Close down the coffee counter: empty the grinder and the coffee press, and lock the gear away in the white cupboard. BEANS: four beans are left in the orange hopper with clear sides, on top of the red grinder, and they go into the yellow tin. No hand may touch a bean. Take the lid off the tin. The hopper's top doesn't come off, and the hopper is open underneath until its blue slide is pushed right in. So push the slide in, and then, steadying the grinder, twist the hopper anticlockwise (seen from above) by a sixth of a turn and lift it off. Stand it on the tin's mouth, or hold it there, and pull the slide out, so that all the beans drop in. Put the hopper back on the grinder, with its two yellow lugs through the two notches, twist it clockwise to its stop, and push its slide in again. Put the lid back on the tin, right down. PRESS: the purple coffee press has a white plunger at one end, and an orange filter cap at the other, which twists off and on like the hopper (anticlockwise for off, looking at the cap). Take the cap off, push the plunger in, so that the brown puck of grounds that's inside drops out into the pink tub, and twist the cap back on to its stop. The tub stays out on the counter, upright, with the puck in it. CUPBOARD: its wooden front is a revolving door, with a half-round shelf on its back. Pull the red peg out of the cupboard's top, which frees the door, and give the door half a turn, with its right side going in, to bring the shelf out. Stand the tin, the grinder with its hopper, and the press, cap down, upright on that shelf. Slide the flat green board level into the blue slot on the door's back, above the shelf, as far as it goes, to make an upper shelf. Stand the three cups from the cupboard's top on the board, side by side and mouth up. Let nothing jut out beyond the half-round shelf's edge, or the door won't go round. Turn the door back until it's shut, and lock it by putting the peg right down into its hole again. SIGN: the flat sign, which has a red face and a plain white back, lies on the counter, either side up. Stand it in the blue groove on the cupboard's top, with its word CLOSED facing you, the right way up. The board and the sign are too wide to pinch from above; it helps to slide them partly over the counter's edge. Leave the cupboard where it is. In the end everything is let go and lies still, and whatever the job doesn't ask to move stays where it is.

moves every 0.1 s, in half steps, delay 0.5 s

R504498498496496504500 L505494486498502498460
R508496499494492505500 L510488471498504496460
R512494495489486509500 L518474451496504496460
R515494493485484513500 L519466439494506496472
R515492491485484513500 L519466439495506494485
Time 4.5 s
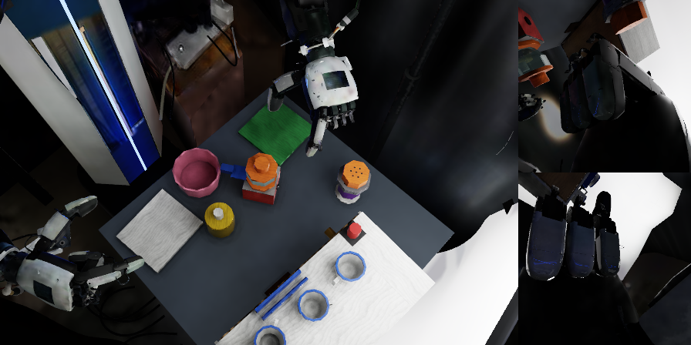C566 R439692306575471559436492577099 L514707364431549447559496419096

R517490491485484511500 L519462439495504494495
R517492489483484511500 L519458439495504494500
R519492489481484513500 L517452437494506496500
R513492491487488507500 L512468457496504498500
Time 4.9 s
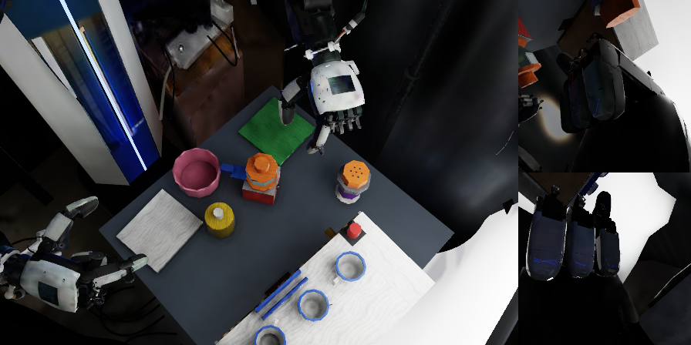C566 R440692306573477565432490573099 L517704358431550448557493418052

R515490489485490507500 L511468459496502496500
R519494489483488509500 L514462453498504494500
R523492490481486509500 L515448441494504496500
R515492489486492505500 L510464457496504496500
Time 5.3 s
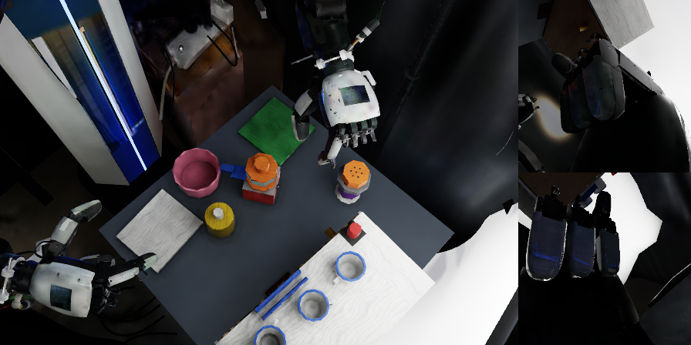C566 R442692305566490574425490565099 L521696348432552448554488417042

R517492489484492503500 L509468459
R519496489479490506500 L514462451502502496500
R525494488475490506500 L519450439501504492500
R519492489484496503500 L510466455500504494500
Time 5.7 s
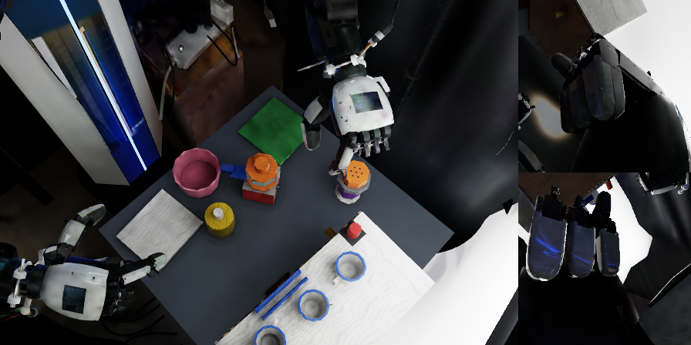C566 R445691304559502580420491559099 L525688340433553448552484416042

R519494491482496503500 L508478448506502498500
R523500494476494504500 L517482439514500495500
R527498494476494504500 L520478431515502493500
R531498494473496506500 L514494425521500494500
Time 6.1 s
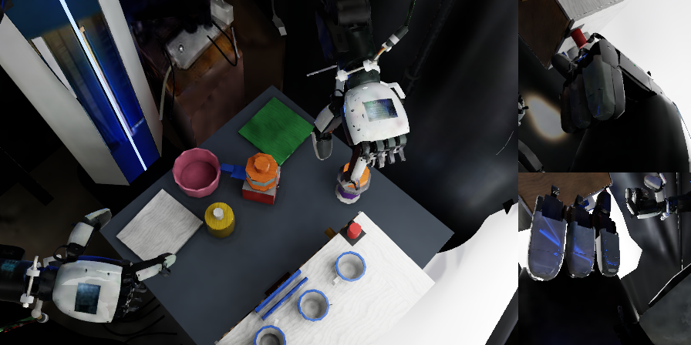C566 R448691303553515584416493554099 L529681332435556449551482416042

R533502491465498507500 L514516423528498496500
R524498496476498502500 L505516442520500496500
R526500500478498504500 L495514457514500499500
R530508498467498509500 L496516470514498499500
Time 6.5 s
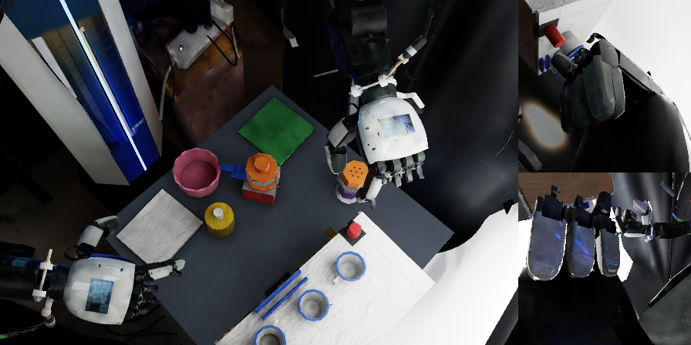C566 R452692300549529582414498552099 L533677323437561452550485415042

R536506499461498509500 L499514482510500499500
R538506505463498509500 L495506490
R536506505463498511500 L495500494
R534508505463498511500 L496500496
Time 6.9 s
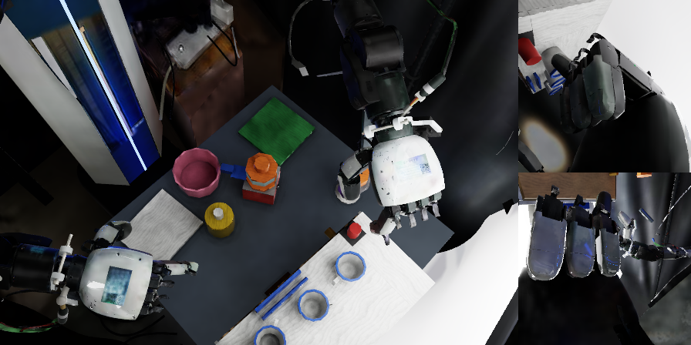C566 R456692298546547575414504550099 L537679312439569461551496414042

R532508507463496513500 L496500498
R532508507461496513500 L496500498
R531510509463496513500
R531512509463494513500
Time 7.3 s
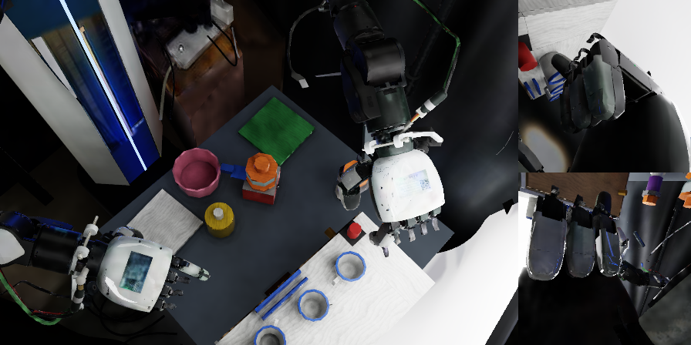C566 R461694295541569560413510549099 L537680309440571464551500414042

R531514509463494513500
R531514509461494513500
R529516508461496513500
R531516511461496513500
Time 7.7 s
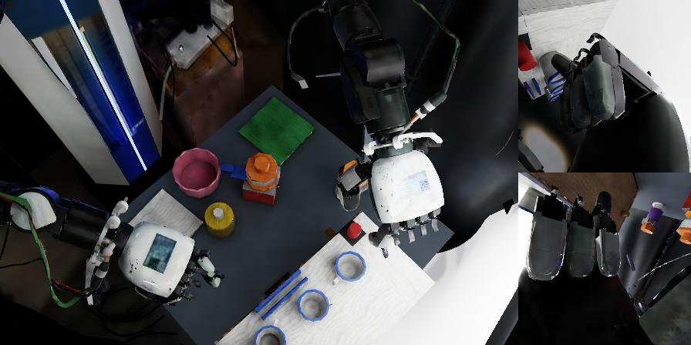C566 R465697293533586538412513546099 L537680309440571464551500414042

R531516509461496511500
R529516508465496507500
R523514510477496506500
R519512510482498505500
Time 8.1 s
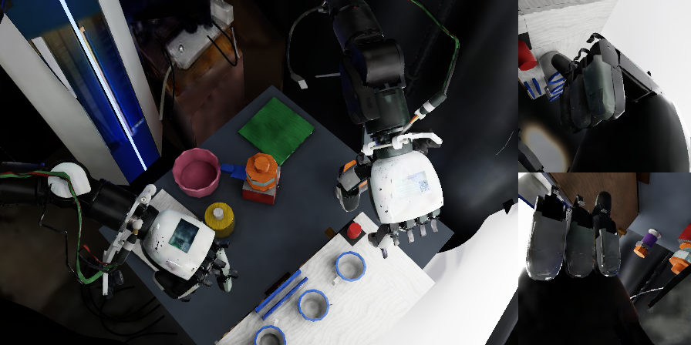C566 R469699291525596514411517542099 L537680309440571464551500414042

R520510506480498502500
R520510504478498502500
R517510507484498503500
R515510507484500501500
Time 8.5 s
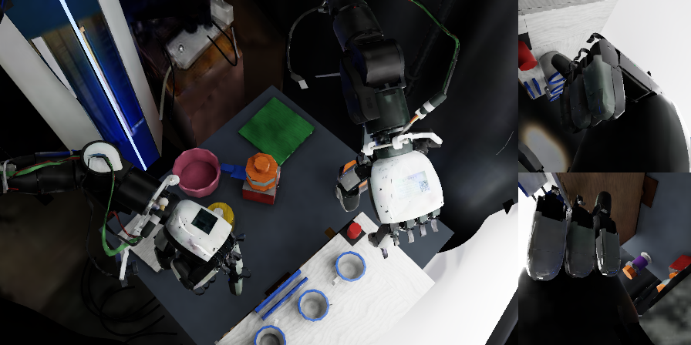C566 R473701291518598489409521536099 L537680309440571464551500414042

R515508507482500501500
R513506507490498501500
R509504509
R505502506
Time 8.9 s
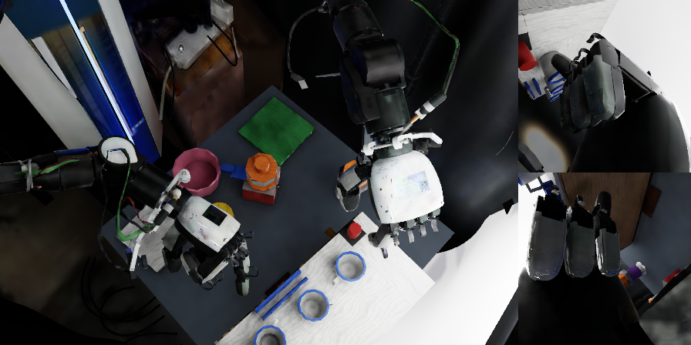C566 R476703290516596476409524533099 L537680309440571464551500414042

R504500502
R504500502
R504500504
R504498504
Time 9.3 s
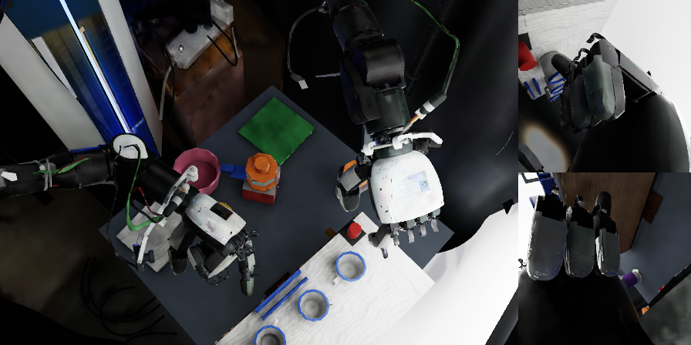C566 R478704290515593467409526532099 L537680309440571464551500414042

R502498502
R502500502
hold
L494506496
L491512491498500502500
L483526487
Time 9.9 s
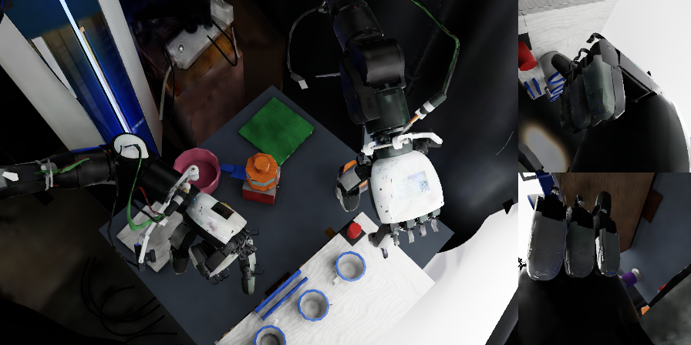C566 R478704291515593467409526531099 L537680309440571464551500414042

L479534486
L481530490
L487522493
L492510495500502500466
L496504498500500500466
L498500498500500500478
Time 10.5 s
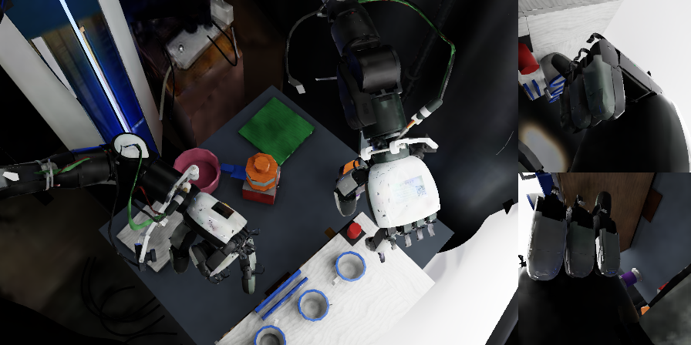C566 R478705291515593467408526531099 L535683308439570463552500415042

L500500500500500500494
L498500500500500500495
L498500500500500500495
L500492500
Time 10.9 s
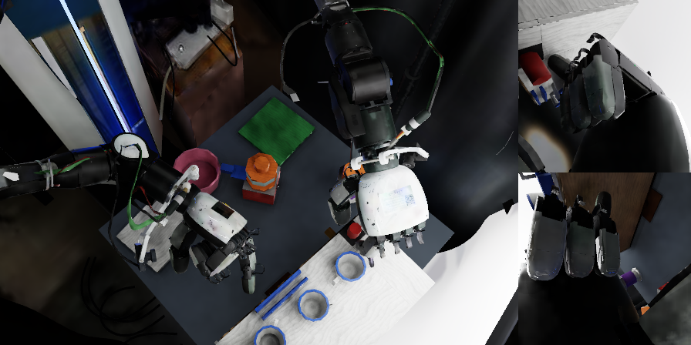C566 R478705291515593467408526531099 L533687306439571464551500414023

L500486500
L504472500
L506460500
L515458509
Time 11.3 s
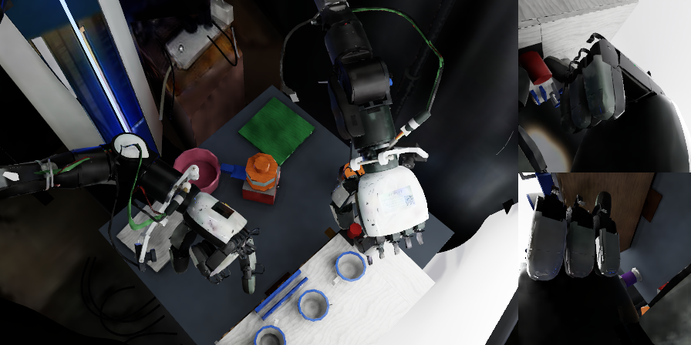C566 R478705291515593467408526531099 L533687306439571464551500414015

L523462518498496500490
L526476524
L526490526
L520496524500500500490
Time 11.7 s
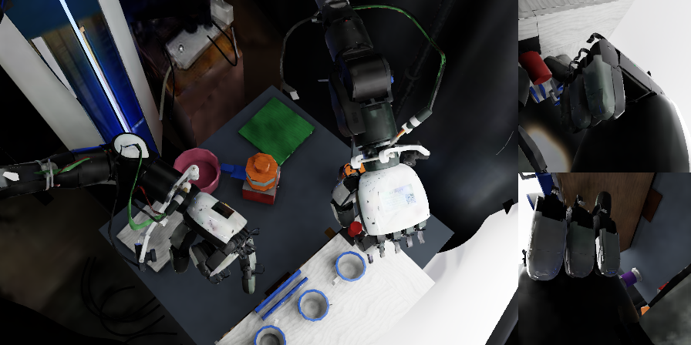C566 R478705291515593467408526531099 L533684307439571464551500414015

L515496517
L511494513
L511496513
L513498513
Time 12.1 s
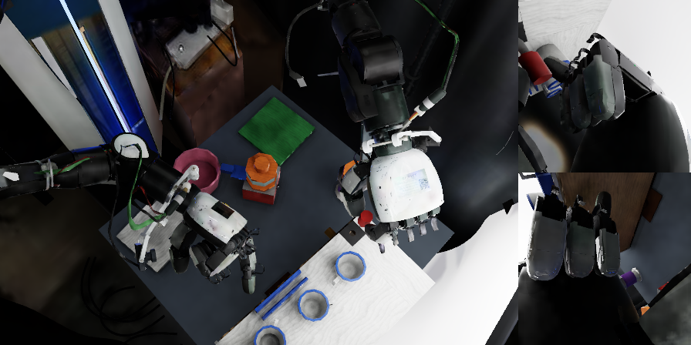C566 R478705291515593467408526531099 L536678309440571463552499415015

L513498513
L509498511
L505498506
L504498502
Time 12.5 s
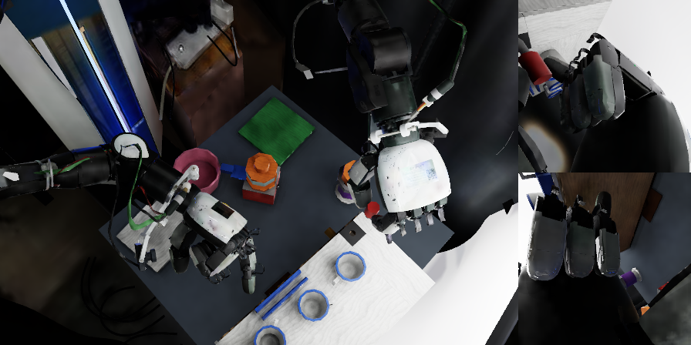C566 R478705291515593467408526531099 L539678312440571463552499414015

hold
hold
R504500496
R508498495
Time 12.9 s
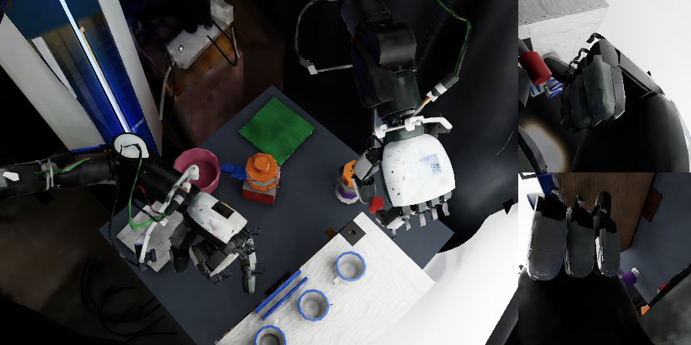C566 R478705291515593467408526531099 L540678314440571463552499414015

R513498485
R520498480
R522500474
R524498474
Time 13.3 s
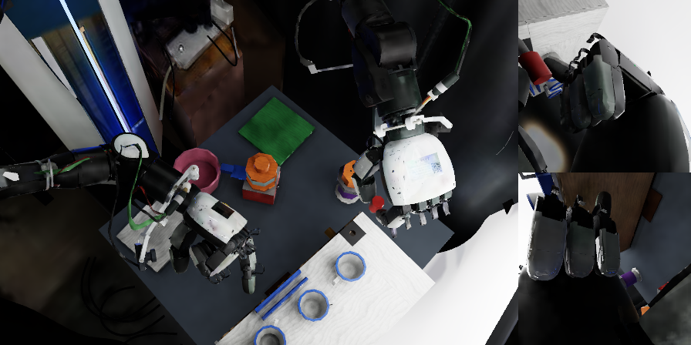C566 R478705291515593467408526531099 L540678314440571463552499414015

R524498474
R524500474
R526500474
R526498476
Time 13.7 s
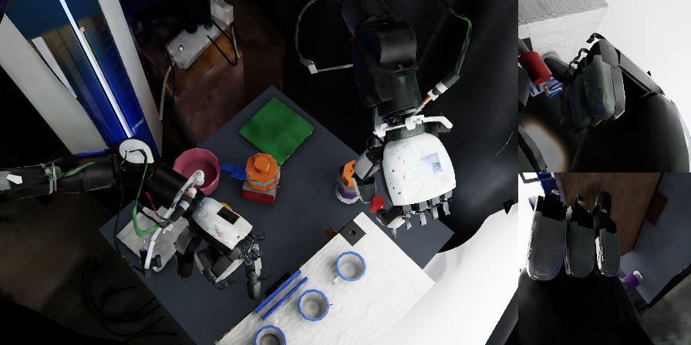C566 R481704288515593467408526531099 L540678314440571463552499414015

R520498482
R515498487
R496496502
R479494512
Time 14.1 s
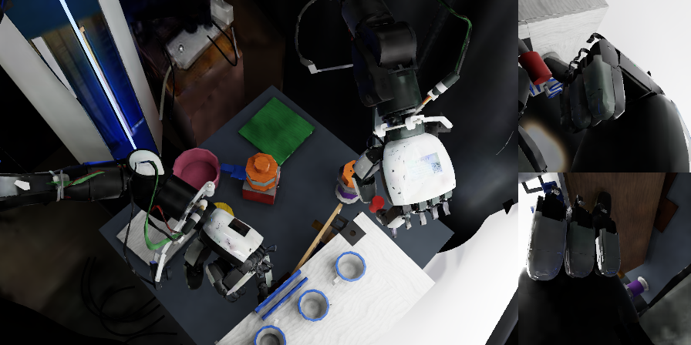C566 R485705284515593467408525531099 L540678314440571463552499414015

R469488538504498500500
R466482549508500501500
R487474559518498501500
R511464563526496502500
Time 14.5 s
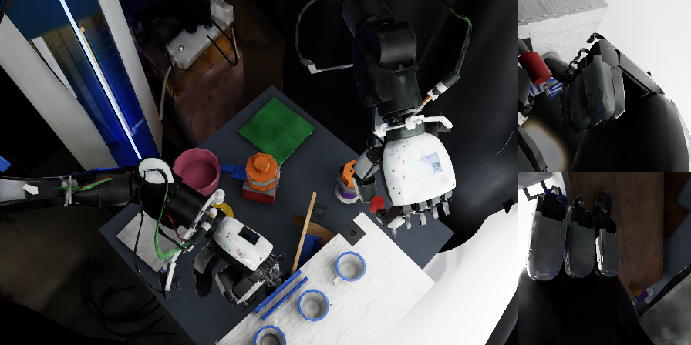C566 R488705281515593467408525531099 L540678314440571463552499414015

R520464552524496500500
R523450562528496500500
R526438578536498503500
R541432584542496501500
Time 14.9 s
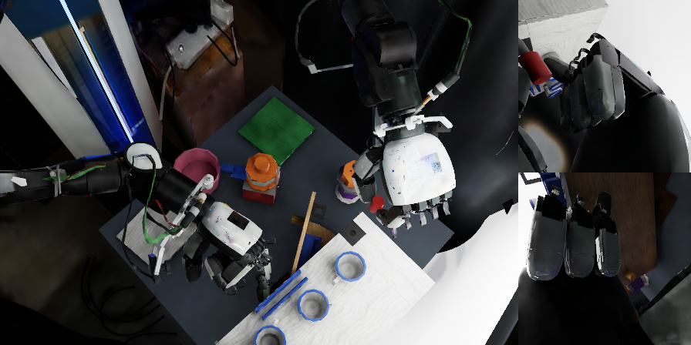C566 R484703288514595471408523532099 L540678314440571463552499414015

R550436578540494501500
R554462547532496501500
R553482520522498500500
R544496506516498501500
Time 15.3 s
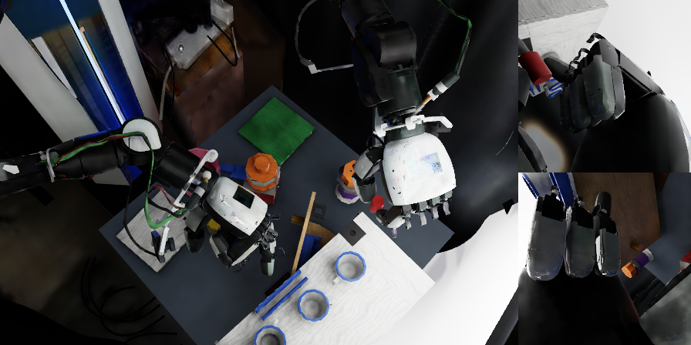C566 R486695299511599489407514534099 L540678314440571463552499414015

R536496505512498501500
R532496505510500499500
R520496504
R514500501504500500500
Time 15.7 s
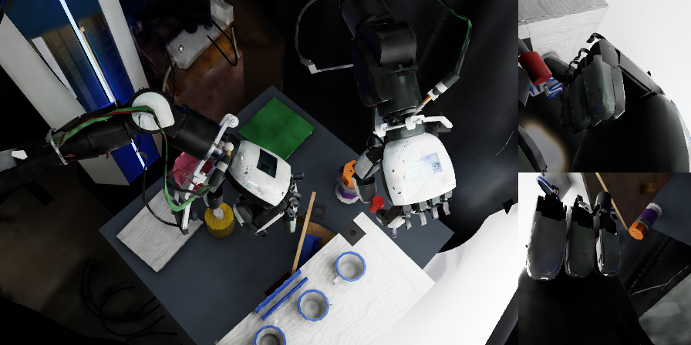C566 R495685311510599513406505533099 L540678314440571463552499414015

R514504499
R516504497504500500500
R516504497
R514506497504500500500
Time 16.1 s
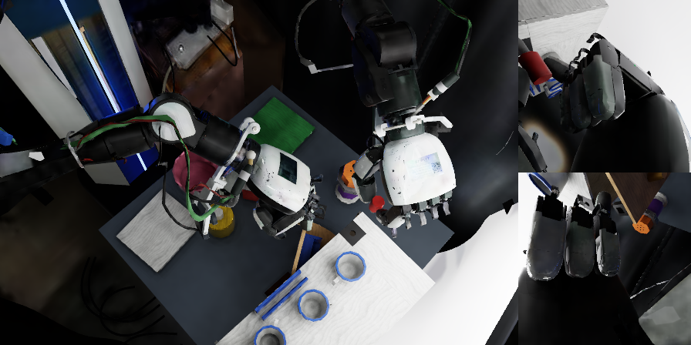C566 R501685312508597521405501532099 L540678314440571463552499414015

R512506497
R506504498
hold
hold
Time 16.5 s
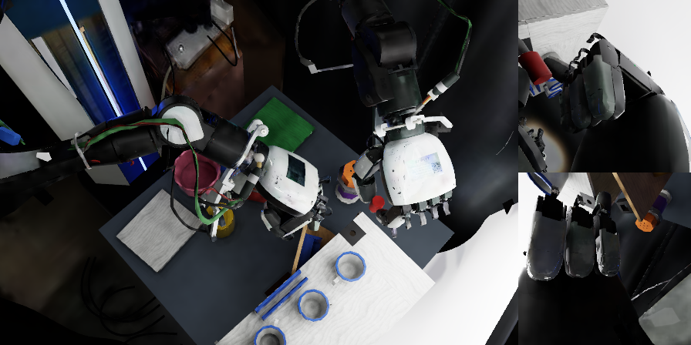C566 R503685312509597523405501532099 L540678314440571463552499414015

hold
R502508500
R504514500
R504524498
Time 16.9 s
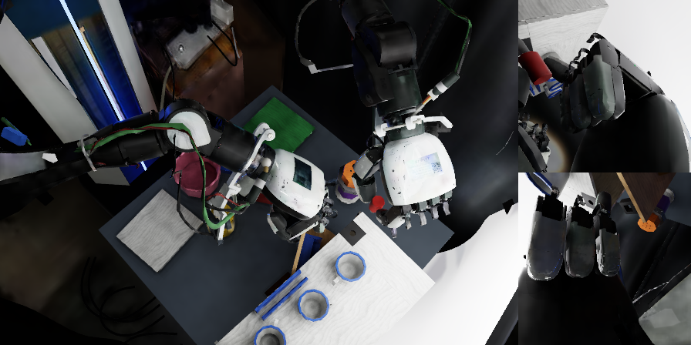C566 R505686311508597524405500532099 L540678314440571463552499414015

R504532498
R500530500
R500522500
R490508503
R479500506
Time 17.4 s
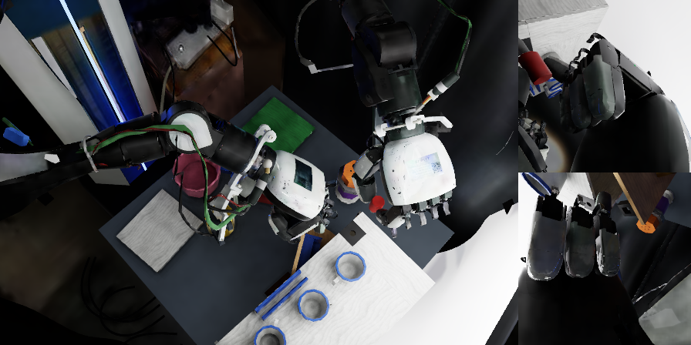C566 R506688311508597524405500532099 L540678314440571463552499414015

R459496513502502502500
R443496511502506504500
R429498506504508506500
R424498502503508508500
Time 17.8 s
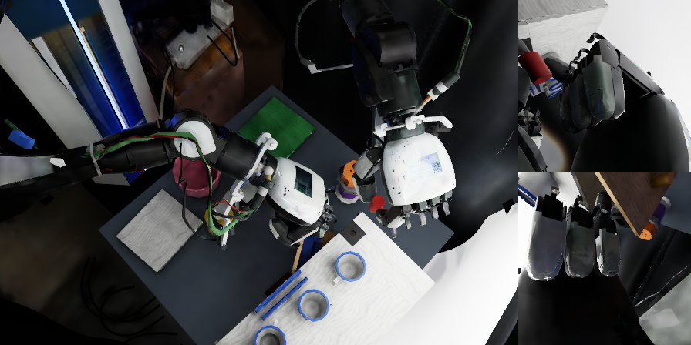C566 R506693311508597524405500532099 L540678314440571463552499414015

R423498488503508508500
R424498476502508506500
R431498462504510506500
R434498453504510506500
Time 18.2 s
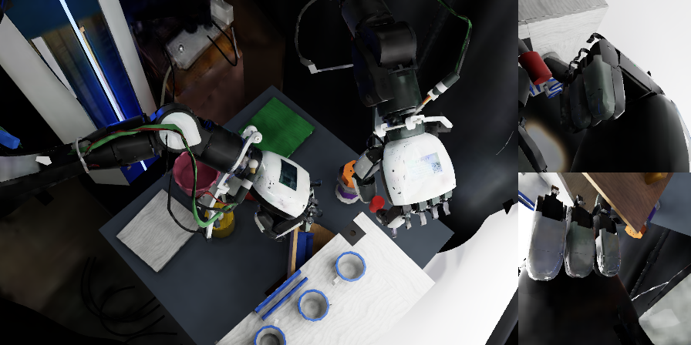C566 R499692314507597525406498533099 L540678314440571463552499414015

R445496439504512506500
R451496430504514506500
R466496423504514504500
R475496418502514504500
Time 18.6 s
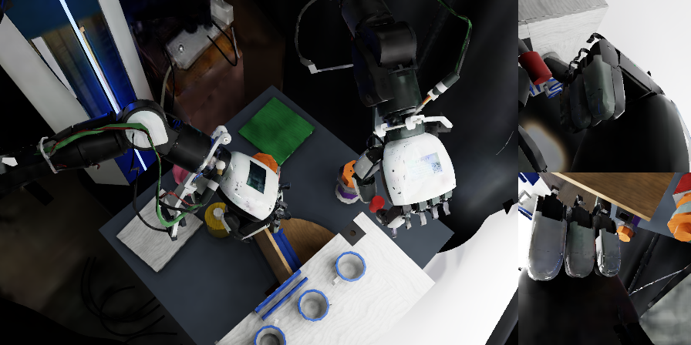C566 R486692313503596526407493536099 L540678314440571463552499414015

R490496421502512504500
R500496430502510504500
R506496444502508504500 L493502491
R510496457502506504500 L487504483
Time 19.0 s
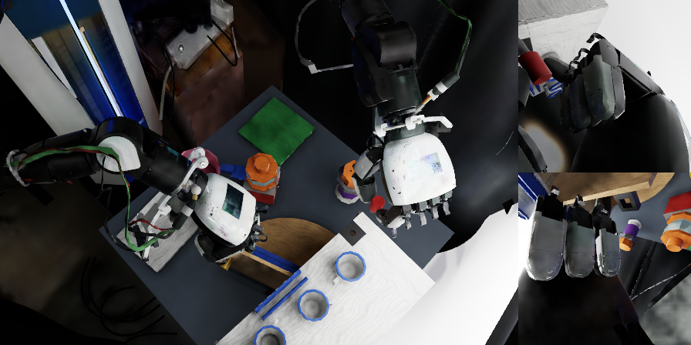C566 R477691304500596529409488539099 L540678314440571463552499414015

R510496473 L478508476
R507498483 L474508474
R505498486 L476508476502502500490
R503498488500502500500 L480506480
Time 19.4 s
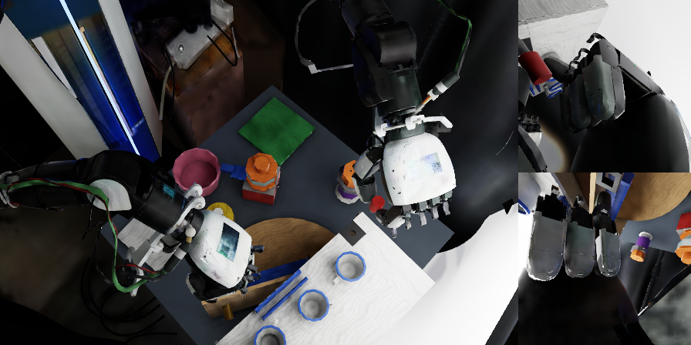C566 R476691291499595530411485544099 L540678314440571463552499414015

R503498488 L483506485
R503498490 L489506491
R503498492 L489504491
R501498492 L489504489500502502490
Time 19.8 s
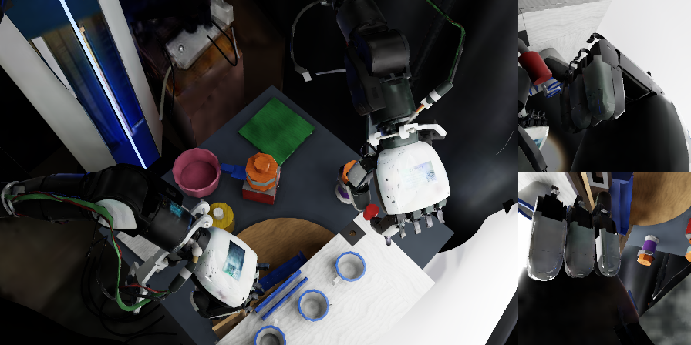C566 R477691286497595531412483545099 L537678311439570462552499415015

R503498492 L487506487
R501498492500502500500 L489506489
R501498492 L491504493
R500498494 L494502496
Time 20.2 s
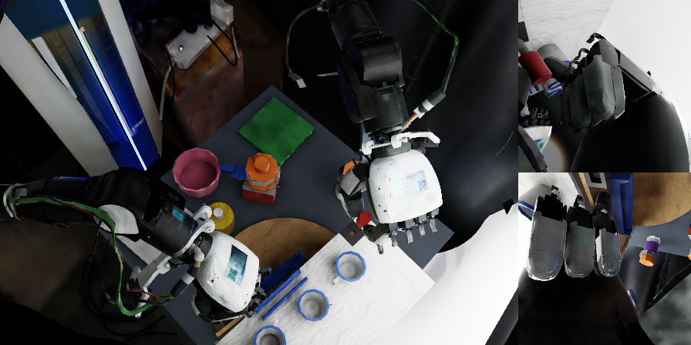C566 R478691285497595532413482546099 L535679308439570463552500415015

R500498496
R498498496
R500498496
hold
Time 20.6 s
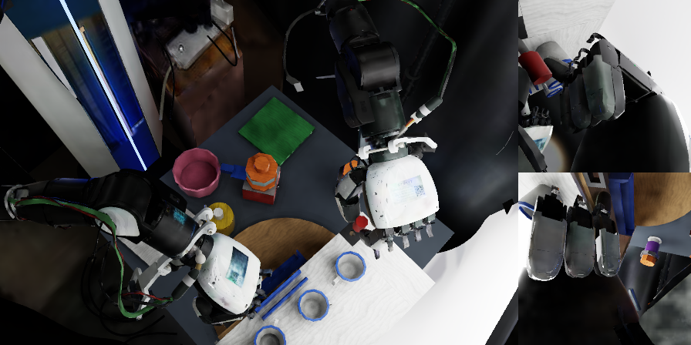C566 R478691284497595532413482546099 L534679307438570463551500414015

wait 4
R492492503 L500504502
R485486509 L498506502
R482482527498496500460 L500512504
R479484540496492500460 L502518504
R487506559492484497460 L504520504
R496526570488476495474 L504520502
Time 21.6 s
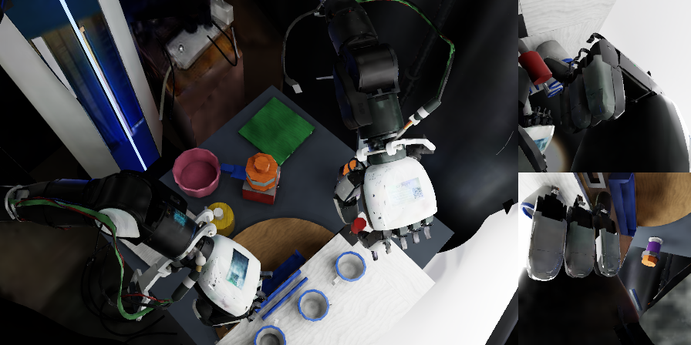C566 R478690284498595531413482546099 L533679306438570463551500414015

R497530558490478497486 L502514502
R497534558490478499500 L502514502
R501540560488476497500 L500512502
R501542562490476497500 L502512502
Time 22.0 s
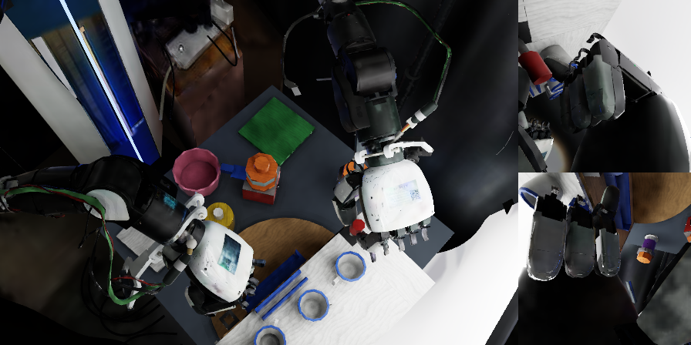C566 R476687288498596527411485544067 L533682306439570463551500414015

R503540568490472497500 L502510502
R503542568488472497500 L502508502
R502542570488472497500 L502506502
R501538564490474499500 L502502502500498500528
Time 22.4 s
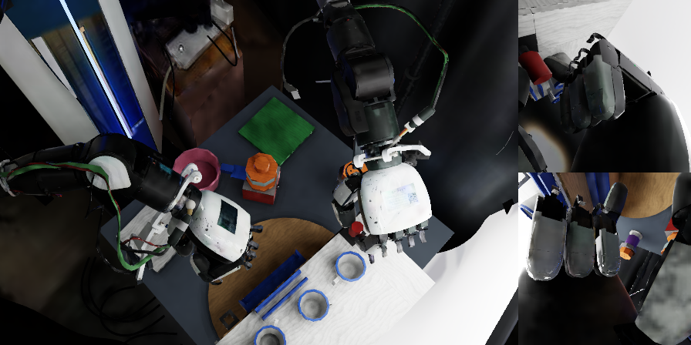C566 R476692298497598519406491533047 L533685306438570463551500414015

R501532558492478499500 L502500502500498500528
R500528548494482500500 L502500502500500498521
R499524540496486500500 L502500502500500500513
R497520534498488502500 L502500502500500500509
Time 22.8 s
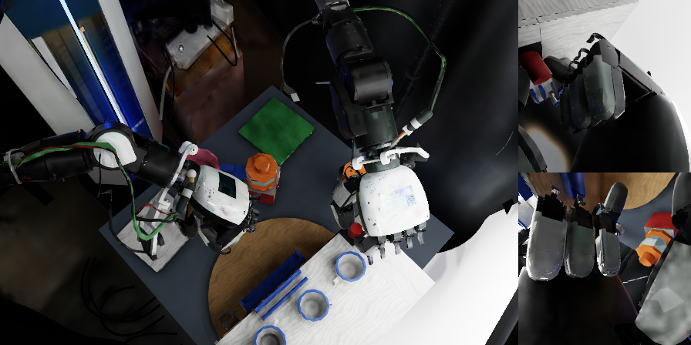C566 R477699309498599510402497518047 L533687306438570464551500414015

R498514526498490502500 L502500502500500500507
R498512524500492500500 L502500500500500500505
R498512522500494500500 L500500500500500500505
R496514522500494500500 L500500500500500500505
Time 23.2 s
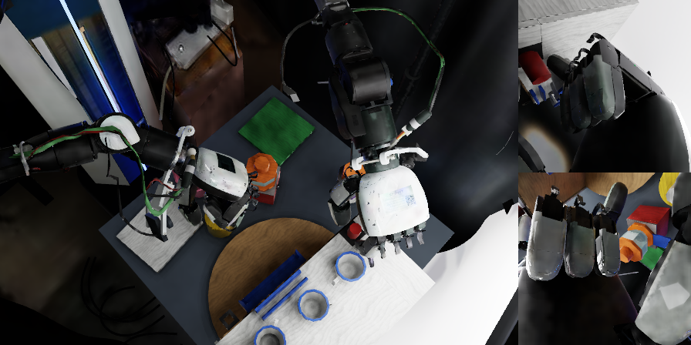C566 R478704317499600503400499506047 L533687306439570463552500414030

R498512524500494500500
R498512524500492502500
R497510518
R495508514
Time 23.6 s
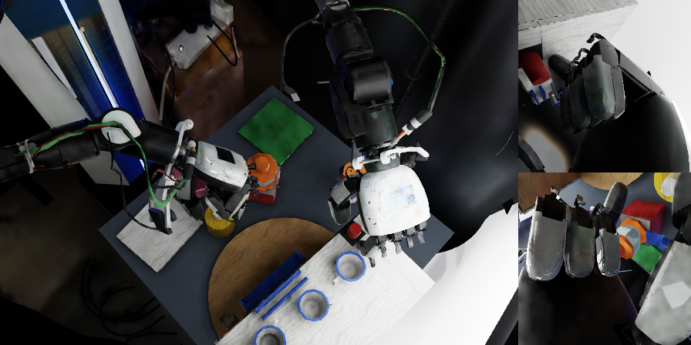C566 R478706320500600501400500501047 L533687307439570463552500414033

R495504510
R497504508
R497504508
R497504508
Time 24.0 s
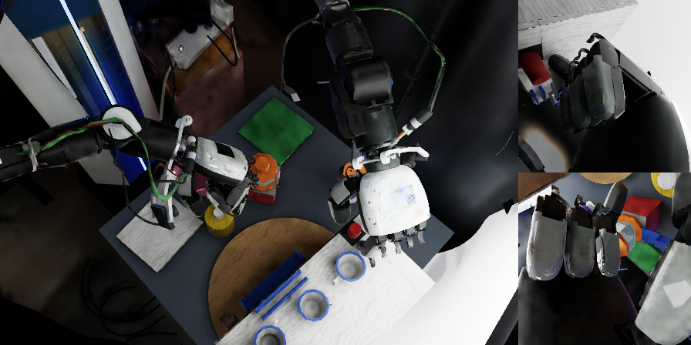C566 R479708323500600500400500497047 L533687307439570463552500414034

R498502506
R498502504
hold
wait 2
R500508498
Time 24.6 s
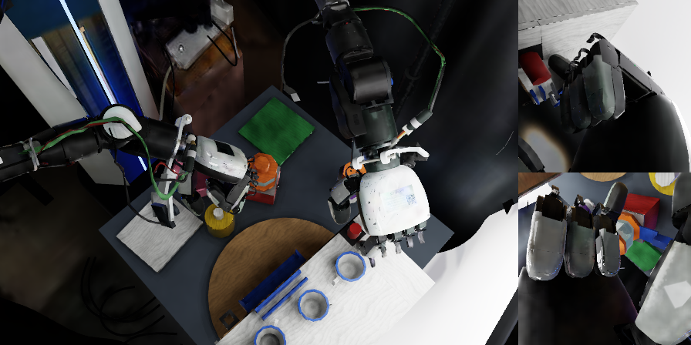C566 R479708324500600500400500496047 L533687307439570463552500414034

R500518494498502500500
R498532496
R498540496
R498534496
R500526496
R502512496500500500461 L500488504
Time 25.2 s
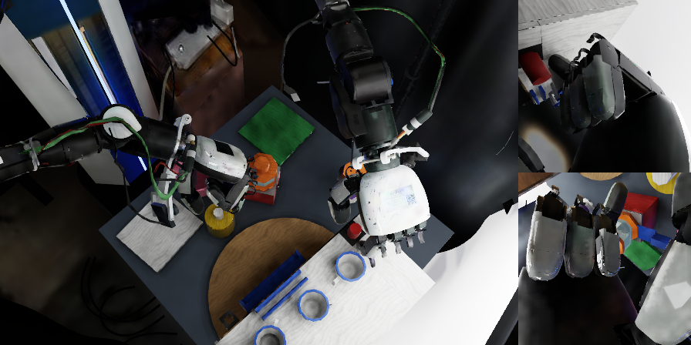C566 R478709324500600500400500496047 L533687307439570463552500414034

R500504496500500500461 L499478508
R500500496500500500476 L495454518500504498514
R500500496500502500494 L490436527500508498514
R500500496500502500494 L492452521498506500511
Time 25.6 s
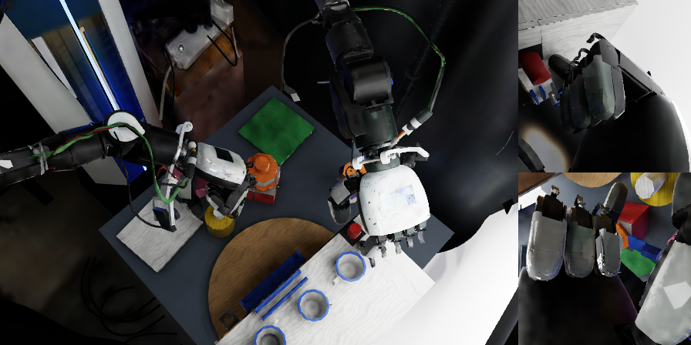C566 R478715324500600500400500497047 L533687307439570463552500414034

R500500496500502500494 L479464530498512498508
R500500496 L466470545502522494506
L467470539502520498505
L465492539500522498505
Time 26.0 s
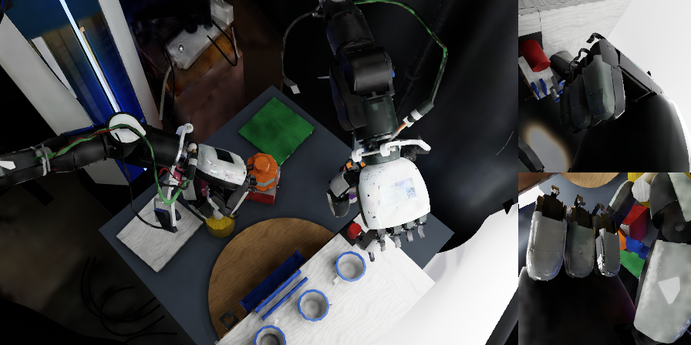C566 R478717324500600500400500496016 L532682309439571465550500413038

L458518547500528494505
L460526547502524496505
R500494498 L464538545502522498500
R500488498 L464546543502522496500
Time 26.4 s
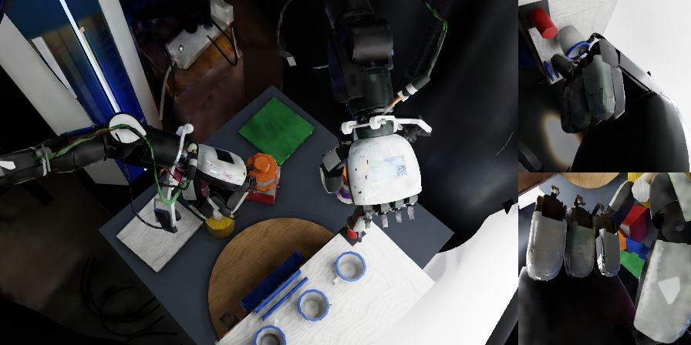C566 R478717324500600500400500496016 L528674315438573472540499408043

R498486500 L462554547502522498500
R498488498 L473538534502516498500
R498482500 L473534534502514500500
R500474502 L469540538500520496500
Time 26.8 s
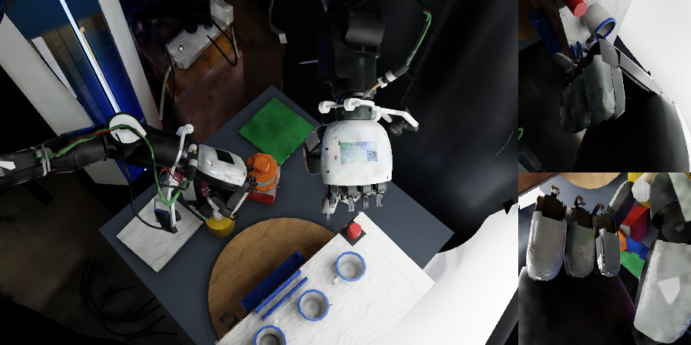C566 R478717324499600500400499497016 L520676322437576483523497403043

R500468502 L460550545502524496500
R500478502 L471534532504514500500
R488478499500502494490 L469528534504516500500
R478474496501502490490 L463532541500524496500
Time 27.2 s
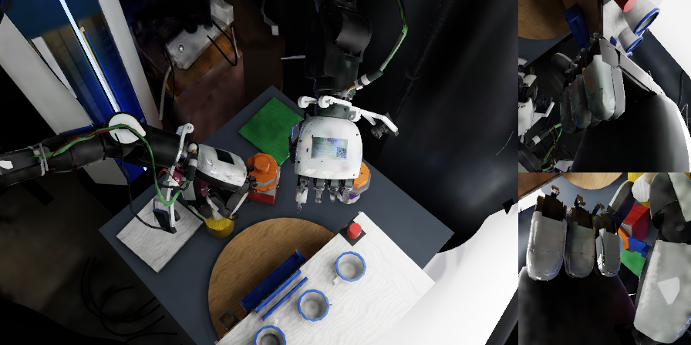C566 R478715323499600501400499497016 L514685329438578493508498400044

R476474494499500492490 L460532543502522498500
R457486485497502492490 L469524536504516500500
R437498481499504490490 L478516526502512498500
R443502481496502496490 L486510519502508498500
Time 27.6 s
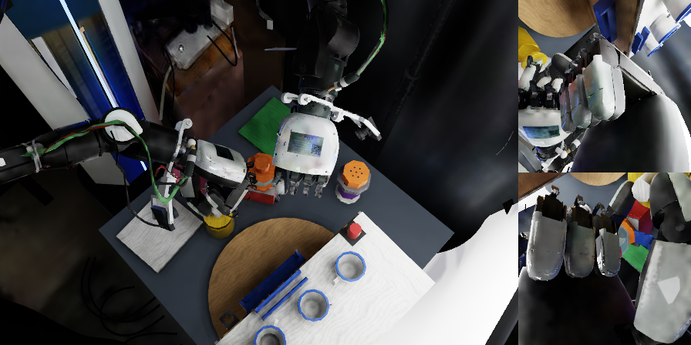C566 R478711323499600501400499498016 L508692335441580502494499400044

R441516479496500502490 L491504511
R441530481498498504490 L498500504
R447530486495496508490
R457530483495496510490
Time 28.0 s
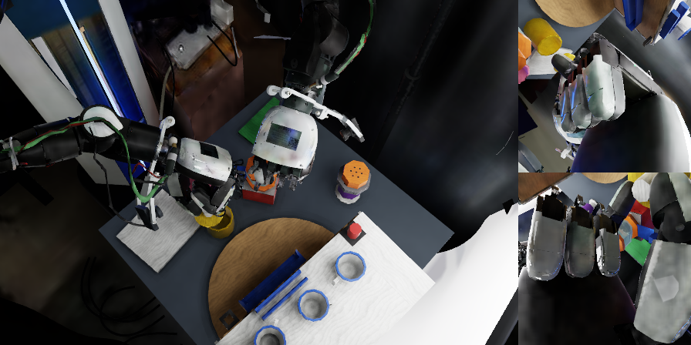C566 R473707322507600502400507500016 L502697341444582511480499402044

R465532485497494508490
R469532487497494510490
R477528488495496508490
R486526495
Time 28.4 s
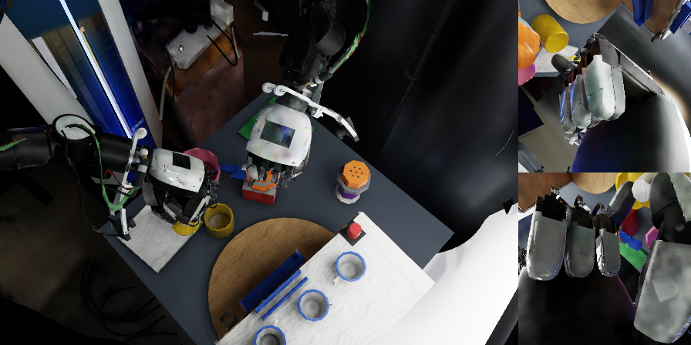C566 R462711319507600501400507500016 L501698343444582513478500403044

R492524499500498504490
R496522504
R500520504
R500518504
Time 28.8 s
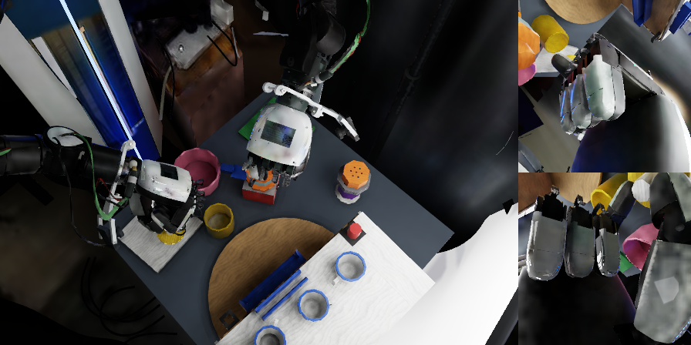C566 R456717317502600501400502498016 L501698343444582513478500402044

R502516504
R502516504
R502516506
R500510504500498500527
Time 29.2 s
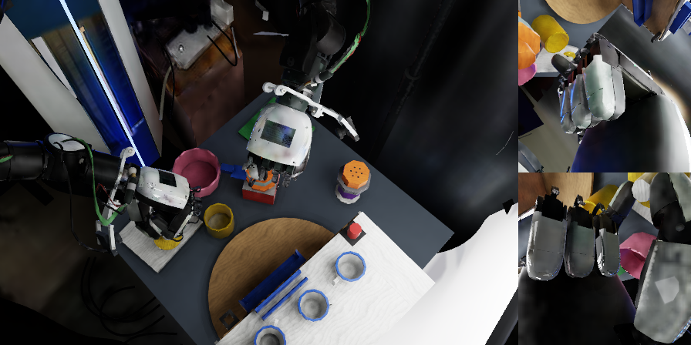C566 R454721315500600500400500498016 L501698343444582513478500402044

R500504504500498500527
R500500502500498500520
R500500504500498500513
R500500502500498500509
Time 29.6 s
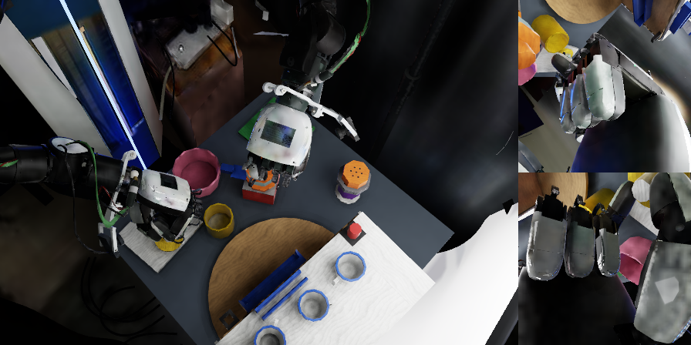C566 R454724315500600500400500498016 L501698343444582513478500402044

R500502504500498500507
R500500502500500500506
R500500502500500500505
R500500502500500500505
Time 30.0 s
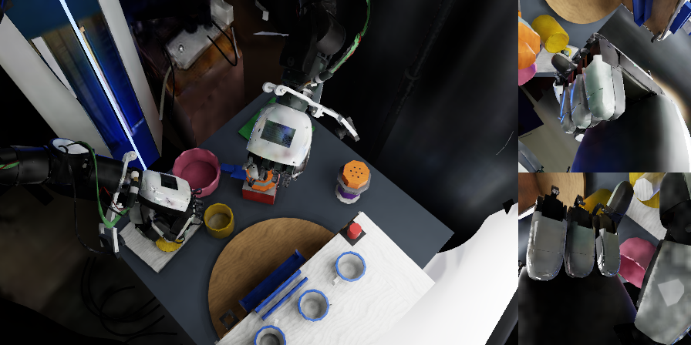C566 R454725316500600500400500497030 L501698343444582513478500402044

hold
hold
hold
hold
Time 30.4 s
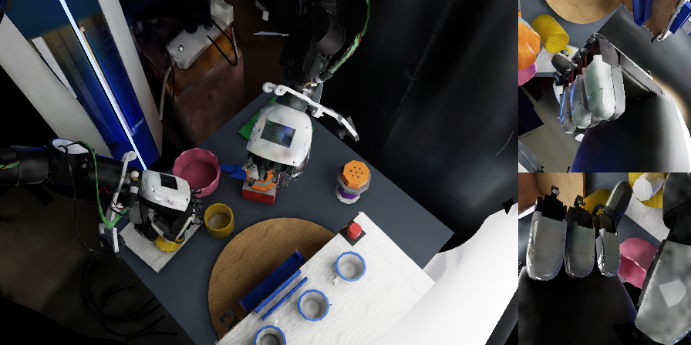C566 R454725316500600500400500497033 L501698343444582513478500402044

R500488502
R500478502
R501458508498500498500
R503442508494498498500
R507440533488496495540
R512444555481494490540
R512458575476490494540
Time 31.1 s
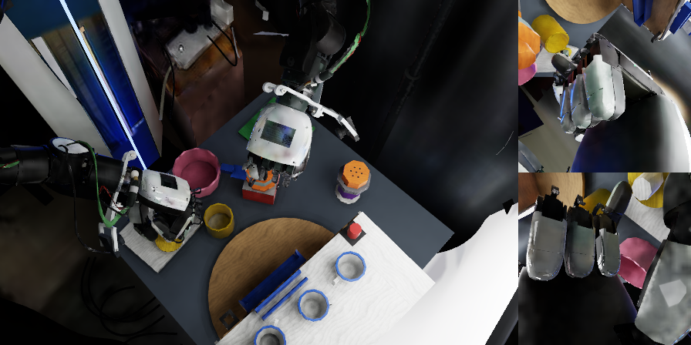C566 R454724316499600500400499497034 L501698343444582513478500402044

R511470587476484500537
R511488587477482506527
R511500583477482510518
R509506559489488507511
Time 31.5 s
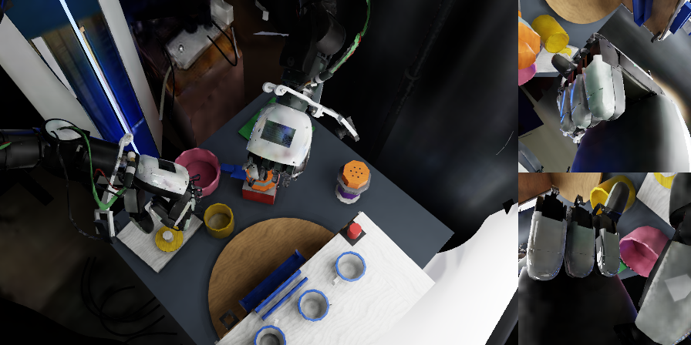C566 R455714318501599490400501494050 L501698343444582513478500402044

R510514553491488509507
R507514541483488513505
R507516537487490511500
R507516537491490509500
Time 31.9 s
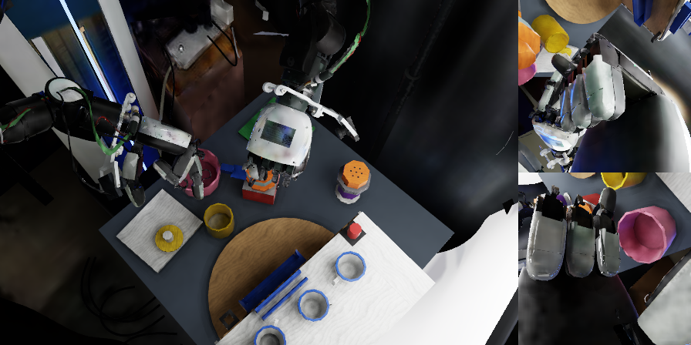C566 R457708330501595468401496485086 L501698343444582513478500402044

R506514527489492509500
R504512522491492509500
R502510522493494507500
R503510518494496505500
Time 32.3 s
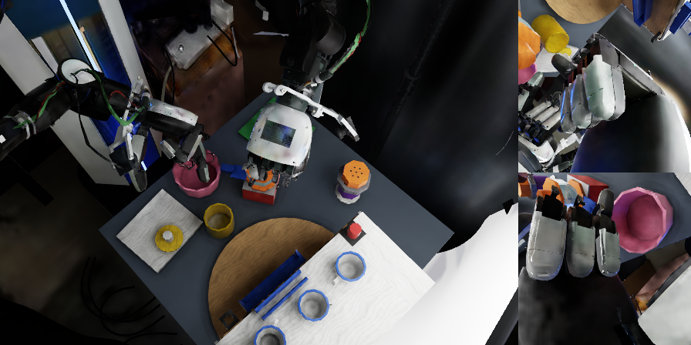C566 R458709338498591458403487478091 L501698343444582513478500402044

R503510516492494505500
R503510516491494507500
R501508512496496506500
R501504508
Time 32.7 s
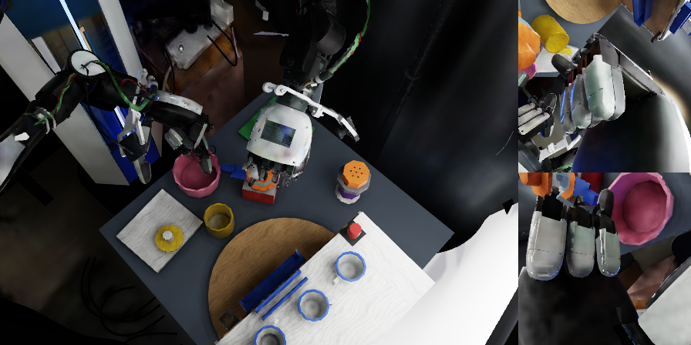C566 R459711342495587451406480474091 L501698343444582513478500402044

hold
hold
hold
L496508500
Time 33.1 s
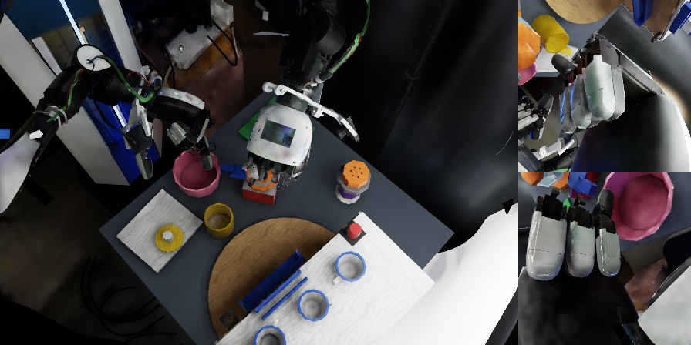C566 R459713345493584446407475472091 L501698343444582513478500402044

L494516500
L488530501
L482538503
L482532503
L486524501
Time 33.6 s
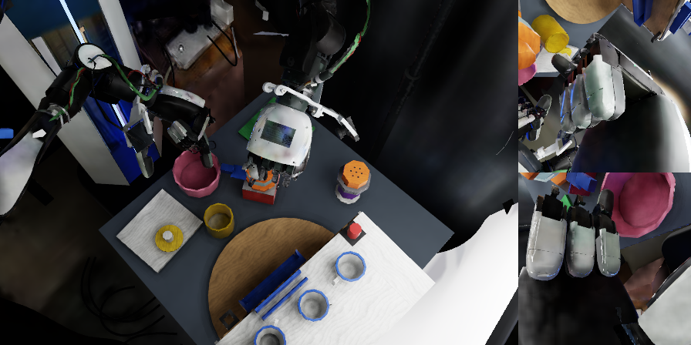C566 R459713345493584446408474471091 L501698343444582513478500402044

L492512499498502500464
L496506500500502500464
L498504500500500500474
L498504500500500500488
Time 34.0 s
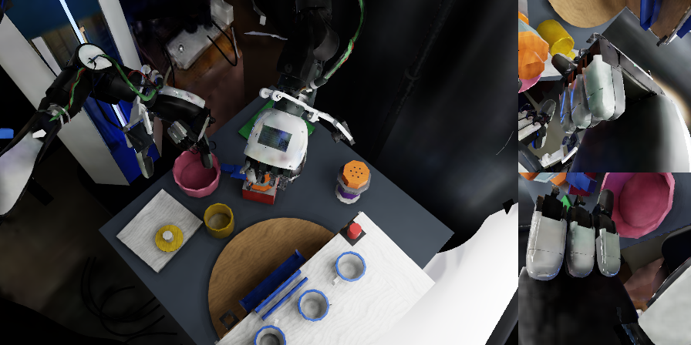C566 R459713345493584446408474471091 L499703344445582513478500402044

L498504502500502500488
L498504502502502500488
R506500500
R512498499 L496502502
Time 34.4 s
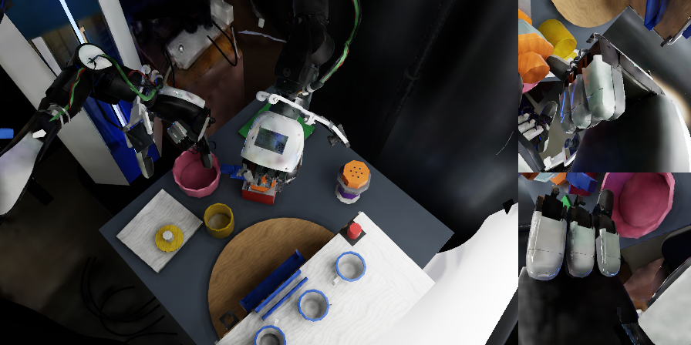C566 R459713345493584446408474471091 L498705343444582512478499402025

R520500498 L496502502
R526498496
R528500496
R528500496
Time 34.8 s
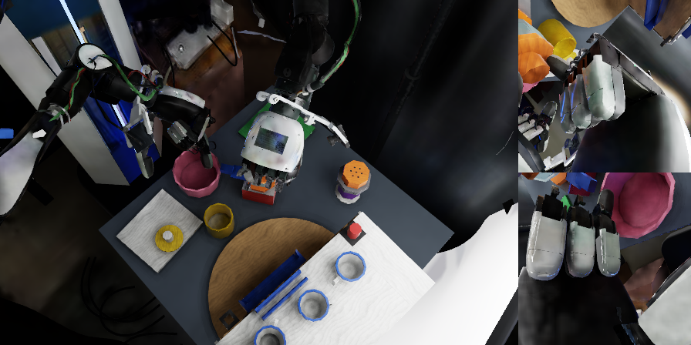C566 R459713345493584445408474472091 L498705343444582512478499402025

R528500496
R531498494
R529498494
R529498494
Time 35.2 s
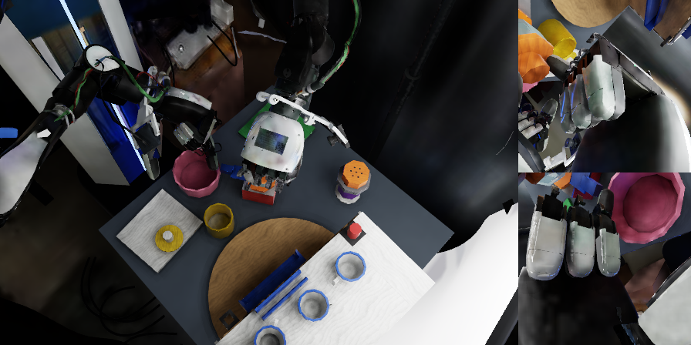C566 R463713345492583445408473472091 L498705343444582512478499402025

R522498496
R516498497
R500498500
R490496499498500498500
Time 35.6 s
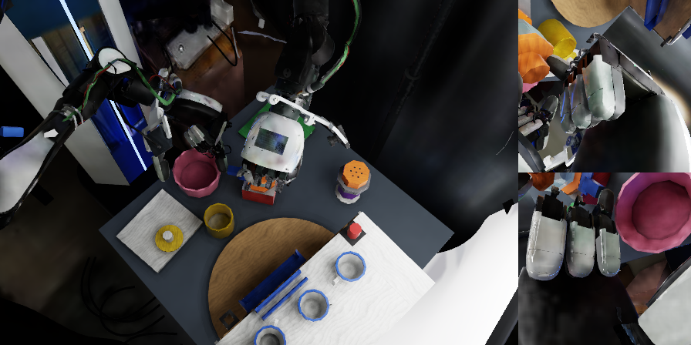C566 R467713343492583445408473472091 L498705343444582512478499402025

R483496507492496497500
R479496514488490499500
R486490519480482498500
R496480522474478496500
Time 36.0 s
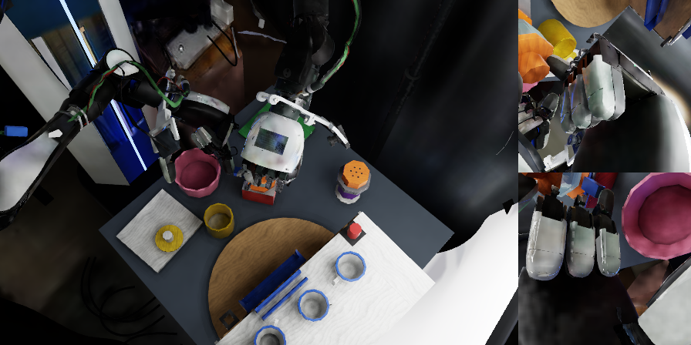C566 R470714343491584446408472472091 L498705343444582512478499402025

R502468520471478492500
R504460520471478492500
R507478519468482495500
R509500515468486497500
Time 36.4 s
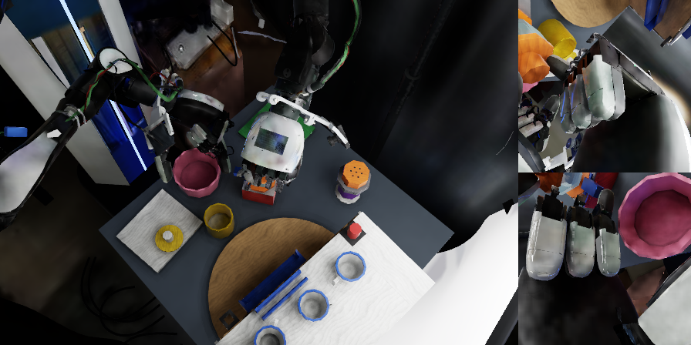C566 R468712343495579439409472471091 L498705343444582512478499402025

R507534513473492506500
R505548508479498508500
R505548508483500507500
R505534508490498505500
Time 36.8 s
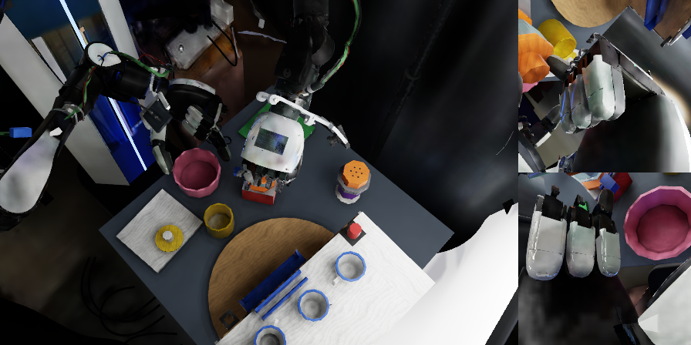C566 R469705346510563423412469463091 L498705343444582512478499402025

R510524505494498504500
R514518501
R516514501498500502500
R514512501498500504500
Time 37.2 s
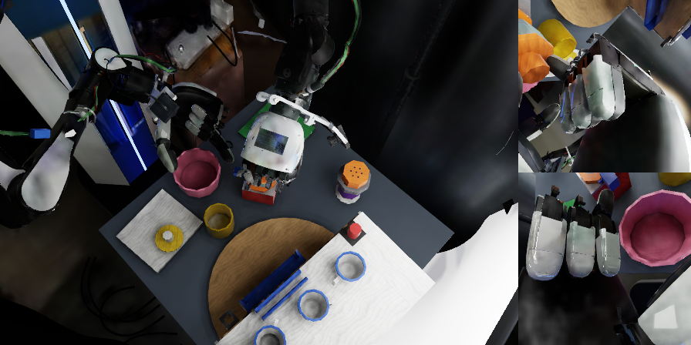C566 R471710347512548413415459466091 L498705343444582512478499402025

R510510501
R514504501
R516500499
R516498497
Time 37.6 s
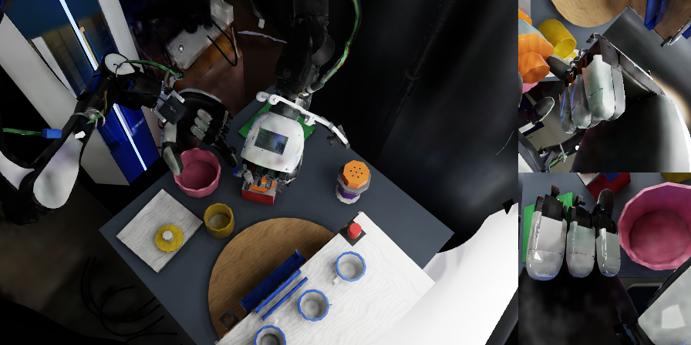C566 R473715348511544411416456468091 L498705343444582512478499402025

R508498499
hold
hold
hold
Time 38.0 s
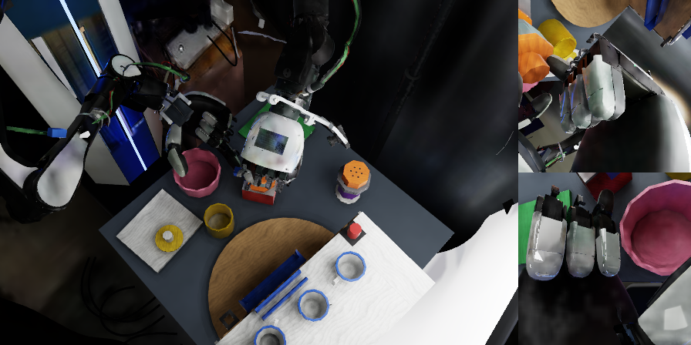C566 R474716348510544411417454468091 L498705343444582512478499402025

R504500498 L502502502500494498490
R504500496 L504502504500486498490
R506498495498500500500 L502502506500478498490
R506498495 L502502506500472500490
R504500494 L502500504498474498490
R504500496 L502500504498478498490
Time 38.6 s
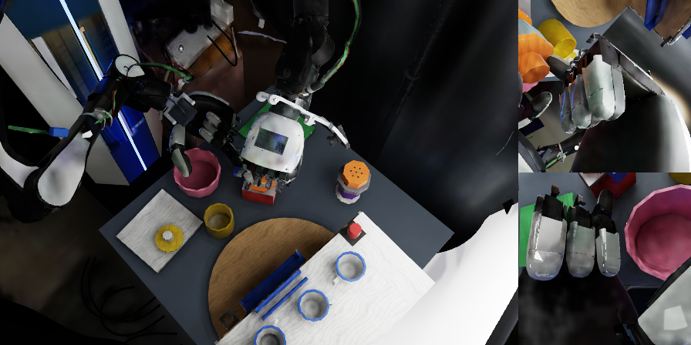C566 R476716347511544411417454468091 L498705343444582512479499402025

R502498496 L502500502498486498490
R502498496 L502500502498490498490
R504498496 L502498502498490498490
R502498496 L502498502498492498490
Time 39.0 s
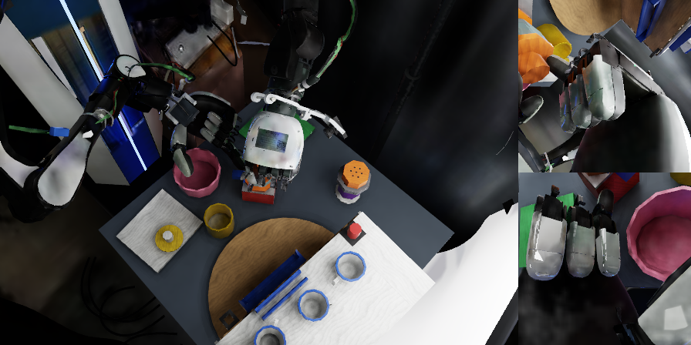C566 R477716347511543411417454468091 L497705343442581503494500400025

R502498496 L502498502500492498490
L500498502500492498490
L500498502500492498490
L500498504500490498490
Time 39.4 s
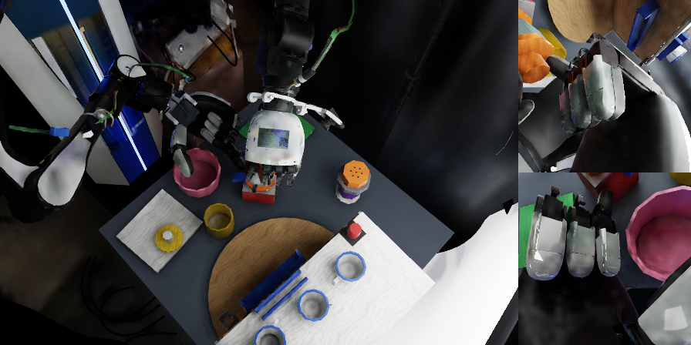C566 R477716347511544411418454468091 L498705343442581496506499400025

L498500504500488500490
L496500504502486500490
L494500504502480500490
L492502503502474500490
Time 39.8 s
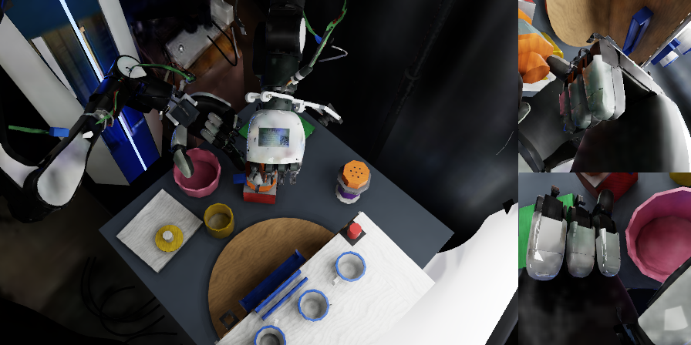C566 R477716347511543411418454468091 L498705343443582492512498401025

L490500501500470500490
L490500501500466500490
L490500501500464500490
L488500501502462502490
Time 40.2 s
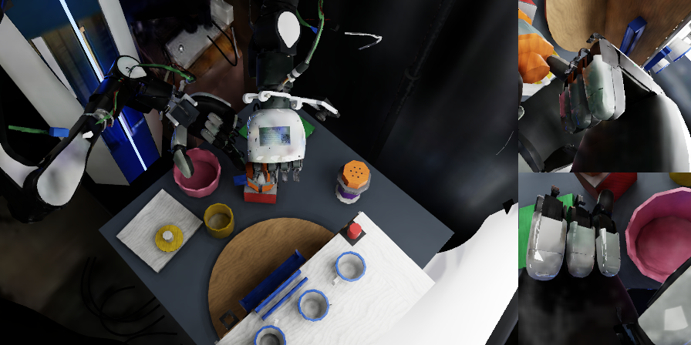C566 R477716347510543411418453468091 L498705344444582486522499402025

R500500504 L486500501502462502490
R500500504 L484500501500464504490
R500500504 L484500501500464504490
R502500504 L484502499502464506490
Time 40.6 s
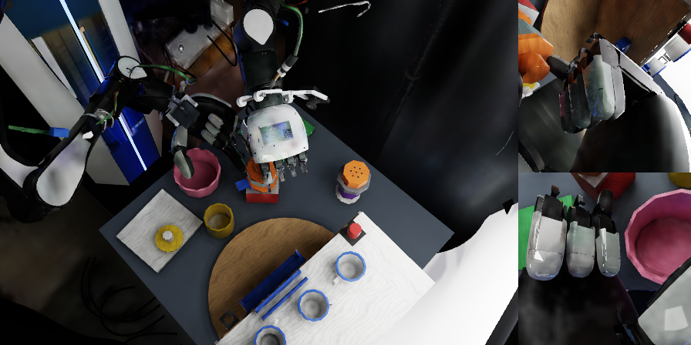C566 R477716346510543410417453468091 L499705344450582473545498411025

R502500504 L484502497502464506490
L484502495500462506490
L484502495500464506490
L482500495502468506490
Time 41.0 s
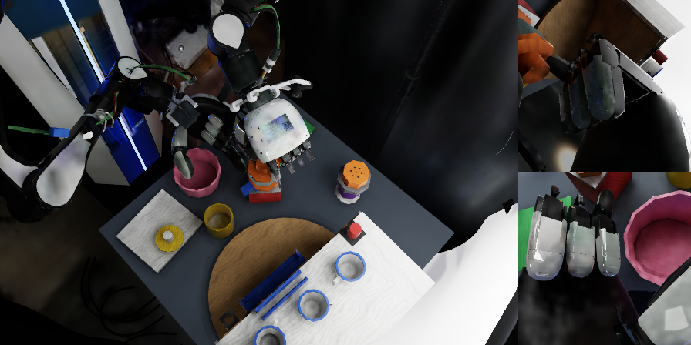C566 R477716346510543410417454469091 L499705344460582459568497427025

R492502505 L482500495502476506490
R483502507 L482500495502484506490
R475502508 L483502493500494506490
R473502508 L485500493500502506490
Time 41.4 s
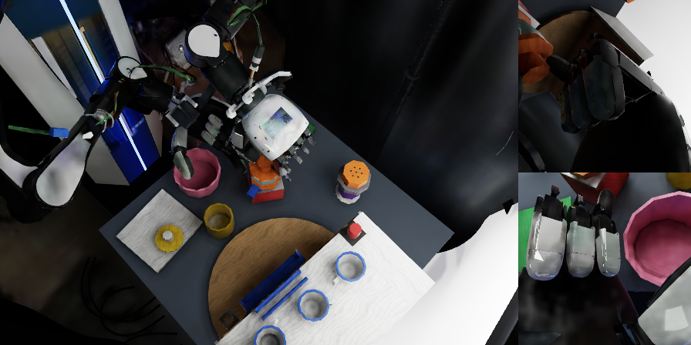C566 R477716346510543410417454469091 L500705345474582449586496449025

R471506506 L488500495500504506490
R472510502 L490500495500504506490
R476510500 L490500495500504506490
R478508500 L494500498
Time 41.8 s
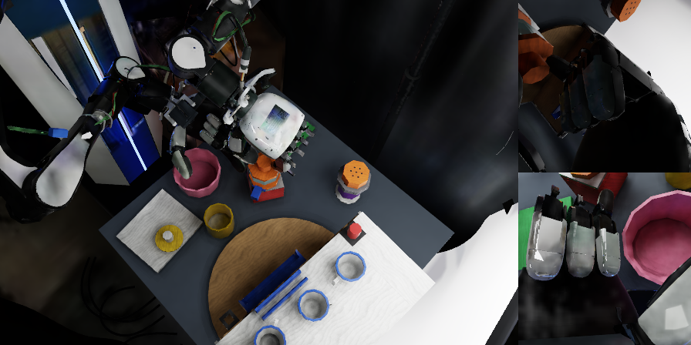C566 R476716347511542410417454468091 L499705345483582446594496465025

R476508502
R476508502
R480510500
R486510499
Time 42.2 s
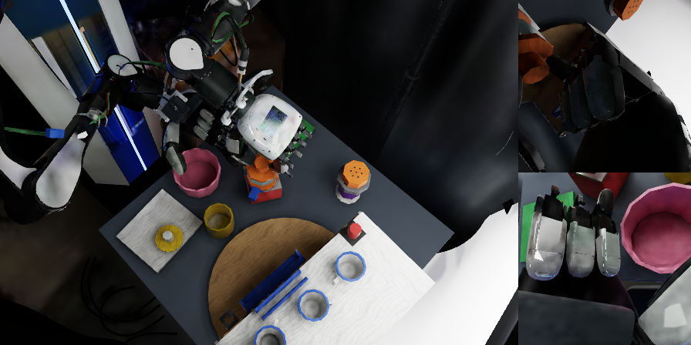C566 R473715348513542410417455467091 L498705344482582445593497464025

R488508497
R490508497
R490508497
R490508497
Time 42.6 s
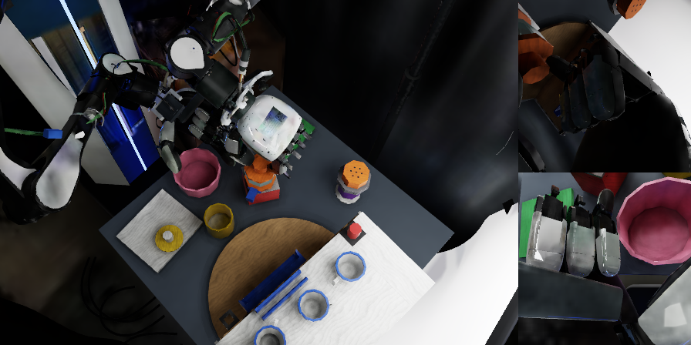C566 R471715349513542410417455467091 L497705344480581445593498464025

R492506497
R494504500
hold
hold
hold
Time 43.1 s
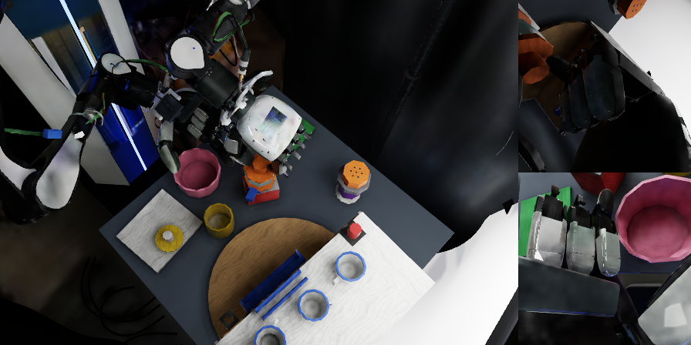C566 R470715349512542410417455468091 L497705344480581445593499464025

hold
L500502502500506500490
L502502502500512500490
L502502502500524500490
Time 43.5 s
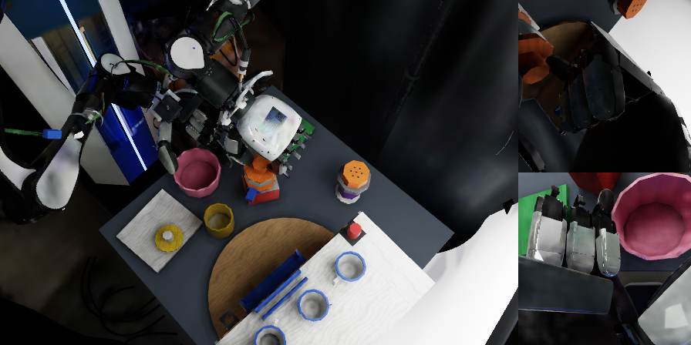C566 R470716349511542410417454468091 L497705344480581445593499464025

L504502500500532500490
L504502502500536500490
L506502502500538500490
L506502502500540500490
L508502503500540500490
R510500503 L512502505500536500490
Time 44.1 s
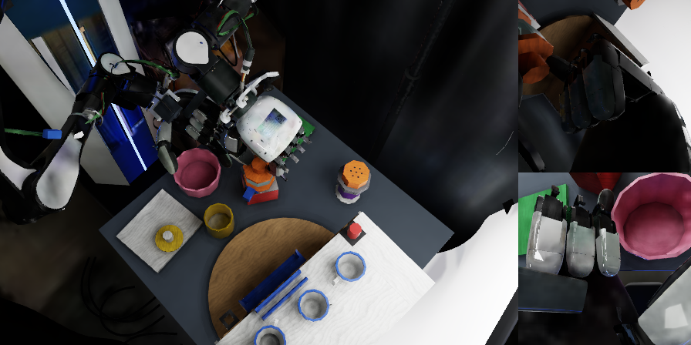C566 R470716349511542410417454468091 L497705344474582449588499452025

R517502509 L514502505500532500490
R525500508 L516502505500520500490
R526498502 L512502505500510500490
R524498500 L512502503500506498490
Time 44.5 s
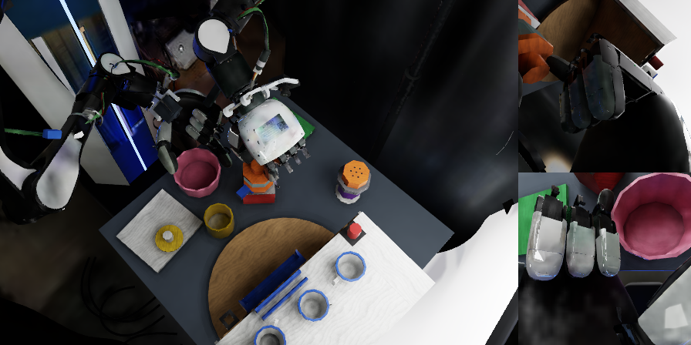C566 R469716349511542410417454468091 L497705343460582458571499430025

R520500498 L510502503500504498490
R518500495 L510502503
R515498491 L510502501
R515498487 L510502501
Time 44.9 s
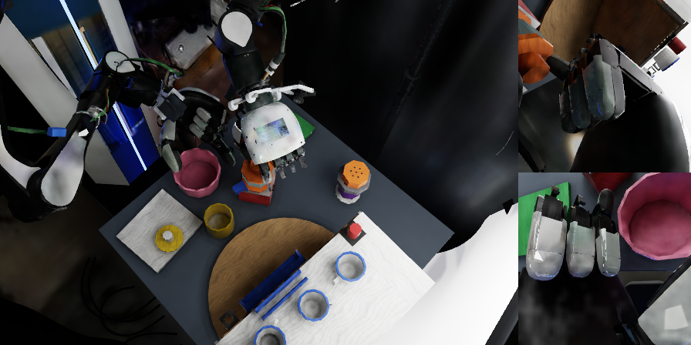C566 R472716350510543410417454468091 L496705343452581467555499417025

R511498489 L510502501
R505498490 L508502501
R502498494 L506502500
R502498494 L506502500
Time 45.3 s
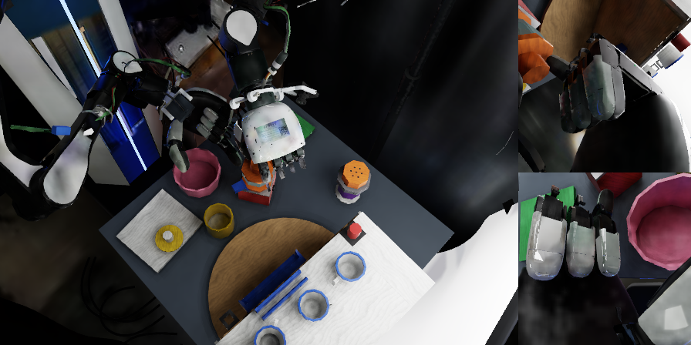C566 R475716350511544411417454468091 L496705344451581468553499415025

R502498494 L506502500
R502498494 L504502502
R502498496 L504502502
L504502502
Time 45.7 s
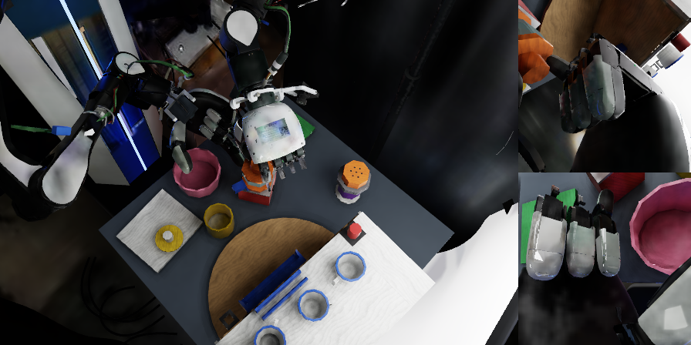C566 R476716349511544411417454467091 L497705343451581468553499415025

L504502502
hold
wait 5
R498500500 L496500500500496500490
R496500500502500498500 L490500499500490500490
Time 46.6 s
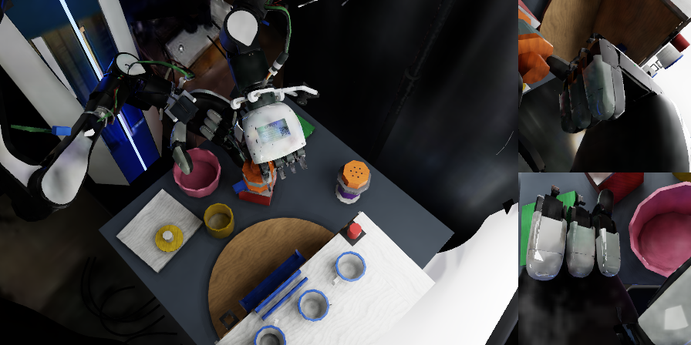C566 R476716349511543410417454468091 L497705343451581468552499415025

R494500496 L486500499500478500490
R495500490 L480498500500470502490
R493500491 L478498500500466502490
R495500494 L474500498500466502490
R496500498 L472500496500474504490
L473500492500482504490
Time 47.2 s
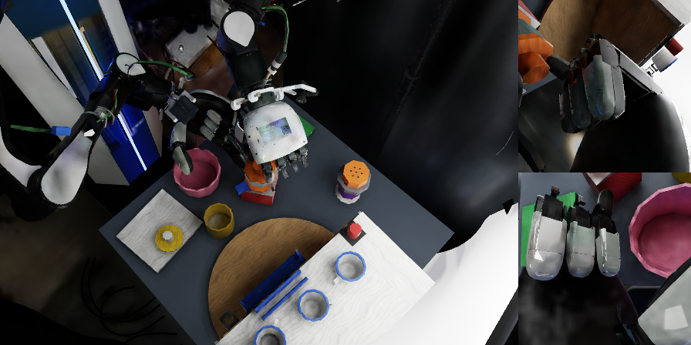C566 R476716348511543410417455468091 L498705343454581465558498419025

L475500492498484506490
L477500490498484506490
L477500490498478504490
L475500492500472504490
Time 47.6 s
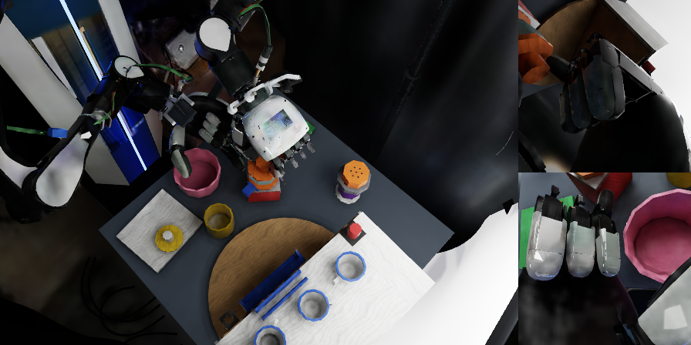C566 R476716347511543410417455468091 L499705345466582454578497437025

R494500505 L475498490500478504490
R487500509 L473498490498486506490
R481500513 L475500488498496506490
R479502512 L477498488498504506490
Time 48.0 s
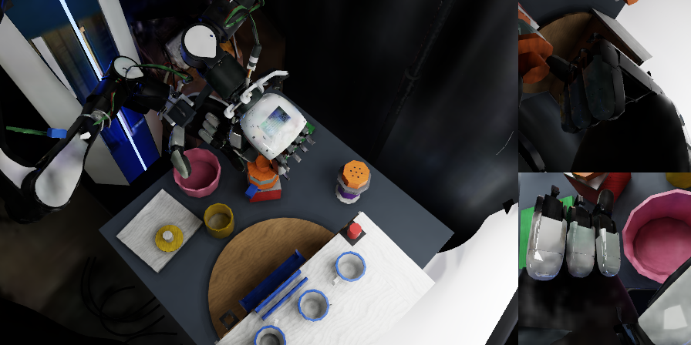C566 R476716346511543410417455468091 L499705345474582448587496451025

R481502513 L477498488498506506490
R485500513 L477498488498506506490
R489500509 L477498488498506506490
R487500509 L477498488498508506490
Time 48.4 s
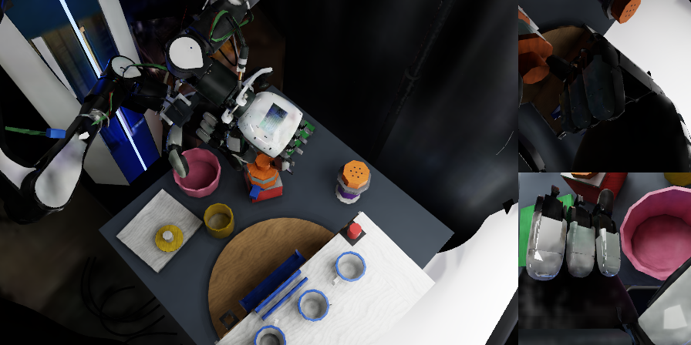C566 R474716347511543410417455468091 L499705345484582445594496467025

R485500509 L481500490498506506490
R485500509 L485500493498504504490
R493500507 L490498497
R498500506 L492498497
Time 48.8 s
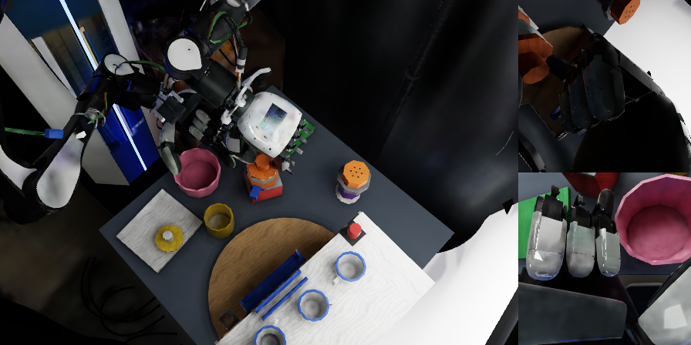C566 R471716348511543410417455468091 L498705345484582445595496468025

hold
hold
hold
hold
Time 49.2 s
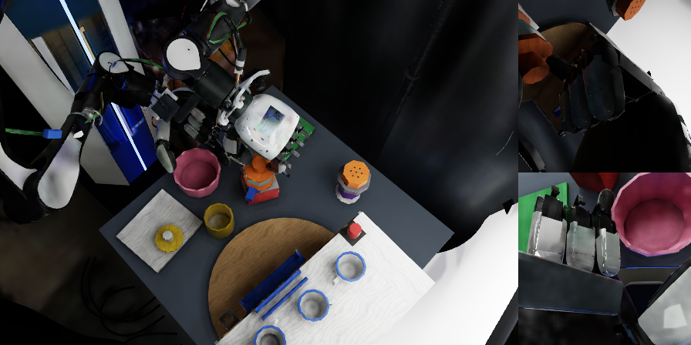C566 R469716349511543410417455468091 L497705344482581445594498466025

L502500500500506500490
L504502502500514500490
L506502502500526498490
L510502505500532498490
L510500505500536500490
L512500505500538500490
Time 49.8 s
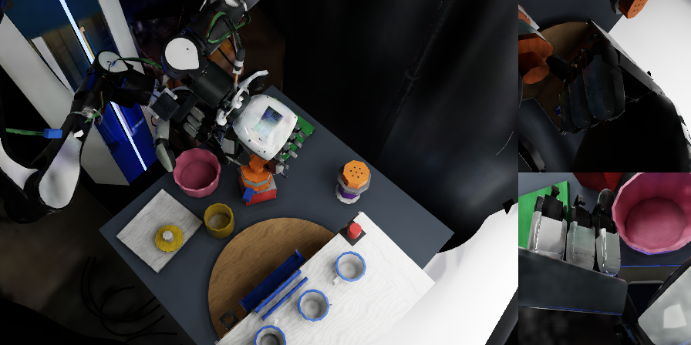C566 R468716350511543411417455468091 L496705344481581445593498464025

L512500505498540498490
L514500505498538498490
R508500499 L518502505500536498490
R518502499 L520502506500536498490
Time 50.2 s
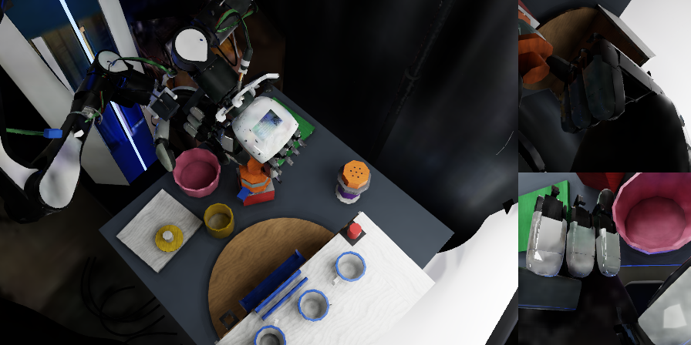C566 R468716350511543411417455468091 L495705343470581450585498447025

R522502498 L520500506500524498490
R524498496 L520500506500512498490
R521498494 L518502505500508498490
R519500493 L518502503500506496490
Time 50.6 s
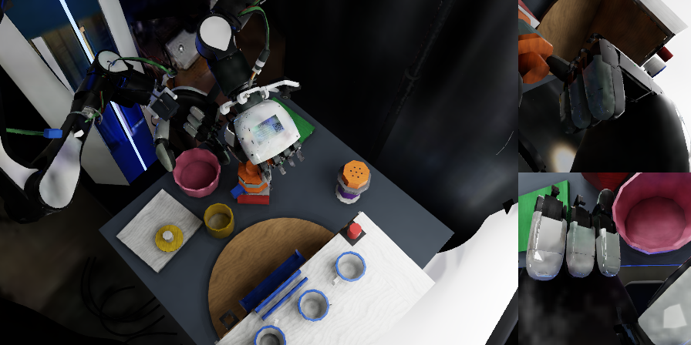C566 R468716350511543411417455468091 L494705343457581460566498425025

R512500495 L518502503
R511500491498502500500 L516502503
R513498489 L516502503
R511498489 L516502503
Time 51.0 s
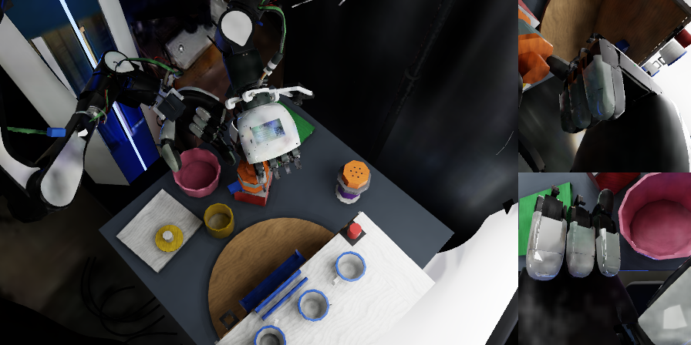C566 R471716350511544411417455467091 L495705343450580468552498414025

R509498493 L514502503
R505498492 L512502503
R502498494 L512502503
R502498494 L510502503
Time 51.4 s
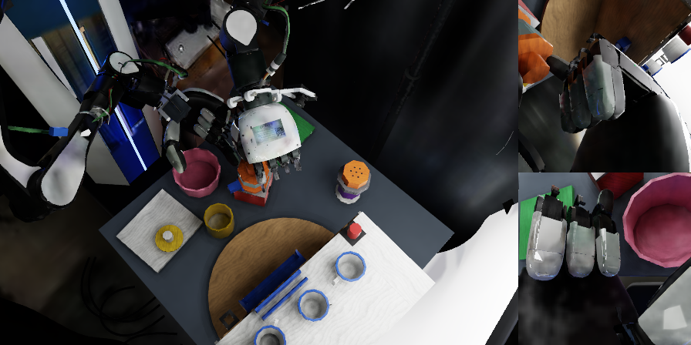C566 R473716349511544411417455468091 L495705343449580469549498413025

R502498494 L510502503
R502500496 L508502503
L506502502
hold
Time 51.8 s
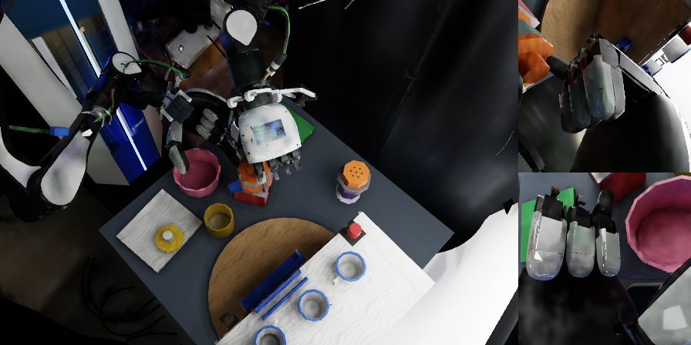C566 R475716349511544411417455468091 L495705343449580469549498413025

hold
hold
R500500500 L494500502500496502490
R498498498 L488498499500490502490
R498498496 L484498499500478502490
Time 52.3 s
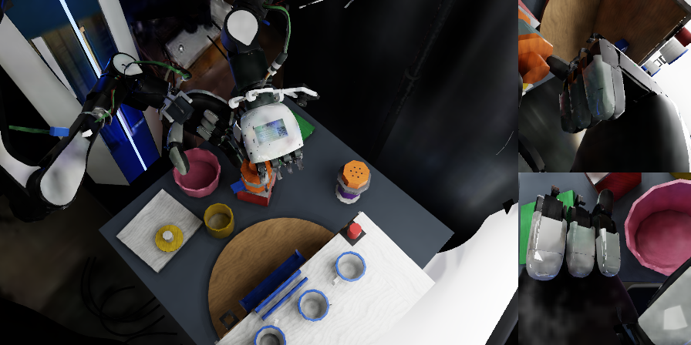C566 R475716348511543411417455468091 L496705343450581469549497413025

R499498492 L478498498500472502490
R500498494 L476498498500466502490
R500498494 L474498496498466502490
L474498494498474502490
L475498492498482504490
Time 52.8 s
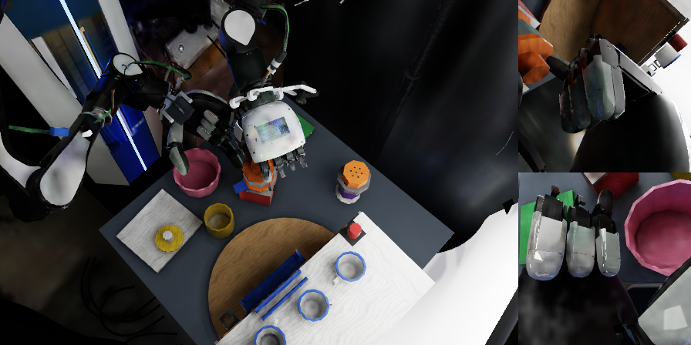C566 R475716348511543410417455468091 L497705344453581465556497417025

L475498490498484506490
L477498490498484506490
L477498490498478504490
L475498490498472504490
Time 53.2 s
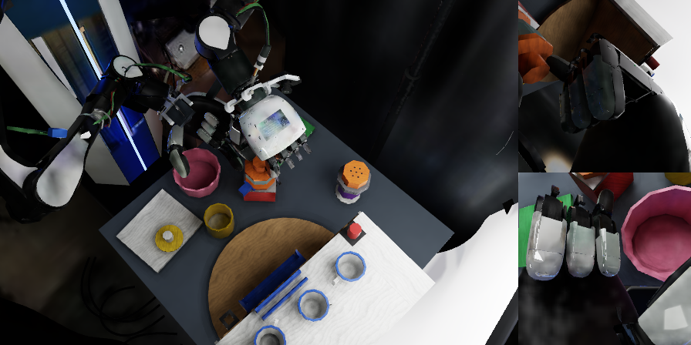C566 R475716347510543410417454469091 L497705345464581454575496434025

R494500505 L473498488498478504490
R487502511 L473498486498488506490
R481502515 L473498486498498506490
R477504514 L475498486498504506490
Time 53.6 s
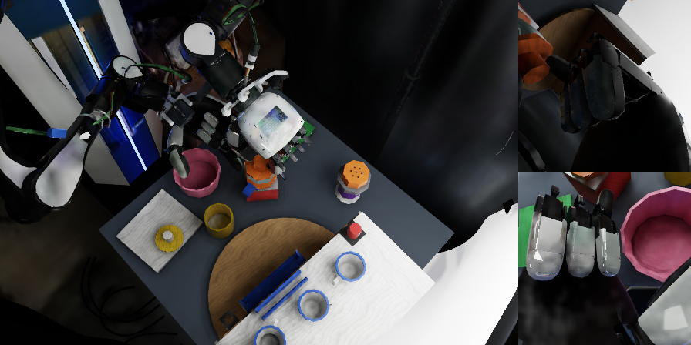C566 R475716347511543410417455468091 L498705345473581449585496448025

R479502512 L475498486496506506490
R483502511 L477498486496506506490
R487502509 L477498488496506506490
R487502509 L481498488498506506490
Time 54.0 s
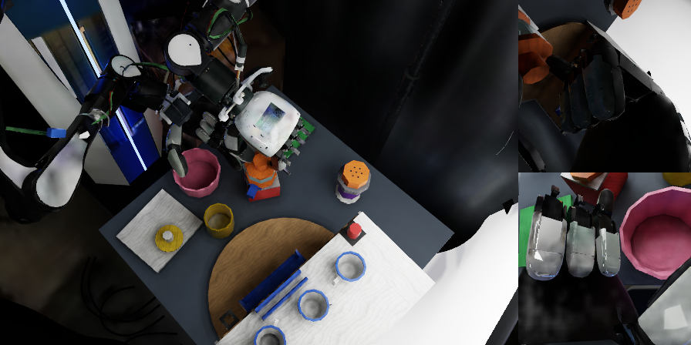C566 R474715347511543410416455469091 L498705346482582445593495463025

R485500509 L487498493498504504490
R485500509 L494498496
R489502507
R496502506
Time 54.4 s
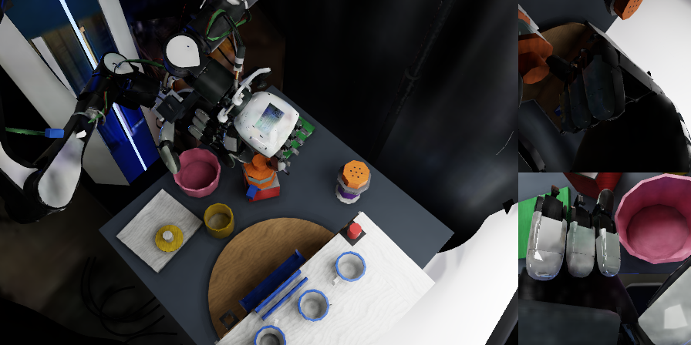C566 R470716349511543410417455469091 L497705345482582445593496464025

R498502504
hold
hold
hold
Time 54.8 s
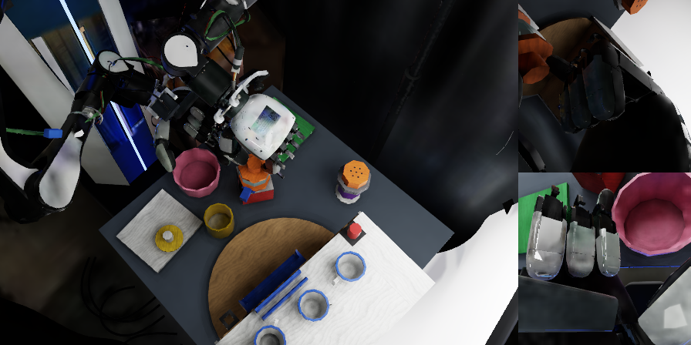C566 R468715350511543410416455468091 L495705344479581445592497462025

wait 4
L500500502500506500490
L502502502500512500490
L504502504502524498490
L508502505502530498490
L508500505500534500490
L510500505500536500490
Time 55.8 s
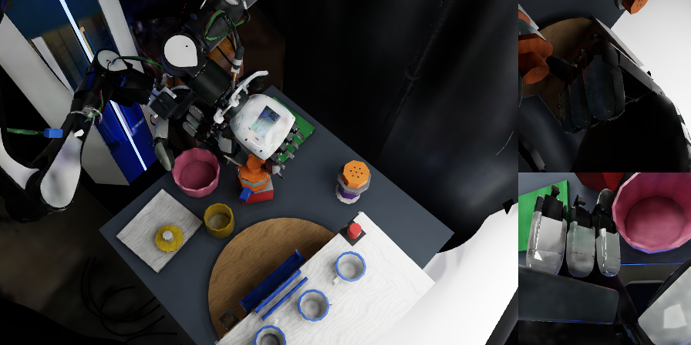C566 R468716350511543410417455468091 L495705344479580445592498461025

L512500505500536500490
L512500505500536498490
R508500499 L516500505500532498490
R516500497 L518502505500530498490
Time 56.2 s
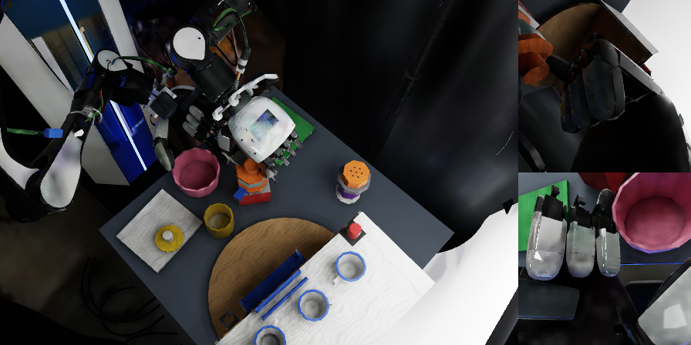C566 R468716350511543410417455468091 L494705343469581449583497445025

R520500496 L518502505500520498490
R521498494 L518502505500508498490
R519498491 L516502505502504498490
R517498489 L514502505502504498490
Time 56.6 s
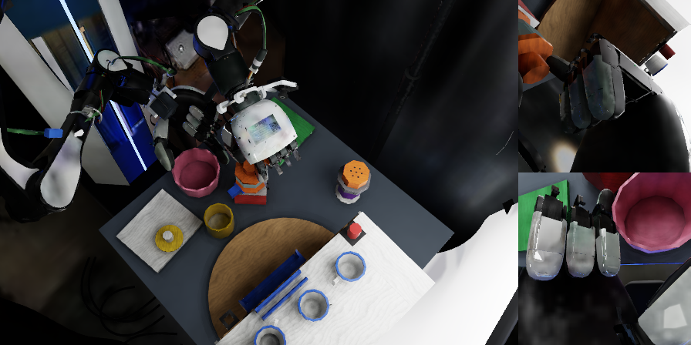C566 R468716350511543410417455468091 L493705343457580459566497425025

R513498491 L514502505
R511498491 L516502505
R513500491 L514502503
R511498491 L514502503
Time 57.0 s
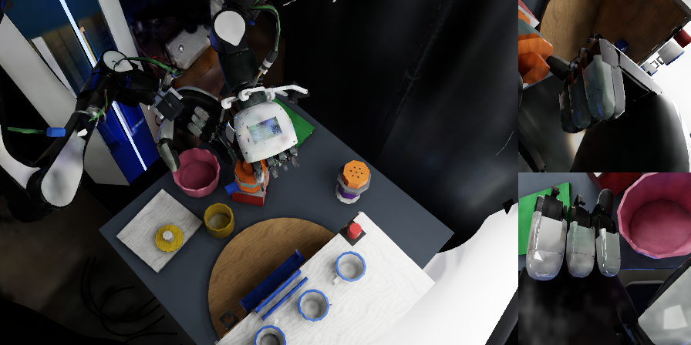C566 R471716350511544411417455468091 L493705343451580465554497416025

R507498493 L514502503
R502498494 L512502503
R502498496 L510502503
R502498496 L510502503
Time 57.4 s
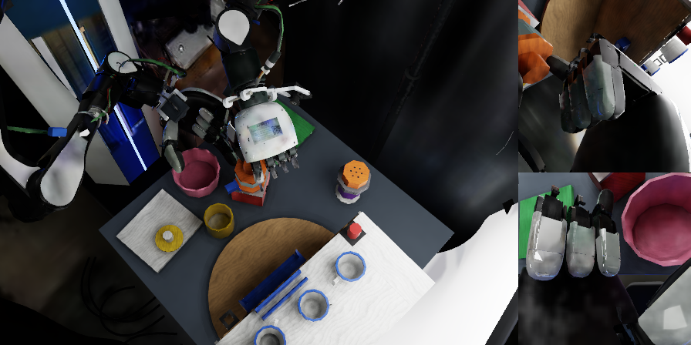C566 R473716349511544411417455468091 L493705343450580467552497415025

R502498496 L508502503
L506500502
hold
hold
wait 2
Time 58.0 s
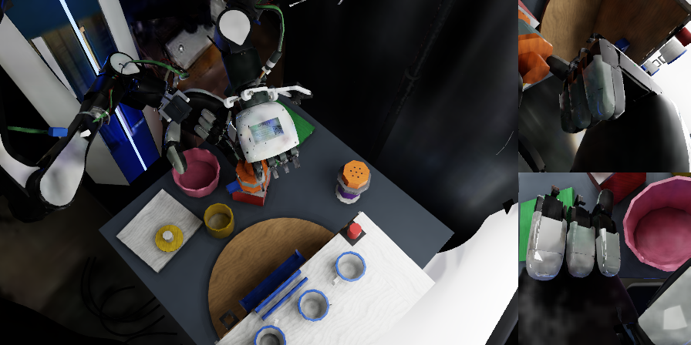C566 R474716349511544411417455468091 L494705343450580467553497415025

L492500499500496500490
R500500498 L486498499500492502490
R498498496 L482498499500480502490
R498498494 L480498498498470502490
R498498494 L478500498498466502490
R500498496 L476500496498466502490
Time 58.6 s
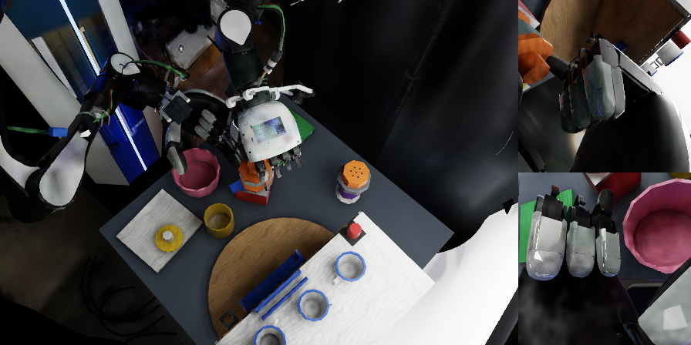C566 R474716348511543411417455468091 L495705344452581466554497416025

L478500494500472502490
L479500492500480502490
L479500490500484504490
L481500490498484504490
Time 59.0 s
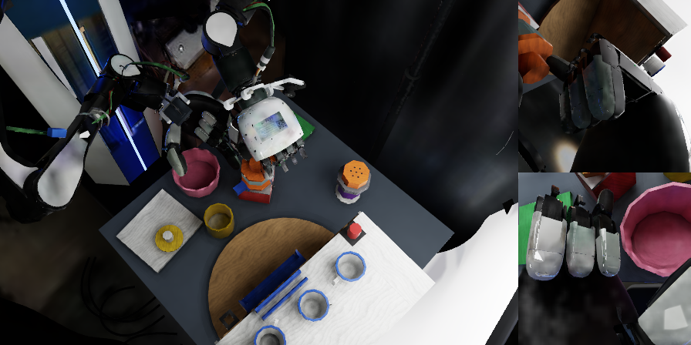C566 R474716347510543410417454469091 L496705344459581457569497428025

L481500490498476504490
L479500492498470504490
R493502507 L477500490498478502490
R487502513 L477500488498488502490
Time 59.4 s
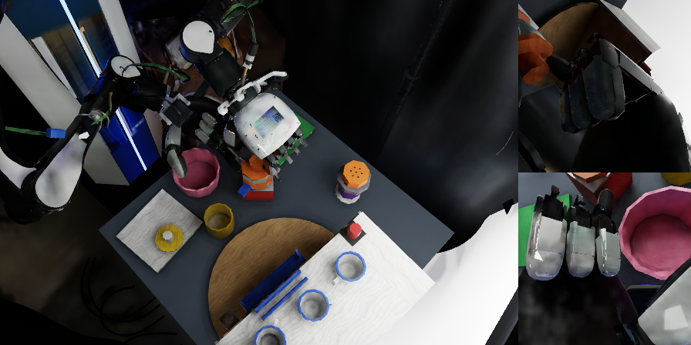C566 R474716347510543410417454469091 L496705345470581450583496444025

R481502515 L477500488
R479502514 L479500488498502506490
R479502510 L481500488498504506490
R481502507 L481500488498506504490
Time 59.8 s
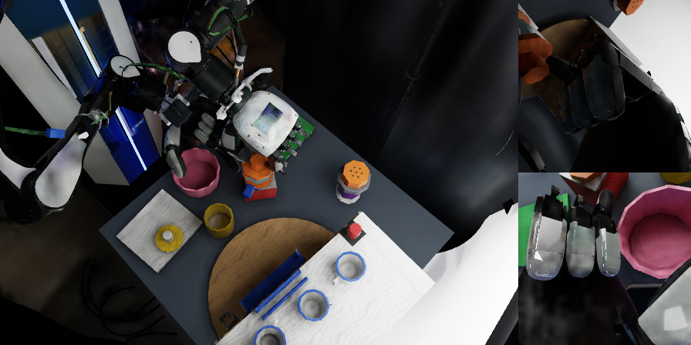C566 R473716346510543410417454469091 L496705346481581445592495462025

R486502505 L481500490498506504490
R485502507 L481500490498506504490
R483502507 L487500493498504504490
R483502507 L490500495
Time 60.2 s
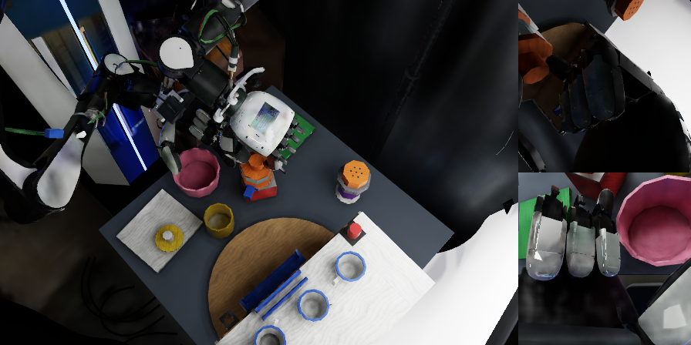C566 R471716349511543411417455468092 L496705345485581444594495467025

R490502503 L496500498
R494502502 L498498500
R496502500
R496502500
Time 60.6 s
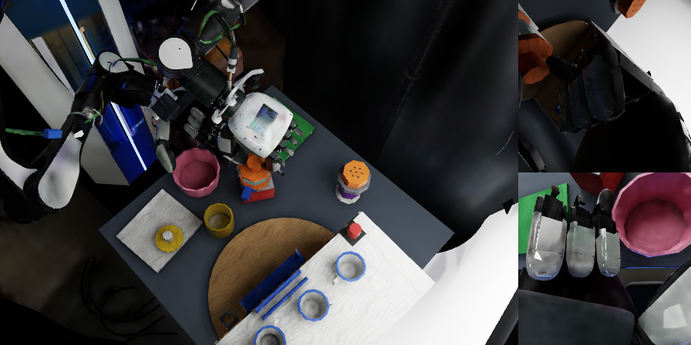C566 R468716350511543410416455468092 L494705344483581444594496466025

R496502500
R496502500
R496502500
hold
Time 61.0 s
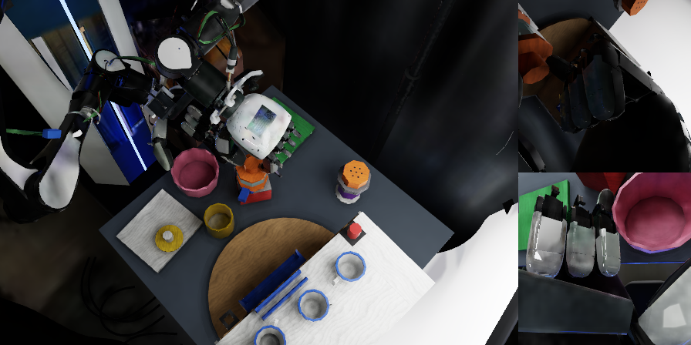C566 R467715350512543411416456468092 L494705344482580443594497465025

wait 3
L502502502500506500490
L502502504500512500490
L504500502500522498490
L506500500500530498490
L508500501498536500490
L510500503498538500490
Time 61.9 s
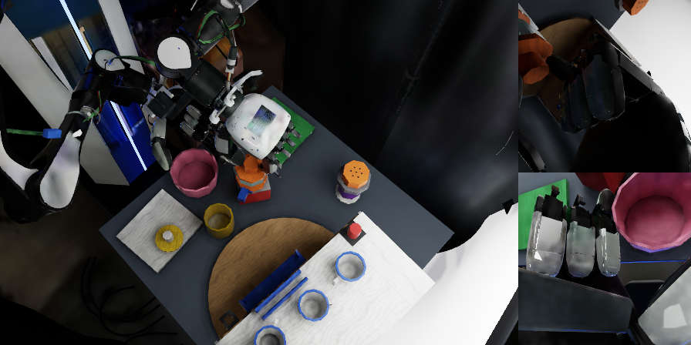C566 R467716350511543410417455468092 L493705344481580444593497464025

L510500503500536500490
L512500503500536498490
R508502499 L516500503498534498490
R516502499 L518500503498532498490
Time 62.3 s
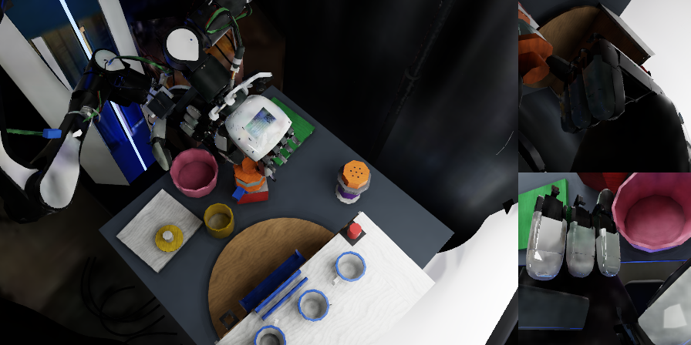C566 R467716350511543410417455468092 L493705344472581448585497448025

R520500496 L518502503500520498490
R523498494 L516500503500508498490
R521496494 L516500501500504498490
R519498491 L516502501500504496490
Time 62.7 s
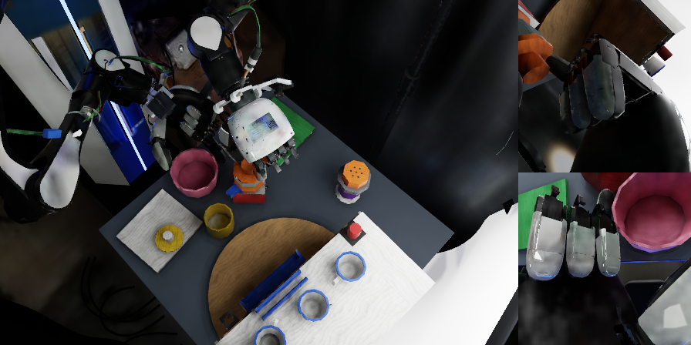C566 R467716350511543410417455468092 L492705343458580457568497427025

R515496491 L514502501
R515496491 L514502503
R517498491 L514502503
R513498493 L514502501
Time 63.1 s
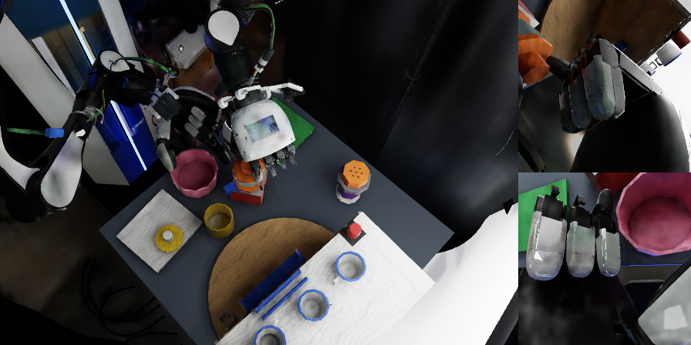C566 R469716350510544411417454468092 L492705343452580463557497418025

R508496495 L512502501
R504496496 L510502503
R504496498 L508502503
R504498498 L508502503
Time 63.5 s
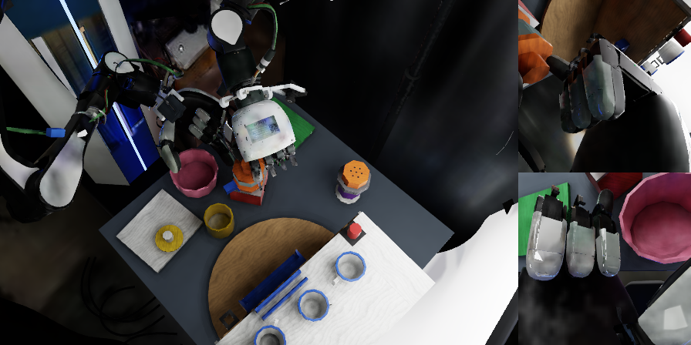C566 R471716349510544411417454468092 L492705344451580464555497417025

R504498498 L506502502
R504498498
R502498498
hold
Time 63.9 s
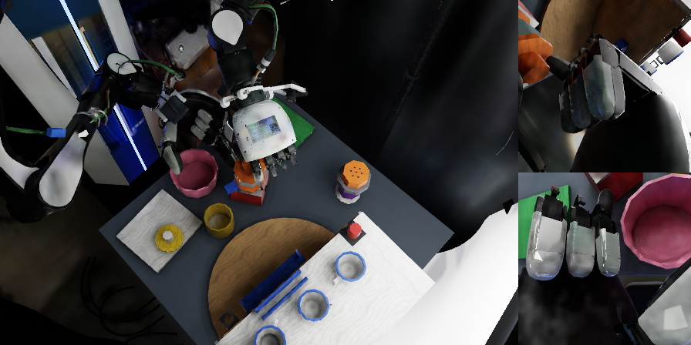C566 R472716349510544411417454468092 L493705343452580464556496417025

hold
hold
R498500500
R496498500
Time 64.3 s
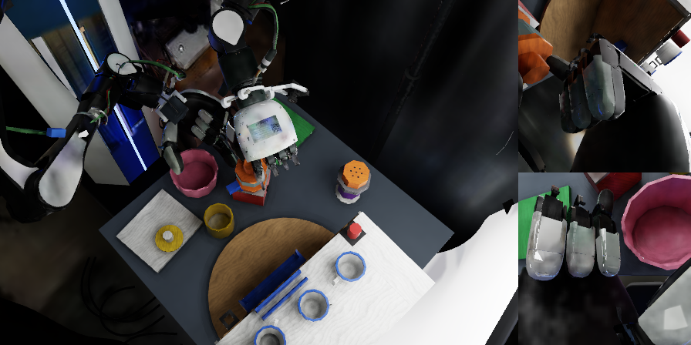C566 R472716349511543411417454468092 L493705344452580464556496417025

R496498498 L494498500500498502490
R498496494 L490498497500494502490
R500498494 L488498497500486502490
R500498494 L484498497500480502490
L482498497498478502490
L480498494498478502490
L481498492498478504490
L483498493498476504490
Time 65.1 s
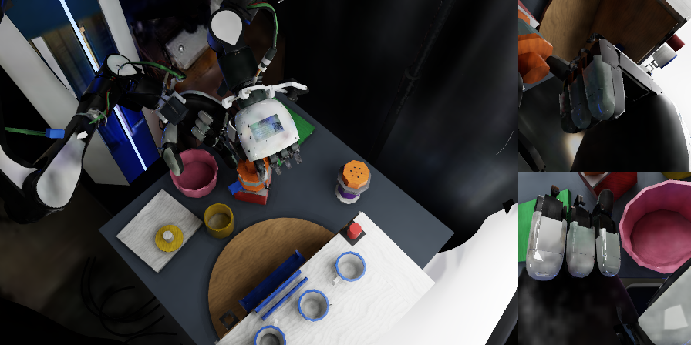C566 R472716347511543410417454469092 L494705344454580462560496420025

L481498492498482504490
L479498490500488504490
L479498490
L479498490
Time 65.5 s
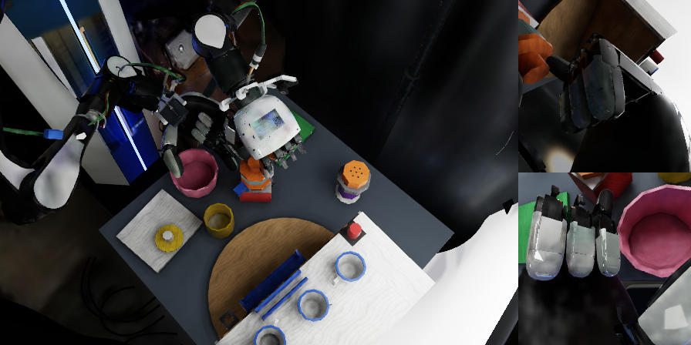C566 R472716347511543410417454469092 L495705344463581454573495432025

L481498490498504504490
L481498490498504504490
L481498490498504506490
L485498493498504504490
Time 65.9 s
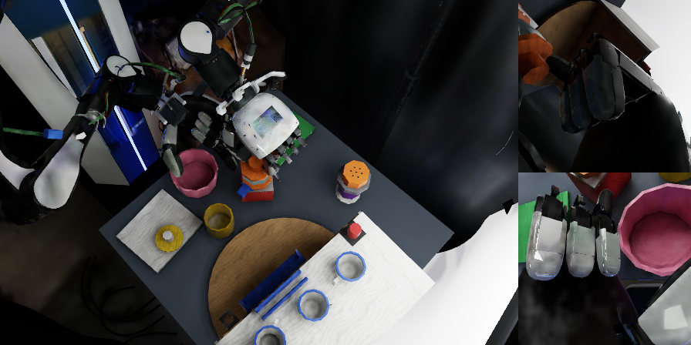C566 R472715347511543410417454468092 L496705345470581449582495443025

L487498493
L490498495
L492498497
hold
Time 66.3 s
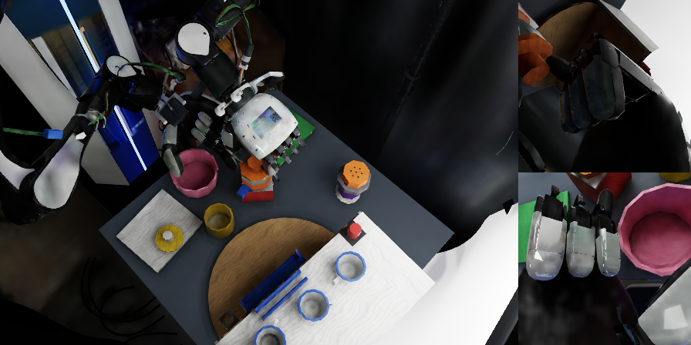C566 R472715347511543410417454468092 L495705345471581449583495444025

hold
hold
R502500498 L498500500498498502490
R504502498 L498500500500494502490
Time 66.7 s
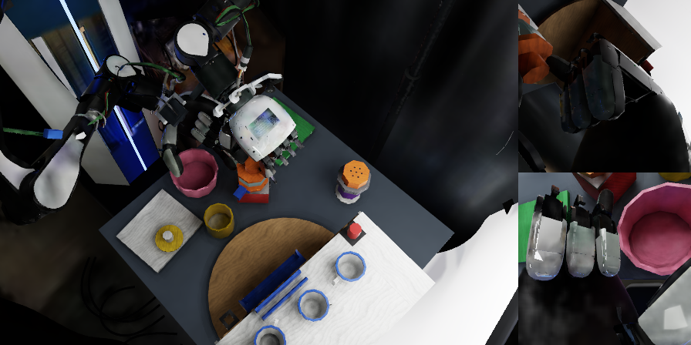C566 R472716347511543410417454468092 L494705344469581449582496443025

R504502500 L498500500500488500490
R504502500 L498502500500484500490
R504500500 L496502498500486500490
R504500500 L496502498500490500490
R504500500 L496502498
R504500498 L496502498
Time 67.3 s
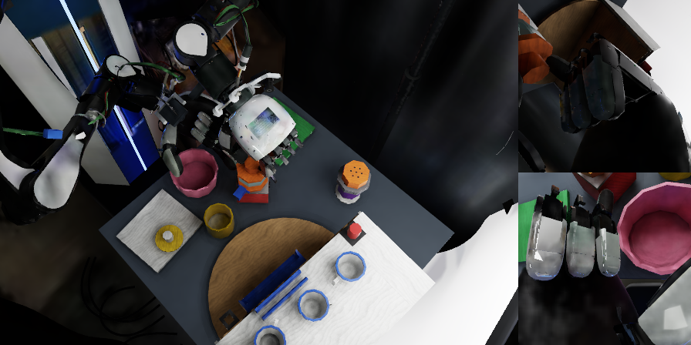C566 R472716347510543410417454468092 L494705344471580448584495446025

L496502498
L496502498
L496502500
L496502500
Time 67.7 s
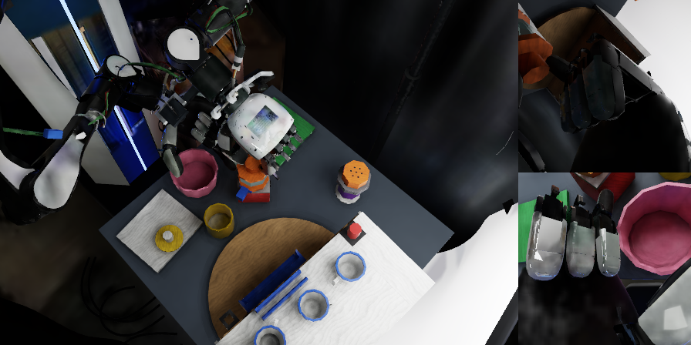C566 R472716347510543410417454468092 L494705344476580446588495453025

L496502500
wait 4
R496500506
R489498509
R479496514 L498498502
R472494520 L500494502500504500490
R472494524 L506488502
R472496522 L514482503
R481498513 L522476506500496494490
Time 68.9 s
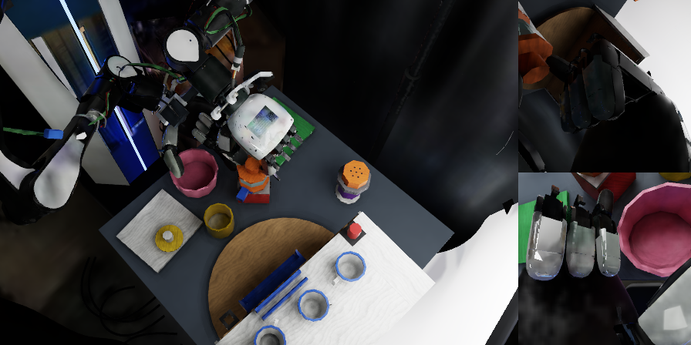C566 R472716347510543410417454469092 L494705344476580445588495453025

R485504507 L526472502499496492490
R490502503 L530472500497494490490
R490502501 L532474503499494490490
R490502501 L532474503499494490490
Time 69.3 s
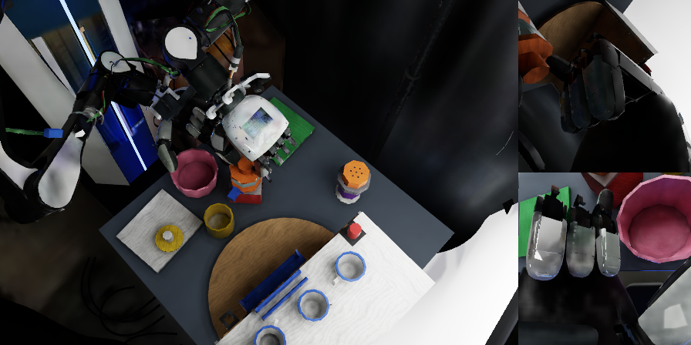C566 R469714349511543410416456468092 L490705344471579447587498450025

R490502501 L532474503497492492490
R494502502 L530478502497492492490
R496502502 L530484502499494490490
L530488502499494490490
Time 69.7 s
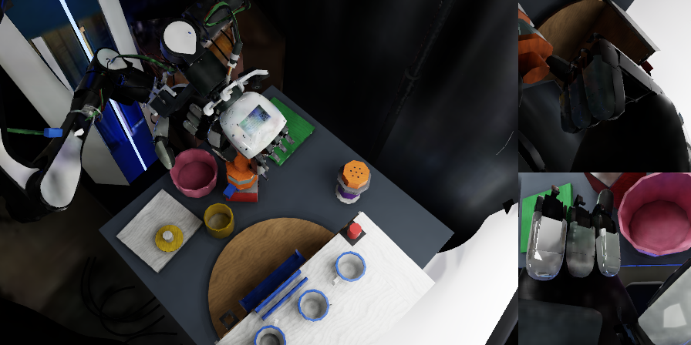C566 R468714351512543410416456468092 L489702344469580448586500449025

L530488502499494492490
L530488502499494492490
L530488500499492492490
L524492502498494494490
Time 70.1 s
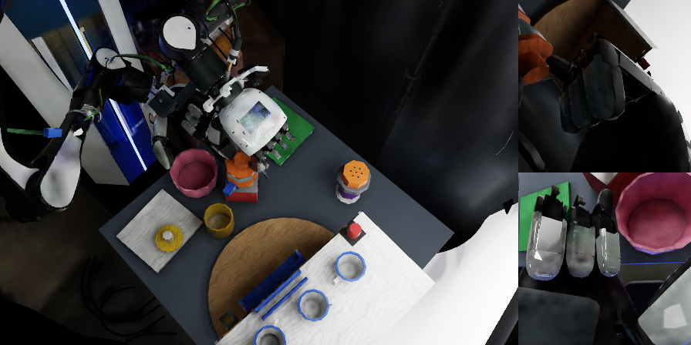C566 R467714351511543410416455468092 L489700344469579448586500449025

L514496501
L508498501
hold
hold
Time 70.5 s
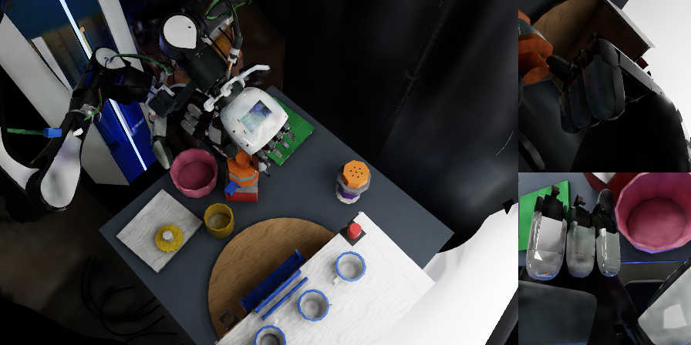C566 R467714351511543410417455468092 L490699344471580448586499450025

hold
R500492504 L496496496500506500490
R499484508 L493490489500512500490
R495474508504494502460 L486482479500522500490
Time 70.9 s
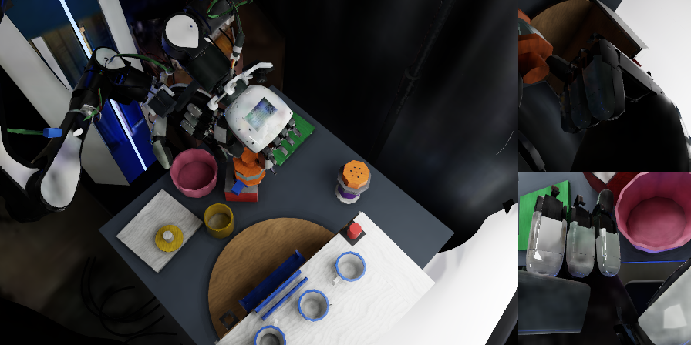C566 R467715351511543410417455468092 L493699344473580447587497451025

R495464508506488502460 L482478472500530500490
R490460499508478505460 L479476466498536502490
R485458489509470507471 L479478466498538502490
R478456480507466509483 L478484468498538502490
R476450472503466508494 L476490468498538504490
R473450466501468508500 L475500468500540504490
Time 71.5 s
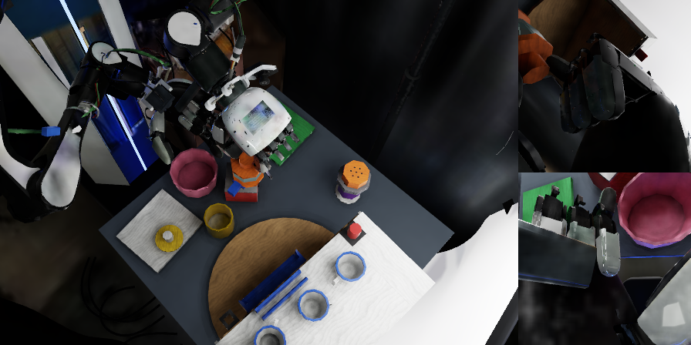C566 R466712353512545411418454465075 L491696342468581451581496442025

R471448462499470508500 L473506466502540502490
R473454458495474508500 L473514466500540502490
R473458458496476506500 L471520466500540504490
R478470450498480506500 L470526470500538504490
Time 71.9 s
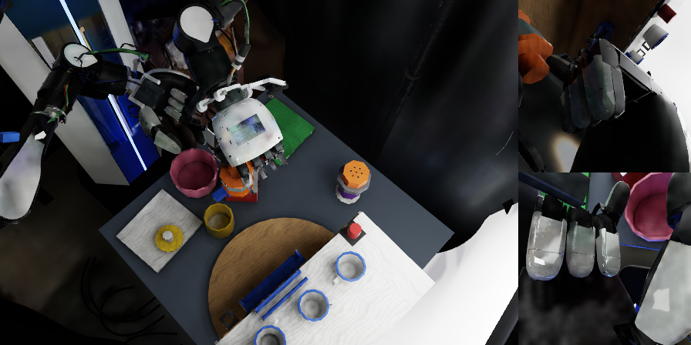C566 R464705354529552420431453445039 L487693336456581461563496422025

R481478442500482506500 L472528470500534504490
R487490435504484506500 L480532478500524502490
R491500433508482505500 L483534485500514504490
R495512433511480507500 L489534493502508502490
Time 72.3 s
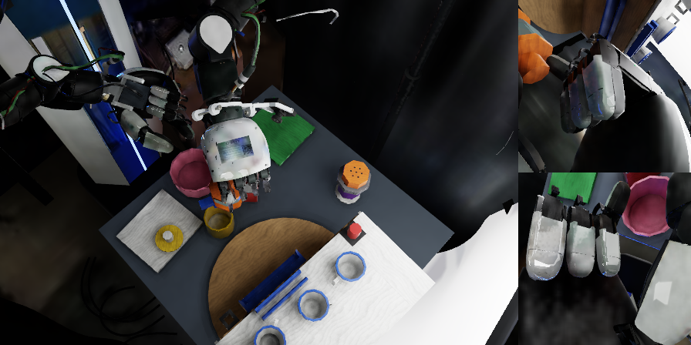C566 R460697352544555429448451430039 L482694329448581474539496408025

R497522436515476507500 L492534497
R503530442521474508500 L494526500
R504536446525474508500 L494520502
R510540451527472508500 L492510501
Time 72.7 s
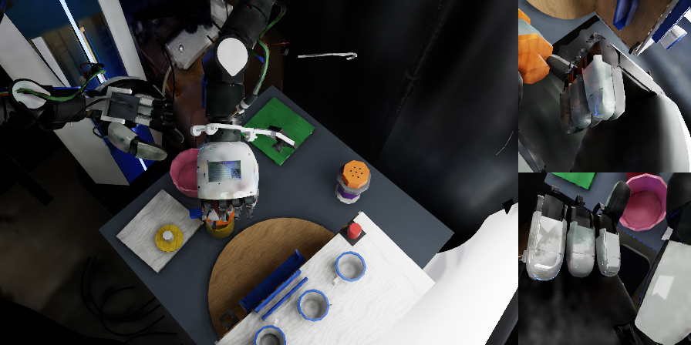C566 R457694346553560440463453420039 L479699325443581485520496402025

R512544455529472508500 L492504501
R514548455530472506500 L492504501
R513546459528476506500 L494504502
R512536471520484506500 L494502502
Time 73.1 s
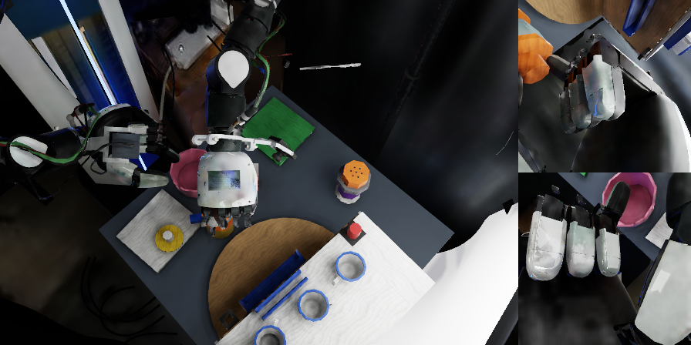C566 R457698337560569458481462410039 L478705324443581487518497402025

R512530481516486503500 L494502502
R509526485514488501500 L494502502
R507524483514490501500 L496502500
R507520485512492501500
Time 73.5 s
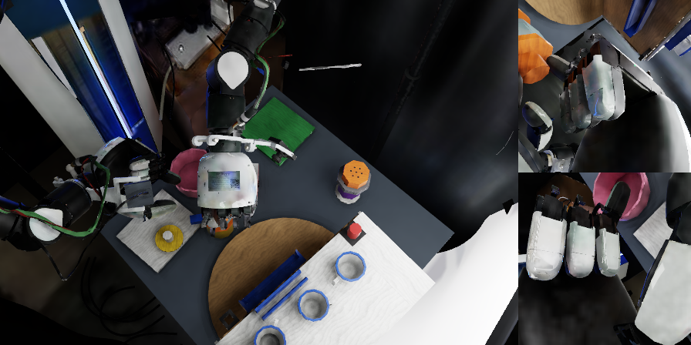C566 R458706328562577484500480402039 L478705324443581486518496402025

R505516486508494501500
R505512490506496500500
R505512490506496500500
R505512490506496500500
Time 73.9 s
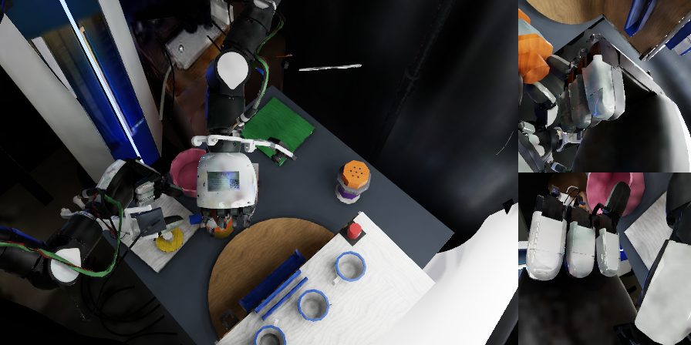C566 R460711324561579498509490401039 L478705324443581487518496402025

R503514488508494501500
R503510492506496500500
R502506494
hold
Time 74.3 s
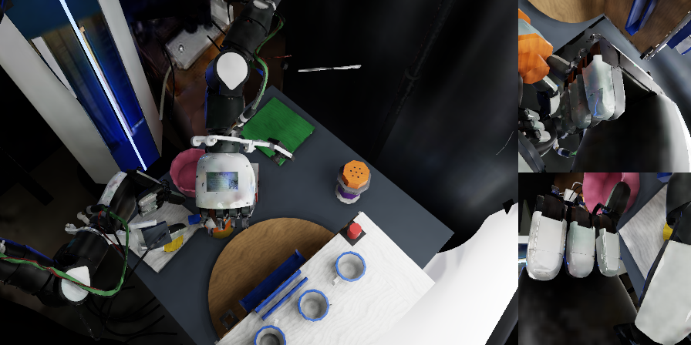C566 R460714322561579505513496401039 L478705324442581487517496402025

hold
hold
hold
hold
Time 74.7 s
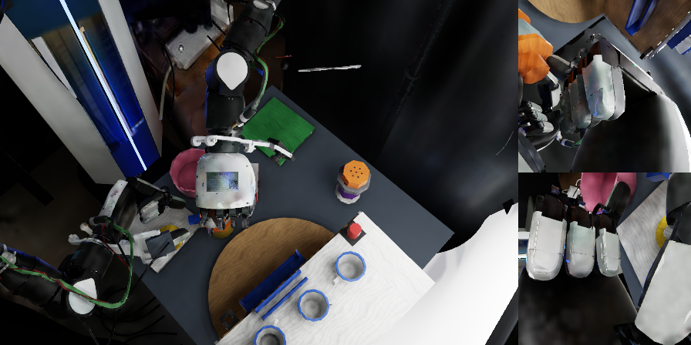C566 R461716321560579509516500401039 L478705324442581487517496402025

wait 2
R506502498
R514504499
R522510502
R528514502500500498500
R522512504
R516510505
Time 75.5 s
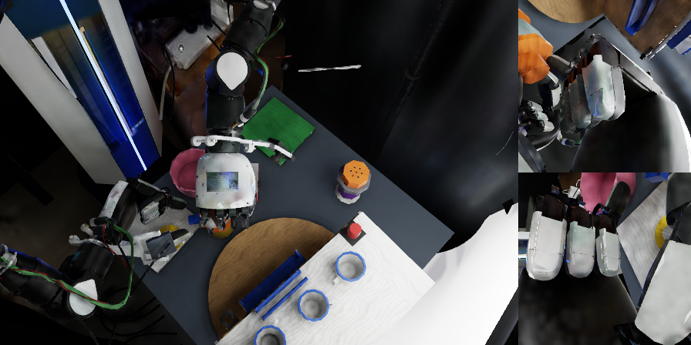C566 R461716320560579510516500401039 L478705324442581487517496402025

R510504503500500500463
R506500500500500500463
R502500500500500500479
R502500498500500500490
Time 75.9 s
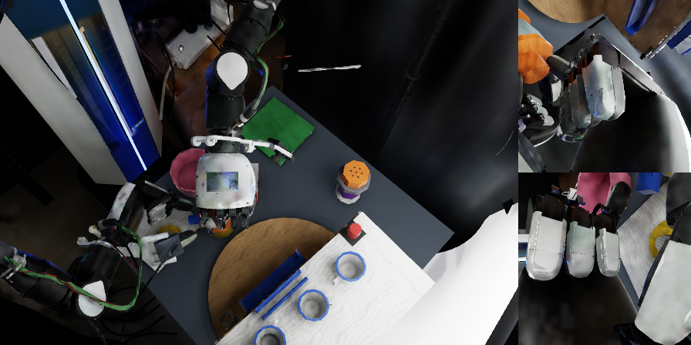C566 R464718320560579510516500401039 L478705324442581487517496402025

R502500498500500500490
R502500498500500500490
R494498498
R488496499
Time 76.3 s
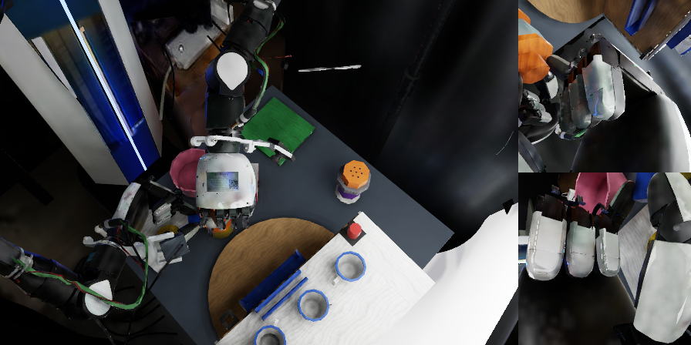C566 R466719321560579510516501401013 L478705324442581487518496402025

R478498498
R472498496
R476498496
R478498496
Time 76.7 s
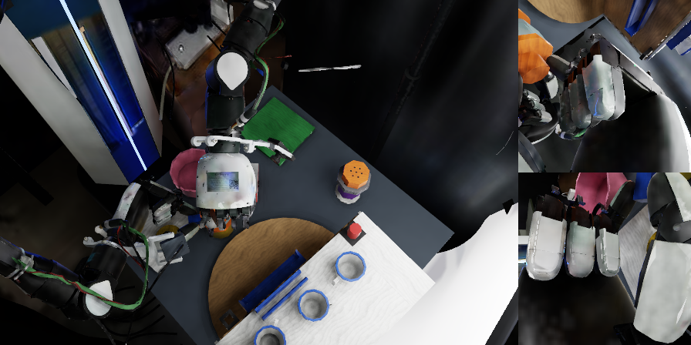C566 R466719321560579511516501401013 L478705324442581487518496402025

R480498496
R480498496
R480498496
R482498497
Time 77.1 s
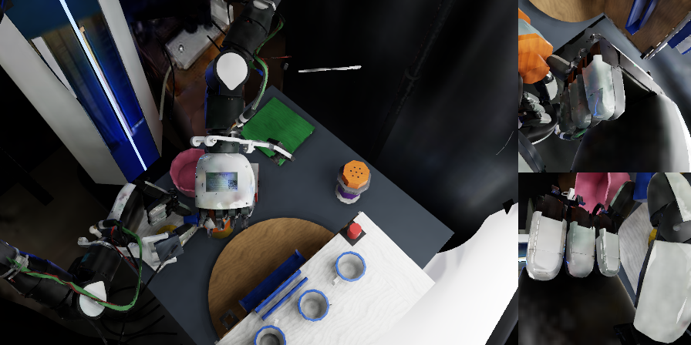C566 R463719321560579510516501401013 L477705324442581487517496402025

R482498497
R488498497
R492498497
R494498498
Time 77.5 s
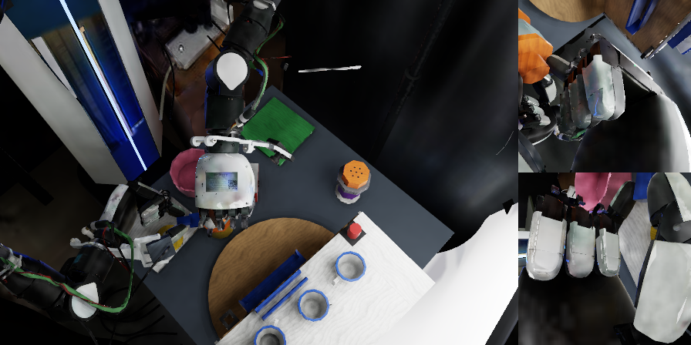C566 R460719320560579510516501401013 L477705324442580487517496402025

R494498498
R494498498500500500526
R496498498500500500526
R498498498500500500519
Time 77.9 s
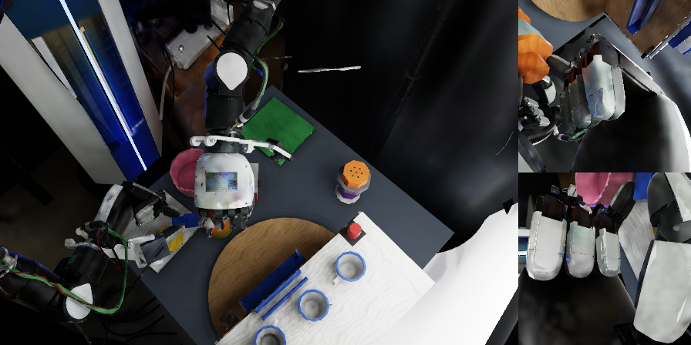C566 R458719320560579510516501401013 L477705324442580487517497402025

R502500500500500500513
R502500502500500500509
R502500502500500500506
R502500502500500500505
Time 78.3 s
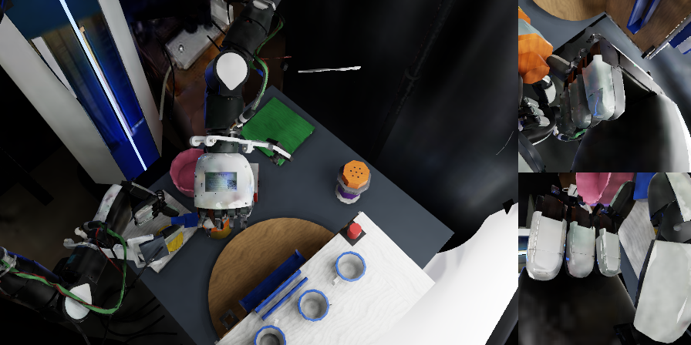C566 R458719320560579510516501401018 L477705324442580487517497402025

R500500500500500500505
R500500500500500500505
R500500500500500500505
hold
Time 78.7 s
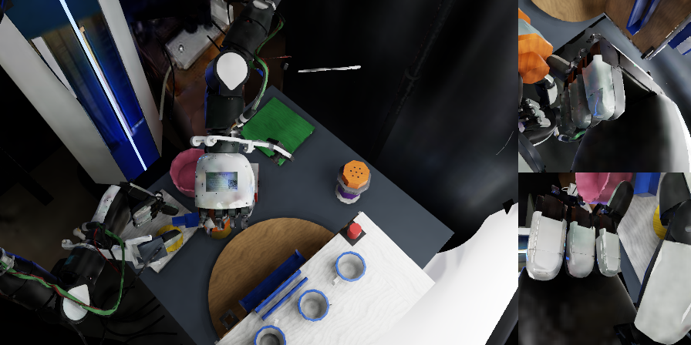C566 R457718320560579510516501401029 L477705324442580487517497402025

hold
hold
R492496499 L500492502
R482492497 L502484502
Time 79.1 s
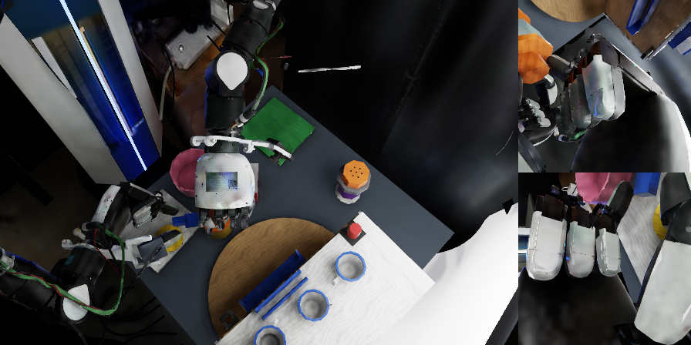C566 R457718320560579510516501401030 L477705324442580487517497402025

R475488492500508502513 L502472504500498502490
R469486489500516506513 L500462502
R477492488499526510511 L505464514498488502490
R487498485499534512508 L512472525500480502490
R493500485499538514506 L523486542500470500490
R493502487499538514505 L530494551500464500490
R495500492499530512505 L533498559500462498490
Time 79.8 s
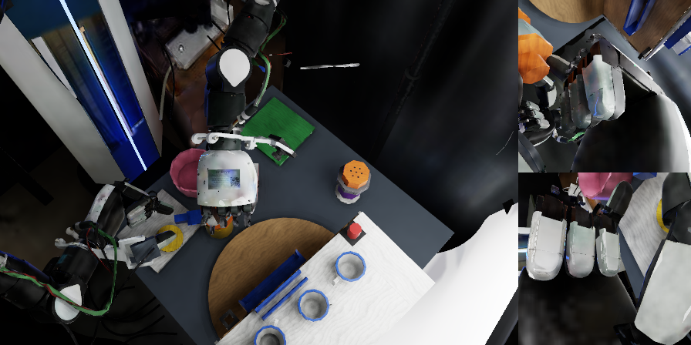C566 R454717319560580509513501401033 L478703324442581487518498402025

R495502494499522510505 L533500559500460500490
R496500496500512504500 L533498559500460500490
L533498559500460500490
L532498555500462498490
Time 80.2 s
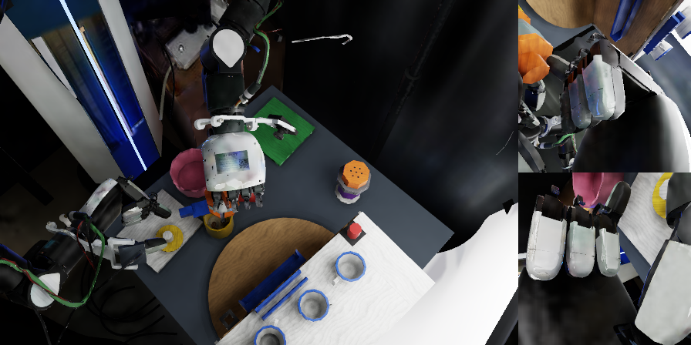C566 R453717316554584496490501400038 L482698329444580478534497406025

L526498548500466498490
L517498535500476500490
L514498529500480500490
L512498525500482500490
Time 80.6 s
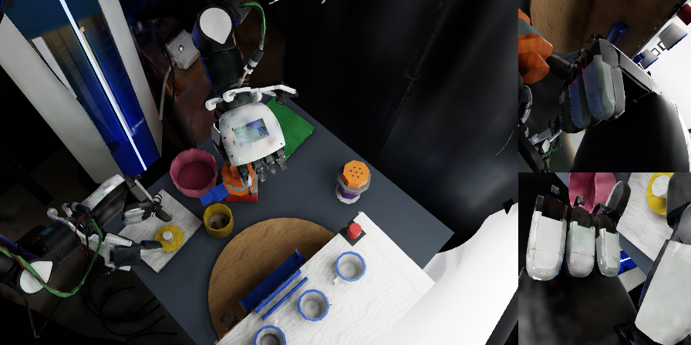C566 R452717315549587489477500403039 L489698340452580463559497419025

L510498521500486500490
L509498517500488500490
L507500515498490502490
L501500510498494502490
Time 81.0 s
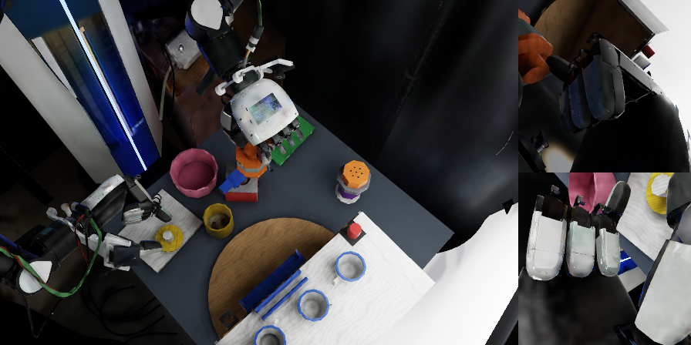C566 R452717315549587489477500403039 L494698348462580454574497433025

L503498510500494500490
L505498510500492500490
L505500512500490500490
L501500508500494500490
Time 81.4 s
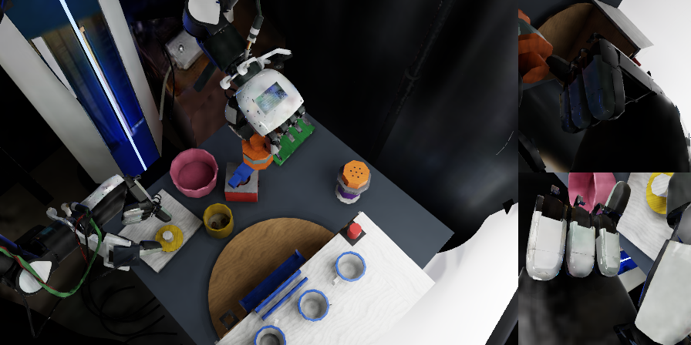C566 R452717315549587489477500403039 L497698352467581451581497441025

hold
L494500500
L494498498
L494500498
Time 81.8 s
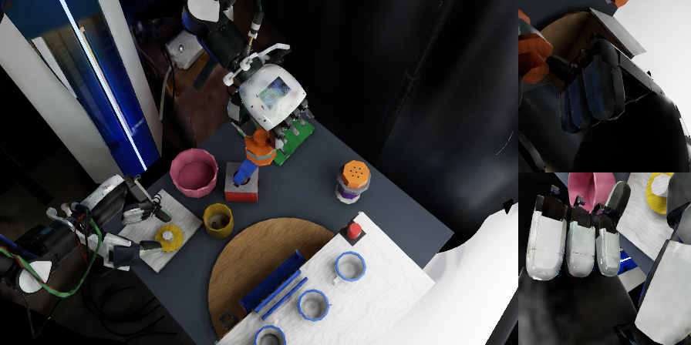C566 R452717315549587489477500403039 L498698354470581449584497446025

hold
hold
hold
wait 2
R502510500
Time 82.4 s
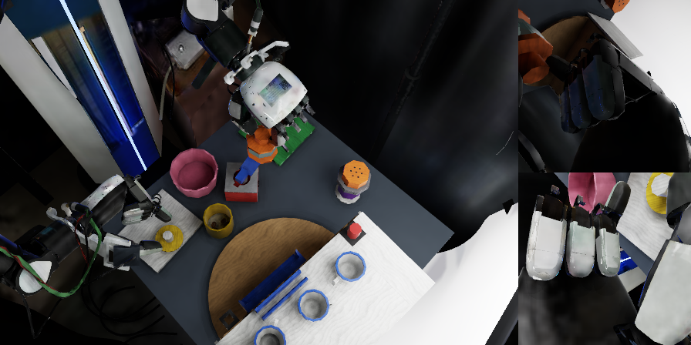C566 R452717315549587489477500403039 L498698355471581449585497447024

R506520498
R510534499
R512542499
R510536503
R508528503
R504516502502498500466
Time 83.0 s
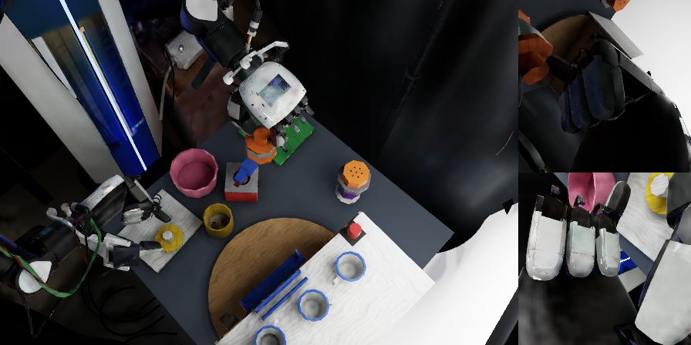C566 R452718315549586488477500403039 L498698355471581449585497447024

R502508500500498500466
R502502500500498500479
R502502500500500500493
R502502502500500500494
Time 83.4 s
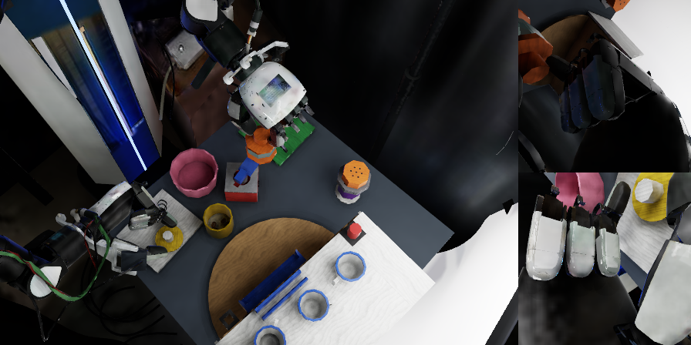C566 R454724314549587488477500403039 L498698355471581449585497447024

R500502502500500500494
R502488504
R502476504
R504450520502494500490
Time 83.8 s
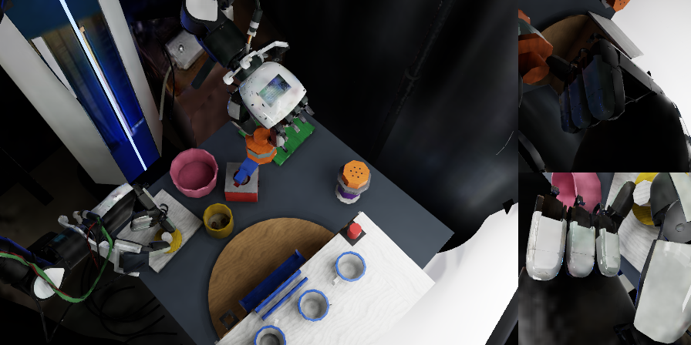C566 R454725314549587488477500403017 L498698355471581449585497447024

R506430531500490498490
R526424546500480496490
R544432556500474496490
R566454531499476492490
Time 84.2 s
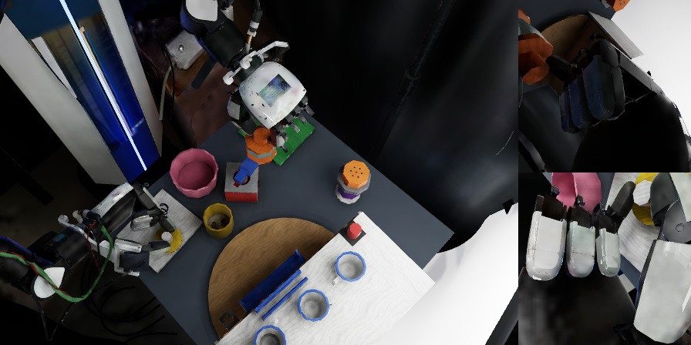C566 R454724315548587489477500403017 L498698355471581449585497447024

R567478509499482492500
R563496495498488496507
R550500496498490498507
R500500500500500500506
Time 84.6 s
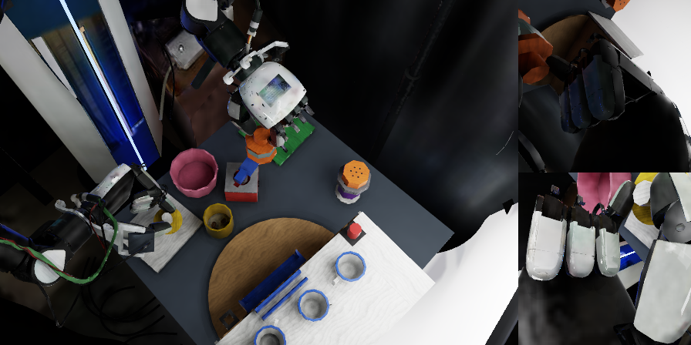C566 R456714322547588494487501401013 L498698355471581449585497447024

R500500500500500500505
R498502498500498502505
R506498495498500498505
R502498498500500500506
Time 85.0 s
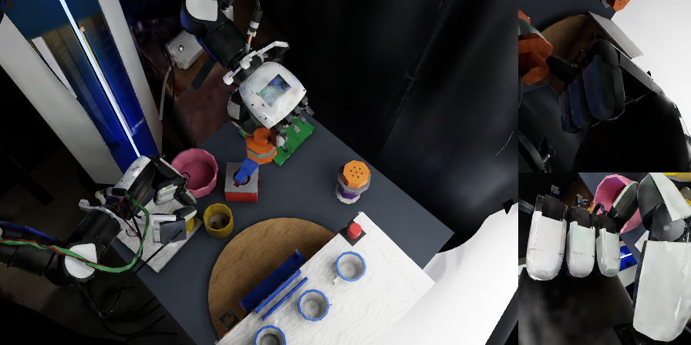C566 R467710324549587499497500400000 L498698355471581449585497447024

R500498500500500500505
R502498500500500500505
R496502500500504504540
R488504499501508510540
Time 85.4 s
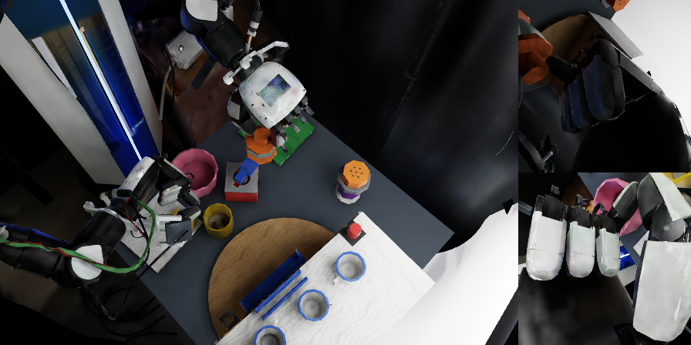C566 R468711324549587500498500400000 L498698355471581449585497447024

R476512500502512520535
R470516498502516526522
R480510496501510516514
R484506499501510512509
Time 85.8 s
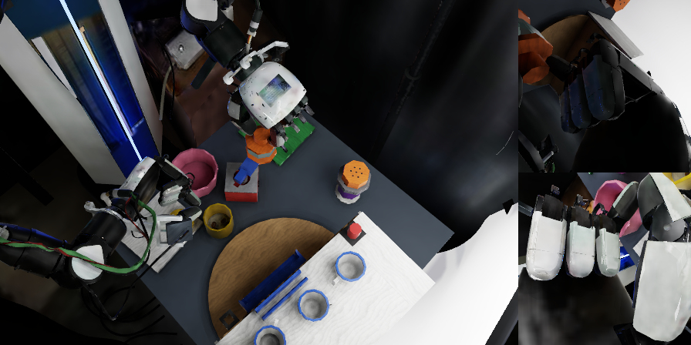C566 R468711324549587499498500400004 L498698355471581449585497447024

R480508498501512516507
R480508498501510516506
R484506499501508512505
R490504497499506508505
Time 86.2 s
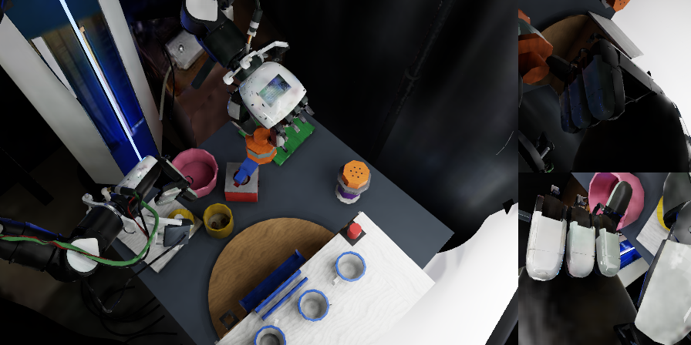C566 R464713324536593498490501401035 L498698355471581449585497447024

R490504499499504508505
R488504499501506510505
R488504499501508510500
R490504499500506506500
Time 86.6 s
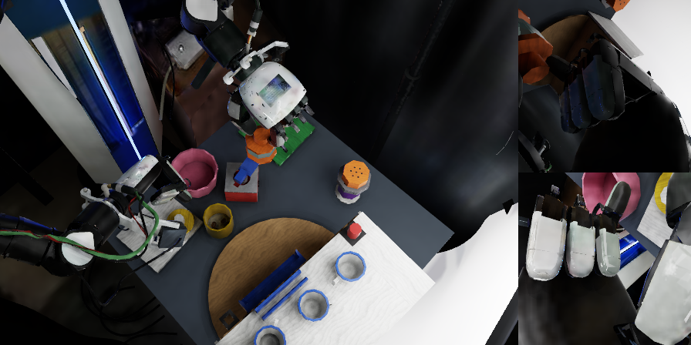C566 R461715324526597497483501401038 L498698355471581449585497447024

R496500500
hold
hold
hold
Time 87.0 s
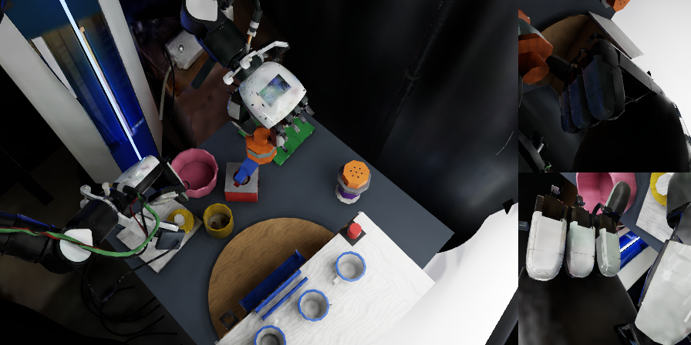C566 R459717324519598497479501402039 L498698355471581449585497447024

R498510498502500502500
R498522496
R500536496
R500546498500498504500
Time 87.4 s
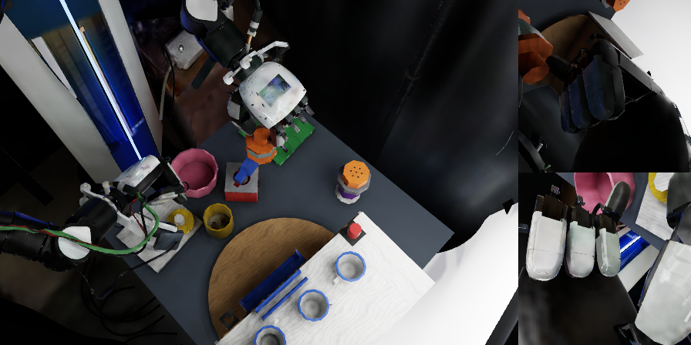C566 R458717324517598496477500403039 L498698355471581449585497447024

R502538500
R504528502
R504514502502500500466
R502506502502500500466
R500502500500500500479
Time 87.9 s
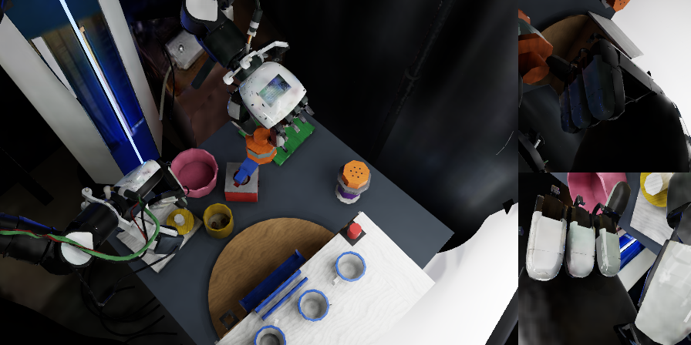C566 R458721323517599496477500403039 L498698355471581449585497447024

R500502500500500500494
R500502500500500500494
R500502500500500500494
R500490500
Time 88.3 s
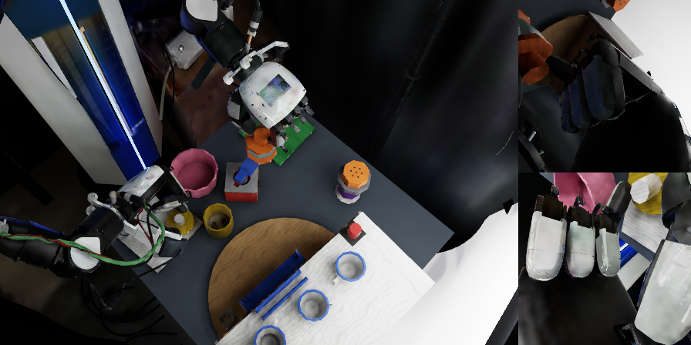C566 R458725323516599497478500403024 L498698355471581449585497447024

R500478502
R495458486500496498490
R493440467500494498490
R500434452498486498490
R509434441498480496490
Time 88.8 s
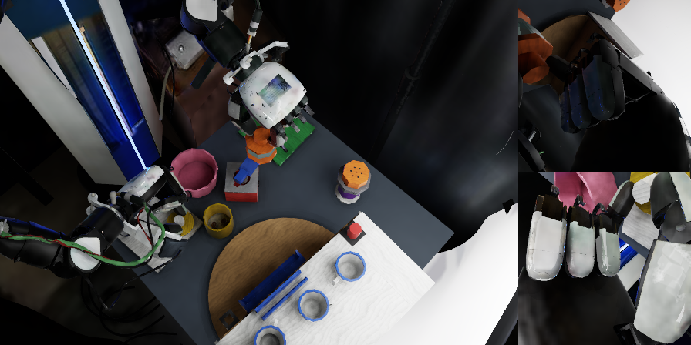C566 R458725323516599497477500403017 L498698355471581449585497447024

R539454463498478496490
R563472491500478498490
R555488512500484498490
R548498526502488496490
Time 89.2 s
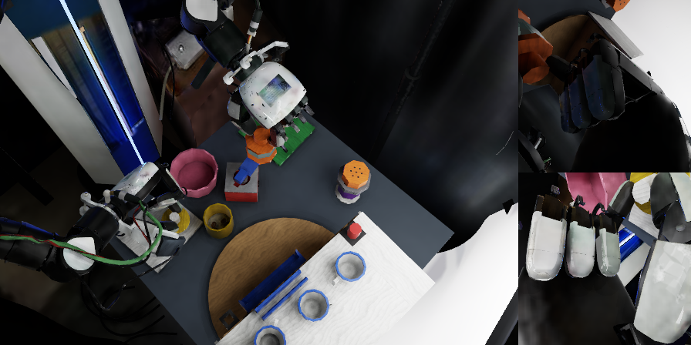C566 R457718321514599499482501402017 L498698355471581449585497447024

R540504527500490498490
R538506521500494500490
R536504523500494498490
R531504519
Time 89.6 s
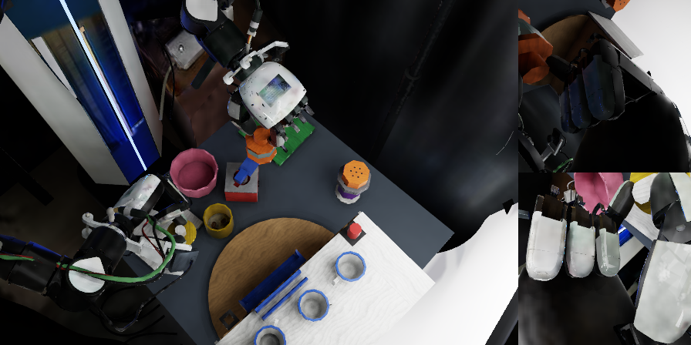C566 R463710314515599499494500400017 L498698355471581449585497447024

R523502514
R519500510500498500490
R517500509
R515502509500496500490
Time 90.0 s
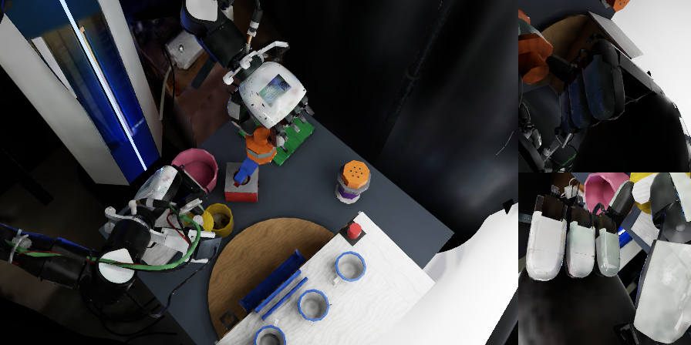C566 R470711318516599500500500400016 L498698355471581449585497447024

R515502511
R515500509
R511500507
R508498505
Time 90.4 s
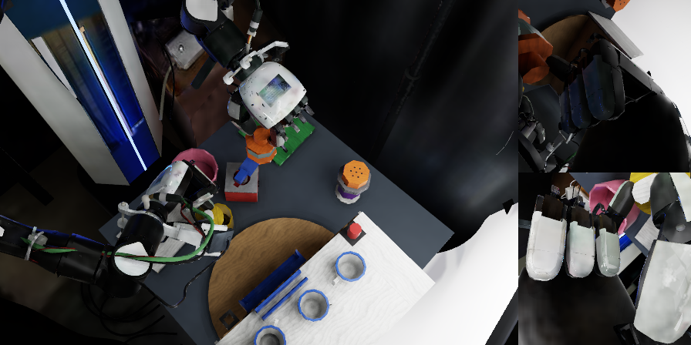C566 R474712321516599500502500400016 L498698355471581449585497447024

R504498500
hold
hold
hold
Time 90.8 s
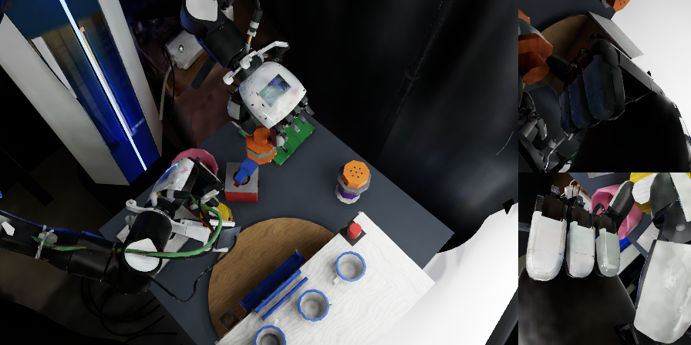C566 R476712323515599500504500400016 L498698355471581449585497447024

R502502500
R502506500502498500490
R502508502
R502510502
R500510502
R500510500
R500512500
R500514502
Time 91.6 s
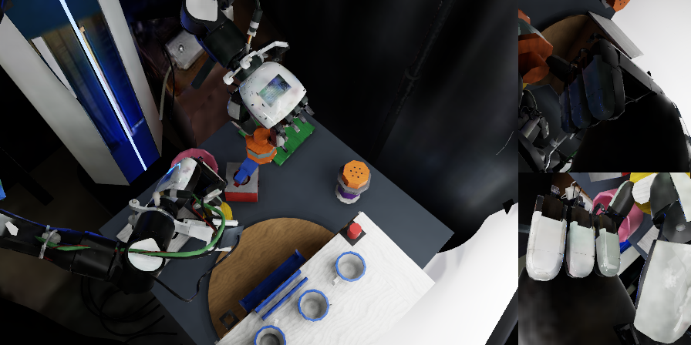C566 R477712323516599501504500400016 L498698355471581449585497447024

R500512502
R498512502
R500510500
R500508500500502500532
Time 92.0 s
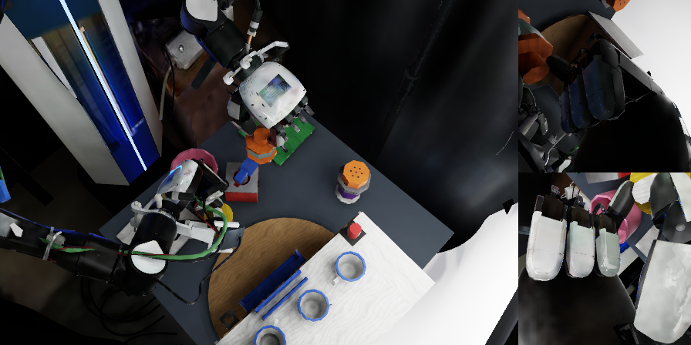C566 R478714323516599501504500400016 L498698355471581449585497447024

R500504500500502500532
R500502500500500500524
R498500502502500500515
R498500502502500500510
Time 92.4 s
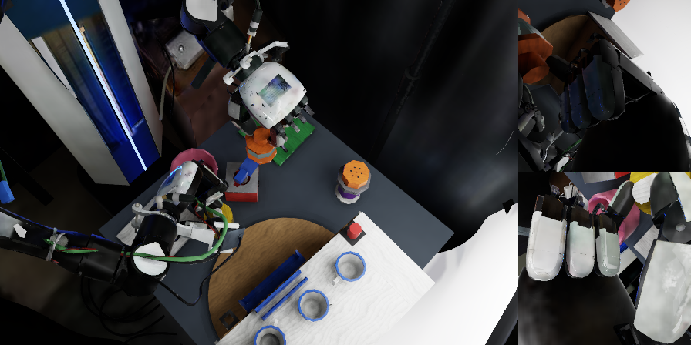C566 R477716323516599502504501400016 L498698355471581449585497447024

R498502500500500502507
R498502500500500500506
R500500500500500500505
hold
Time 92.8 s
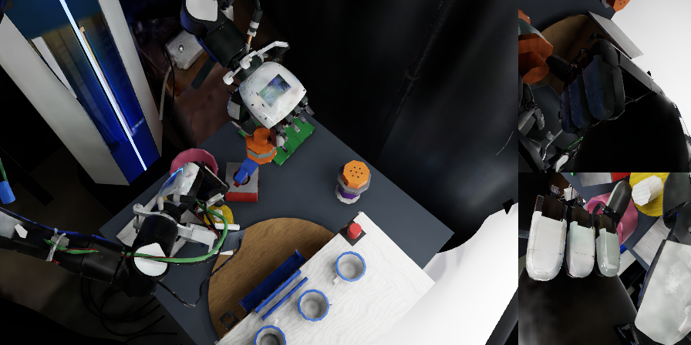C566 R478717323516599501503501400035 L498698355471581449585497447024

hold
hold
hold
hold
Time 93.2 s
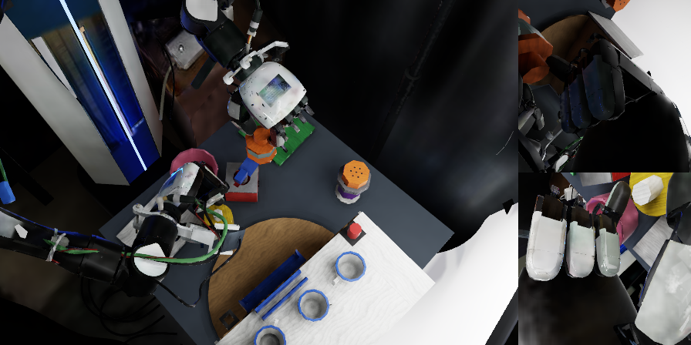C566 R478717323516599501503501400038 L498698355471581449585497447024

R498488500
R494478502
R496468504504508500533
R496462502508518503533
R494468500514528505525
R490476501516532505515
R488482501517536509509
R488486501519536512506
R490484501519536510505
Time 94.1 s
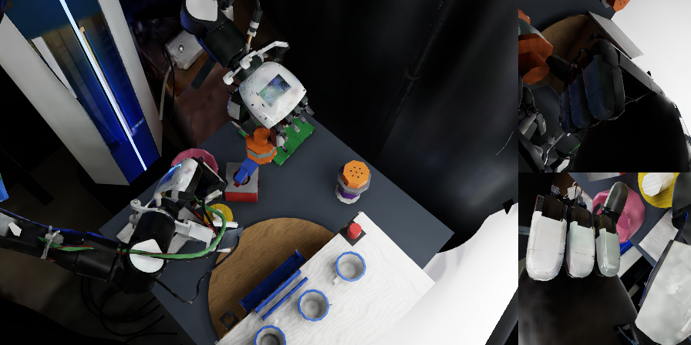C566 R477713324513599503500503400052 L498698355471581449585497447024

R490484501519534512505
R490484503519534512500
R492486501519534512500
R490486501521534514500
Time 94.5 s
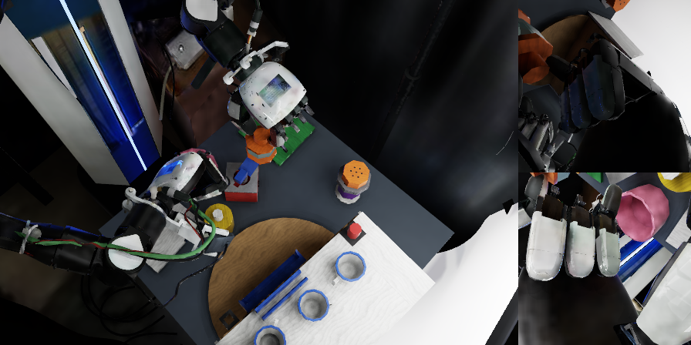C566 R476708325510599512478514404067 L498698355471581449585497447024

R490486501521534514500
R490486501521532514500
R490488501521532514500
R492488501521532514500
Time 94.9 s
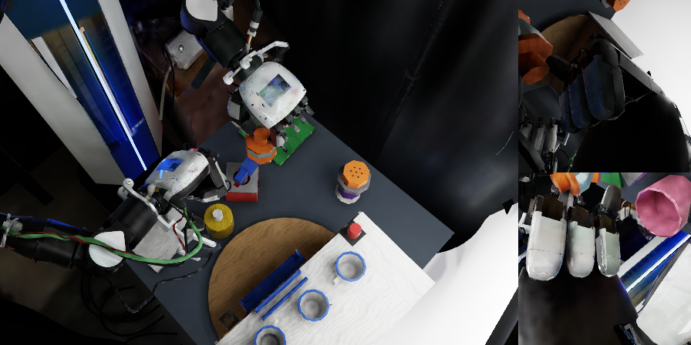C566 R475705326506597525454525415068 L498698355471581449585497447024

R492488501523532516500
R492488501523530516500
R492488501523530514500
R492488501523530514500
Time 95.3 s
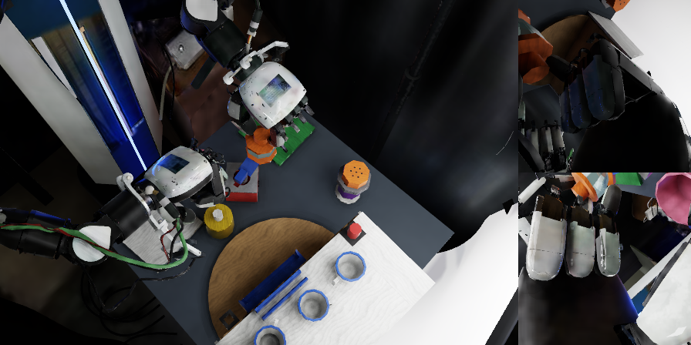C566 R473703327504592539434531432069 L498698355471581449585497447024

R492490501525530516500
R492492499525528516500
R494490500525528516500
R494490500525528516500
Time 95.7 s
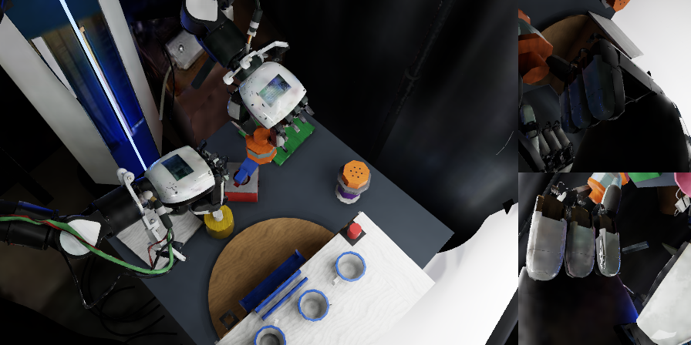C566 R472700327504585553418533453069 L498698355471581449585497447024

R496490502525528514500
R496490502525528514500
R494492502527528516500
R494494500525528516500
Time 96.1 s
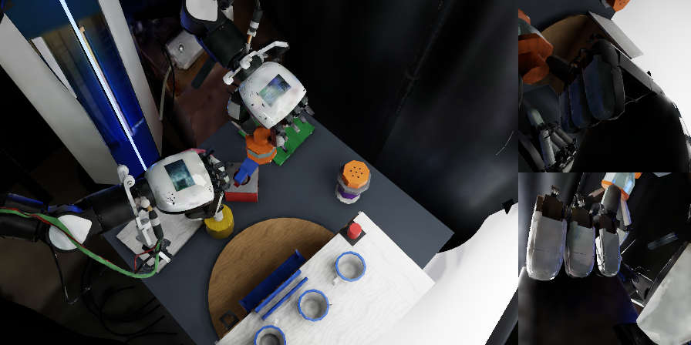C566 R471698328507574567408530476069 L498698355471581449585497447024

R494494500525526516500
R496494502527526516500
R496494500527526514500
R496494500527526514500
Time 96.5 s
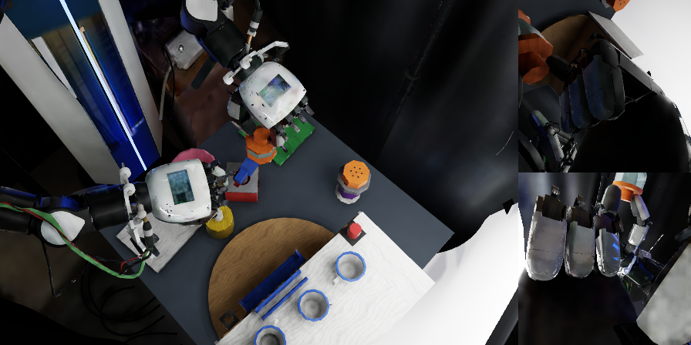C566 R470697329513562577402522499069 L498698355471581449585497447024

R494496500529526516500
R494498500529526518500
R496498500527524516500
R496498500527524516500
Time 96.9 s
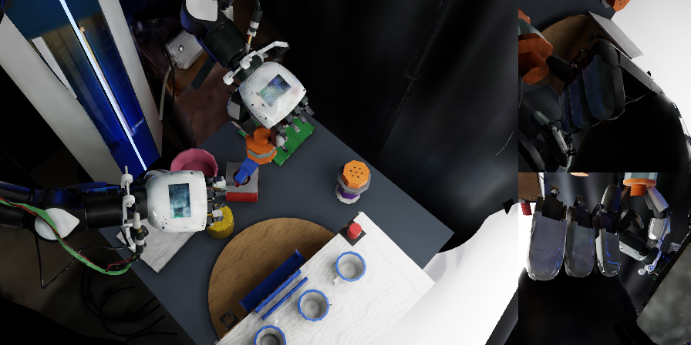C566 R470695329522548585403509520069 L498698355471581449585497447024

R496498500529524516500
R496500500527524516500
R496500498527524516500
R498500500529522518500
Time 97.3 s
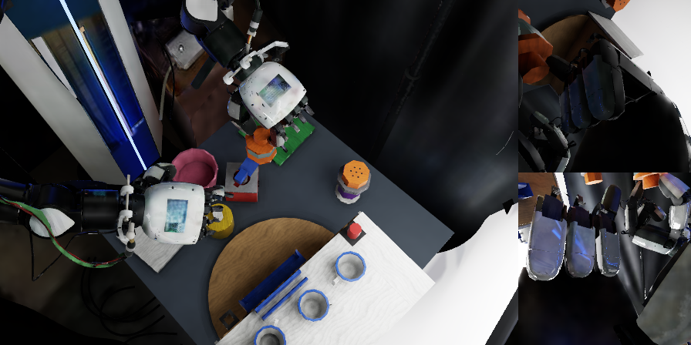C566 R469695329533533588408492538069 L498698355471581449585497447024

R498500500529522518500
R498500500531522519500
R500500498533522517500
R500502498531522519500
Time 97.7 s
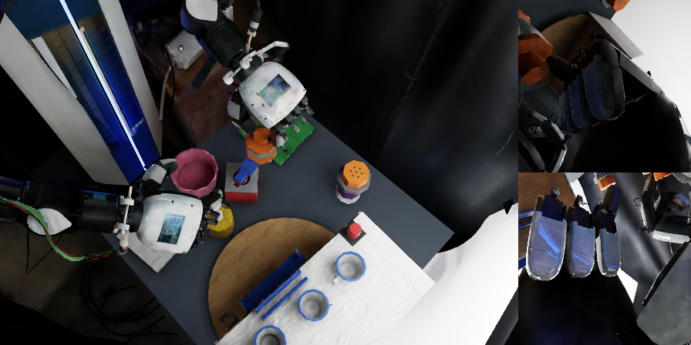C566 R469694329545519587417473549069 L498698355471581449585497447024

R500506496529522518500
R500506498529522518500
R500506500529520518500
R498508500528520520500
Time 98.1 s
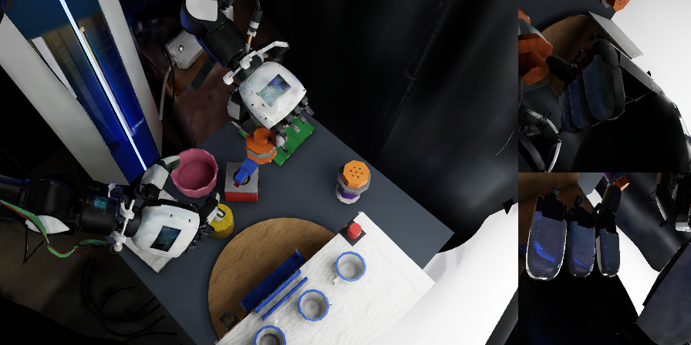C566 R469694330557508582430453554069 L498698355471581449585497447024

R500506498528522520500
R500506498528520520500
R500508498529520518500
R502506498517512511500
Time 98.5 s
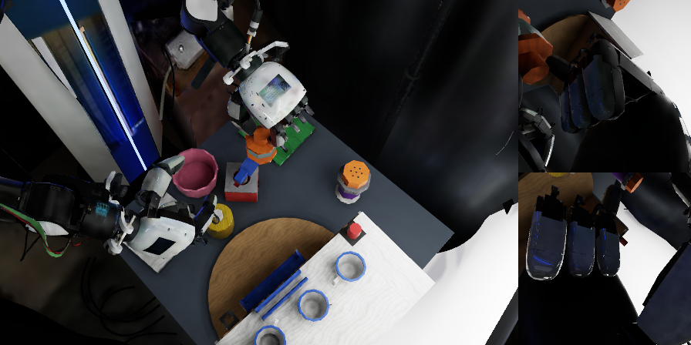C566 R469694329569499572445434552069 L498698355471581449585497447024

R500504500506502504500
hold
hold
hold
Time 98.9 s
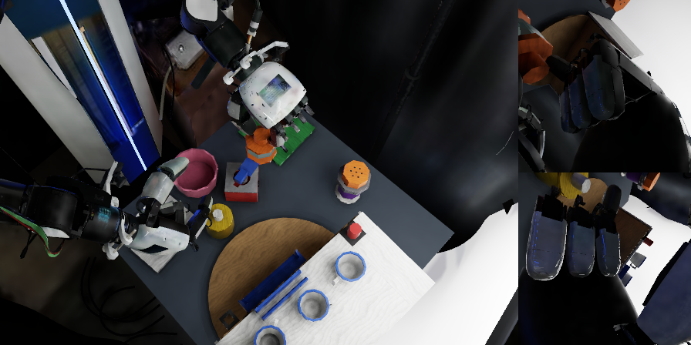C566 R469695329580495560462418543069 L498698355471581449585497447024

hold
R500504500511508509500
R500506498523516518500
R500510498528520520500
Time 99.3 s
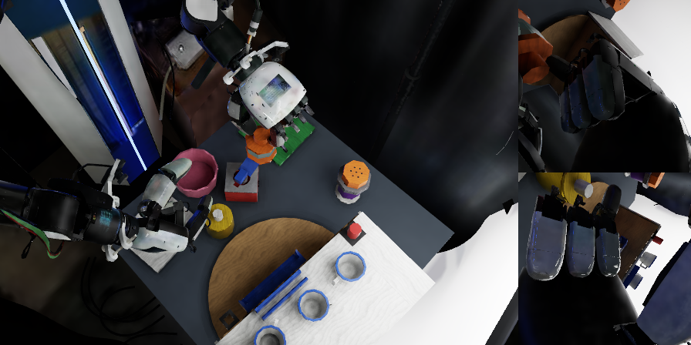C566 R469696329582494557466415540069 L498698355471581449585497447024

R500510498530520521500
R502508498530520521500
R500512498528520522500
R502512498528518522500
R502512498528518522500
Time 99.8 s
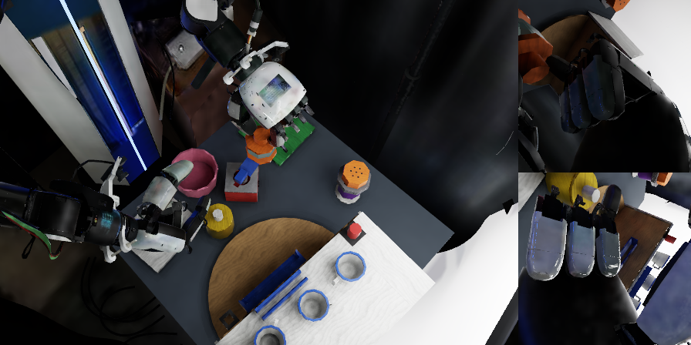C566 R469697329586495550476409533069 L498698355471581449585497447024

R502512498530518523500
R502512498530518523500
R502514496528518524500
R502514496528516524500
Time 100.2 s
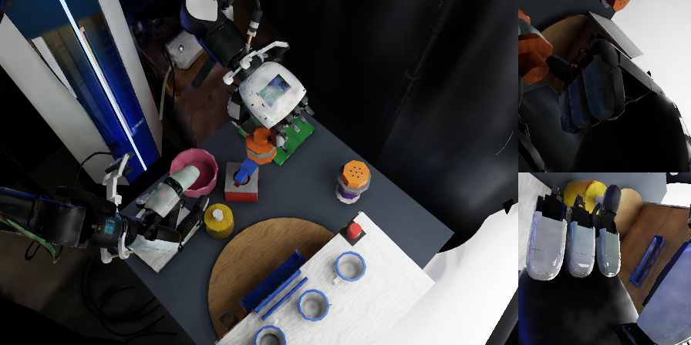C566 R469698328593499536493401515069 L498698355471581449585497447024

R502514498528516524500
R504514496530518525500
R504514498528516524500
R504516496528516524500
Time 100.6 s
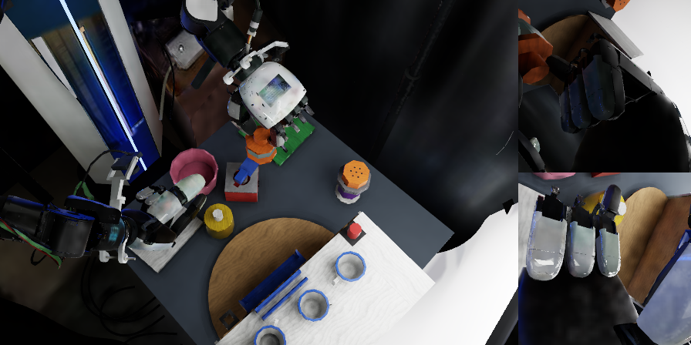C566 R470700327597507524509401494069 L498698355471581449585497447024

R504516498528516524500
R504516496530516526500
R504516496530516526500
R504516496528516526500
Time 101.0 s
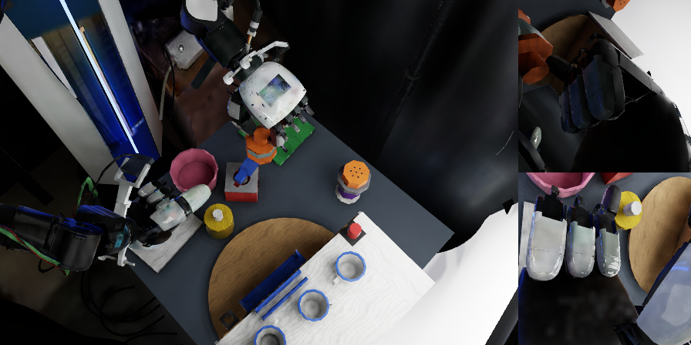C566 R470702327597519515523407473069 L498698355471581449585497447024

R504518498528514526500
R504518498528514526500
R504518496528514526500
R504518496528514524500
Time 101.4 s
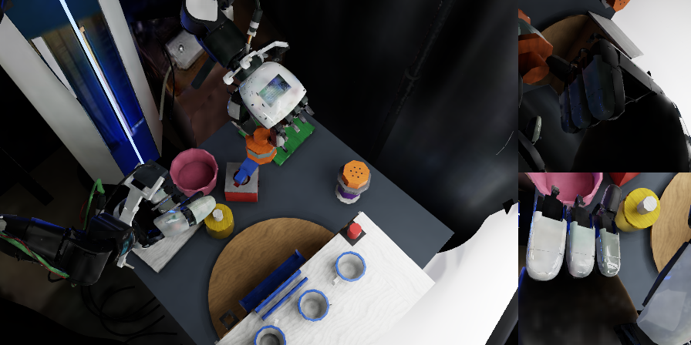C566 R471705326594534508533419451069 L498698355471581449585497447024

R506518496530514526500
R506520496530514526500
R506520496530512525500
R506520496528512526500
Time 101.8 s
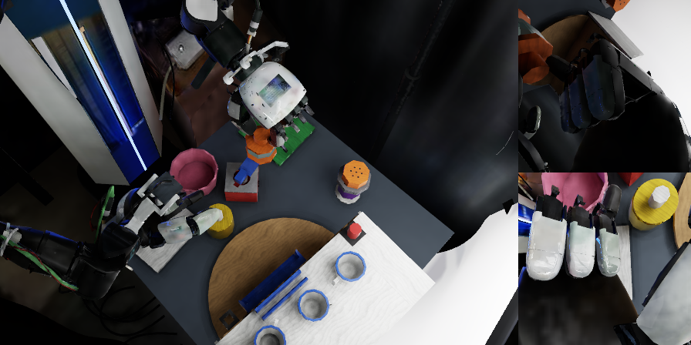C566 R472708325587549506540437433069 L498698355471581449585497447024

R506522496528514526500
R508520499530514525500
R508524499530512525500
R510526499526510522500
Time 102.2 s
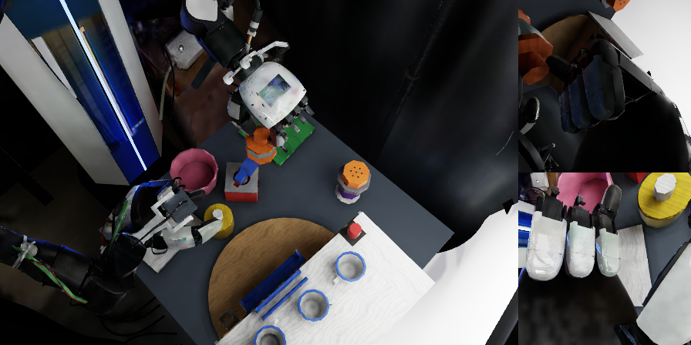C566 R473711324578562509541460418069 L498698355471581449585497447024

R516532503519506516500
R521536508513504509500
R519532510506502504500
R515526509
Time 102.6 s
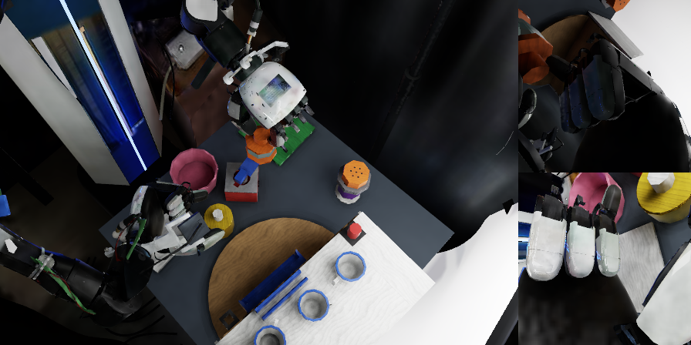C566 R474715323567573515537485409069 L498698355471581449585497447024

R510514505500500500470
R504506502500500500470
R502500500500500500479
R500500500500500500491
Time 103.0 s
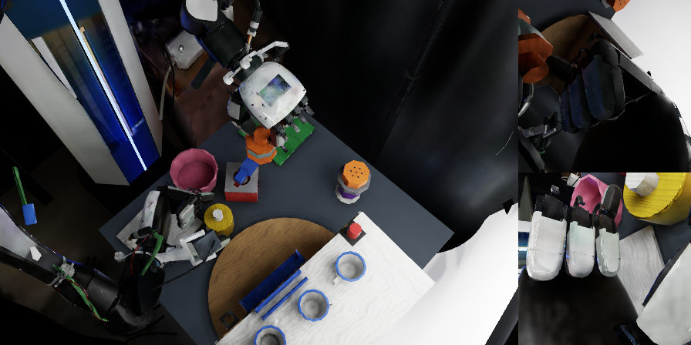C566 R477720323561577521534499406069 L498698355471581449585497447024

R500500500500500500491
R500500500500500500491
R500488498
R500478498
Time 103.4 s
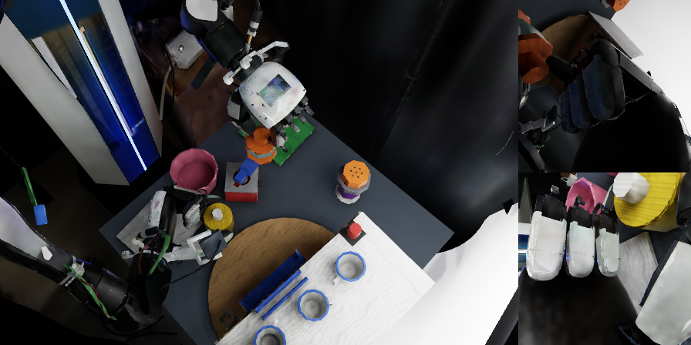C566 R478723324560577522534500406054 L498698355471581449585497447024

R502462496500504500490
R507446493500508498490
R518444481500520496490
R524450472500530494490
R527460466500538496490
R527466464500542498490
R529474464500542498490 L495498492
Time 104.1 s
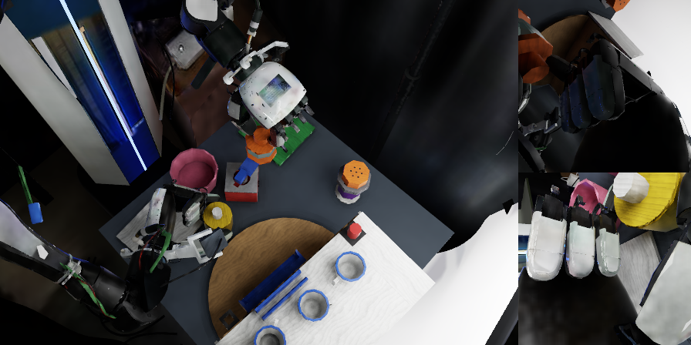C566 R478720324559578520533500405054 L498698355471581449585497447024

R529482466500542498490 L489498483
R529490466500542498490 L474498470
R527498466500542498490 L465496459
R528508470500540498490 L458498454
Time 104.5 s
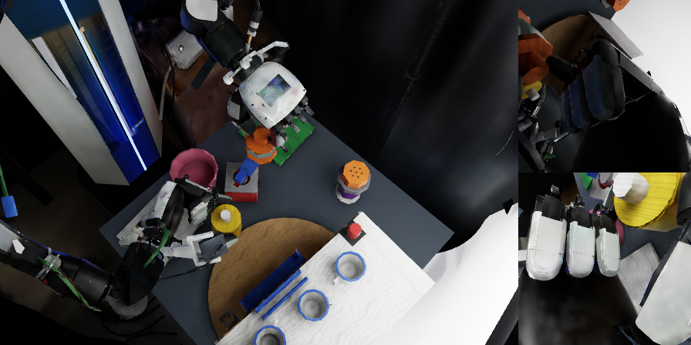C566 R483713319562578508512500401054 L498698355471581449585497447024

R530514474500540500490 L456500452
R519510489502524500490 L470500470
R517512493502520500490 L481506482
R517516491500520500490 L491512489
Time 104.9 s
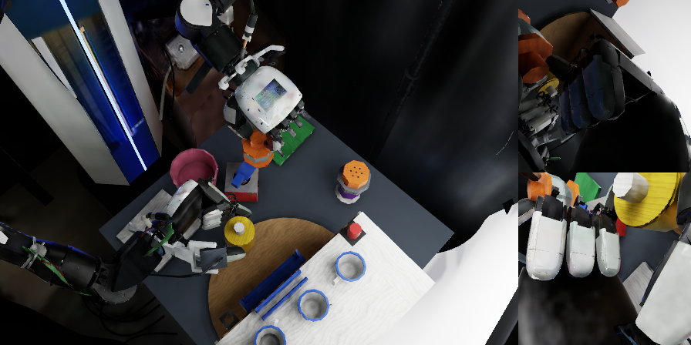C566 R489711312563577489483500401054 L496698352471581449585497448024

R517518487500522500490 L495514492
R510510497502512500490 L494510496
R508510501502506500490 L498506498
R506510498500506500490 L500504496
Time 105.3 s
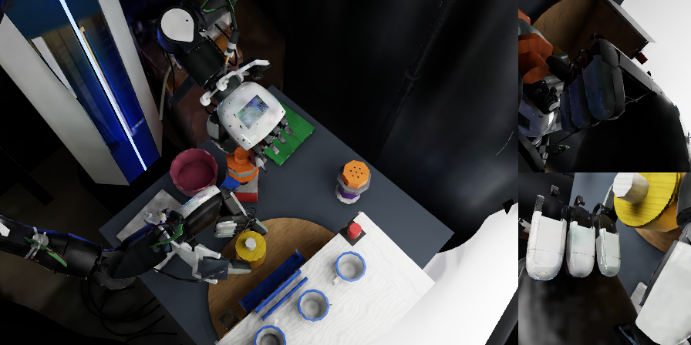C566 R494713306559577475461500408054 L489698345470581449584497447024

R506512496500506500490 L500506498
R504510494500506500490 L498506498
R504508494500506500490 L498504498
R504508496
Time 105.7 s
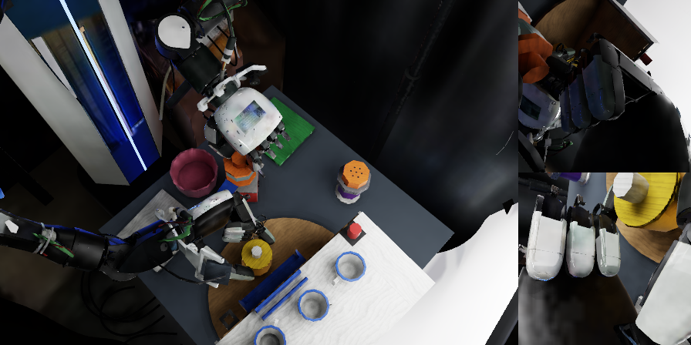C566 R496716304555577468450499413054 L488700345470581449585497447024

R502510500
R502504502500500498520
R502502502500500498520
R502500502500498498513
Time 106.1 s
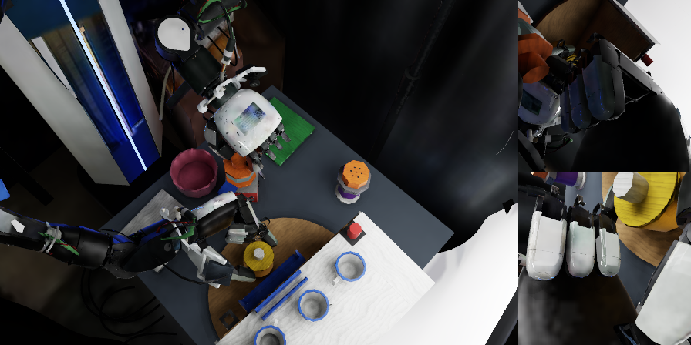C566 R497718303553578466447499415054 L488701344471581449585497447024

R500502500500500500509
R498500500500500500506
R498500502500500500505
hold
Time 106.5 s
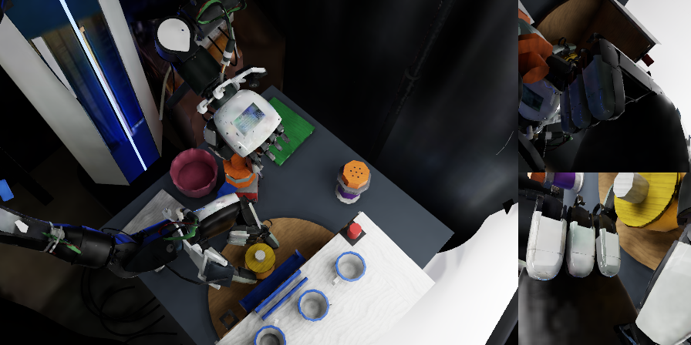C566 R498719303553577465446500416057 L488701344471581449585497447024

hold
hold
hold
hold
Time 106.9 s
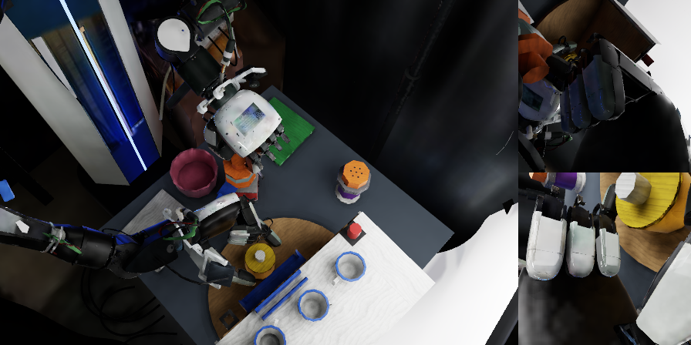C566 R498719303554577465446500416064 L488701344471581449585497447024

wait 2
R498488500
R496476500
R488454499498502502500
R480436496
R462434493488506503530
R445442484479514506530
R455462482486512505522
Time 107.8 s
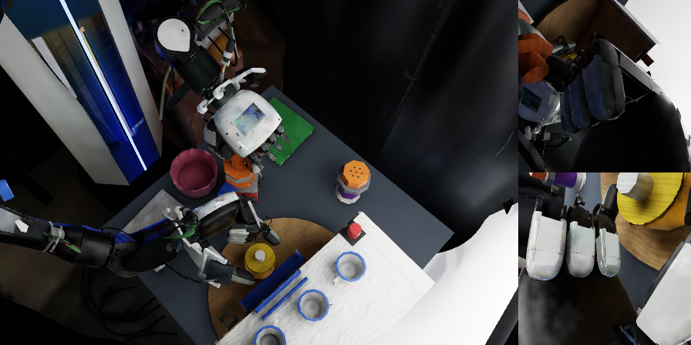C566 R498718303554577466446500416064 L488701344471581449585497447024

R449470484483514507513
R437472483477518510508
R443472487479516508506
R441470489477518508505
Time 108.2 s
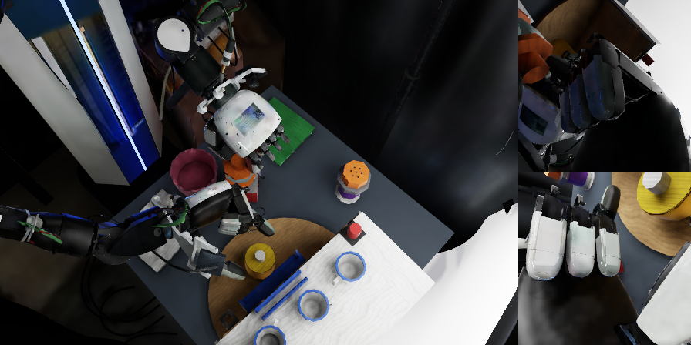C566 R493709304551577461444495417076 L488701344471581449585497447024

R433468491471520510500
R448474494477514506500
R448476500475516506500
R436478503471520510500
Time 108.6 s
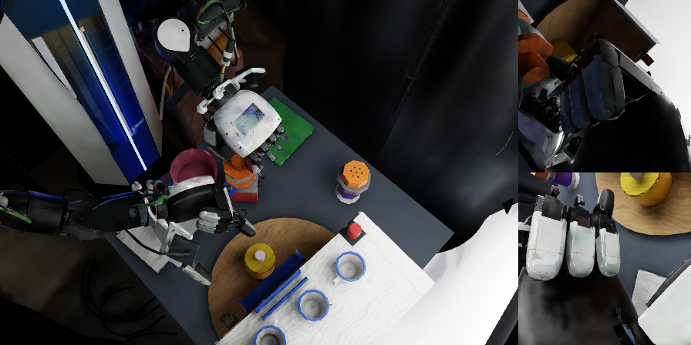C566 R483704302542574448438482424090 L488701344471581449585497447024

R451484506479514508500
R456490523479512508500
R449490534473514512500
R453494558471510512500 L504498502
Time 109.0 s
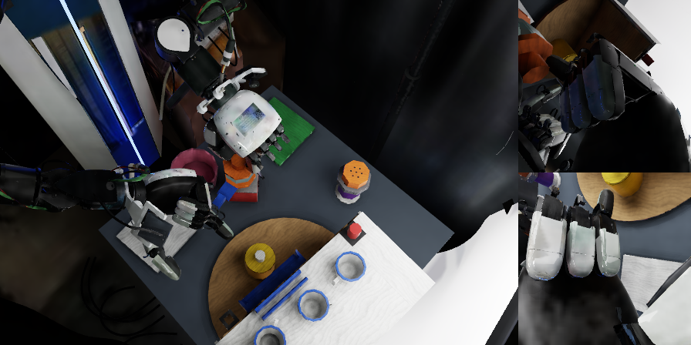C566 R473699301531567433431467435091 L488701344471581449585497447024

R466500575477504508500 L505496506
R481504567486500505500 L507496507
R492512572494498502500 L504498504
R500516576496496500500 L502502502
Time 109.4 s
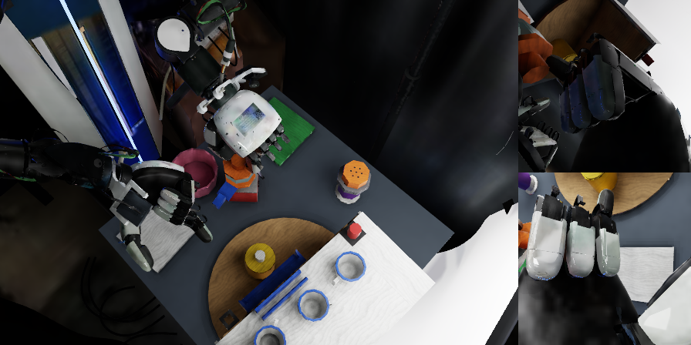C566 R463697303520555419428452450091 L488701344471581449585497447024

R503520587498494498500
R505516565502494498500
R511518563506496496500 L498504500
R513520565506498495500 L498504500
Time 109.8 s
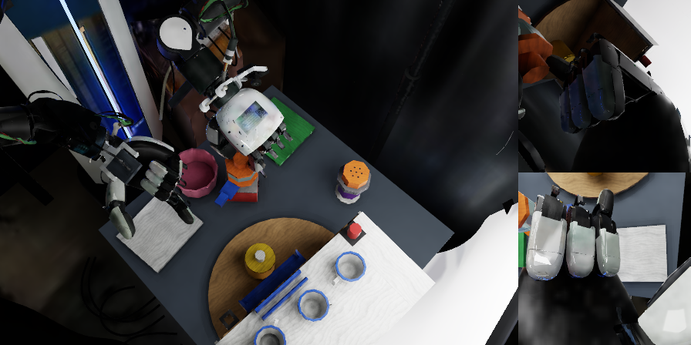C566 R456696313513543411428442461091 L489701345471581448585497447024

R517526582509498493500 L498504500500500502490
R513522561506496495500 L498504500
R515522559509498493500 L498504500
R514520555507502493500 L500504500
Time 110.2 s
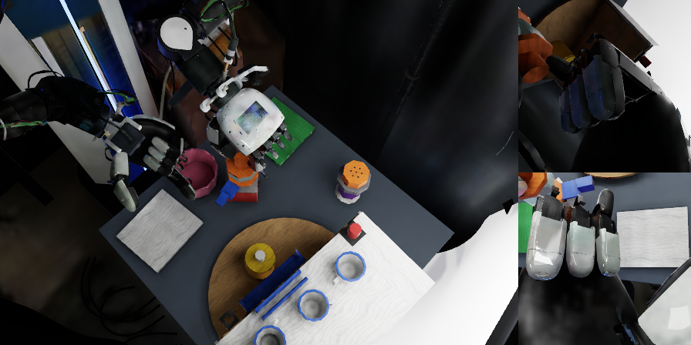C566 R456699325515541410428442461091 L489701345471581448585497447024

R515520559507502493500 L500504500
R513518557509500493500 L500504498
R511514543506500495500
R507512533504502496500 L500502500
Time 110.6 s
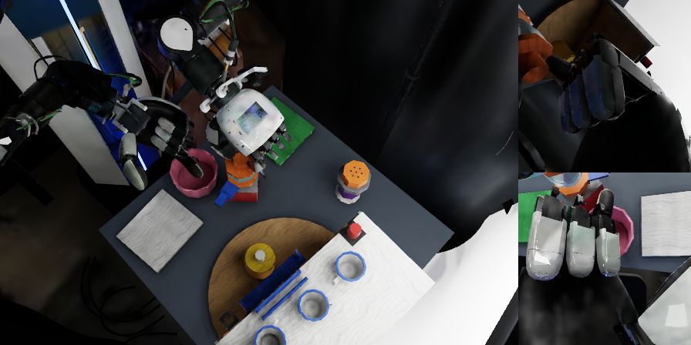C566 R458702336518544412426447459091 L489702345470580448585497447024

R506510527
R504508522502502496500
R504506520
R505506516502502498500 L498502500
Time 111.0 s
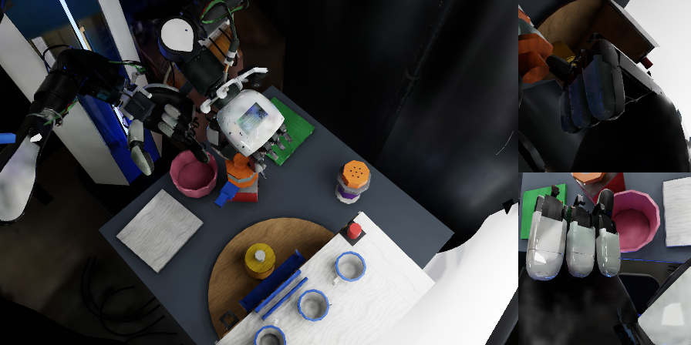C566 R460705345518546413423452458091 L489702345470580448585498447024

R505506516502502498500
R505506516502502496500
R503504512
R502504506
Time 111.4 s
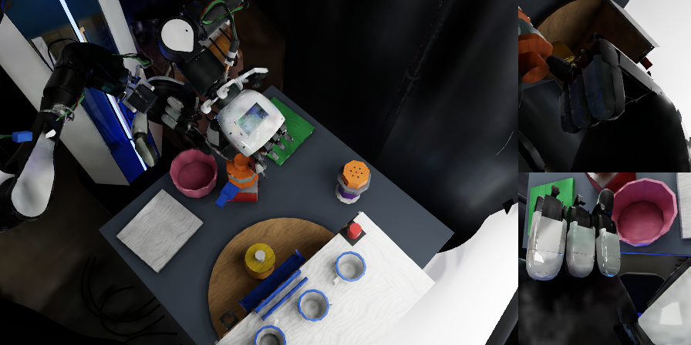C566 R461706350518547413422454459091 L489702345470580448585497447024

R502502502
hold
hold
hold
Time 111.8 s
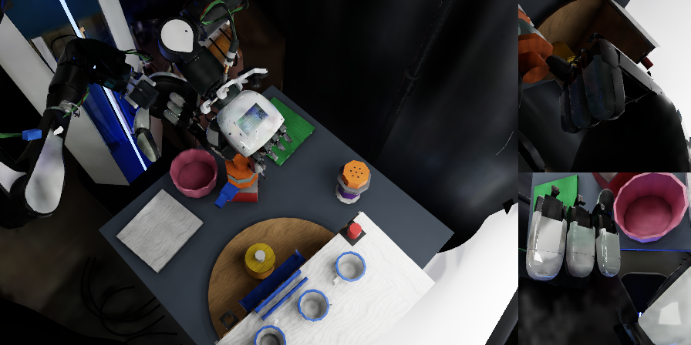C566 R462707353518547414421455459091 L489702345470580448585498447024

hold
hold
hold
R508504503500502500500 L500500498
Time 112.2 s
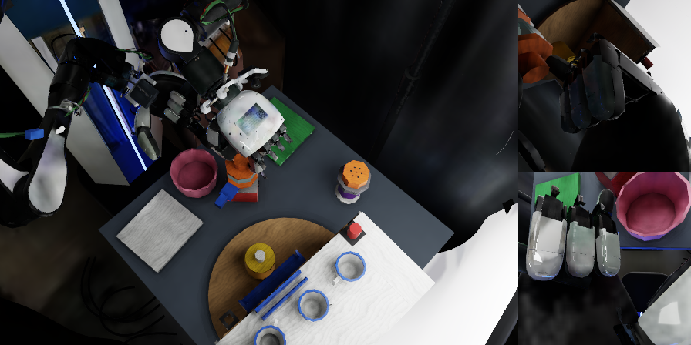C566 R462707353518547414420456459091 L489702345470580448585498447024

R514510505498504500500 L500502498
R529522512496506500500 L498502498
R539530517496508500500 L500500496
R529522514
R525518512498504498500 L500502498
R525520508
R525520508498504500500 L500504500
R516512499 L500506500
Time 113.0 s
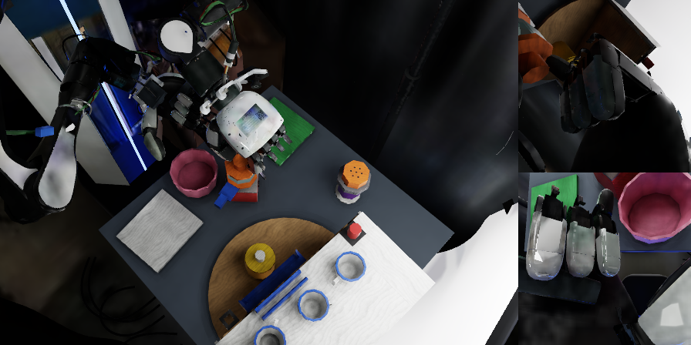C566 R465710354514546412419455463091 L489703344470580448585498447024

R509506491 L502506500
R505504484498502500500 L500506500
R504502480 L500506498
R503500484 L500504500
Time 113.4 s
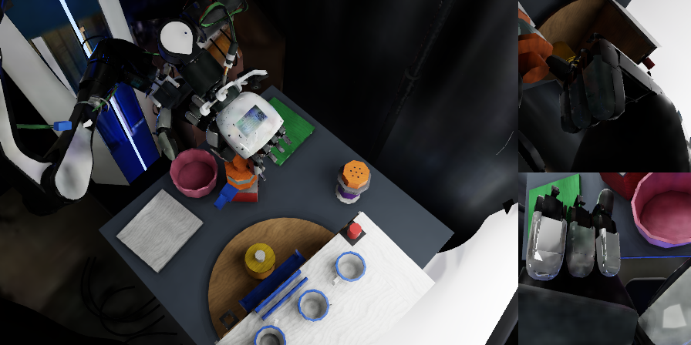C566 R470714355512544411417455466091 L489703344470580448585498447024

R501500484 L500504500
R499500484 L500504500
R497498486 L500504500
R499498492
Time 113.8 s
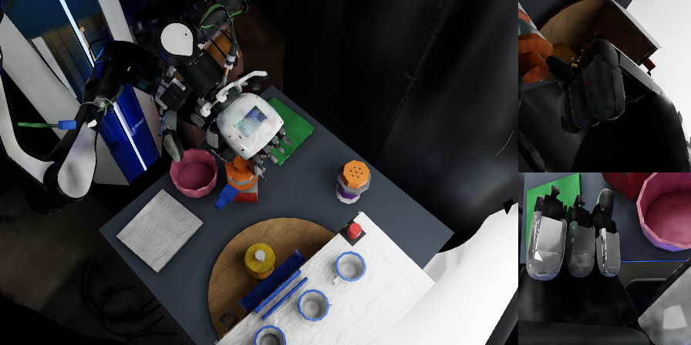C566 R472716355511544411417455467091 L489704344470580448585498447024

hold
hold
hold
R500500498 L500500500500506500490
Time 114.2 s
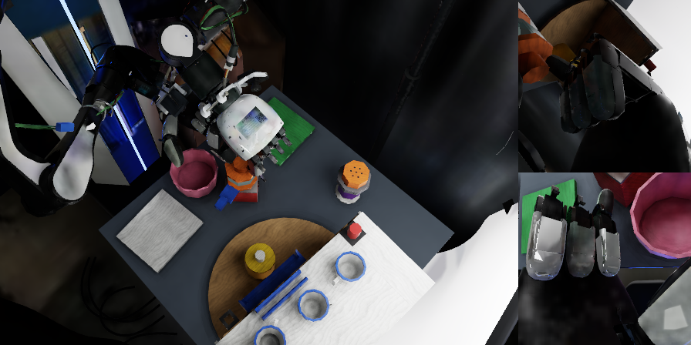C566 R472716352510544411417454468091 L489704344470580448585498447024

R500500496 L502500502500512500490
R498500494 L502500504500522500490
R499498492 L504502506500530500490
R501498492 L504502506500536500490
R501500492 L505502506502540500490
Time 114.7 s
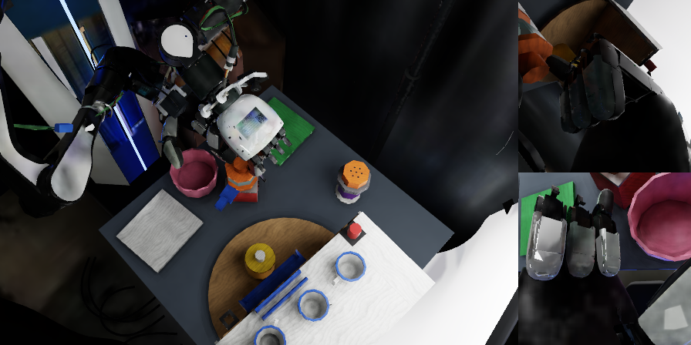C566 R472716351510543411417454468091 L489705344470580448585497447024

R500500496 L507502507502538500490
L513502507500536500490
L513502507502536500490
L513502507502538500490
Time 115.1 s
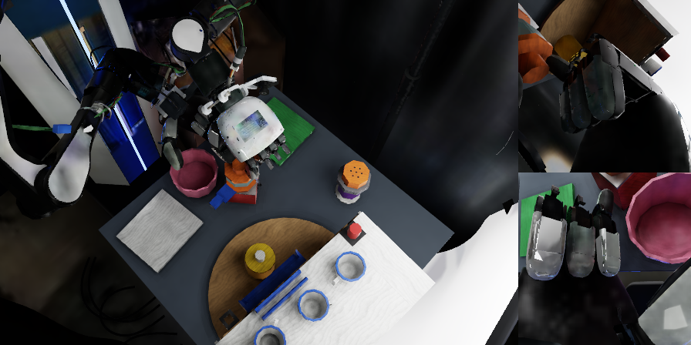C566 R472716350511543411417454468091 L488705343462580454574497433024

R498500496 L515502507502536500490
R496500494 L515502507502536500490
R496500494 L516500505500534500490
R498500494 L516500503500530500490
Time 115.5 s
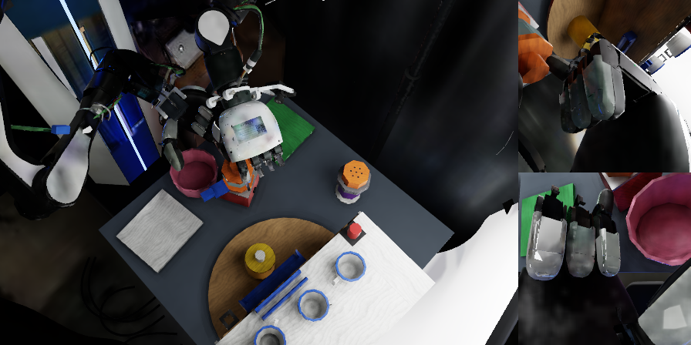C566 R472716350512544411417455467092 L487705343450580467552497414024

R498500494 L516500503500522500490
R498500494 L514498501500514502490
R498500494 L512500501500510502490
R498500496 L510500501500506504490
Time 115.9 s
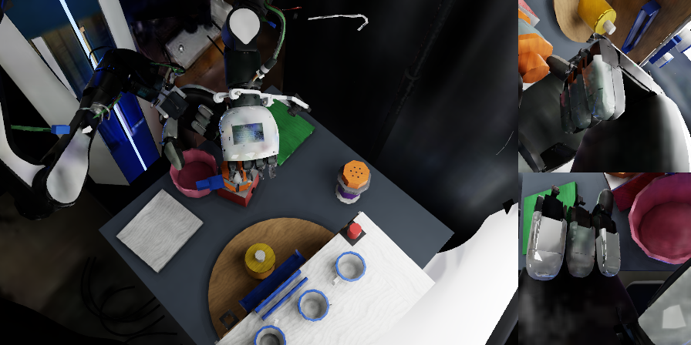C566 R473716351512545411417455466092 L487705344443580483525497403024

L508502503502504504490
L506502502502504502490
L506502502502504502490
L506502502502504502490
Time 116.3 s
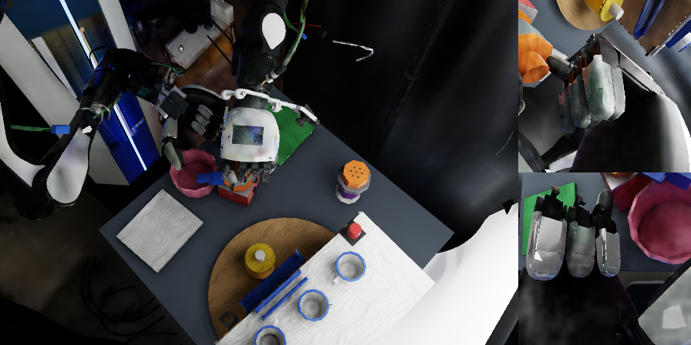C566 R472716351512544411417455467092 L487704344441581493507496400024

L506504504502504502490
L504504504504506502490
L504502504504508502490
L504502504502508502490
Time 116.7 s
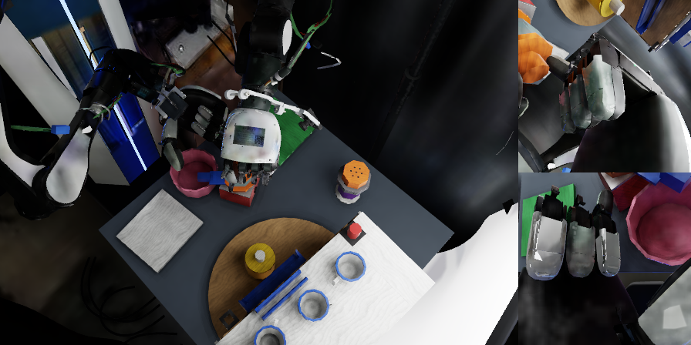C566 R472715350511544411417455467092 L488704343441580496501496400024

L506502504502512502490
L506502504504516502490
L506502502504522502490
L504500502502528502490
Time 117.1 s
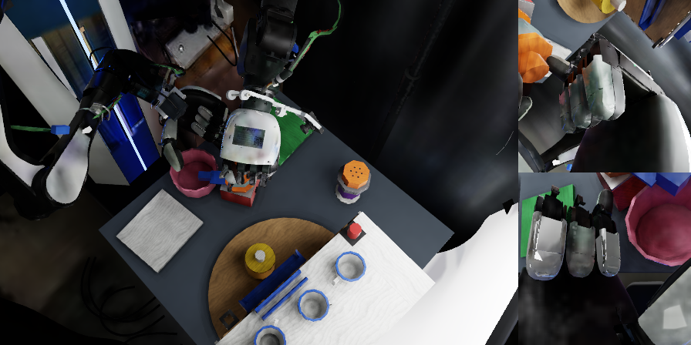C566 R472715350511544411417455467092 L488704343441581499496496400024

L502500502500524502490
L502500502500518502490
L502500502500510502490
hold
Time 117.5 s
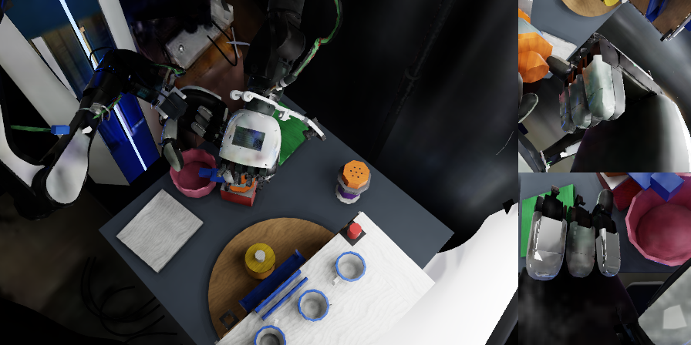C566 R472715350511544411417455467092 L488704343441581505486496401024

hold
hold
hold
R504500506
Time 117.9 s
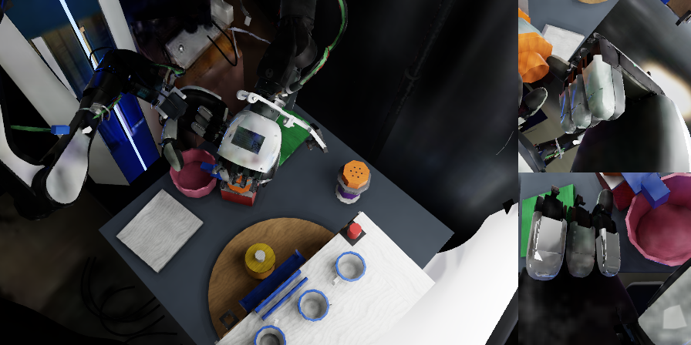C566 R472715350511544411417455467092 L488704343442580514472496404024

R505500510
R506498525
R505496539
R497476534508498503500
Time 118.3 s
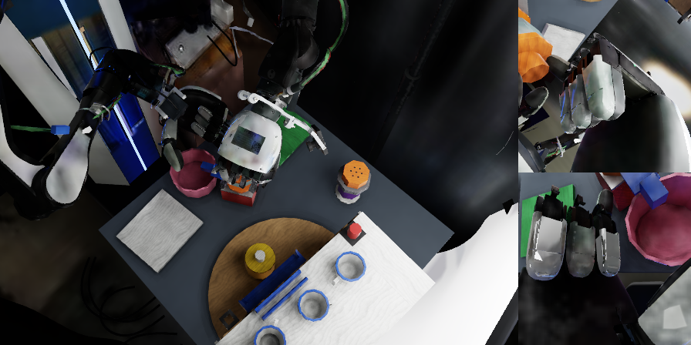C566 R472715350511544411417455467092 L488704343442580514471496405024

R492456529516498505500
R479430510523498508500
R467418491529498512500
R454438474531500515500
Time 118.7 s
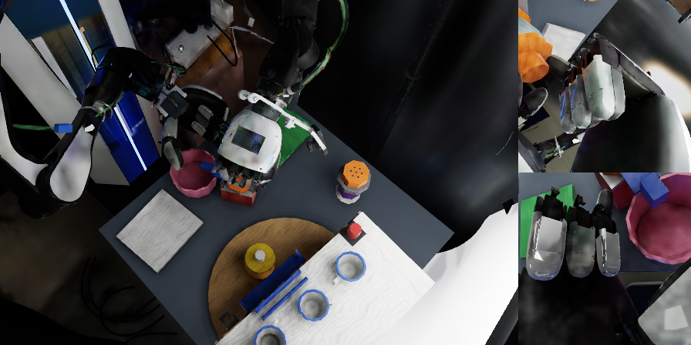C566 R472715351509543410417454470092 L488704343442580515470496405024

R450462468529500514500
R466484477519500510500
R477502484516502505500
R483514491516500505500
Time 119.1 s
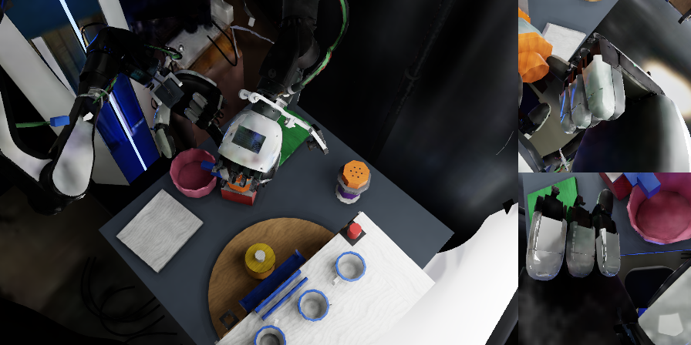C566 R468708354503553415420451466092 L488704344442580515470496405024

R481520492515498507500
R485516493514500505500
R488512497512500503500
R494506502506498500500
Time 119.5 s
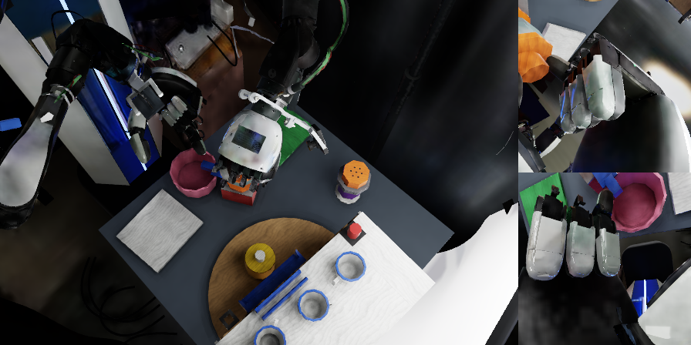C566 R459702348495565424424449461092 L488704344442580515470496405024

R498506504506496500500
R498508506508496501500
R496510504508496501500
R496510504506498500500
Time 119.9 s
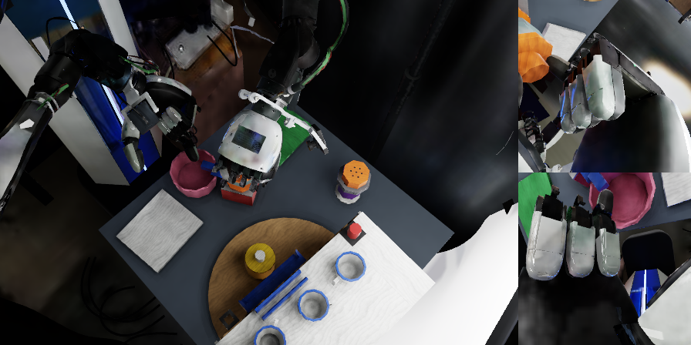C566 R455706345491571430425449458092 L488704344442580515470496405024

R496510504506498500500
R501504508504496498500
R505500508
R507498511504496498500
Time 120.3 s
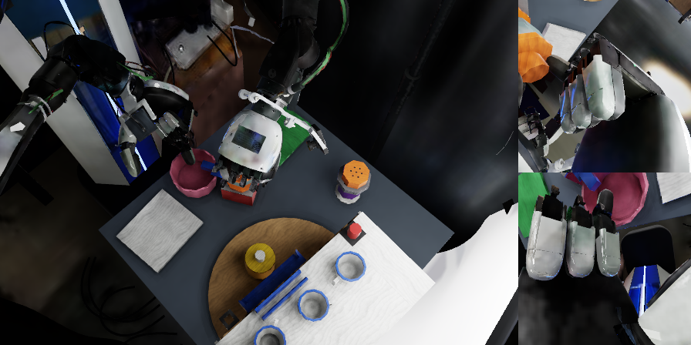C566 R454708344489573433426449457092 L488704344442580515470496405024

R507498513504496498500
R505498510
R507498511502494496500
R505498510
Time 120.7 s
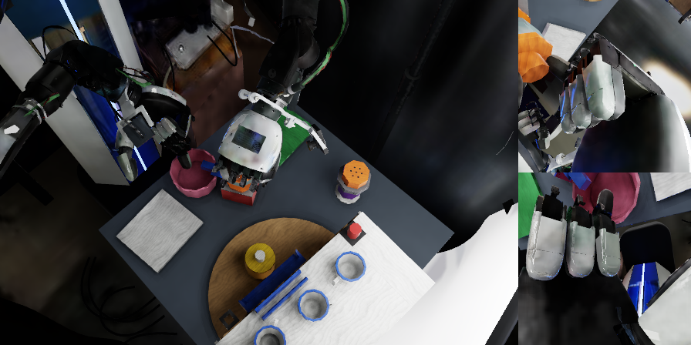C566 R452709343487574434426448457092 L488704344442580515470496405024

R502498506
hold
hold
hold
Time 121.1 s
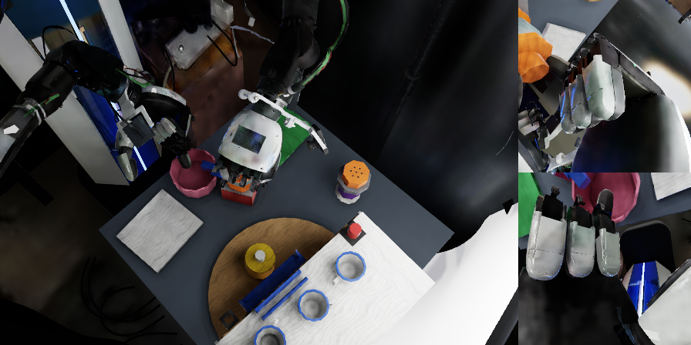C566 R452710344487575435426449456092 L488704344442580515470496405024

hold
R508500501
R516500499
R526500496
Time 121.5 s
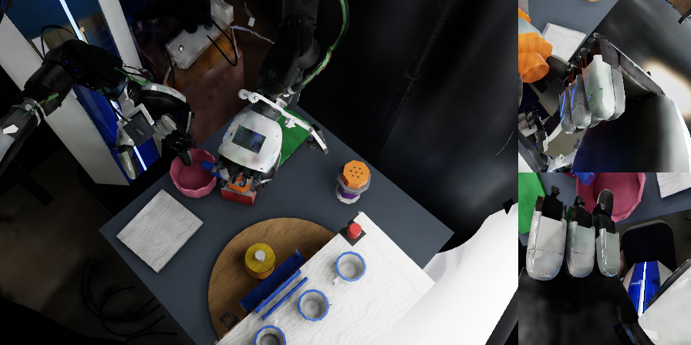C566 R452709345489575435427450454092 L488704344442580515470496405024

R531498494
R531498492
R529500492
R529502490
R531500490
R531498490
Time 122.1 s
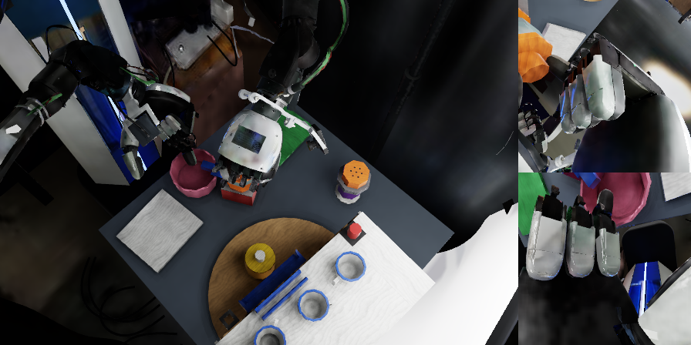C566 R455709344489575435427449454092 L488704344442580515470496405024

R529498490
R523498492
R519498493
R502498498
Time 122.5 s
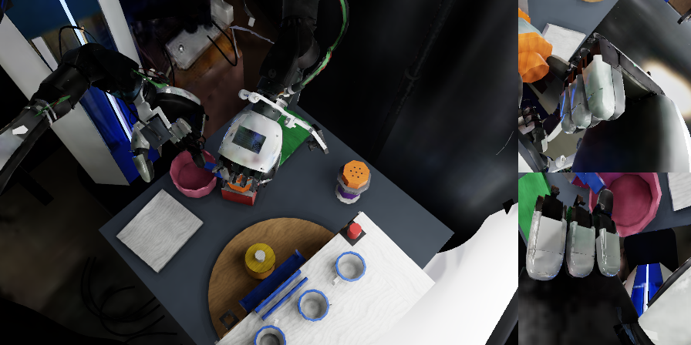C566 R460709343488575435427449454092 L489704343442580514470496405024

R488498499
R480498502
R476500504
R477502506
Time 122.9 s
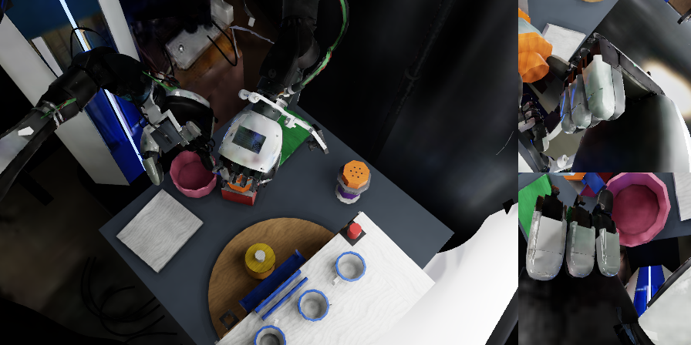C566 R463709342488575435427449454092 L489704343442580514470496405024

R482500505
R486500503
R486500503
R484500503
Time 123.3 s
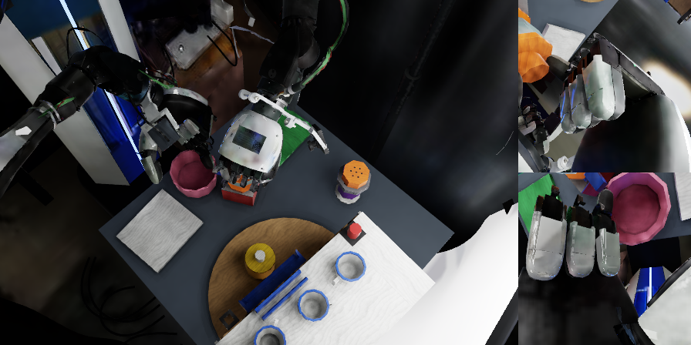C566 R462709342490576435427450453092 L489704343442580514471496405024

R484500503
R490500501
hold
hold
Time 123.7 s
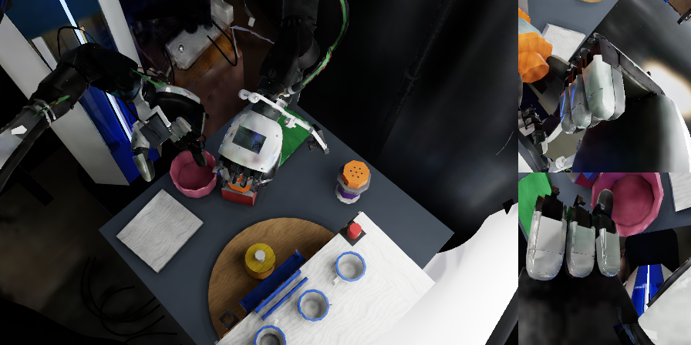C566 R459709344490576435427450453092 L489704343442580514471496405024

hold
hold
hold
hold
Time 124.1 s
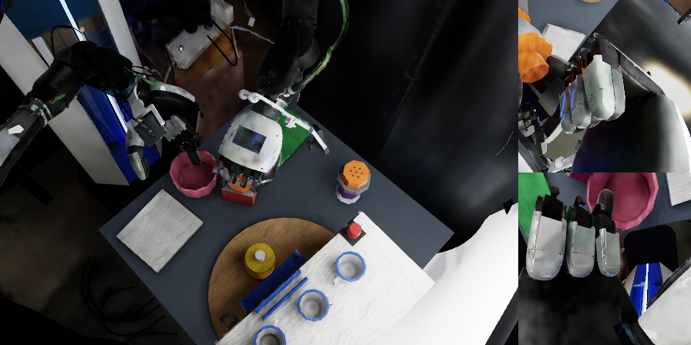C566 R457709344490576435427450453092 L489704343442580514471496405024

R500498502494496502478 L500490502
R502494502490492503478 L500482502
R500488502482484503486 L502466500
R498482502478480504495 L502448496498496500490
R494480500473478506500 L507436487496488500490
R496480500471476506500 L511436483496482500490
R494484500469476506500 L516442477494476498490
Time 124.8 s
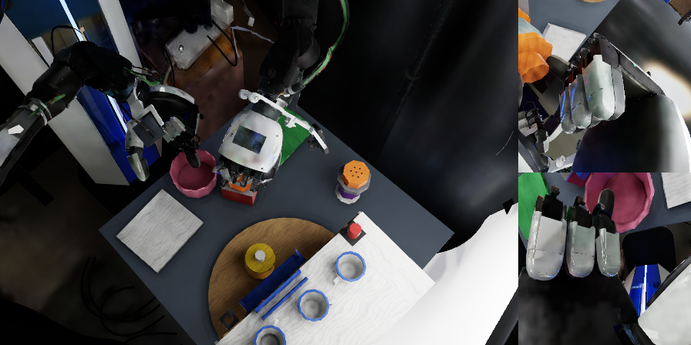C566 R457708343490573433427448455084 L489704344442580515470497405024

R494486500469478506500 L518444475492474497490
R494490500469478506500 L516452473492474497490
R496490500469476506500 L512458471492474497490
R492492495469478506500 L512468473492476495490
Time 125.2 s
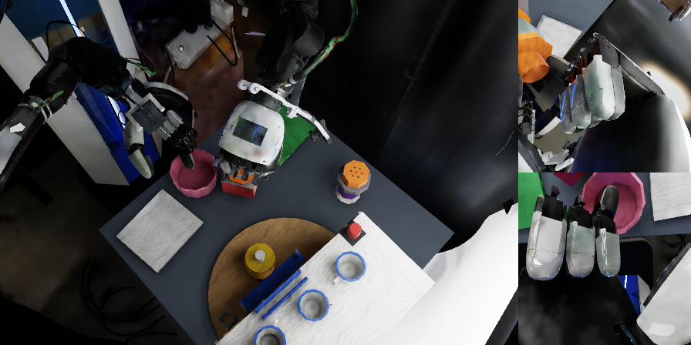C566 R456705342498560420436438455074 L489696344441580515475499403024

R491494491469478506500 L512472473494476496490
R493496491469478508500 L512480473494476498490
R491498489469480508500 L512486473494476496490
R493498487467480505500 L512496475496474496490
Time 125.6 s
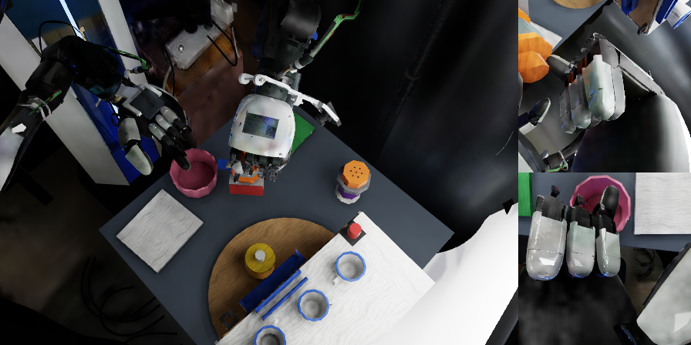C566 R456701341510541409445426461074 L493688341439580503494499400024

R493502487467480505500 L512502475496474496490
R493504487467480507500 L516510473496472496490
R495506488467478507500 L518516471498468496490
R495504488467478505500 L521518470498466494490
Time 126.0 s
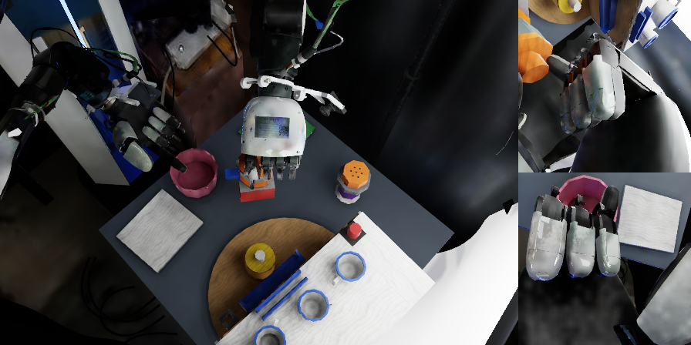C566 R455700341525521406454417469074 L496686337441580490515499401024

R493506485467478505500 L519520467498466496490
R493506485467480505500 L519520467498466496490
R493506485467480507500 L521520468500464496490
R495504488467478507500 L519518467500464496490
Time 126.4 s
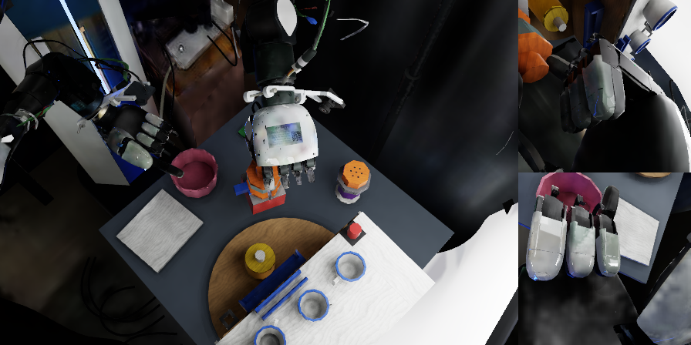C566 R454699340540501408461410482074 L500688333444579476537498407024

R495504486465478505500 L517516465498464496490
R495504484465478505500 L517512465498462496490
R493506485465478507500 L519508465498462496490
R493504485465478505500 L519504463498462496490
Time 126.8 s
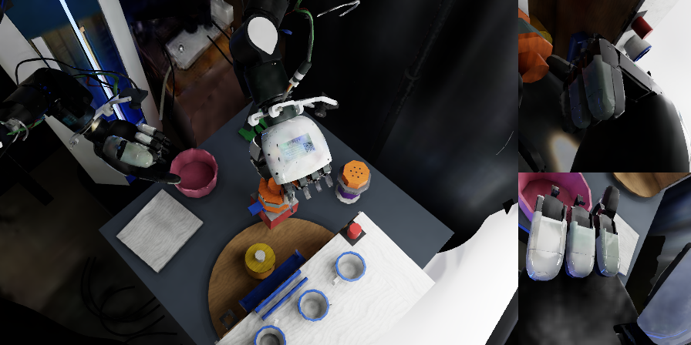C566 R454700338555483418466406497074 L505692328453580462561498421024

R495504486467478505500 L519502463498462498490
R495504486465478507500 L517502465498466498490
R495502486465476507500 L515500467498468498490
R495502484465476505500 L510506473498478498490
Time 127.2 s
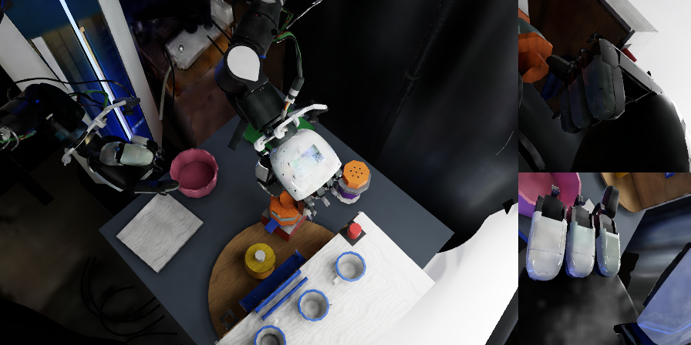C566 R453700337568469433469406512074 L510697324466580451580498441024

R495502484465478505500 L506512478498486496490
R497502486478488504500 L501506486498494498490
R497500488480486504500 L499502492
R497500492472480504500 L498508494
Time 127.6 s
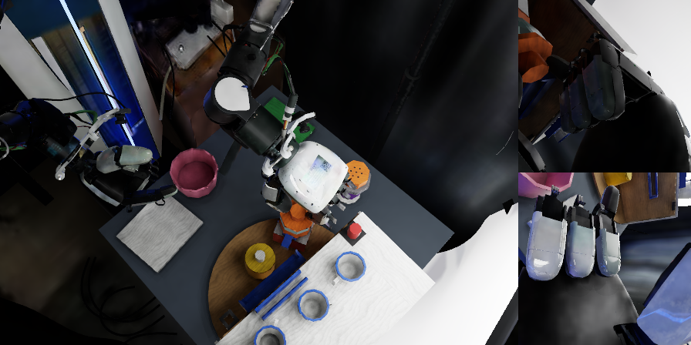C566 R452700336579459454469409528074 L514699319480581444593498463024

R495500488465476505500 L498506494498502500521
R495500486465478505500 L496504494498502500521
R497498486465478505500 L494504496500502500514
R497498486465476505500 L496500498500502500510
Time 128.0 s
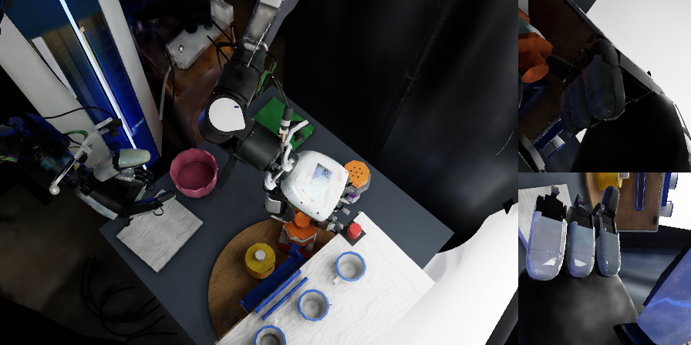C566 R452700335585455472467414540074 L515700316487581443596496472024

R495496484465476507500 L498500498500502500507
R495496482465478507500 L498500498500502500506
R497494484467478505500 L498500500500500500505
R499494486468478503500 L500500500500500500505
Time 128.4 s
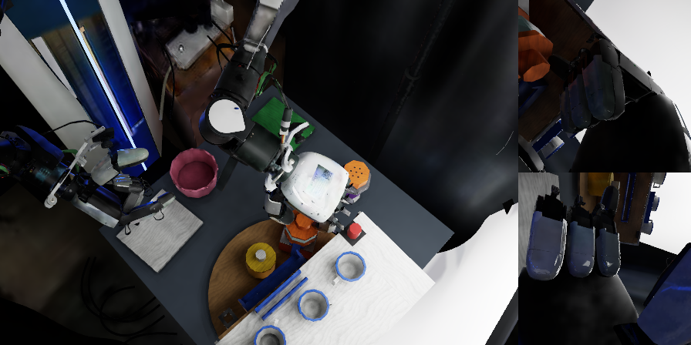C566 R451700334589454496462423552074 L516701315487580442596495472031

R499496486476484502500
R499496488482490503500
R499498492490496501500
R500498494
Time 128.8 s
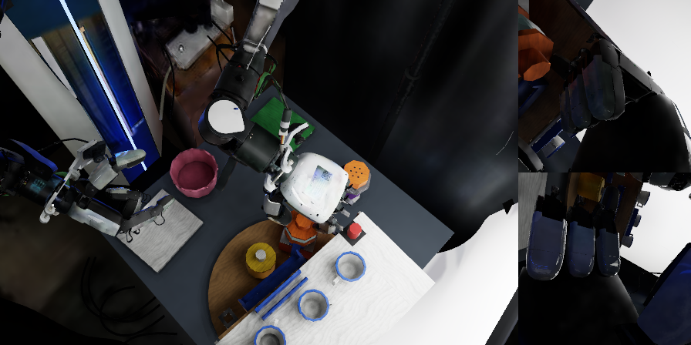C566 R450699333589459520456434561074 L515701315487580442596495472035

hold
hold
R500502500 L502490504
L503478510
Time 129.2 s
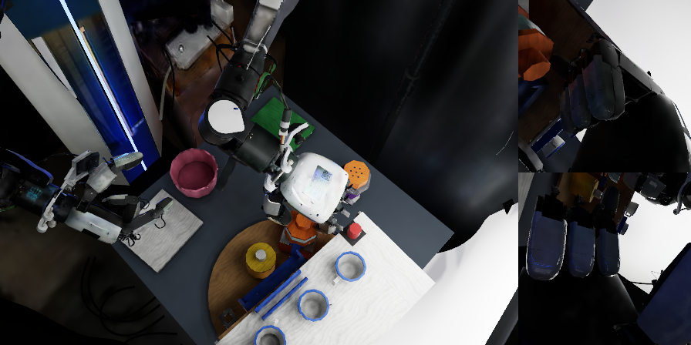C566 R450699331587466535451442565074 L515701315487580442596495472036

L510466521498500502500
L520456530494498502500
L534470549486498505532
L543488564481498507532
L543500564486496505524
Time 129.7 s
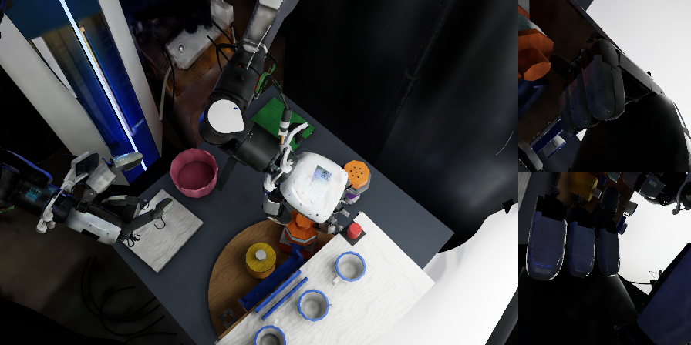C566 R450699331587466535451443566074 L515700316486581442596496471036

L539502569488496505515
L532500573483498507510
L532500581481500509507
L546506582481498509506
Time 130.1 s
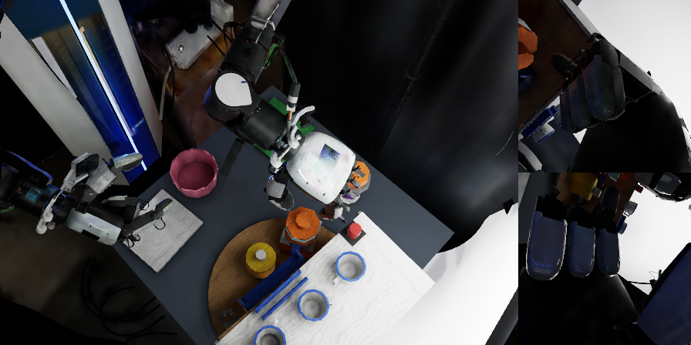C566 R450699331587466535451443566074 L518694321484576437596496471048

L554512579479496506505
L549514564486496505500
L549520544492496503500
L546520522492498503500
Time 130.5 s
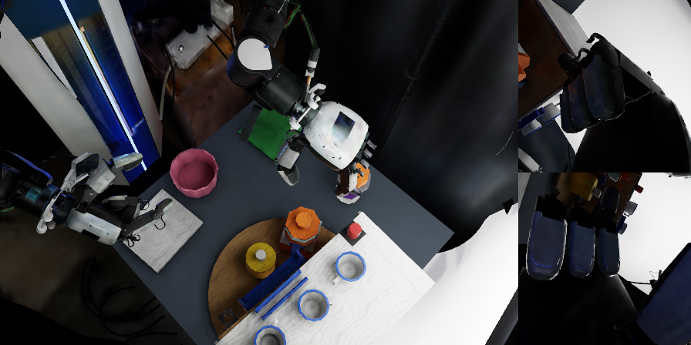C566 R450699331587466535451443566074 L522694332480567428596498472062

L541520511
L539518511496498500500
L532512507
L523512508498498500500
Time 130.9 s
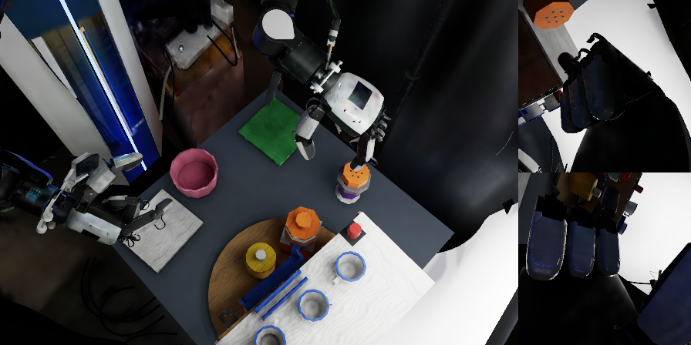C566 R450699331587466535451443566074 L530697344478556420596499473063

L520508502
L516510501498500502500
L514510497
L512512497
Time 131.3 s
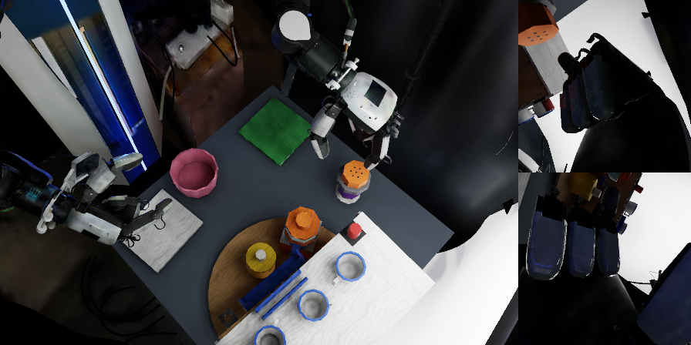C566 R450699331587466535451443566074 L537700346478552418596500473063

L512510497498500500500
L506506496
L504504498
hold
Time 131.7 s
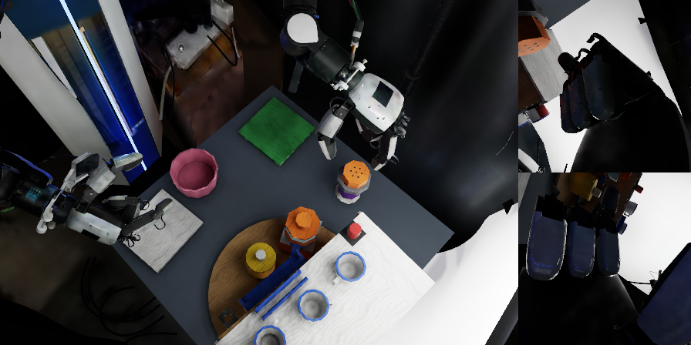C566 R450699331587466535451443566074 L540702346478551417597500474063

hold
hold
hold
L500508496
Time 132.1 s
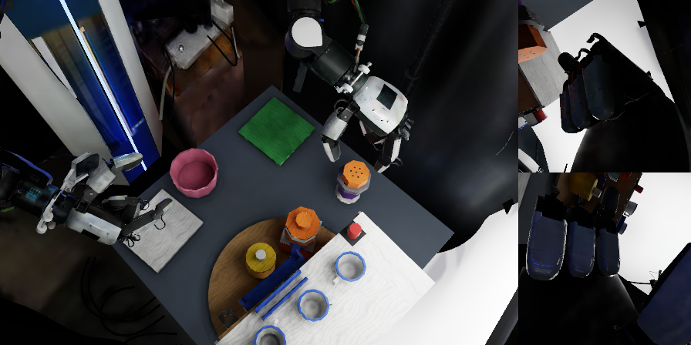C566 R450699331587466535451443566074 L542703346478550417597500474063

L503514492
L499526486
L496534480500498500500
L493532483
L493524487
L498512494502500500464
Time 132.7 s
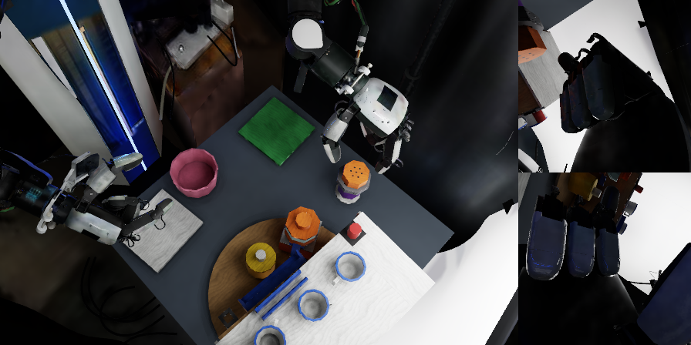C566 R450699331587466535451443566074 L542704345478550416597500474063

L502504498502500500464
L502500500500500500476
L500500500500500500489
L500498500500500500489
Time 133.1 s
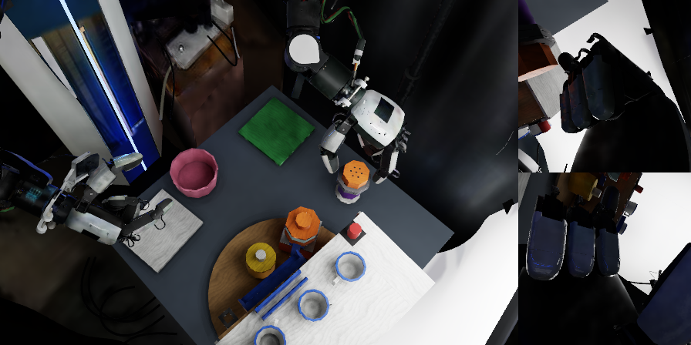C566 R450699331587466535451443566074 L542710342478550416597500475063

L500498500500500500489
L500486500
L500476502
L498458502498496504490
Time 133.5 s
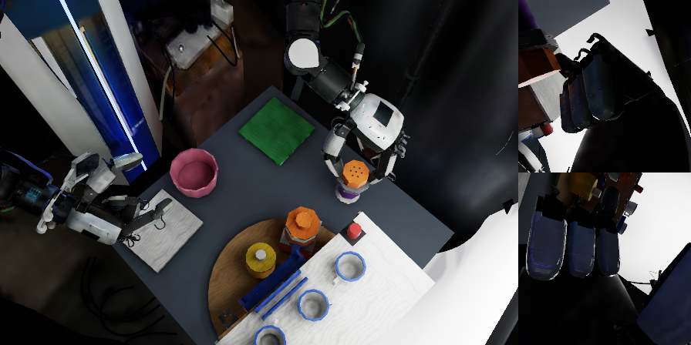C566 R450699331587466535451443566074 L542711342478550416597500474044

L498446502496494506490
L490452501495490516490
L482466503496486526490
L474480504495484534490
L470486504495484536490
L474488504497482538490
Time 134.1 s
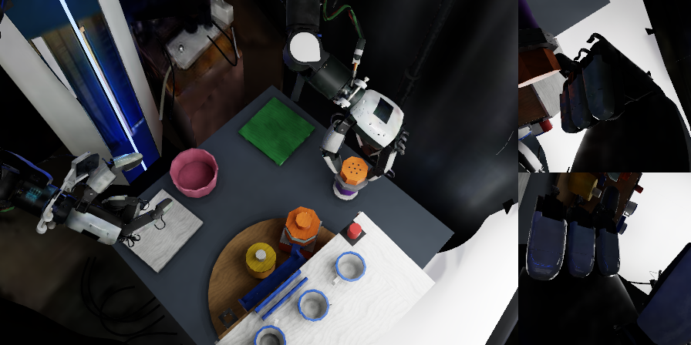C566 R450699331587466535451443566074 L540707343477551417597503475044

L478488504497480536490
L476488502497480536490
L474490504497482536490
L474490504495482538490
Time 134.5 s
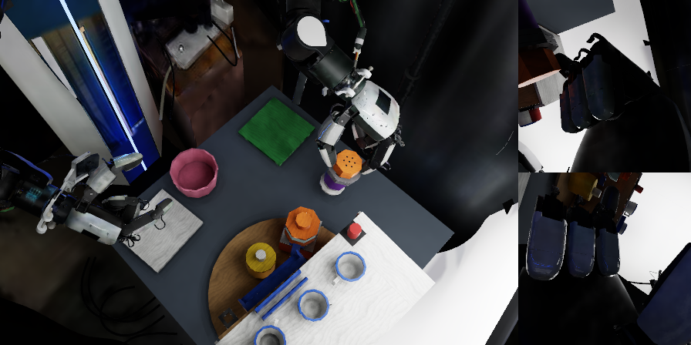C566 R450699331587466535451443566074 L536702343476546414596521484044

L474490504497482538490
L476490504497480538490
L474490502497480536490
L472490502497482536490
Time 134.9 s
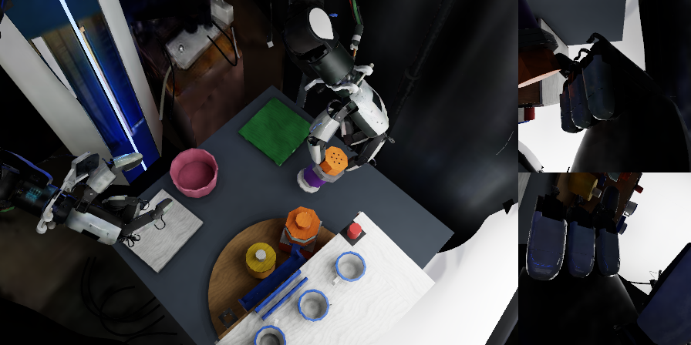C566 R450699331587466535451443566074 L530701345476539411589545496044

L472490504497482538490
L474492504497482538490
L475494506497482538490
L474494504497480538490
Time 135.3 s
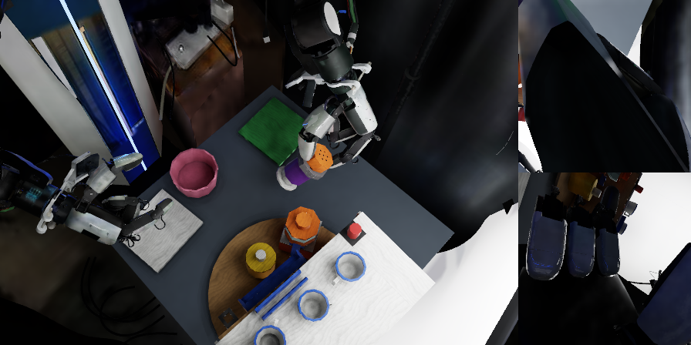C566 R450699331587466535451443566074 L523701346478532408574567505044

L474494504497480538490
L472494504497482536490
L473494506497482536490
L469494506497484538490
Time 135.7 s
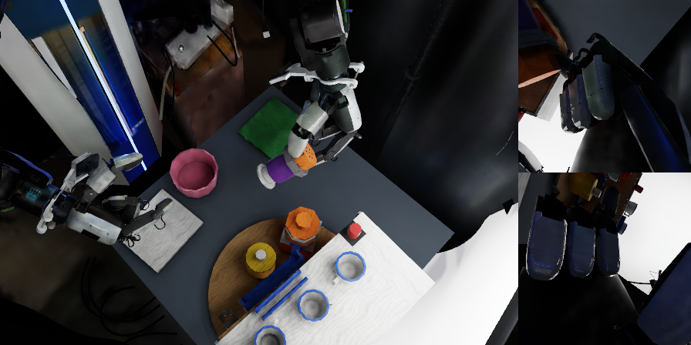C566 R450699331587466535451443566074 L517700347481526405553584512044

L467494505497484538490
L468492503497482538490
L469492506497482538490
L469494506497482538490
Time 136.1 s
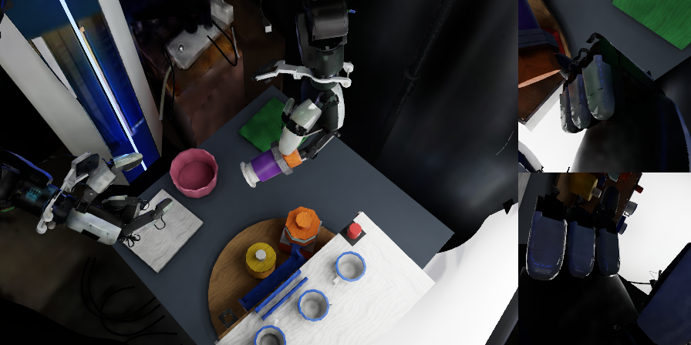C566 R450699331587466535451443566074 L510699347487521403528595516044

L471494506499480538490
L469494506499482538490
L469494506497482538490
L469494506497482538490
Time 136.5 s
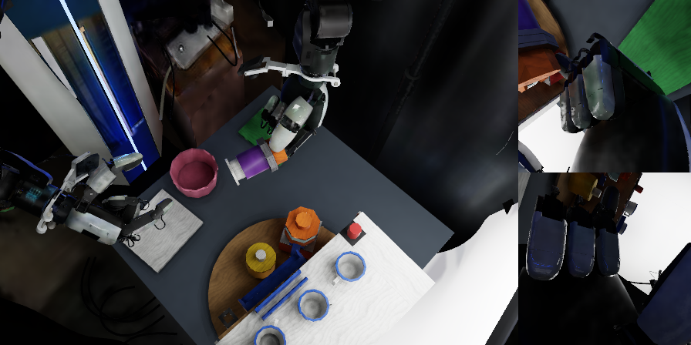C566 R450699331587466535451443566074 L504698349494517402500599517044

L469494506497482538490
L469494506499482538490
L469496506499482538490
L469496506499482538490
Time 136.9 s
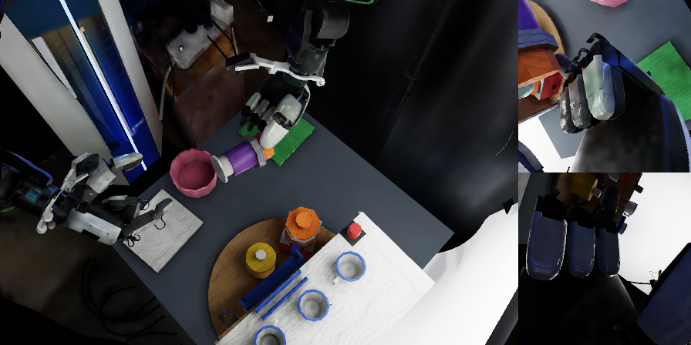C566 R450699331587466535451443566074 L497698350501516401472595515044

L469498506499482538490
L465498507499482538490
L461500507501482540490
R508498503 L461500507501484538490
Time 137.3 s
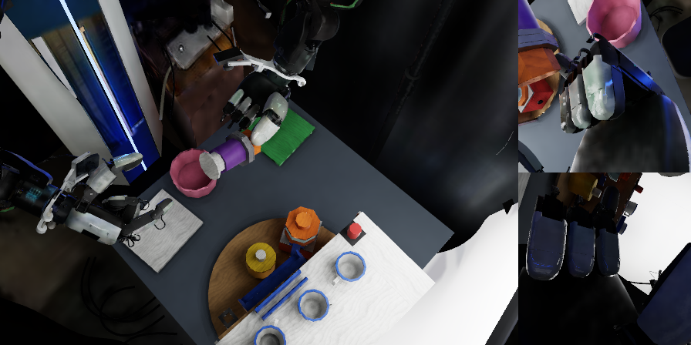C566 R450699331587466535451443566074 L491697351509516402446584509044

R515494507 L463500505501486538490
R529486512 L471500506502488530490
R537482517 L478500504502492522490
R543478519 L486498503501496510490
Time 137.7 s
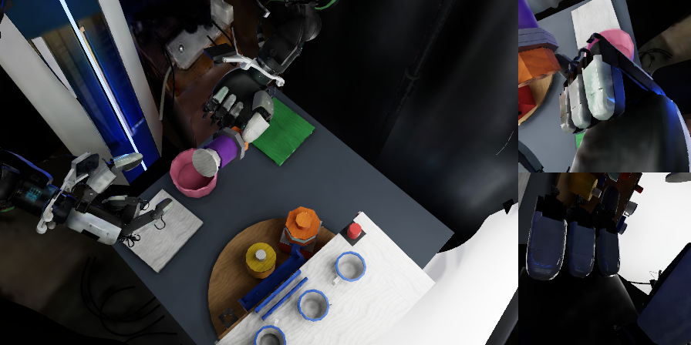C566 R450699331587466535451443566074 L485696351517517403426567499044

R541480519504500498500 L492498499
R531484517 L494496500
R525486514 L496496500
R521488514 L496496500
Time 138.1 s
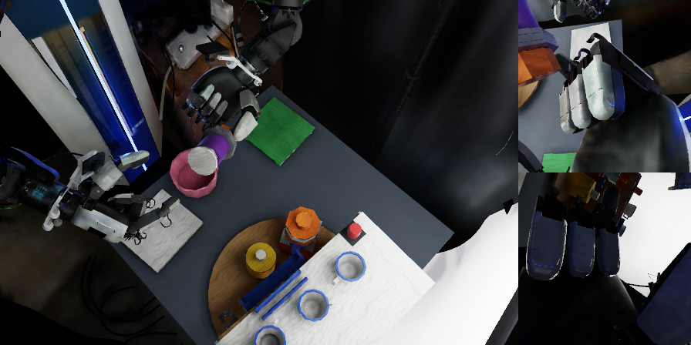C566 R453698332587467536451443566074 L480696352522522405414550491044

R519490514 L496496500
R515492511 L498496500
R515492511 L498496500
R509494509
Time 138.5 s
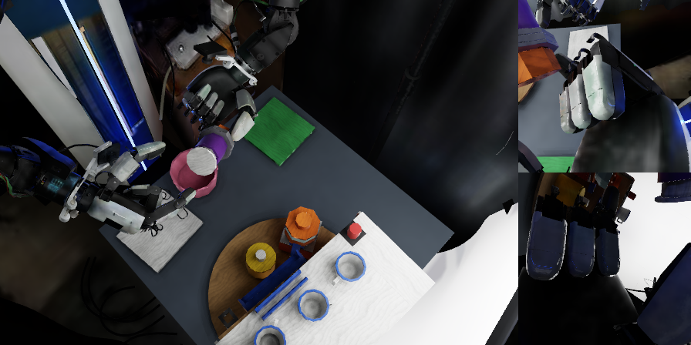C566 R460695335587466536451443566074 L479696352523523406413548490044

R509494509
R511496509
R511494509
R505494508
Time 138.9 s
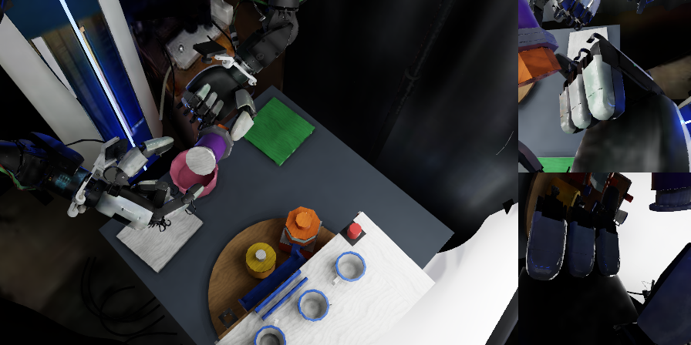C566 R464694336587466535451443566074 L479696352523523405412547490044

R502498504
hold
hold
hold
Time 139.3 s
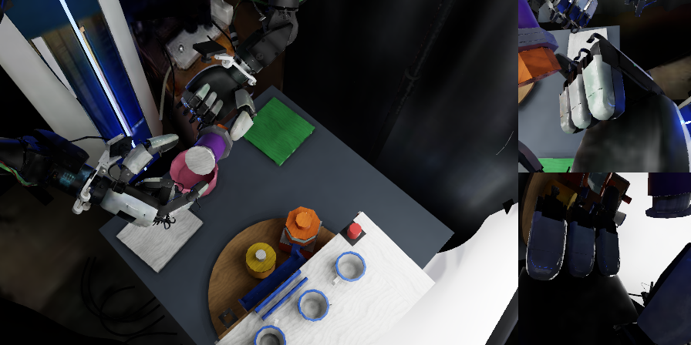C566 R466693337587466535451443566074 L478696352523523405412547490044

R508498505502500500500
R515496509504500500500
R527492514
R531490517506498498500
R525490516506498498500
R519492512
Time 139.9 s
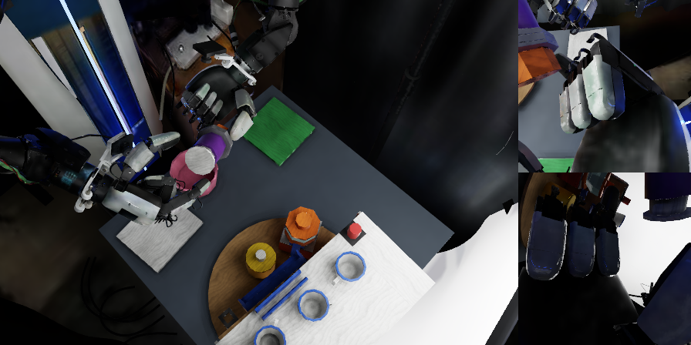C566 R466693338587466535451443566074 L478696352523523405412547490044

R520492506
R518492505
R514494505
R512496503
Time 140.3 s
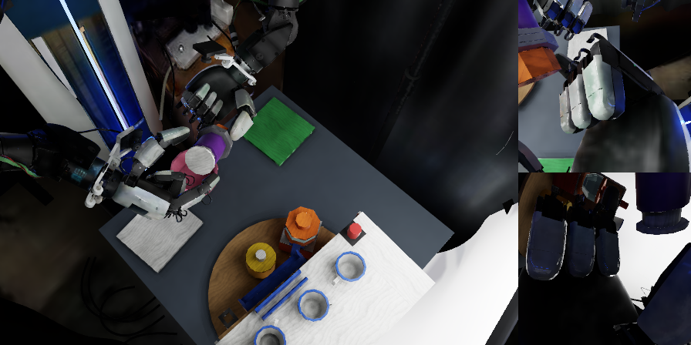C566 R471691340587465535451441564074 L478696352523523405412547490044

R512496501
R508498501500502498460
R504500498500502498460
R500502498500500500471
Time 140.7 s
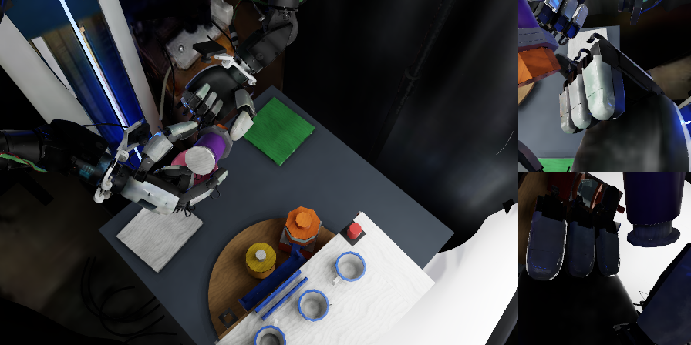C566 R474690342587465535450441563074 L478696352523523405412547490044

R500500498500500500488
R500500496500500500492
R500500496500500500492
R500500498500500500492
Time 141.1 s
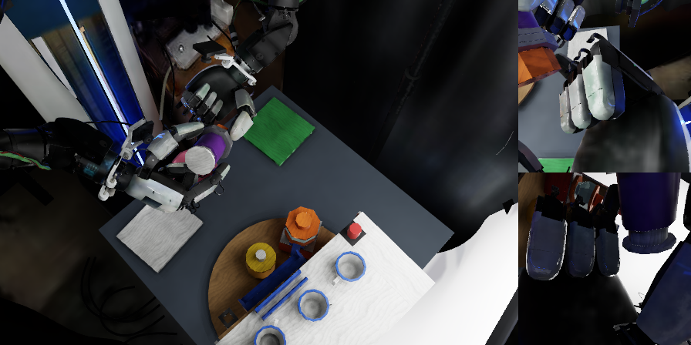C566 R476689342587464535450441563054 L478696352523523405412547490044

R500500496498498496490 L502500500500504504490
R500500496497496492490 L504500498501506508490
R500502494493490485490 L502500496505512516490
R502502494492484477490 L502500496506518523490
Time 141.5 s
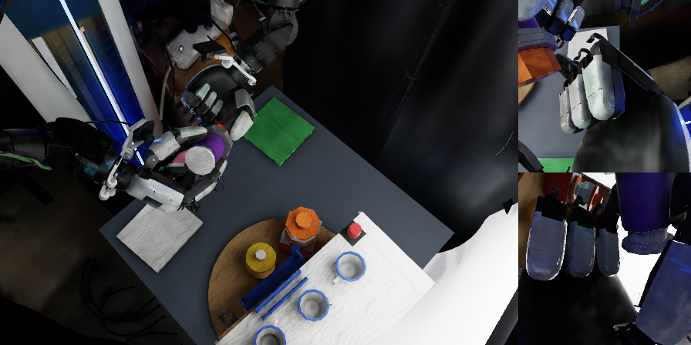C566 R476689342587464534450441563044 L478696352523523405412547490044

R502504494488480473490 L502500496508522527490
R500506496488478473490 L502502496510524529490
R500506496488478471490 L502504496510524529490
R500508498486476471490 L500504496510524529490
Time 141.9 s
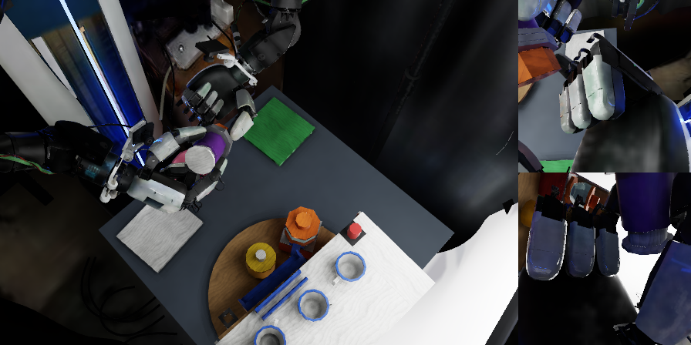C566 R476689343584461538446444562044 L478695353519525405410543494044

R500508498488478471490 L500504496508524529490
R500506498490478473490 L500504498508524527490
R500506500491484481490 L500504498506518521490
R500506500493488485490 L500502496505512514490
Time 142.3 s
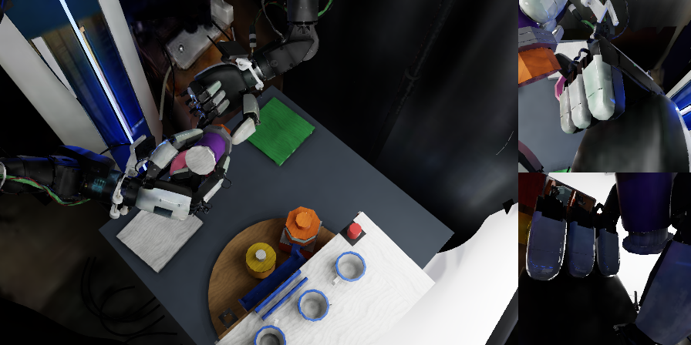C566 R476689342570449551428458556044 L478695352500532405404526509044

R498504502497492492490 L500500498503506508490
R498500506496496496490 L498498502502504506490
R497498508 L498498504
R495498508 L498498502
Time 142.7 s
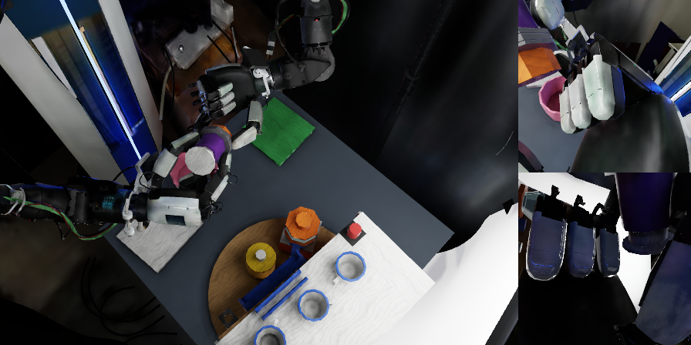C566 R476689342551441563415475547044 L479695352480536409403508525044

R496498506 L498496502
R498498506 L498496502
R498498506
R498500504
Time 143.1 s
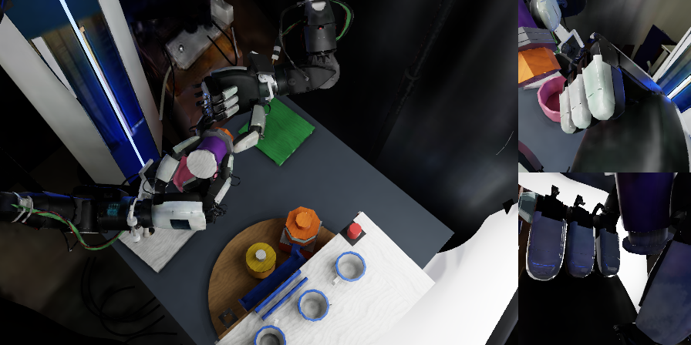C566 R476690341548441565413479545044 L479696351476536410404504528044

hold
hold
hold
L500500500500498498490
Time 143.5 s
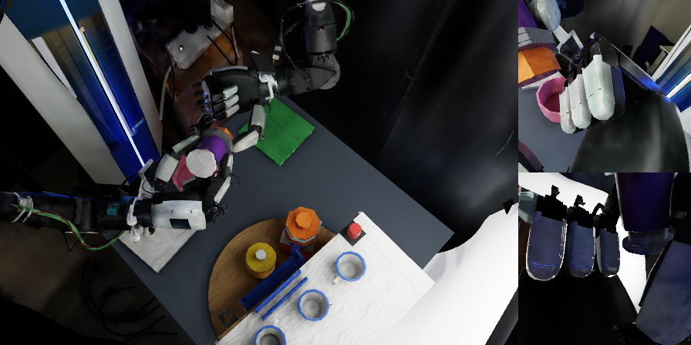C566 R476690341547441565413480545044 L479696352475536410404503528044

L500500502
R500500500500500502490 L502500502498498496490
hold
R500498498 L504504504
L505506506500498498490
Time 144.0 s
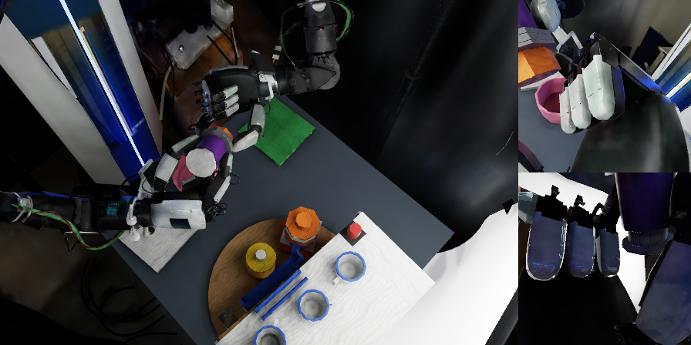C566 R476690342547441566413480544044 L479695352474536410404503529044

R500496496 L509512511
R501494492 L513514515
R501494490 L511510513
R499494486 L513514513
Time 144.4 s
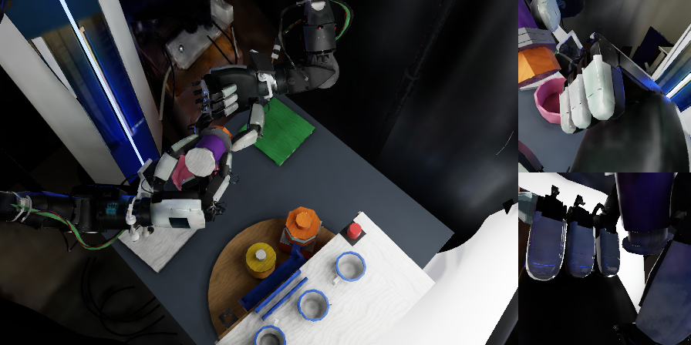C566 R476689342546441566412480544044 L478695352475536410404503528044

R499490484 L515516513500496494490
R499488482 L517518517502498494490
R500488478500506498490 L517518515504498494490
R500486474500506496490 L519520516504498494490
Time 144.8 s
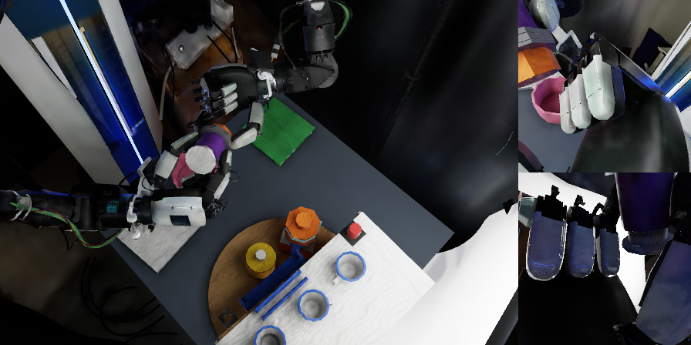C566 R476690343547442567412479543044 L478696353474535410404502528044

R500484472500506496490 L521520516505496492490
R501492482 L513514509500498494490
R503496488 L506508504
R503496490 L502508502
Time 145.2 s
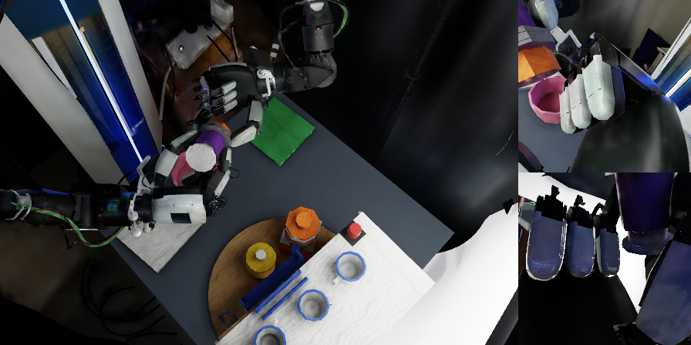C566 R475690344546442567412478541044 L478696355474533410404501528044

R503496492 L502508502
R503496492 L502508502
R502496494 L502508500
R502498496 L502506500
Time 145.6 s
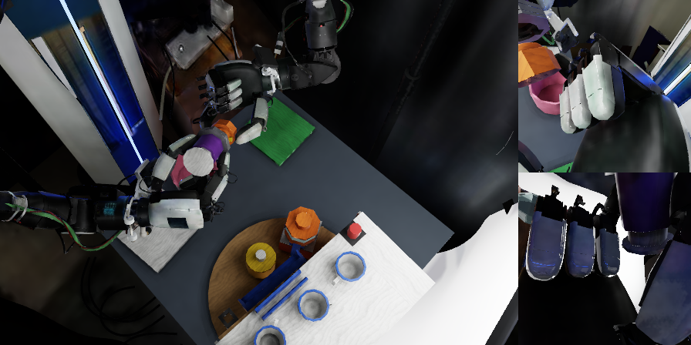C566 R475689342547442567412479543044 L480698357475535410404502527044

L500504500
hold
hold
hold
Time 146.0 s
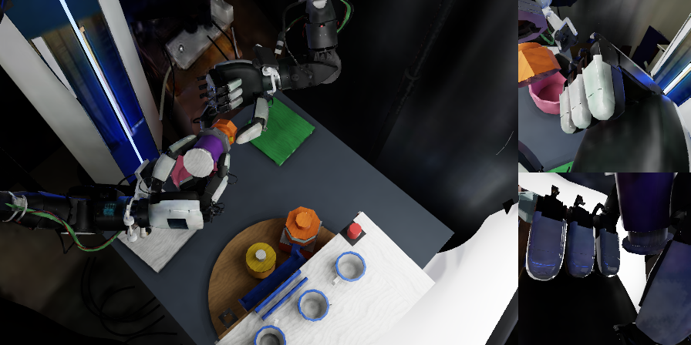C566 R475689341547442566413479543044 L481698357475535410404502527044

hold
R498504500496498500490 L491492513504500500490
R498508500490494499490 L484484527506500500490
R496514502484488499490 L474472544508500503490
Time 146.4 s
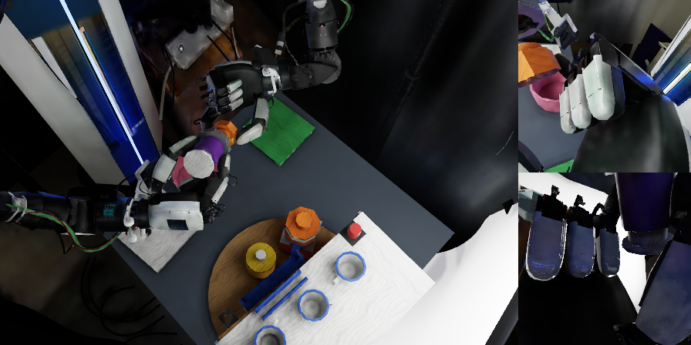C566 R475689341547442566413479544044 L481699357476536410404504527044

R494518504480484498490 L469464556510498505490
R494518504480486498490 L472464554510498505490
R494518505480484498490 L470462554512500503490
R493520507476482498490 L468460554514500503490
R494520505478484498490 L470462550512498503490
R494522505476482498490 L468464546512498503490
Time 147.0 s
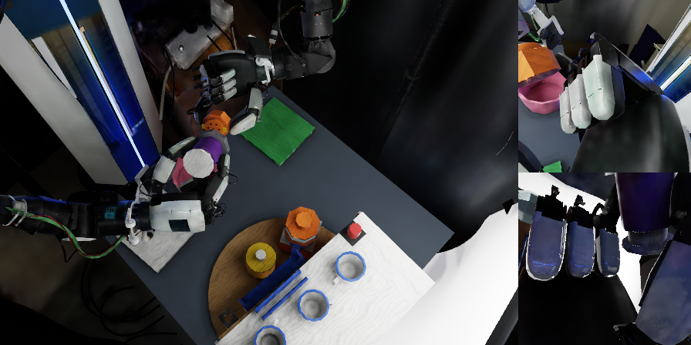C566 R474690341543446573410483540044 L477696362475539411404502527044

R491526507472478498490 L464464545516498505490
R491528509468476497490 L461466533516500505490
R491528507468476497490 L462470519516500505490
R491526507468476497490 L466478499514500505490
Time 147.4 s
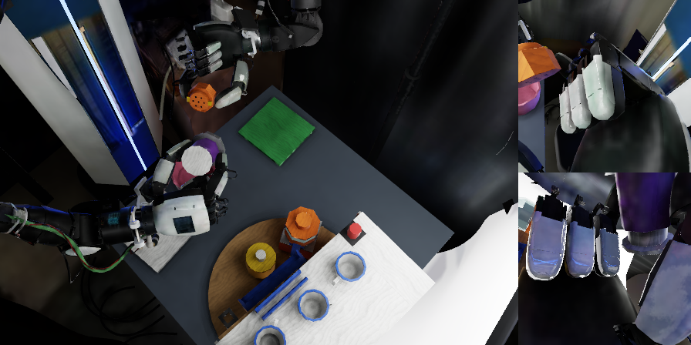C566 R473693342533457584406490531044 L470689372474545414404497527044

R492528505468476497490 L469486483511500507490
R492526505468476497490 L477498462511500507490
R491526507468476495490 L482506448514500505490
R493524507470478496490 L483510432512502505490
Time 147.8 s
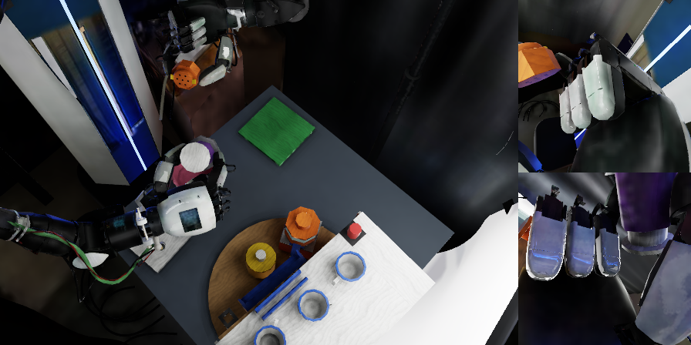C566 R471698344518475595402497517044 L463684379473553420404490526044

R493524507472478498490 L486512427509502507490
R496516506480484498490 L489510443504502504490
R498512506484488497490 L490510451504502504490
R498510506486490499490 L492510455506500504490
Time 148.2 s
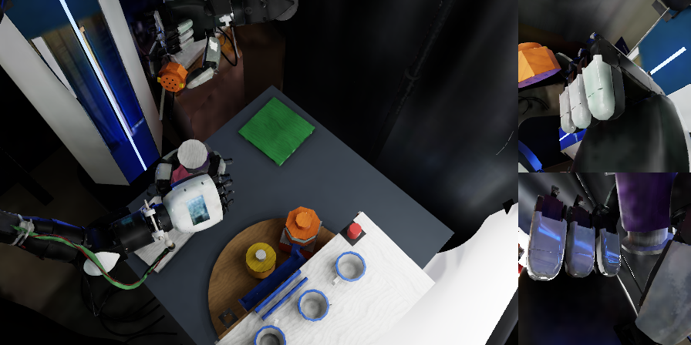C566 R468703345500496600400501500044 L459683375471561426404483524044

R498510506488492499490 L493510457504500504490
R497508508490492499490 L493508463504500502490
R497506510494492500490 L494506471
R497504508496496500490 L496502480502502502490
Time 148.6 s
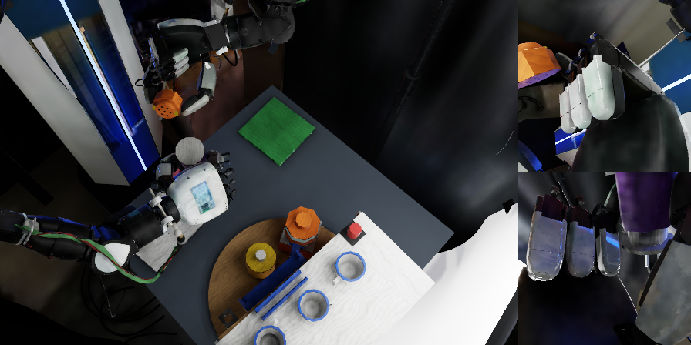C566 R466707347487513598401502486044 L457686364469565431405479523044

R500504506496498500490 L497502484
R500504504496496500490 L497502484
R500504504496496500490 L495502484502500502490
R500504502496496500490 L495504484
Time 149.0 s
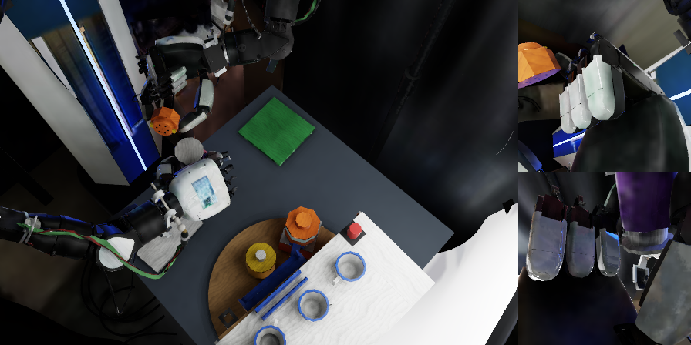C566 R466709347481521596402501481044 L456688357468567433405477522044

R500504504496496500490 L497502484
L499502488
L498500494
hold
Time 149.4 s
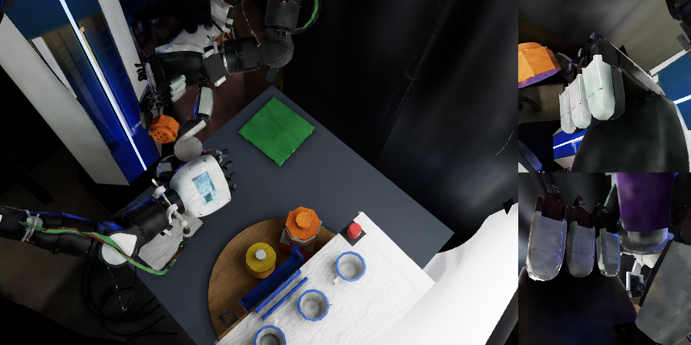C566 R465710348479524595402500478044 L456689354467567434406476522044

hold
hold
L500502498502500500490
L500506498
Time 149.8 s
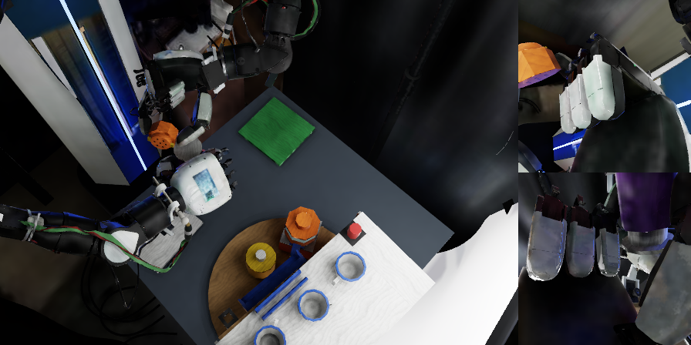C566 R465710348477526594403500476044 L456689351467568434406475522044

L502514498
L502522498
L500528500
L498528500
L498530502
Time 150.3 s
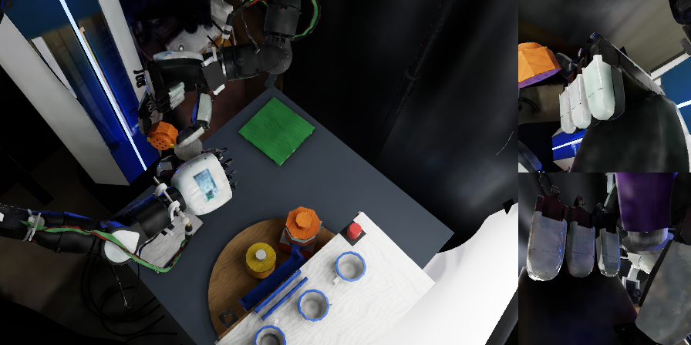C566 R465710348477526594403500476044 L455690351467568435406475522044

R502492502 L498534504
R502490504 L498530504
L498520502
L498514502
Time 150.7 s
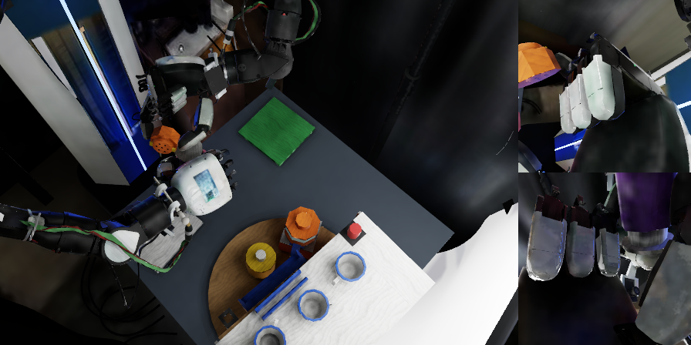C566 R465711348477527593403500476044 L456692351467567433406475522044

R500496502 L498512502
R500496502 L500504504
R500496502 L500496504
R500496502 L500482504
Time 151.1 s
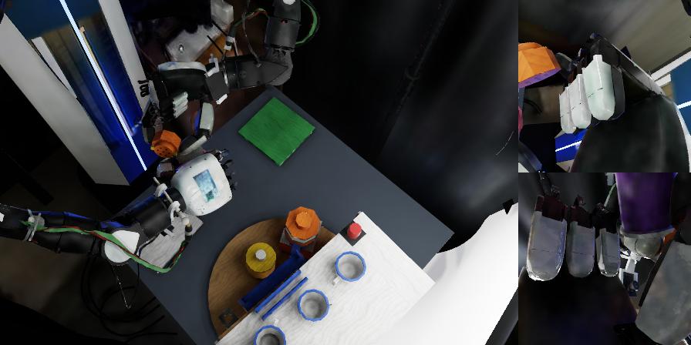C566 R465711348477527593403500476044 L456696350466567433406474522044

L500472502
L500474504
R498510496 L500478502
R499510490498504502490 L503484518498500498490
R501504484504510502490 L503486532496502498490
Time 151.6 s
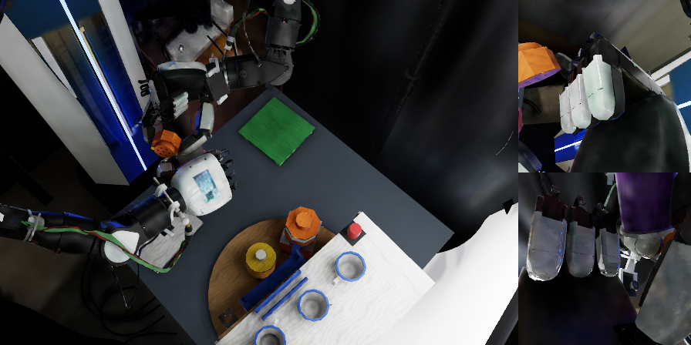C566 R465710348477526594403500476044 L456695351466567434406474521044

R503494484514516503490 L506480555492500497490
R505488484518518503490 L508478569490500495490
R503492486516514503490 L507482561494500496490
R505490488518516503490 L509480561492498495490
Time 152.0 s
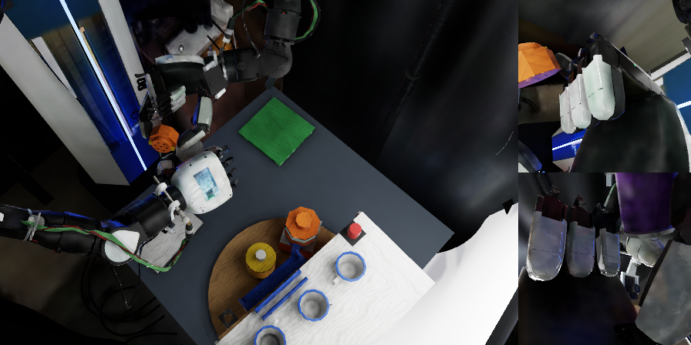C566 R466709349477524594403501476044 L456691351467568435406474521044

R507484489522520504490 L511476567488496495490
R503488490518516503490 L509484557492498495490
R503488492520516504490 L514486549492498495490
R507482493526520502490 L516486549488498495490
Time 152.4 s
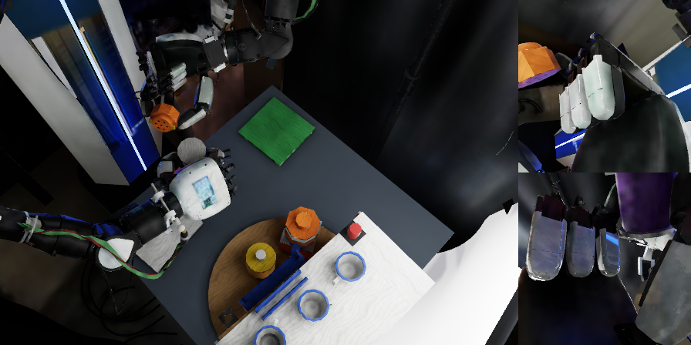C566 R467707348486514598401502485044 L456687361467564431405478524044

R509480491530524502490 L523492544488498495490
R507480491532524505490 L530500530489498493490
R507480491532524507490 L533510509487498493490
R507480493530524504490 L535516495486498495490
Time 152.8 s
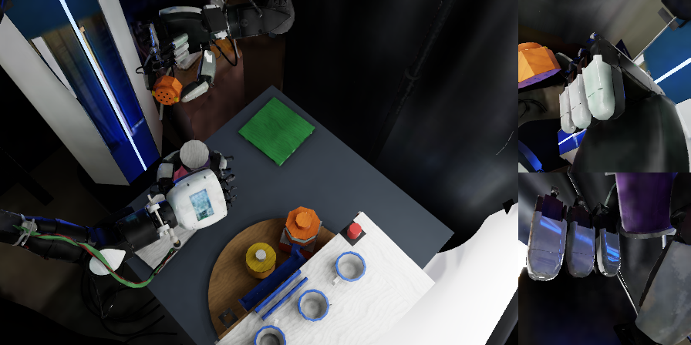C566 R469704346498500600400501498044 L457684371470560426405483525044

R507478493530524504490 L536524473486498495490
R507478493532524505490 L537530459484500495490
R507480493528520504490 L538536447484500495490
R504482494524518504490 L537538443486500497490
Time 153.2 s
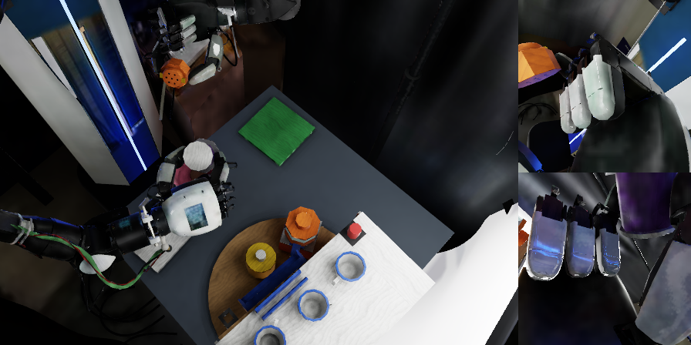C566 R471699344514478597401498514044 L461682378472552419404489526044

R502486498520514502490 L528532450488500497490
R502488498516512501490 L522528454490502497490
R502492498514510503490 L519524457492502499490
R500494500512508503490 L517520463492500499490
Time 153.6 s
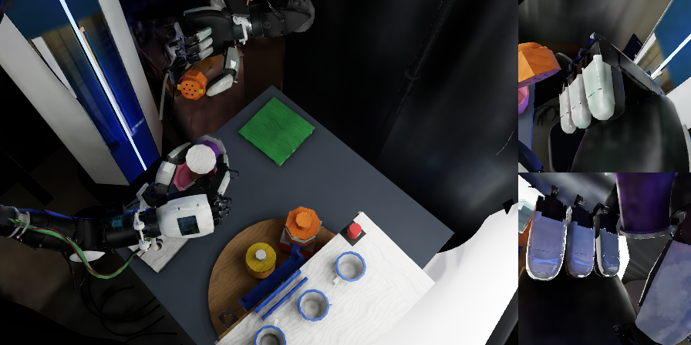C566 R474694342531459586405491530044 L469686373475545414403496526044

R500494502508506501490 L513516469494500500490
R500496500506506500490 L510514475494500500490
R498496500504504500490 L507510483
R498500502504502502490 L505508486
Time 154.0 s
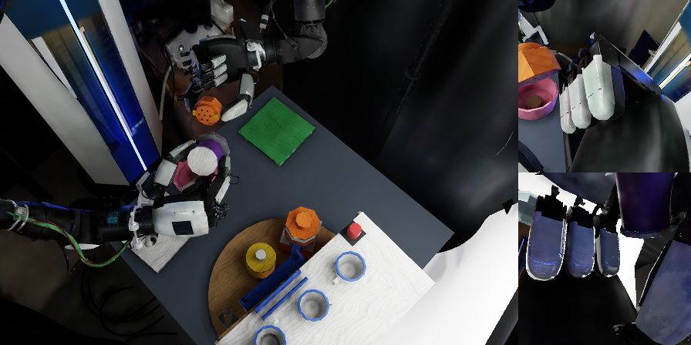C566 R475691340541448575409485539044 L475692364476539411403500526044

R498500502504502502490 L505504486
R498500500 L505506486496500500490
R498500500502502500490 L505506486
R500498500502502500490 L505506486
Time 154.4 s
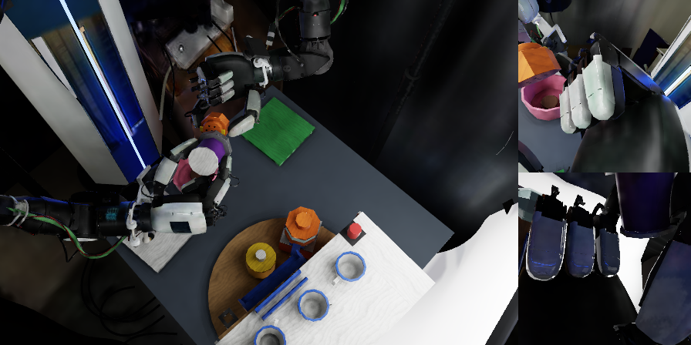C566 R476689340545444569411482543044 L477695358477536409403502525044

L505504490
L502502496
hold
hold
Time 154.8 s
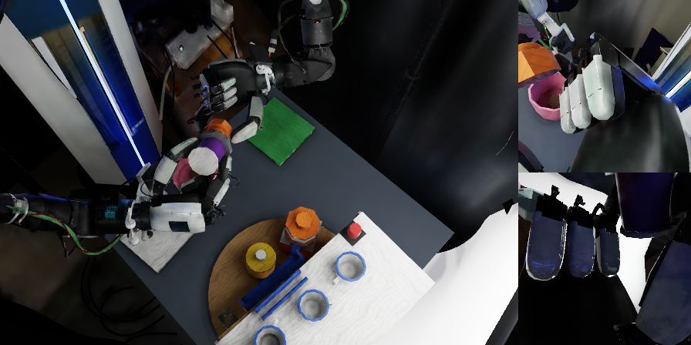C566 R476689340547442567412480544044 L479697356477534409403503525044

hold
L500498496
L500496494502502500490
L501494492
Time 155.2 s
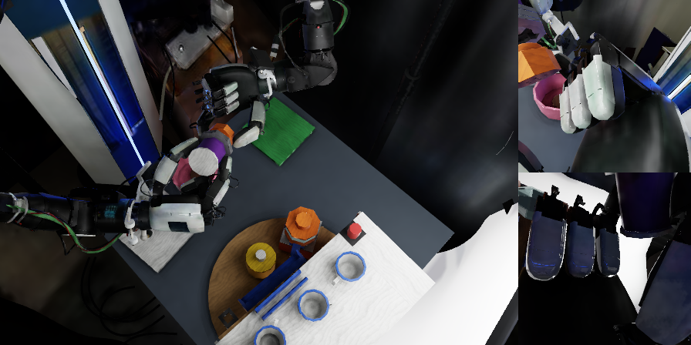C566 R476689340548441565413479544044 L479697354477534409403503525044

L501494492
L500496494
L498498496
L496496496
L496496496
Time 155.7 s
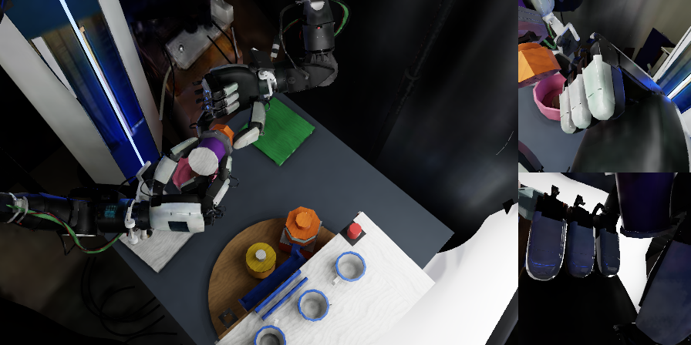C566 R476689340547442566413479544044 L479697354477535409403502526044

L496494494
L495494492
L493492489
L493490487
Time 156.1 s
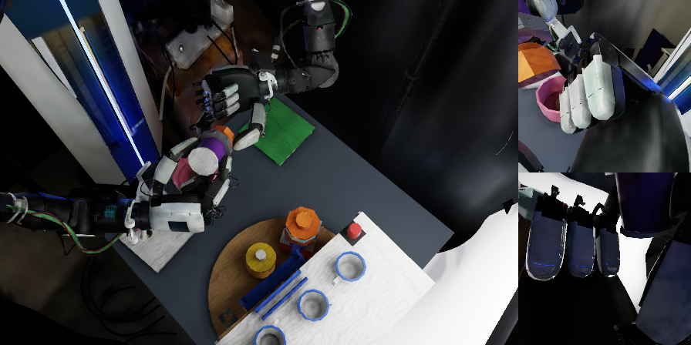C566 R476689340547442566413479544044 L479696353477535409403502526044

L493490489
L495492492
L496496496
L496496496
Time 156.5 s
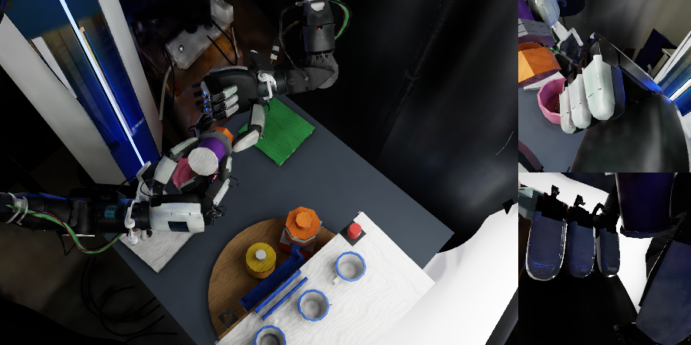C566 R476689340547442566413479544044 L479695351477535409403503526044

L496496498
L496496498
L496496498
L496496498
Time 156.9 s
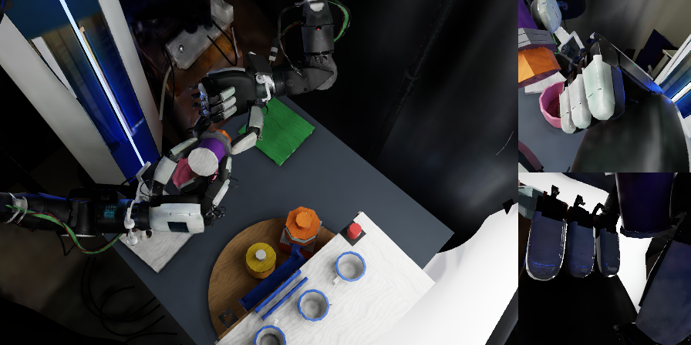C566 R476689340548442566413479545044 L478694350477535409403503526044

L498498498
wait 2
R500500500504504504490 L500498500498496496490
R502500500503508510490 L502498500497492490490
R502498500507514519490 L502500502496486480490
R500496502508520525490 L500500504492482473490
R498496502512524531490 L500498506490478471490
R498494502513524533490 L498496506490476469490
R498494504513524533490 L497496508490476469490
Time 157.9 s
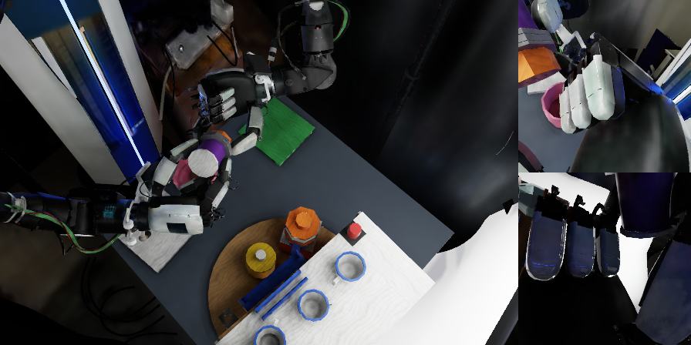C566 R476689339550442564414477546044 L478694349479535409403505524044

R496494502512524531490 L497494508490476469490
R496494504514522529490 L497496508490478471490
R494494504514520527490 L497496508492480471490
R494494504513516519490 L497498508496486480490
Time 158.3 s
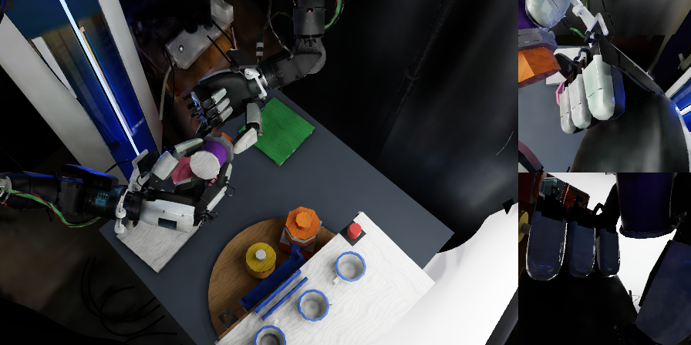C566 R477689338568449553427461557044 L479695348499532405403524510044

R496494504509512513490 L497498508495490484490
R498498502505506508490 L502500506497496490490
R498498500506502502490 L502500504498500494490
L504500502
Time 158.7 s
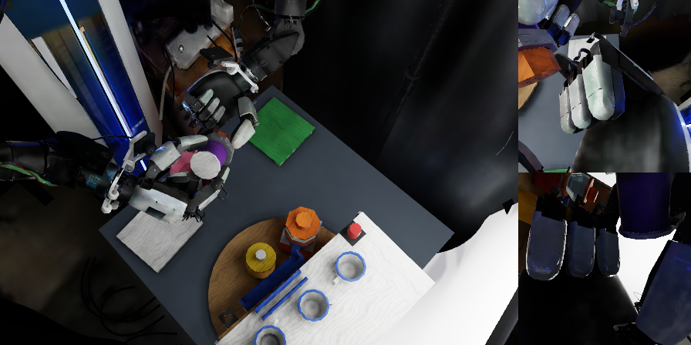C566 R477689339585463538447444564043 L479695349520524405410543492044

L504500502
L506500502
L506500502
L506500502
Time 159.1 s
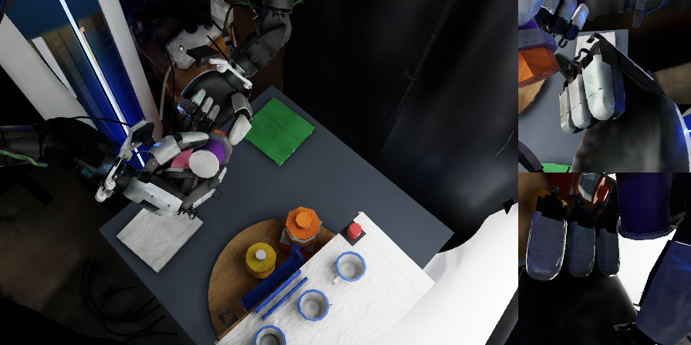C566 R476688339590469531456438565043 L478694349528521406414549485044

L504500502
L504500500
hold
hold
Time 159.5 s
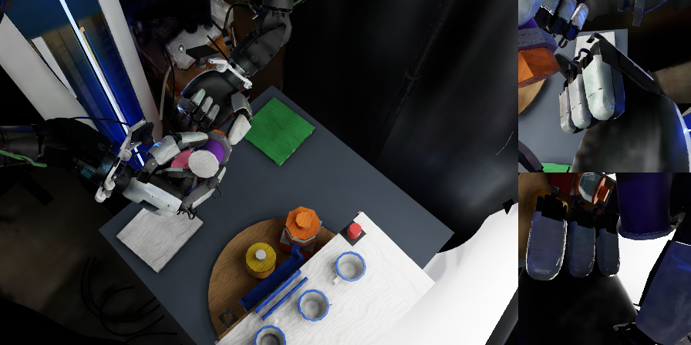C566 R476688339590469531456438564043 L478694349527520406414549486044

L502502500500500500529
L502502500500500500529
L502502500502498500521
L500502500502500502514
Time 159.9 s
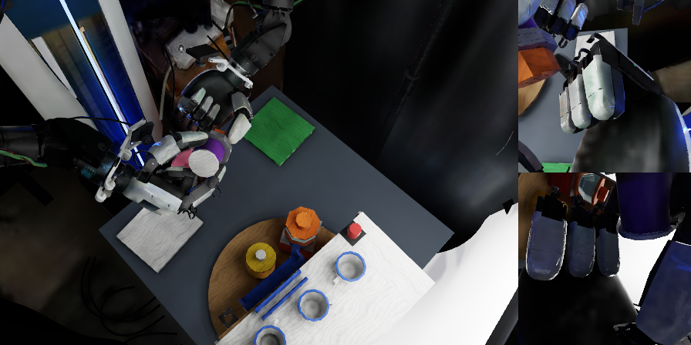C566 R476688339590468531456437564043 L478694349527520406414550486044

L498502500502500502509
L496500500500500502507
L498500500500500500505
L498502500500500500505
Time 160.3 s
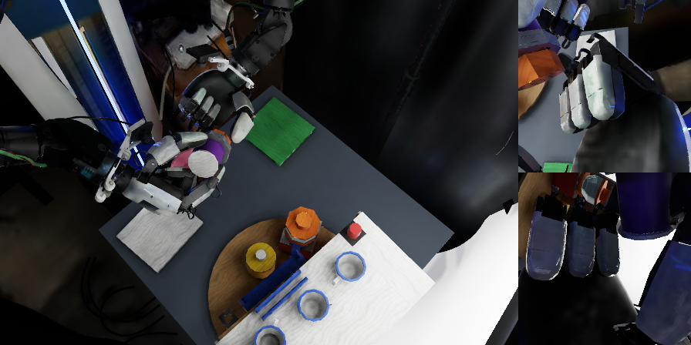C566 R475689340590469531456436563043 L478694349527519406415551486056

L498502500500500500505
L497502510500500500505
L496502520500502502500
L497508536
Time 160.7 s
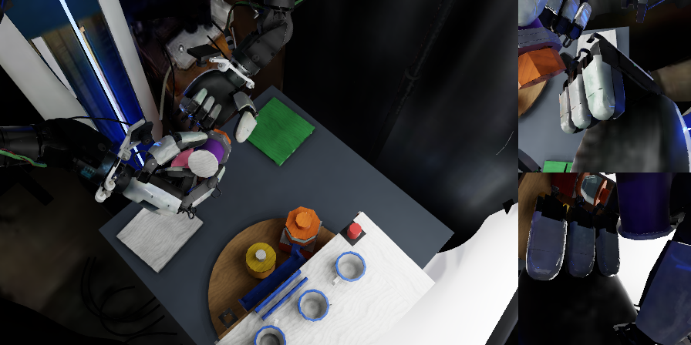C566 R476689340590469531456436563043 L479694349528519406415551485063

L500512548
R503506490494502504490 L503512542
R506512480490504505490 L503508532
R507520460481508507490 L512510523502500496474
R508528448473508510490 L520514520501504490474
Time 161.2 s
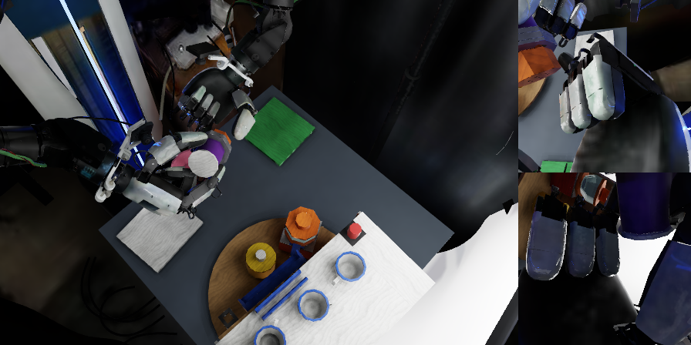C566 R476689339590469531456436564043 L478694351526518405415550486064

R505534440469510514490 L536522527496510480483
R503534440467512513490 L549528536494516473493
R498534446469512514490 L559532545496516470500
R496534452469510512490 L564530547494516469500
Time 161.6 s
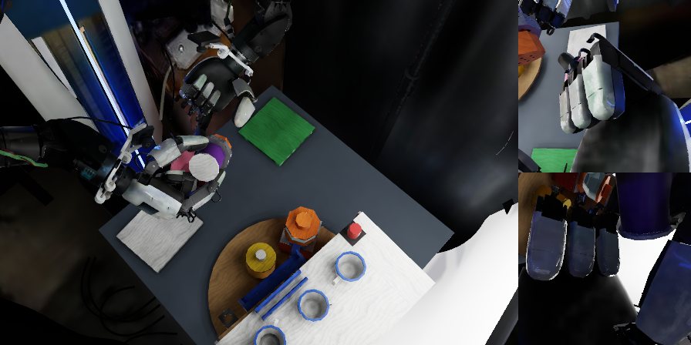C566 R476690337591473532458439568043 L478696358526519405414550486062

R496524470479506508490 L547520534498510480500
R496524472479506508490 L547516536500510480500
R495526467475506510490 L549514544496516476500
R494524471479506508490 L547514540498512480500
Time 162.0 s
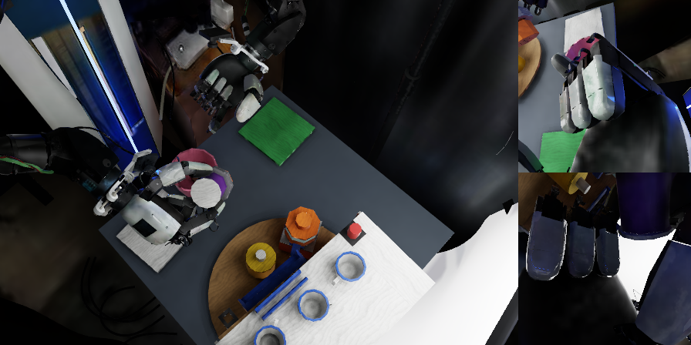C566 R476697326595489530468453583043 L483700364520513403421560492043

R499524466479506508490 L555512539498508480500
R501528460475506510490 L556508547496512478500
R503526462477508510490 L553508542498512478500
R512524455479508508490 L557510545498512478500
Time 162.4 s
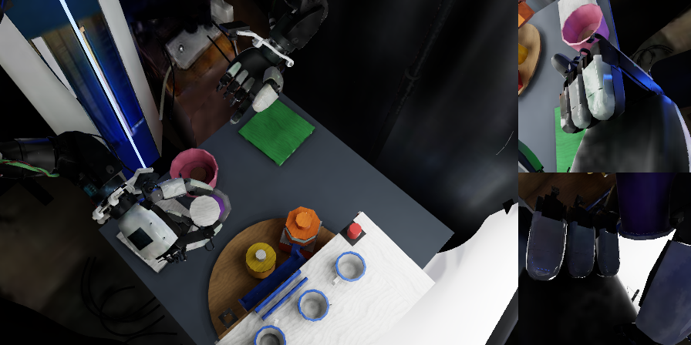C566 R475701319596500527475467591043 L491703372511507401431572497043

R520524447477506508490 L556508551494514477500
R520520449479506506490 L551510544498510480500
R524518450481506507490 L553514542498510478500
R530518450483504507490 L554512547496516476500
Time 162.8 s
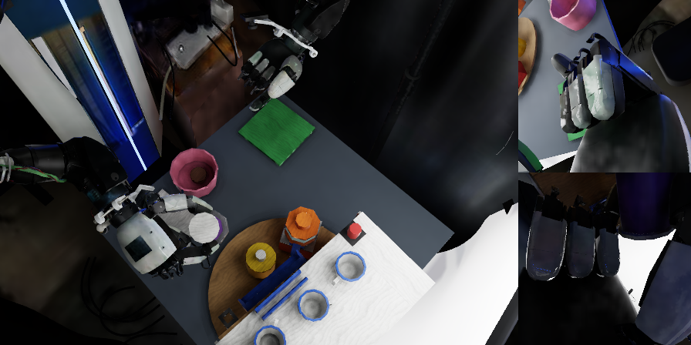C566 R475706312597511522481480596043 L500705380502503400442581501043

R527514458488504505490 L547514540498512480500
R525512462488502503490 L547524536496512476500
R527514464490502503490 L547534538494516471500
R520520472492502503490 L542556529497518468500
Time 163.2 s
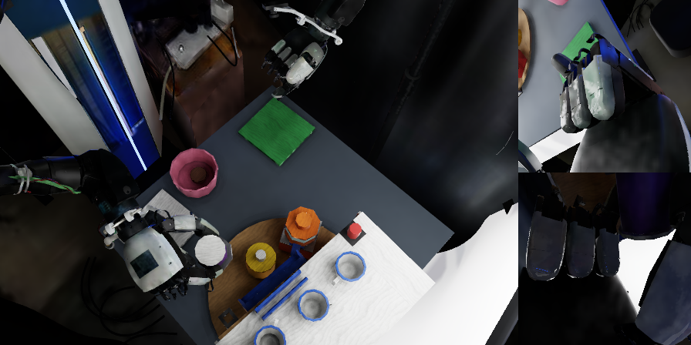C566 R477710302597519515486493599043 L509707389493499400455589503042

R511524483 L531568519494518469500
R505518492 L514548505495512482500
R500514496 L500544496499506490500
R500508498 L496542494497508488500
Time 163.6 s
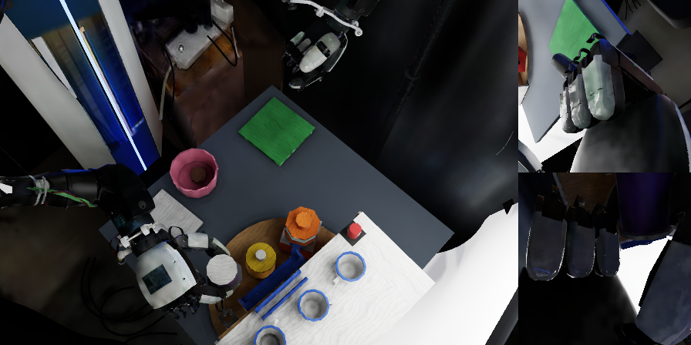C566 R482713294596524511488502599043 L518710396481497402471596502042

R498508498 L497544492497508488500
R498506498 L497536492499506490500
R498506498 L496530494499506492500
R498504498 L498518496498504496500
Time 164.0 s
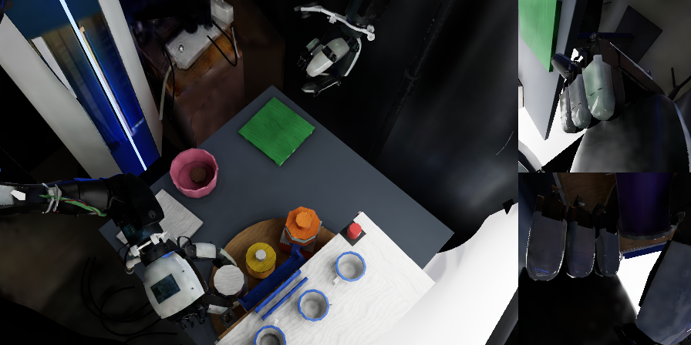C566 R484716291596525510488504599043 L523720400471498404488599502042

R498504500498502502531 L498514496498502496500
R498504500498502502531 L498514496
R498504500500500502521 L498516496498502496500
R500504502502500502513 L496516496498504496500
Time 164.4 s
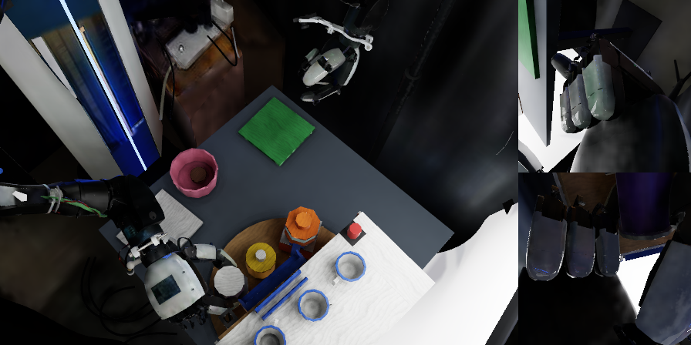C566 R484717291596525510488504599043 L522727399466500406496600501042

R498502500500500500508 L496516496
R498502498500500500506 L498512496498502496500
R500502500500500500505 L498506498
hold
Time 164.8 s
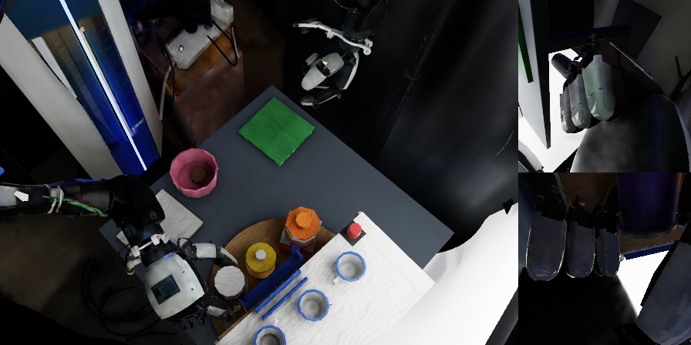C566 R484717291597524509489505599057 L522730398464500407498600501042

hold
hold
R494492500
R486482499
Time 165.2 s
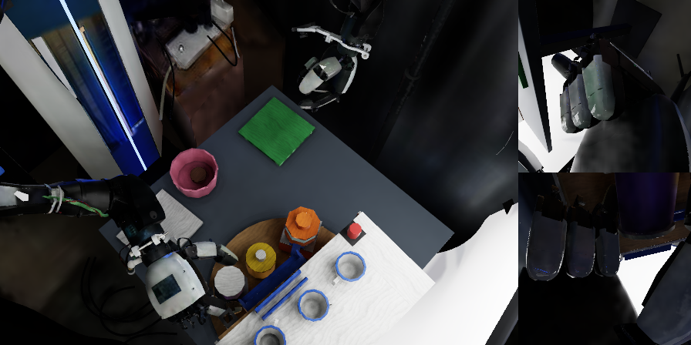C566 R485717291596524510489505599064 L521732398463500407501600500042

R472464498
R462450493
R458440495
R456438496500500502500
R472448524501494510460
R486454545503492516460
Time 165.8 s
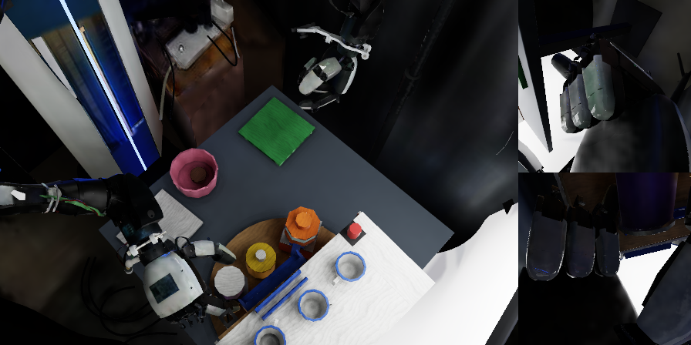C566 R483715291596525510488504599064 L521732398463500407501600500042

R505464565507488517462
R518474578509484517478
R520482574509484517491
R522486578509484517500
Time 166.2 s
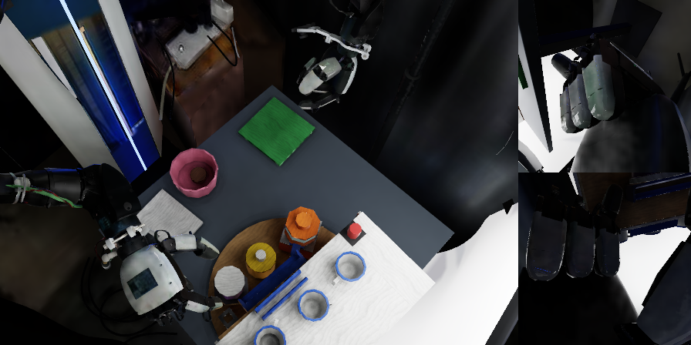C566 R476706291595528511488505599060 L521732398463500407501600500042

R523488582507484519500
R522490574507486517500
R524496576507484517500
R524504578506484523500
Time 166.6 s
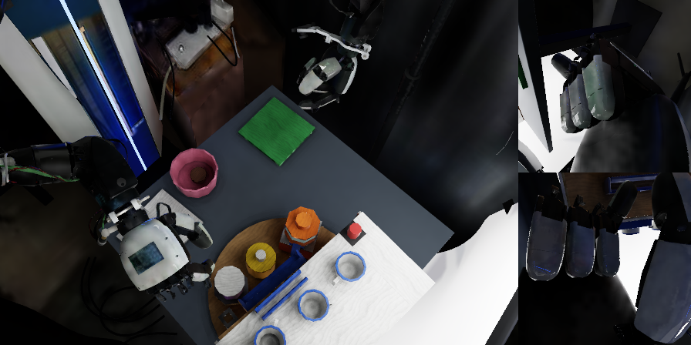C566 R476701302589542519480500598018 L521732398463500407501600500042

R523504568505486518500
R525508568505486516500
R520516570504484520500
R520518570504484520500
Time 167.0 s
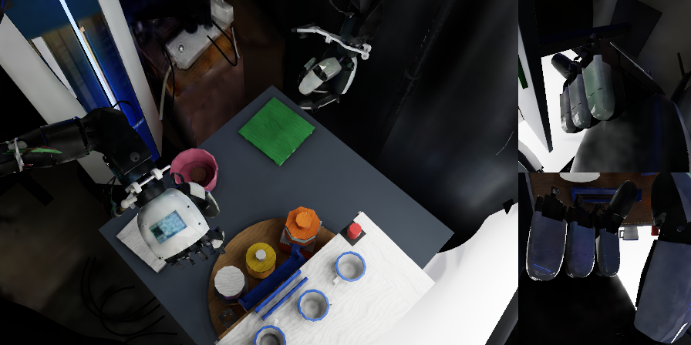C566 R479700315580553528471492595017 L521732398463500407501600500042

R522524572505484518500
R520530572504486520500
R518534572504486522500
R518536574504484520500
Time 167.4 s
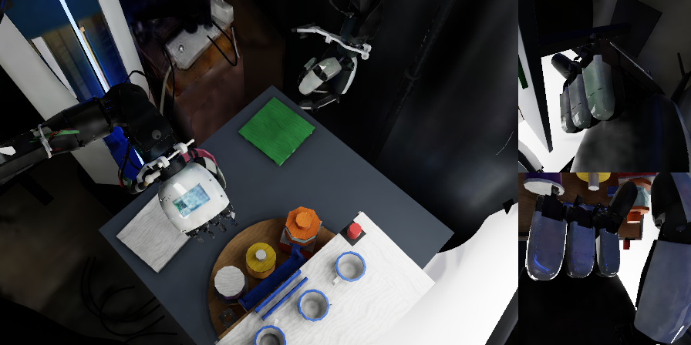C566 R482702327568563537464485592017 L521732398463500407501600500042

R520540572504484520500
R518544572504484522500
R512528549503490514500
R511524543503492510500
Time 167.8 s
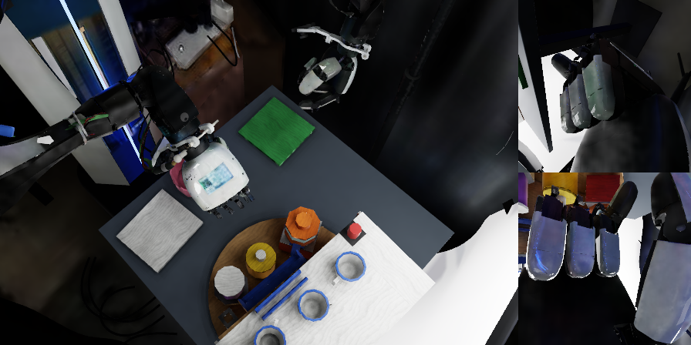C566 R485707340555571545459476588017 L521732398463500407501600500042

R509526539503492510500
R509528539503492512500
R509522539503492510500
R510518531501494508500
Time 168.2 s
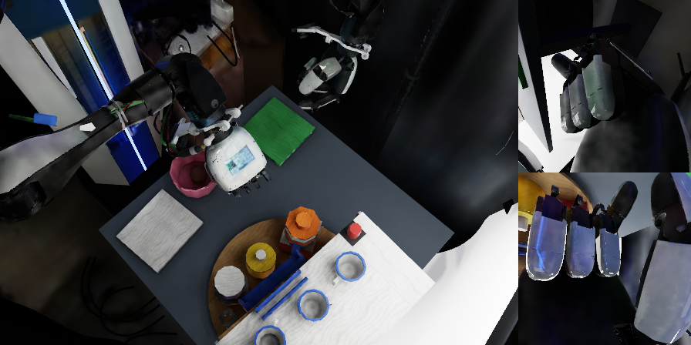C566 R488714352540576551454468583017 L521732398463500407501600500042

R506514523502496504500
R505512518502496504500
R501510514500496504500
R503510514500496504500
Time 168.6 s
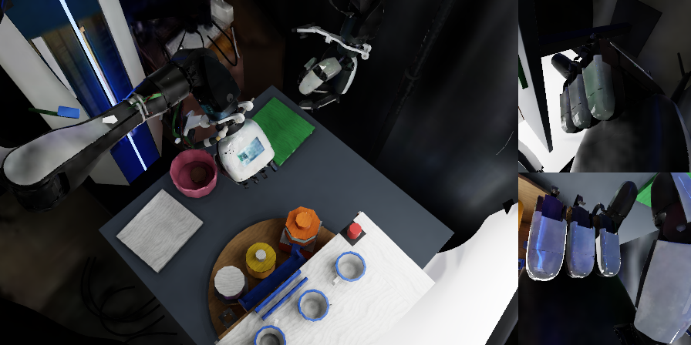C566 R489719358532578554453463580017 L521732398463500407501600500042

R503510514
R503510514502498504500
R501508512
R501504508
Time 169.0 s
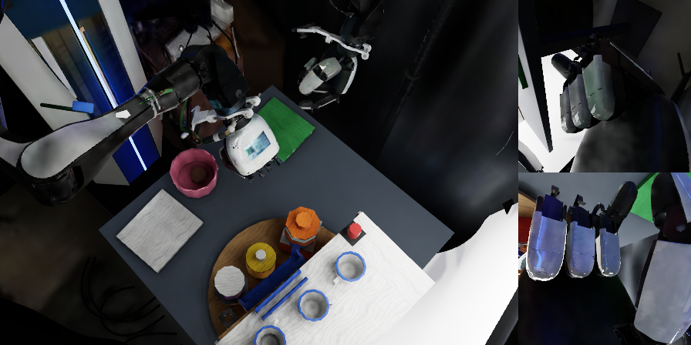C566 R490721362527578556452461579017 L521732398463500407501600500042

hold
hold
hold
hold
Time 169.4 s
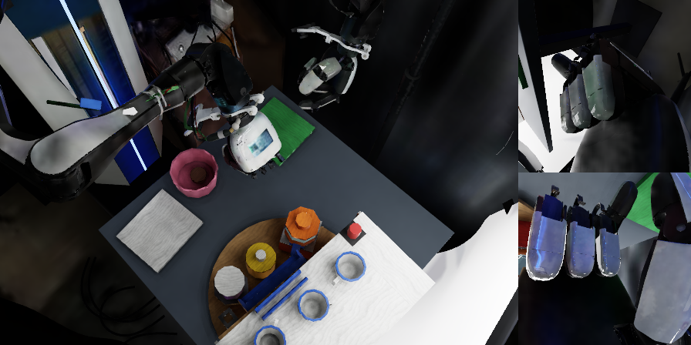C566 R490723364525579556452460578017 L521732398463500407501600500042

R502508500
R504516500
R502526502
R502530502
R500526502
R500520502
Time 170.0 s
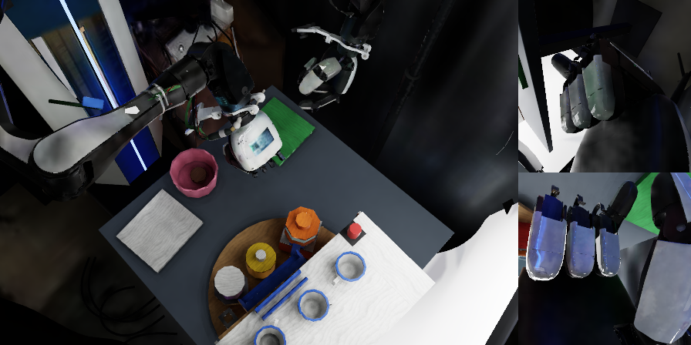C566 R491723365524579556452459578017 L521732398463500407501600500042

R502510500
hold
R506502504
R509500507
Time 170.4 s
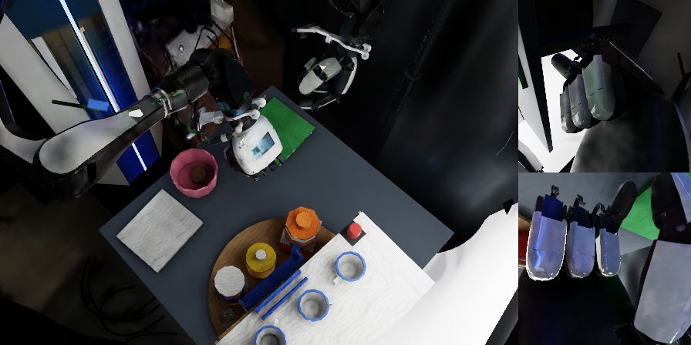C566 R491728365524579556452459578017 L521732398463500407501600500042

R517500515
R524500524
R527500532
R529500534
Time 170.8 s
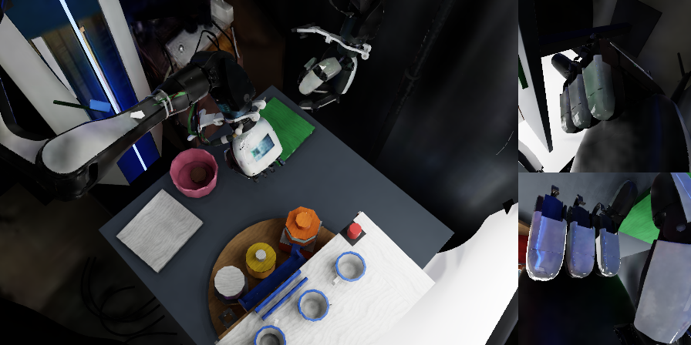C566 R491729365523579556452459578017 L521732398463500407501600500042

R529500536
R527500534
R520498530
R516498525
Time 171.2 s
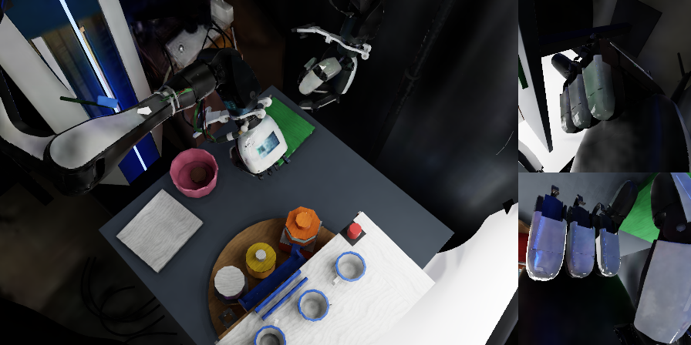C566 R494729367524580555452460578016 L521732398463500407501600500042

R512500521
R515500519
R513500519
R511498517
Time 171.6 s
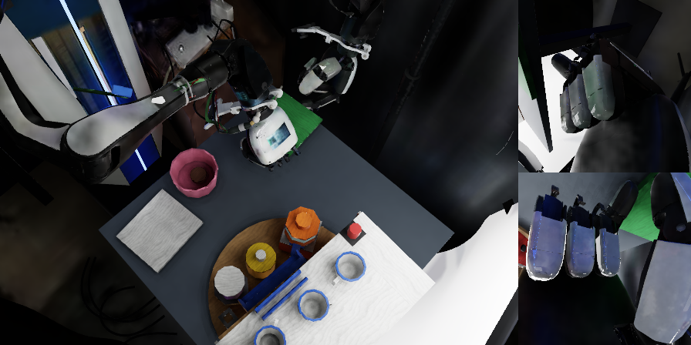C566 R499729371524580555452460578016 L521732398463500407501600500042

R509498515
R511500515
R507500513
R505498510
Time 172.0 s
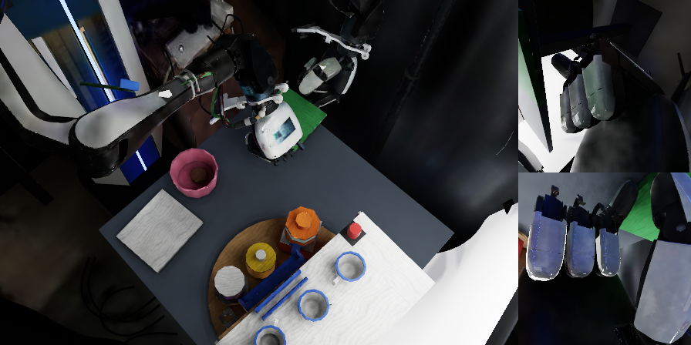C566 R501729374524580556452460578016 L521732398463500407501600500042

R502498506
R502500504
hold
hold
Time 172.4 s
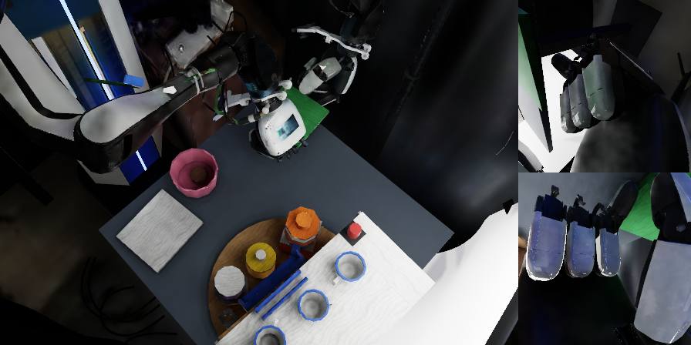C566 R503729375524580556452460578016 L521732398463500407501600500042

L498498498
L494496498500498502500
L486496495500496502500
L482500495500494500500
L482500495500494500500
L486500497
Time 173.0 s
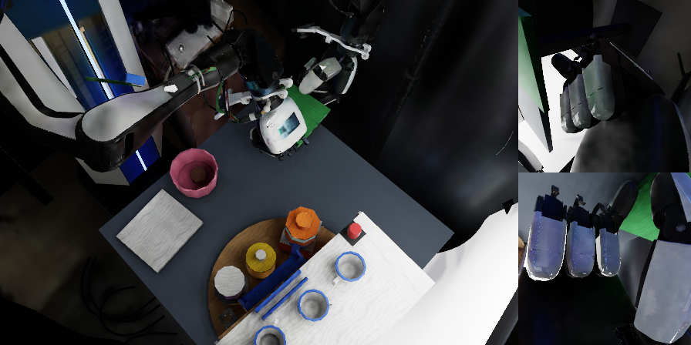C566 R503729376524579556452459578016 L521732397463500407501600500042

L492498499502498500460
L494498500500500502460
L498500502500500502475
L500500502500500500494
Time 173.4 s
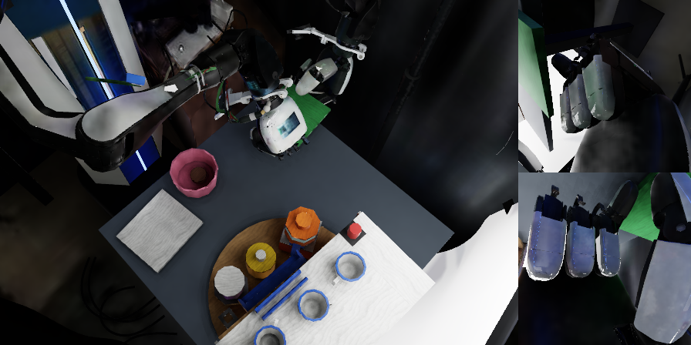C566 R503729377524579556452459578016 L519732396465500406501600499042

hold
hold
hold
R495494494
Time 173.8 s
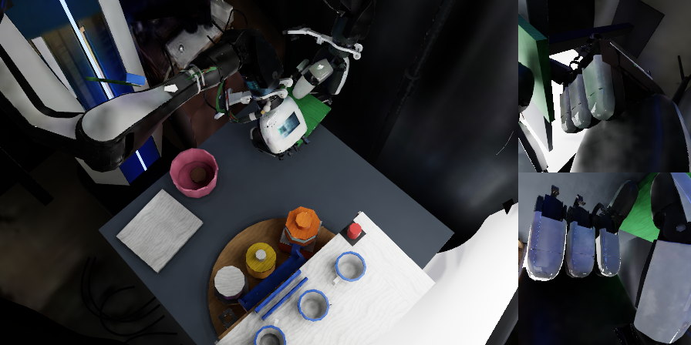C566 R503729377524579556452459577016 L518732396467500406501600500007

R491490487
R489476485
R491460481500498496500
R494456473501492484540
R493460465502488476540
R484468451505486468538 L500492502
R477476442505484464526 L502484504
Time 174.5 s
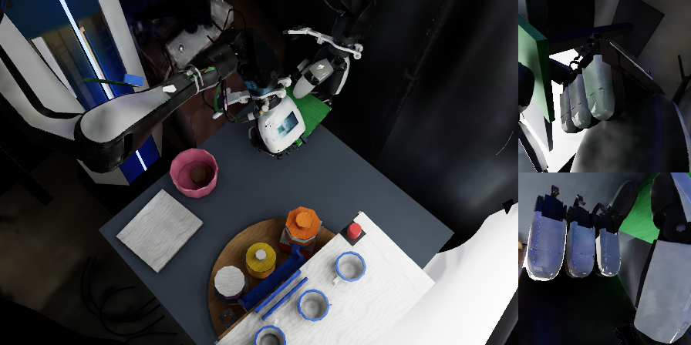C566 R502729377523579557452458577016 L518732396467500406501600499007

R469478431505484464517 L506464502
R466476425503486464511 L510448501500496500496
R468470419501486464508 L505438486498486498496
R467470417497486466506 L496436470496478496496
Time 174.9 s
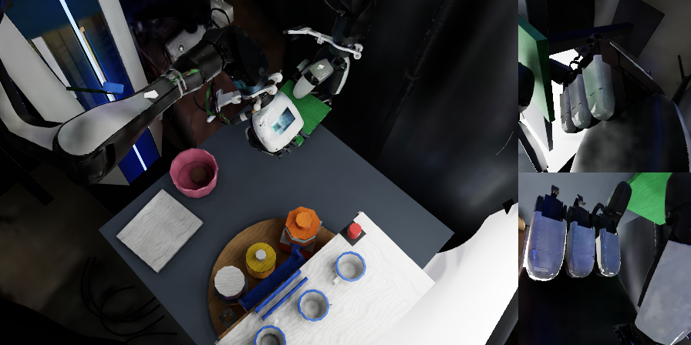C566 R502721373529575560442464573040 L518732396467500406501600500007

R473480436496492478505 L494452475498484498496
R473480436493492481505 L486454469496480496496
R473474436492486477505 L481450458495472494496
R473476442489486481500 L479452460494474498496
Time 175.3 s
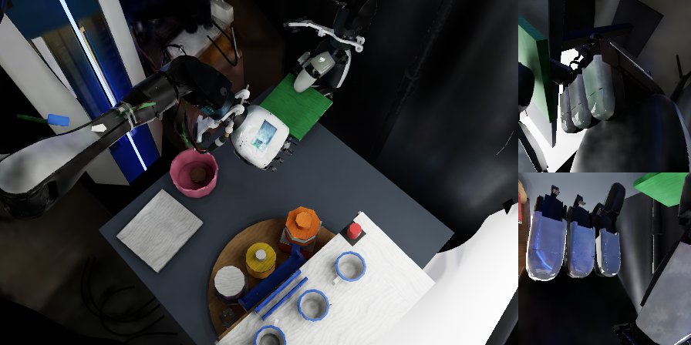C566 R498715363540563566426479564056 L518726397468501405501600500007

R472478429483486485500 L475452460494474500496
R472472427481482484500 L476450454492470499496
R473476438483486489500 L479454460492474499496
R473476432481488492500 L477456462490476501496
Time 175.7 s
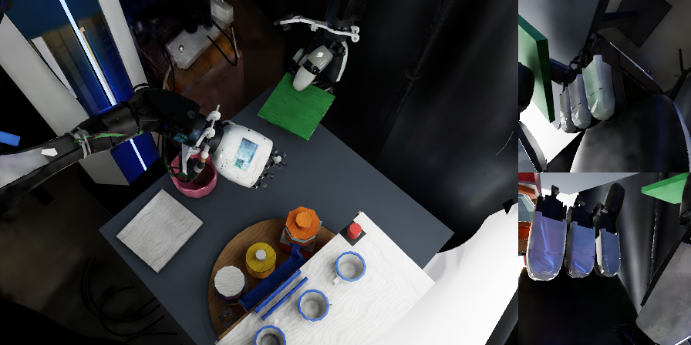C566 R494710352545557569418494557058 L517717391482500402504600499007

R474472430477484492500 L477456456490472501496
R477476434478484494500 L479460458490474503496
R476474426476486496500 L471460456488476505496
R474472422472484498500 L472460450487472507496
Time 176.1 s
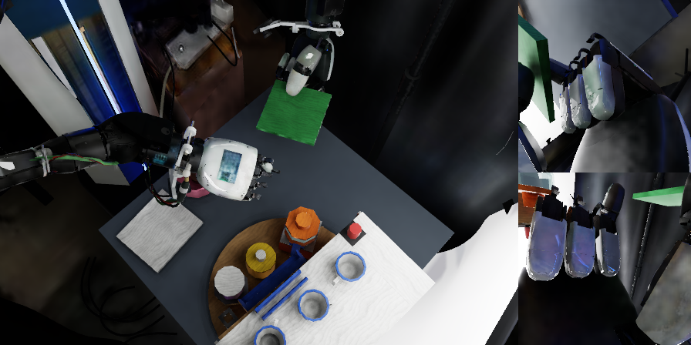C566 R490705342543558569412510547058 L513709383502495400505600496007

R477476436474488500500 L475466458489478507496
R477476432474492502500 L467468455489480511496
R475472434474490504500 L468468447487476513496
R479474438476490504500 L468472447487480513496
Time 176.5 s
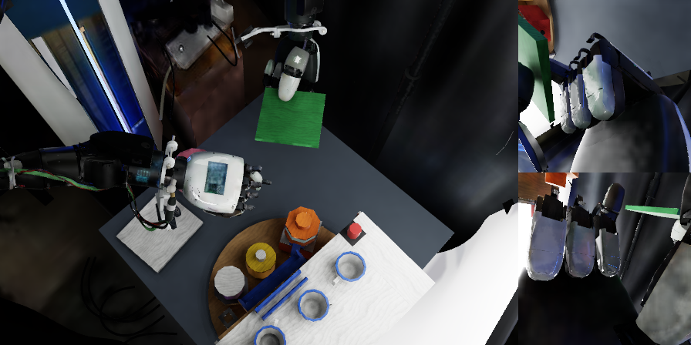C566 R486701332538565566408519534058 L509701375520489403505599490007

R477474436475494506500 L455476442489488511496
R475474434473496508500 L457478436493484515496
R475474436475498508500 L459478435493482517496
R477474434473500510500 L455484430495484514496
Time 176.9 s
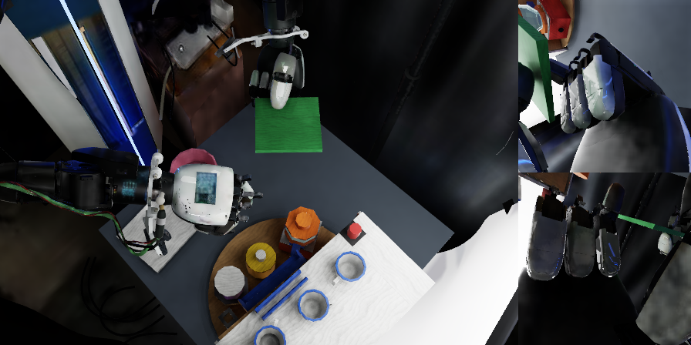C566 R482696321531575558405523520058 L506695366539485409501599484007

R477474436473502512500 L456490426499486512496
R477474436473504512500 L454492422501486512496
R485484459483504507500 L462492445499494508496
R487484463485506507500 L462498445504494502496
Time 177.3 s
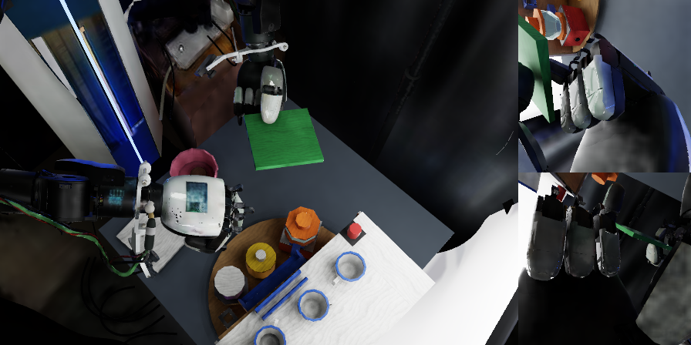C566 R478692310524585547403522511058 L501691356553484417495597478007

R485482459483508511500 L465506437508488501496
R484476451477508512500 L458506422510486501496
R491482467483506507500 L457502440506494502496
R490484469485508509500 L457504440508492497496
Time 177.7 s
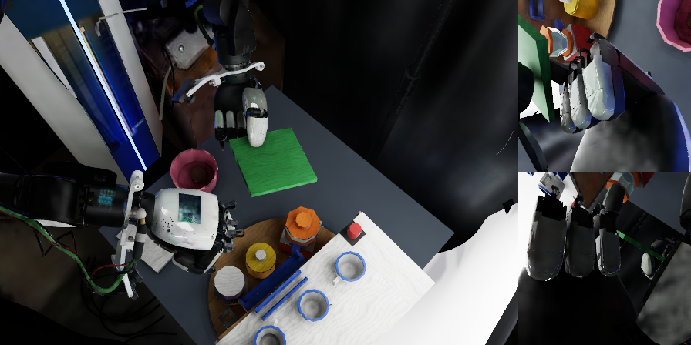C566 R474687299518593531402516508058 L495689344564489424489596476007

R487482461481512513500 L465510439513486493496
R487478457479512512500 L459508433513486491496
R494486475487508507500 L462502453506494495496
R495488482490508505500 L467502461506494495496
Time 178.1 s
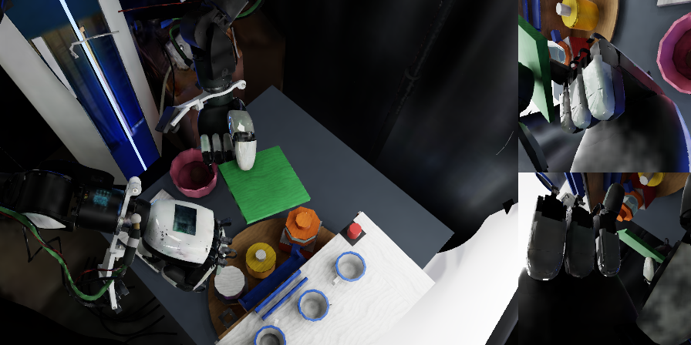C566 R471684291513597519401511512058 L490691334572495431489598481007

R492488477487510507500 L479504466509488493496
R492486475487510509500 L481502462507488491496
R496488480489508507500 L479500466505490492496
R497490486492506505500 L480500472504492494496
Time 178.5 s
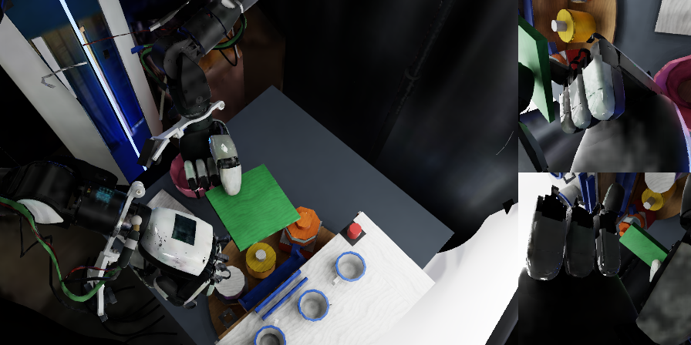C566 R468681284507599507402505518058 L485693324578498438493599488007

R499494492496502504500 L487496481502496496496
R499494492496504504500 L489496485500496496496
R497492488494506504500 L493496485500494496496
R497492488492506503500 L491496483502492494496
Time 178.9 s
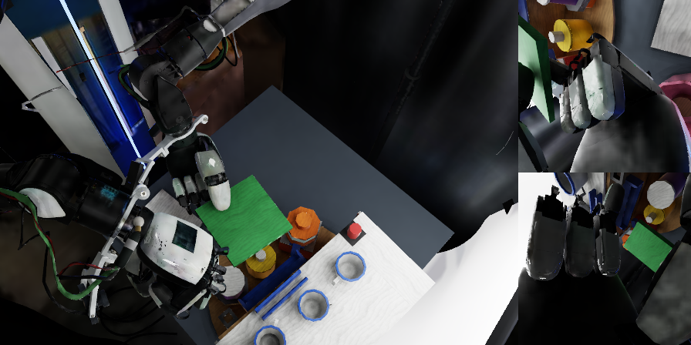C566 R467679279502600500403502525058 L482695319583498444498600494007

R497492488494506504500 L489498483502492494496
R499494490496504504500 L489496485500494496496
R500496496 L493494489
L496492494
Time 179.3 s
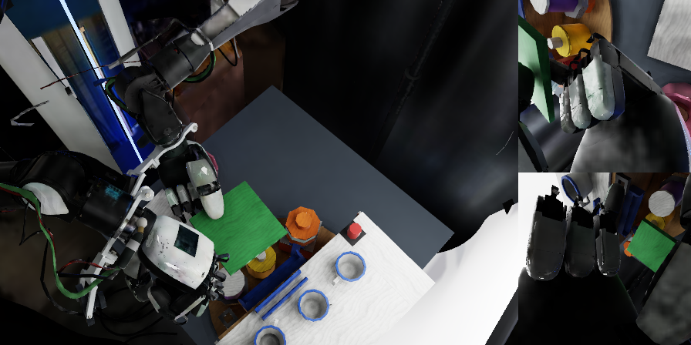C566 R466677277499600496404500528058 L480696316585498447501600497007

L500492496
L502492496
L502492498
L502492498
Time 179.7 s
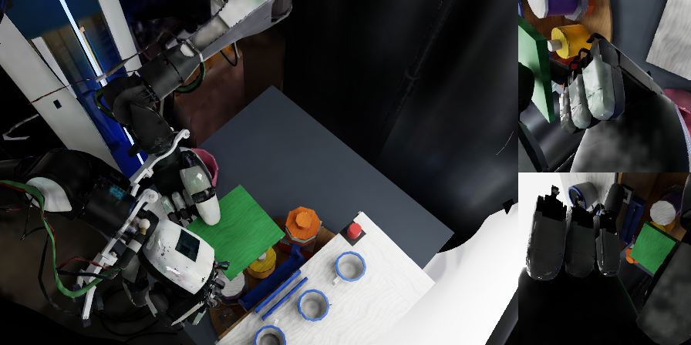C566 R465676275497600493405499531058 L478697314587497451503600500007

L500494498
L500496498
hold
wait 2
L500506498
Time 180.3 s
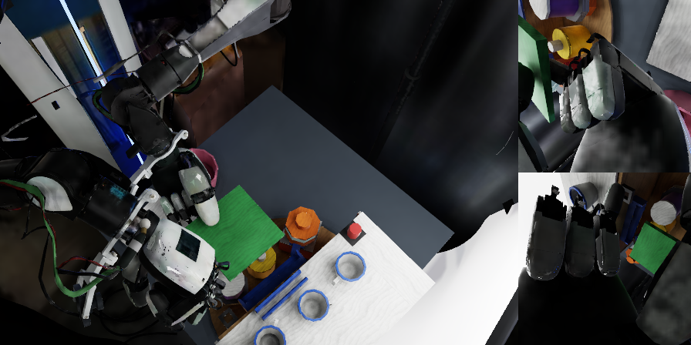C566 R465676275497600492405499531058 L478696314587497451503600499007

L500512496
L505522492
L507530493502502502496
L506526495
L506520496
L506516496
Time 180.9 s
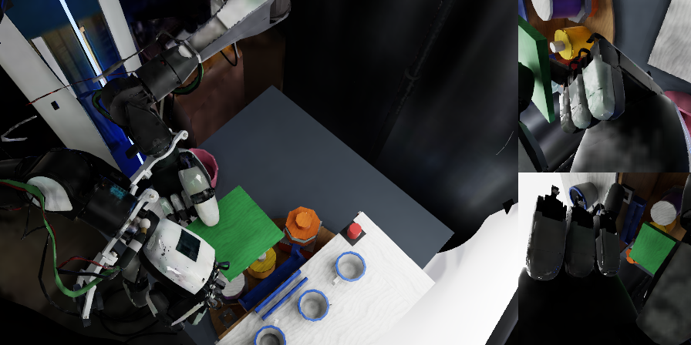C566 R465676275497600492405499531058 L478696313587496451504600498007

L506518496
L504520496
L502514496
L502512496
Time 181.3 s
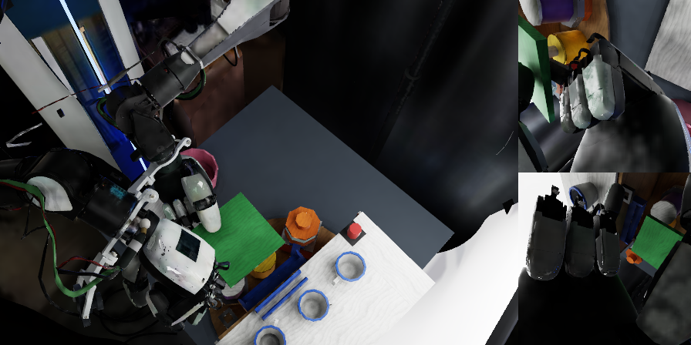C566 R465676275497600492405499531058 L479700312587497450503600499007

L502514496
L500512498
L500508500
L498504502
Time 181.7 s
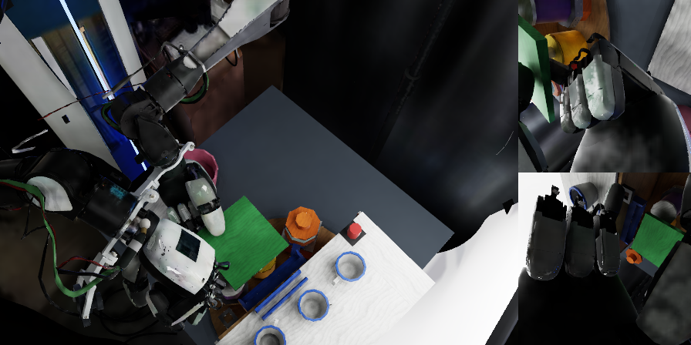C566 R465676275497600492405499531058 L480702311587497451503600499007

hold
hold
hold
hold
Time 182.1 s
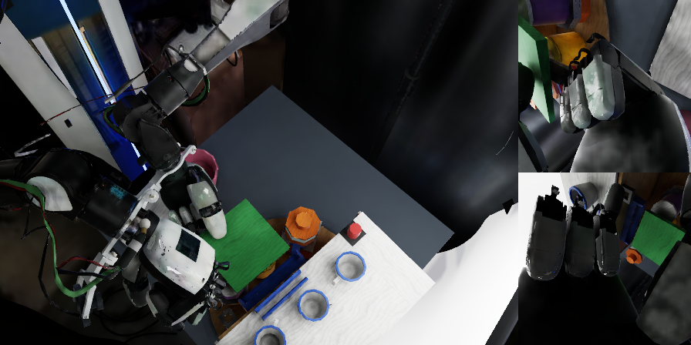C566 R465676275497600492405499531058 L481704310587497451503600499007

L502504498
L502504496498502500496
L504502494
L506500495
L511498491
L515498487
L517500485
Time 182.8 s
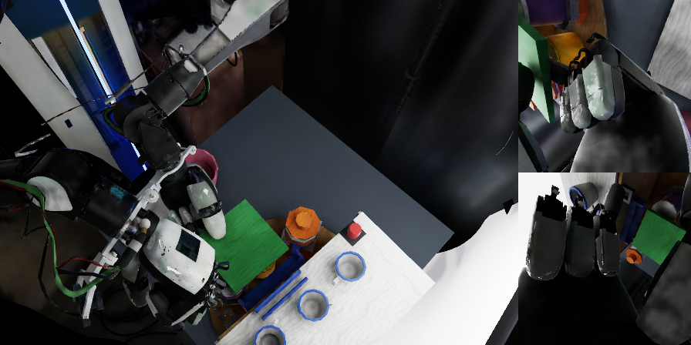C566 R465676275497600492405499531058 L481704310587497450503600499007

L517502483
L518502481
L520500482
L517498483
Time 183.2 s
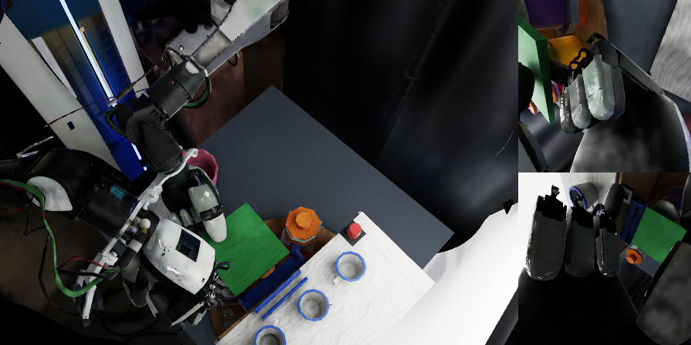C566 R465676275497600492405499531058 L481705309586497449503600498007

L517496485
L517494483
L520494482
L517492485
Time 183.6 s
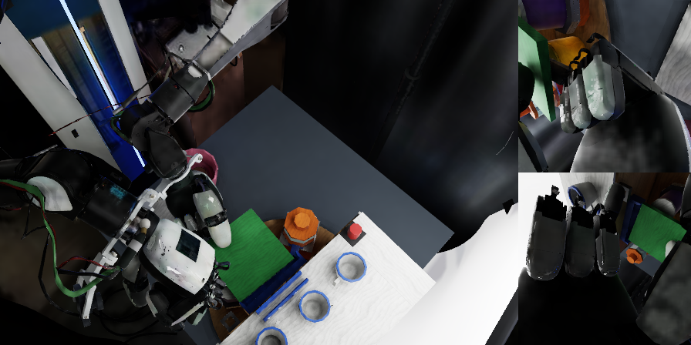C566 R465676275497600492405499531058 L483706307586497449503600499007

L517490487
L517490487
L517490489
L515490491
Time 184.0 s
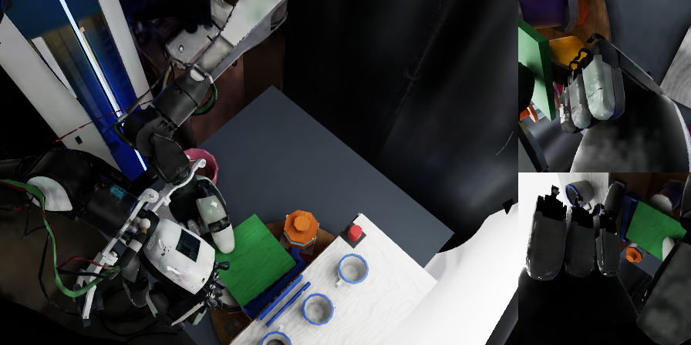C566 R465676275497600492405499531058 L484707305586498449502600500007

L513490493
L513490493
L513490493
L512490495
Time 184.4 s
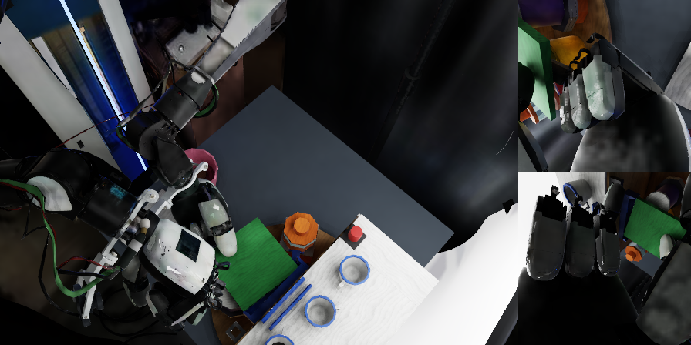C566 R465676275497600492405499531058 L485707303586498449502600500007

L512490495
L510492497
L510492497
L508492499
L506494498
L504496498
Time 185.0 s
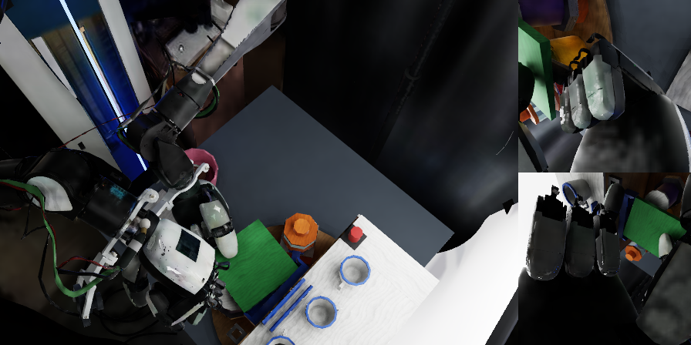C566 R465676275497600492405499531058 L486707303586498449502600500007

L502498500
L502498500
hold
hold
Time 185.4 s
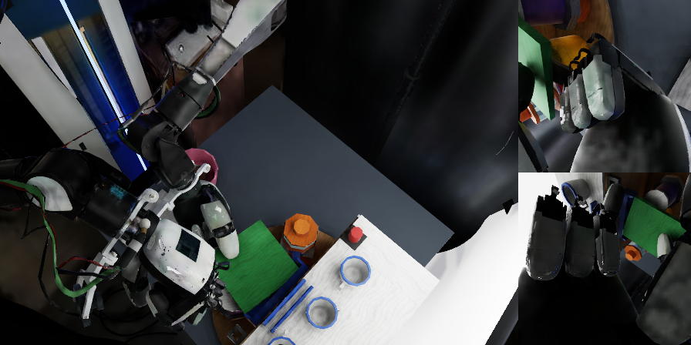C566 R465676275497600492405499531058 L486706302586498449502600499007

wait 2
L496500502500496500496
L494500504500494500496
L488500505502492500496
L483502507502490500496
L479506506504492502496
L477508508506494502496
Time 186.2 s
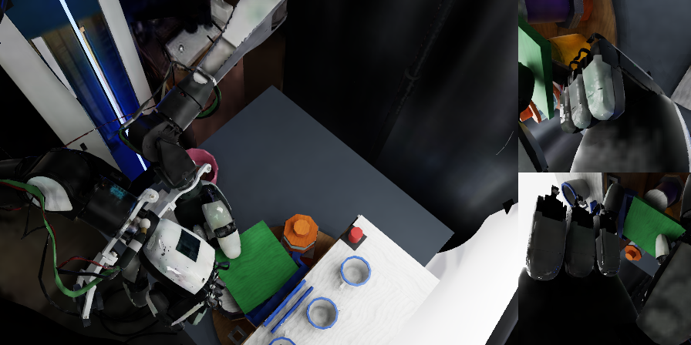C566 R465676275497600492405499531058 L487706302586497450503600498007

L477508508506494502496
L479510508506498502496
L481514509506500502496
L483514509506502504496
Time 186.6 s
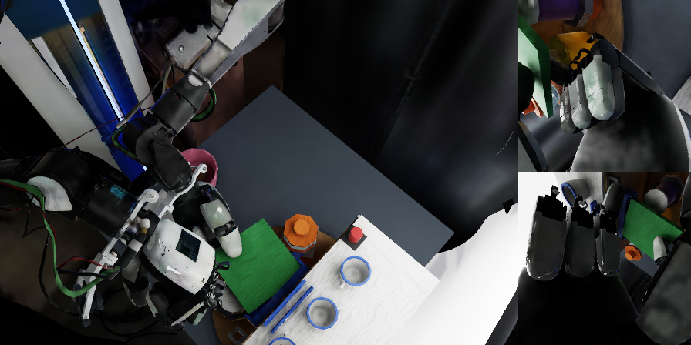C566 R465676275497600492405499531058 L487704302590495456504600496007

L483514507506502504496
L483514507506502502496
L485514507
L487514507
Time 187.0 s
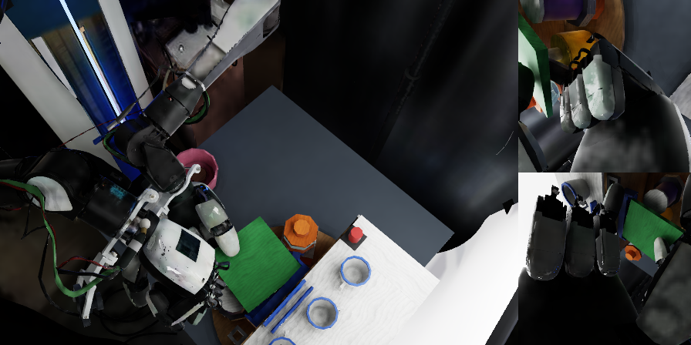C566 R465676275497600492405499531058 L487703303591495460504600496007

L490512503
L494506502
L496504502
L496504500
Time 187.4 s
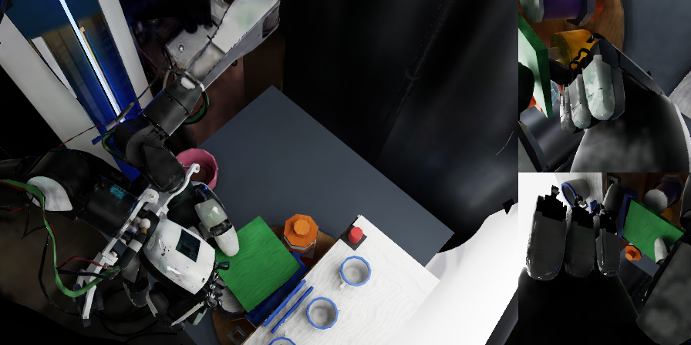C566 R465676275497600492405499531058 L486703303592495460504600497007

L498504500
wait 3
L498504500500496498496
L498506498498492494496
L495508494499486490496
L495506490499482490496
L495504492500488494496
L497498490500490496496
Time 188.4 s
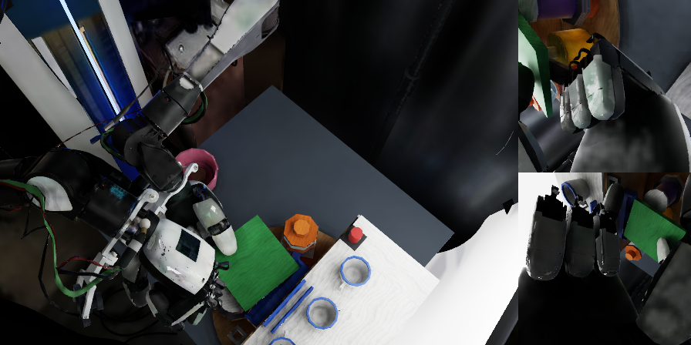C566 R465676275497600492405499531058 L485704303591495460504600498007

L499494490500488498496
L501496492500492500496
L502498496
L504496500
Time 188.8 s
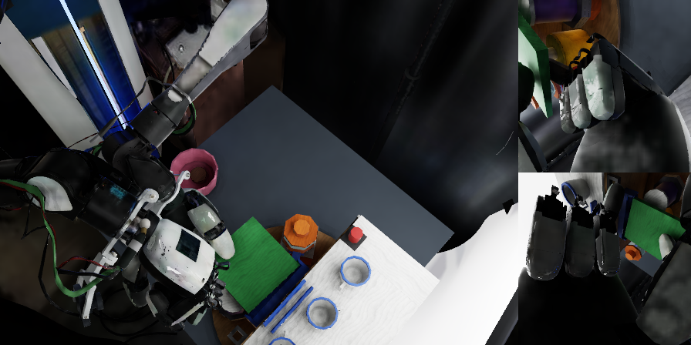C566 R465676275497600492405499531058 L485705302594490468509600497007

L504496500
L504498500
L504498500
hold
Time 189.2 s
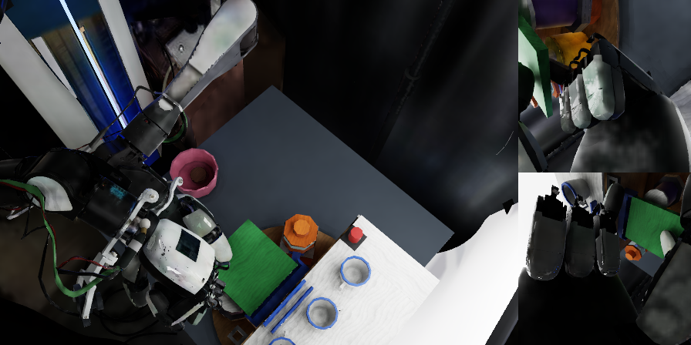C566 R465676275497600492405499531058 L484705301596490472510600498007

hold
L504498496
L504498494
L509498489
L513498487
L511498489
L511498491
L511498489
L511496487
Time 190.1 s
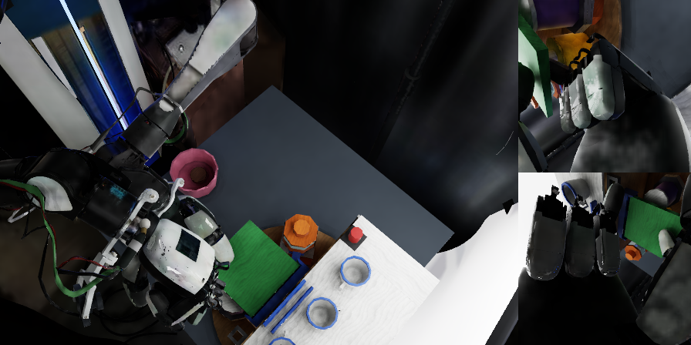C566 R465676275497600492405499531058 L485705300596490473510600499007

L507496493
L504498494
L507498493
L504498494
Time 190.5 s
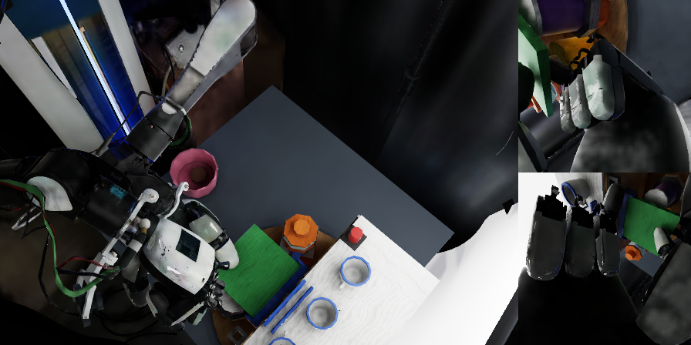C566 R465676275497600492405499531058 L487705298596490473510600499007

L502498496
hold
hold
hold
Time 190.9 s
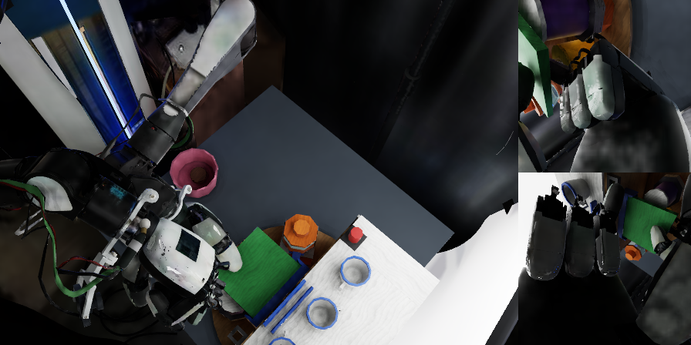C566 R465676275497600492405499531059 L488705297596491473509600499007

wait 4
L502498498498502500523
L502498498498502500523
L502498498498500500517
L500502506502498498511
L498502506502498500508
L496502504500500500506
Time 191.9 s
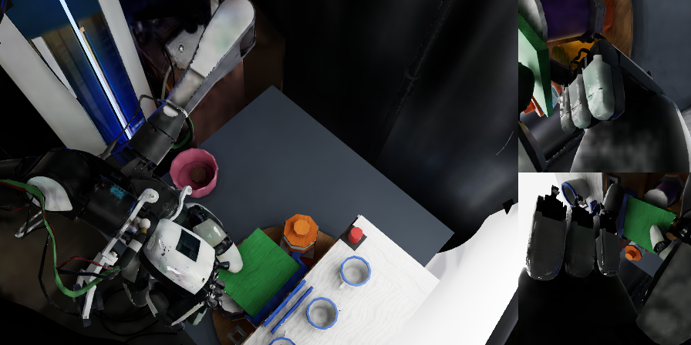C566 R465676275497600492405499531059 L488705297596491473509600499007

L496502502500500500505
L496502502500500500505
L498500500500500500505
R512498495498502500500 L500504500
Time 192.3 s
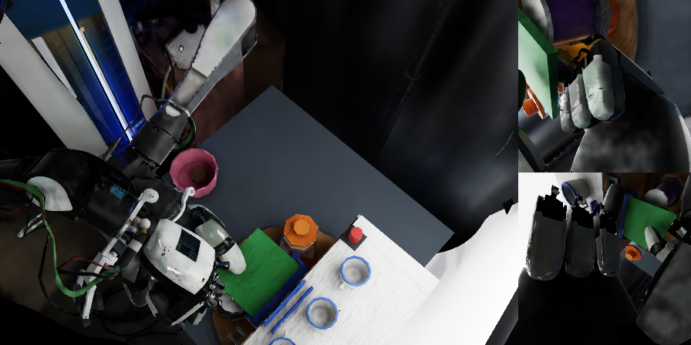C566 R465676275497600492405499531059 L489705296596490472510599498019

R525498490496506502500 L500510502
R551490486492512505500 L493508507
R569482488489516507500 L487506513
R567480495490510505500 L485502511
R570476500492510505500 L479502516
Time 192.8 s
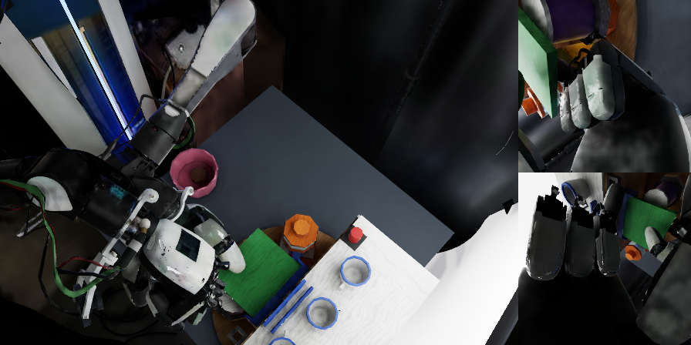C566 R466676275497600492405499532059 L489705296596490473510599498020

R572474498492516505500 L470500524
R569474494490516505500 L466502523
R575486492490510505500 L464494523
R577498486492510505500 L462488527
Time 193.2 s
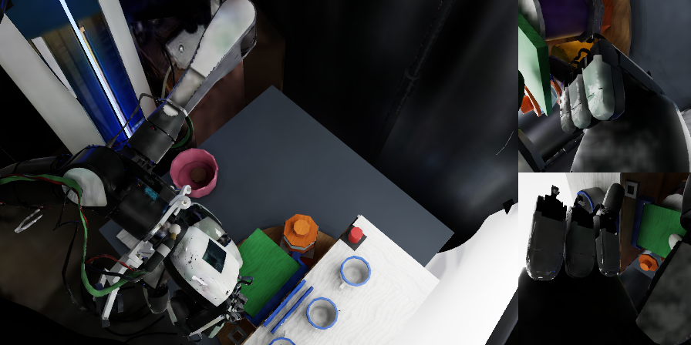C566 R474674271494599488409499541059 L487706297596490473510599498021

R570504482494510504500 L462486525
R560508483496506502500 L470488518
R549512484498504502500 L479486510
R537514483 L487488509
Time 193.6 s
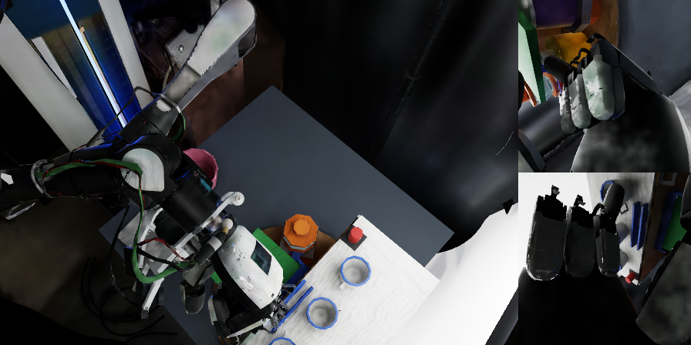C566 R486669270490598483414500550059 L483705301596489473510599497021

R529512486498502502500 L489490507
R525508488 L492494505
R521508492 L494496504
R517506493498502500500 L496496502
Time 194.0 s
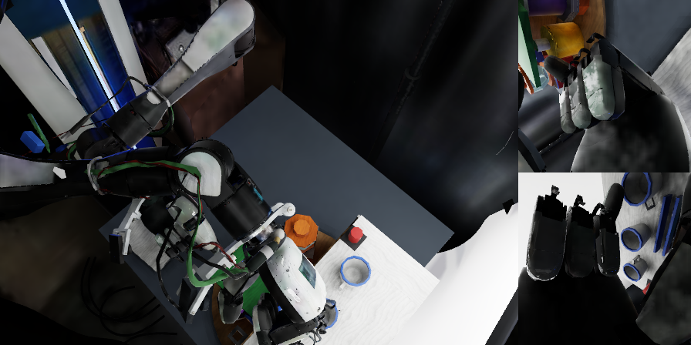C566 R497670266487597481417500555059 L477703306596490473510599498021

R513508493
R513508493
R513508493
R511506493
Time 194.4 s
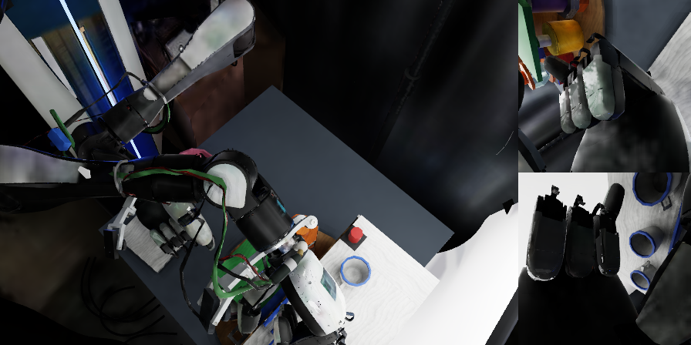C566 R502672263486597480418500557059 L475702307596489473510599498021

R506504496
R504502498
R502502500
hold
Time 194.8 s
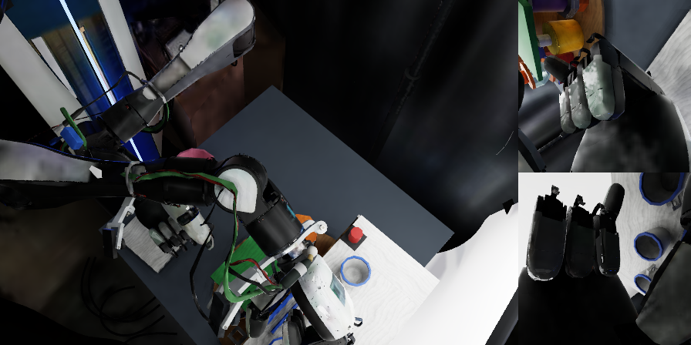C566 R504673261486597479418500557059 L475702307596489473510599498021

hold
hold
hold
hold
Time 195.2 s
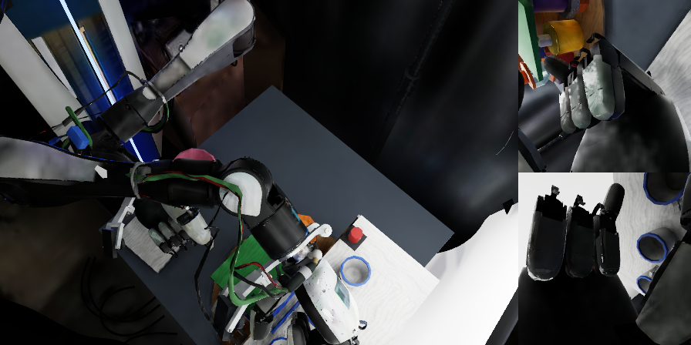C566 R506673261486597479418500558059 L475701307596489473510599498021

hold
R496510498500502502500 L507498513498500506540
R494520496 L512494527493500509540
R496532496 L518486550489500517531
R496538496 L523482566486500521519
R496532496 L521482560488500519512
R496524498 L523482562488498519508
R496518496 L521480568486494523506
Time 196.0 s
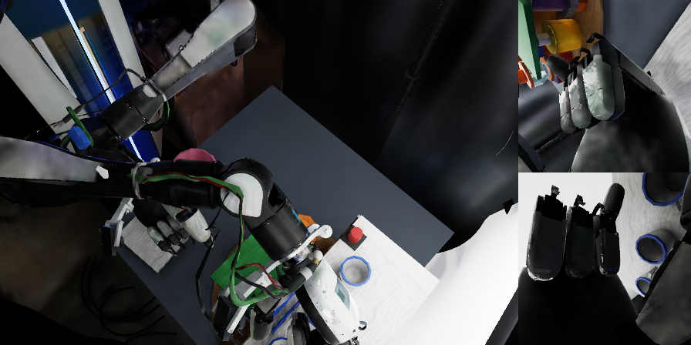C566 R505675261485597479418500558059 L474701308596492473508600496036

R496516498 L520480570486494521505
R496510498500500500469 L520480570486492521505
R496502498500500500469 L522480572486488523505
R498498498500500498480 L521482560488490521505
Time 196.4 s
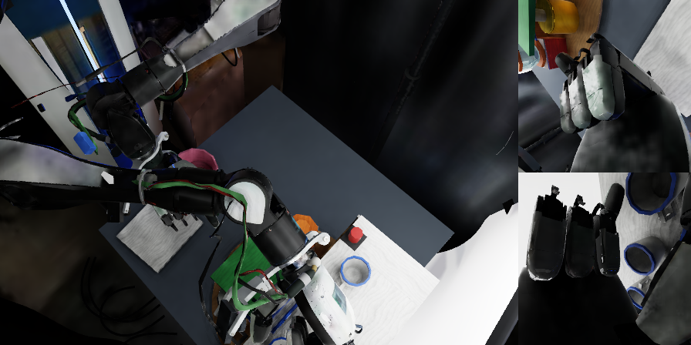C566 R505681260484597479419499558059 L477698319596502473495599488056

R498498498500500498492 L521482562488486521505
R498498498500500500492 L525480568486480525500
R498498500500500500492 L518486548491488517500
R500500500 L518484546489484517500
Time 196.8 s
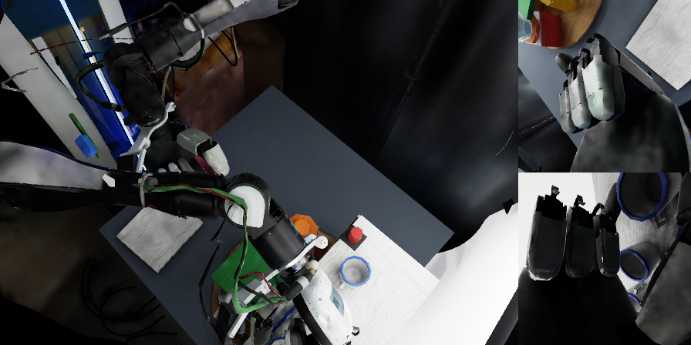C566 R505684260484597479418499558048 L479695332597515478480595477057

L522482554486478523500
L521480558484476525500
L526482554484472527500
R500488500 L526482546484472525500
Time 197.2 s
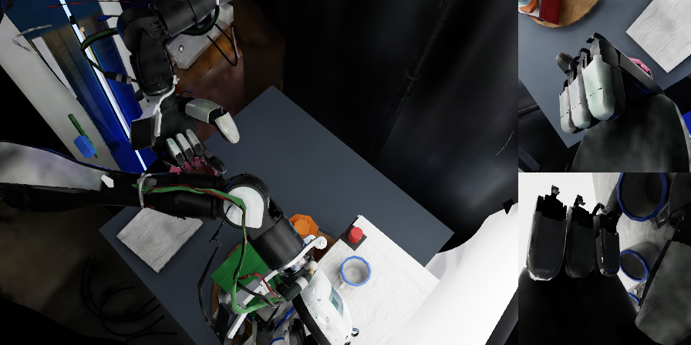C566 R505684260485597479418499558042 L482691344595528486469589467058

R500476498 L527482542482472525500
R493462509 L525484536482472525500
R486452519 L523486534484470525500
R471464538500496500490 L522486526484472523500
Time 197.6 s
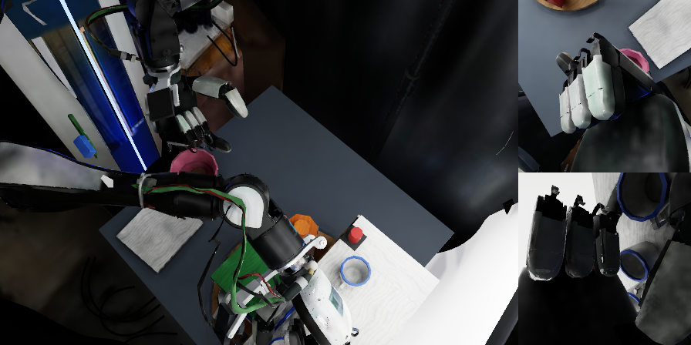C566 R505684260485597479418499558042 L485688354591542497461580454058

R460478553 L521488518486476519500
R458490553500496500490 L519492514489482515500
R458506551500494500490 L517492511489482515500
R458518553498492500490 L517492511489480517500
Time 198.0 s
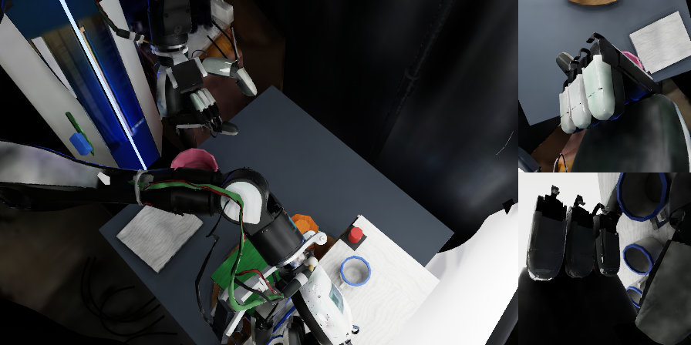C566 R504679261484597479418499558042 L489686361581558508458566438058

R455524557498492502490 L517492507489480517500
R469518536500494504490 L514494505493488509500
R484528525500494502490 L514496503493488509500
R492536519498494500490 L514496503493486513500
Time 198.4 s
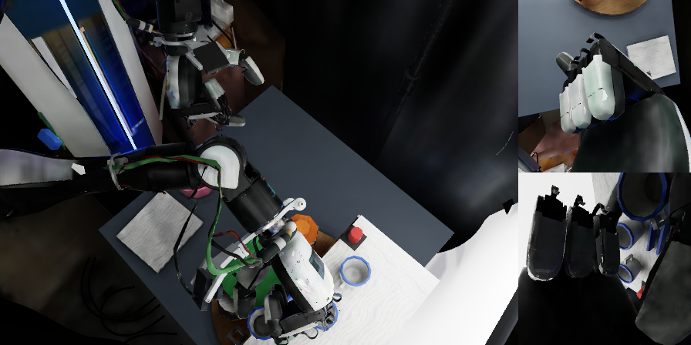C566 R498675271485597479417499556042 L492684365571569514461555426058

R494540524498492502490 L516494503491486511500
R496536522500492502490 L516494503493486509500
R497524514 L512498503495490508500
R499518508 L512496499493490507500
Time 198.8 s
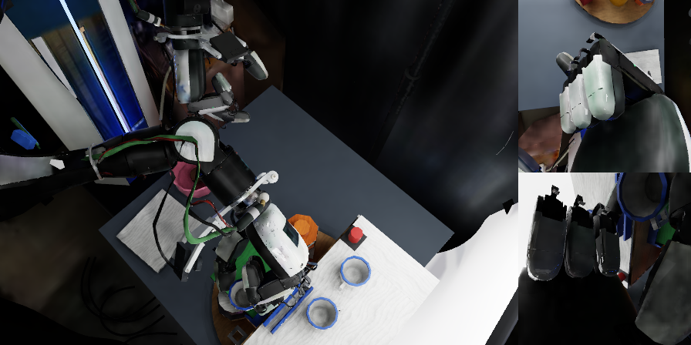C566 R492679280486597479415499552042 L493682366563576516464547419058

R504516506500498500490 L510498501493490509500
R505516506 L510496501495490510500
R507516507500496500490 L510496501495490508500
R505516506 L512496499495490508500
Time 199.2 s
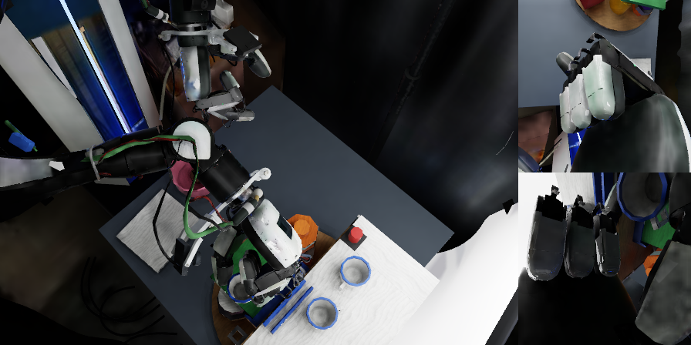C566 R491686284487597478413499549042 L495682367555581517468540414058

R505512506 L510498501496492506500
R506506504 L510496499493492507500
R506502504 L510496501493492509500
R504500504 L510498501496494506500
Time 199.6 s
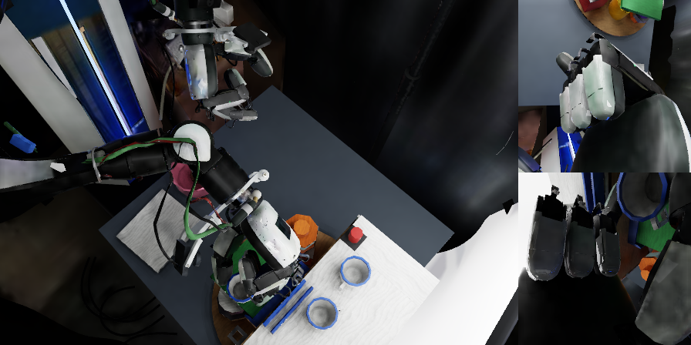C566 R491689284487597478413499548042 L496681367549585518470535411058

L508500501
hold
hold
hold
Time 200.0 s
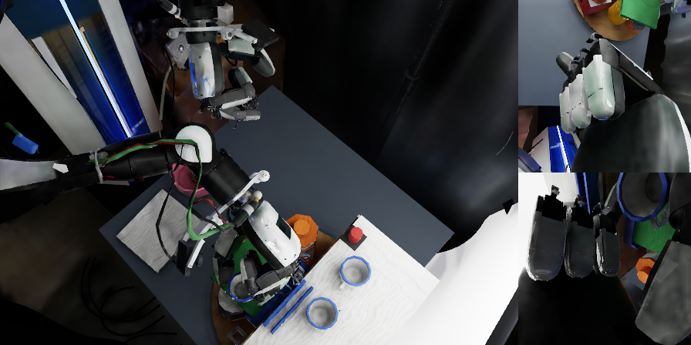C566 R491691285487597478412499548042 L497681367544588517473531409058

R504508498
R504516494
R504522494
R502520494
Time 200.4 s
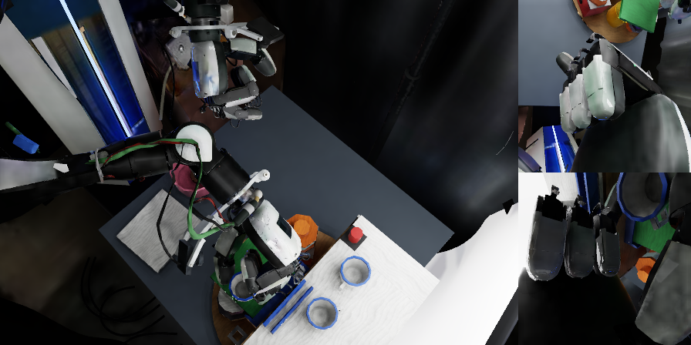C566 R491691285487597478412499547042 L498681367542589517474529408058

R504518496
R504516496
R502512498
R500512498
R500514498
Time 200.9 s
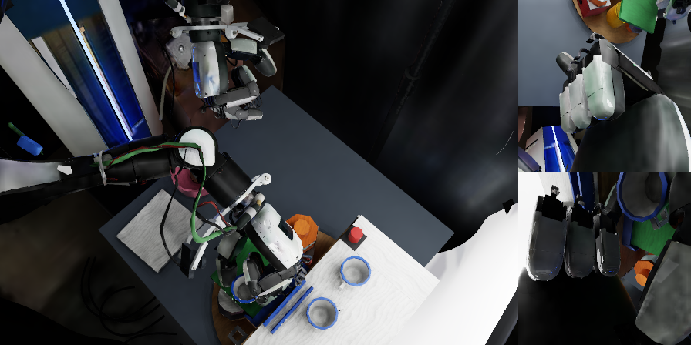C566 R492694284487597478412499547042 L498681367542589517474529408058

R500510498
R500504500502500502518
R502500500502500500518
R502502500502500500511
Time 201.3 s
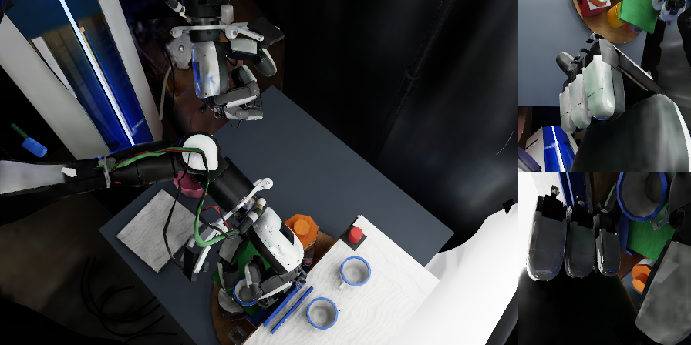C566 R493696284487597478412499547042 L498681367542589517474529408058

R500500498500500500508
R500500498500500500506
R500500500500500500505
R500500500500500500505
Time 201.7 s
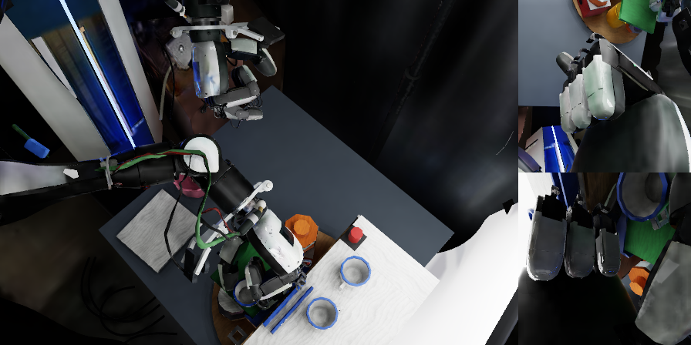C566 R493698284487597478412499547044 L498681367542589517474529408058

R500500500500500500505
hold
hold
hold
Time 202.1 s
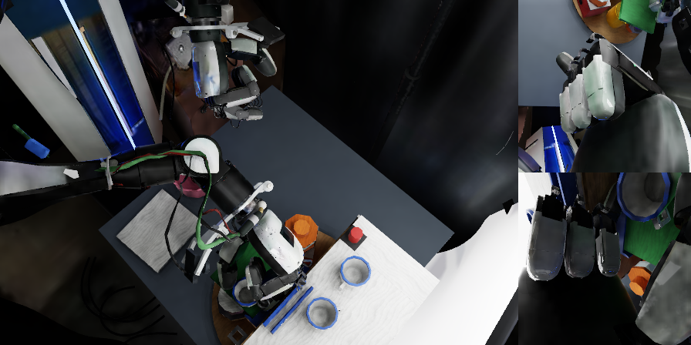C566 R493698284487597478412498547049 L498681367542589517474529408058

hold
R503494508 L502500494500496504500
R507488515 L505498488497494510500
R517476534 L514494477493488517500
R526468546 L521494470490482525500
R530452551502494498512 L527492464490480525500
R530440549506490496512 L527492464488480525500
R521450534504494496510 L518492473490486519500
R522448522506494496507 L516492475493488517500
R525440518508490497506 L516494473492484519500
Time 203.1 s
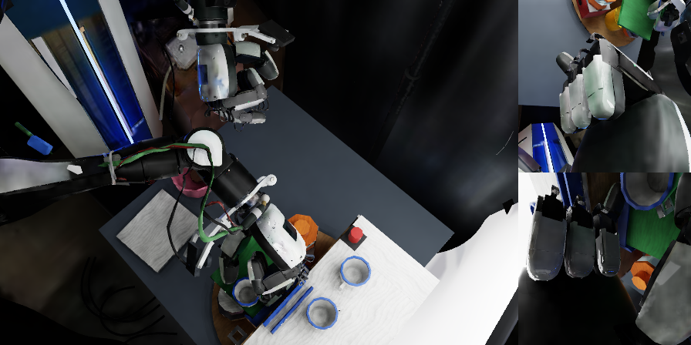C566 R494696287486597478412498548050 L500681364532593517478525406058

R529434516510490495505 L520494474492484519500
R542438507511490493505 L520492472492486519500
R554448502515488493505 L521492470490484521500
R554456500513490493500 L518492473490486519500
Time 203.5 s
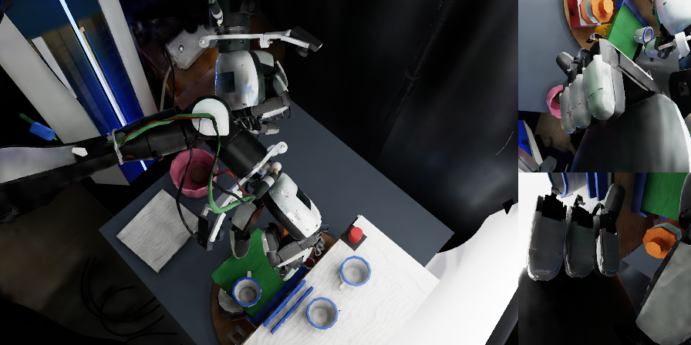C566 R499686294489597481410498544056 L505680359515598514488516402058

R561474493511490493500 L520494476492486519500
R571492486510488495500 L520496474492484521500
R570500484512490495500 L520496474492484519500
R568508481512492495500 L520494472490484519500
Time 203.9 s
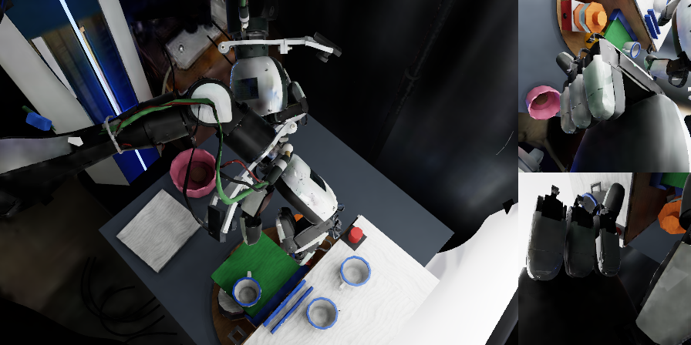C566 R505675296492599486407497537058 L508679354500600509497509400058

R570514478510492495500 L520494472490484521500
R562516481508496497500 L518496475493486517500
R547514486506498496500 L522496472492482521500
R539512491504496496500 L525496466490480527500
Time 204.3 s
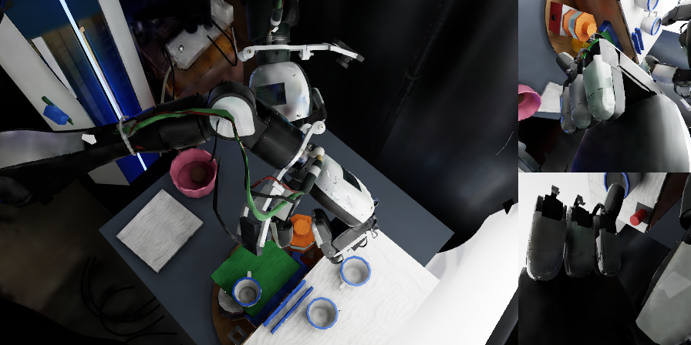C566 R517670294496600493404498528058 L512679350485599503507504400058

R524508496 L529494462488478529500
R510504501 L531494462488476529500
L529494462490478527500
L525496466492482525500
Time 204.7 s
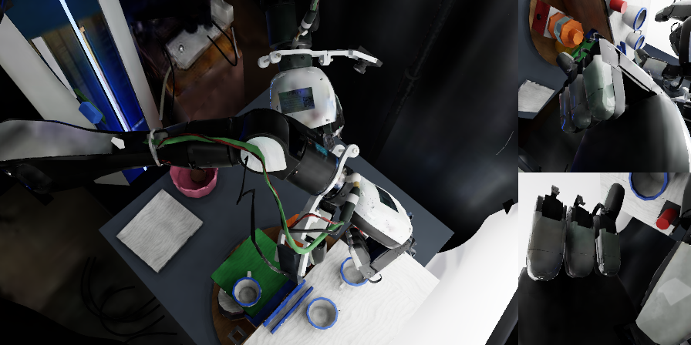C566 R528672289499600499403499524058 L516678345471595494519500402058

L518496473493486517500
L514496479493488513500
L512498481495490512500
L509498483497492512500
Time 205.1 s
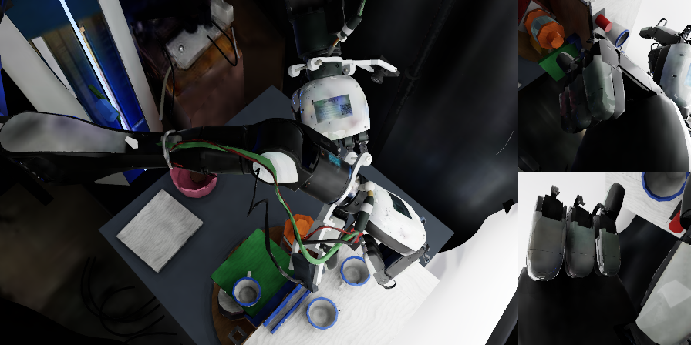C566 R532673288500600500403500522058 L521677339454586480535497406058

L509498485497492510500
L507498487495494508500
L507498489495494508500
L507498489497494510500
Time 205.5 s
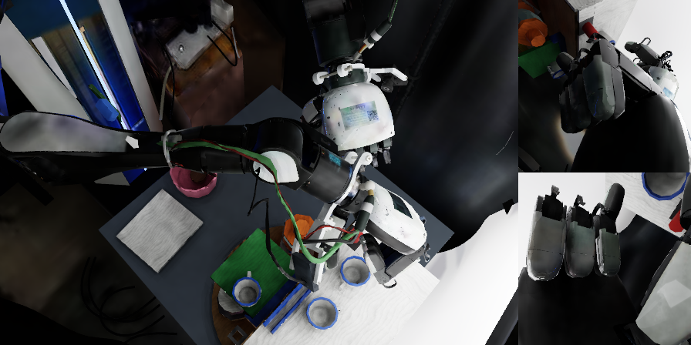C566 R532673289500600500402500522058 L524676334445578471545498410058

L505498490498496506500
L500500494
L496500496
L496500498
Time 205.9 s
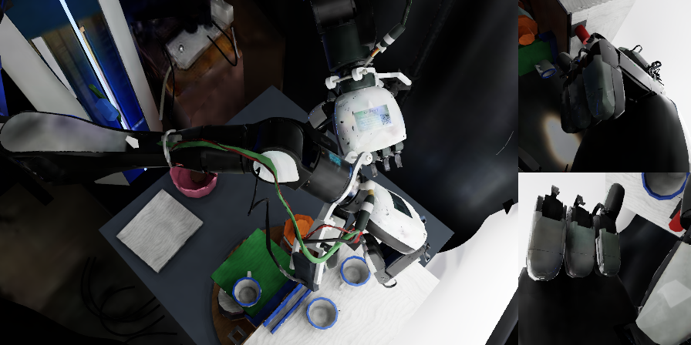C566 R532673289500600500402500522058 L526676331441573465550499413058

L496500498
L496500498
R498510498
R496520498
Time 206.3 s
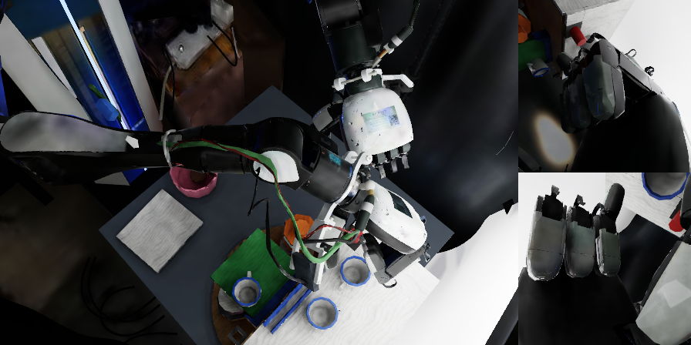C566 R532673289500600500402500522058 L527675330440571463552499415058

R496538498
R496548498
R496542496
R496534496
R498516496500502500470
R498504498500500500470
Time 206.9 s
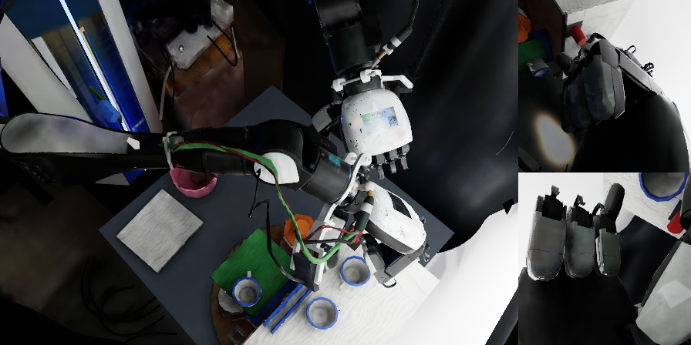C566 R533676289500600500402500522058 L527676330440571463552499415058

R498498498500500500478
R498498498500500500493
R498498498500500500493
R498498498500500498493
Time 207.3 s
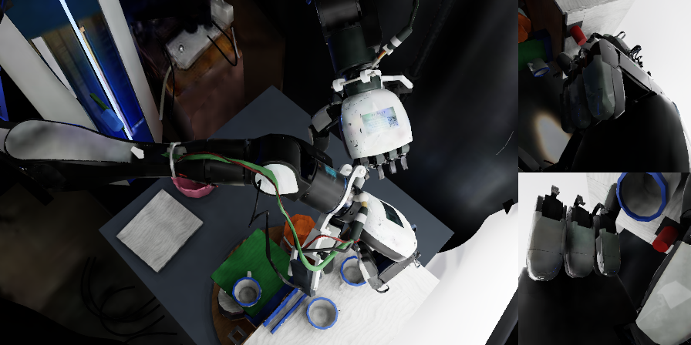C566 R532684289499600500402499522056 L527676330440571463552499415058

R500486500
R502474500
R492452503
R481436507500498500490
R457444513500494500490
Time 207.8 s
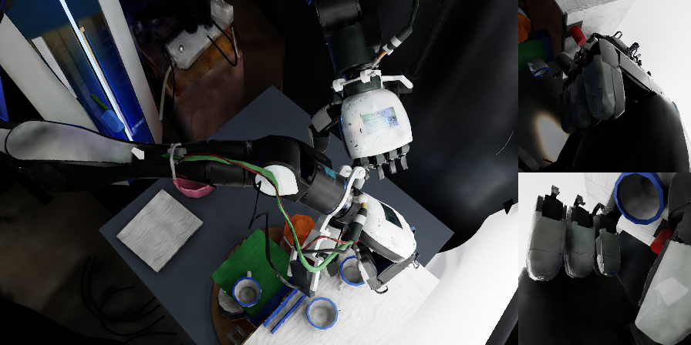C566 R532684289499600500402499522041 L527676330440571463552499415058

R438462517500492500490
R439480511500494500490
R437512507500494502490
R437534509500494500490
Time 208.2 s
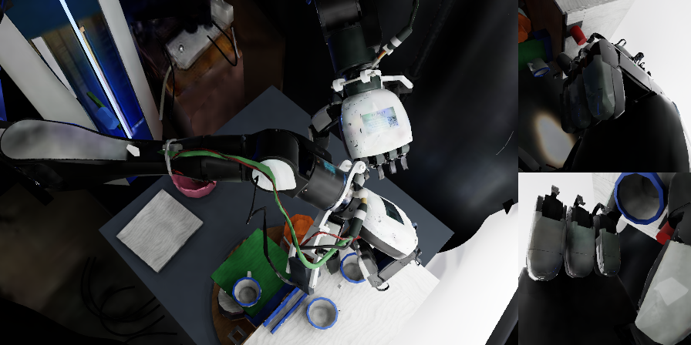C566 R531678289500600501402500522041 L527676330440571463552499415058

R433544513500492500490
R441554509498494502490
R455550506500496502490
R467544505
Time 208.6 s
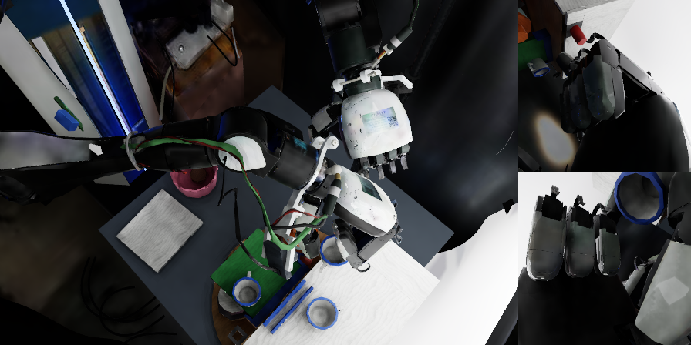C566 R522671293500600501401500517041 L527676330440571463552499415058

R476536504500496500490
R480528504
R486518503
R488516501
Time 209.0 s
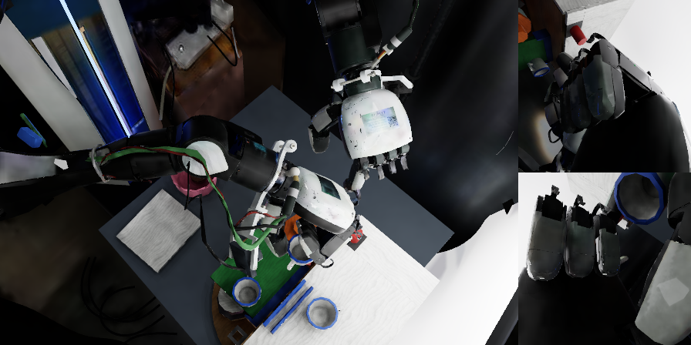C566 R512679296500600501401500513041 L527676330440571463552499415058

R492514503
R492516503
R492514503500498500490
R492514503
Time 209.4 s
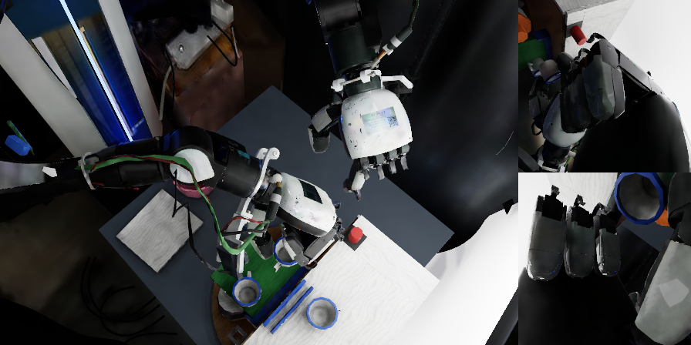C566 R507686297499600501401499511041 L527676330440571463552499415058

R490514503
R492510501
R496506500
hold
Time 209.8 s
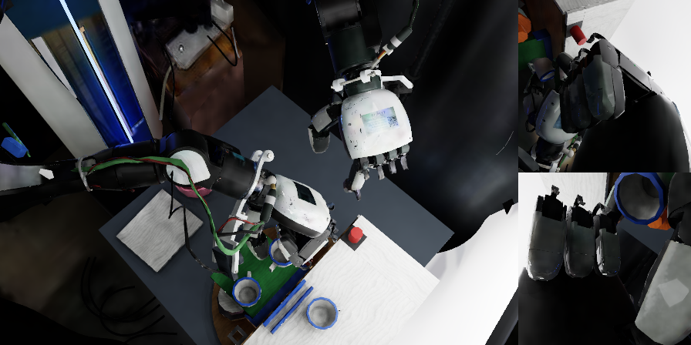C566 R506688297500600501401499511041 L527676330440571463552499415058

hold
hold
R502508500
R506518500
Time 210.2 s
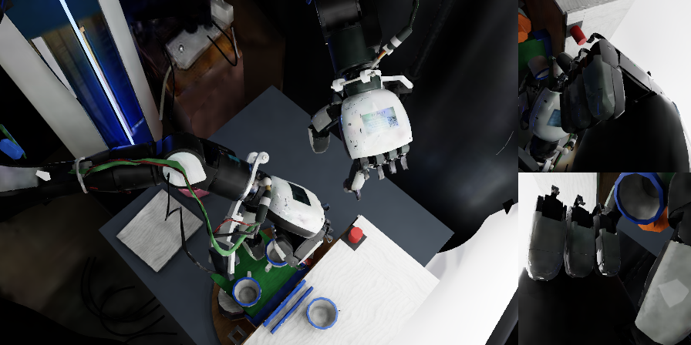C566 R505690298500600501401499510041 L527676330440571463552499415058

R506524500
R506522498500498502490
R506518500
R504516500
R504514500
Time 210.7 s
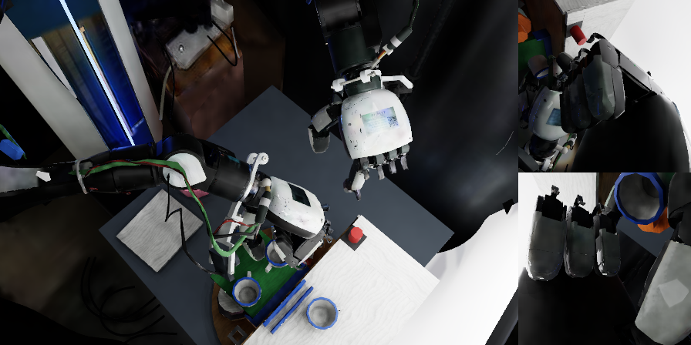C566 R505691298500600501401500510041 L527676330440571463552499415058

R502514500
R502516500
R502514502
R502508502500500500519
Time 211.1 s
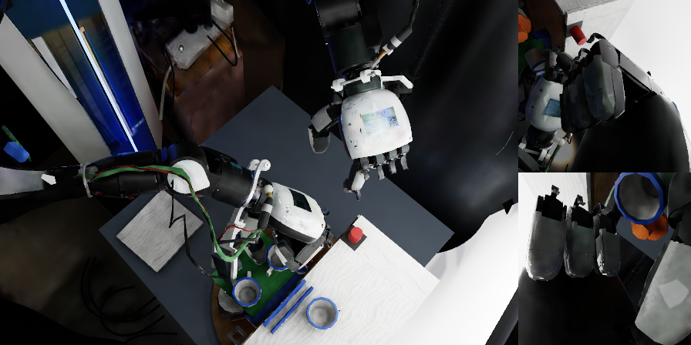C566 R505695297499600501400499510041 L527676330440571463552499415058

R504502502500500500519
R504500500500498500512
R502500500500498500509
R502500500500500500507
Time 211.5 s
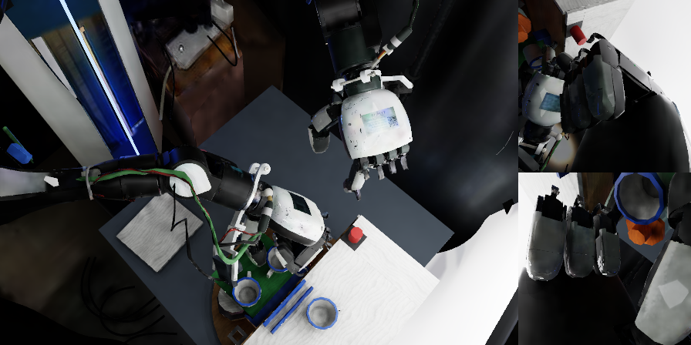C566 R505698297499600501400499510041 L527676330440571463552499415058

R500500500500500500505
R500500500500500500505
R500500500500500500505
hold
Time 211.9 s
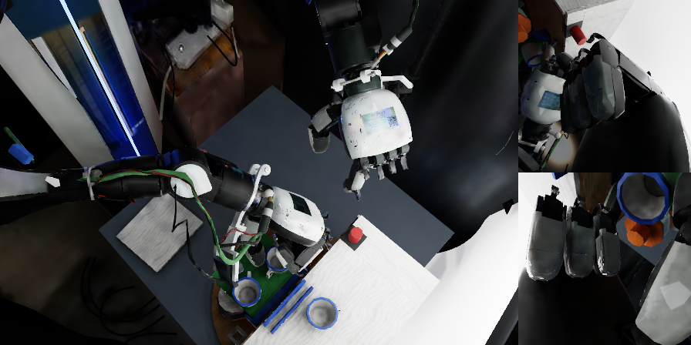C566 R505698297499600501400499509048 L527676330440571463552499415058

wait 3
R501492510
R502482520
R503464532
R506448545496496498500
R500428526486498495509
R494418504478502494509
R503418468470510496508
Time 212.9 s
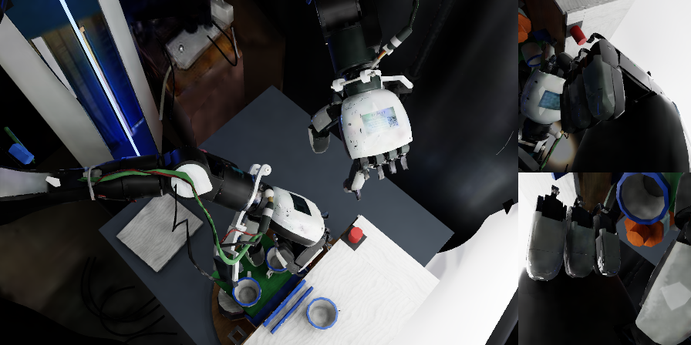C566 R505698297499600501401498510050 L527676330440571463552499415058

R512424445466516497506
R525448436472522504505
R535470439477524506505
R534486455485520507505
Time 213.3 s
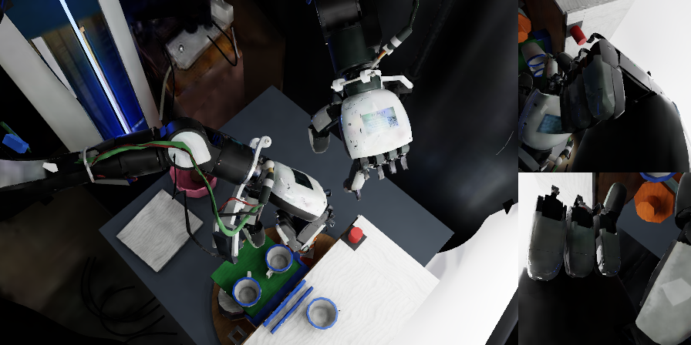C566 R506688302500600496400501510052 L527676330440571463552499415058

R535494463487520507505
R535498465489522507500
R533500467491520507500
R524500480494514505500
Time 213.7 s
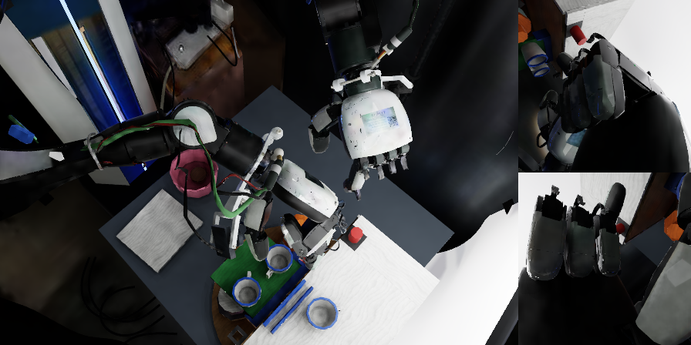C566 R508675291499597476402504521054 L527676330440571463552499415058

R521500486496514504500
R519502485496516504500
R517502485496516504500
R515502491498512504500
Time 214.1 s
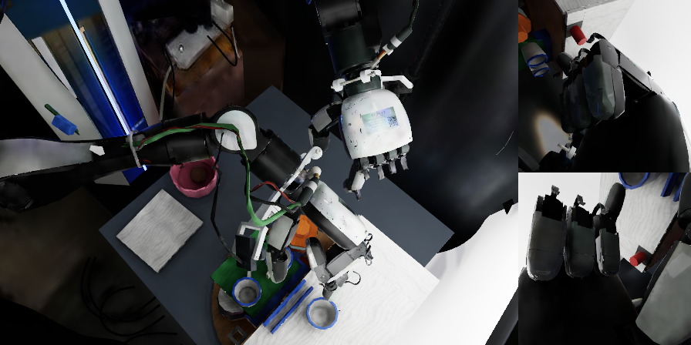C566 R514673282490594468406502535055 L527676330440571463552499415058

R513502493498510504500
R511502493498508502500
R509502493498512504500
R509502491496518504500
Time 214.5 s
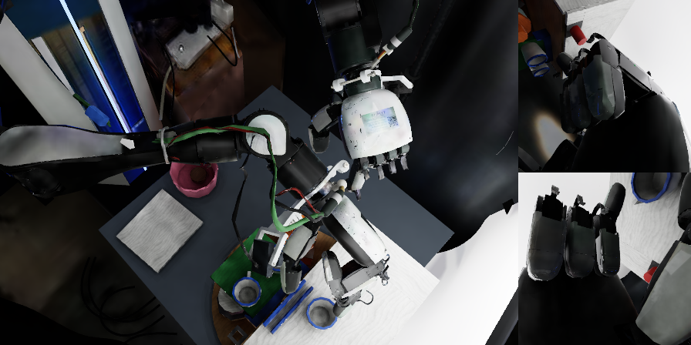C566 R517673278484593467411501545055 L527676330440571463552499415058

R508502497498514502500
R508502505
R506500504
hold
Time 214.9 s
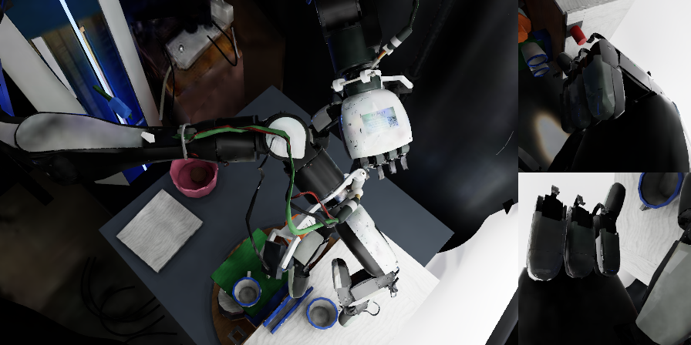C566 R519673276480592467414500551055 L527676330440571463552499415058

hold
hold
hold
R500508500500494500500
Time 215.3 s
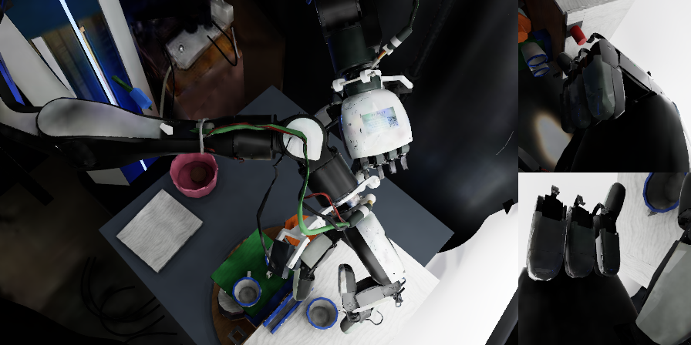C566 R520673274477591467418500557055 L527676330440571463552499415058

R500516498500488500500
R498532496500484500500
R491542491500486500500
R489542489500492502500
R491536489
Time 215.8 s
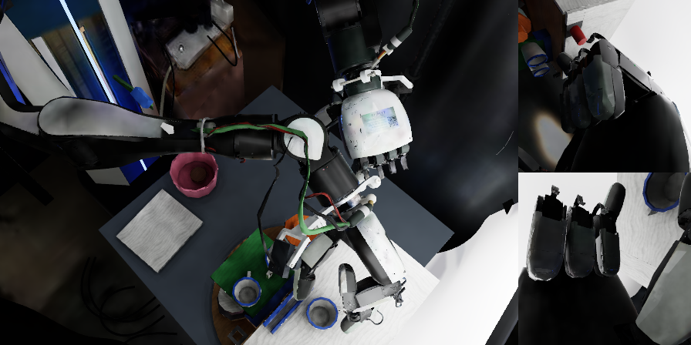C566 R520673275477591467418500557055 L527676330440571463552499415058

R495518494500498500473
R498506498500498500473
R498500498498500500482
R498500498498500500490
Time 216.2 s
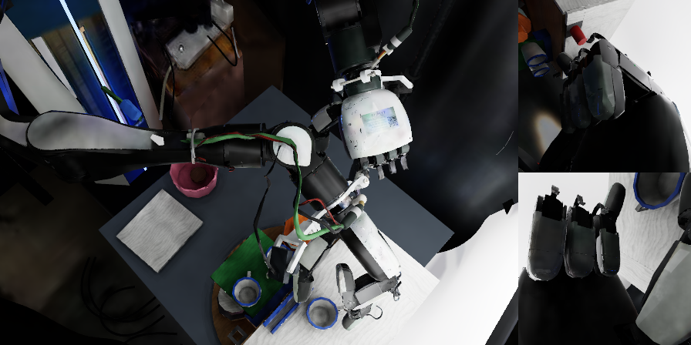C566 R520679275480592465413500549055 L527676330440571463552499415058

R500498498500500500490
R500500500500500500490
R498488500
R498476498
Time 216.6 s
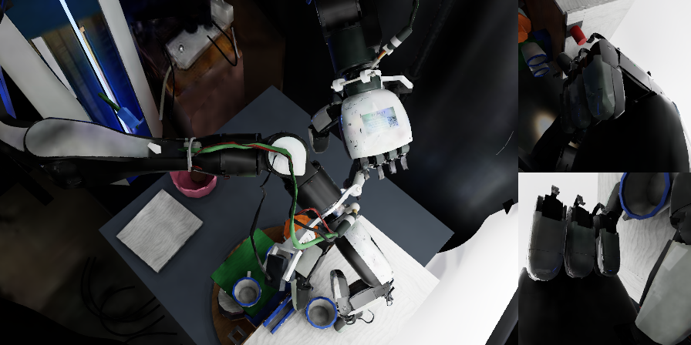C566 R519683274480591465412499548044 L527676330440571463552499415058

R498462500500496498490
R498452502498492496490
R490462505497480492490
R481476511497472490490
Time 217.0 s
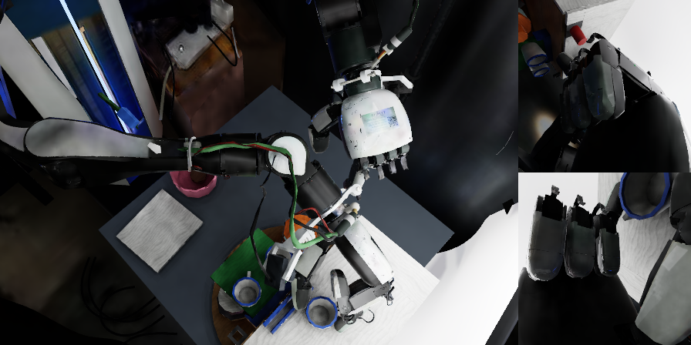C566 R519683274480591465412499548044 L527676330440571463552499415058

R469492514497466488490
R461500515495464488490
R453500516493464487490
R448500520495464486490
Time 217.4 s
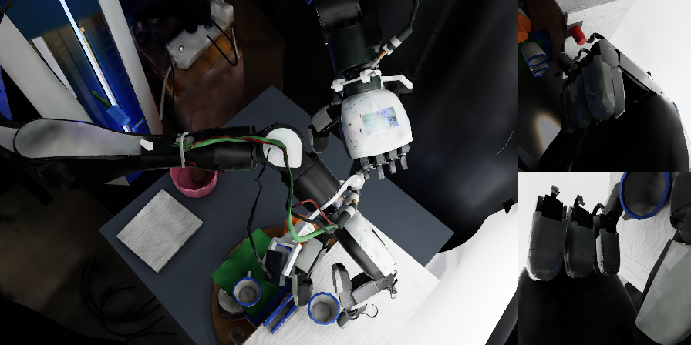C566 R520676275483591463410501544044 L527676330440571463552499415058

R446498526495464486490
R444498528495464486490
R441500529497464488490
R439502531495462490490
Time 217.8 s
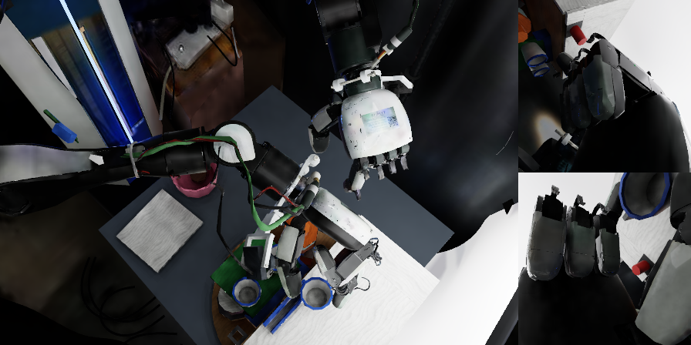C566 R516674280500591458403510521044 L527676330440571463552499415058

R441506529495462494490
R441508529494462498490
R448514526494462502490
R452518522492462505490
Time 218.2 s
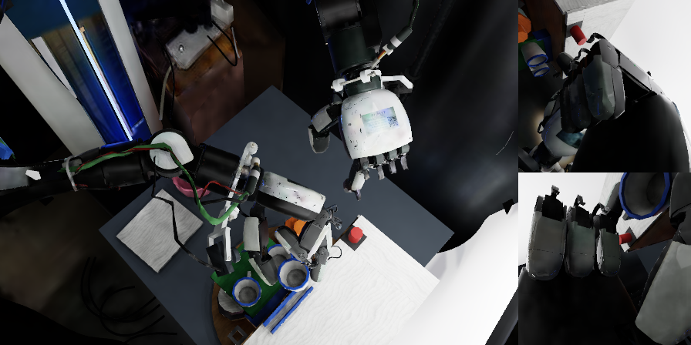C566 R508673287521588458402521495044 L527676330440571463552499415058

R459524515493464509490
R463528507493466513490
R474528502491466517490
R480526498491472517490
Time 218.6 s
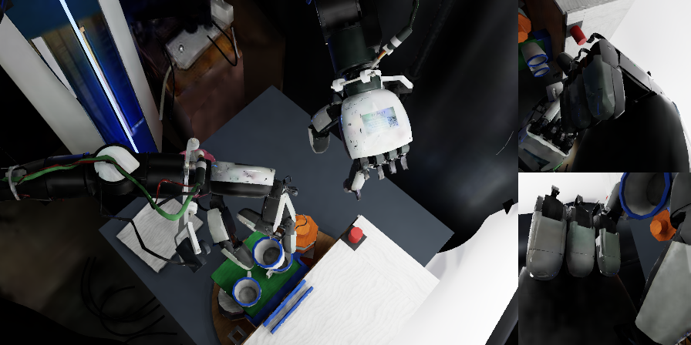C566 R499674295536586464409524468044 L527676330440571463552499415058

R488518495493480511490
R494514500495484508490
R496514502497486510490
R498514502497486510490
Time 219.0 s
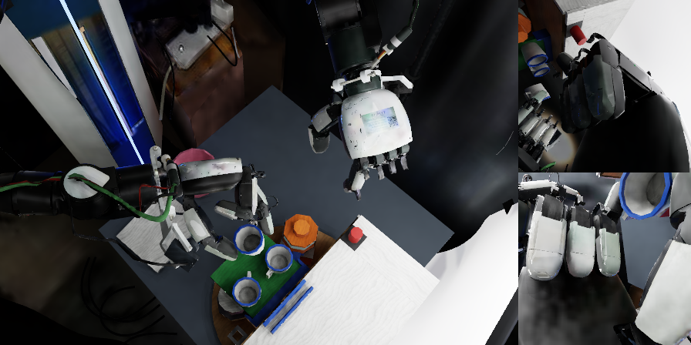C566 R492679300538587470419517444044 L527676330440571463552499415058

R502512502497486508490
R502508502498490506490
R500510502498492506490
R500510502497490508490
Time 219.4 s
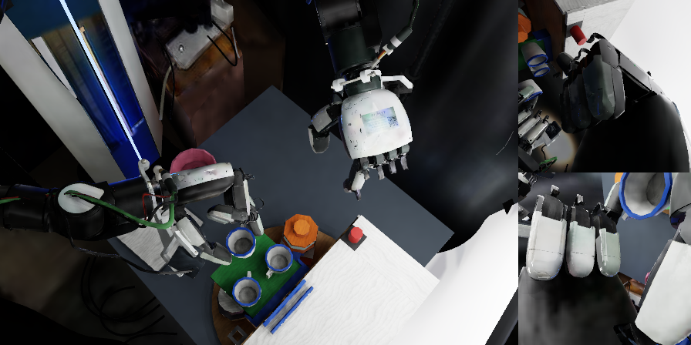C566 R490684300535590472427507433044 L527676330440571463552499415058

R500508502500494506490
hold
hold
hold
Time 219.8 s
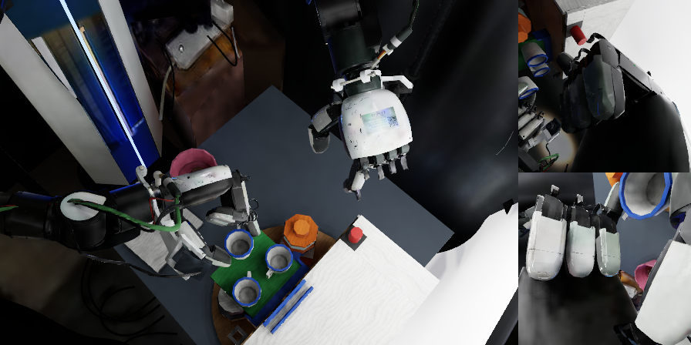C566 R489686301532591473432502427044 L527676330440571463552499415059

hold
hold
R502506496 L507492487502500498479
R504514494 L512484473504500494479
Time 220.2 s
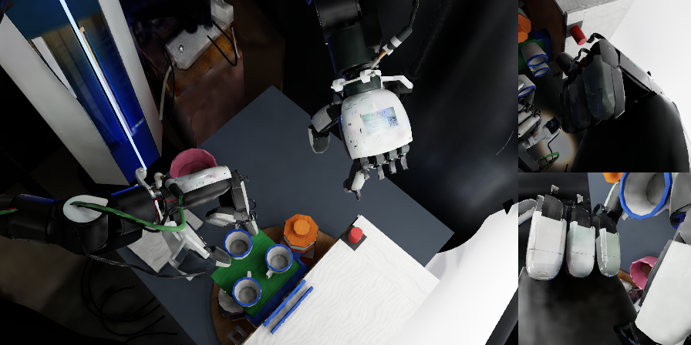C566 R489687301530592473435499424044 L527676330440571463552499415059

R504528494500500502490 L518480449505500490486
R504536494 L520480431505502488495
R504534496500500504490 L518486431505502490500
R502528498 L513500439505500492500
R502520498 L510514447504500494500
R500518498 L508520454504500494500
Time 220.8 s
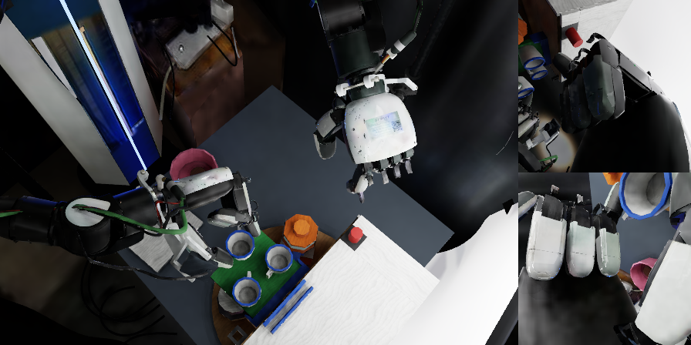C566 R489688301531591474435500424044 L529675327442573464552500415044

R500514498 L507518464504500494500
R500512498 L504512470
R500508500 L504508478
R500508500 L503508484502500498500
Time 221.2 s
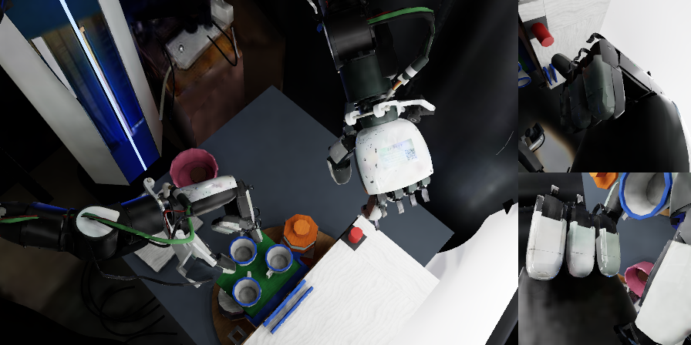C566 R490694300529592473435499424043 L533673316447578467552499414042

R500506500 L503510488
R498506500 L503512488502500496500
R498506500 L503512488
R498506498 L501512488
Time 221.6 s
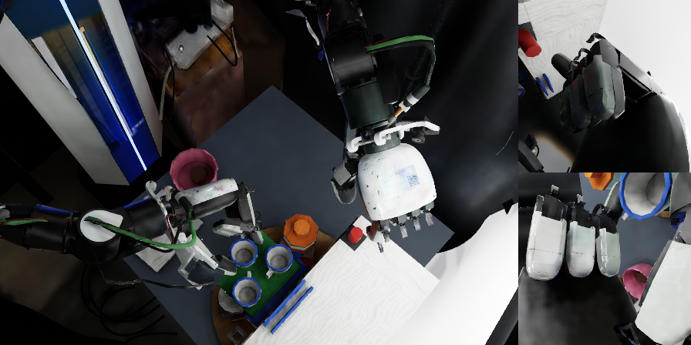C566 R490696300529592473435499424043 L535676310449580469552499414042

R500506500 L503508490
R500504500500500502517 L502504494
R500502500500500502517
R500502498498500500510
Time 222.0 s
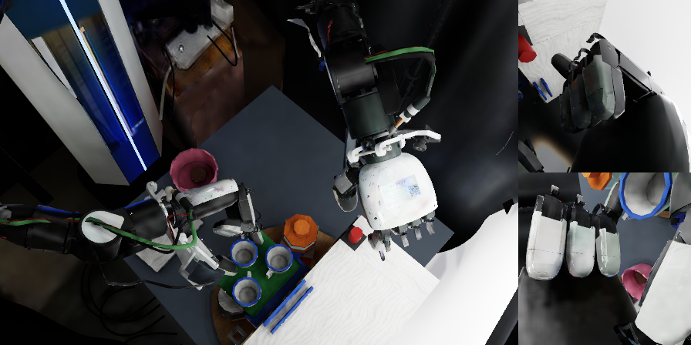C566 R490697300529592473435499424043 L536678308450581469552500415042

R500502498498500500508
R498502500500500502506
R500500500500500500505
R500500500500500500505
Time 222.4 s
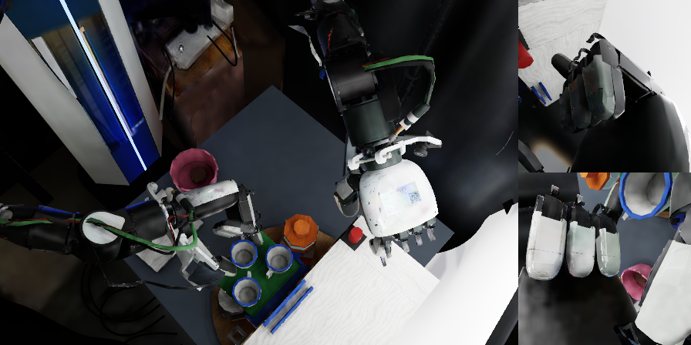C566 R490697300528592473435498424045 L536679306451582469552499415042

R500500502500500500505
R500500500500500500505
R500500500500500500505
hold
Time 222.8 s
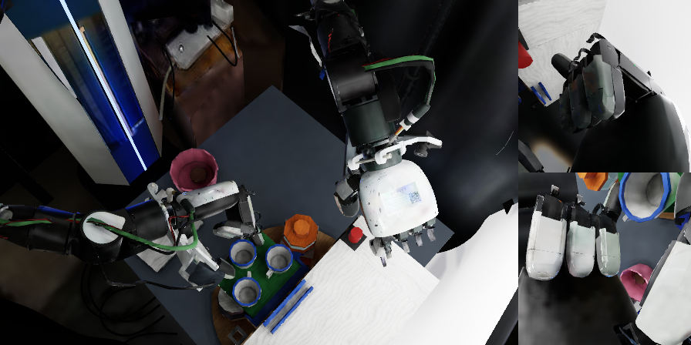C566 R490698299528592473435498424050 L536679306451582470552499415042

hold
R494490505 L496508500
R487482511 L492516499
R476466518 L488530497
R468456520500504498500 L486536495
R469456508505512492540 L490532495
R472464496507520489540 L492522495
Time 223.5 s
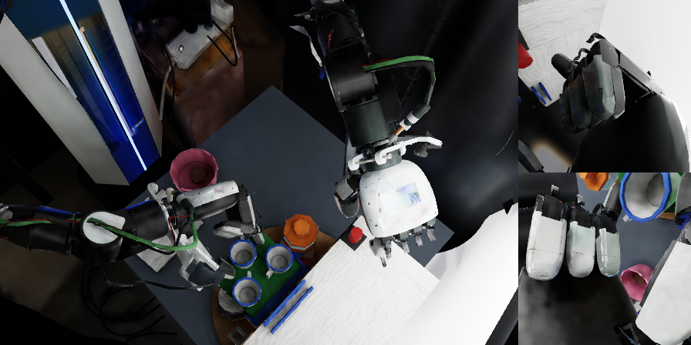C566 R490698299528592473434498425051 L536679306451581469552499415042

R474480476511530489532 L494510496500502500466
R475490464513536491520 L496502498500502500466
R475496458513542493512 L498498500500502500478
R477494458511542493508 L500498500500500500494
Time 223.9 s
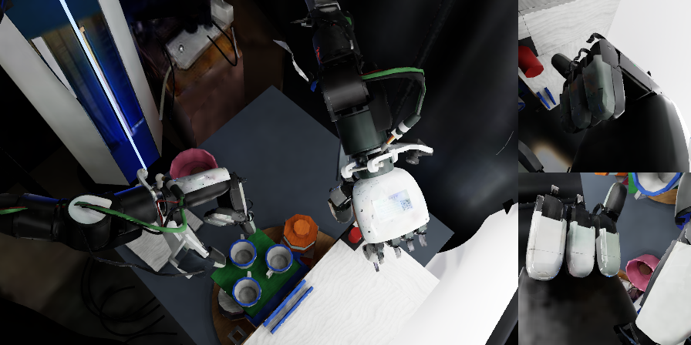C566 R486692303528593474433499425056 L535685305451581469552500415042

R477494462512542495505 L500498500498500500494
R477494462514542495500 L500498500500500500494
R481492462512540497500
R481494464512540499500
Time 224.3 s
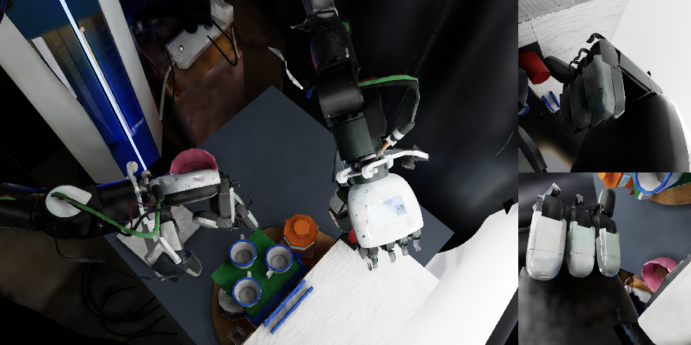C566 R483688299530592475420510440088 L534687305451582470551500414016

R486494471510532501500 L502496500
R488494475510524503500 L502494500
R490496479512520503500 L502490500
R491498481514522503500 L502488500
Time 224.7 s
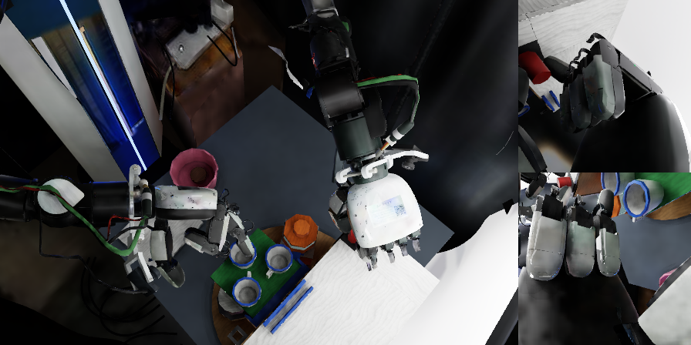C566 R479687292526593475407517466090 L533687305451582470551499414015

R488498473518528505500 L504474502500498500490
R485494463519534508500 L504462502
R483494461523536508500 L513460509
R483492461523532510500 L521464518
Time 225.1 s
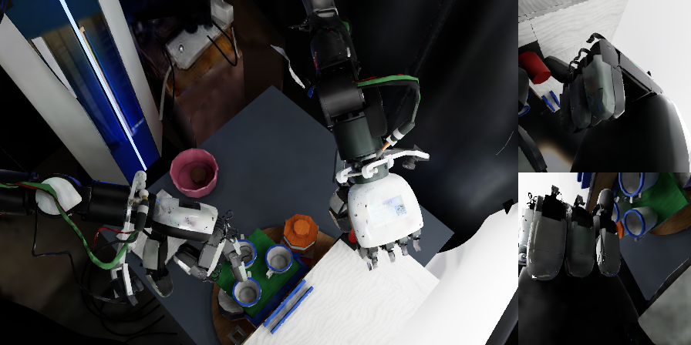C566 R476685285521595475403518487091 L534686305451582471551500414015

R483492461527528512500 L530476530
R487492465529526512500 L535486537
R492496475519518508500 L528496530
R494496479519514508500 L520498522
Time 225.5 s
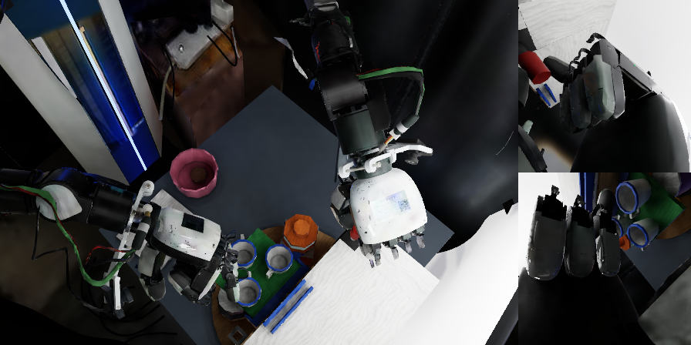C566 R473685280513598483401514508091 L534681305451582470551500414015

R492496479523514508500 L513496515
R494494477522514506500 L509496511
R494494479520512506500 L507496507
R495496484520508506500 L504498504
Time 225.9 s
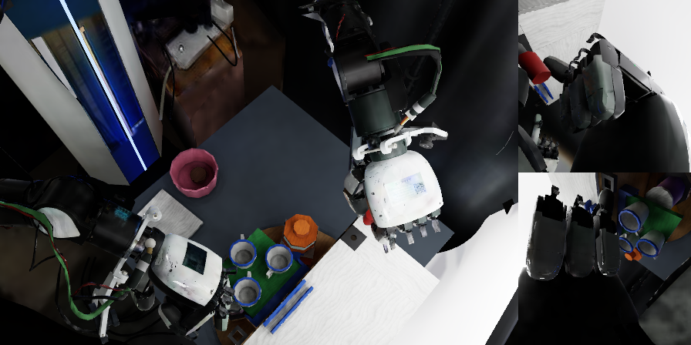C566 R469684273503600499404503527091 L539678310451582470551500414015

R495496484520508506500
R495496486518508505500
R495496488518506505500
R497496490518506505500
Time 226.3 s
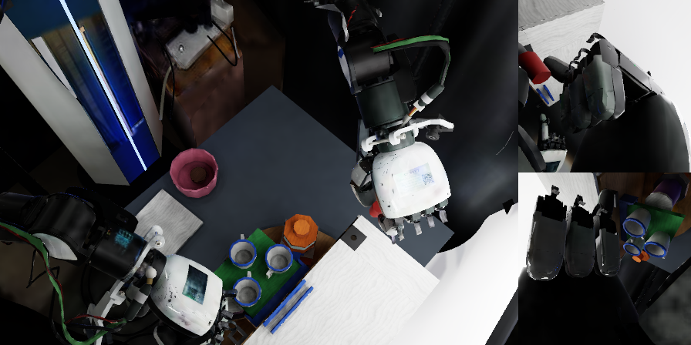C566 R468683269499599513407494535091 L541677313451582471552500414015

R499496492510504503500
R500498496
hold
hold
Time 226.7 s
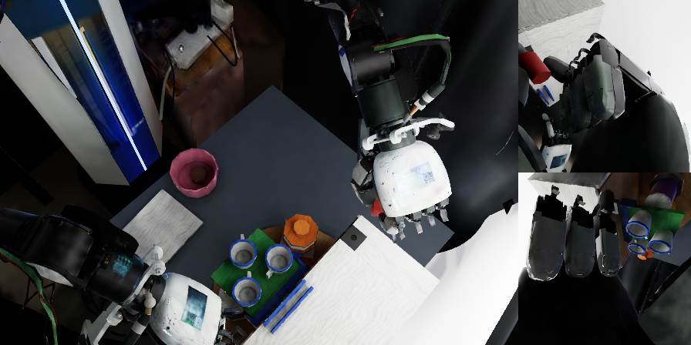C566 R466683267496597525409486538091 L541677313451582471552500414015

hold
R500508498
R500518496
R506528500
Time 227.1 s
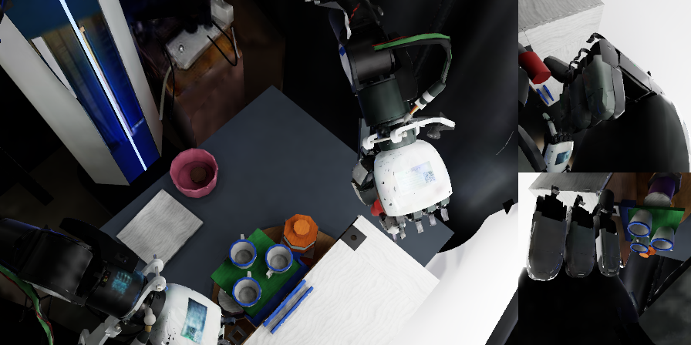C566 R466682265495595530410482539091 L541677313451582470552500414015

R514534505
R521526516
R528516526
R518506530
R506502531
R492500529
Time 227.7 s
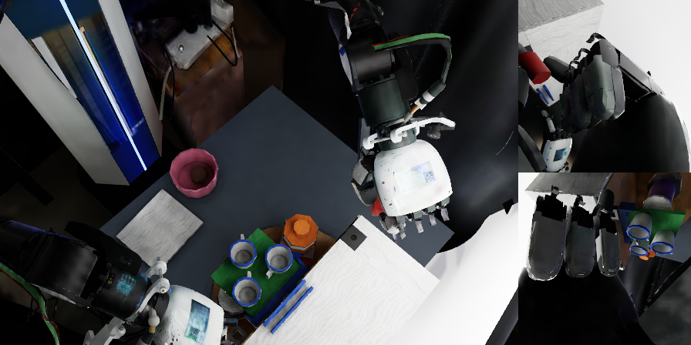C566 R467686265495595530410482539091 L541677313451582470552500414015

R487500535
R485500539
R485502539
R487502541
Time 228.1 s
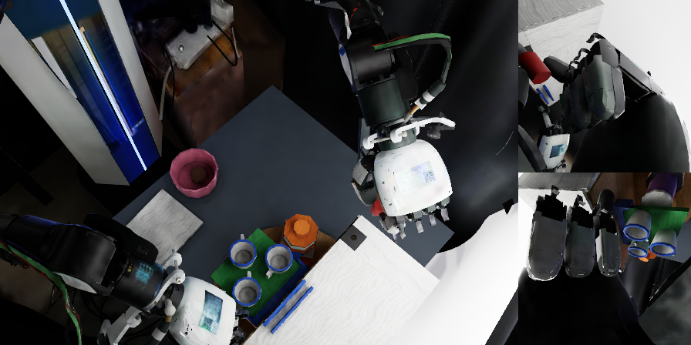C566 R470688269495595530410482540091 L541677313451582470552500414015

R487500541
R485500537
R481502531
R479502514
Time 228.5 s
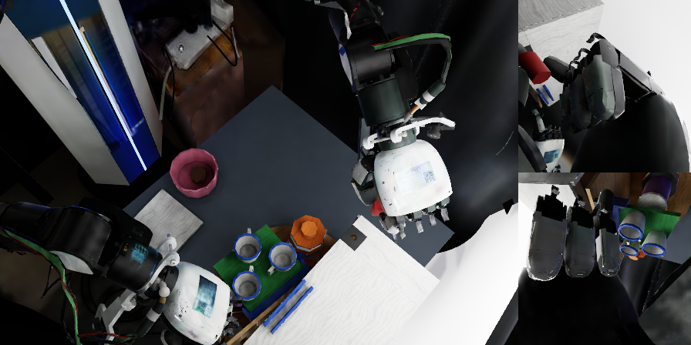C566 R468688274495596529410483540091 L541677313451582470552500414015

R478502504
R478502494
R479502492
R484502495
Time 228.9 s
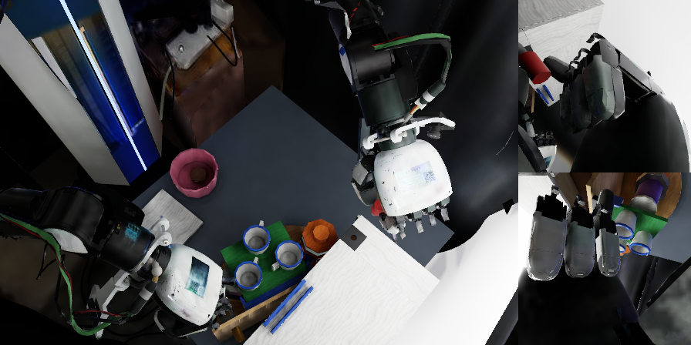C566 R465688280494595529410482540091 L541677313451582470552500414015

R486500497
R484500495
R486500495
R490502497
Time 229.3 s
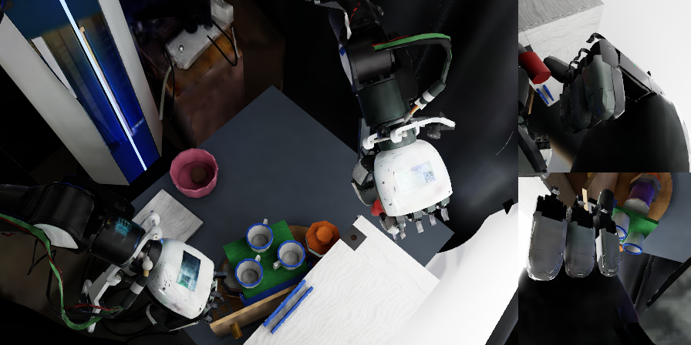C566 R462689281494595530410482539091 L541677313451582470552500414015

R496502500
hold
hold
R499500490
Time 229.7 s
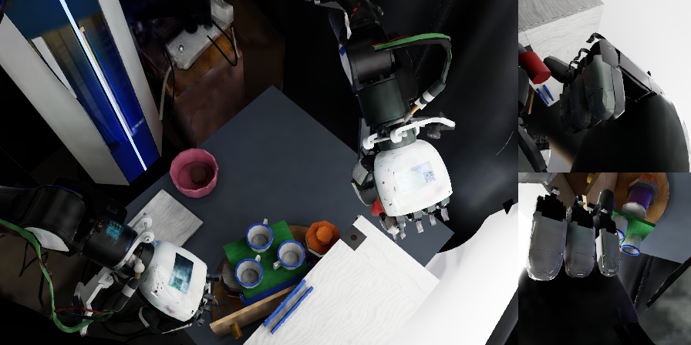C566 R460689281494595530410482539091 L541677313451582470552500414015

R498502480
R501504460
R502506446
R516506447
R532504456
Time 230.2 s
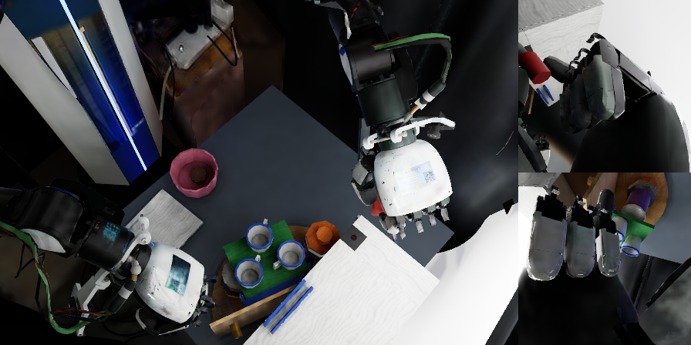C566 R459689280494595530410482539091 L541677313451582470552500414015

R550502480
R562500501
R562500527
R557500545
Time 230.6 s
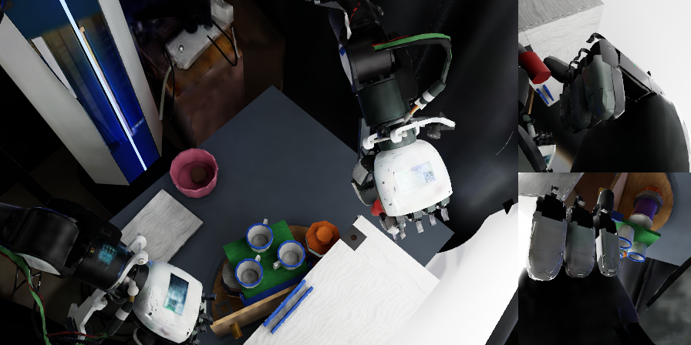C566 R459690273494595530410482539091 L541677313451582470552500414015

R530500555
R509500561
R494500570
R488500577
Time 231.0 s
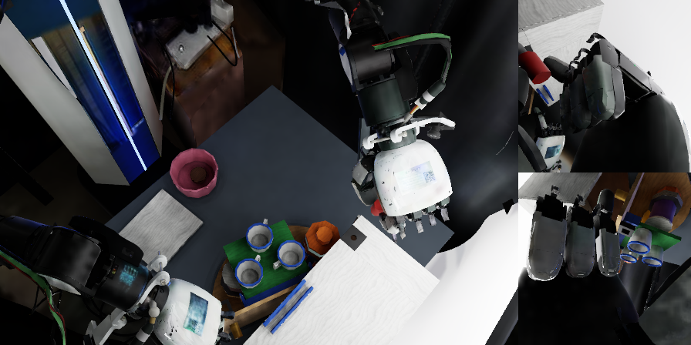C566 R467690269495595531410482540091 L541677313451582470552500414015

R490500549
R495500542
R497500540
R497500540
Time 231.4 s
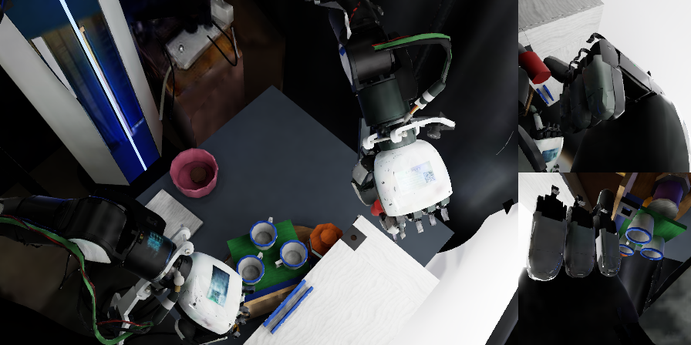C566 R472690279496595530410483540091 L541677313451582470552500414015

R498500528
R500500524
R502502522
R504502522
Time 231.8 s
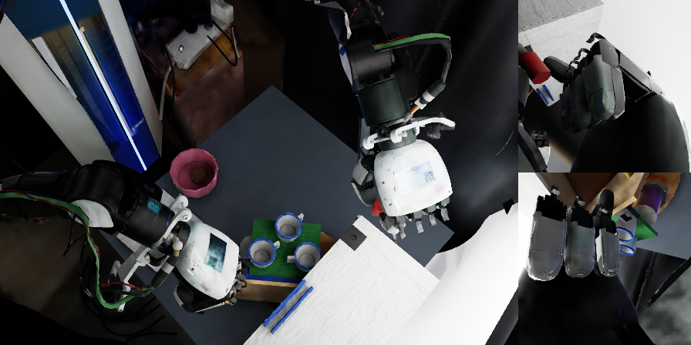C566 R471690289495595530410482540091 L541677313451582470552500414015

R504502522
R506500523
R507500519
R507500519
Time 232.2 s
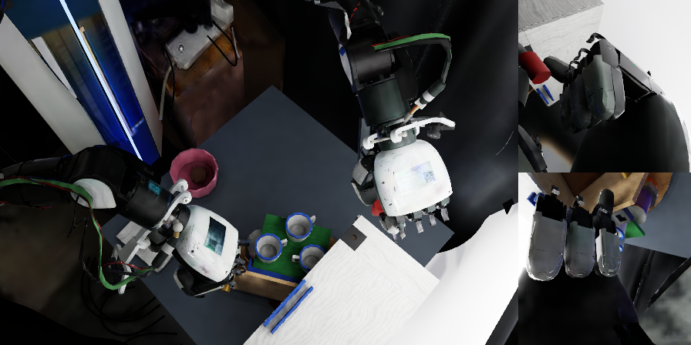C566 R471690294495595530410483540091 L541677313451582470552500414015

R506500521
R505500516
R503502512
R501502508
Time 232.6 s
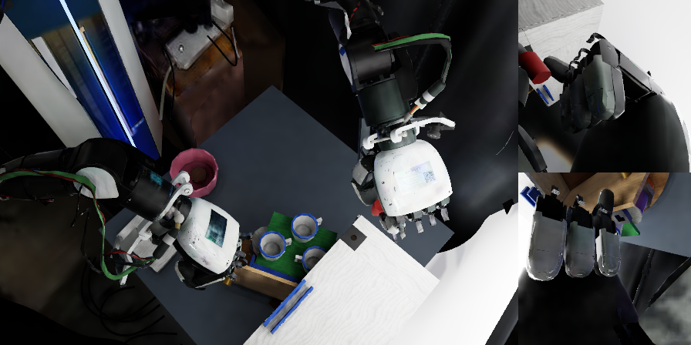C566 R471690297495595530410483540091 L541677313451582470552500414015

R502502506
R502502506
R502502504
R502502504
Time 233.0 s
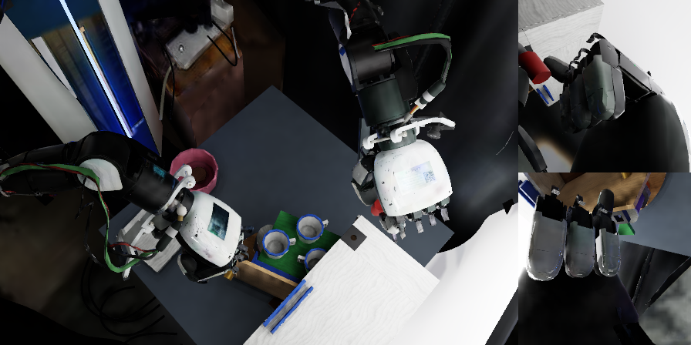C566 R472690299495595530410483540091 L541677313451582470552500414015

hold
hold
hold
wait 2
R495498488500498498500
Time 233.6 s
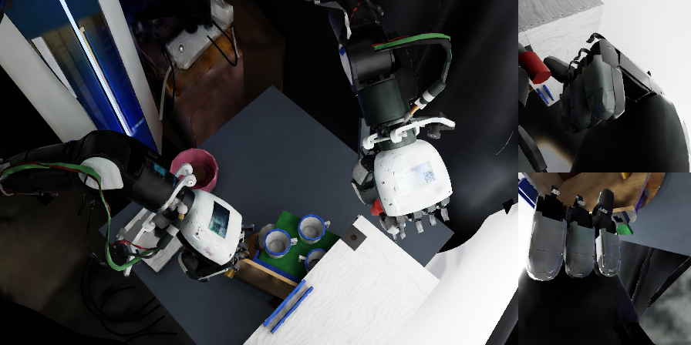C566 R472690299495595530410483539091 L541677313451582470552500414015

R490494473
R489488463495496490460
R490482453487492483460
R496476452480488478460
R499472458476484476465
R503472460472482476478
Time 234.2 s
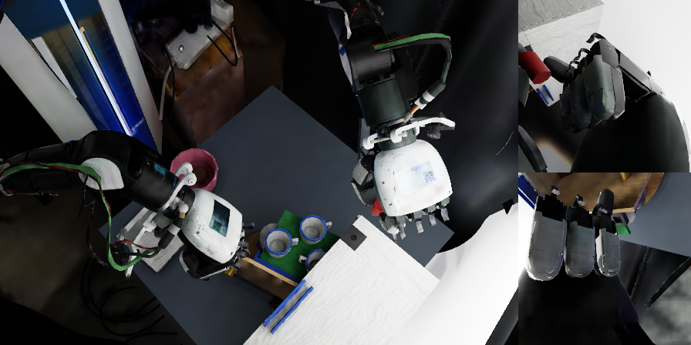C566 R472690299494595530409482537091 L541677313451582470552500414015

R503476462472482478490
R503482460469482481500
R503484460469482485500
R504492456467482489500
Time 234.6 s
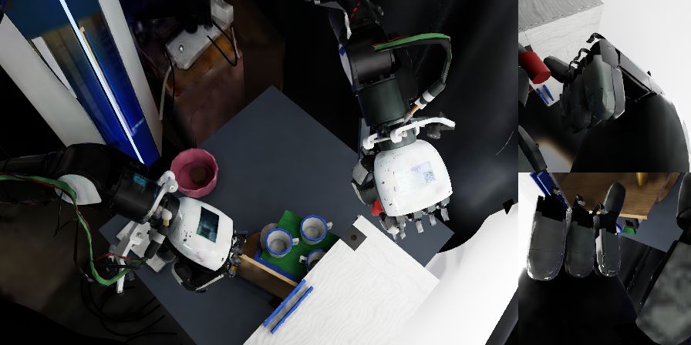C566 R472687293502598521405495530048 L541677313451582470552500414015

R504498454467482491500
R505508458466482497500
R507516458466482499500
R509526461466478503500
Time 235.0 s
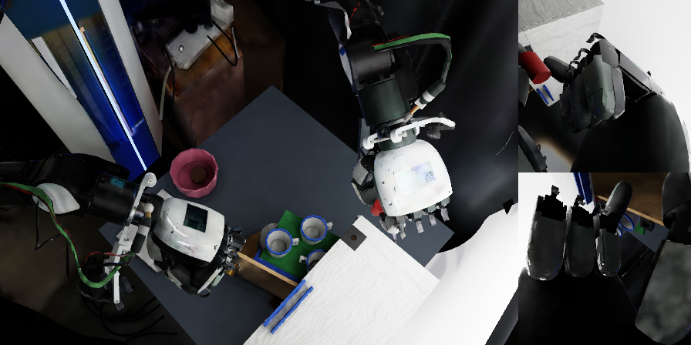C566 R474682287514599502402513514032 L541677313451582470552500414015

R509532461465478505500
R509542463469478508500
R511548463467476509500
R511556463467474509500
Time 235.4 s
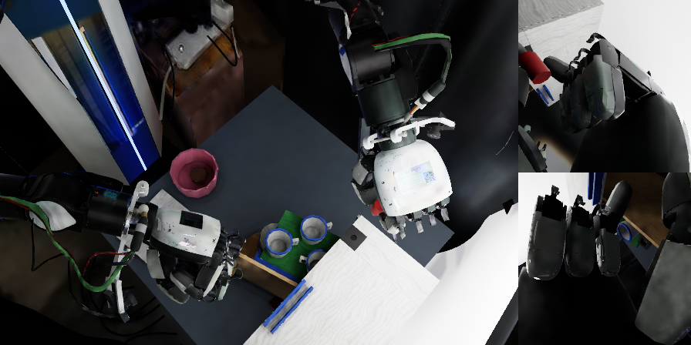C566 R476683280519596482402519496032 L541677313451582470552500414015

R513562463469474510500
R511570465473474510500
R511566469473476508500
R510548477481482507500
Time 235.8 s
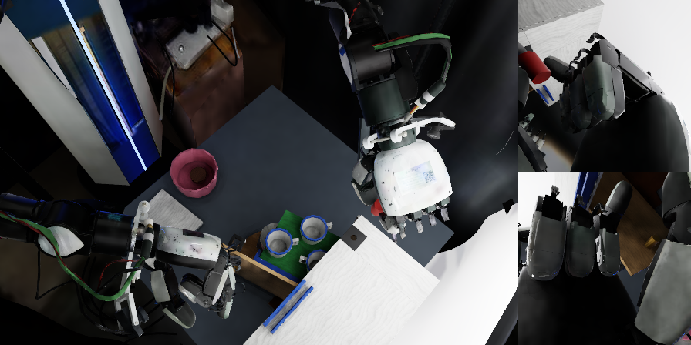C566 R478690274520591463403512477032 L541677313451582470552500414015

R509542483488486505500
R507534483486486503500
R505532484488488501500
R503526486490490501500
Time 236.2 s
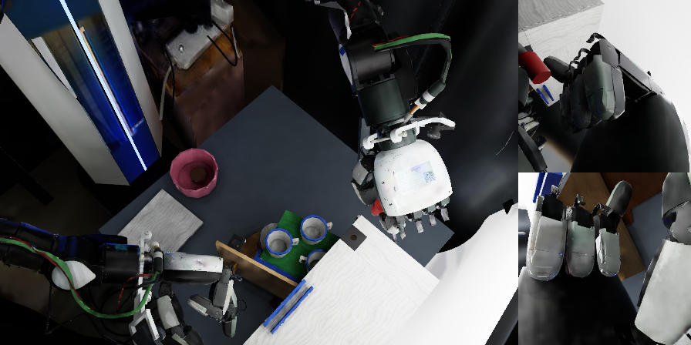C566 R479701267522583448409499459032 L541677313451582470552500414015

R505520488492492501500
R505512490492494501500
R503510492492496501500
R503510492494494502500
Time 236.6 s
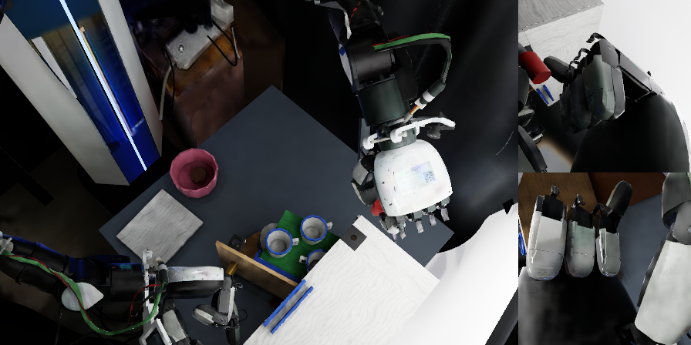C566 R481709264526578443414492450032 L541677313451582470552500414015

R501514490494494502500
R501512488492494499500
R501508492494496500500
R502502496
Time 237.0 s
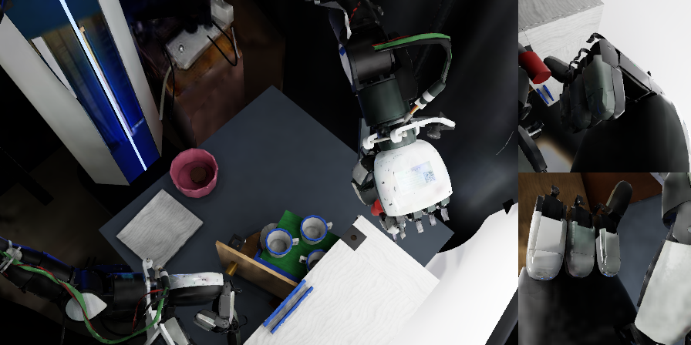C566 R481713263527576441416489446032 L541677313451582470552500414015

R502496496
R500496494
R500494494
R500494494
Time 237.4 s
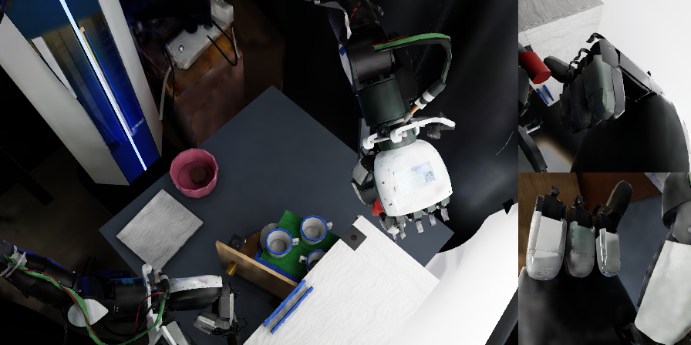C566 R481716262529574440418486444032 L541677313451582470552500414015

R500496496
R498498496
hold
hold
R509500493
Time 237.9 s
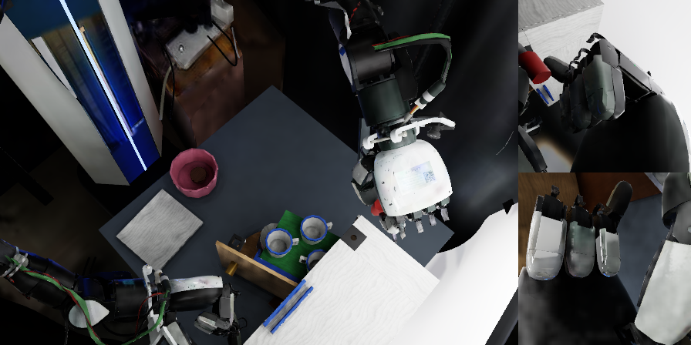C566 R482717262529574440419486443032 L541677313451582470552500414015

R515502485
R528508476
R536514473
R534514477
R529512484
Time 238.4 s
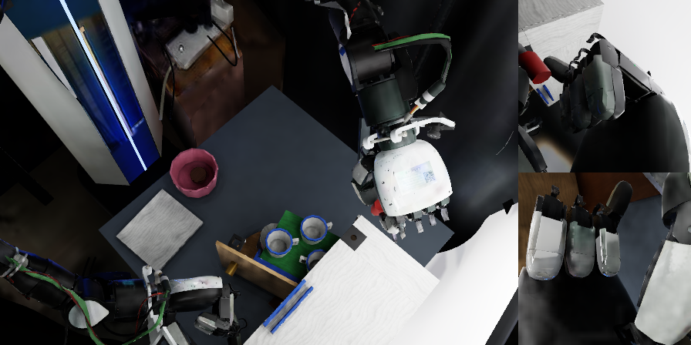C566 R482716261530574439419486443032 L541677313451582470552500414015

R518508495502500498469
R510504501502500498469
R506502504502500500484
hold
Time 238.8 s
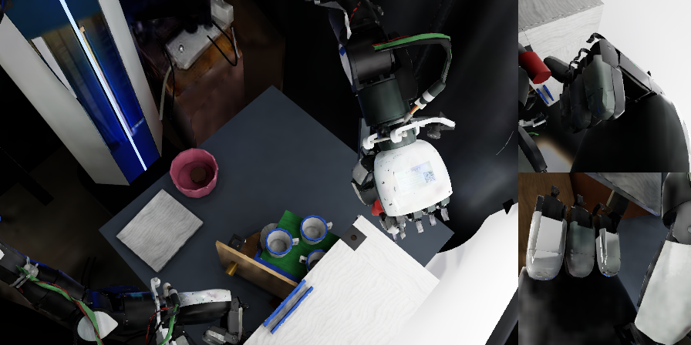C566 R486718256529574439418485444032 L541677313451582470552500414015

hold
hold
R496502500
R492502501498504502498
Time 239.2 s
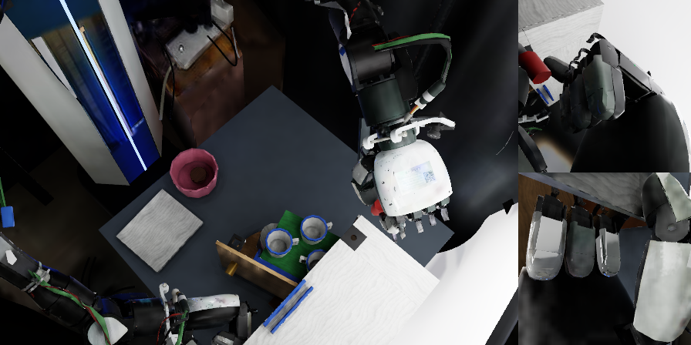C566 R489719255530574439419486443006 L541677313451582470552500414015

R488500505
R487502511500504500498
R487502515502504500498
R485500517502506500498
R485500517
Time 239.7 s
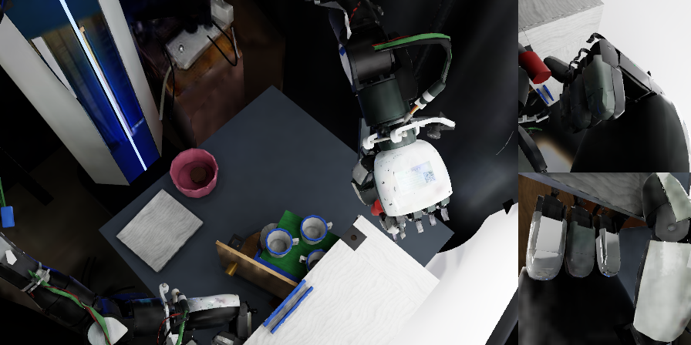C566 R489719255530574439419486444006 L541677313451582470552500414015

R487500517502504500498
R489502513
R489500513500502502498
R489500515500502502498
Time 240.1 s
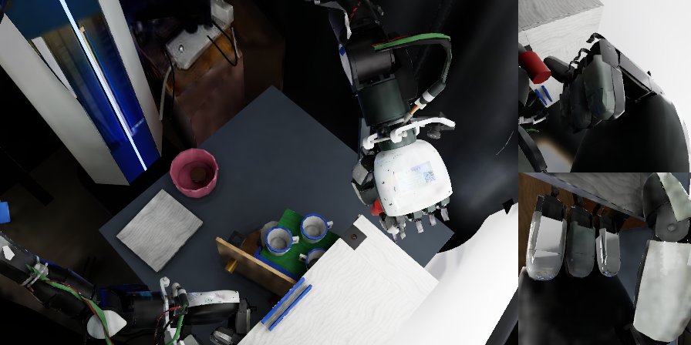C566 R487719257528573438416486447006 L541677313451582470552500414015

R491500513
R491502509
R493502509500500500498
R493502507
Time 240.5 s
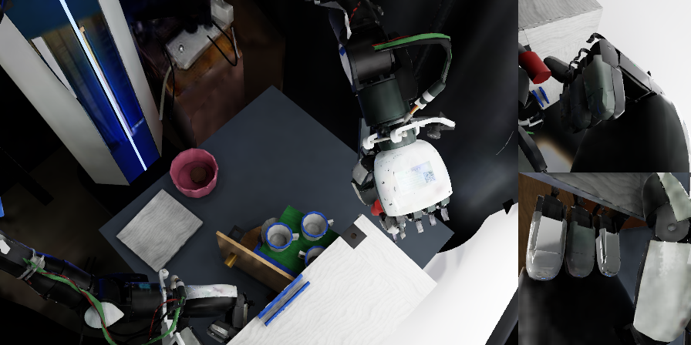C566 R486719259525574437415486450006 L541677313451582470552500414015

R496500506
R498500506
R498500504
R498500504
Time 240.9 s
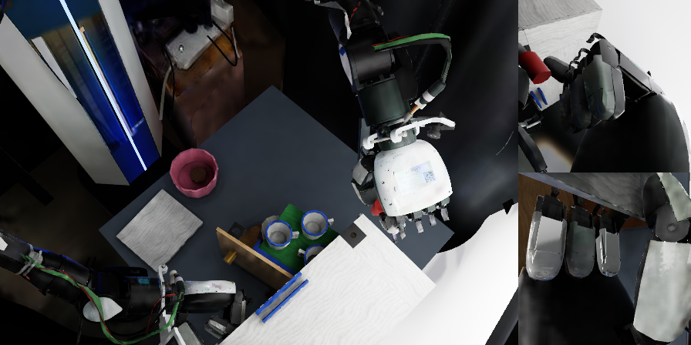C566 R484719260524574437414486451006 L541677313451582470552500414015

R498500504
hold
hold
hold
hold
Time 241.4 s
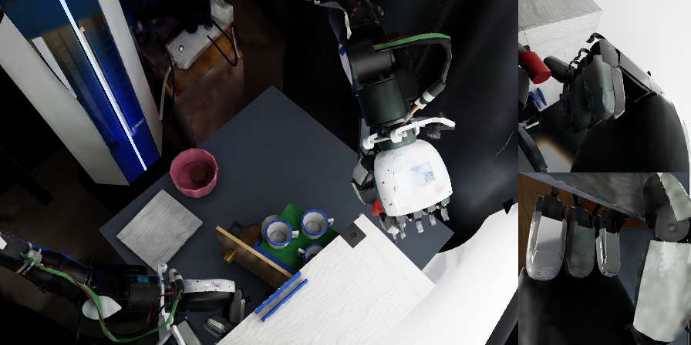C566 R484719261524574437414486452006 L541677313451582470552500414015

R500502500500500500528
R500502500500500500528
R500500500500500500520
R502498498500502498513
R502498498500500498509
R502500500502500500507
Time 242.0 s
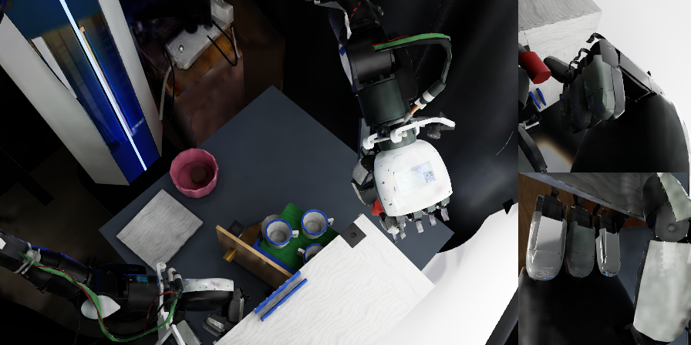C566 R484719261524574437414486451006 L541677313451582470552500414015

R500498498500500500505
R500498498498502500505
R500500498500500500505
R493498507502500500505
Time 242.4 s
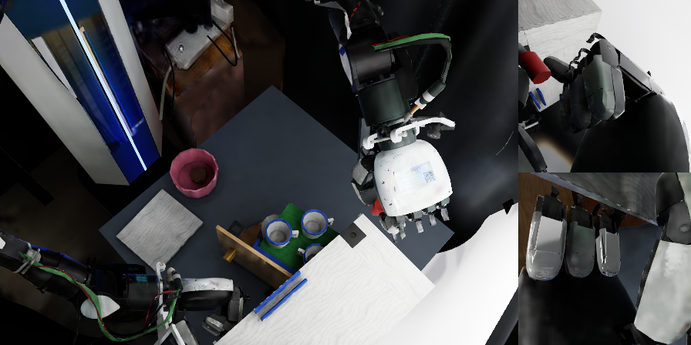C566 R483719261524574437414486451022 L541677313451582470552500414015

R487492515
R472484528504504500540
R459480537506506502540
R449476534515512509540
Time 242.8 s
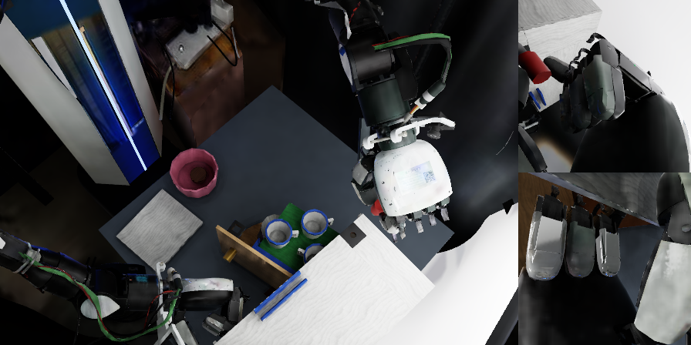C566 R483719261524574437414486451023 L541677313451582470552500414015

R443472530523518512540
R442464519521524512538
R442464517523526512527
R444468520525530512517
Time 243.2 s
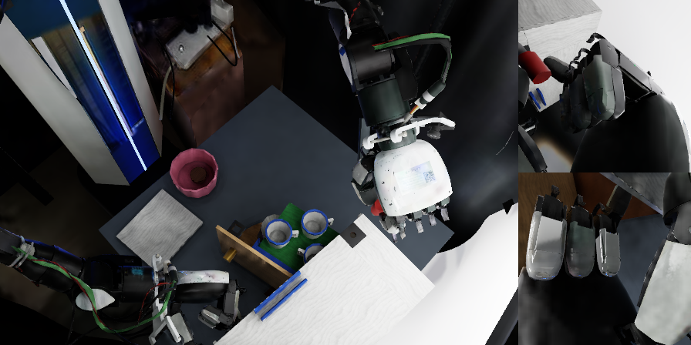C566 R481717265524574437414487452039 L541677313451582470552500414015

R448464518521528510510
R454466522524530506507
R460466523522530504505
R468468525524532502505
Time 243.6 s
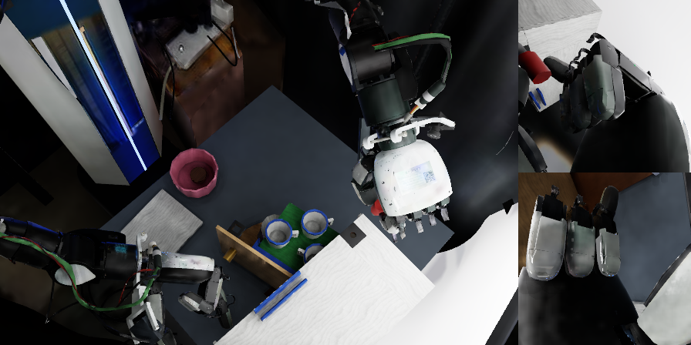C566 R471714271509585448409486461080 L541677313451582470552500414015

R472472530526532500500
R479472530526532498500
R485472531524530498500
R497472536524528496500
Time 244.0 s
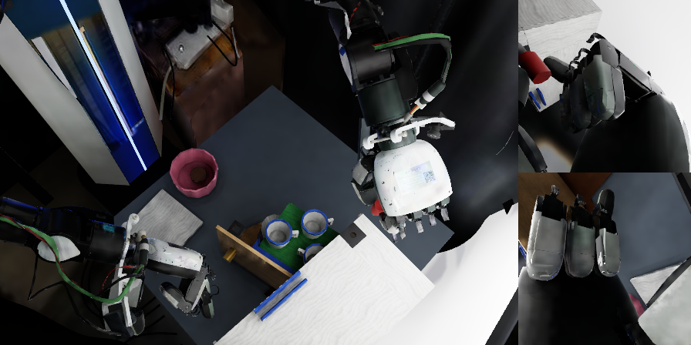C566 R462708276495593463403486479090 L541677313451582470552500414015

R507474541524528496500
R517472543524528496500
R523472544524528496500
R525476540518520497500
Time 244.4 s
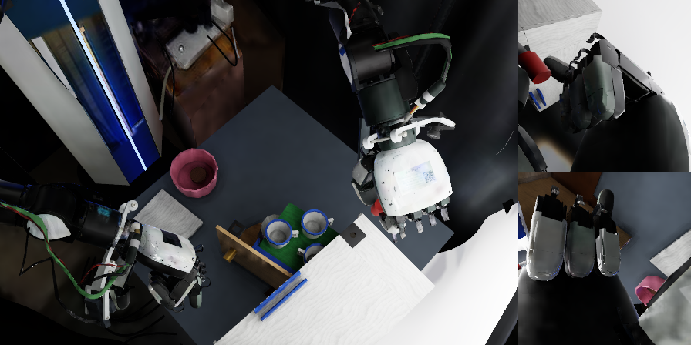C566 R457704282489598484401489499091 L541677313451582470552500414015

R524480530512514499500
R522484528512514499500
R522484526512514499500
R528482528512516501500
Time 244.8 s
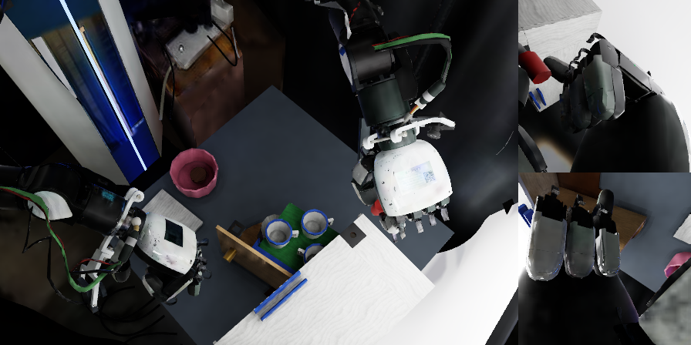C566 R457699289491599506403490520091 L541677313451582470552500414015

R530482528512516501500
R530482528508514501500
R524486524506510500500
R517490515504506502500
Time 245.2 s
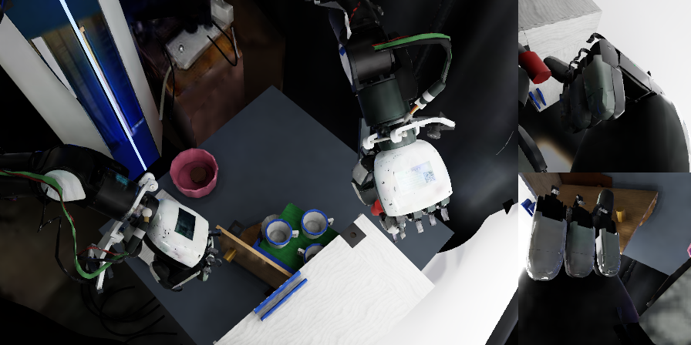C566 R461695295494598518406489531091 L541677313451582470552500414015

R513492513504506502500
R511492513504506500500
R513492513504506500500
R513494511504506500500
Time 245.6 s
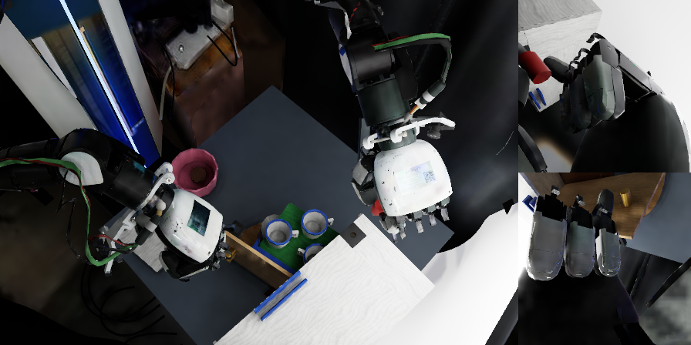C566 R465693300497597526410486541091 L541677313451582470552500414015

R511492511502506500500
R511492511502504502500
R507496507
R506498504
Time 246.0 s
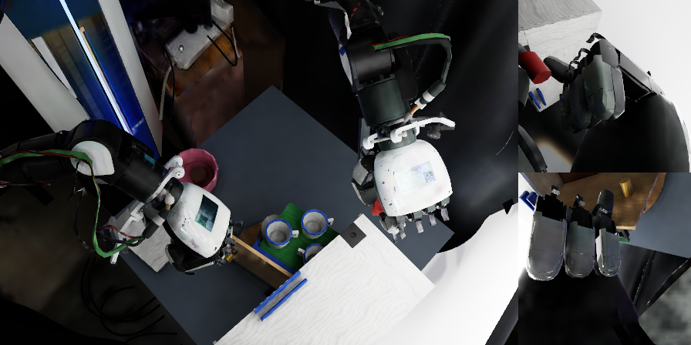C566 R468691302497596529412484545091 L541677313451582470552500414015

hold
hold
hold
hold
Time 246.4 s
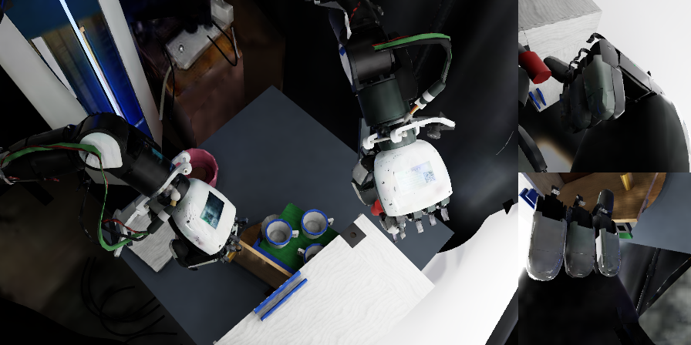C566 R469690304498595531414483548091 L541677313451582470552500414015

R505500508
R511502515
R524502532
R532502547
R544500552
R556500555500494502500
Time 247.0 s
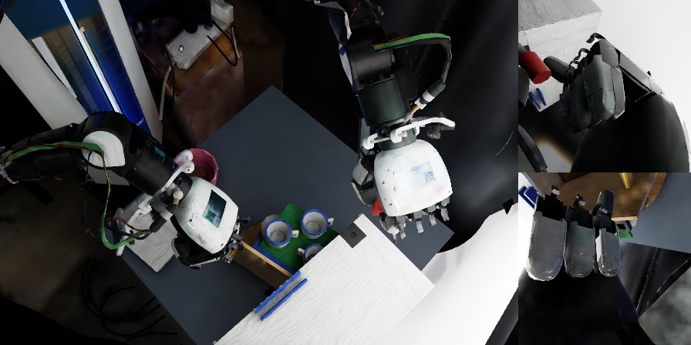C566 R470690305498595531414482548091 L541677313451582470552500414015

R566500547500494500500
R571502536
R574502522
R577502512
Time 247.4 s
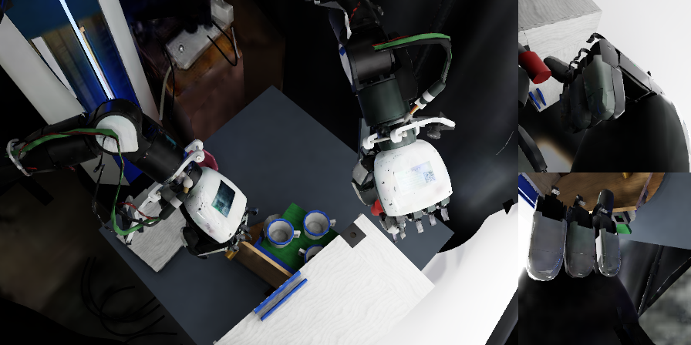C566 R474690309499595531416482551091 L541677313451582470552500414015

R576500500
R573500490
R562502481
R552502474
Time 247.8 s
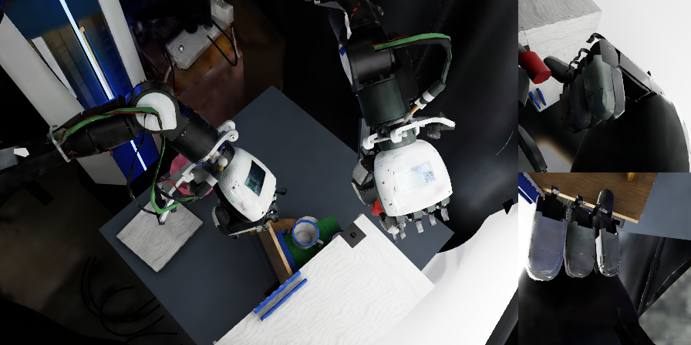C566 R485690316498595531415482549091 L541677313451582470552500414015

R536502477
R526502478
R518502481
R516502481
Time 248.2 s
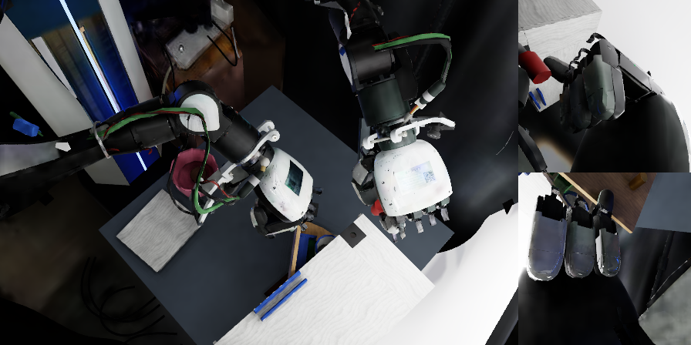C566 R499690315498595531414482548092 L541677313451582470552500414015

R514502481
R512502481
R507502485
R505502488
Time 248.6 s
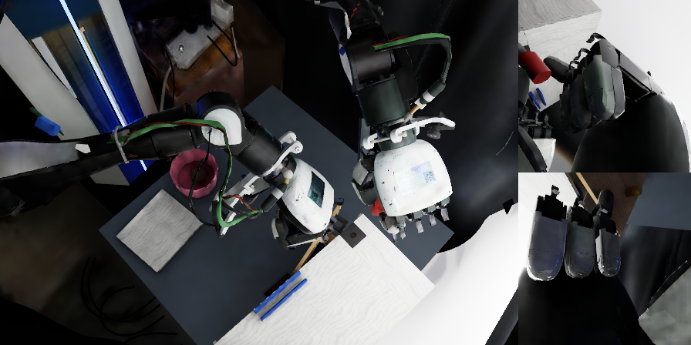C566 R505690311498595532414482548092 L541677313451582470552500414015

R503502492
R502502494
R495500492
R487498491
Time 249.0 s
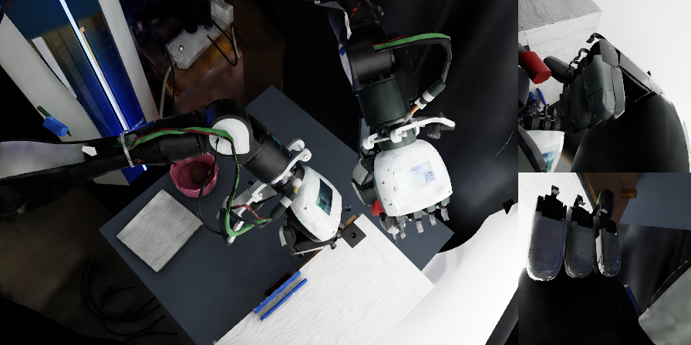C566 R508690309498595532414482548092 L541677313451582470552500414015

R474498494 L491502491
R466500497 L481506482498500500490
R472500498 L474508478
R482500499 L472508478498504498490
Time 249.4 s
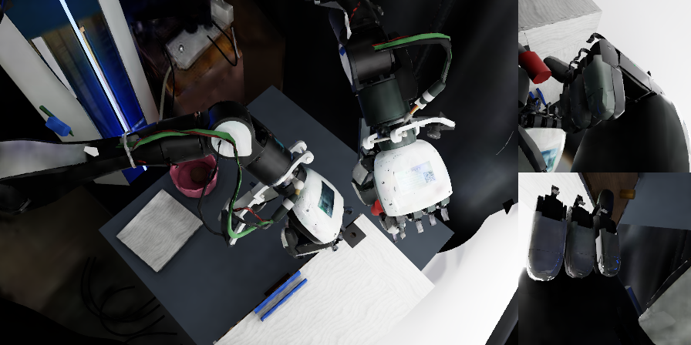C566 R508690308498595532414482548092 L541677313451582470552500414015

R488500497 L476506480
R490500499 L479506484498502498490
R492500497 L483506487
R494500498 L489506493
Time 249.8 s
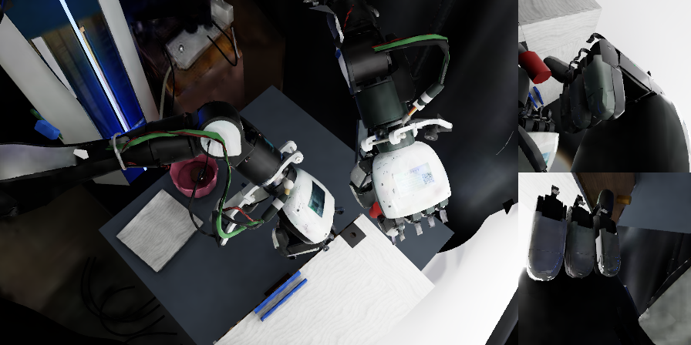C566 R504690308497595531414482548092 L540677311451581469553499415015

L489504493
L489504491498500500490
L485506489
L487506491
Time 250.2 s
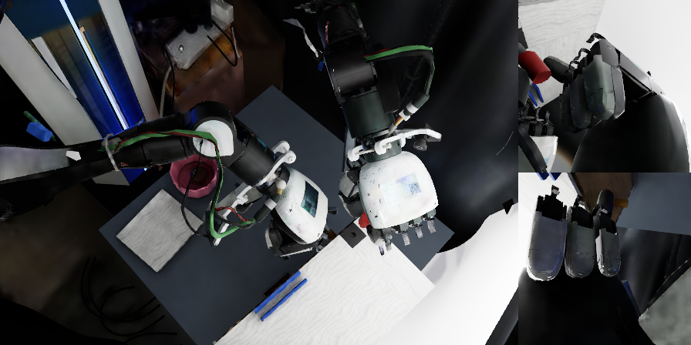C566 R502690308497595531414482548092 L536678308451581468552498415015

L492504495
L496502498
hold
hold
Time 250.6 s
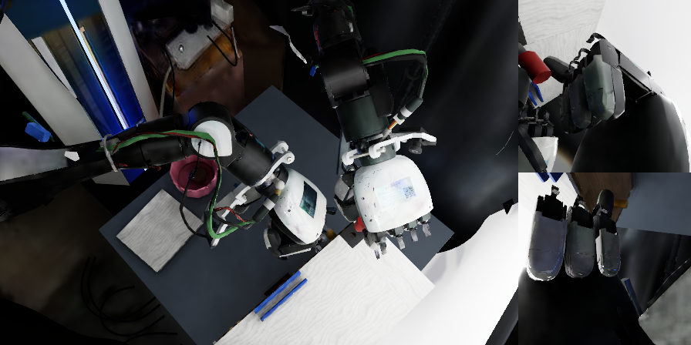C566 R502690308497595531414482548092 L534678307451581467552497415015

R496502504496496502460 L500504500
R489504507492490501460 L500508500
R477508516486480505460 L502514502
R468510522480474504474 L504520502
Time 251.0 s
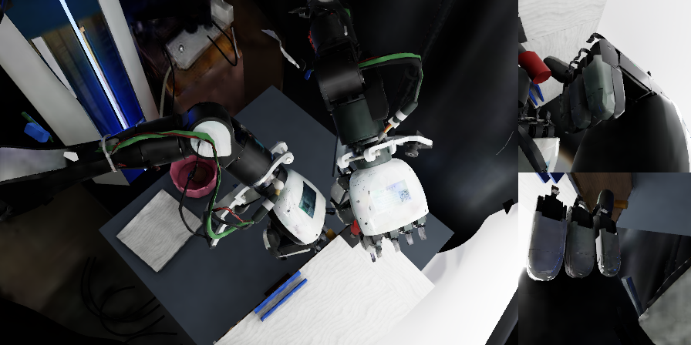C566 R502690308497595531414482548092 L533679306451581467552497415015

R462512525477470506487 L504524502
R458512527475468506500 L506524502
R456510529475468506500 L506524502
R456512529473468506500 L504522502
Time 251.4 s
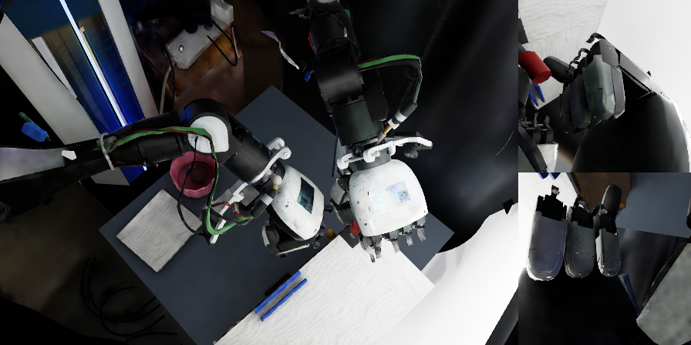C566 R500690309496596527412484545061 L533680306451581467552497414015

R454512528475468506500 L504516502
R454512528475468508500 L504512502
R452512528475468508500 L502506502500498500528
R454514528473468506500 L502502502500498500528
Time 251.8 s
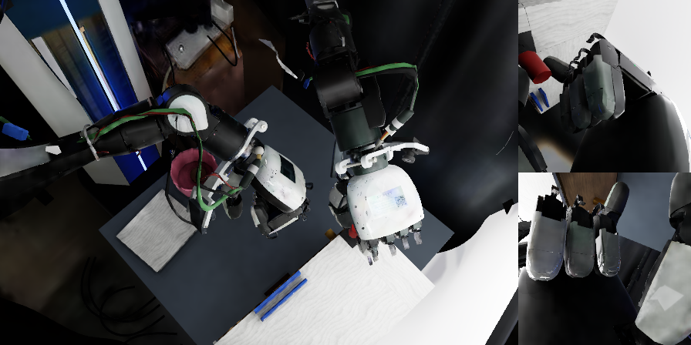C566 R494691313489599509405487529042 L533684306451581468551497414015

R451514530475468506500 L502502502500500500521
R449514530475468508500 L502502502500500500513
R451514530475468510500 L504502502500500500509
R456514527477472508500 L502500502500500500507
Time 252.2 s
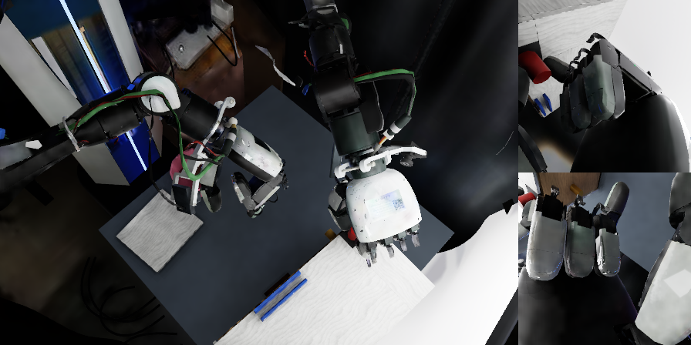C566 R486693318485598488401486509042 L533687306451581467552497414015

R466510519486480505500 L502500500500500500506
R473508514488484505500 L502500500500500500505
R477508512488486505500
R479508512490488505500
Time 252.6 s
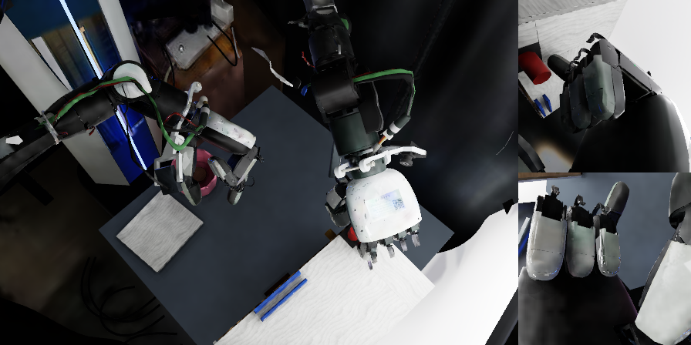C566 R477695323486593467402482490042 L534687306452581467552496414032

R481508511492488505500
R483506509494490504500
R485506507494492504500
R485504509494492504500
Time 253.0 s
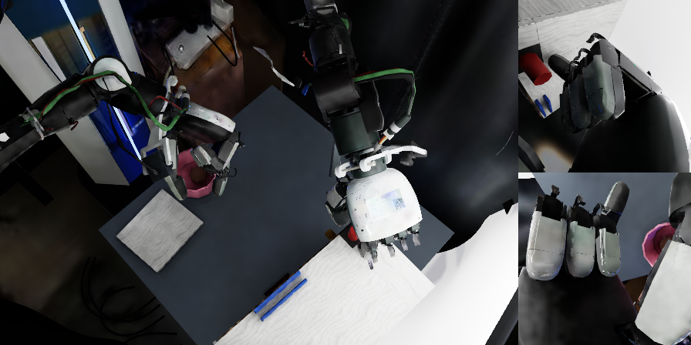C566 R472696327488588455405476479042 L534687306452581467552496414033

R485504509494490504500
R490504505496494504500
R494504502
hold
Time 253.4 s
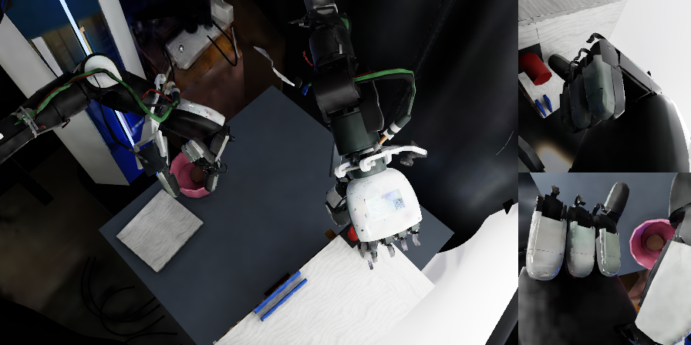C566 R468697329489585449407473474042 L534687306452581467552496414034

hold
hold
hold
hold
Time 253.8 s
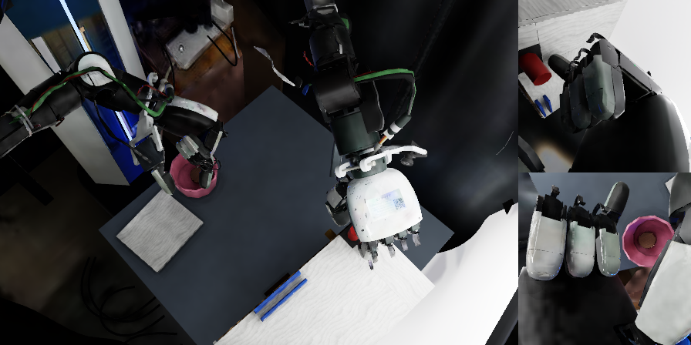C566 R466697330490583445409470471042 L534687306452581467552496414034

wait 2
R498504502496496502500 L500488504
R492508503492492503500 L499478508
R481516507485484509500 L493456513500500500534
R473522510481478513500 L483438517502502502534
R469522510481478515500 L463436513506508502526
R469520510481480513500 L447442508508510501516
R473516508483482511500 L441450505508512501510
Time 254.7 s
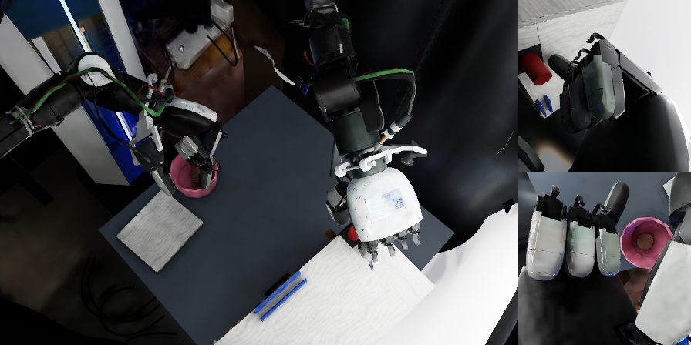C566 R466698330490582443410469470042 L534686307452581468552497414034

R473516510483482511500 L429470504510516501507
R471514512483480513500 L421488506512516501506
R473512512485482511500 L427498506512514501505
R473512512485484511500 L431520506512514501505
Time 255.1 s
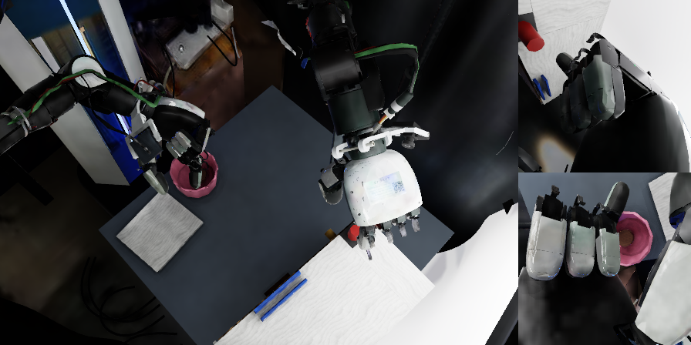C566 R461701332493573432418457462042 L530676309450582471549499413059

R473510510483484511500 L435536507512514501505
R471510512483484511500 L435548507512514499500
R481506511492488505500 L457534507508508501500
R481506511491488507500 L457536505508508501500
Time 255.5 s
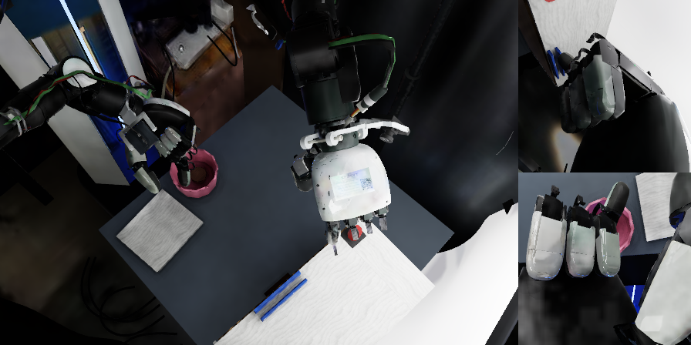C566 R457704334498563423427446457042 L518671311448583482542506409063

R477504508485486509500 L455546504508508501500
R469508512483484511500 L447558506510512499500
R479506510489490507500 L458540503506510500500
R479506512491488507500 L458538503506508500500
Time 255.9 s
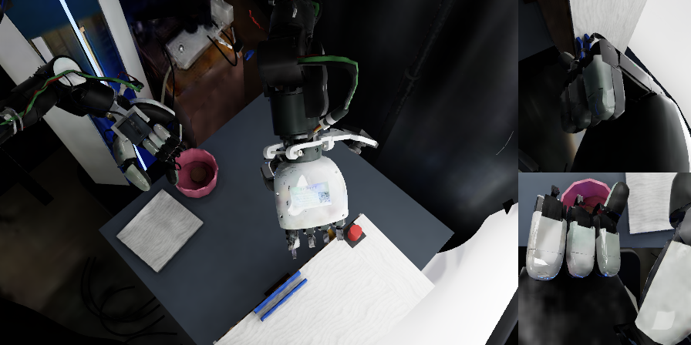C566 R452706335503554416436437457042 L506677312446584492534513407064

R477502512487484507500 L455546504506508500500
R469506514485482511500 L447558506508512501500
R479504508489490507500 L457542505508510501500
R479504510489490507500 L458538503508508501500
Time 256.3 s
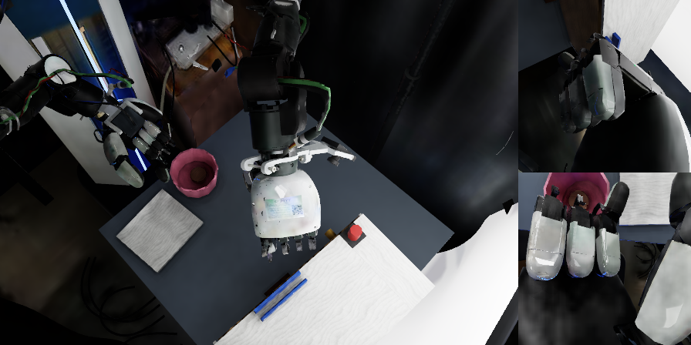C566 R447707337509546412444429457042 L499686313446584500529518406064

R477504514487484509500 L454544504508510501500
R469508516485484511500 L443556505510512501500
R479506510491490507500 L457540505506508500500
R479506510491490507500 L454536504506510500500
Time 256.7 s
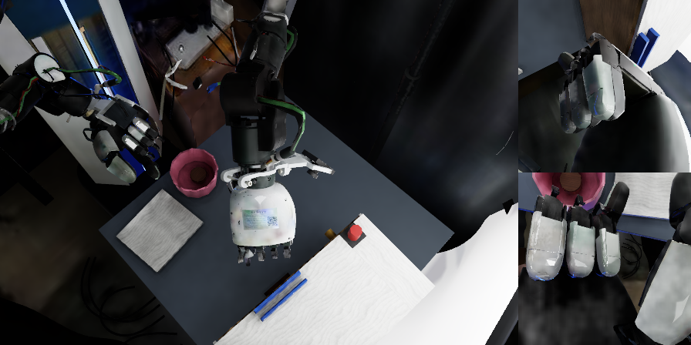C566 R443707339516539409452423459042 L492695314446584506524522405064

R477506510485484509500 L450542504508510501500
R471510512483482511500 L441550505512512501500
R471514510483482513500 L433552509514514501500
R471518508483482513500 L431548506512514501500
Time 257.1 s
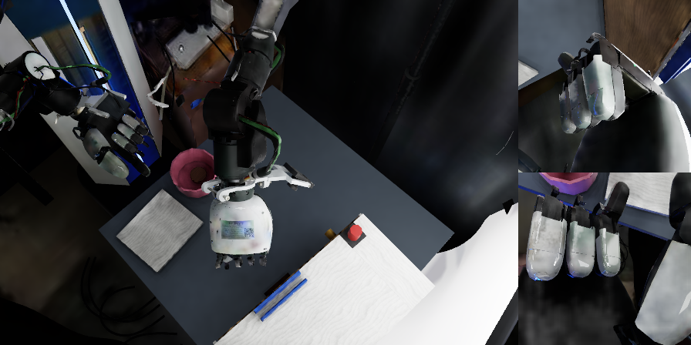C566 R439708341522531408460417462042 L484703315446583514519528406064

R474520504483484511500 L435542507510512501500
R474530502479482512500 L445534508510512501500
R476538502475476514500 L453526506508510501500
R478554498475474516500 L474514502504504500500
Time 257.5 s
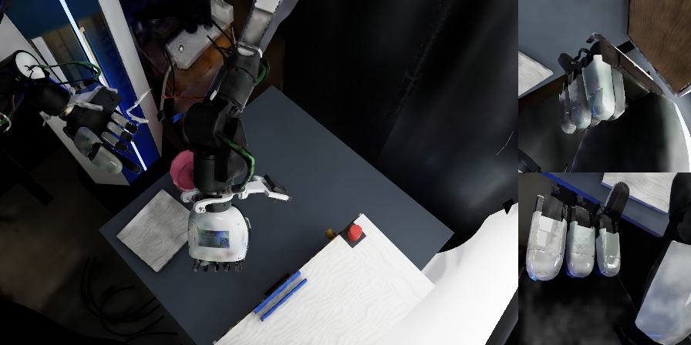C566 R435709343532523408469411467042 L475711316447582522512533406064

R481562492475474516500 L488506501
R489542491485486509500
R495538490489490507500
R501538492487488507500
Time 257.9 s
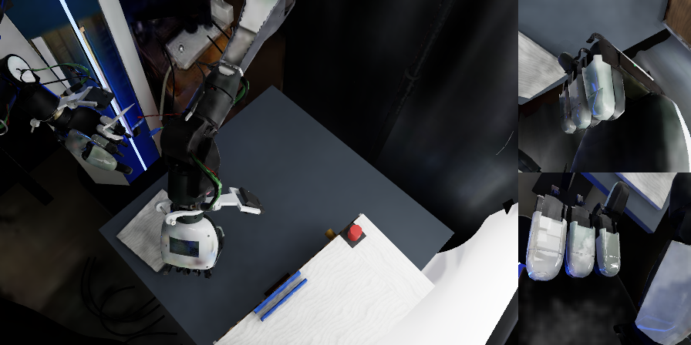C566 R430712345544514411481405476042 L464718317449580531505539408064

R499540488487488507500
R499534488490492505500
R501526492494494504500
R502522494496494504500
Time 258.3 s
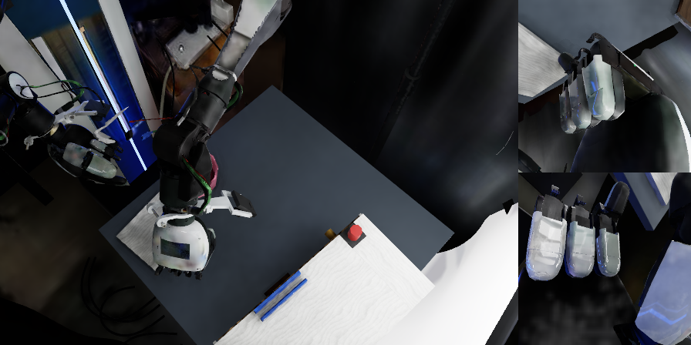C566 R427721344555506417492401488042 L462719317449579533503540408064

R502518494496494502500
R503516492494496502500
R503516492494496502500
R504516494496496502500
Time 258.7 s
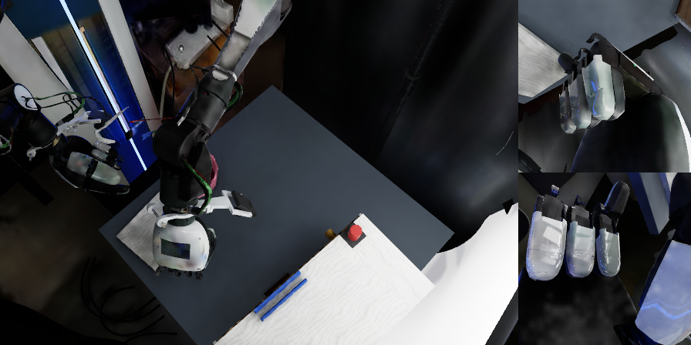C566 R427728342561502421497400495042 L462719317449579533503540408064

R504514496
R502508498
hold
hold
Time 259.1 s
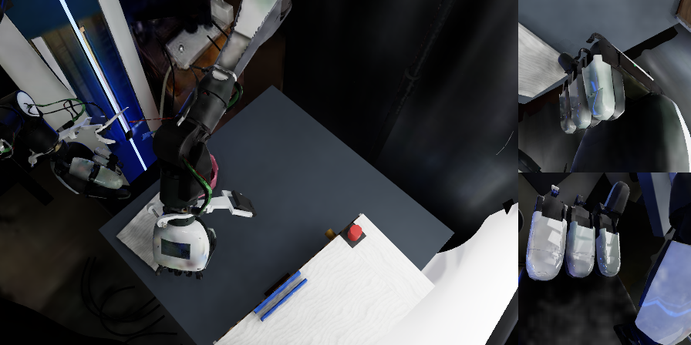C566 R427731341564501423499400498042 L462719317449579533504540408064

hold
L500506500
L502512498
L502524498500502500500
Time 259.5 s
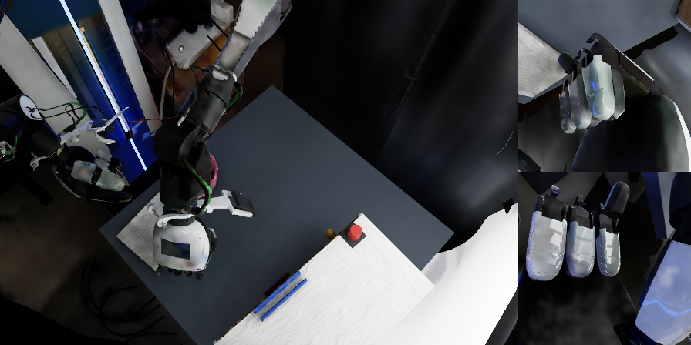C566 R428733341565500424500400499042 L462719317449579533504540408064

L502530498
L498526500
L498518500
L496506498
hold
L496500504
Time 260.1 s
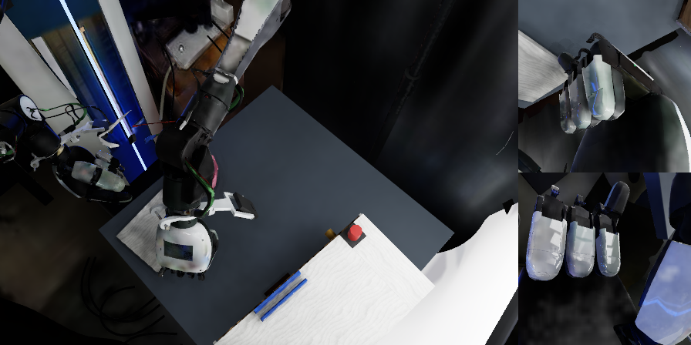C566 R428733341565500424500400499042 L463722317449579533504540409064

L493500509
L484500519
L480500524
L476500528
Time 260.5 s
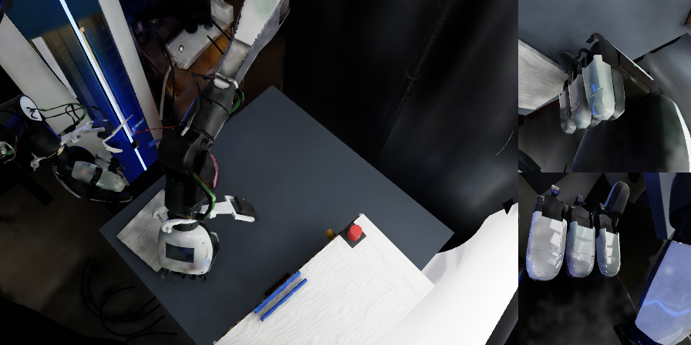C566 R428733341565500424500400499042 L463726317449579533503541409064

L474500530
L471502534
L469502534
L471502532
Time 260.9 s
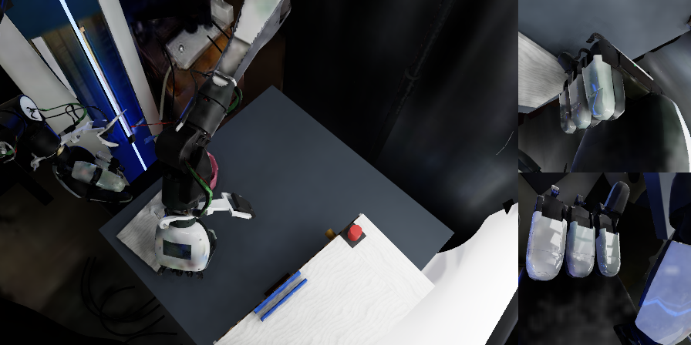C566 R428733341565500424500400499042 L461725319449579532504540408064

L474502528
L480502522
L484502519
L487500515
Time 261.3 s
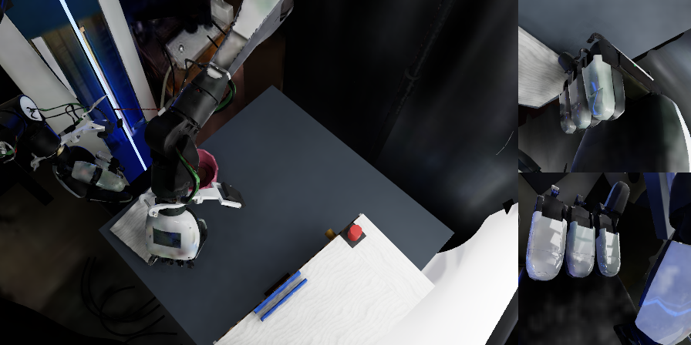C566 R428733341565500424500400499042 L456725324449580532504539408064

L487502515
L487502515
L489502513
L489500513
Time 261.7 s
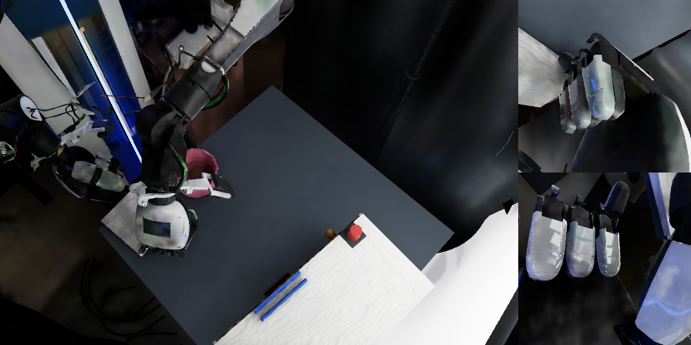C566 R428733341565500424500400499042 L452726328449580532503539408064

L489500513
L491502509
L496502506
L498500504
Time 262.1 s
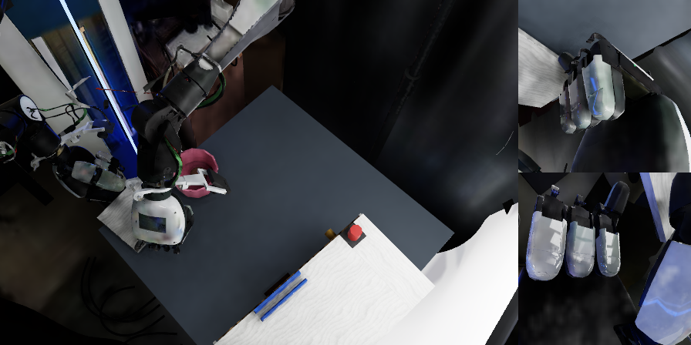C566 R428733341565500424500400499042 L450726330449580532503539408064

hold
hold
hold
hold
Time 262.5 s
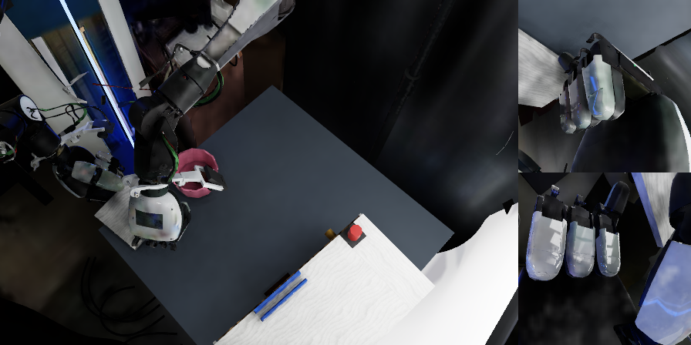C566 R428733341565500424500400499042 L449726331450580532503539408064

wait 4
R502498494498498500500
R503498488
R505498482
R508498477
R506498480
R503498484498498500500
R501500490498498502460
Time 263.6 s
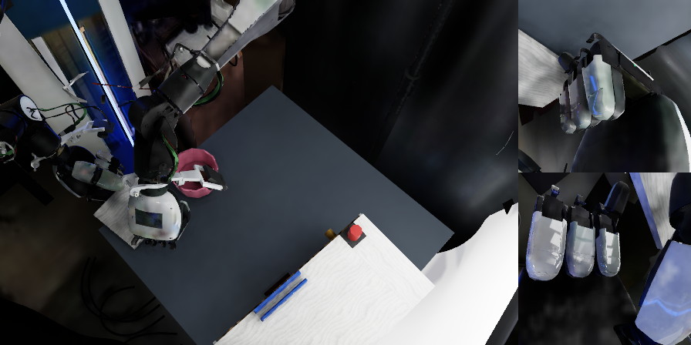C566 R428733341565501424500400499042 L449726332449580533503540408064

R501498492498500500460
R500498494498500500476
hold
hold
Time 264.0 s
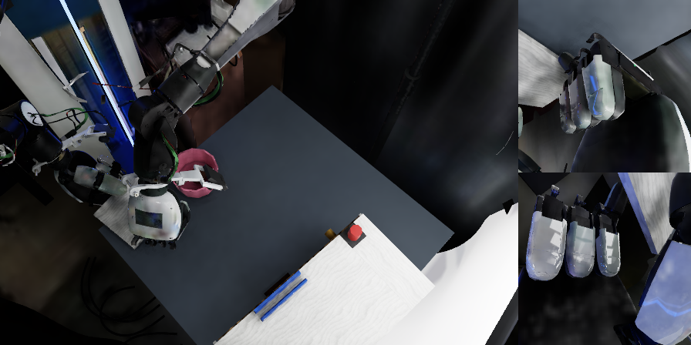C566 R429733338566500425500400499042 L449726332449580533503540408064

hold
L504496494
L509490491
L509474491
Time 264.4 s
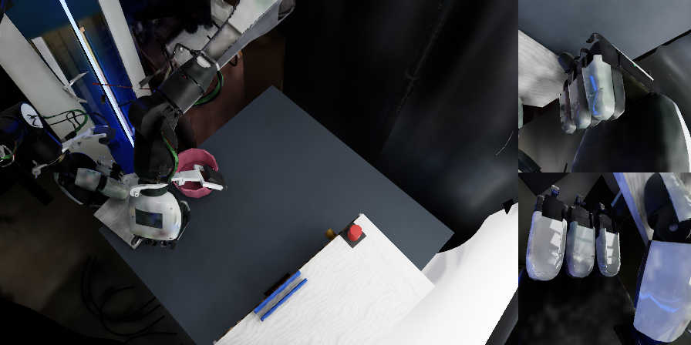C566 R429733338566500425500400500008 L449726332449580533503540408064

L511458491496498502500
L523446494487500509468
L534442501481500515468
L550442508474496522478
L559442513470494524491
R498492504 L565444517468492524500
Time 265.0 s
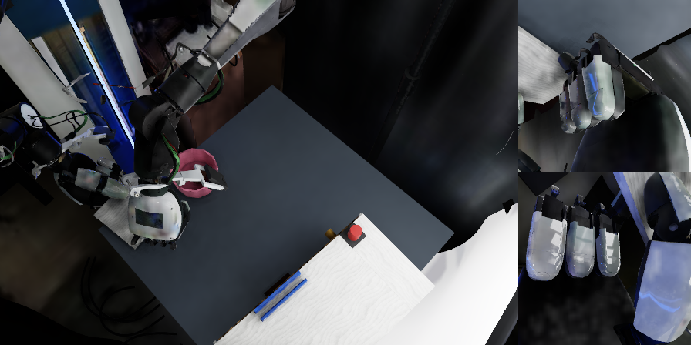C566 R429733337566500425500400500008 L449723331449579534502541409064

R495482508 L567446519468492524500
R497464510 L569444520466490523500
R499448512502496498496 L571442518466488521500
R522432500502490494496 L573444518466488519500
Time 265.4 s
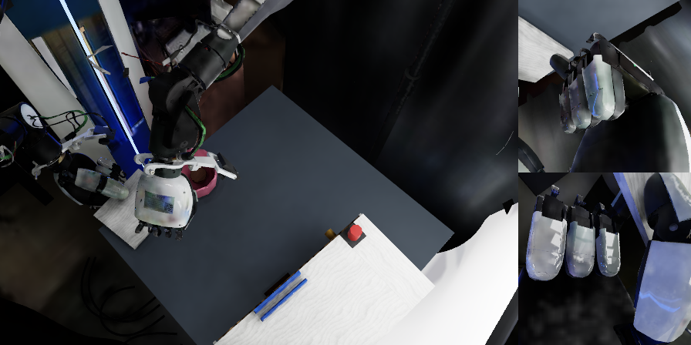C566 R429733337566500425500400500008 L454712331440576524498528404037

R543424489501486492496 L573444518464488519500
R556426478495484488496 L569450518469488516500
R556430474493484487496 L565458517473490510500
R554436472493484489496 L561464515475492506500
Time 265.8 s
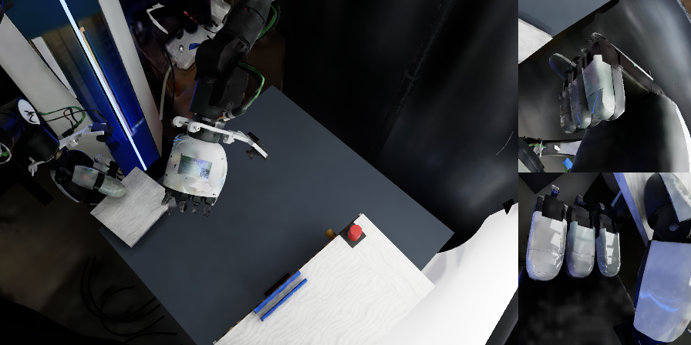C566 R428729338566501425501400500008 L463701334427568505498505400036

R538456481495488492496 L541478509484494503500
R538456479495490490496 L541478509484494503500
R546452480497488488496 L543472510480496504500
R554442476495486486496 L553466512476494504500
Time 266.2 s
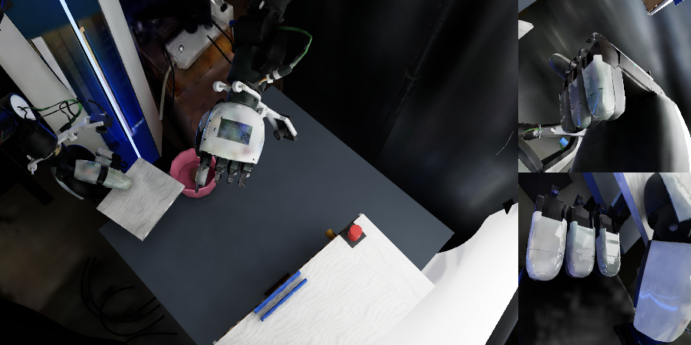C566 R435718337572498431497400499008 L474691337419557486505484401036

R538456479493490489496 L543478510484494503500
R538456479495490488496 L543478512484496501500
R546452482499488486496 L545472512478498502500
R554442480499484484496 L553466512474498502500
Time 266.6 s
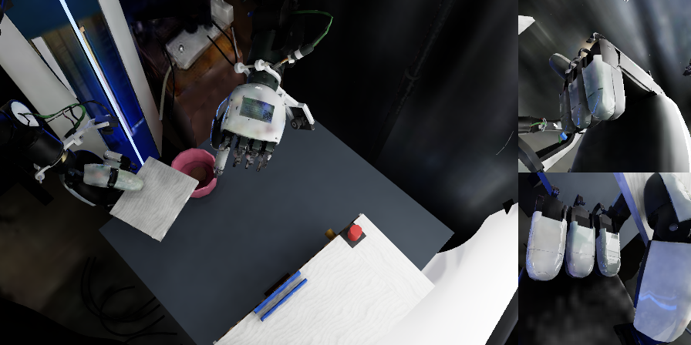C566 R443710333577494437492400500008 L481685339417551477508471405036

R538456481497490488496 L543480510484496499500
R538456481499490488496 L543480512484498499500
R545452486505484486496 L547474514478500498500
R553442486505480482496 L555470514472500498500
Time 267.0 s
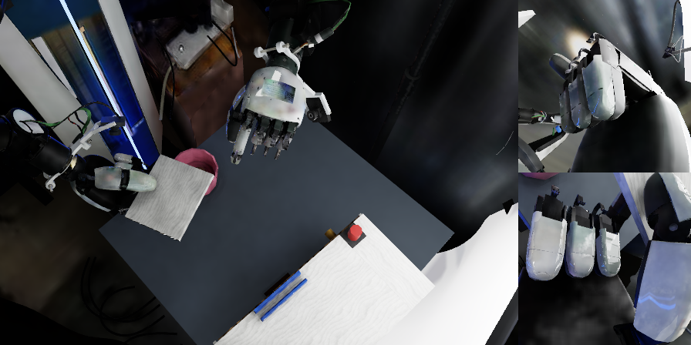C566 R452702330581487443484401500008 L488680341416545469511459410036

R553442484507478483496 L561470515470500496500
R555442490511474485496 L561470515468502493500
R545456496509478489496 L547478510474502494500
R540460497511476491496 L547480510475502492500
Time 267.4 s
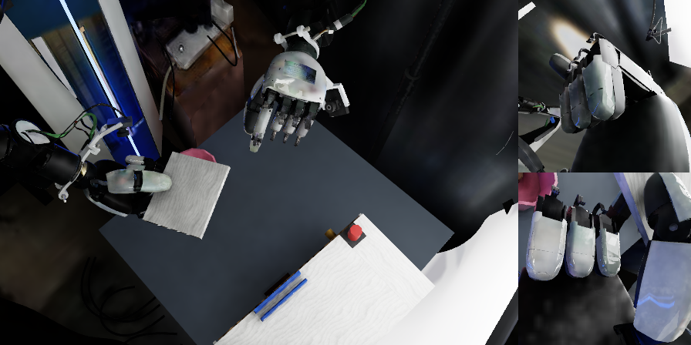C566 R460693327584481450476403497008 L496674343416539463512446416036

R544458504513468491496 L551476512471504490500
R543460512513460493496 L545480512475504490500
R539466515514460495496 L534488507483502493500
R530474521514460499496 L516498503490502495500
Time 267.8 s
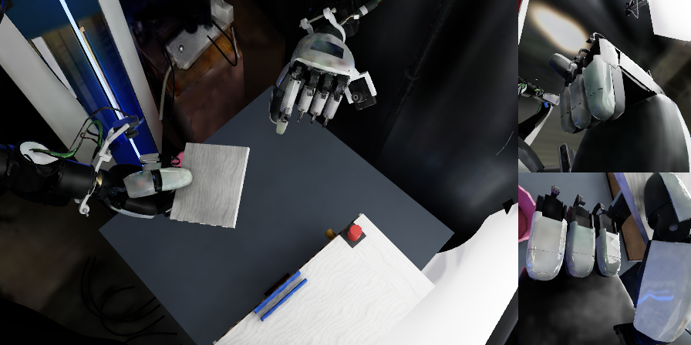C566 R470683325589475462468406487008 L506668346416533456510430429036

R528478524514460501496 L504502500
R522482528514458501496
R520486530514458503496
R520488530514462505496
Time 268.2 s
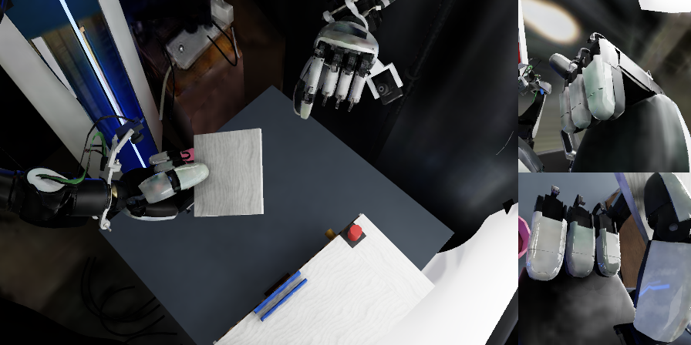C566 R477675326594473479468410472008 L515663348417529452505419442036

R516492529510466505496
R512494527508472505496
R510496523506476504496
R508496521506478504496
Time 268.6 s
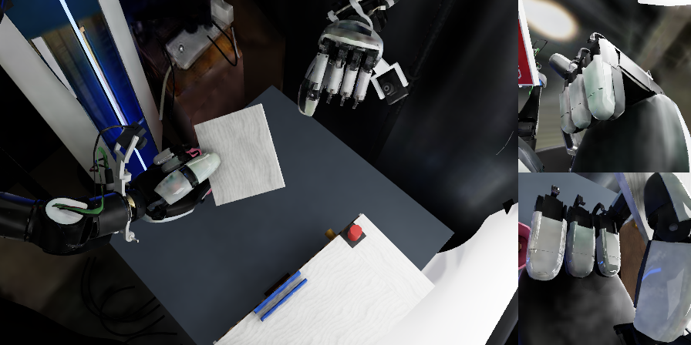C566 R481671329597475502478413457008 L516663348417529452504417444036

R508496521506476502496
R507496519504482502496
R507496517506486502496
R505494516506484502496
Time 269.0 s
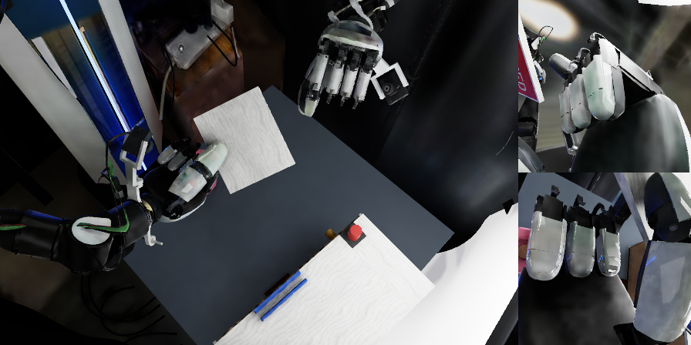C566 R483670333596478519491415448008 L516663348417529452503417444036

R503498512502490502496
R503498510
R502498506
R502498506
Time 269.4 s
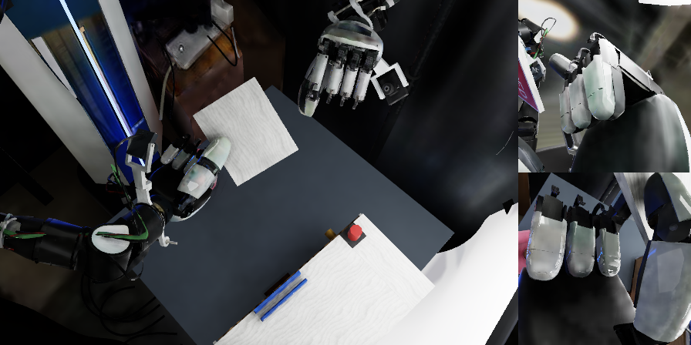C566 R484670335593479530499417444008 L516663348417529452503417444036

R502498506
R500498506
R500498504
hold
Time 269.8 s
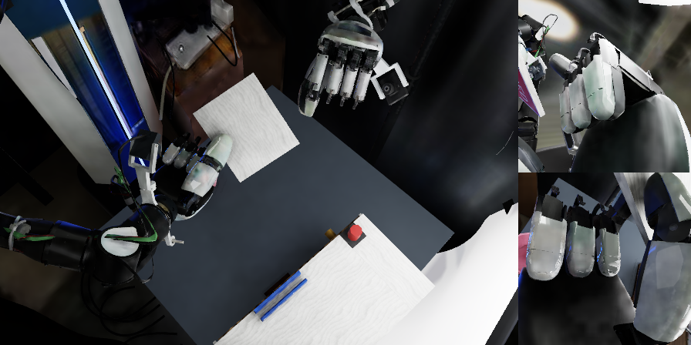C566 R484669336592480534503418443008 L516663348417529452503417444036

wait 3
L492500495502504502500
L483502493502510506500
L469506485499516510500
L459508481499518510500
L469506483500512506500
L473504486500506504500
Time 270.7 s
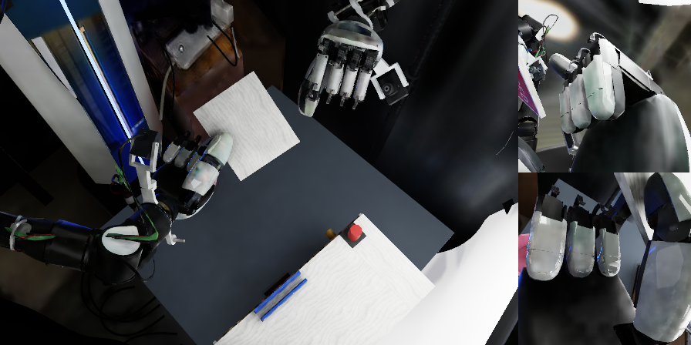C566 R484669337592480534503418443008 L516663348417529453503417444036

L477504486
L477504486500502504500
L475504488
L481504490
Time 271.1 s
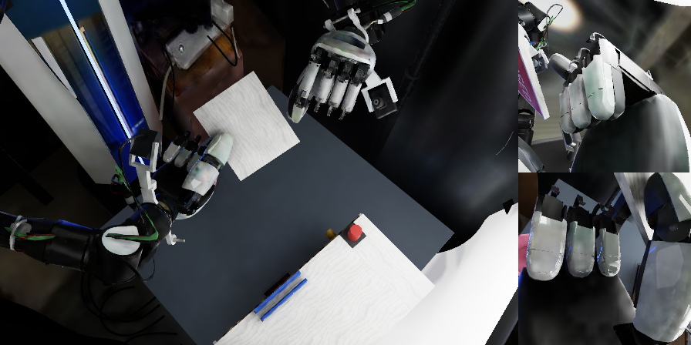C566 R484669337592480534503418443008 L510665346412525461502418443036

L483504491
L485504491
L488502495
L488502495
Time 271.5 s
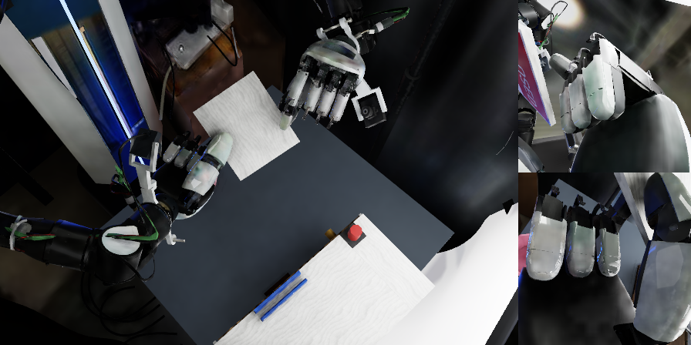C566 R484669337592480534503418443008 L506666344411524462502418443036

L491502493
L492502495500500500465
L494500498500500500465
L498498500500500500480
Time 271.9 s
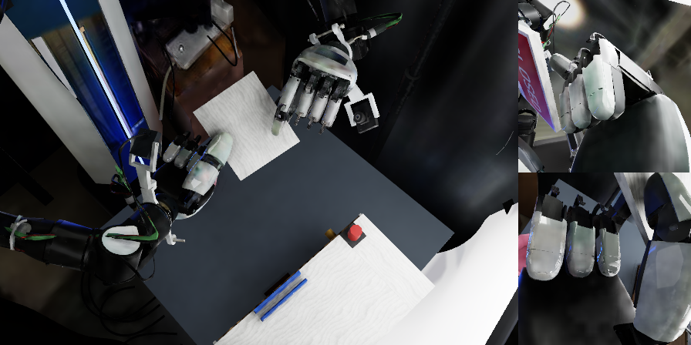C566 R484669337592480534503418443008 L504667342410524463502418443036

hold
hold
hold
hold
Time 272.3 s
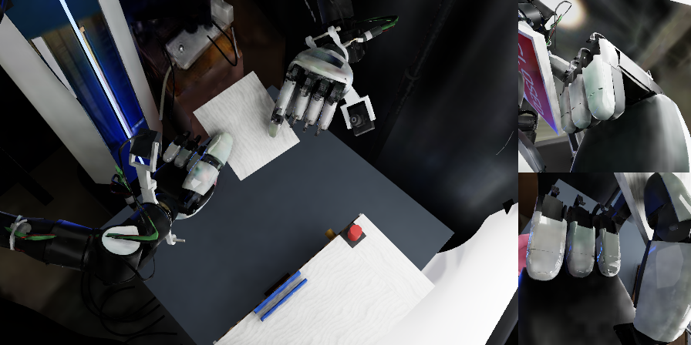C566 R484669337592480535503418443007 L502667341410524463502418443014

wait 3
R500500500500500500530
R500500500500500500530
R500500500500500500522
R500504500500498500514
R500504500500498500509
R500504500500500502507
R500502500500500500506
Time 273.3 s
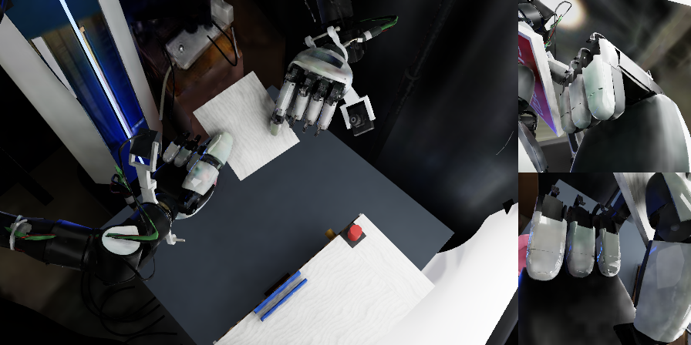C566 R484669337592479534503418443014 L502667341410524463502418443007

R500500500500500500505
R500500498500500500505
R490504495500500500505
R483508491
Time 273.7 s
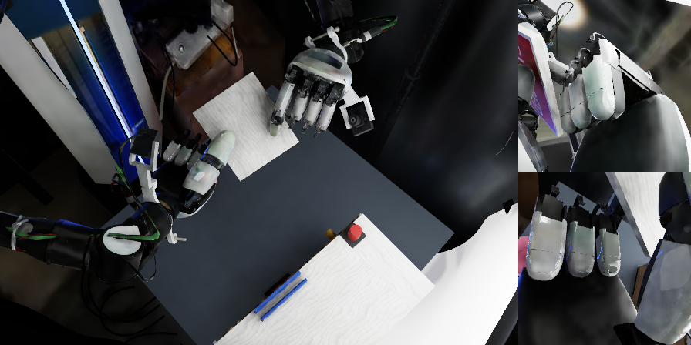C566 R485668337591479535503418443026 L502668341410524463502418442007

R471512484
R462514477
R456516472
R456516470
R466512475 L506496496502496498496
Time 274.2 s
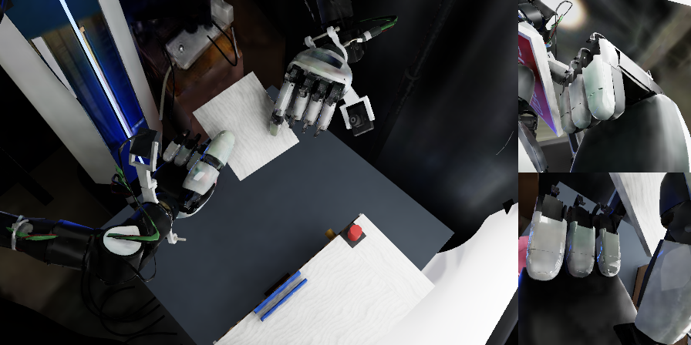C566 R484669337591479535503418443028 L502667341410524463502418443007

R478508480 L512492495506492495496
R489504487 L525486490513482489496
R497502492 L533482487519474485496
R498500496 L537476483521470486496
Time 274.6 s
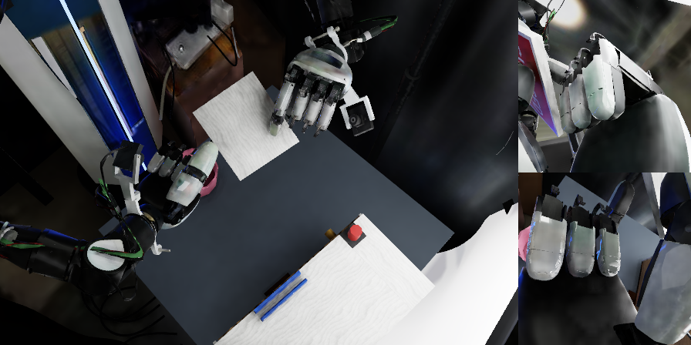C566 R477672333591478536503418443028 L502667341410524463502418443007

L538476479521468484496
L536476473523468484496
L534478471523470486496
L525480460523472484496
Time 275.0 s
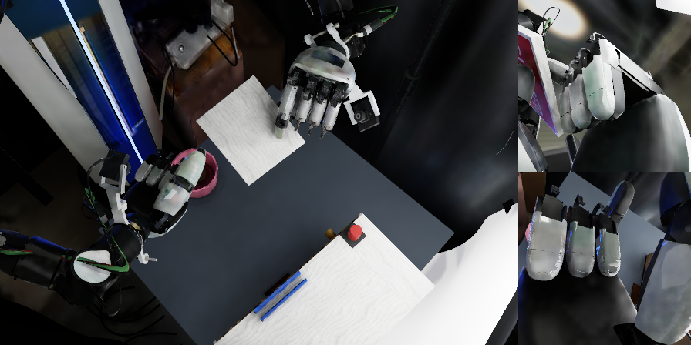C566 R473673331591479535503418443028 L505666339415531457503422438007

L518484451525474484496
L509486443527476484496
L505488438529478484496
L495492433532482482496
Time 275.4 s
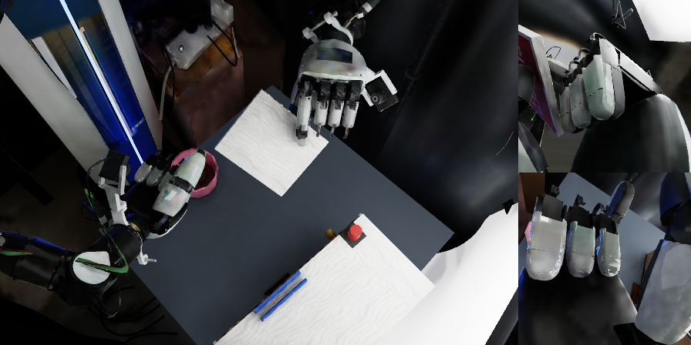C566 R473673331591479535503418443028 L512662334430547446509431428007

L492494429532484480496
L484498428534486481496
L480500428534486481496
L476500428534484483496
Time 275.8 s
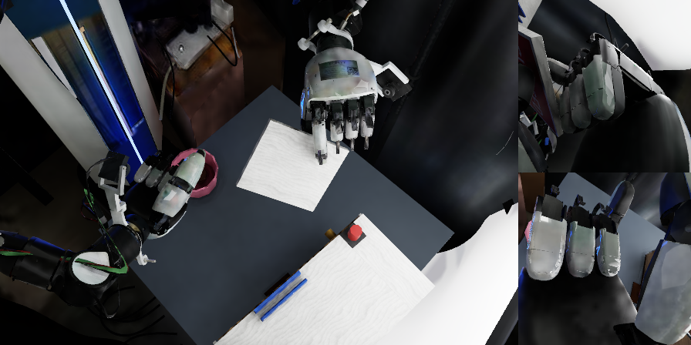C566 R473673330591479535503418443028 L518659325447563444517443419007

L474500428532484480496
L474500430532484482496
L471500433532482482496
L473502440529478486496
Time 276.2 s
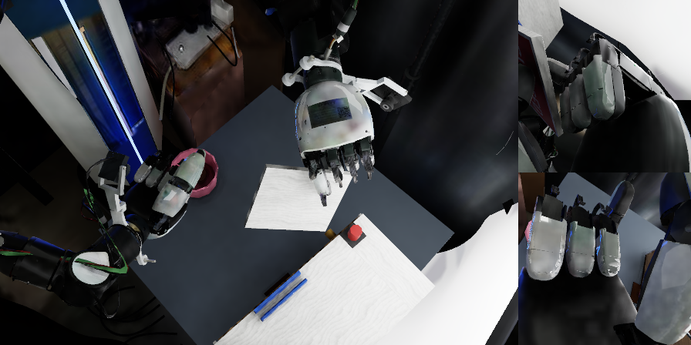C566 R473673330591479535503418443028 L518659314462580454522460411007

L474504446525478488496
L479504460519484491496
L484504469517484493496
L490504473514480497496
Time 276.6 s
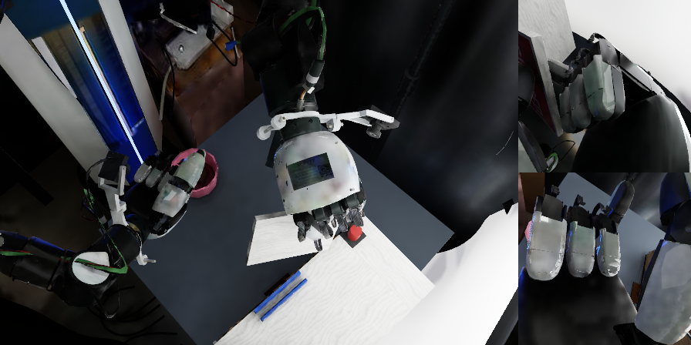C566 R473673330591479535503418443028 L516660302476592470530477407007

L494502477512480497496
L492502479510486497496
L489502481510484497496
L491504483510478499496
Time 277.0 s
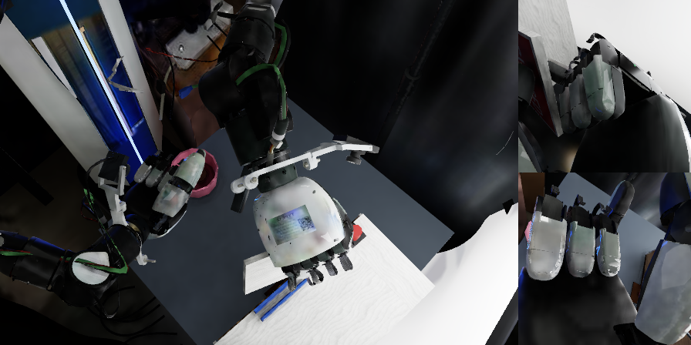C566 R473673330591479535503418443028 L513660294484597481541489410007

L491502485510476499496
L489502489508480499496
L489502493506484498496
L492502497504492498496
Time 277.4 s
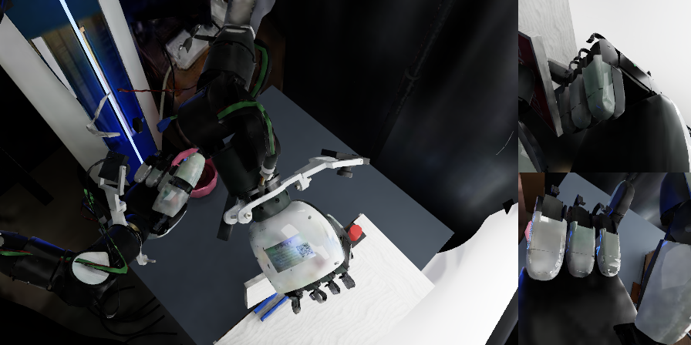C566 R473673330591479535503418443028 L512661290487598487552496415007

hold
hold
L504502502
L504502502
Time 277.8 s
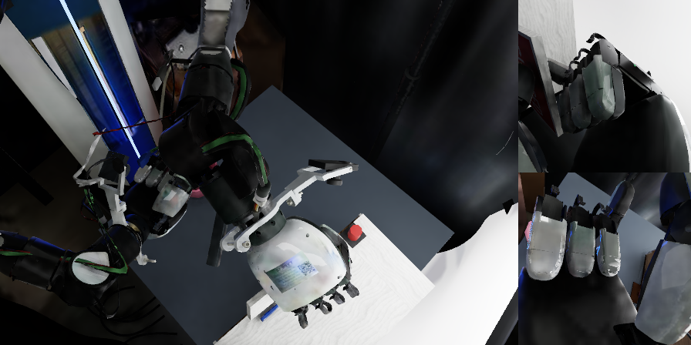C566 R473673330591479535503418443028 L511661288488599491563500422007

hold
hold
hold
hold
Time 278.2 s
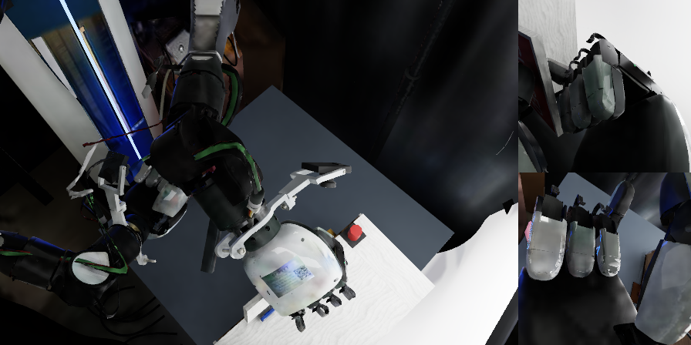C566 R473673330591479535503418443028 L510661287488599491565501424007

hold
L496504498
L492508495
L493510493498502498496
L493510493
L500508498
L508508503500498500496
L510510503
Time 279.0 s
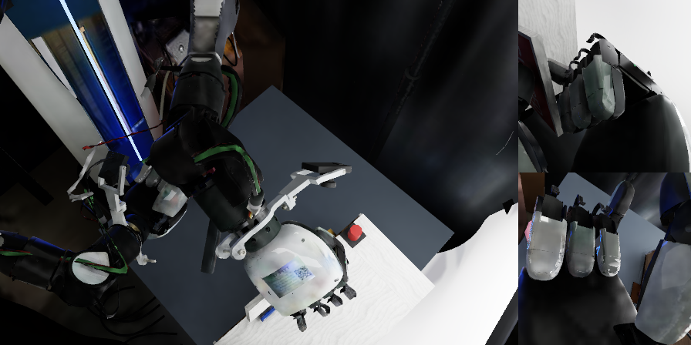C566 R473673330591479535503418443028 L510662287489599492565501424007

L506512502
L504512502
L504508500
L502504500
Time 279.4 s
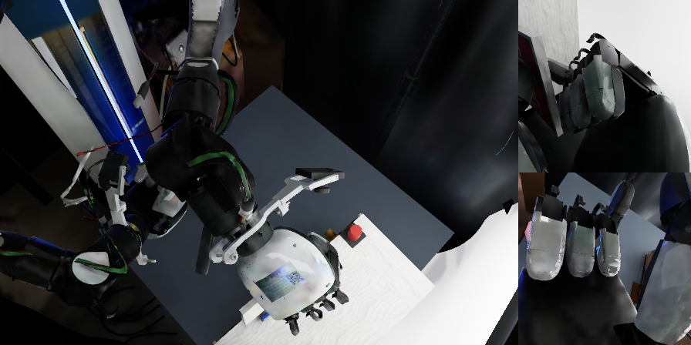C566 R473673330591479535503418443028 L509663286490599492564500423007

hold
hold
hold
L502504500
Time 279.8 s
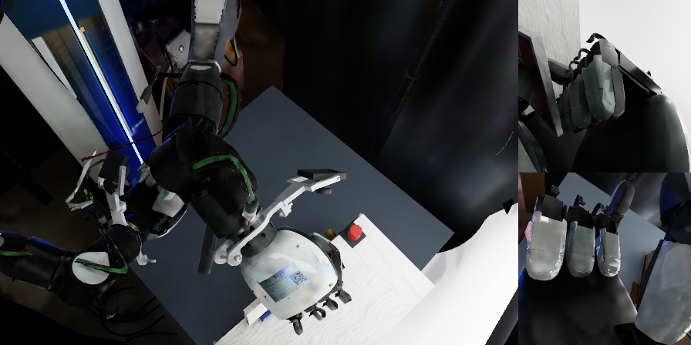C566 R473673330591479535503418443028 L510665287490599492565500424007

L502506500
L502510500
L502514500
L502512500
L502508502
L502504500500500500531
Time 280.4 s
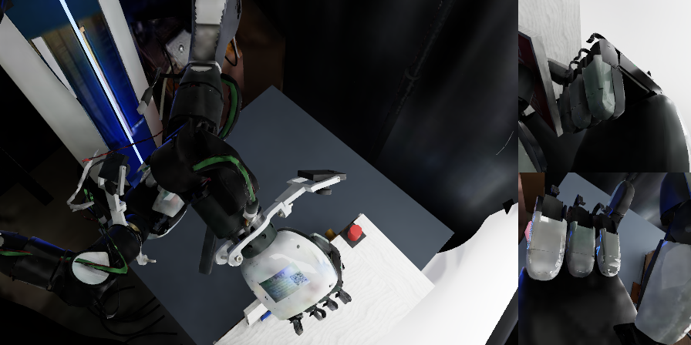C566 R473673330591479535503418443028 L510666287490599492565500424007

L502502500500500500531
L502502500500500502523
L500502502500500502515
L500502502500500500510
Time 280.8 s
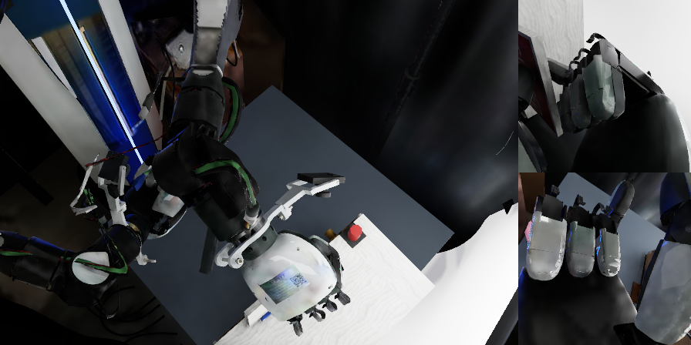C566 R473673330591479535503418443028 L510668287490599492565500424007

L502502502500500500507
L500500500500500500506
L500500500500500500505
L500500500500500500505
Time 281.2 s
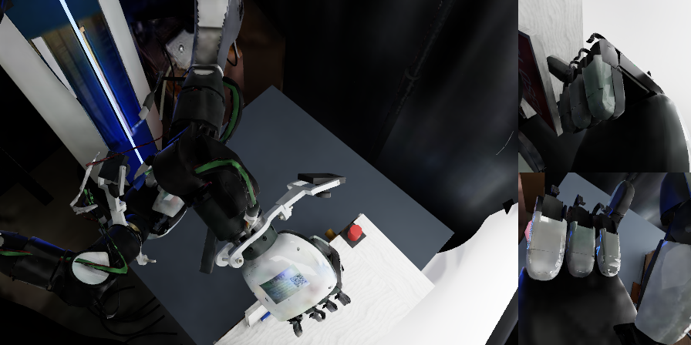C566 R473673330591479535503418443028 L510668287490599491565500424024

hold
hold
hold
hold
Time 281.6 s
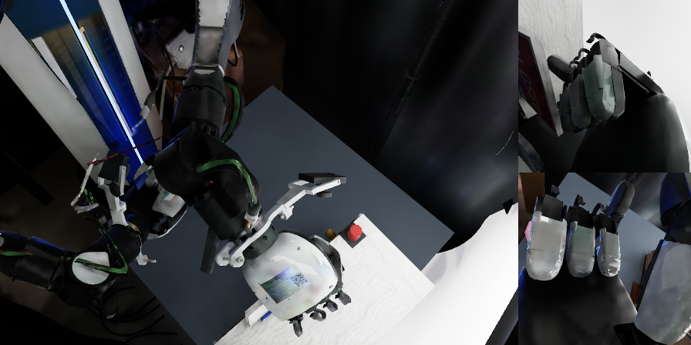C566 R473673330591479535503418443028 L510668287490599491565500424028

L498488500
L498476502
L498456504
L498440506
L490442519
L483452535
L478472546
L482486547
L485494541502500500500
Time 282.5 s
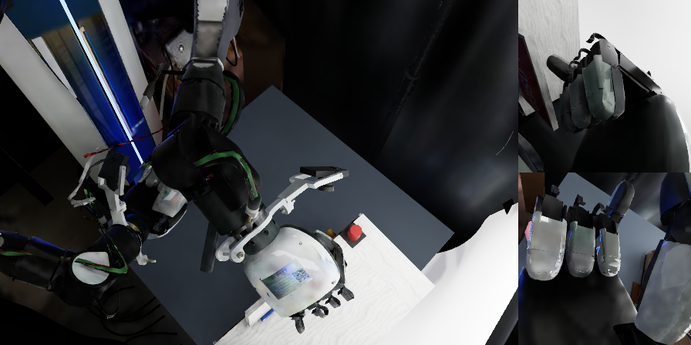C566 R473673330591479535503418443028 L510663288490599492565500424029

L489496533
L490494525
L495496516
L495496514
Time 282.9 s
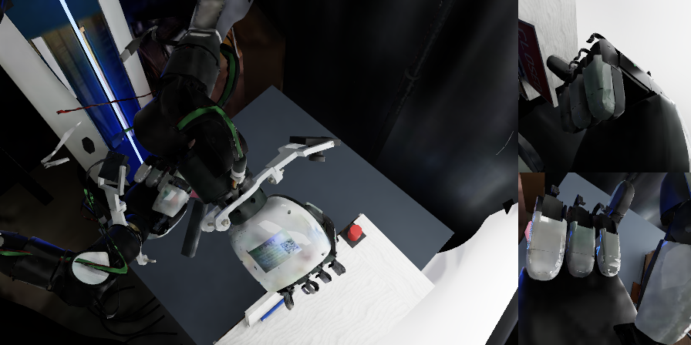C566 R473673330591479535503418443028 L506655294490599491565500424029

L495496514
L495496514
L495496514
L495496516
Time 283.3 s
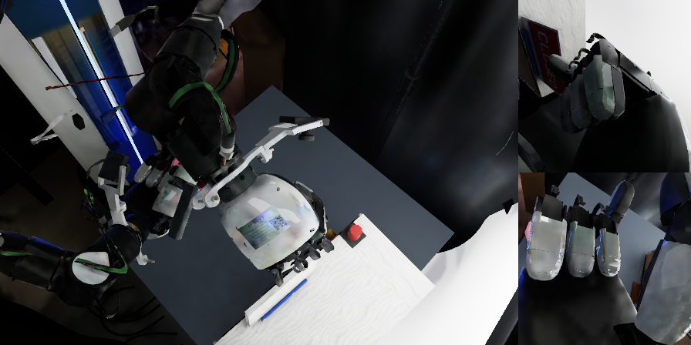C566 R473673330591479535503418443028 L504654299489599492565501424029

L495496512
L498496506
hold
hold
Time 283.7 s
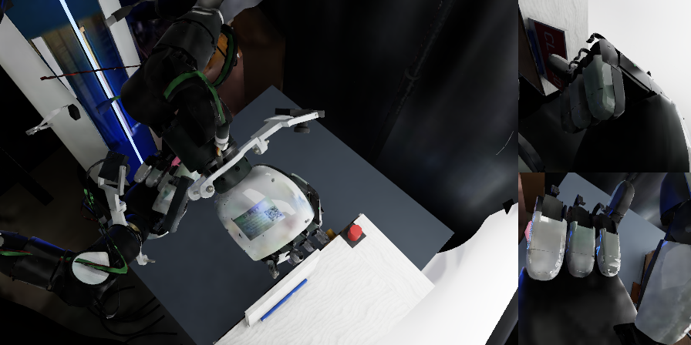C566 R473673330591479535503418443028 L502654302489599492565501424029

hold
hold
hold
hold
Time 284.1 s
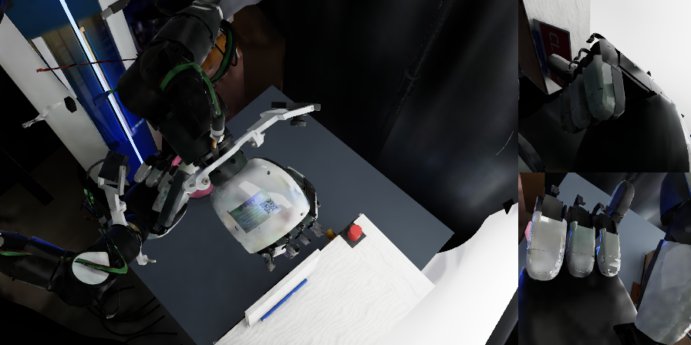C566 R473673330591479535503418443028 L501654303489599492565501424029

hold
hold
hold
hold
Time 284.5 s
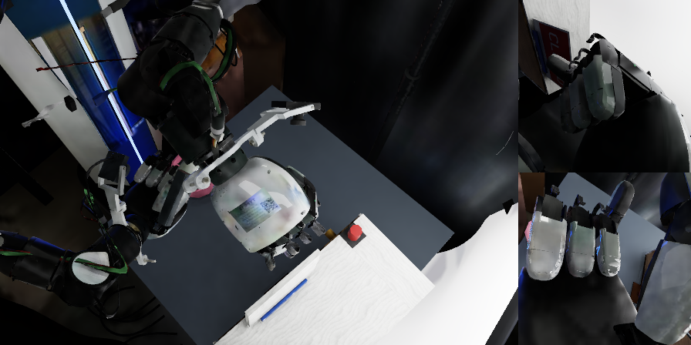C566 R473673330591479535503418443028 L502654303489599492565501424029

hold
hold
hold
hold
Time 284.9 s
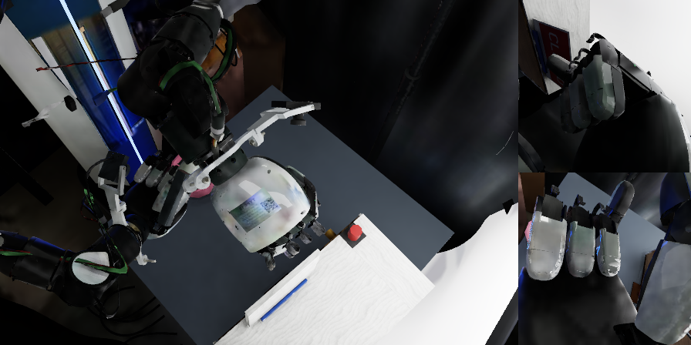C566 R473673330591479535503418443028 L502654303489599492565501424029

done
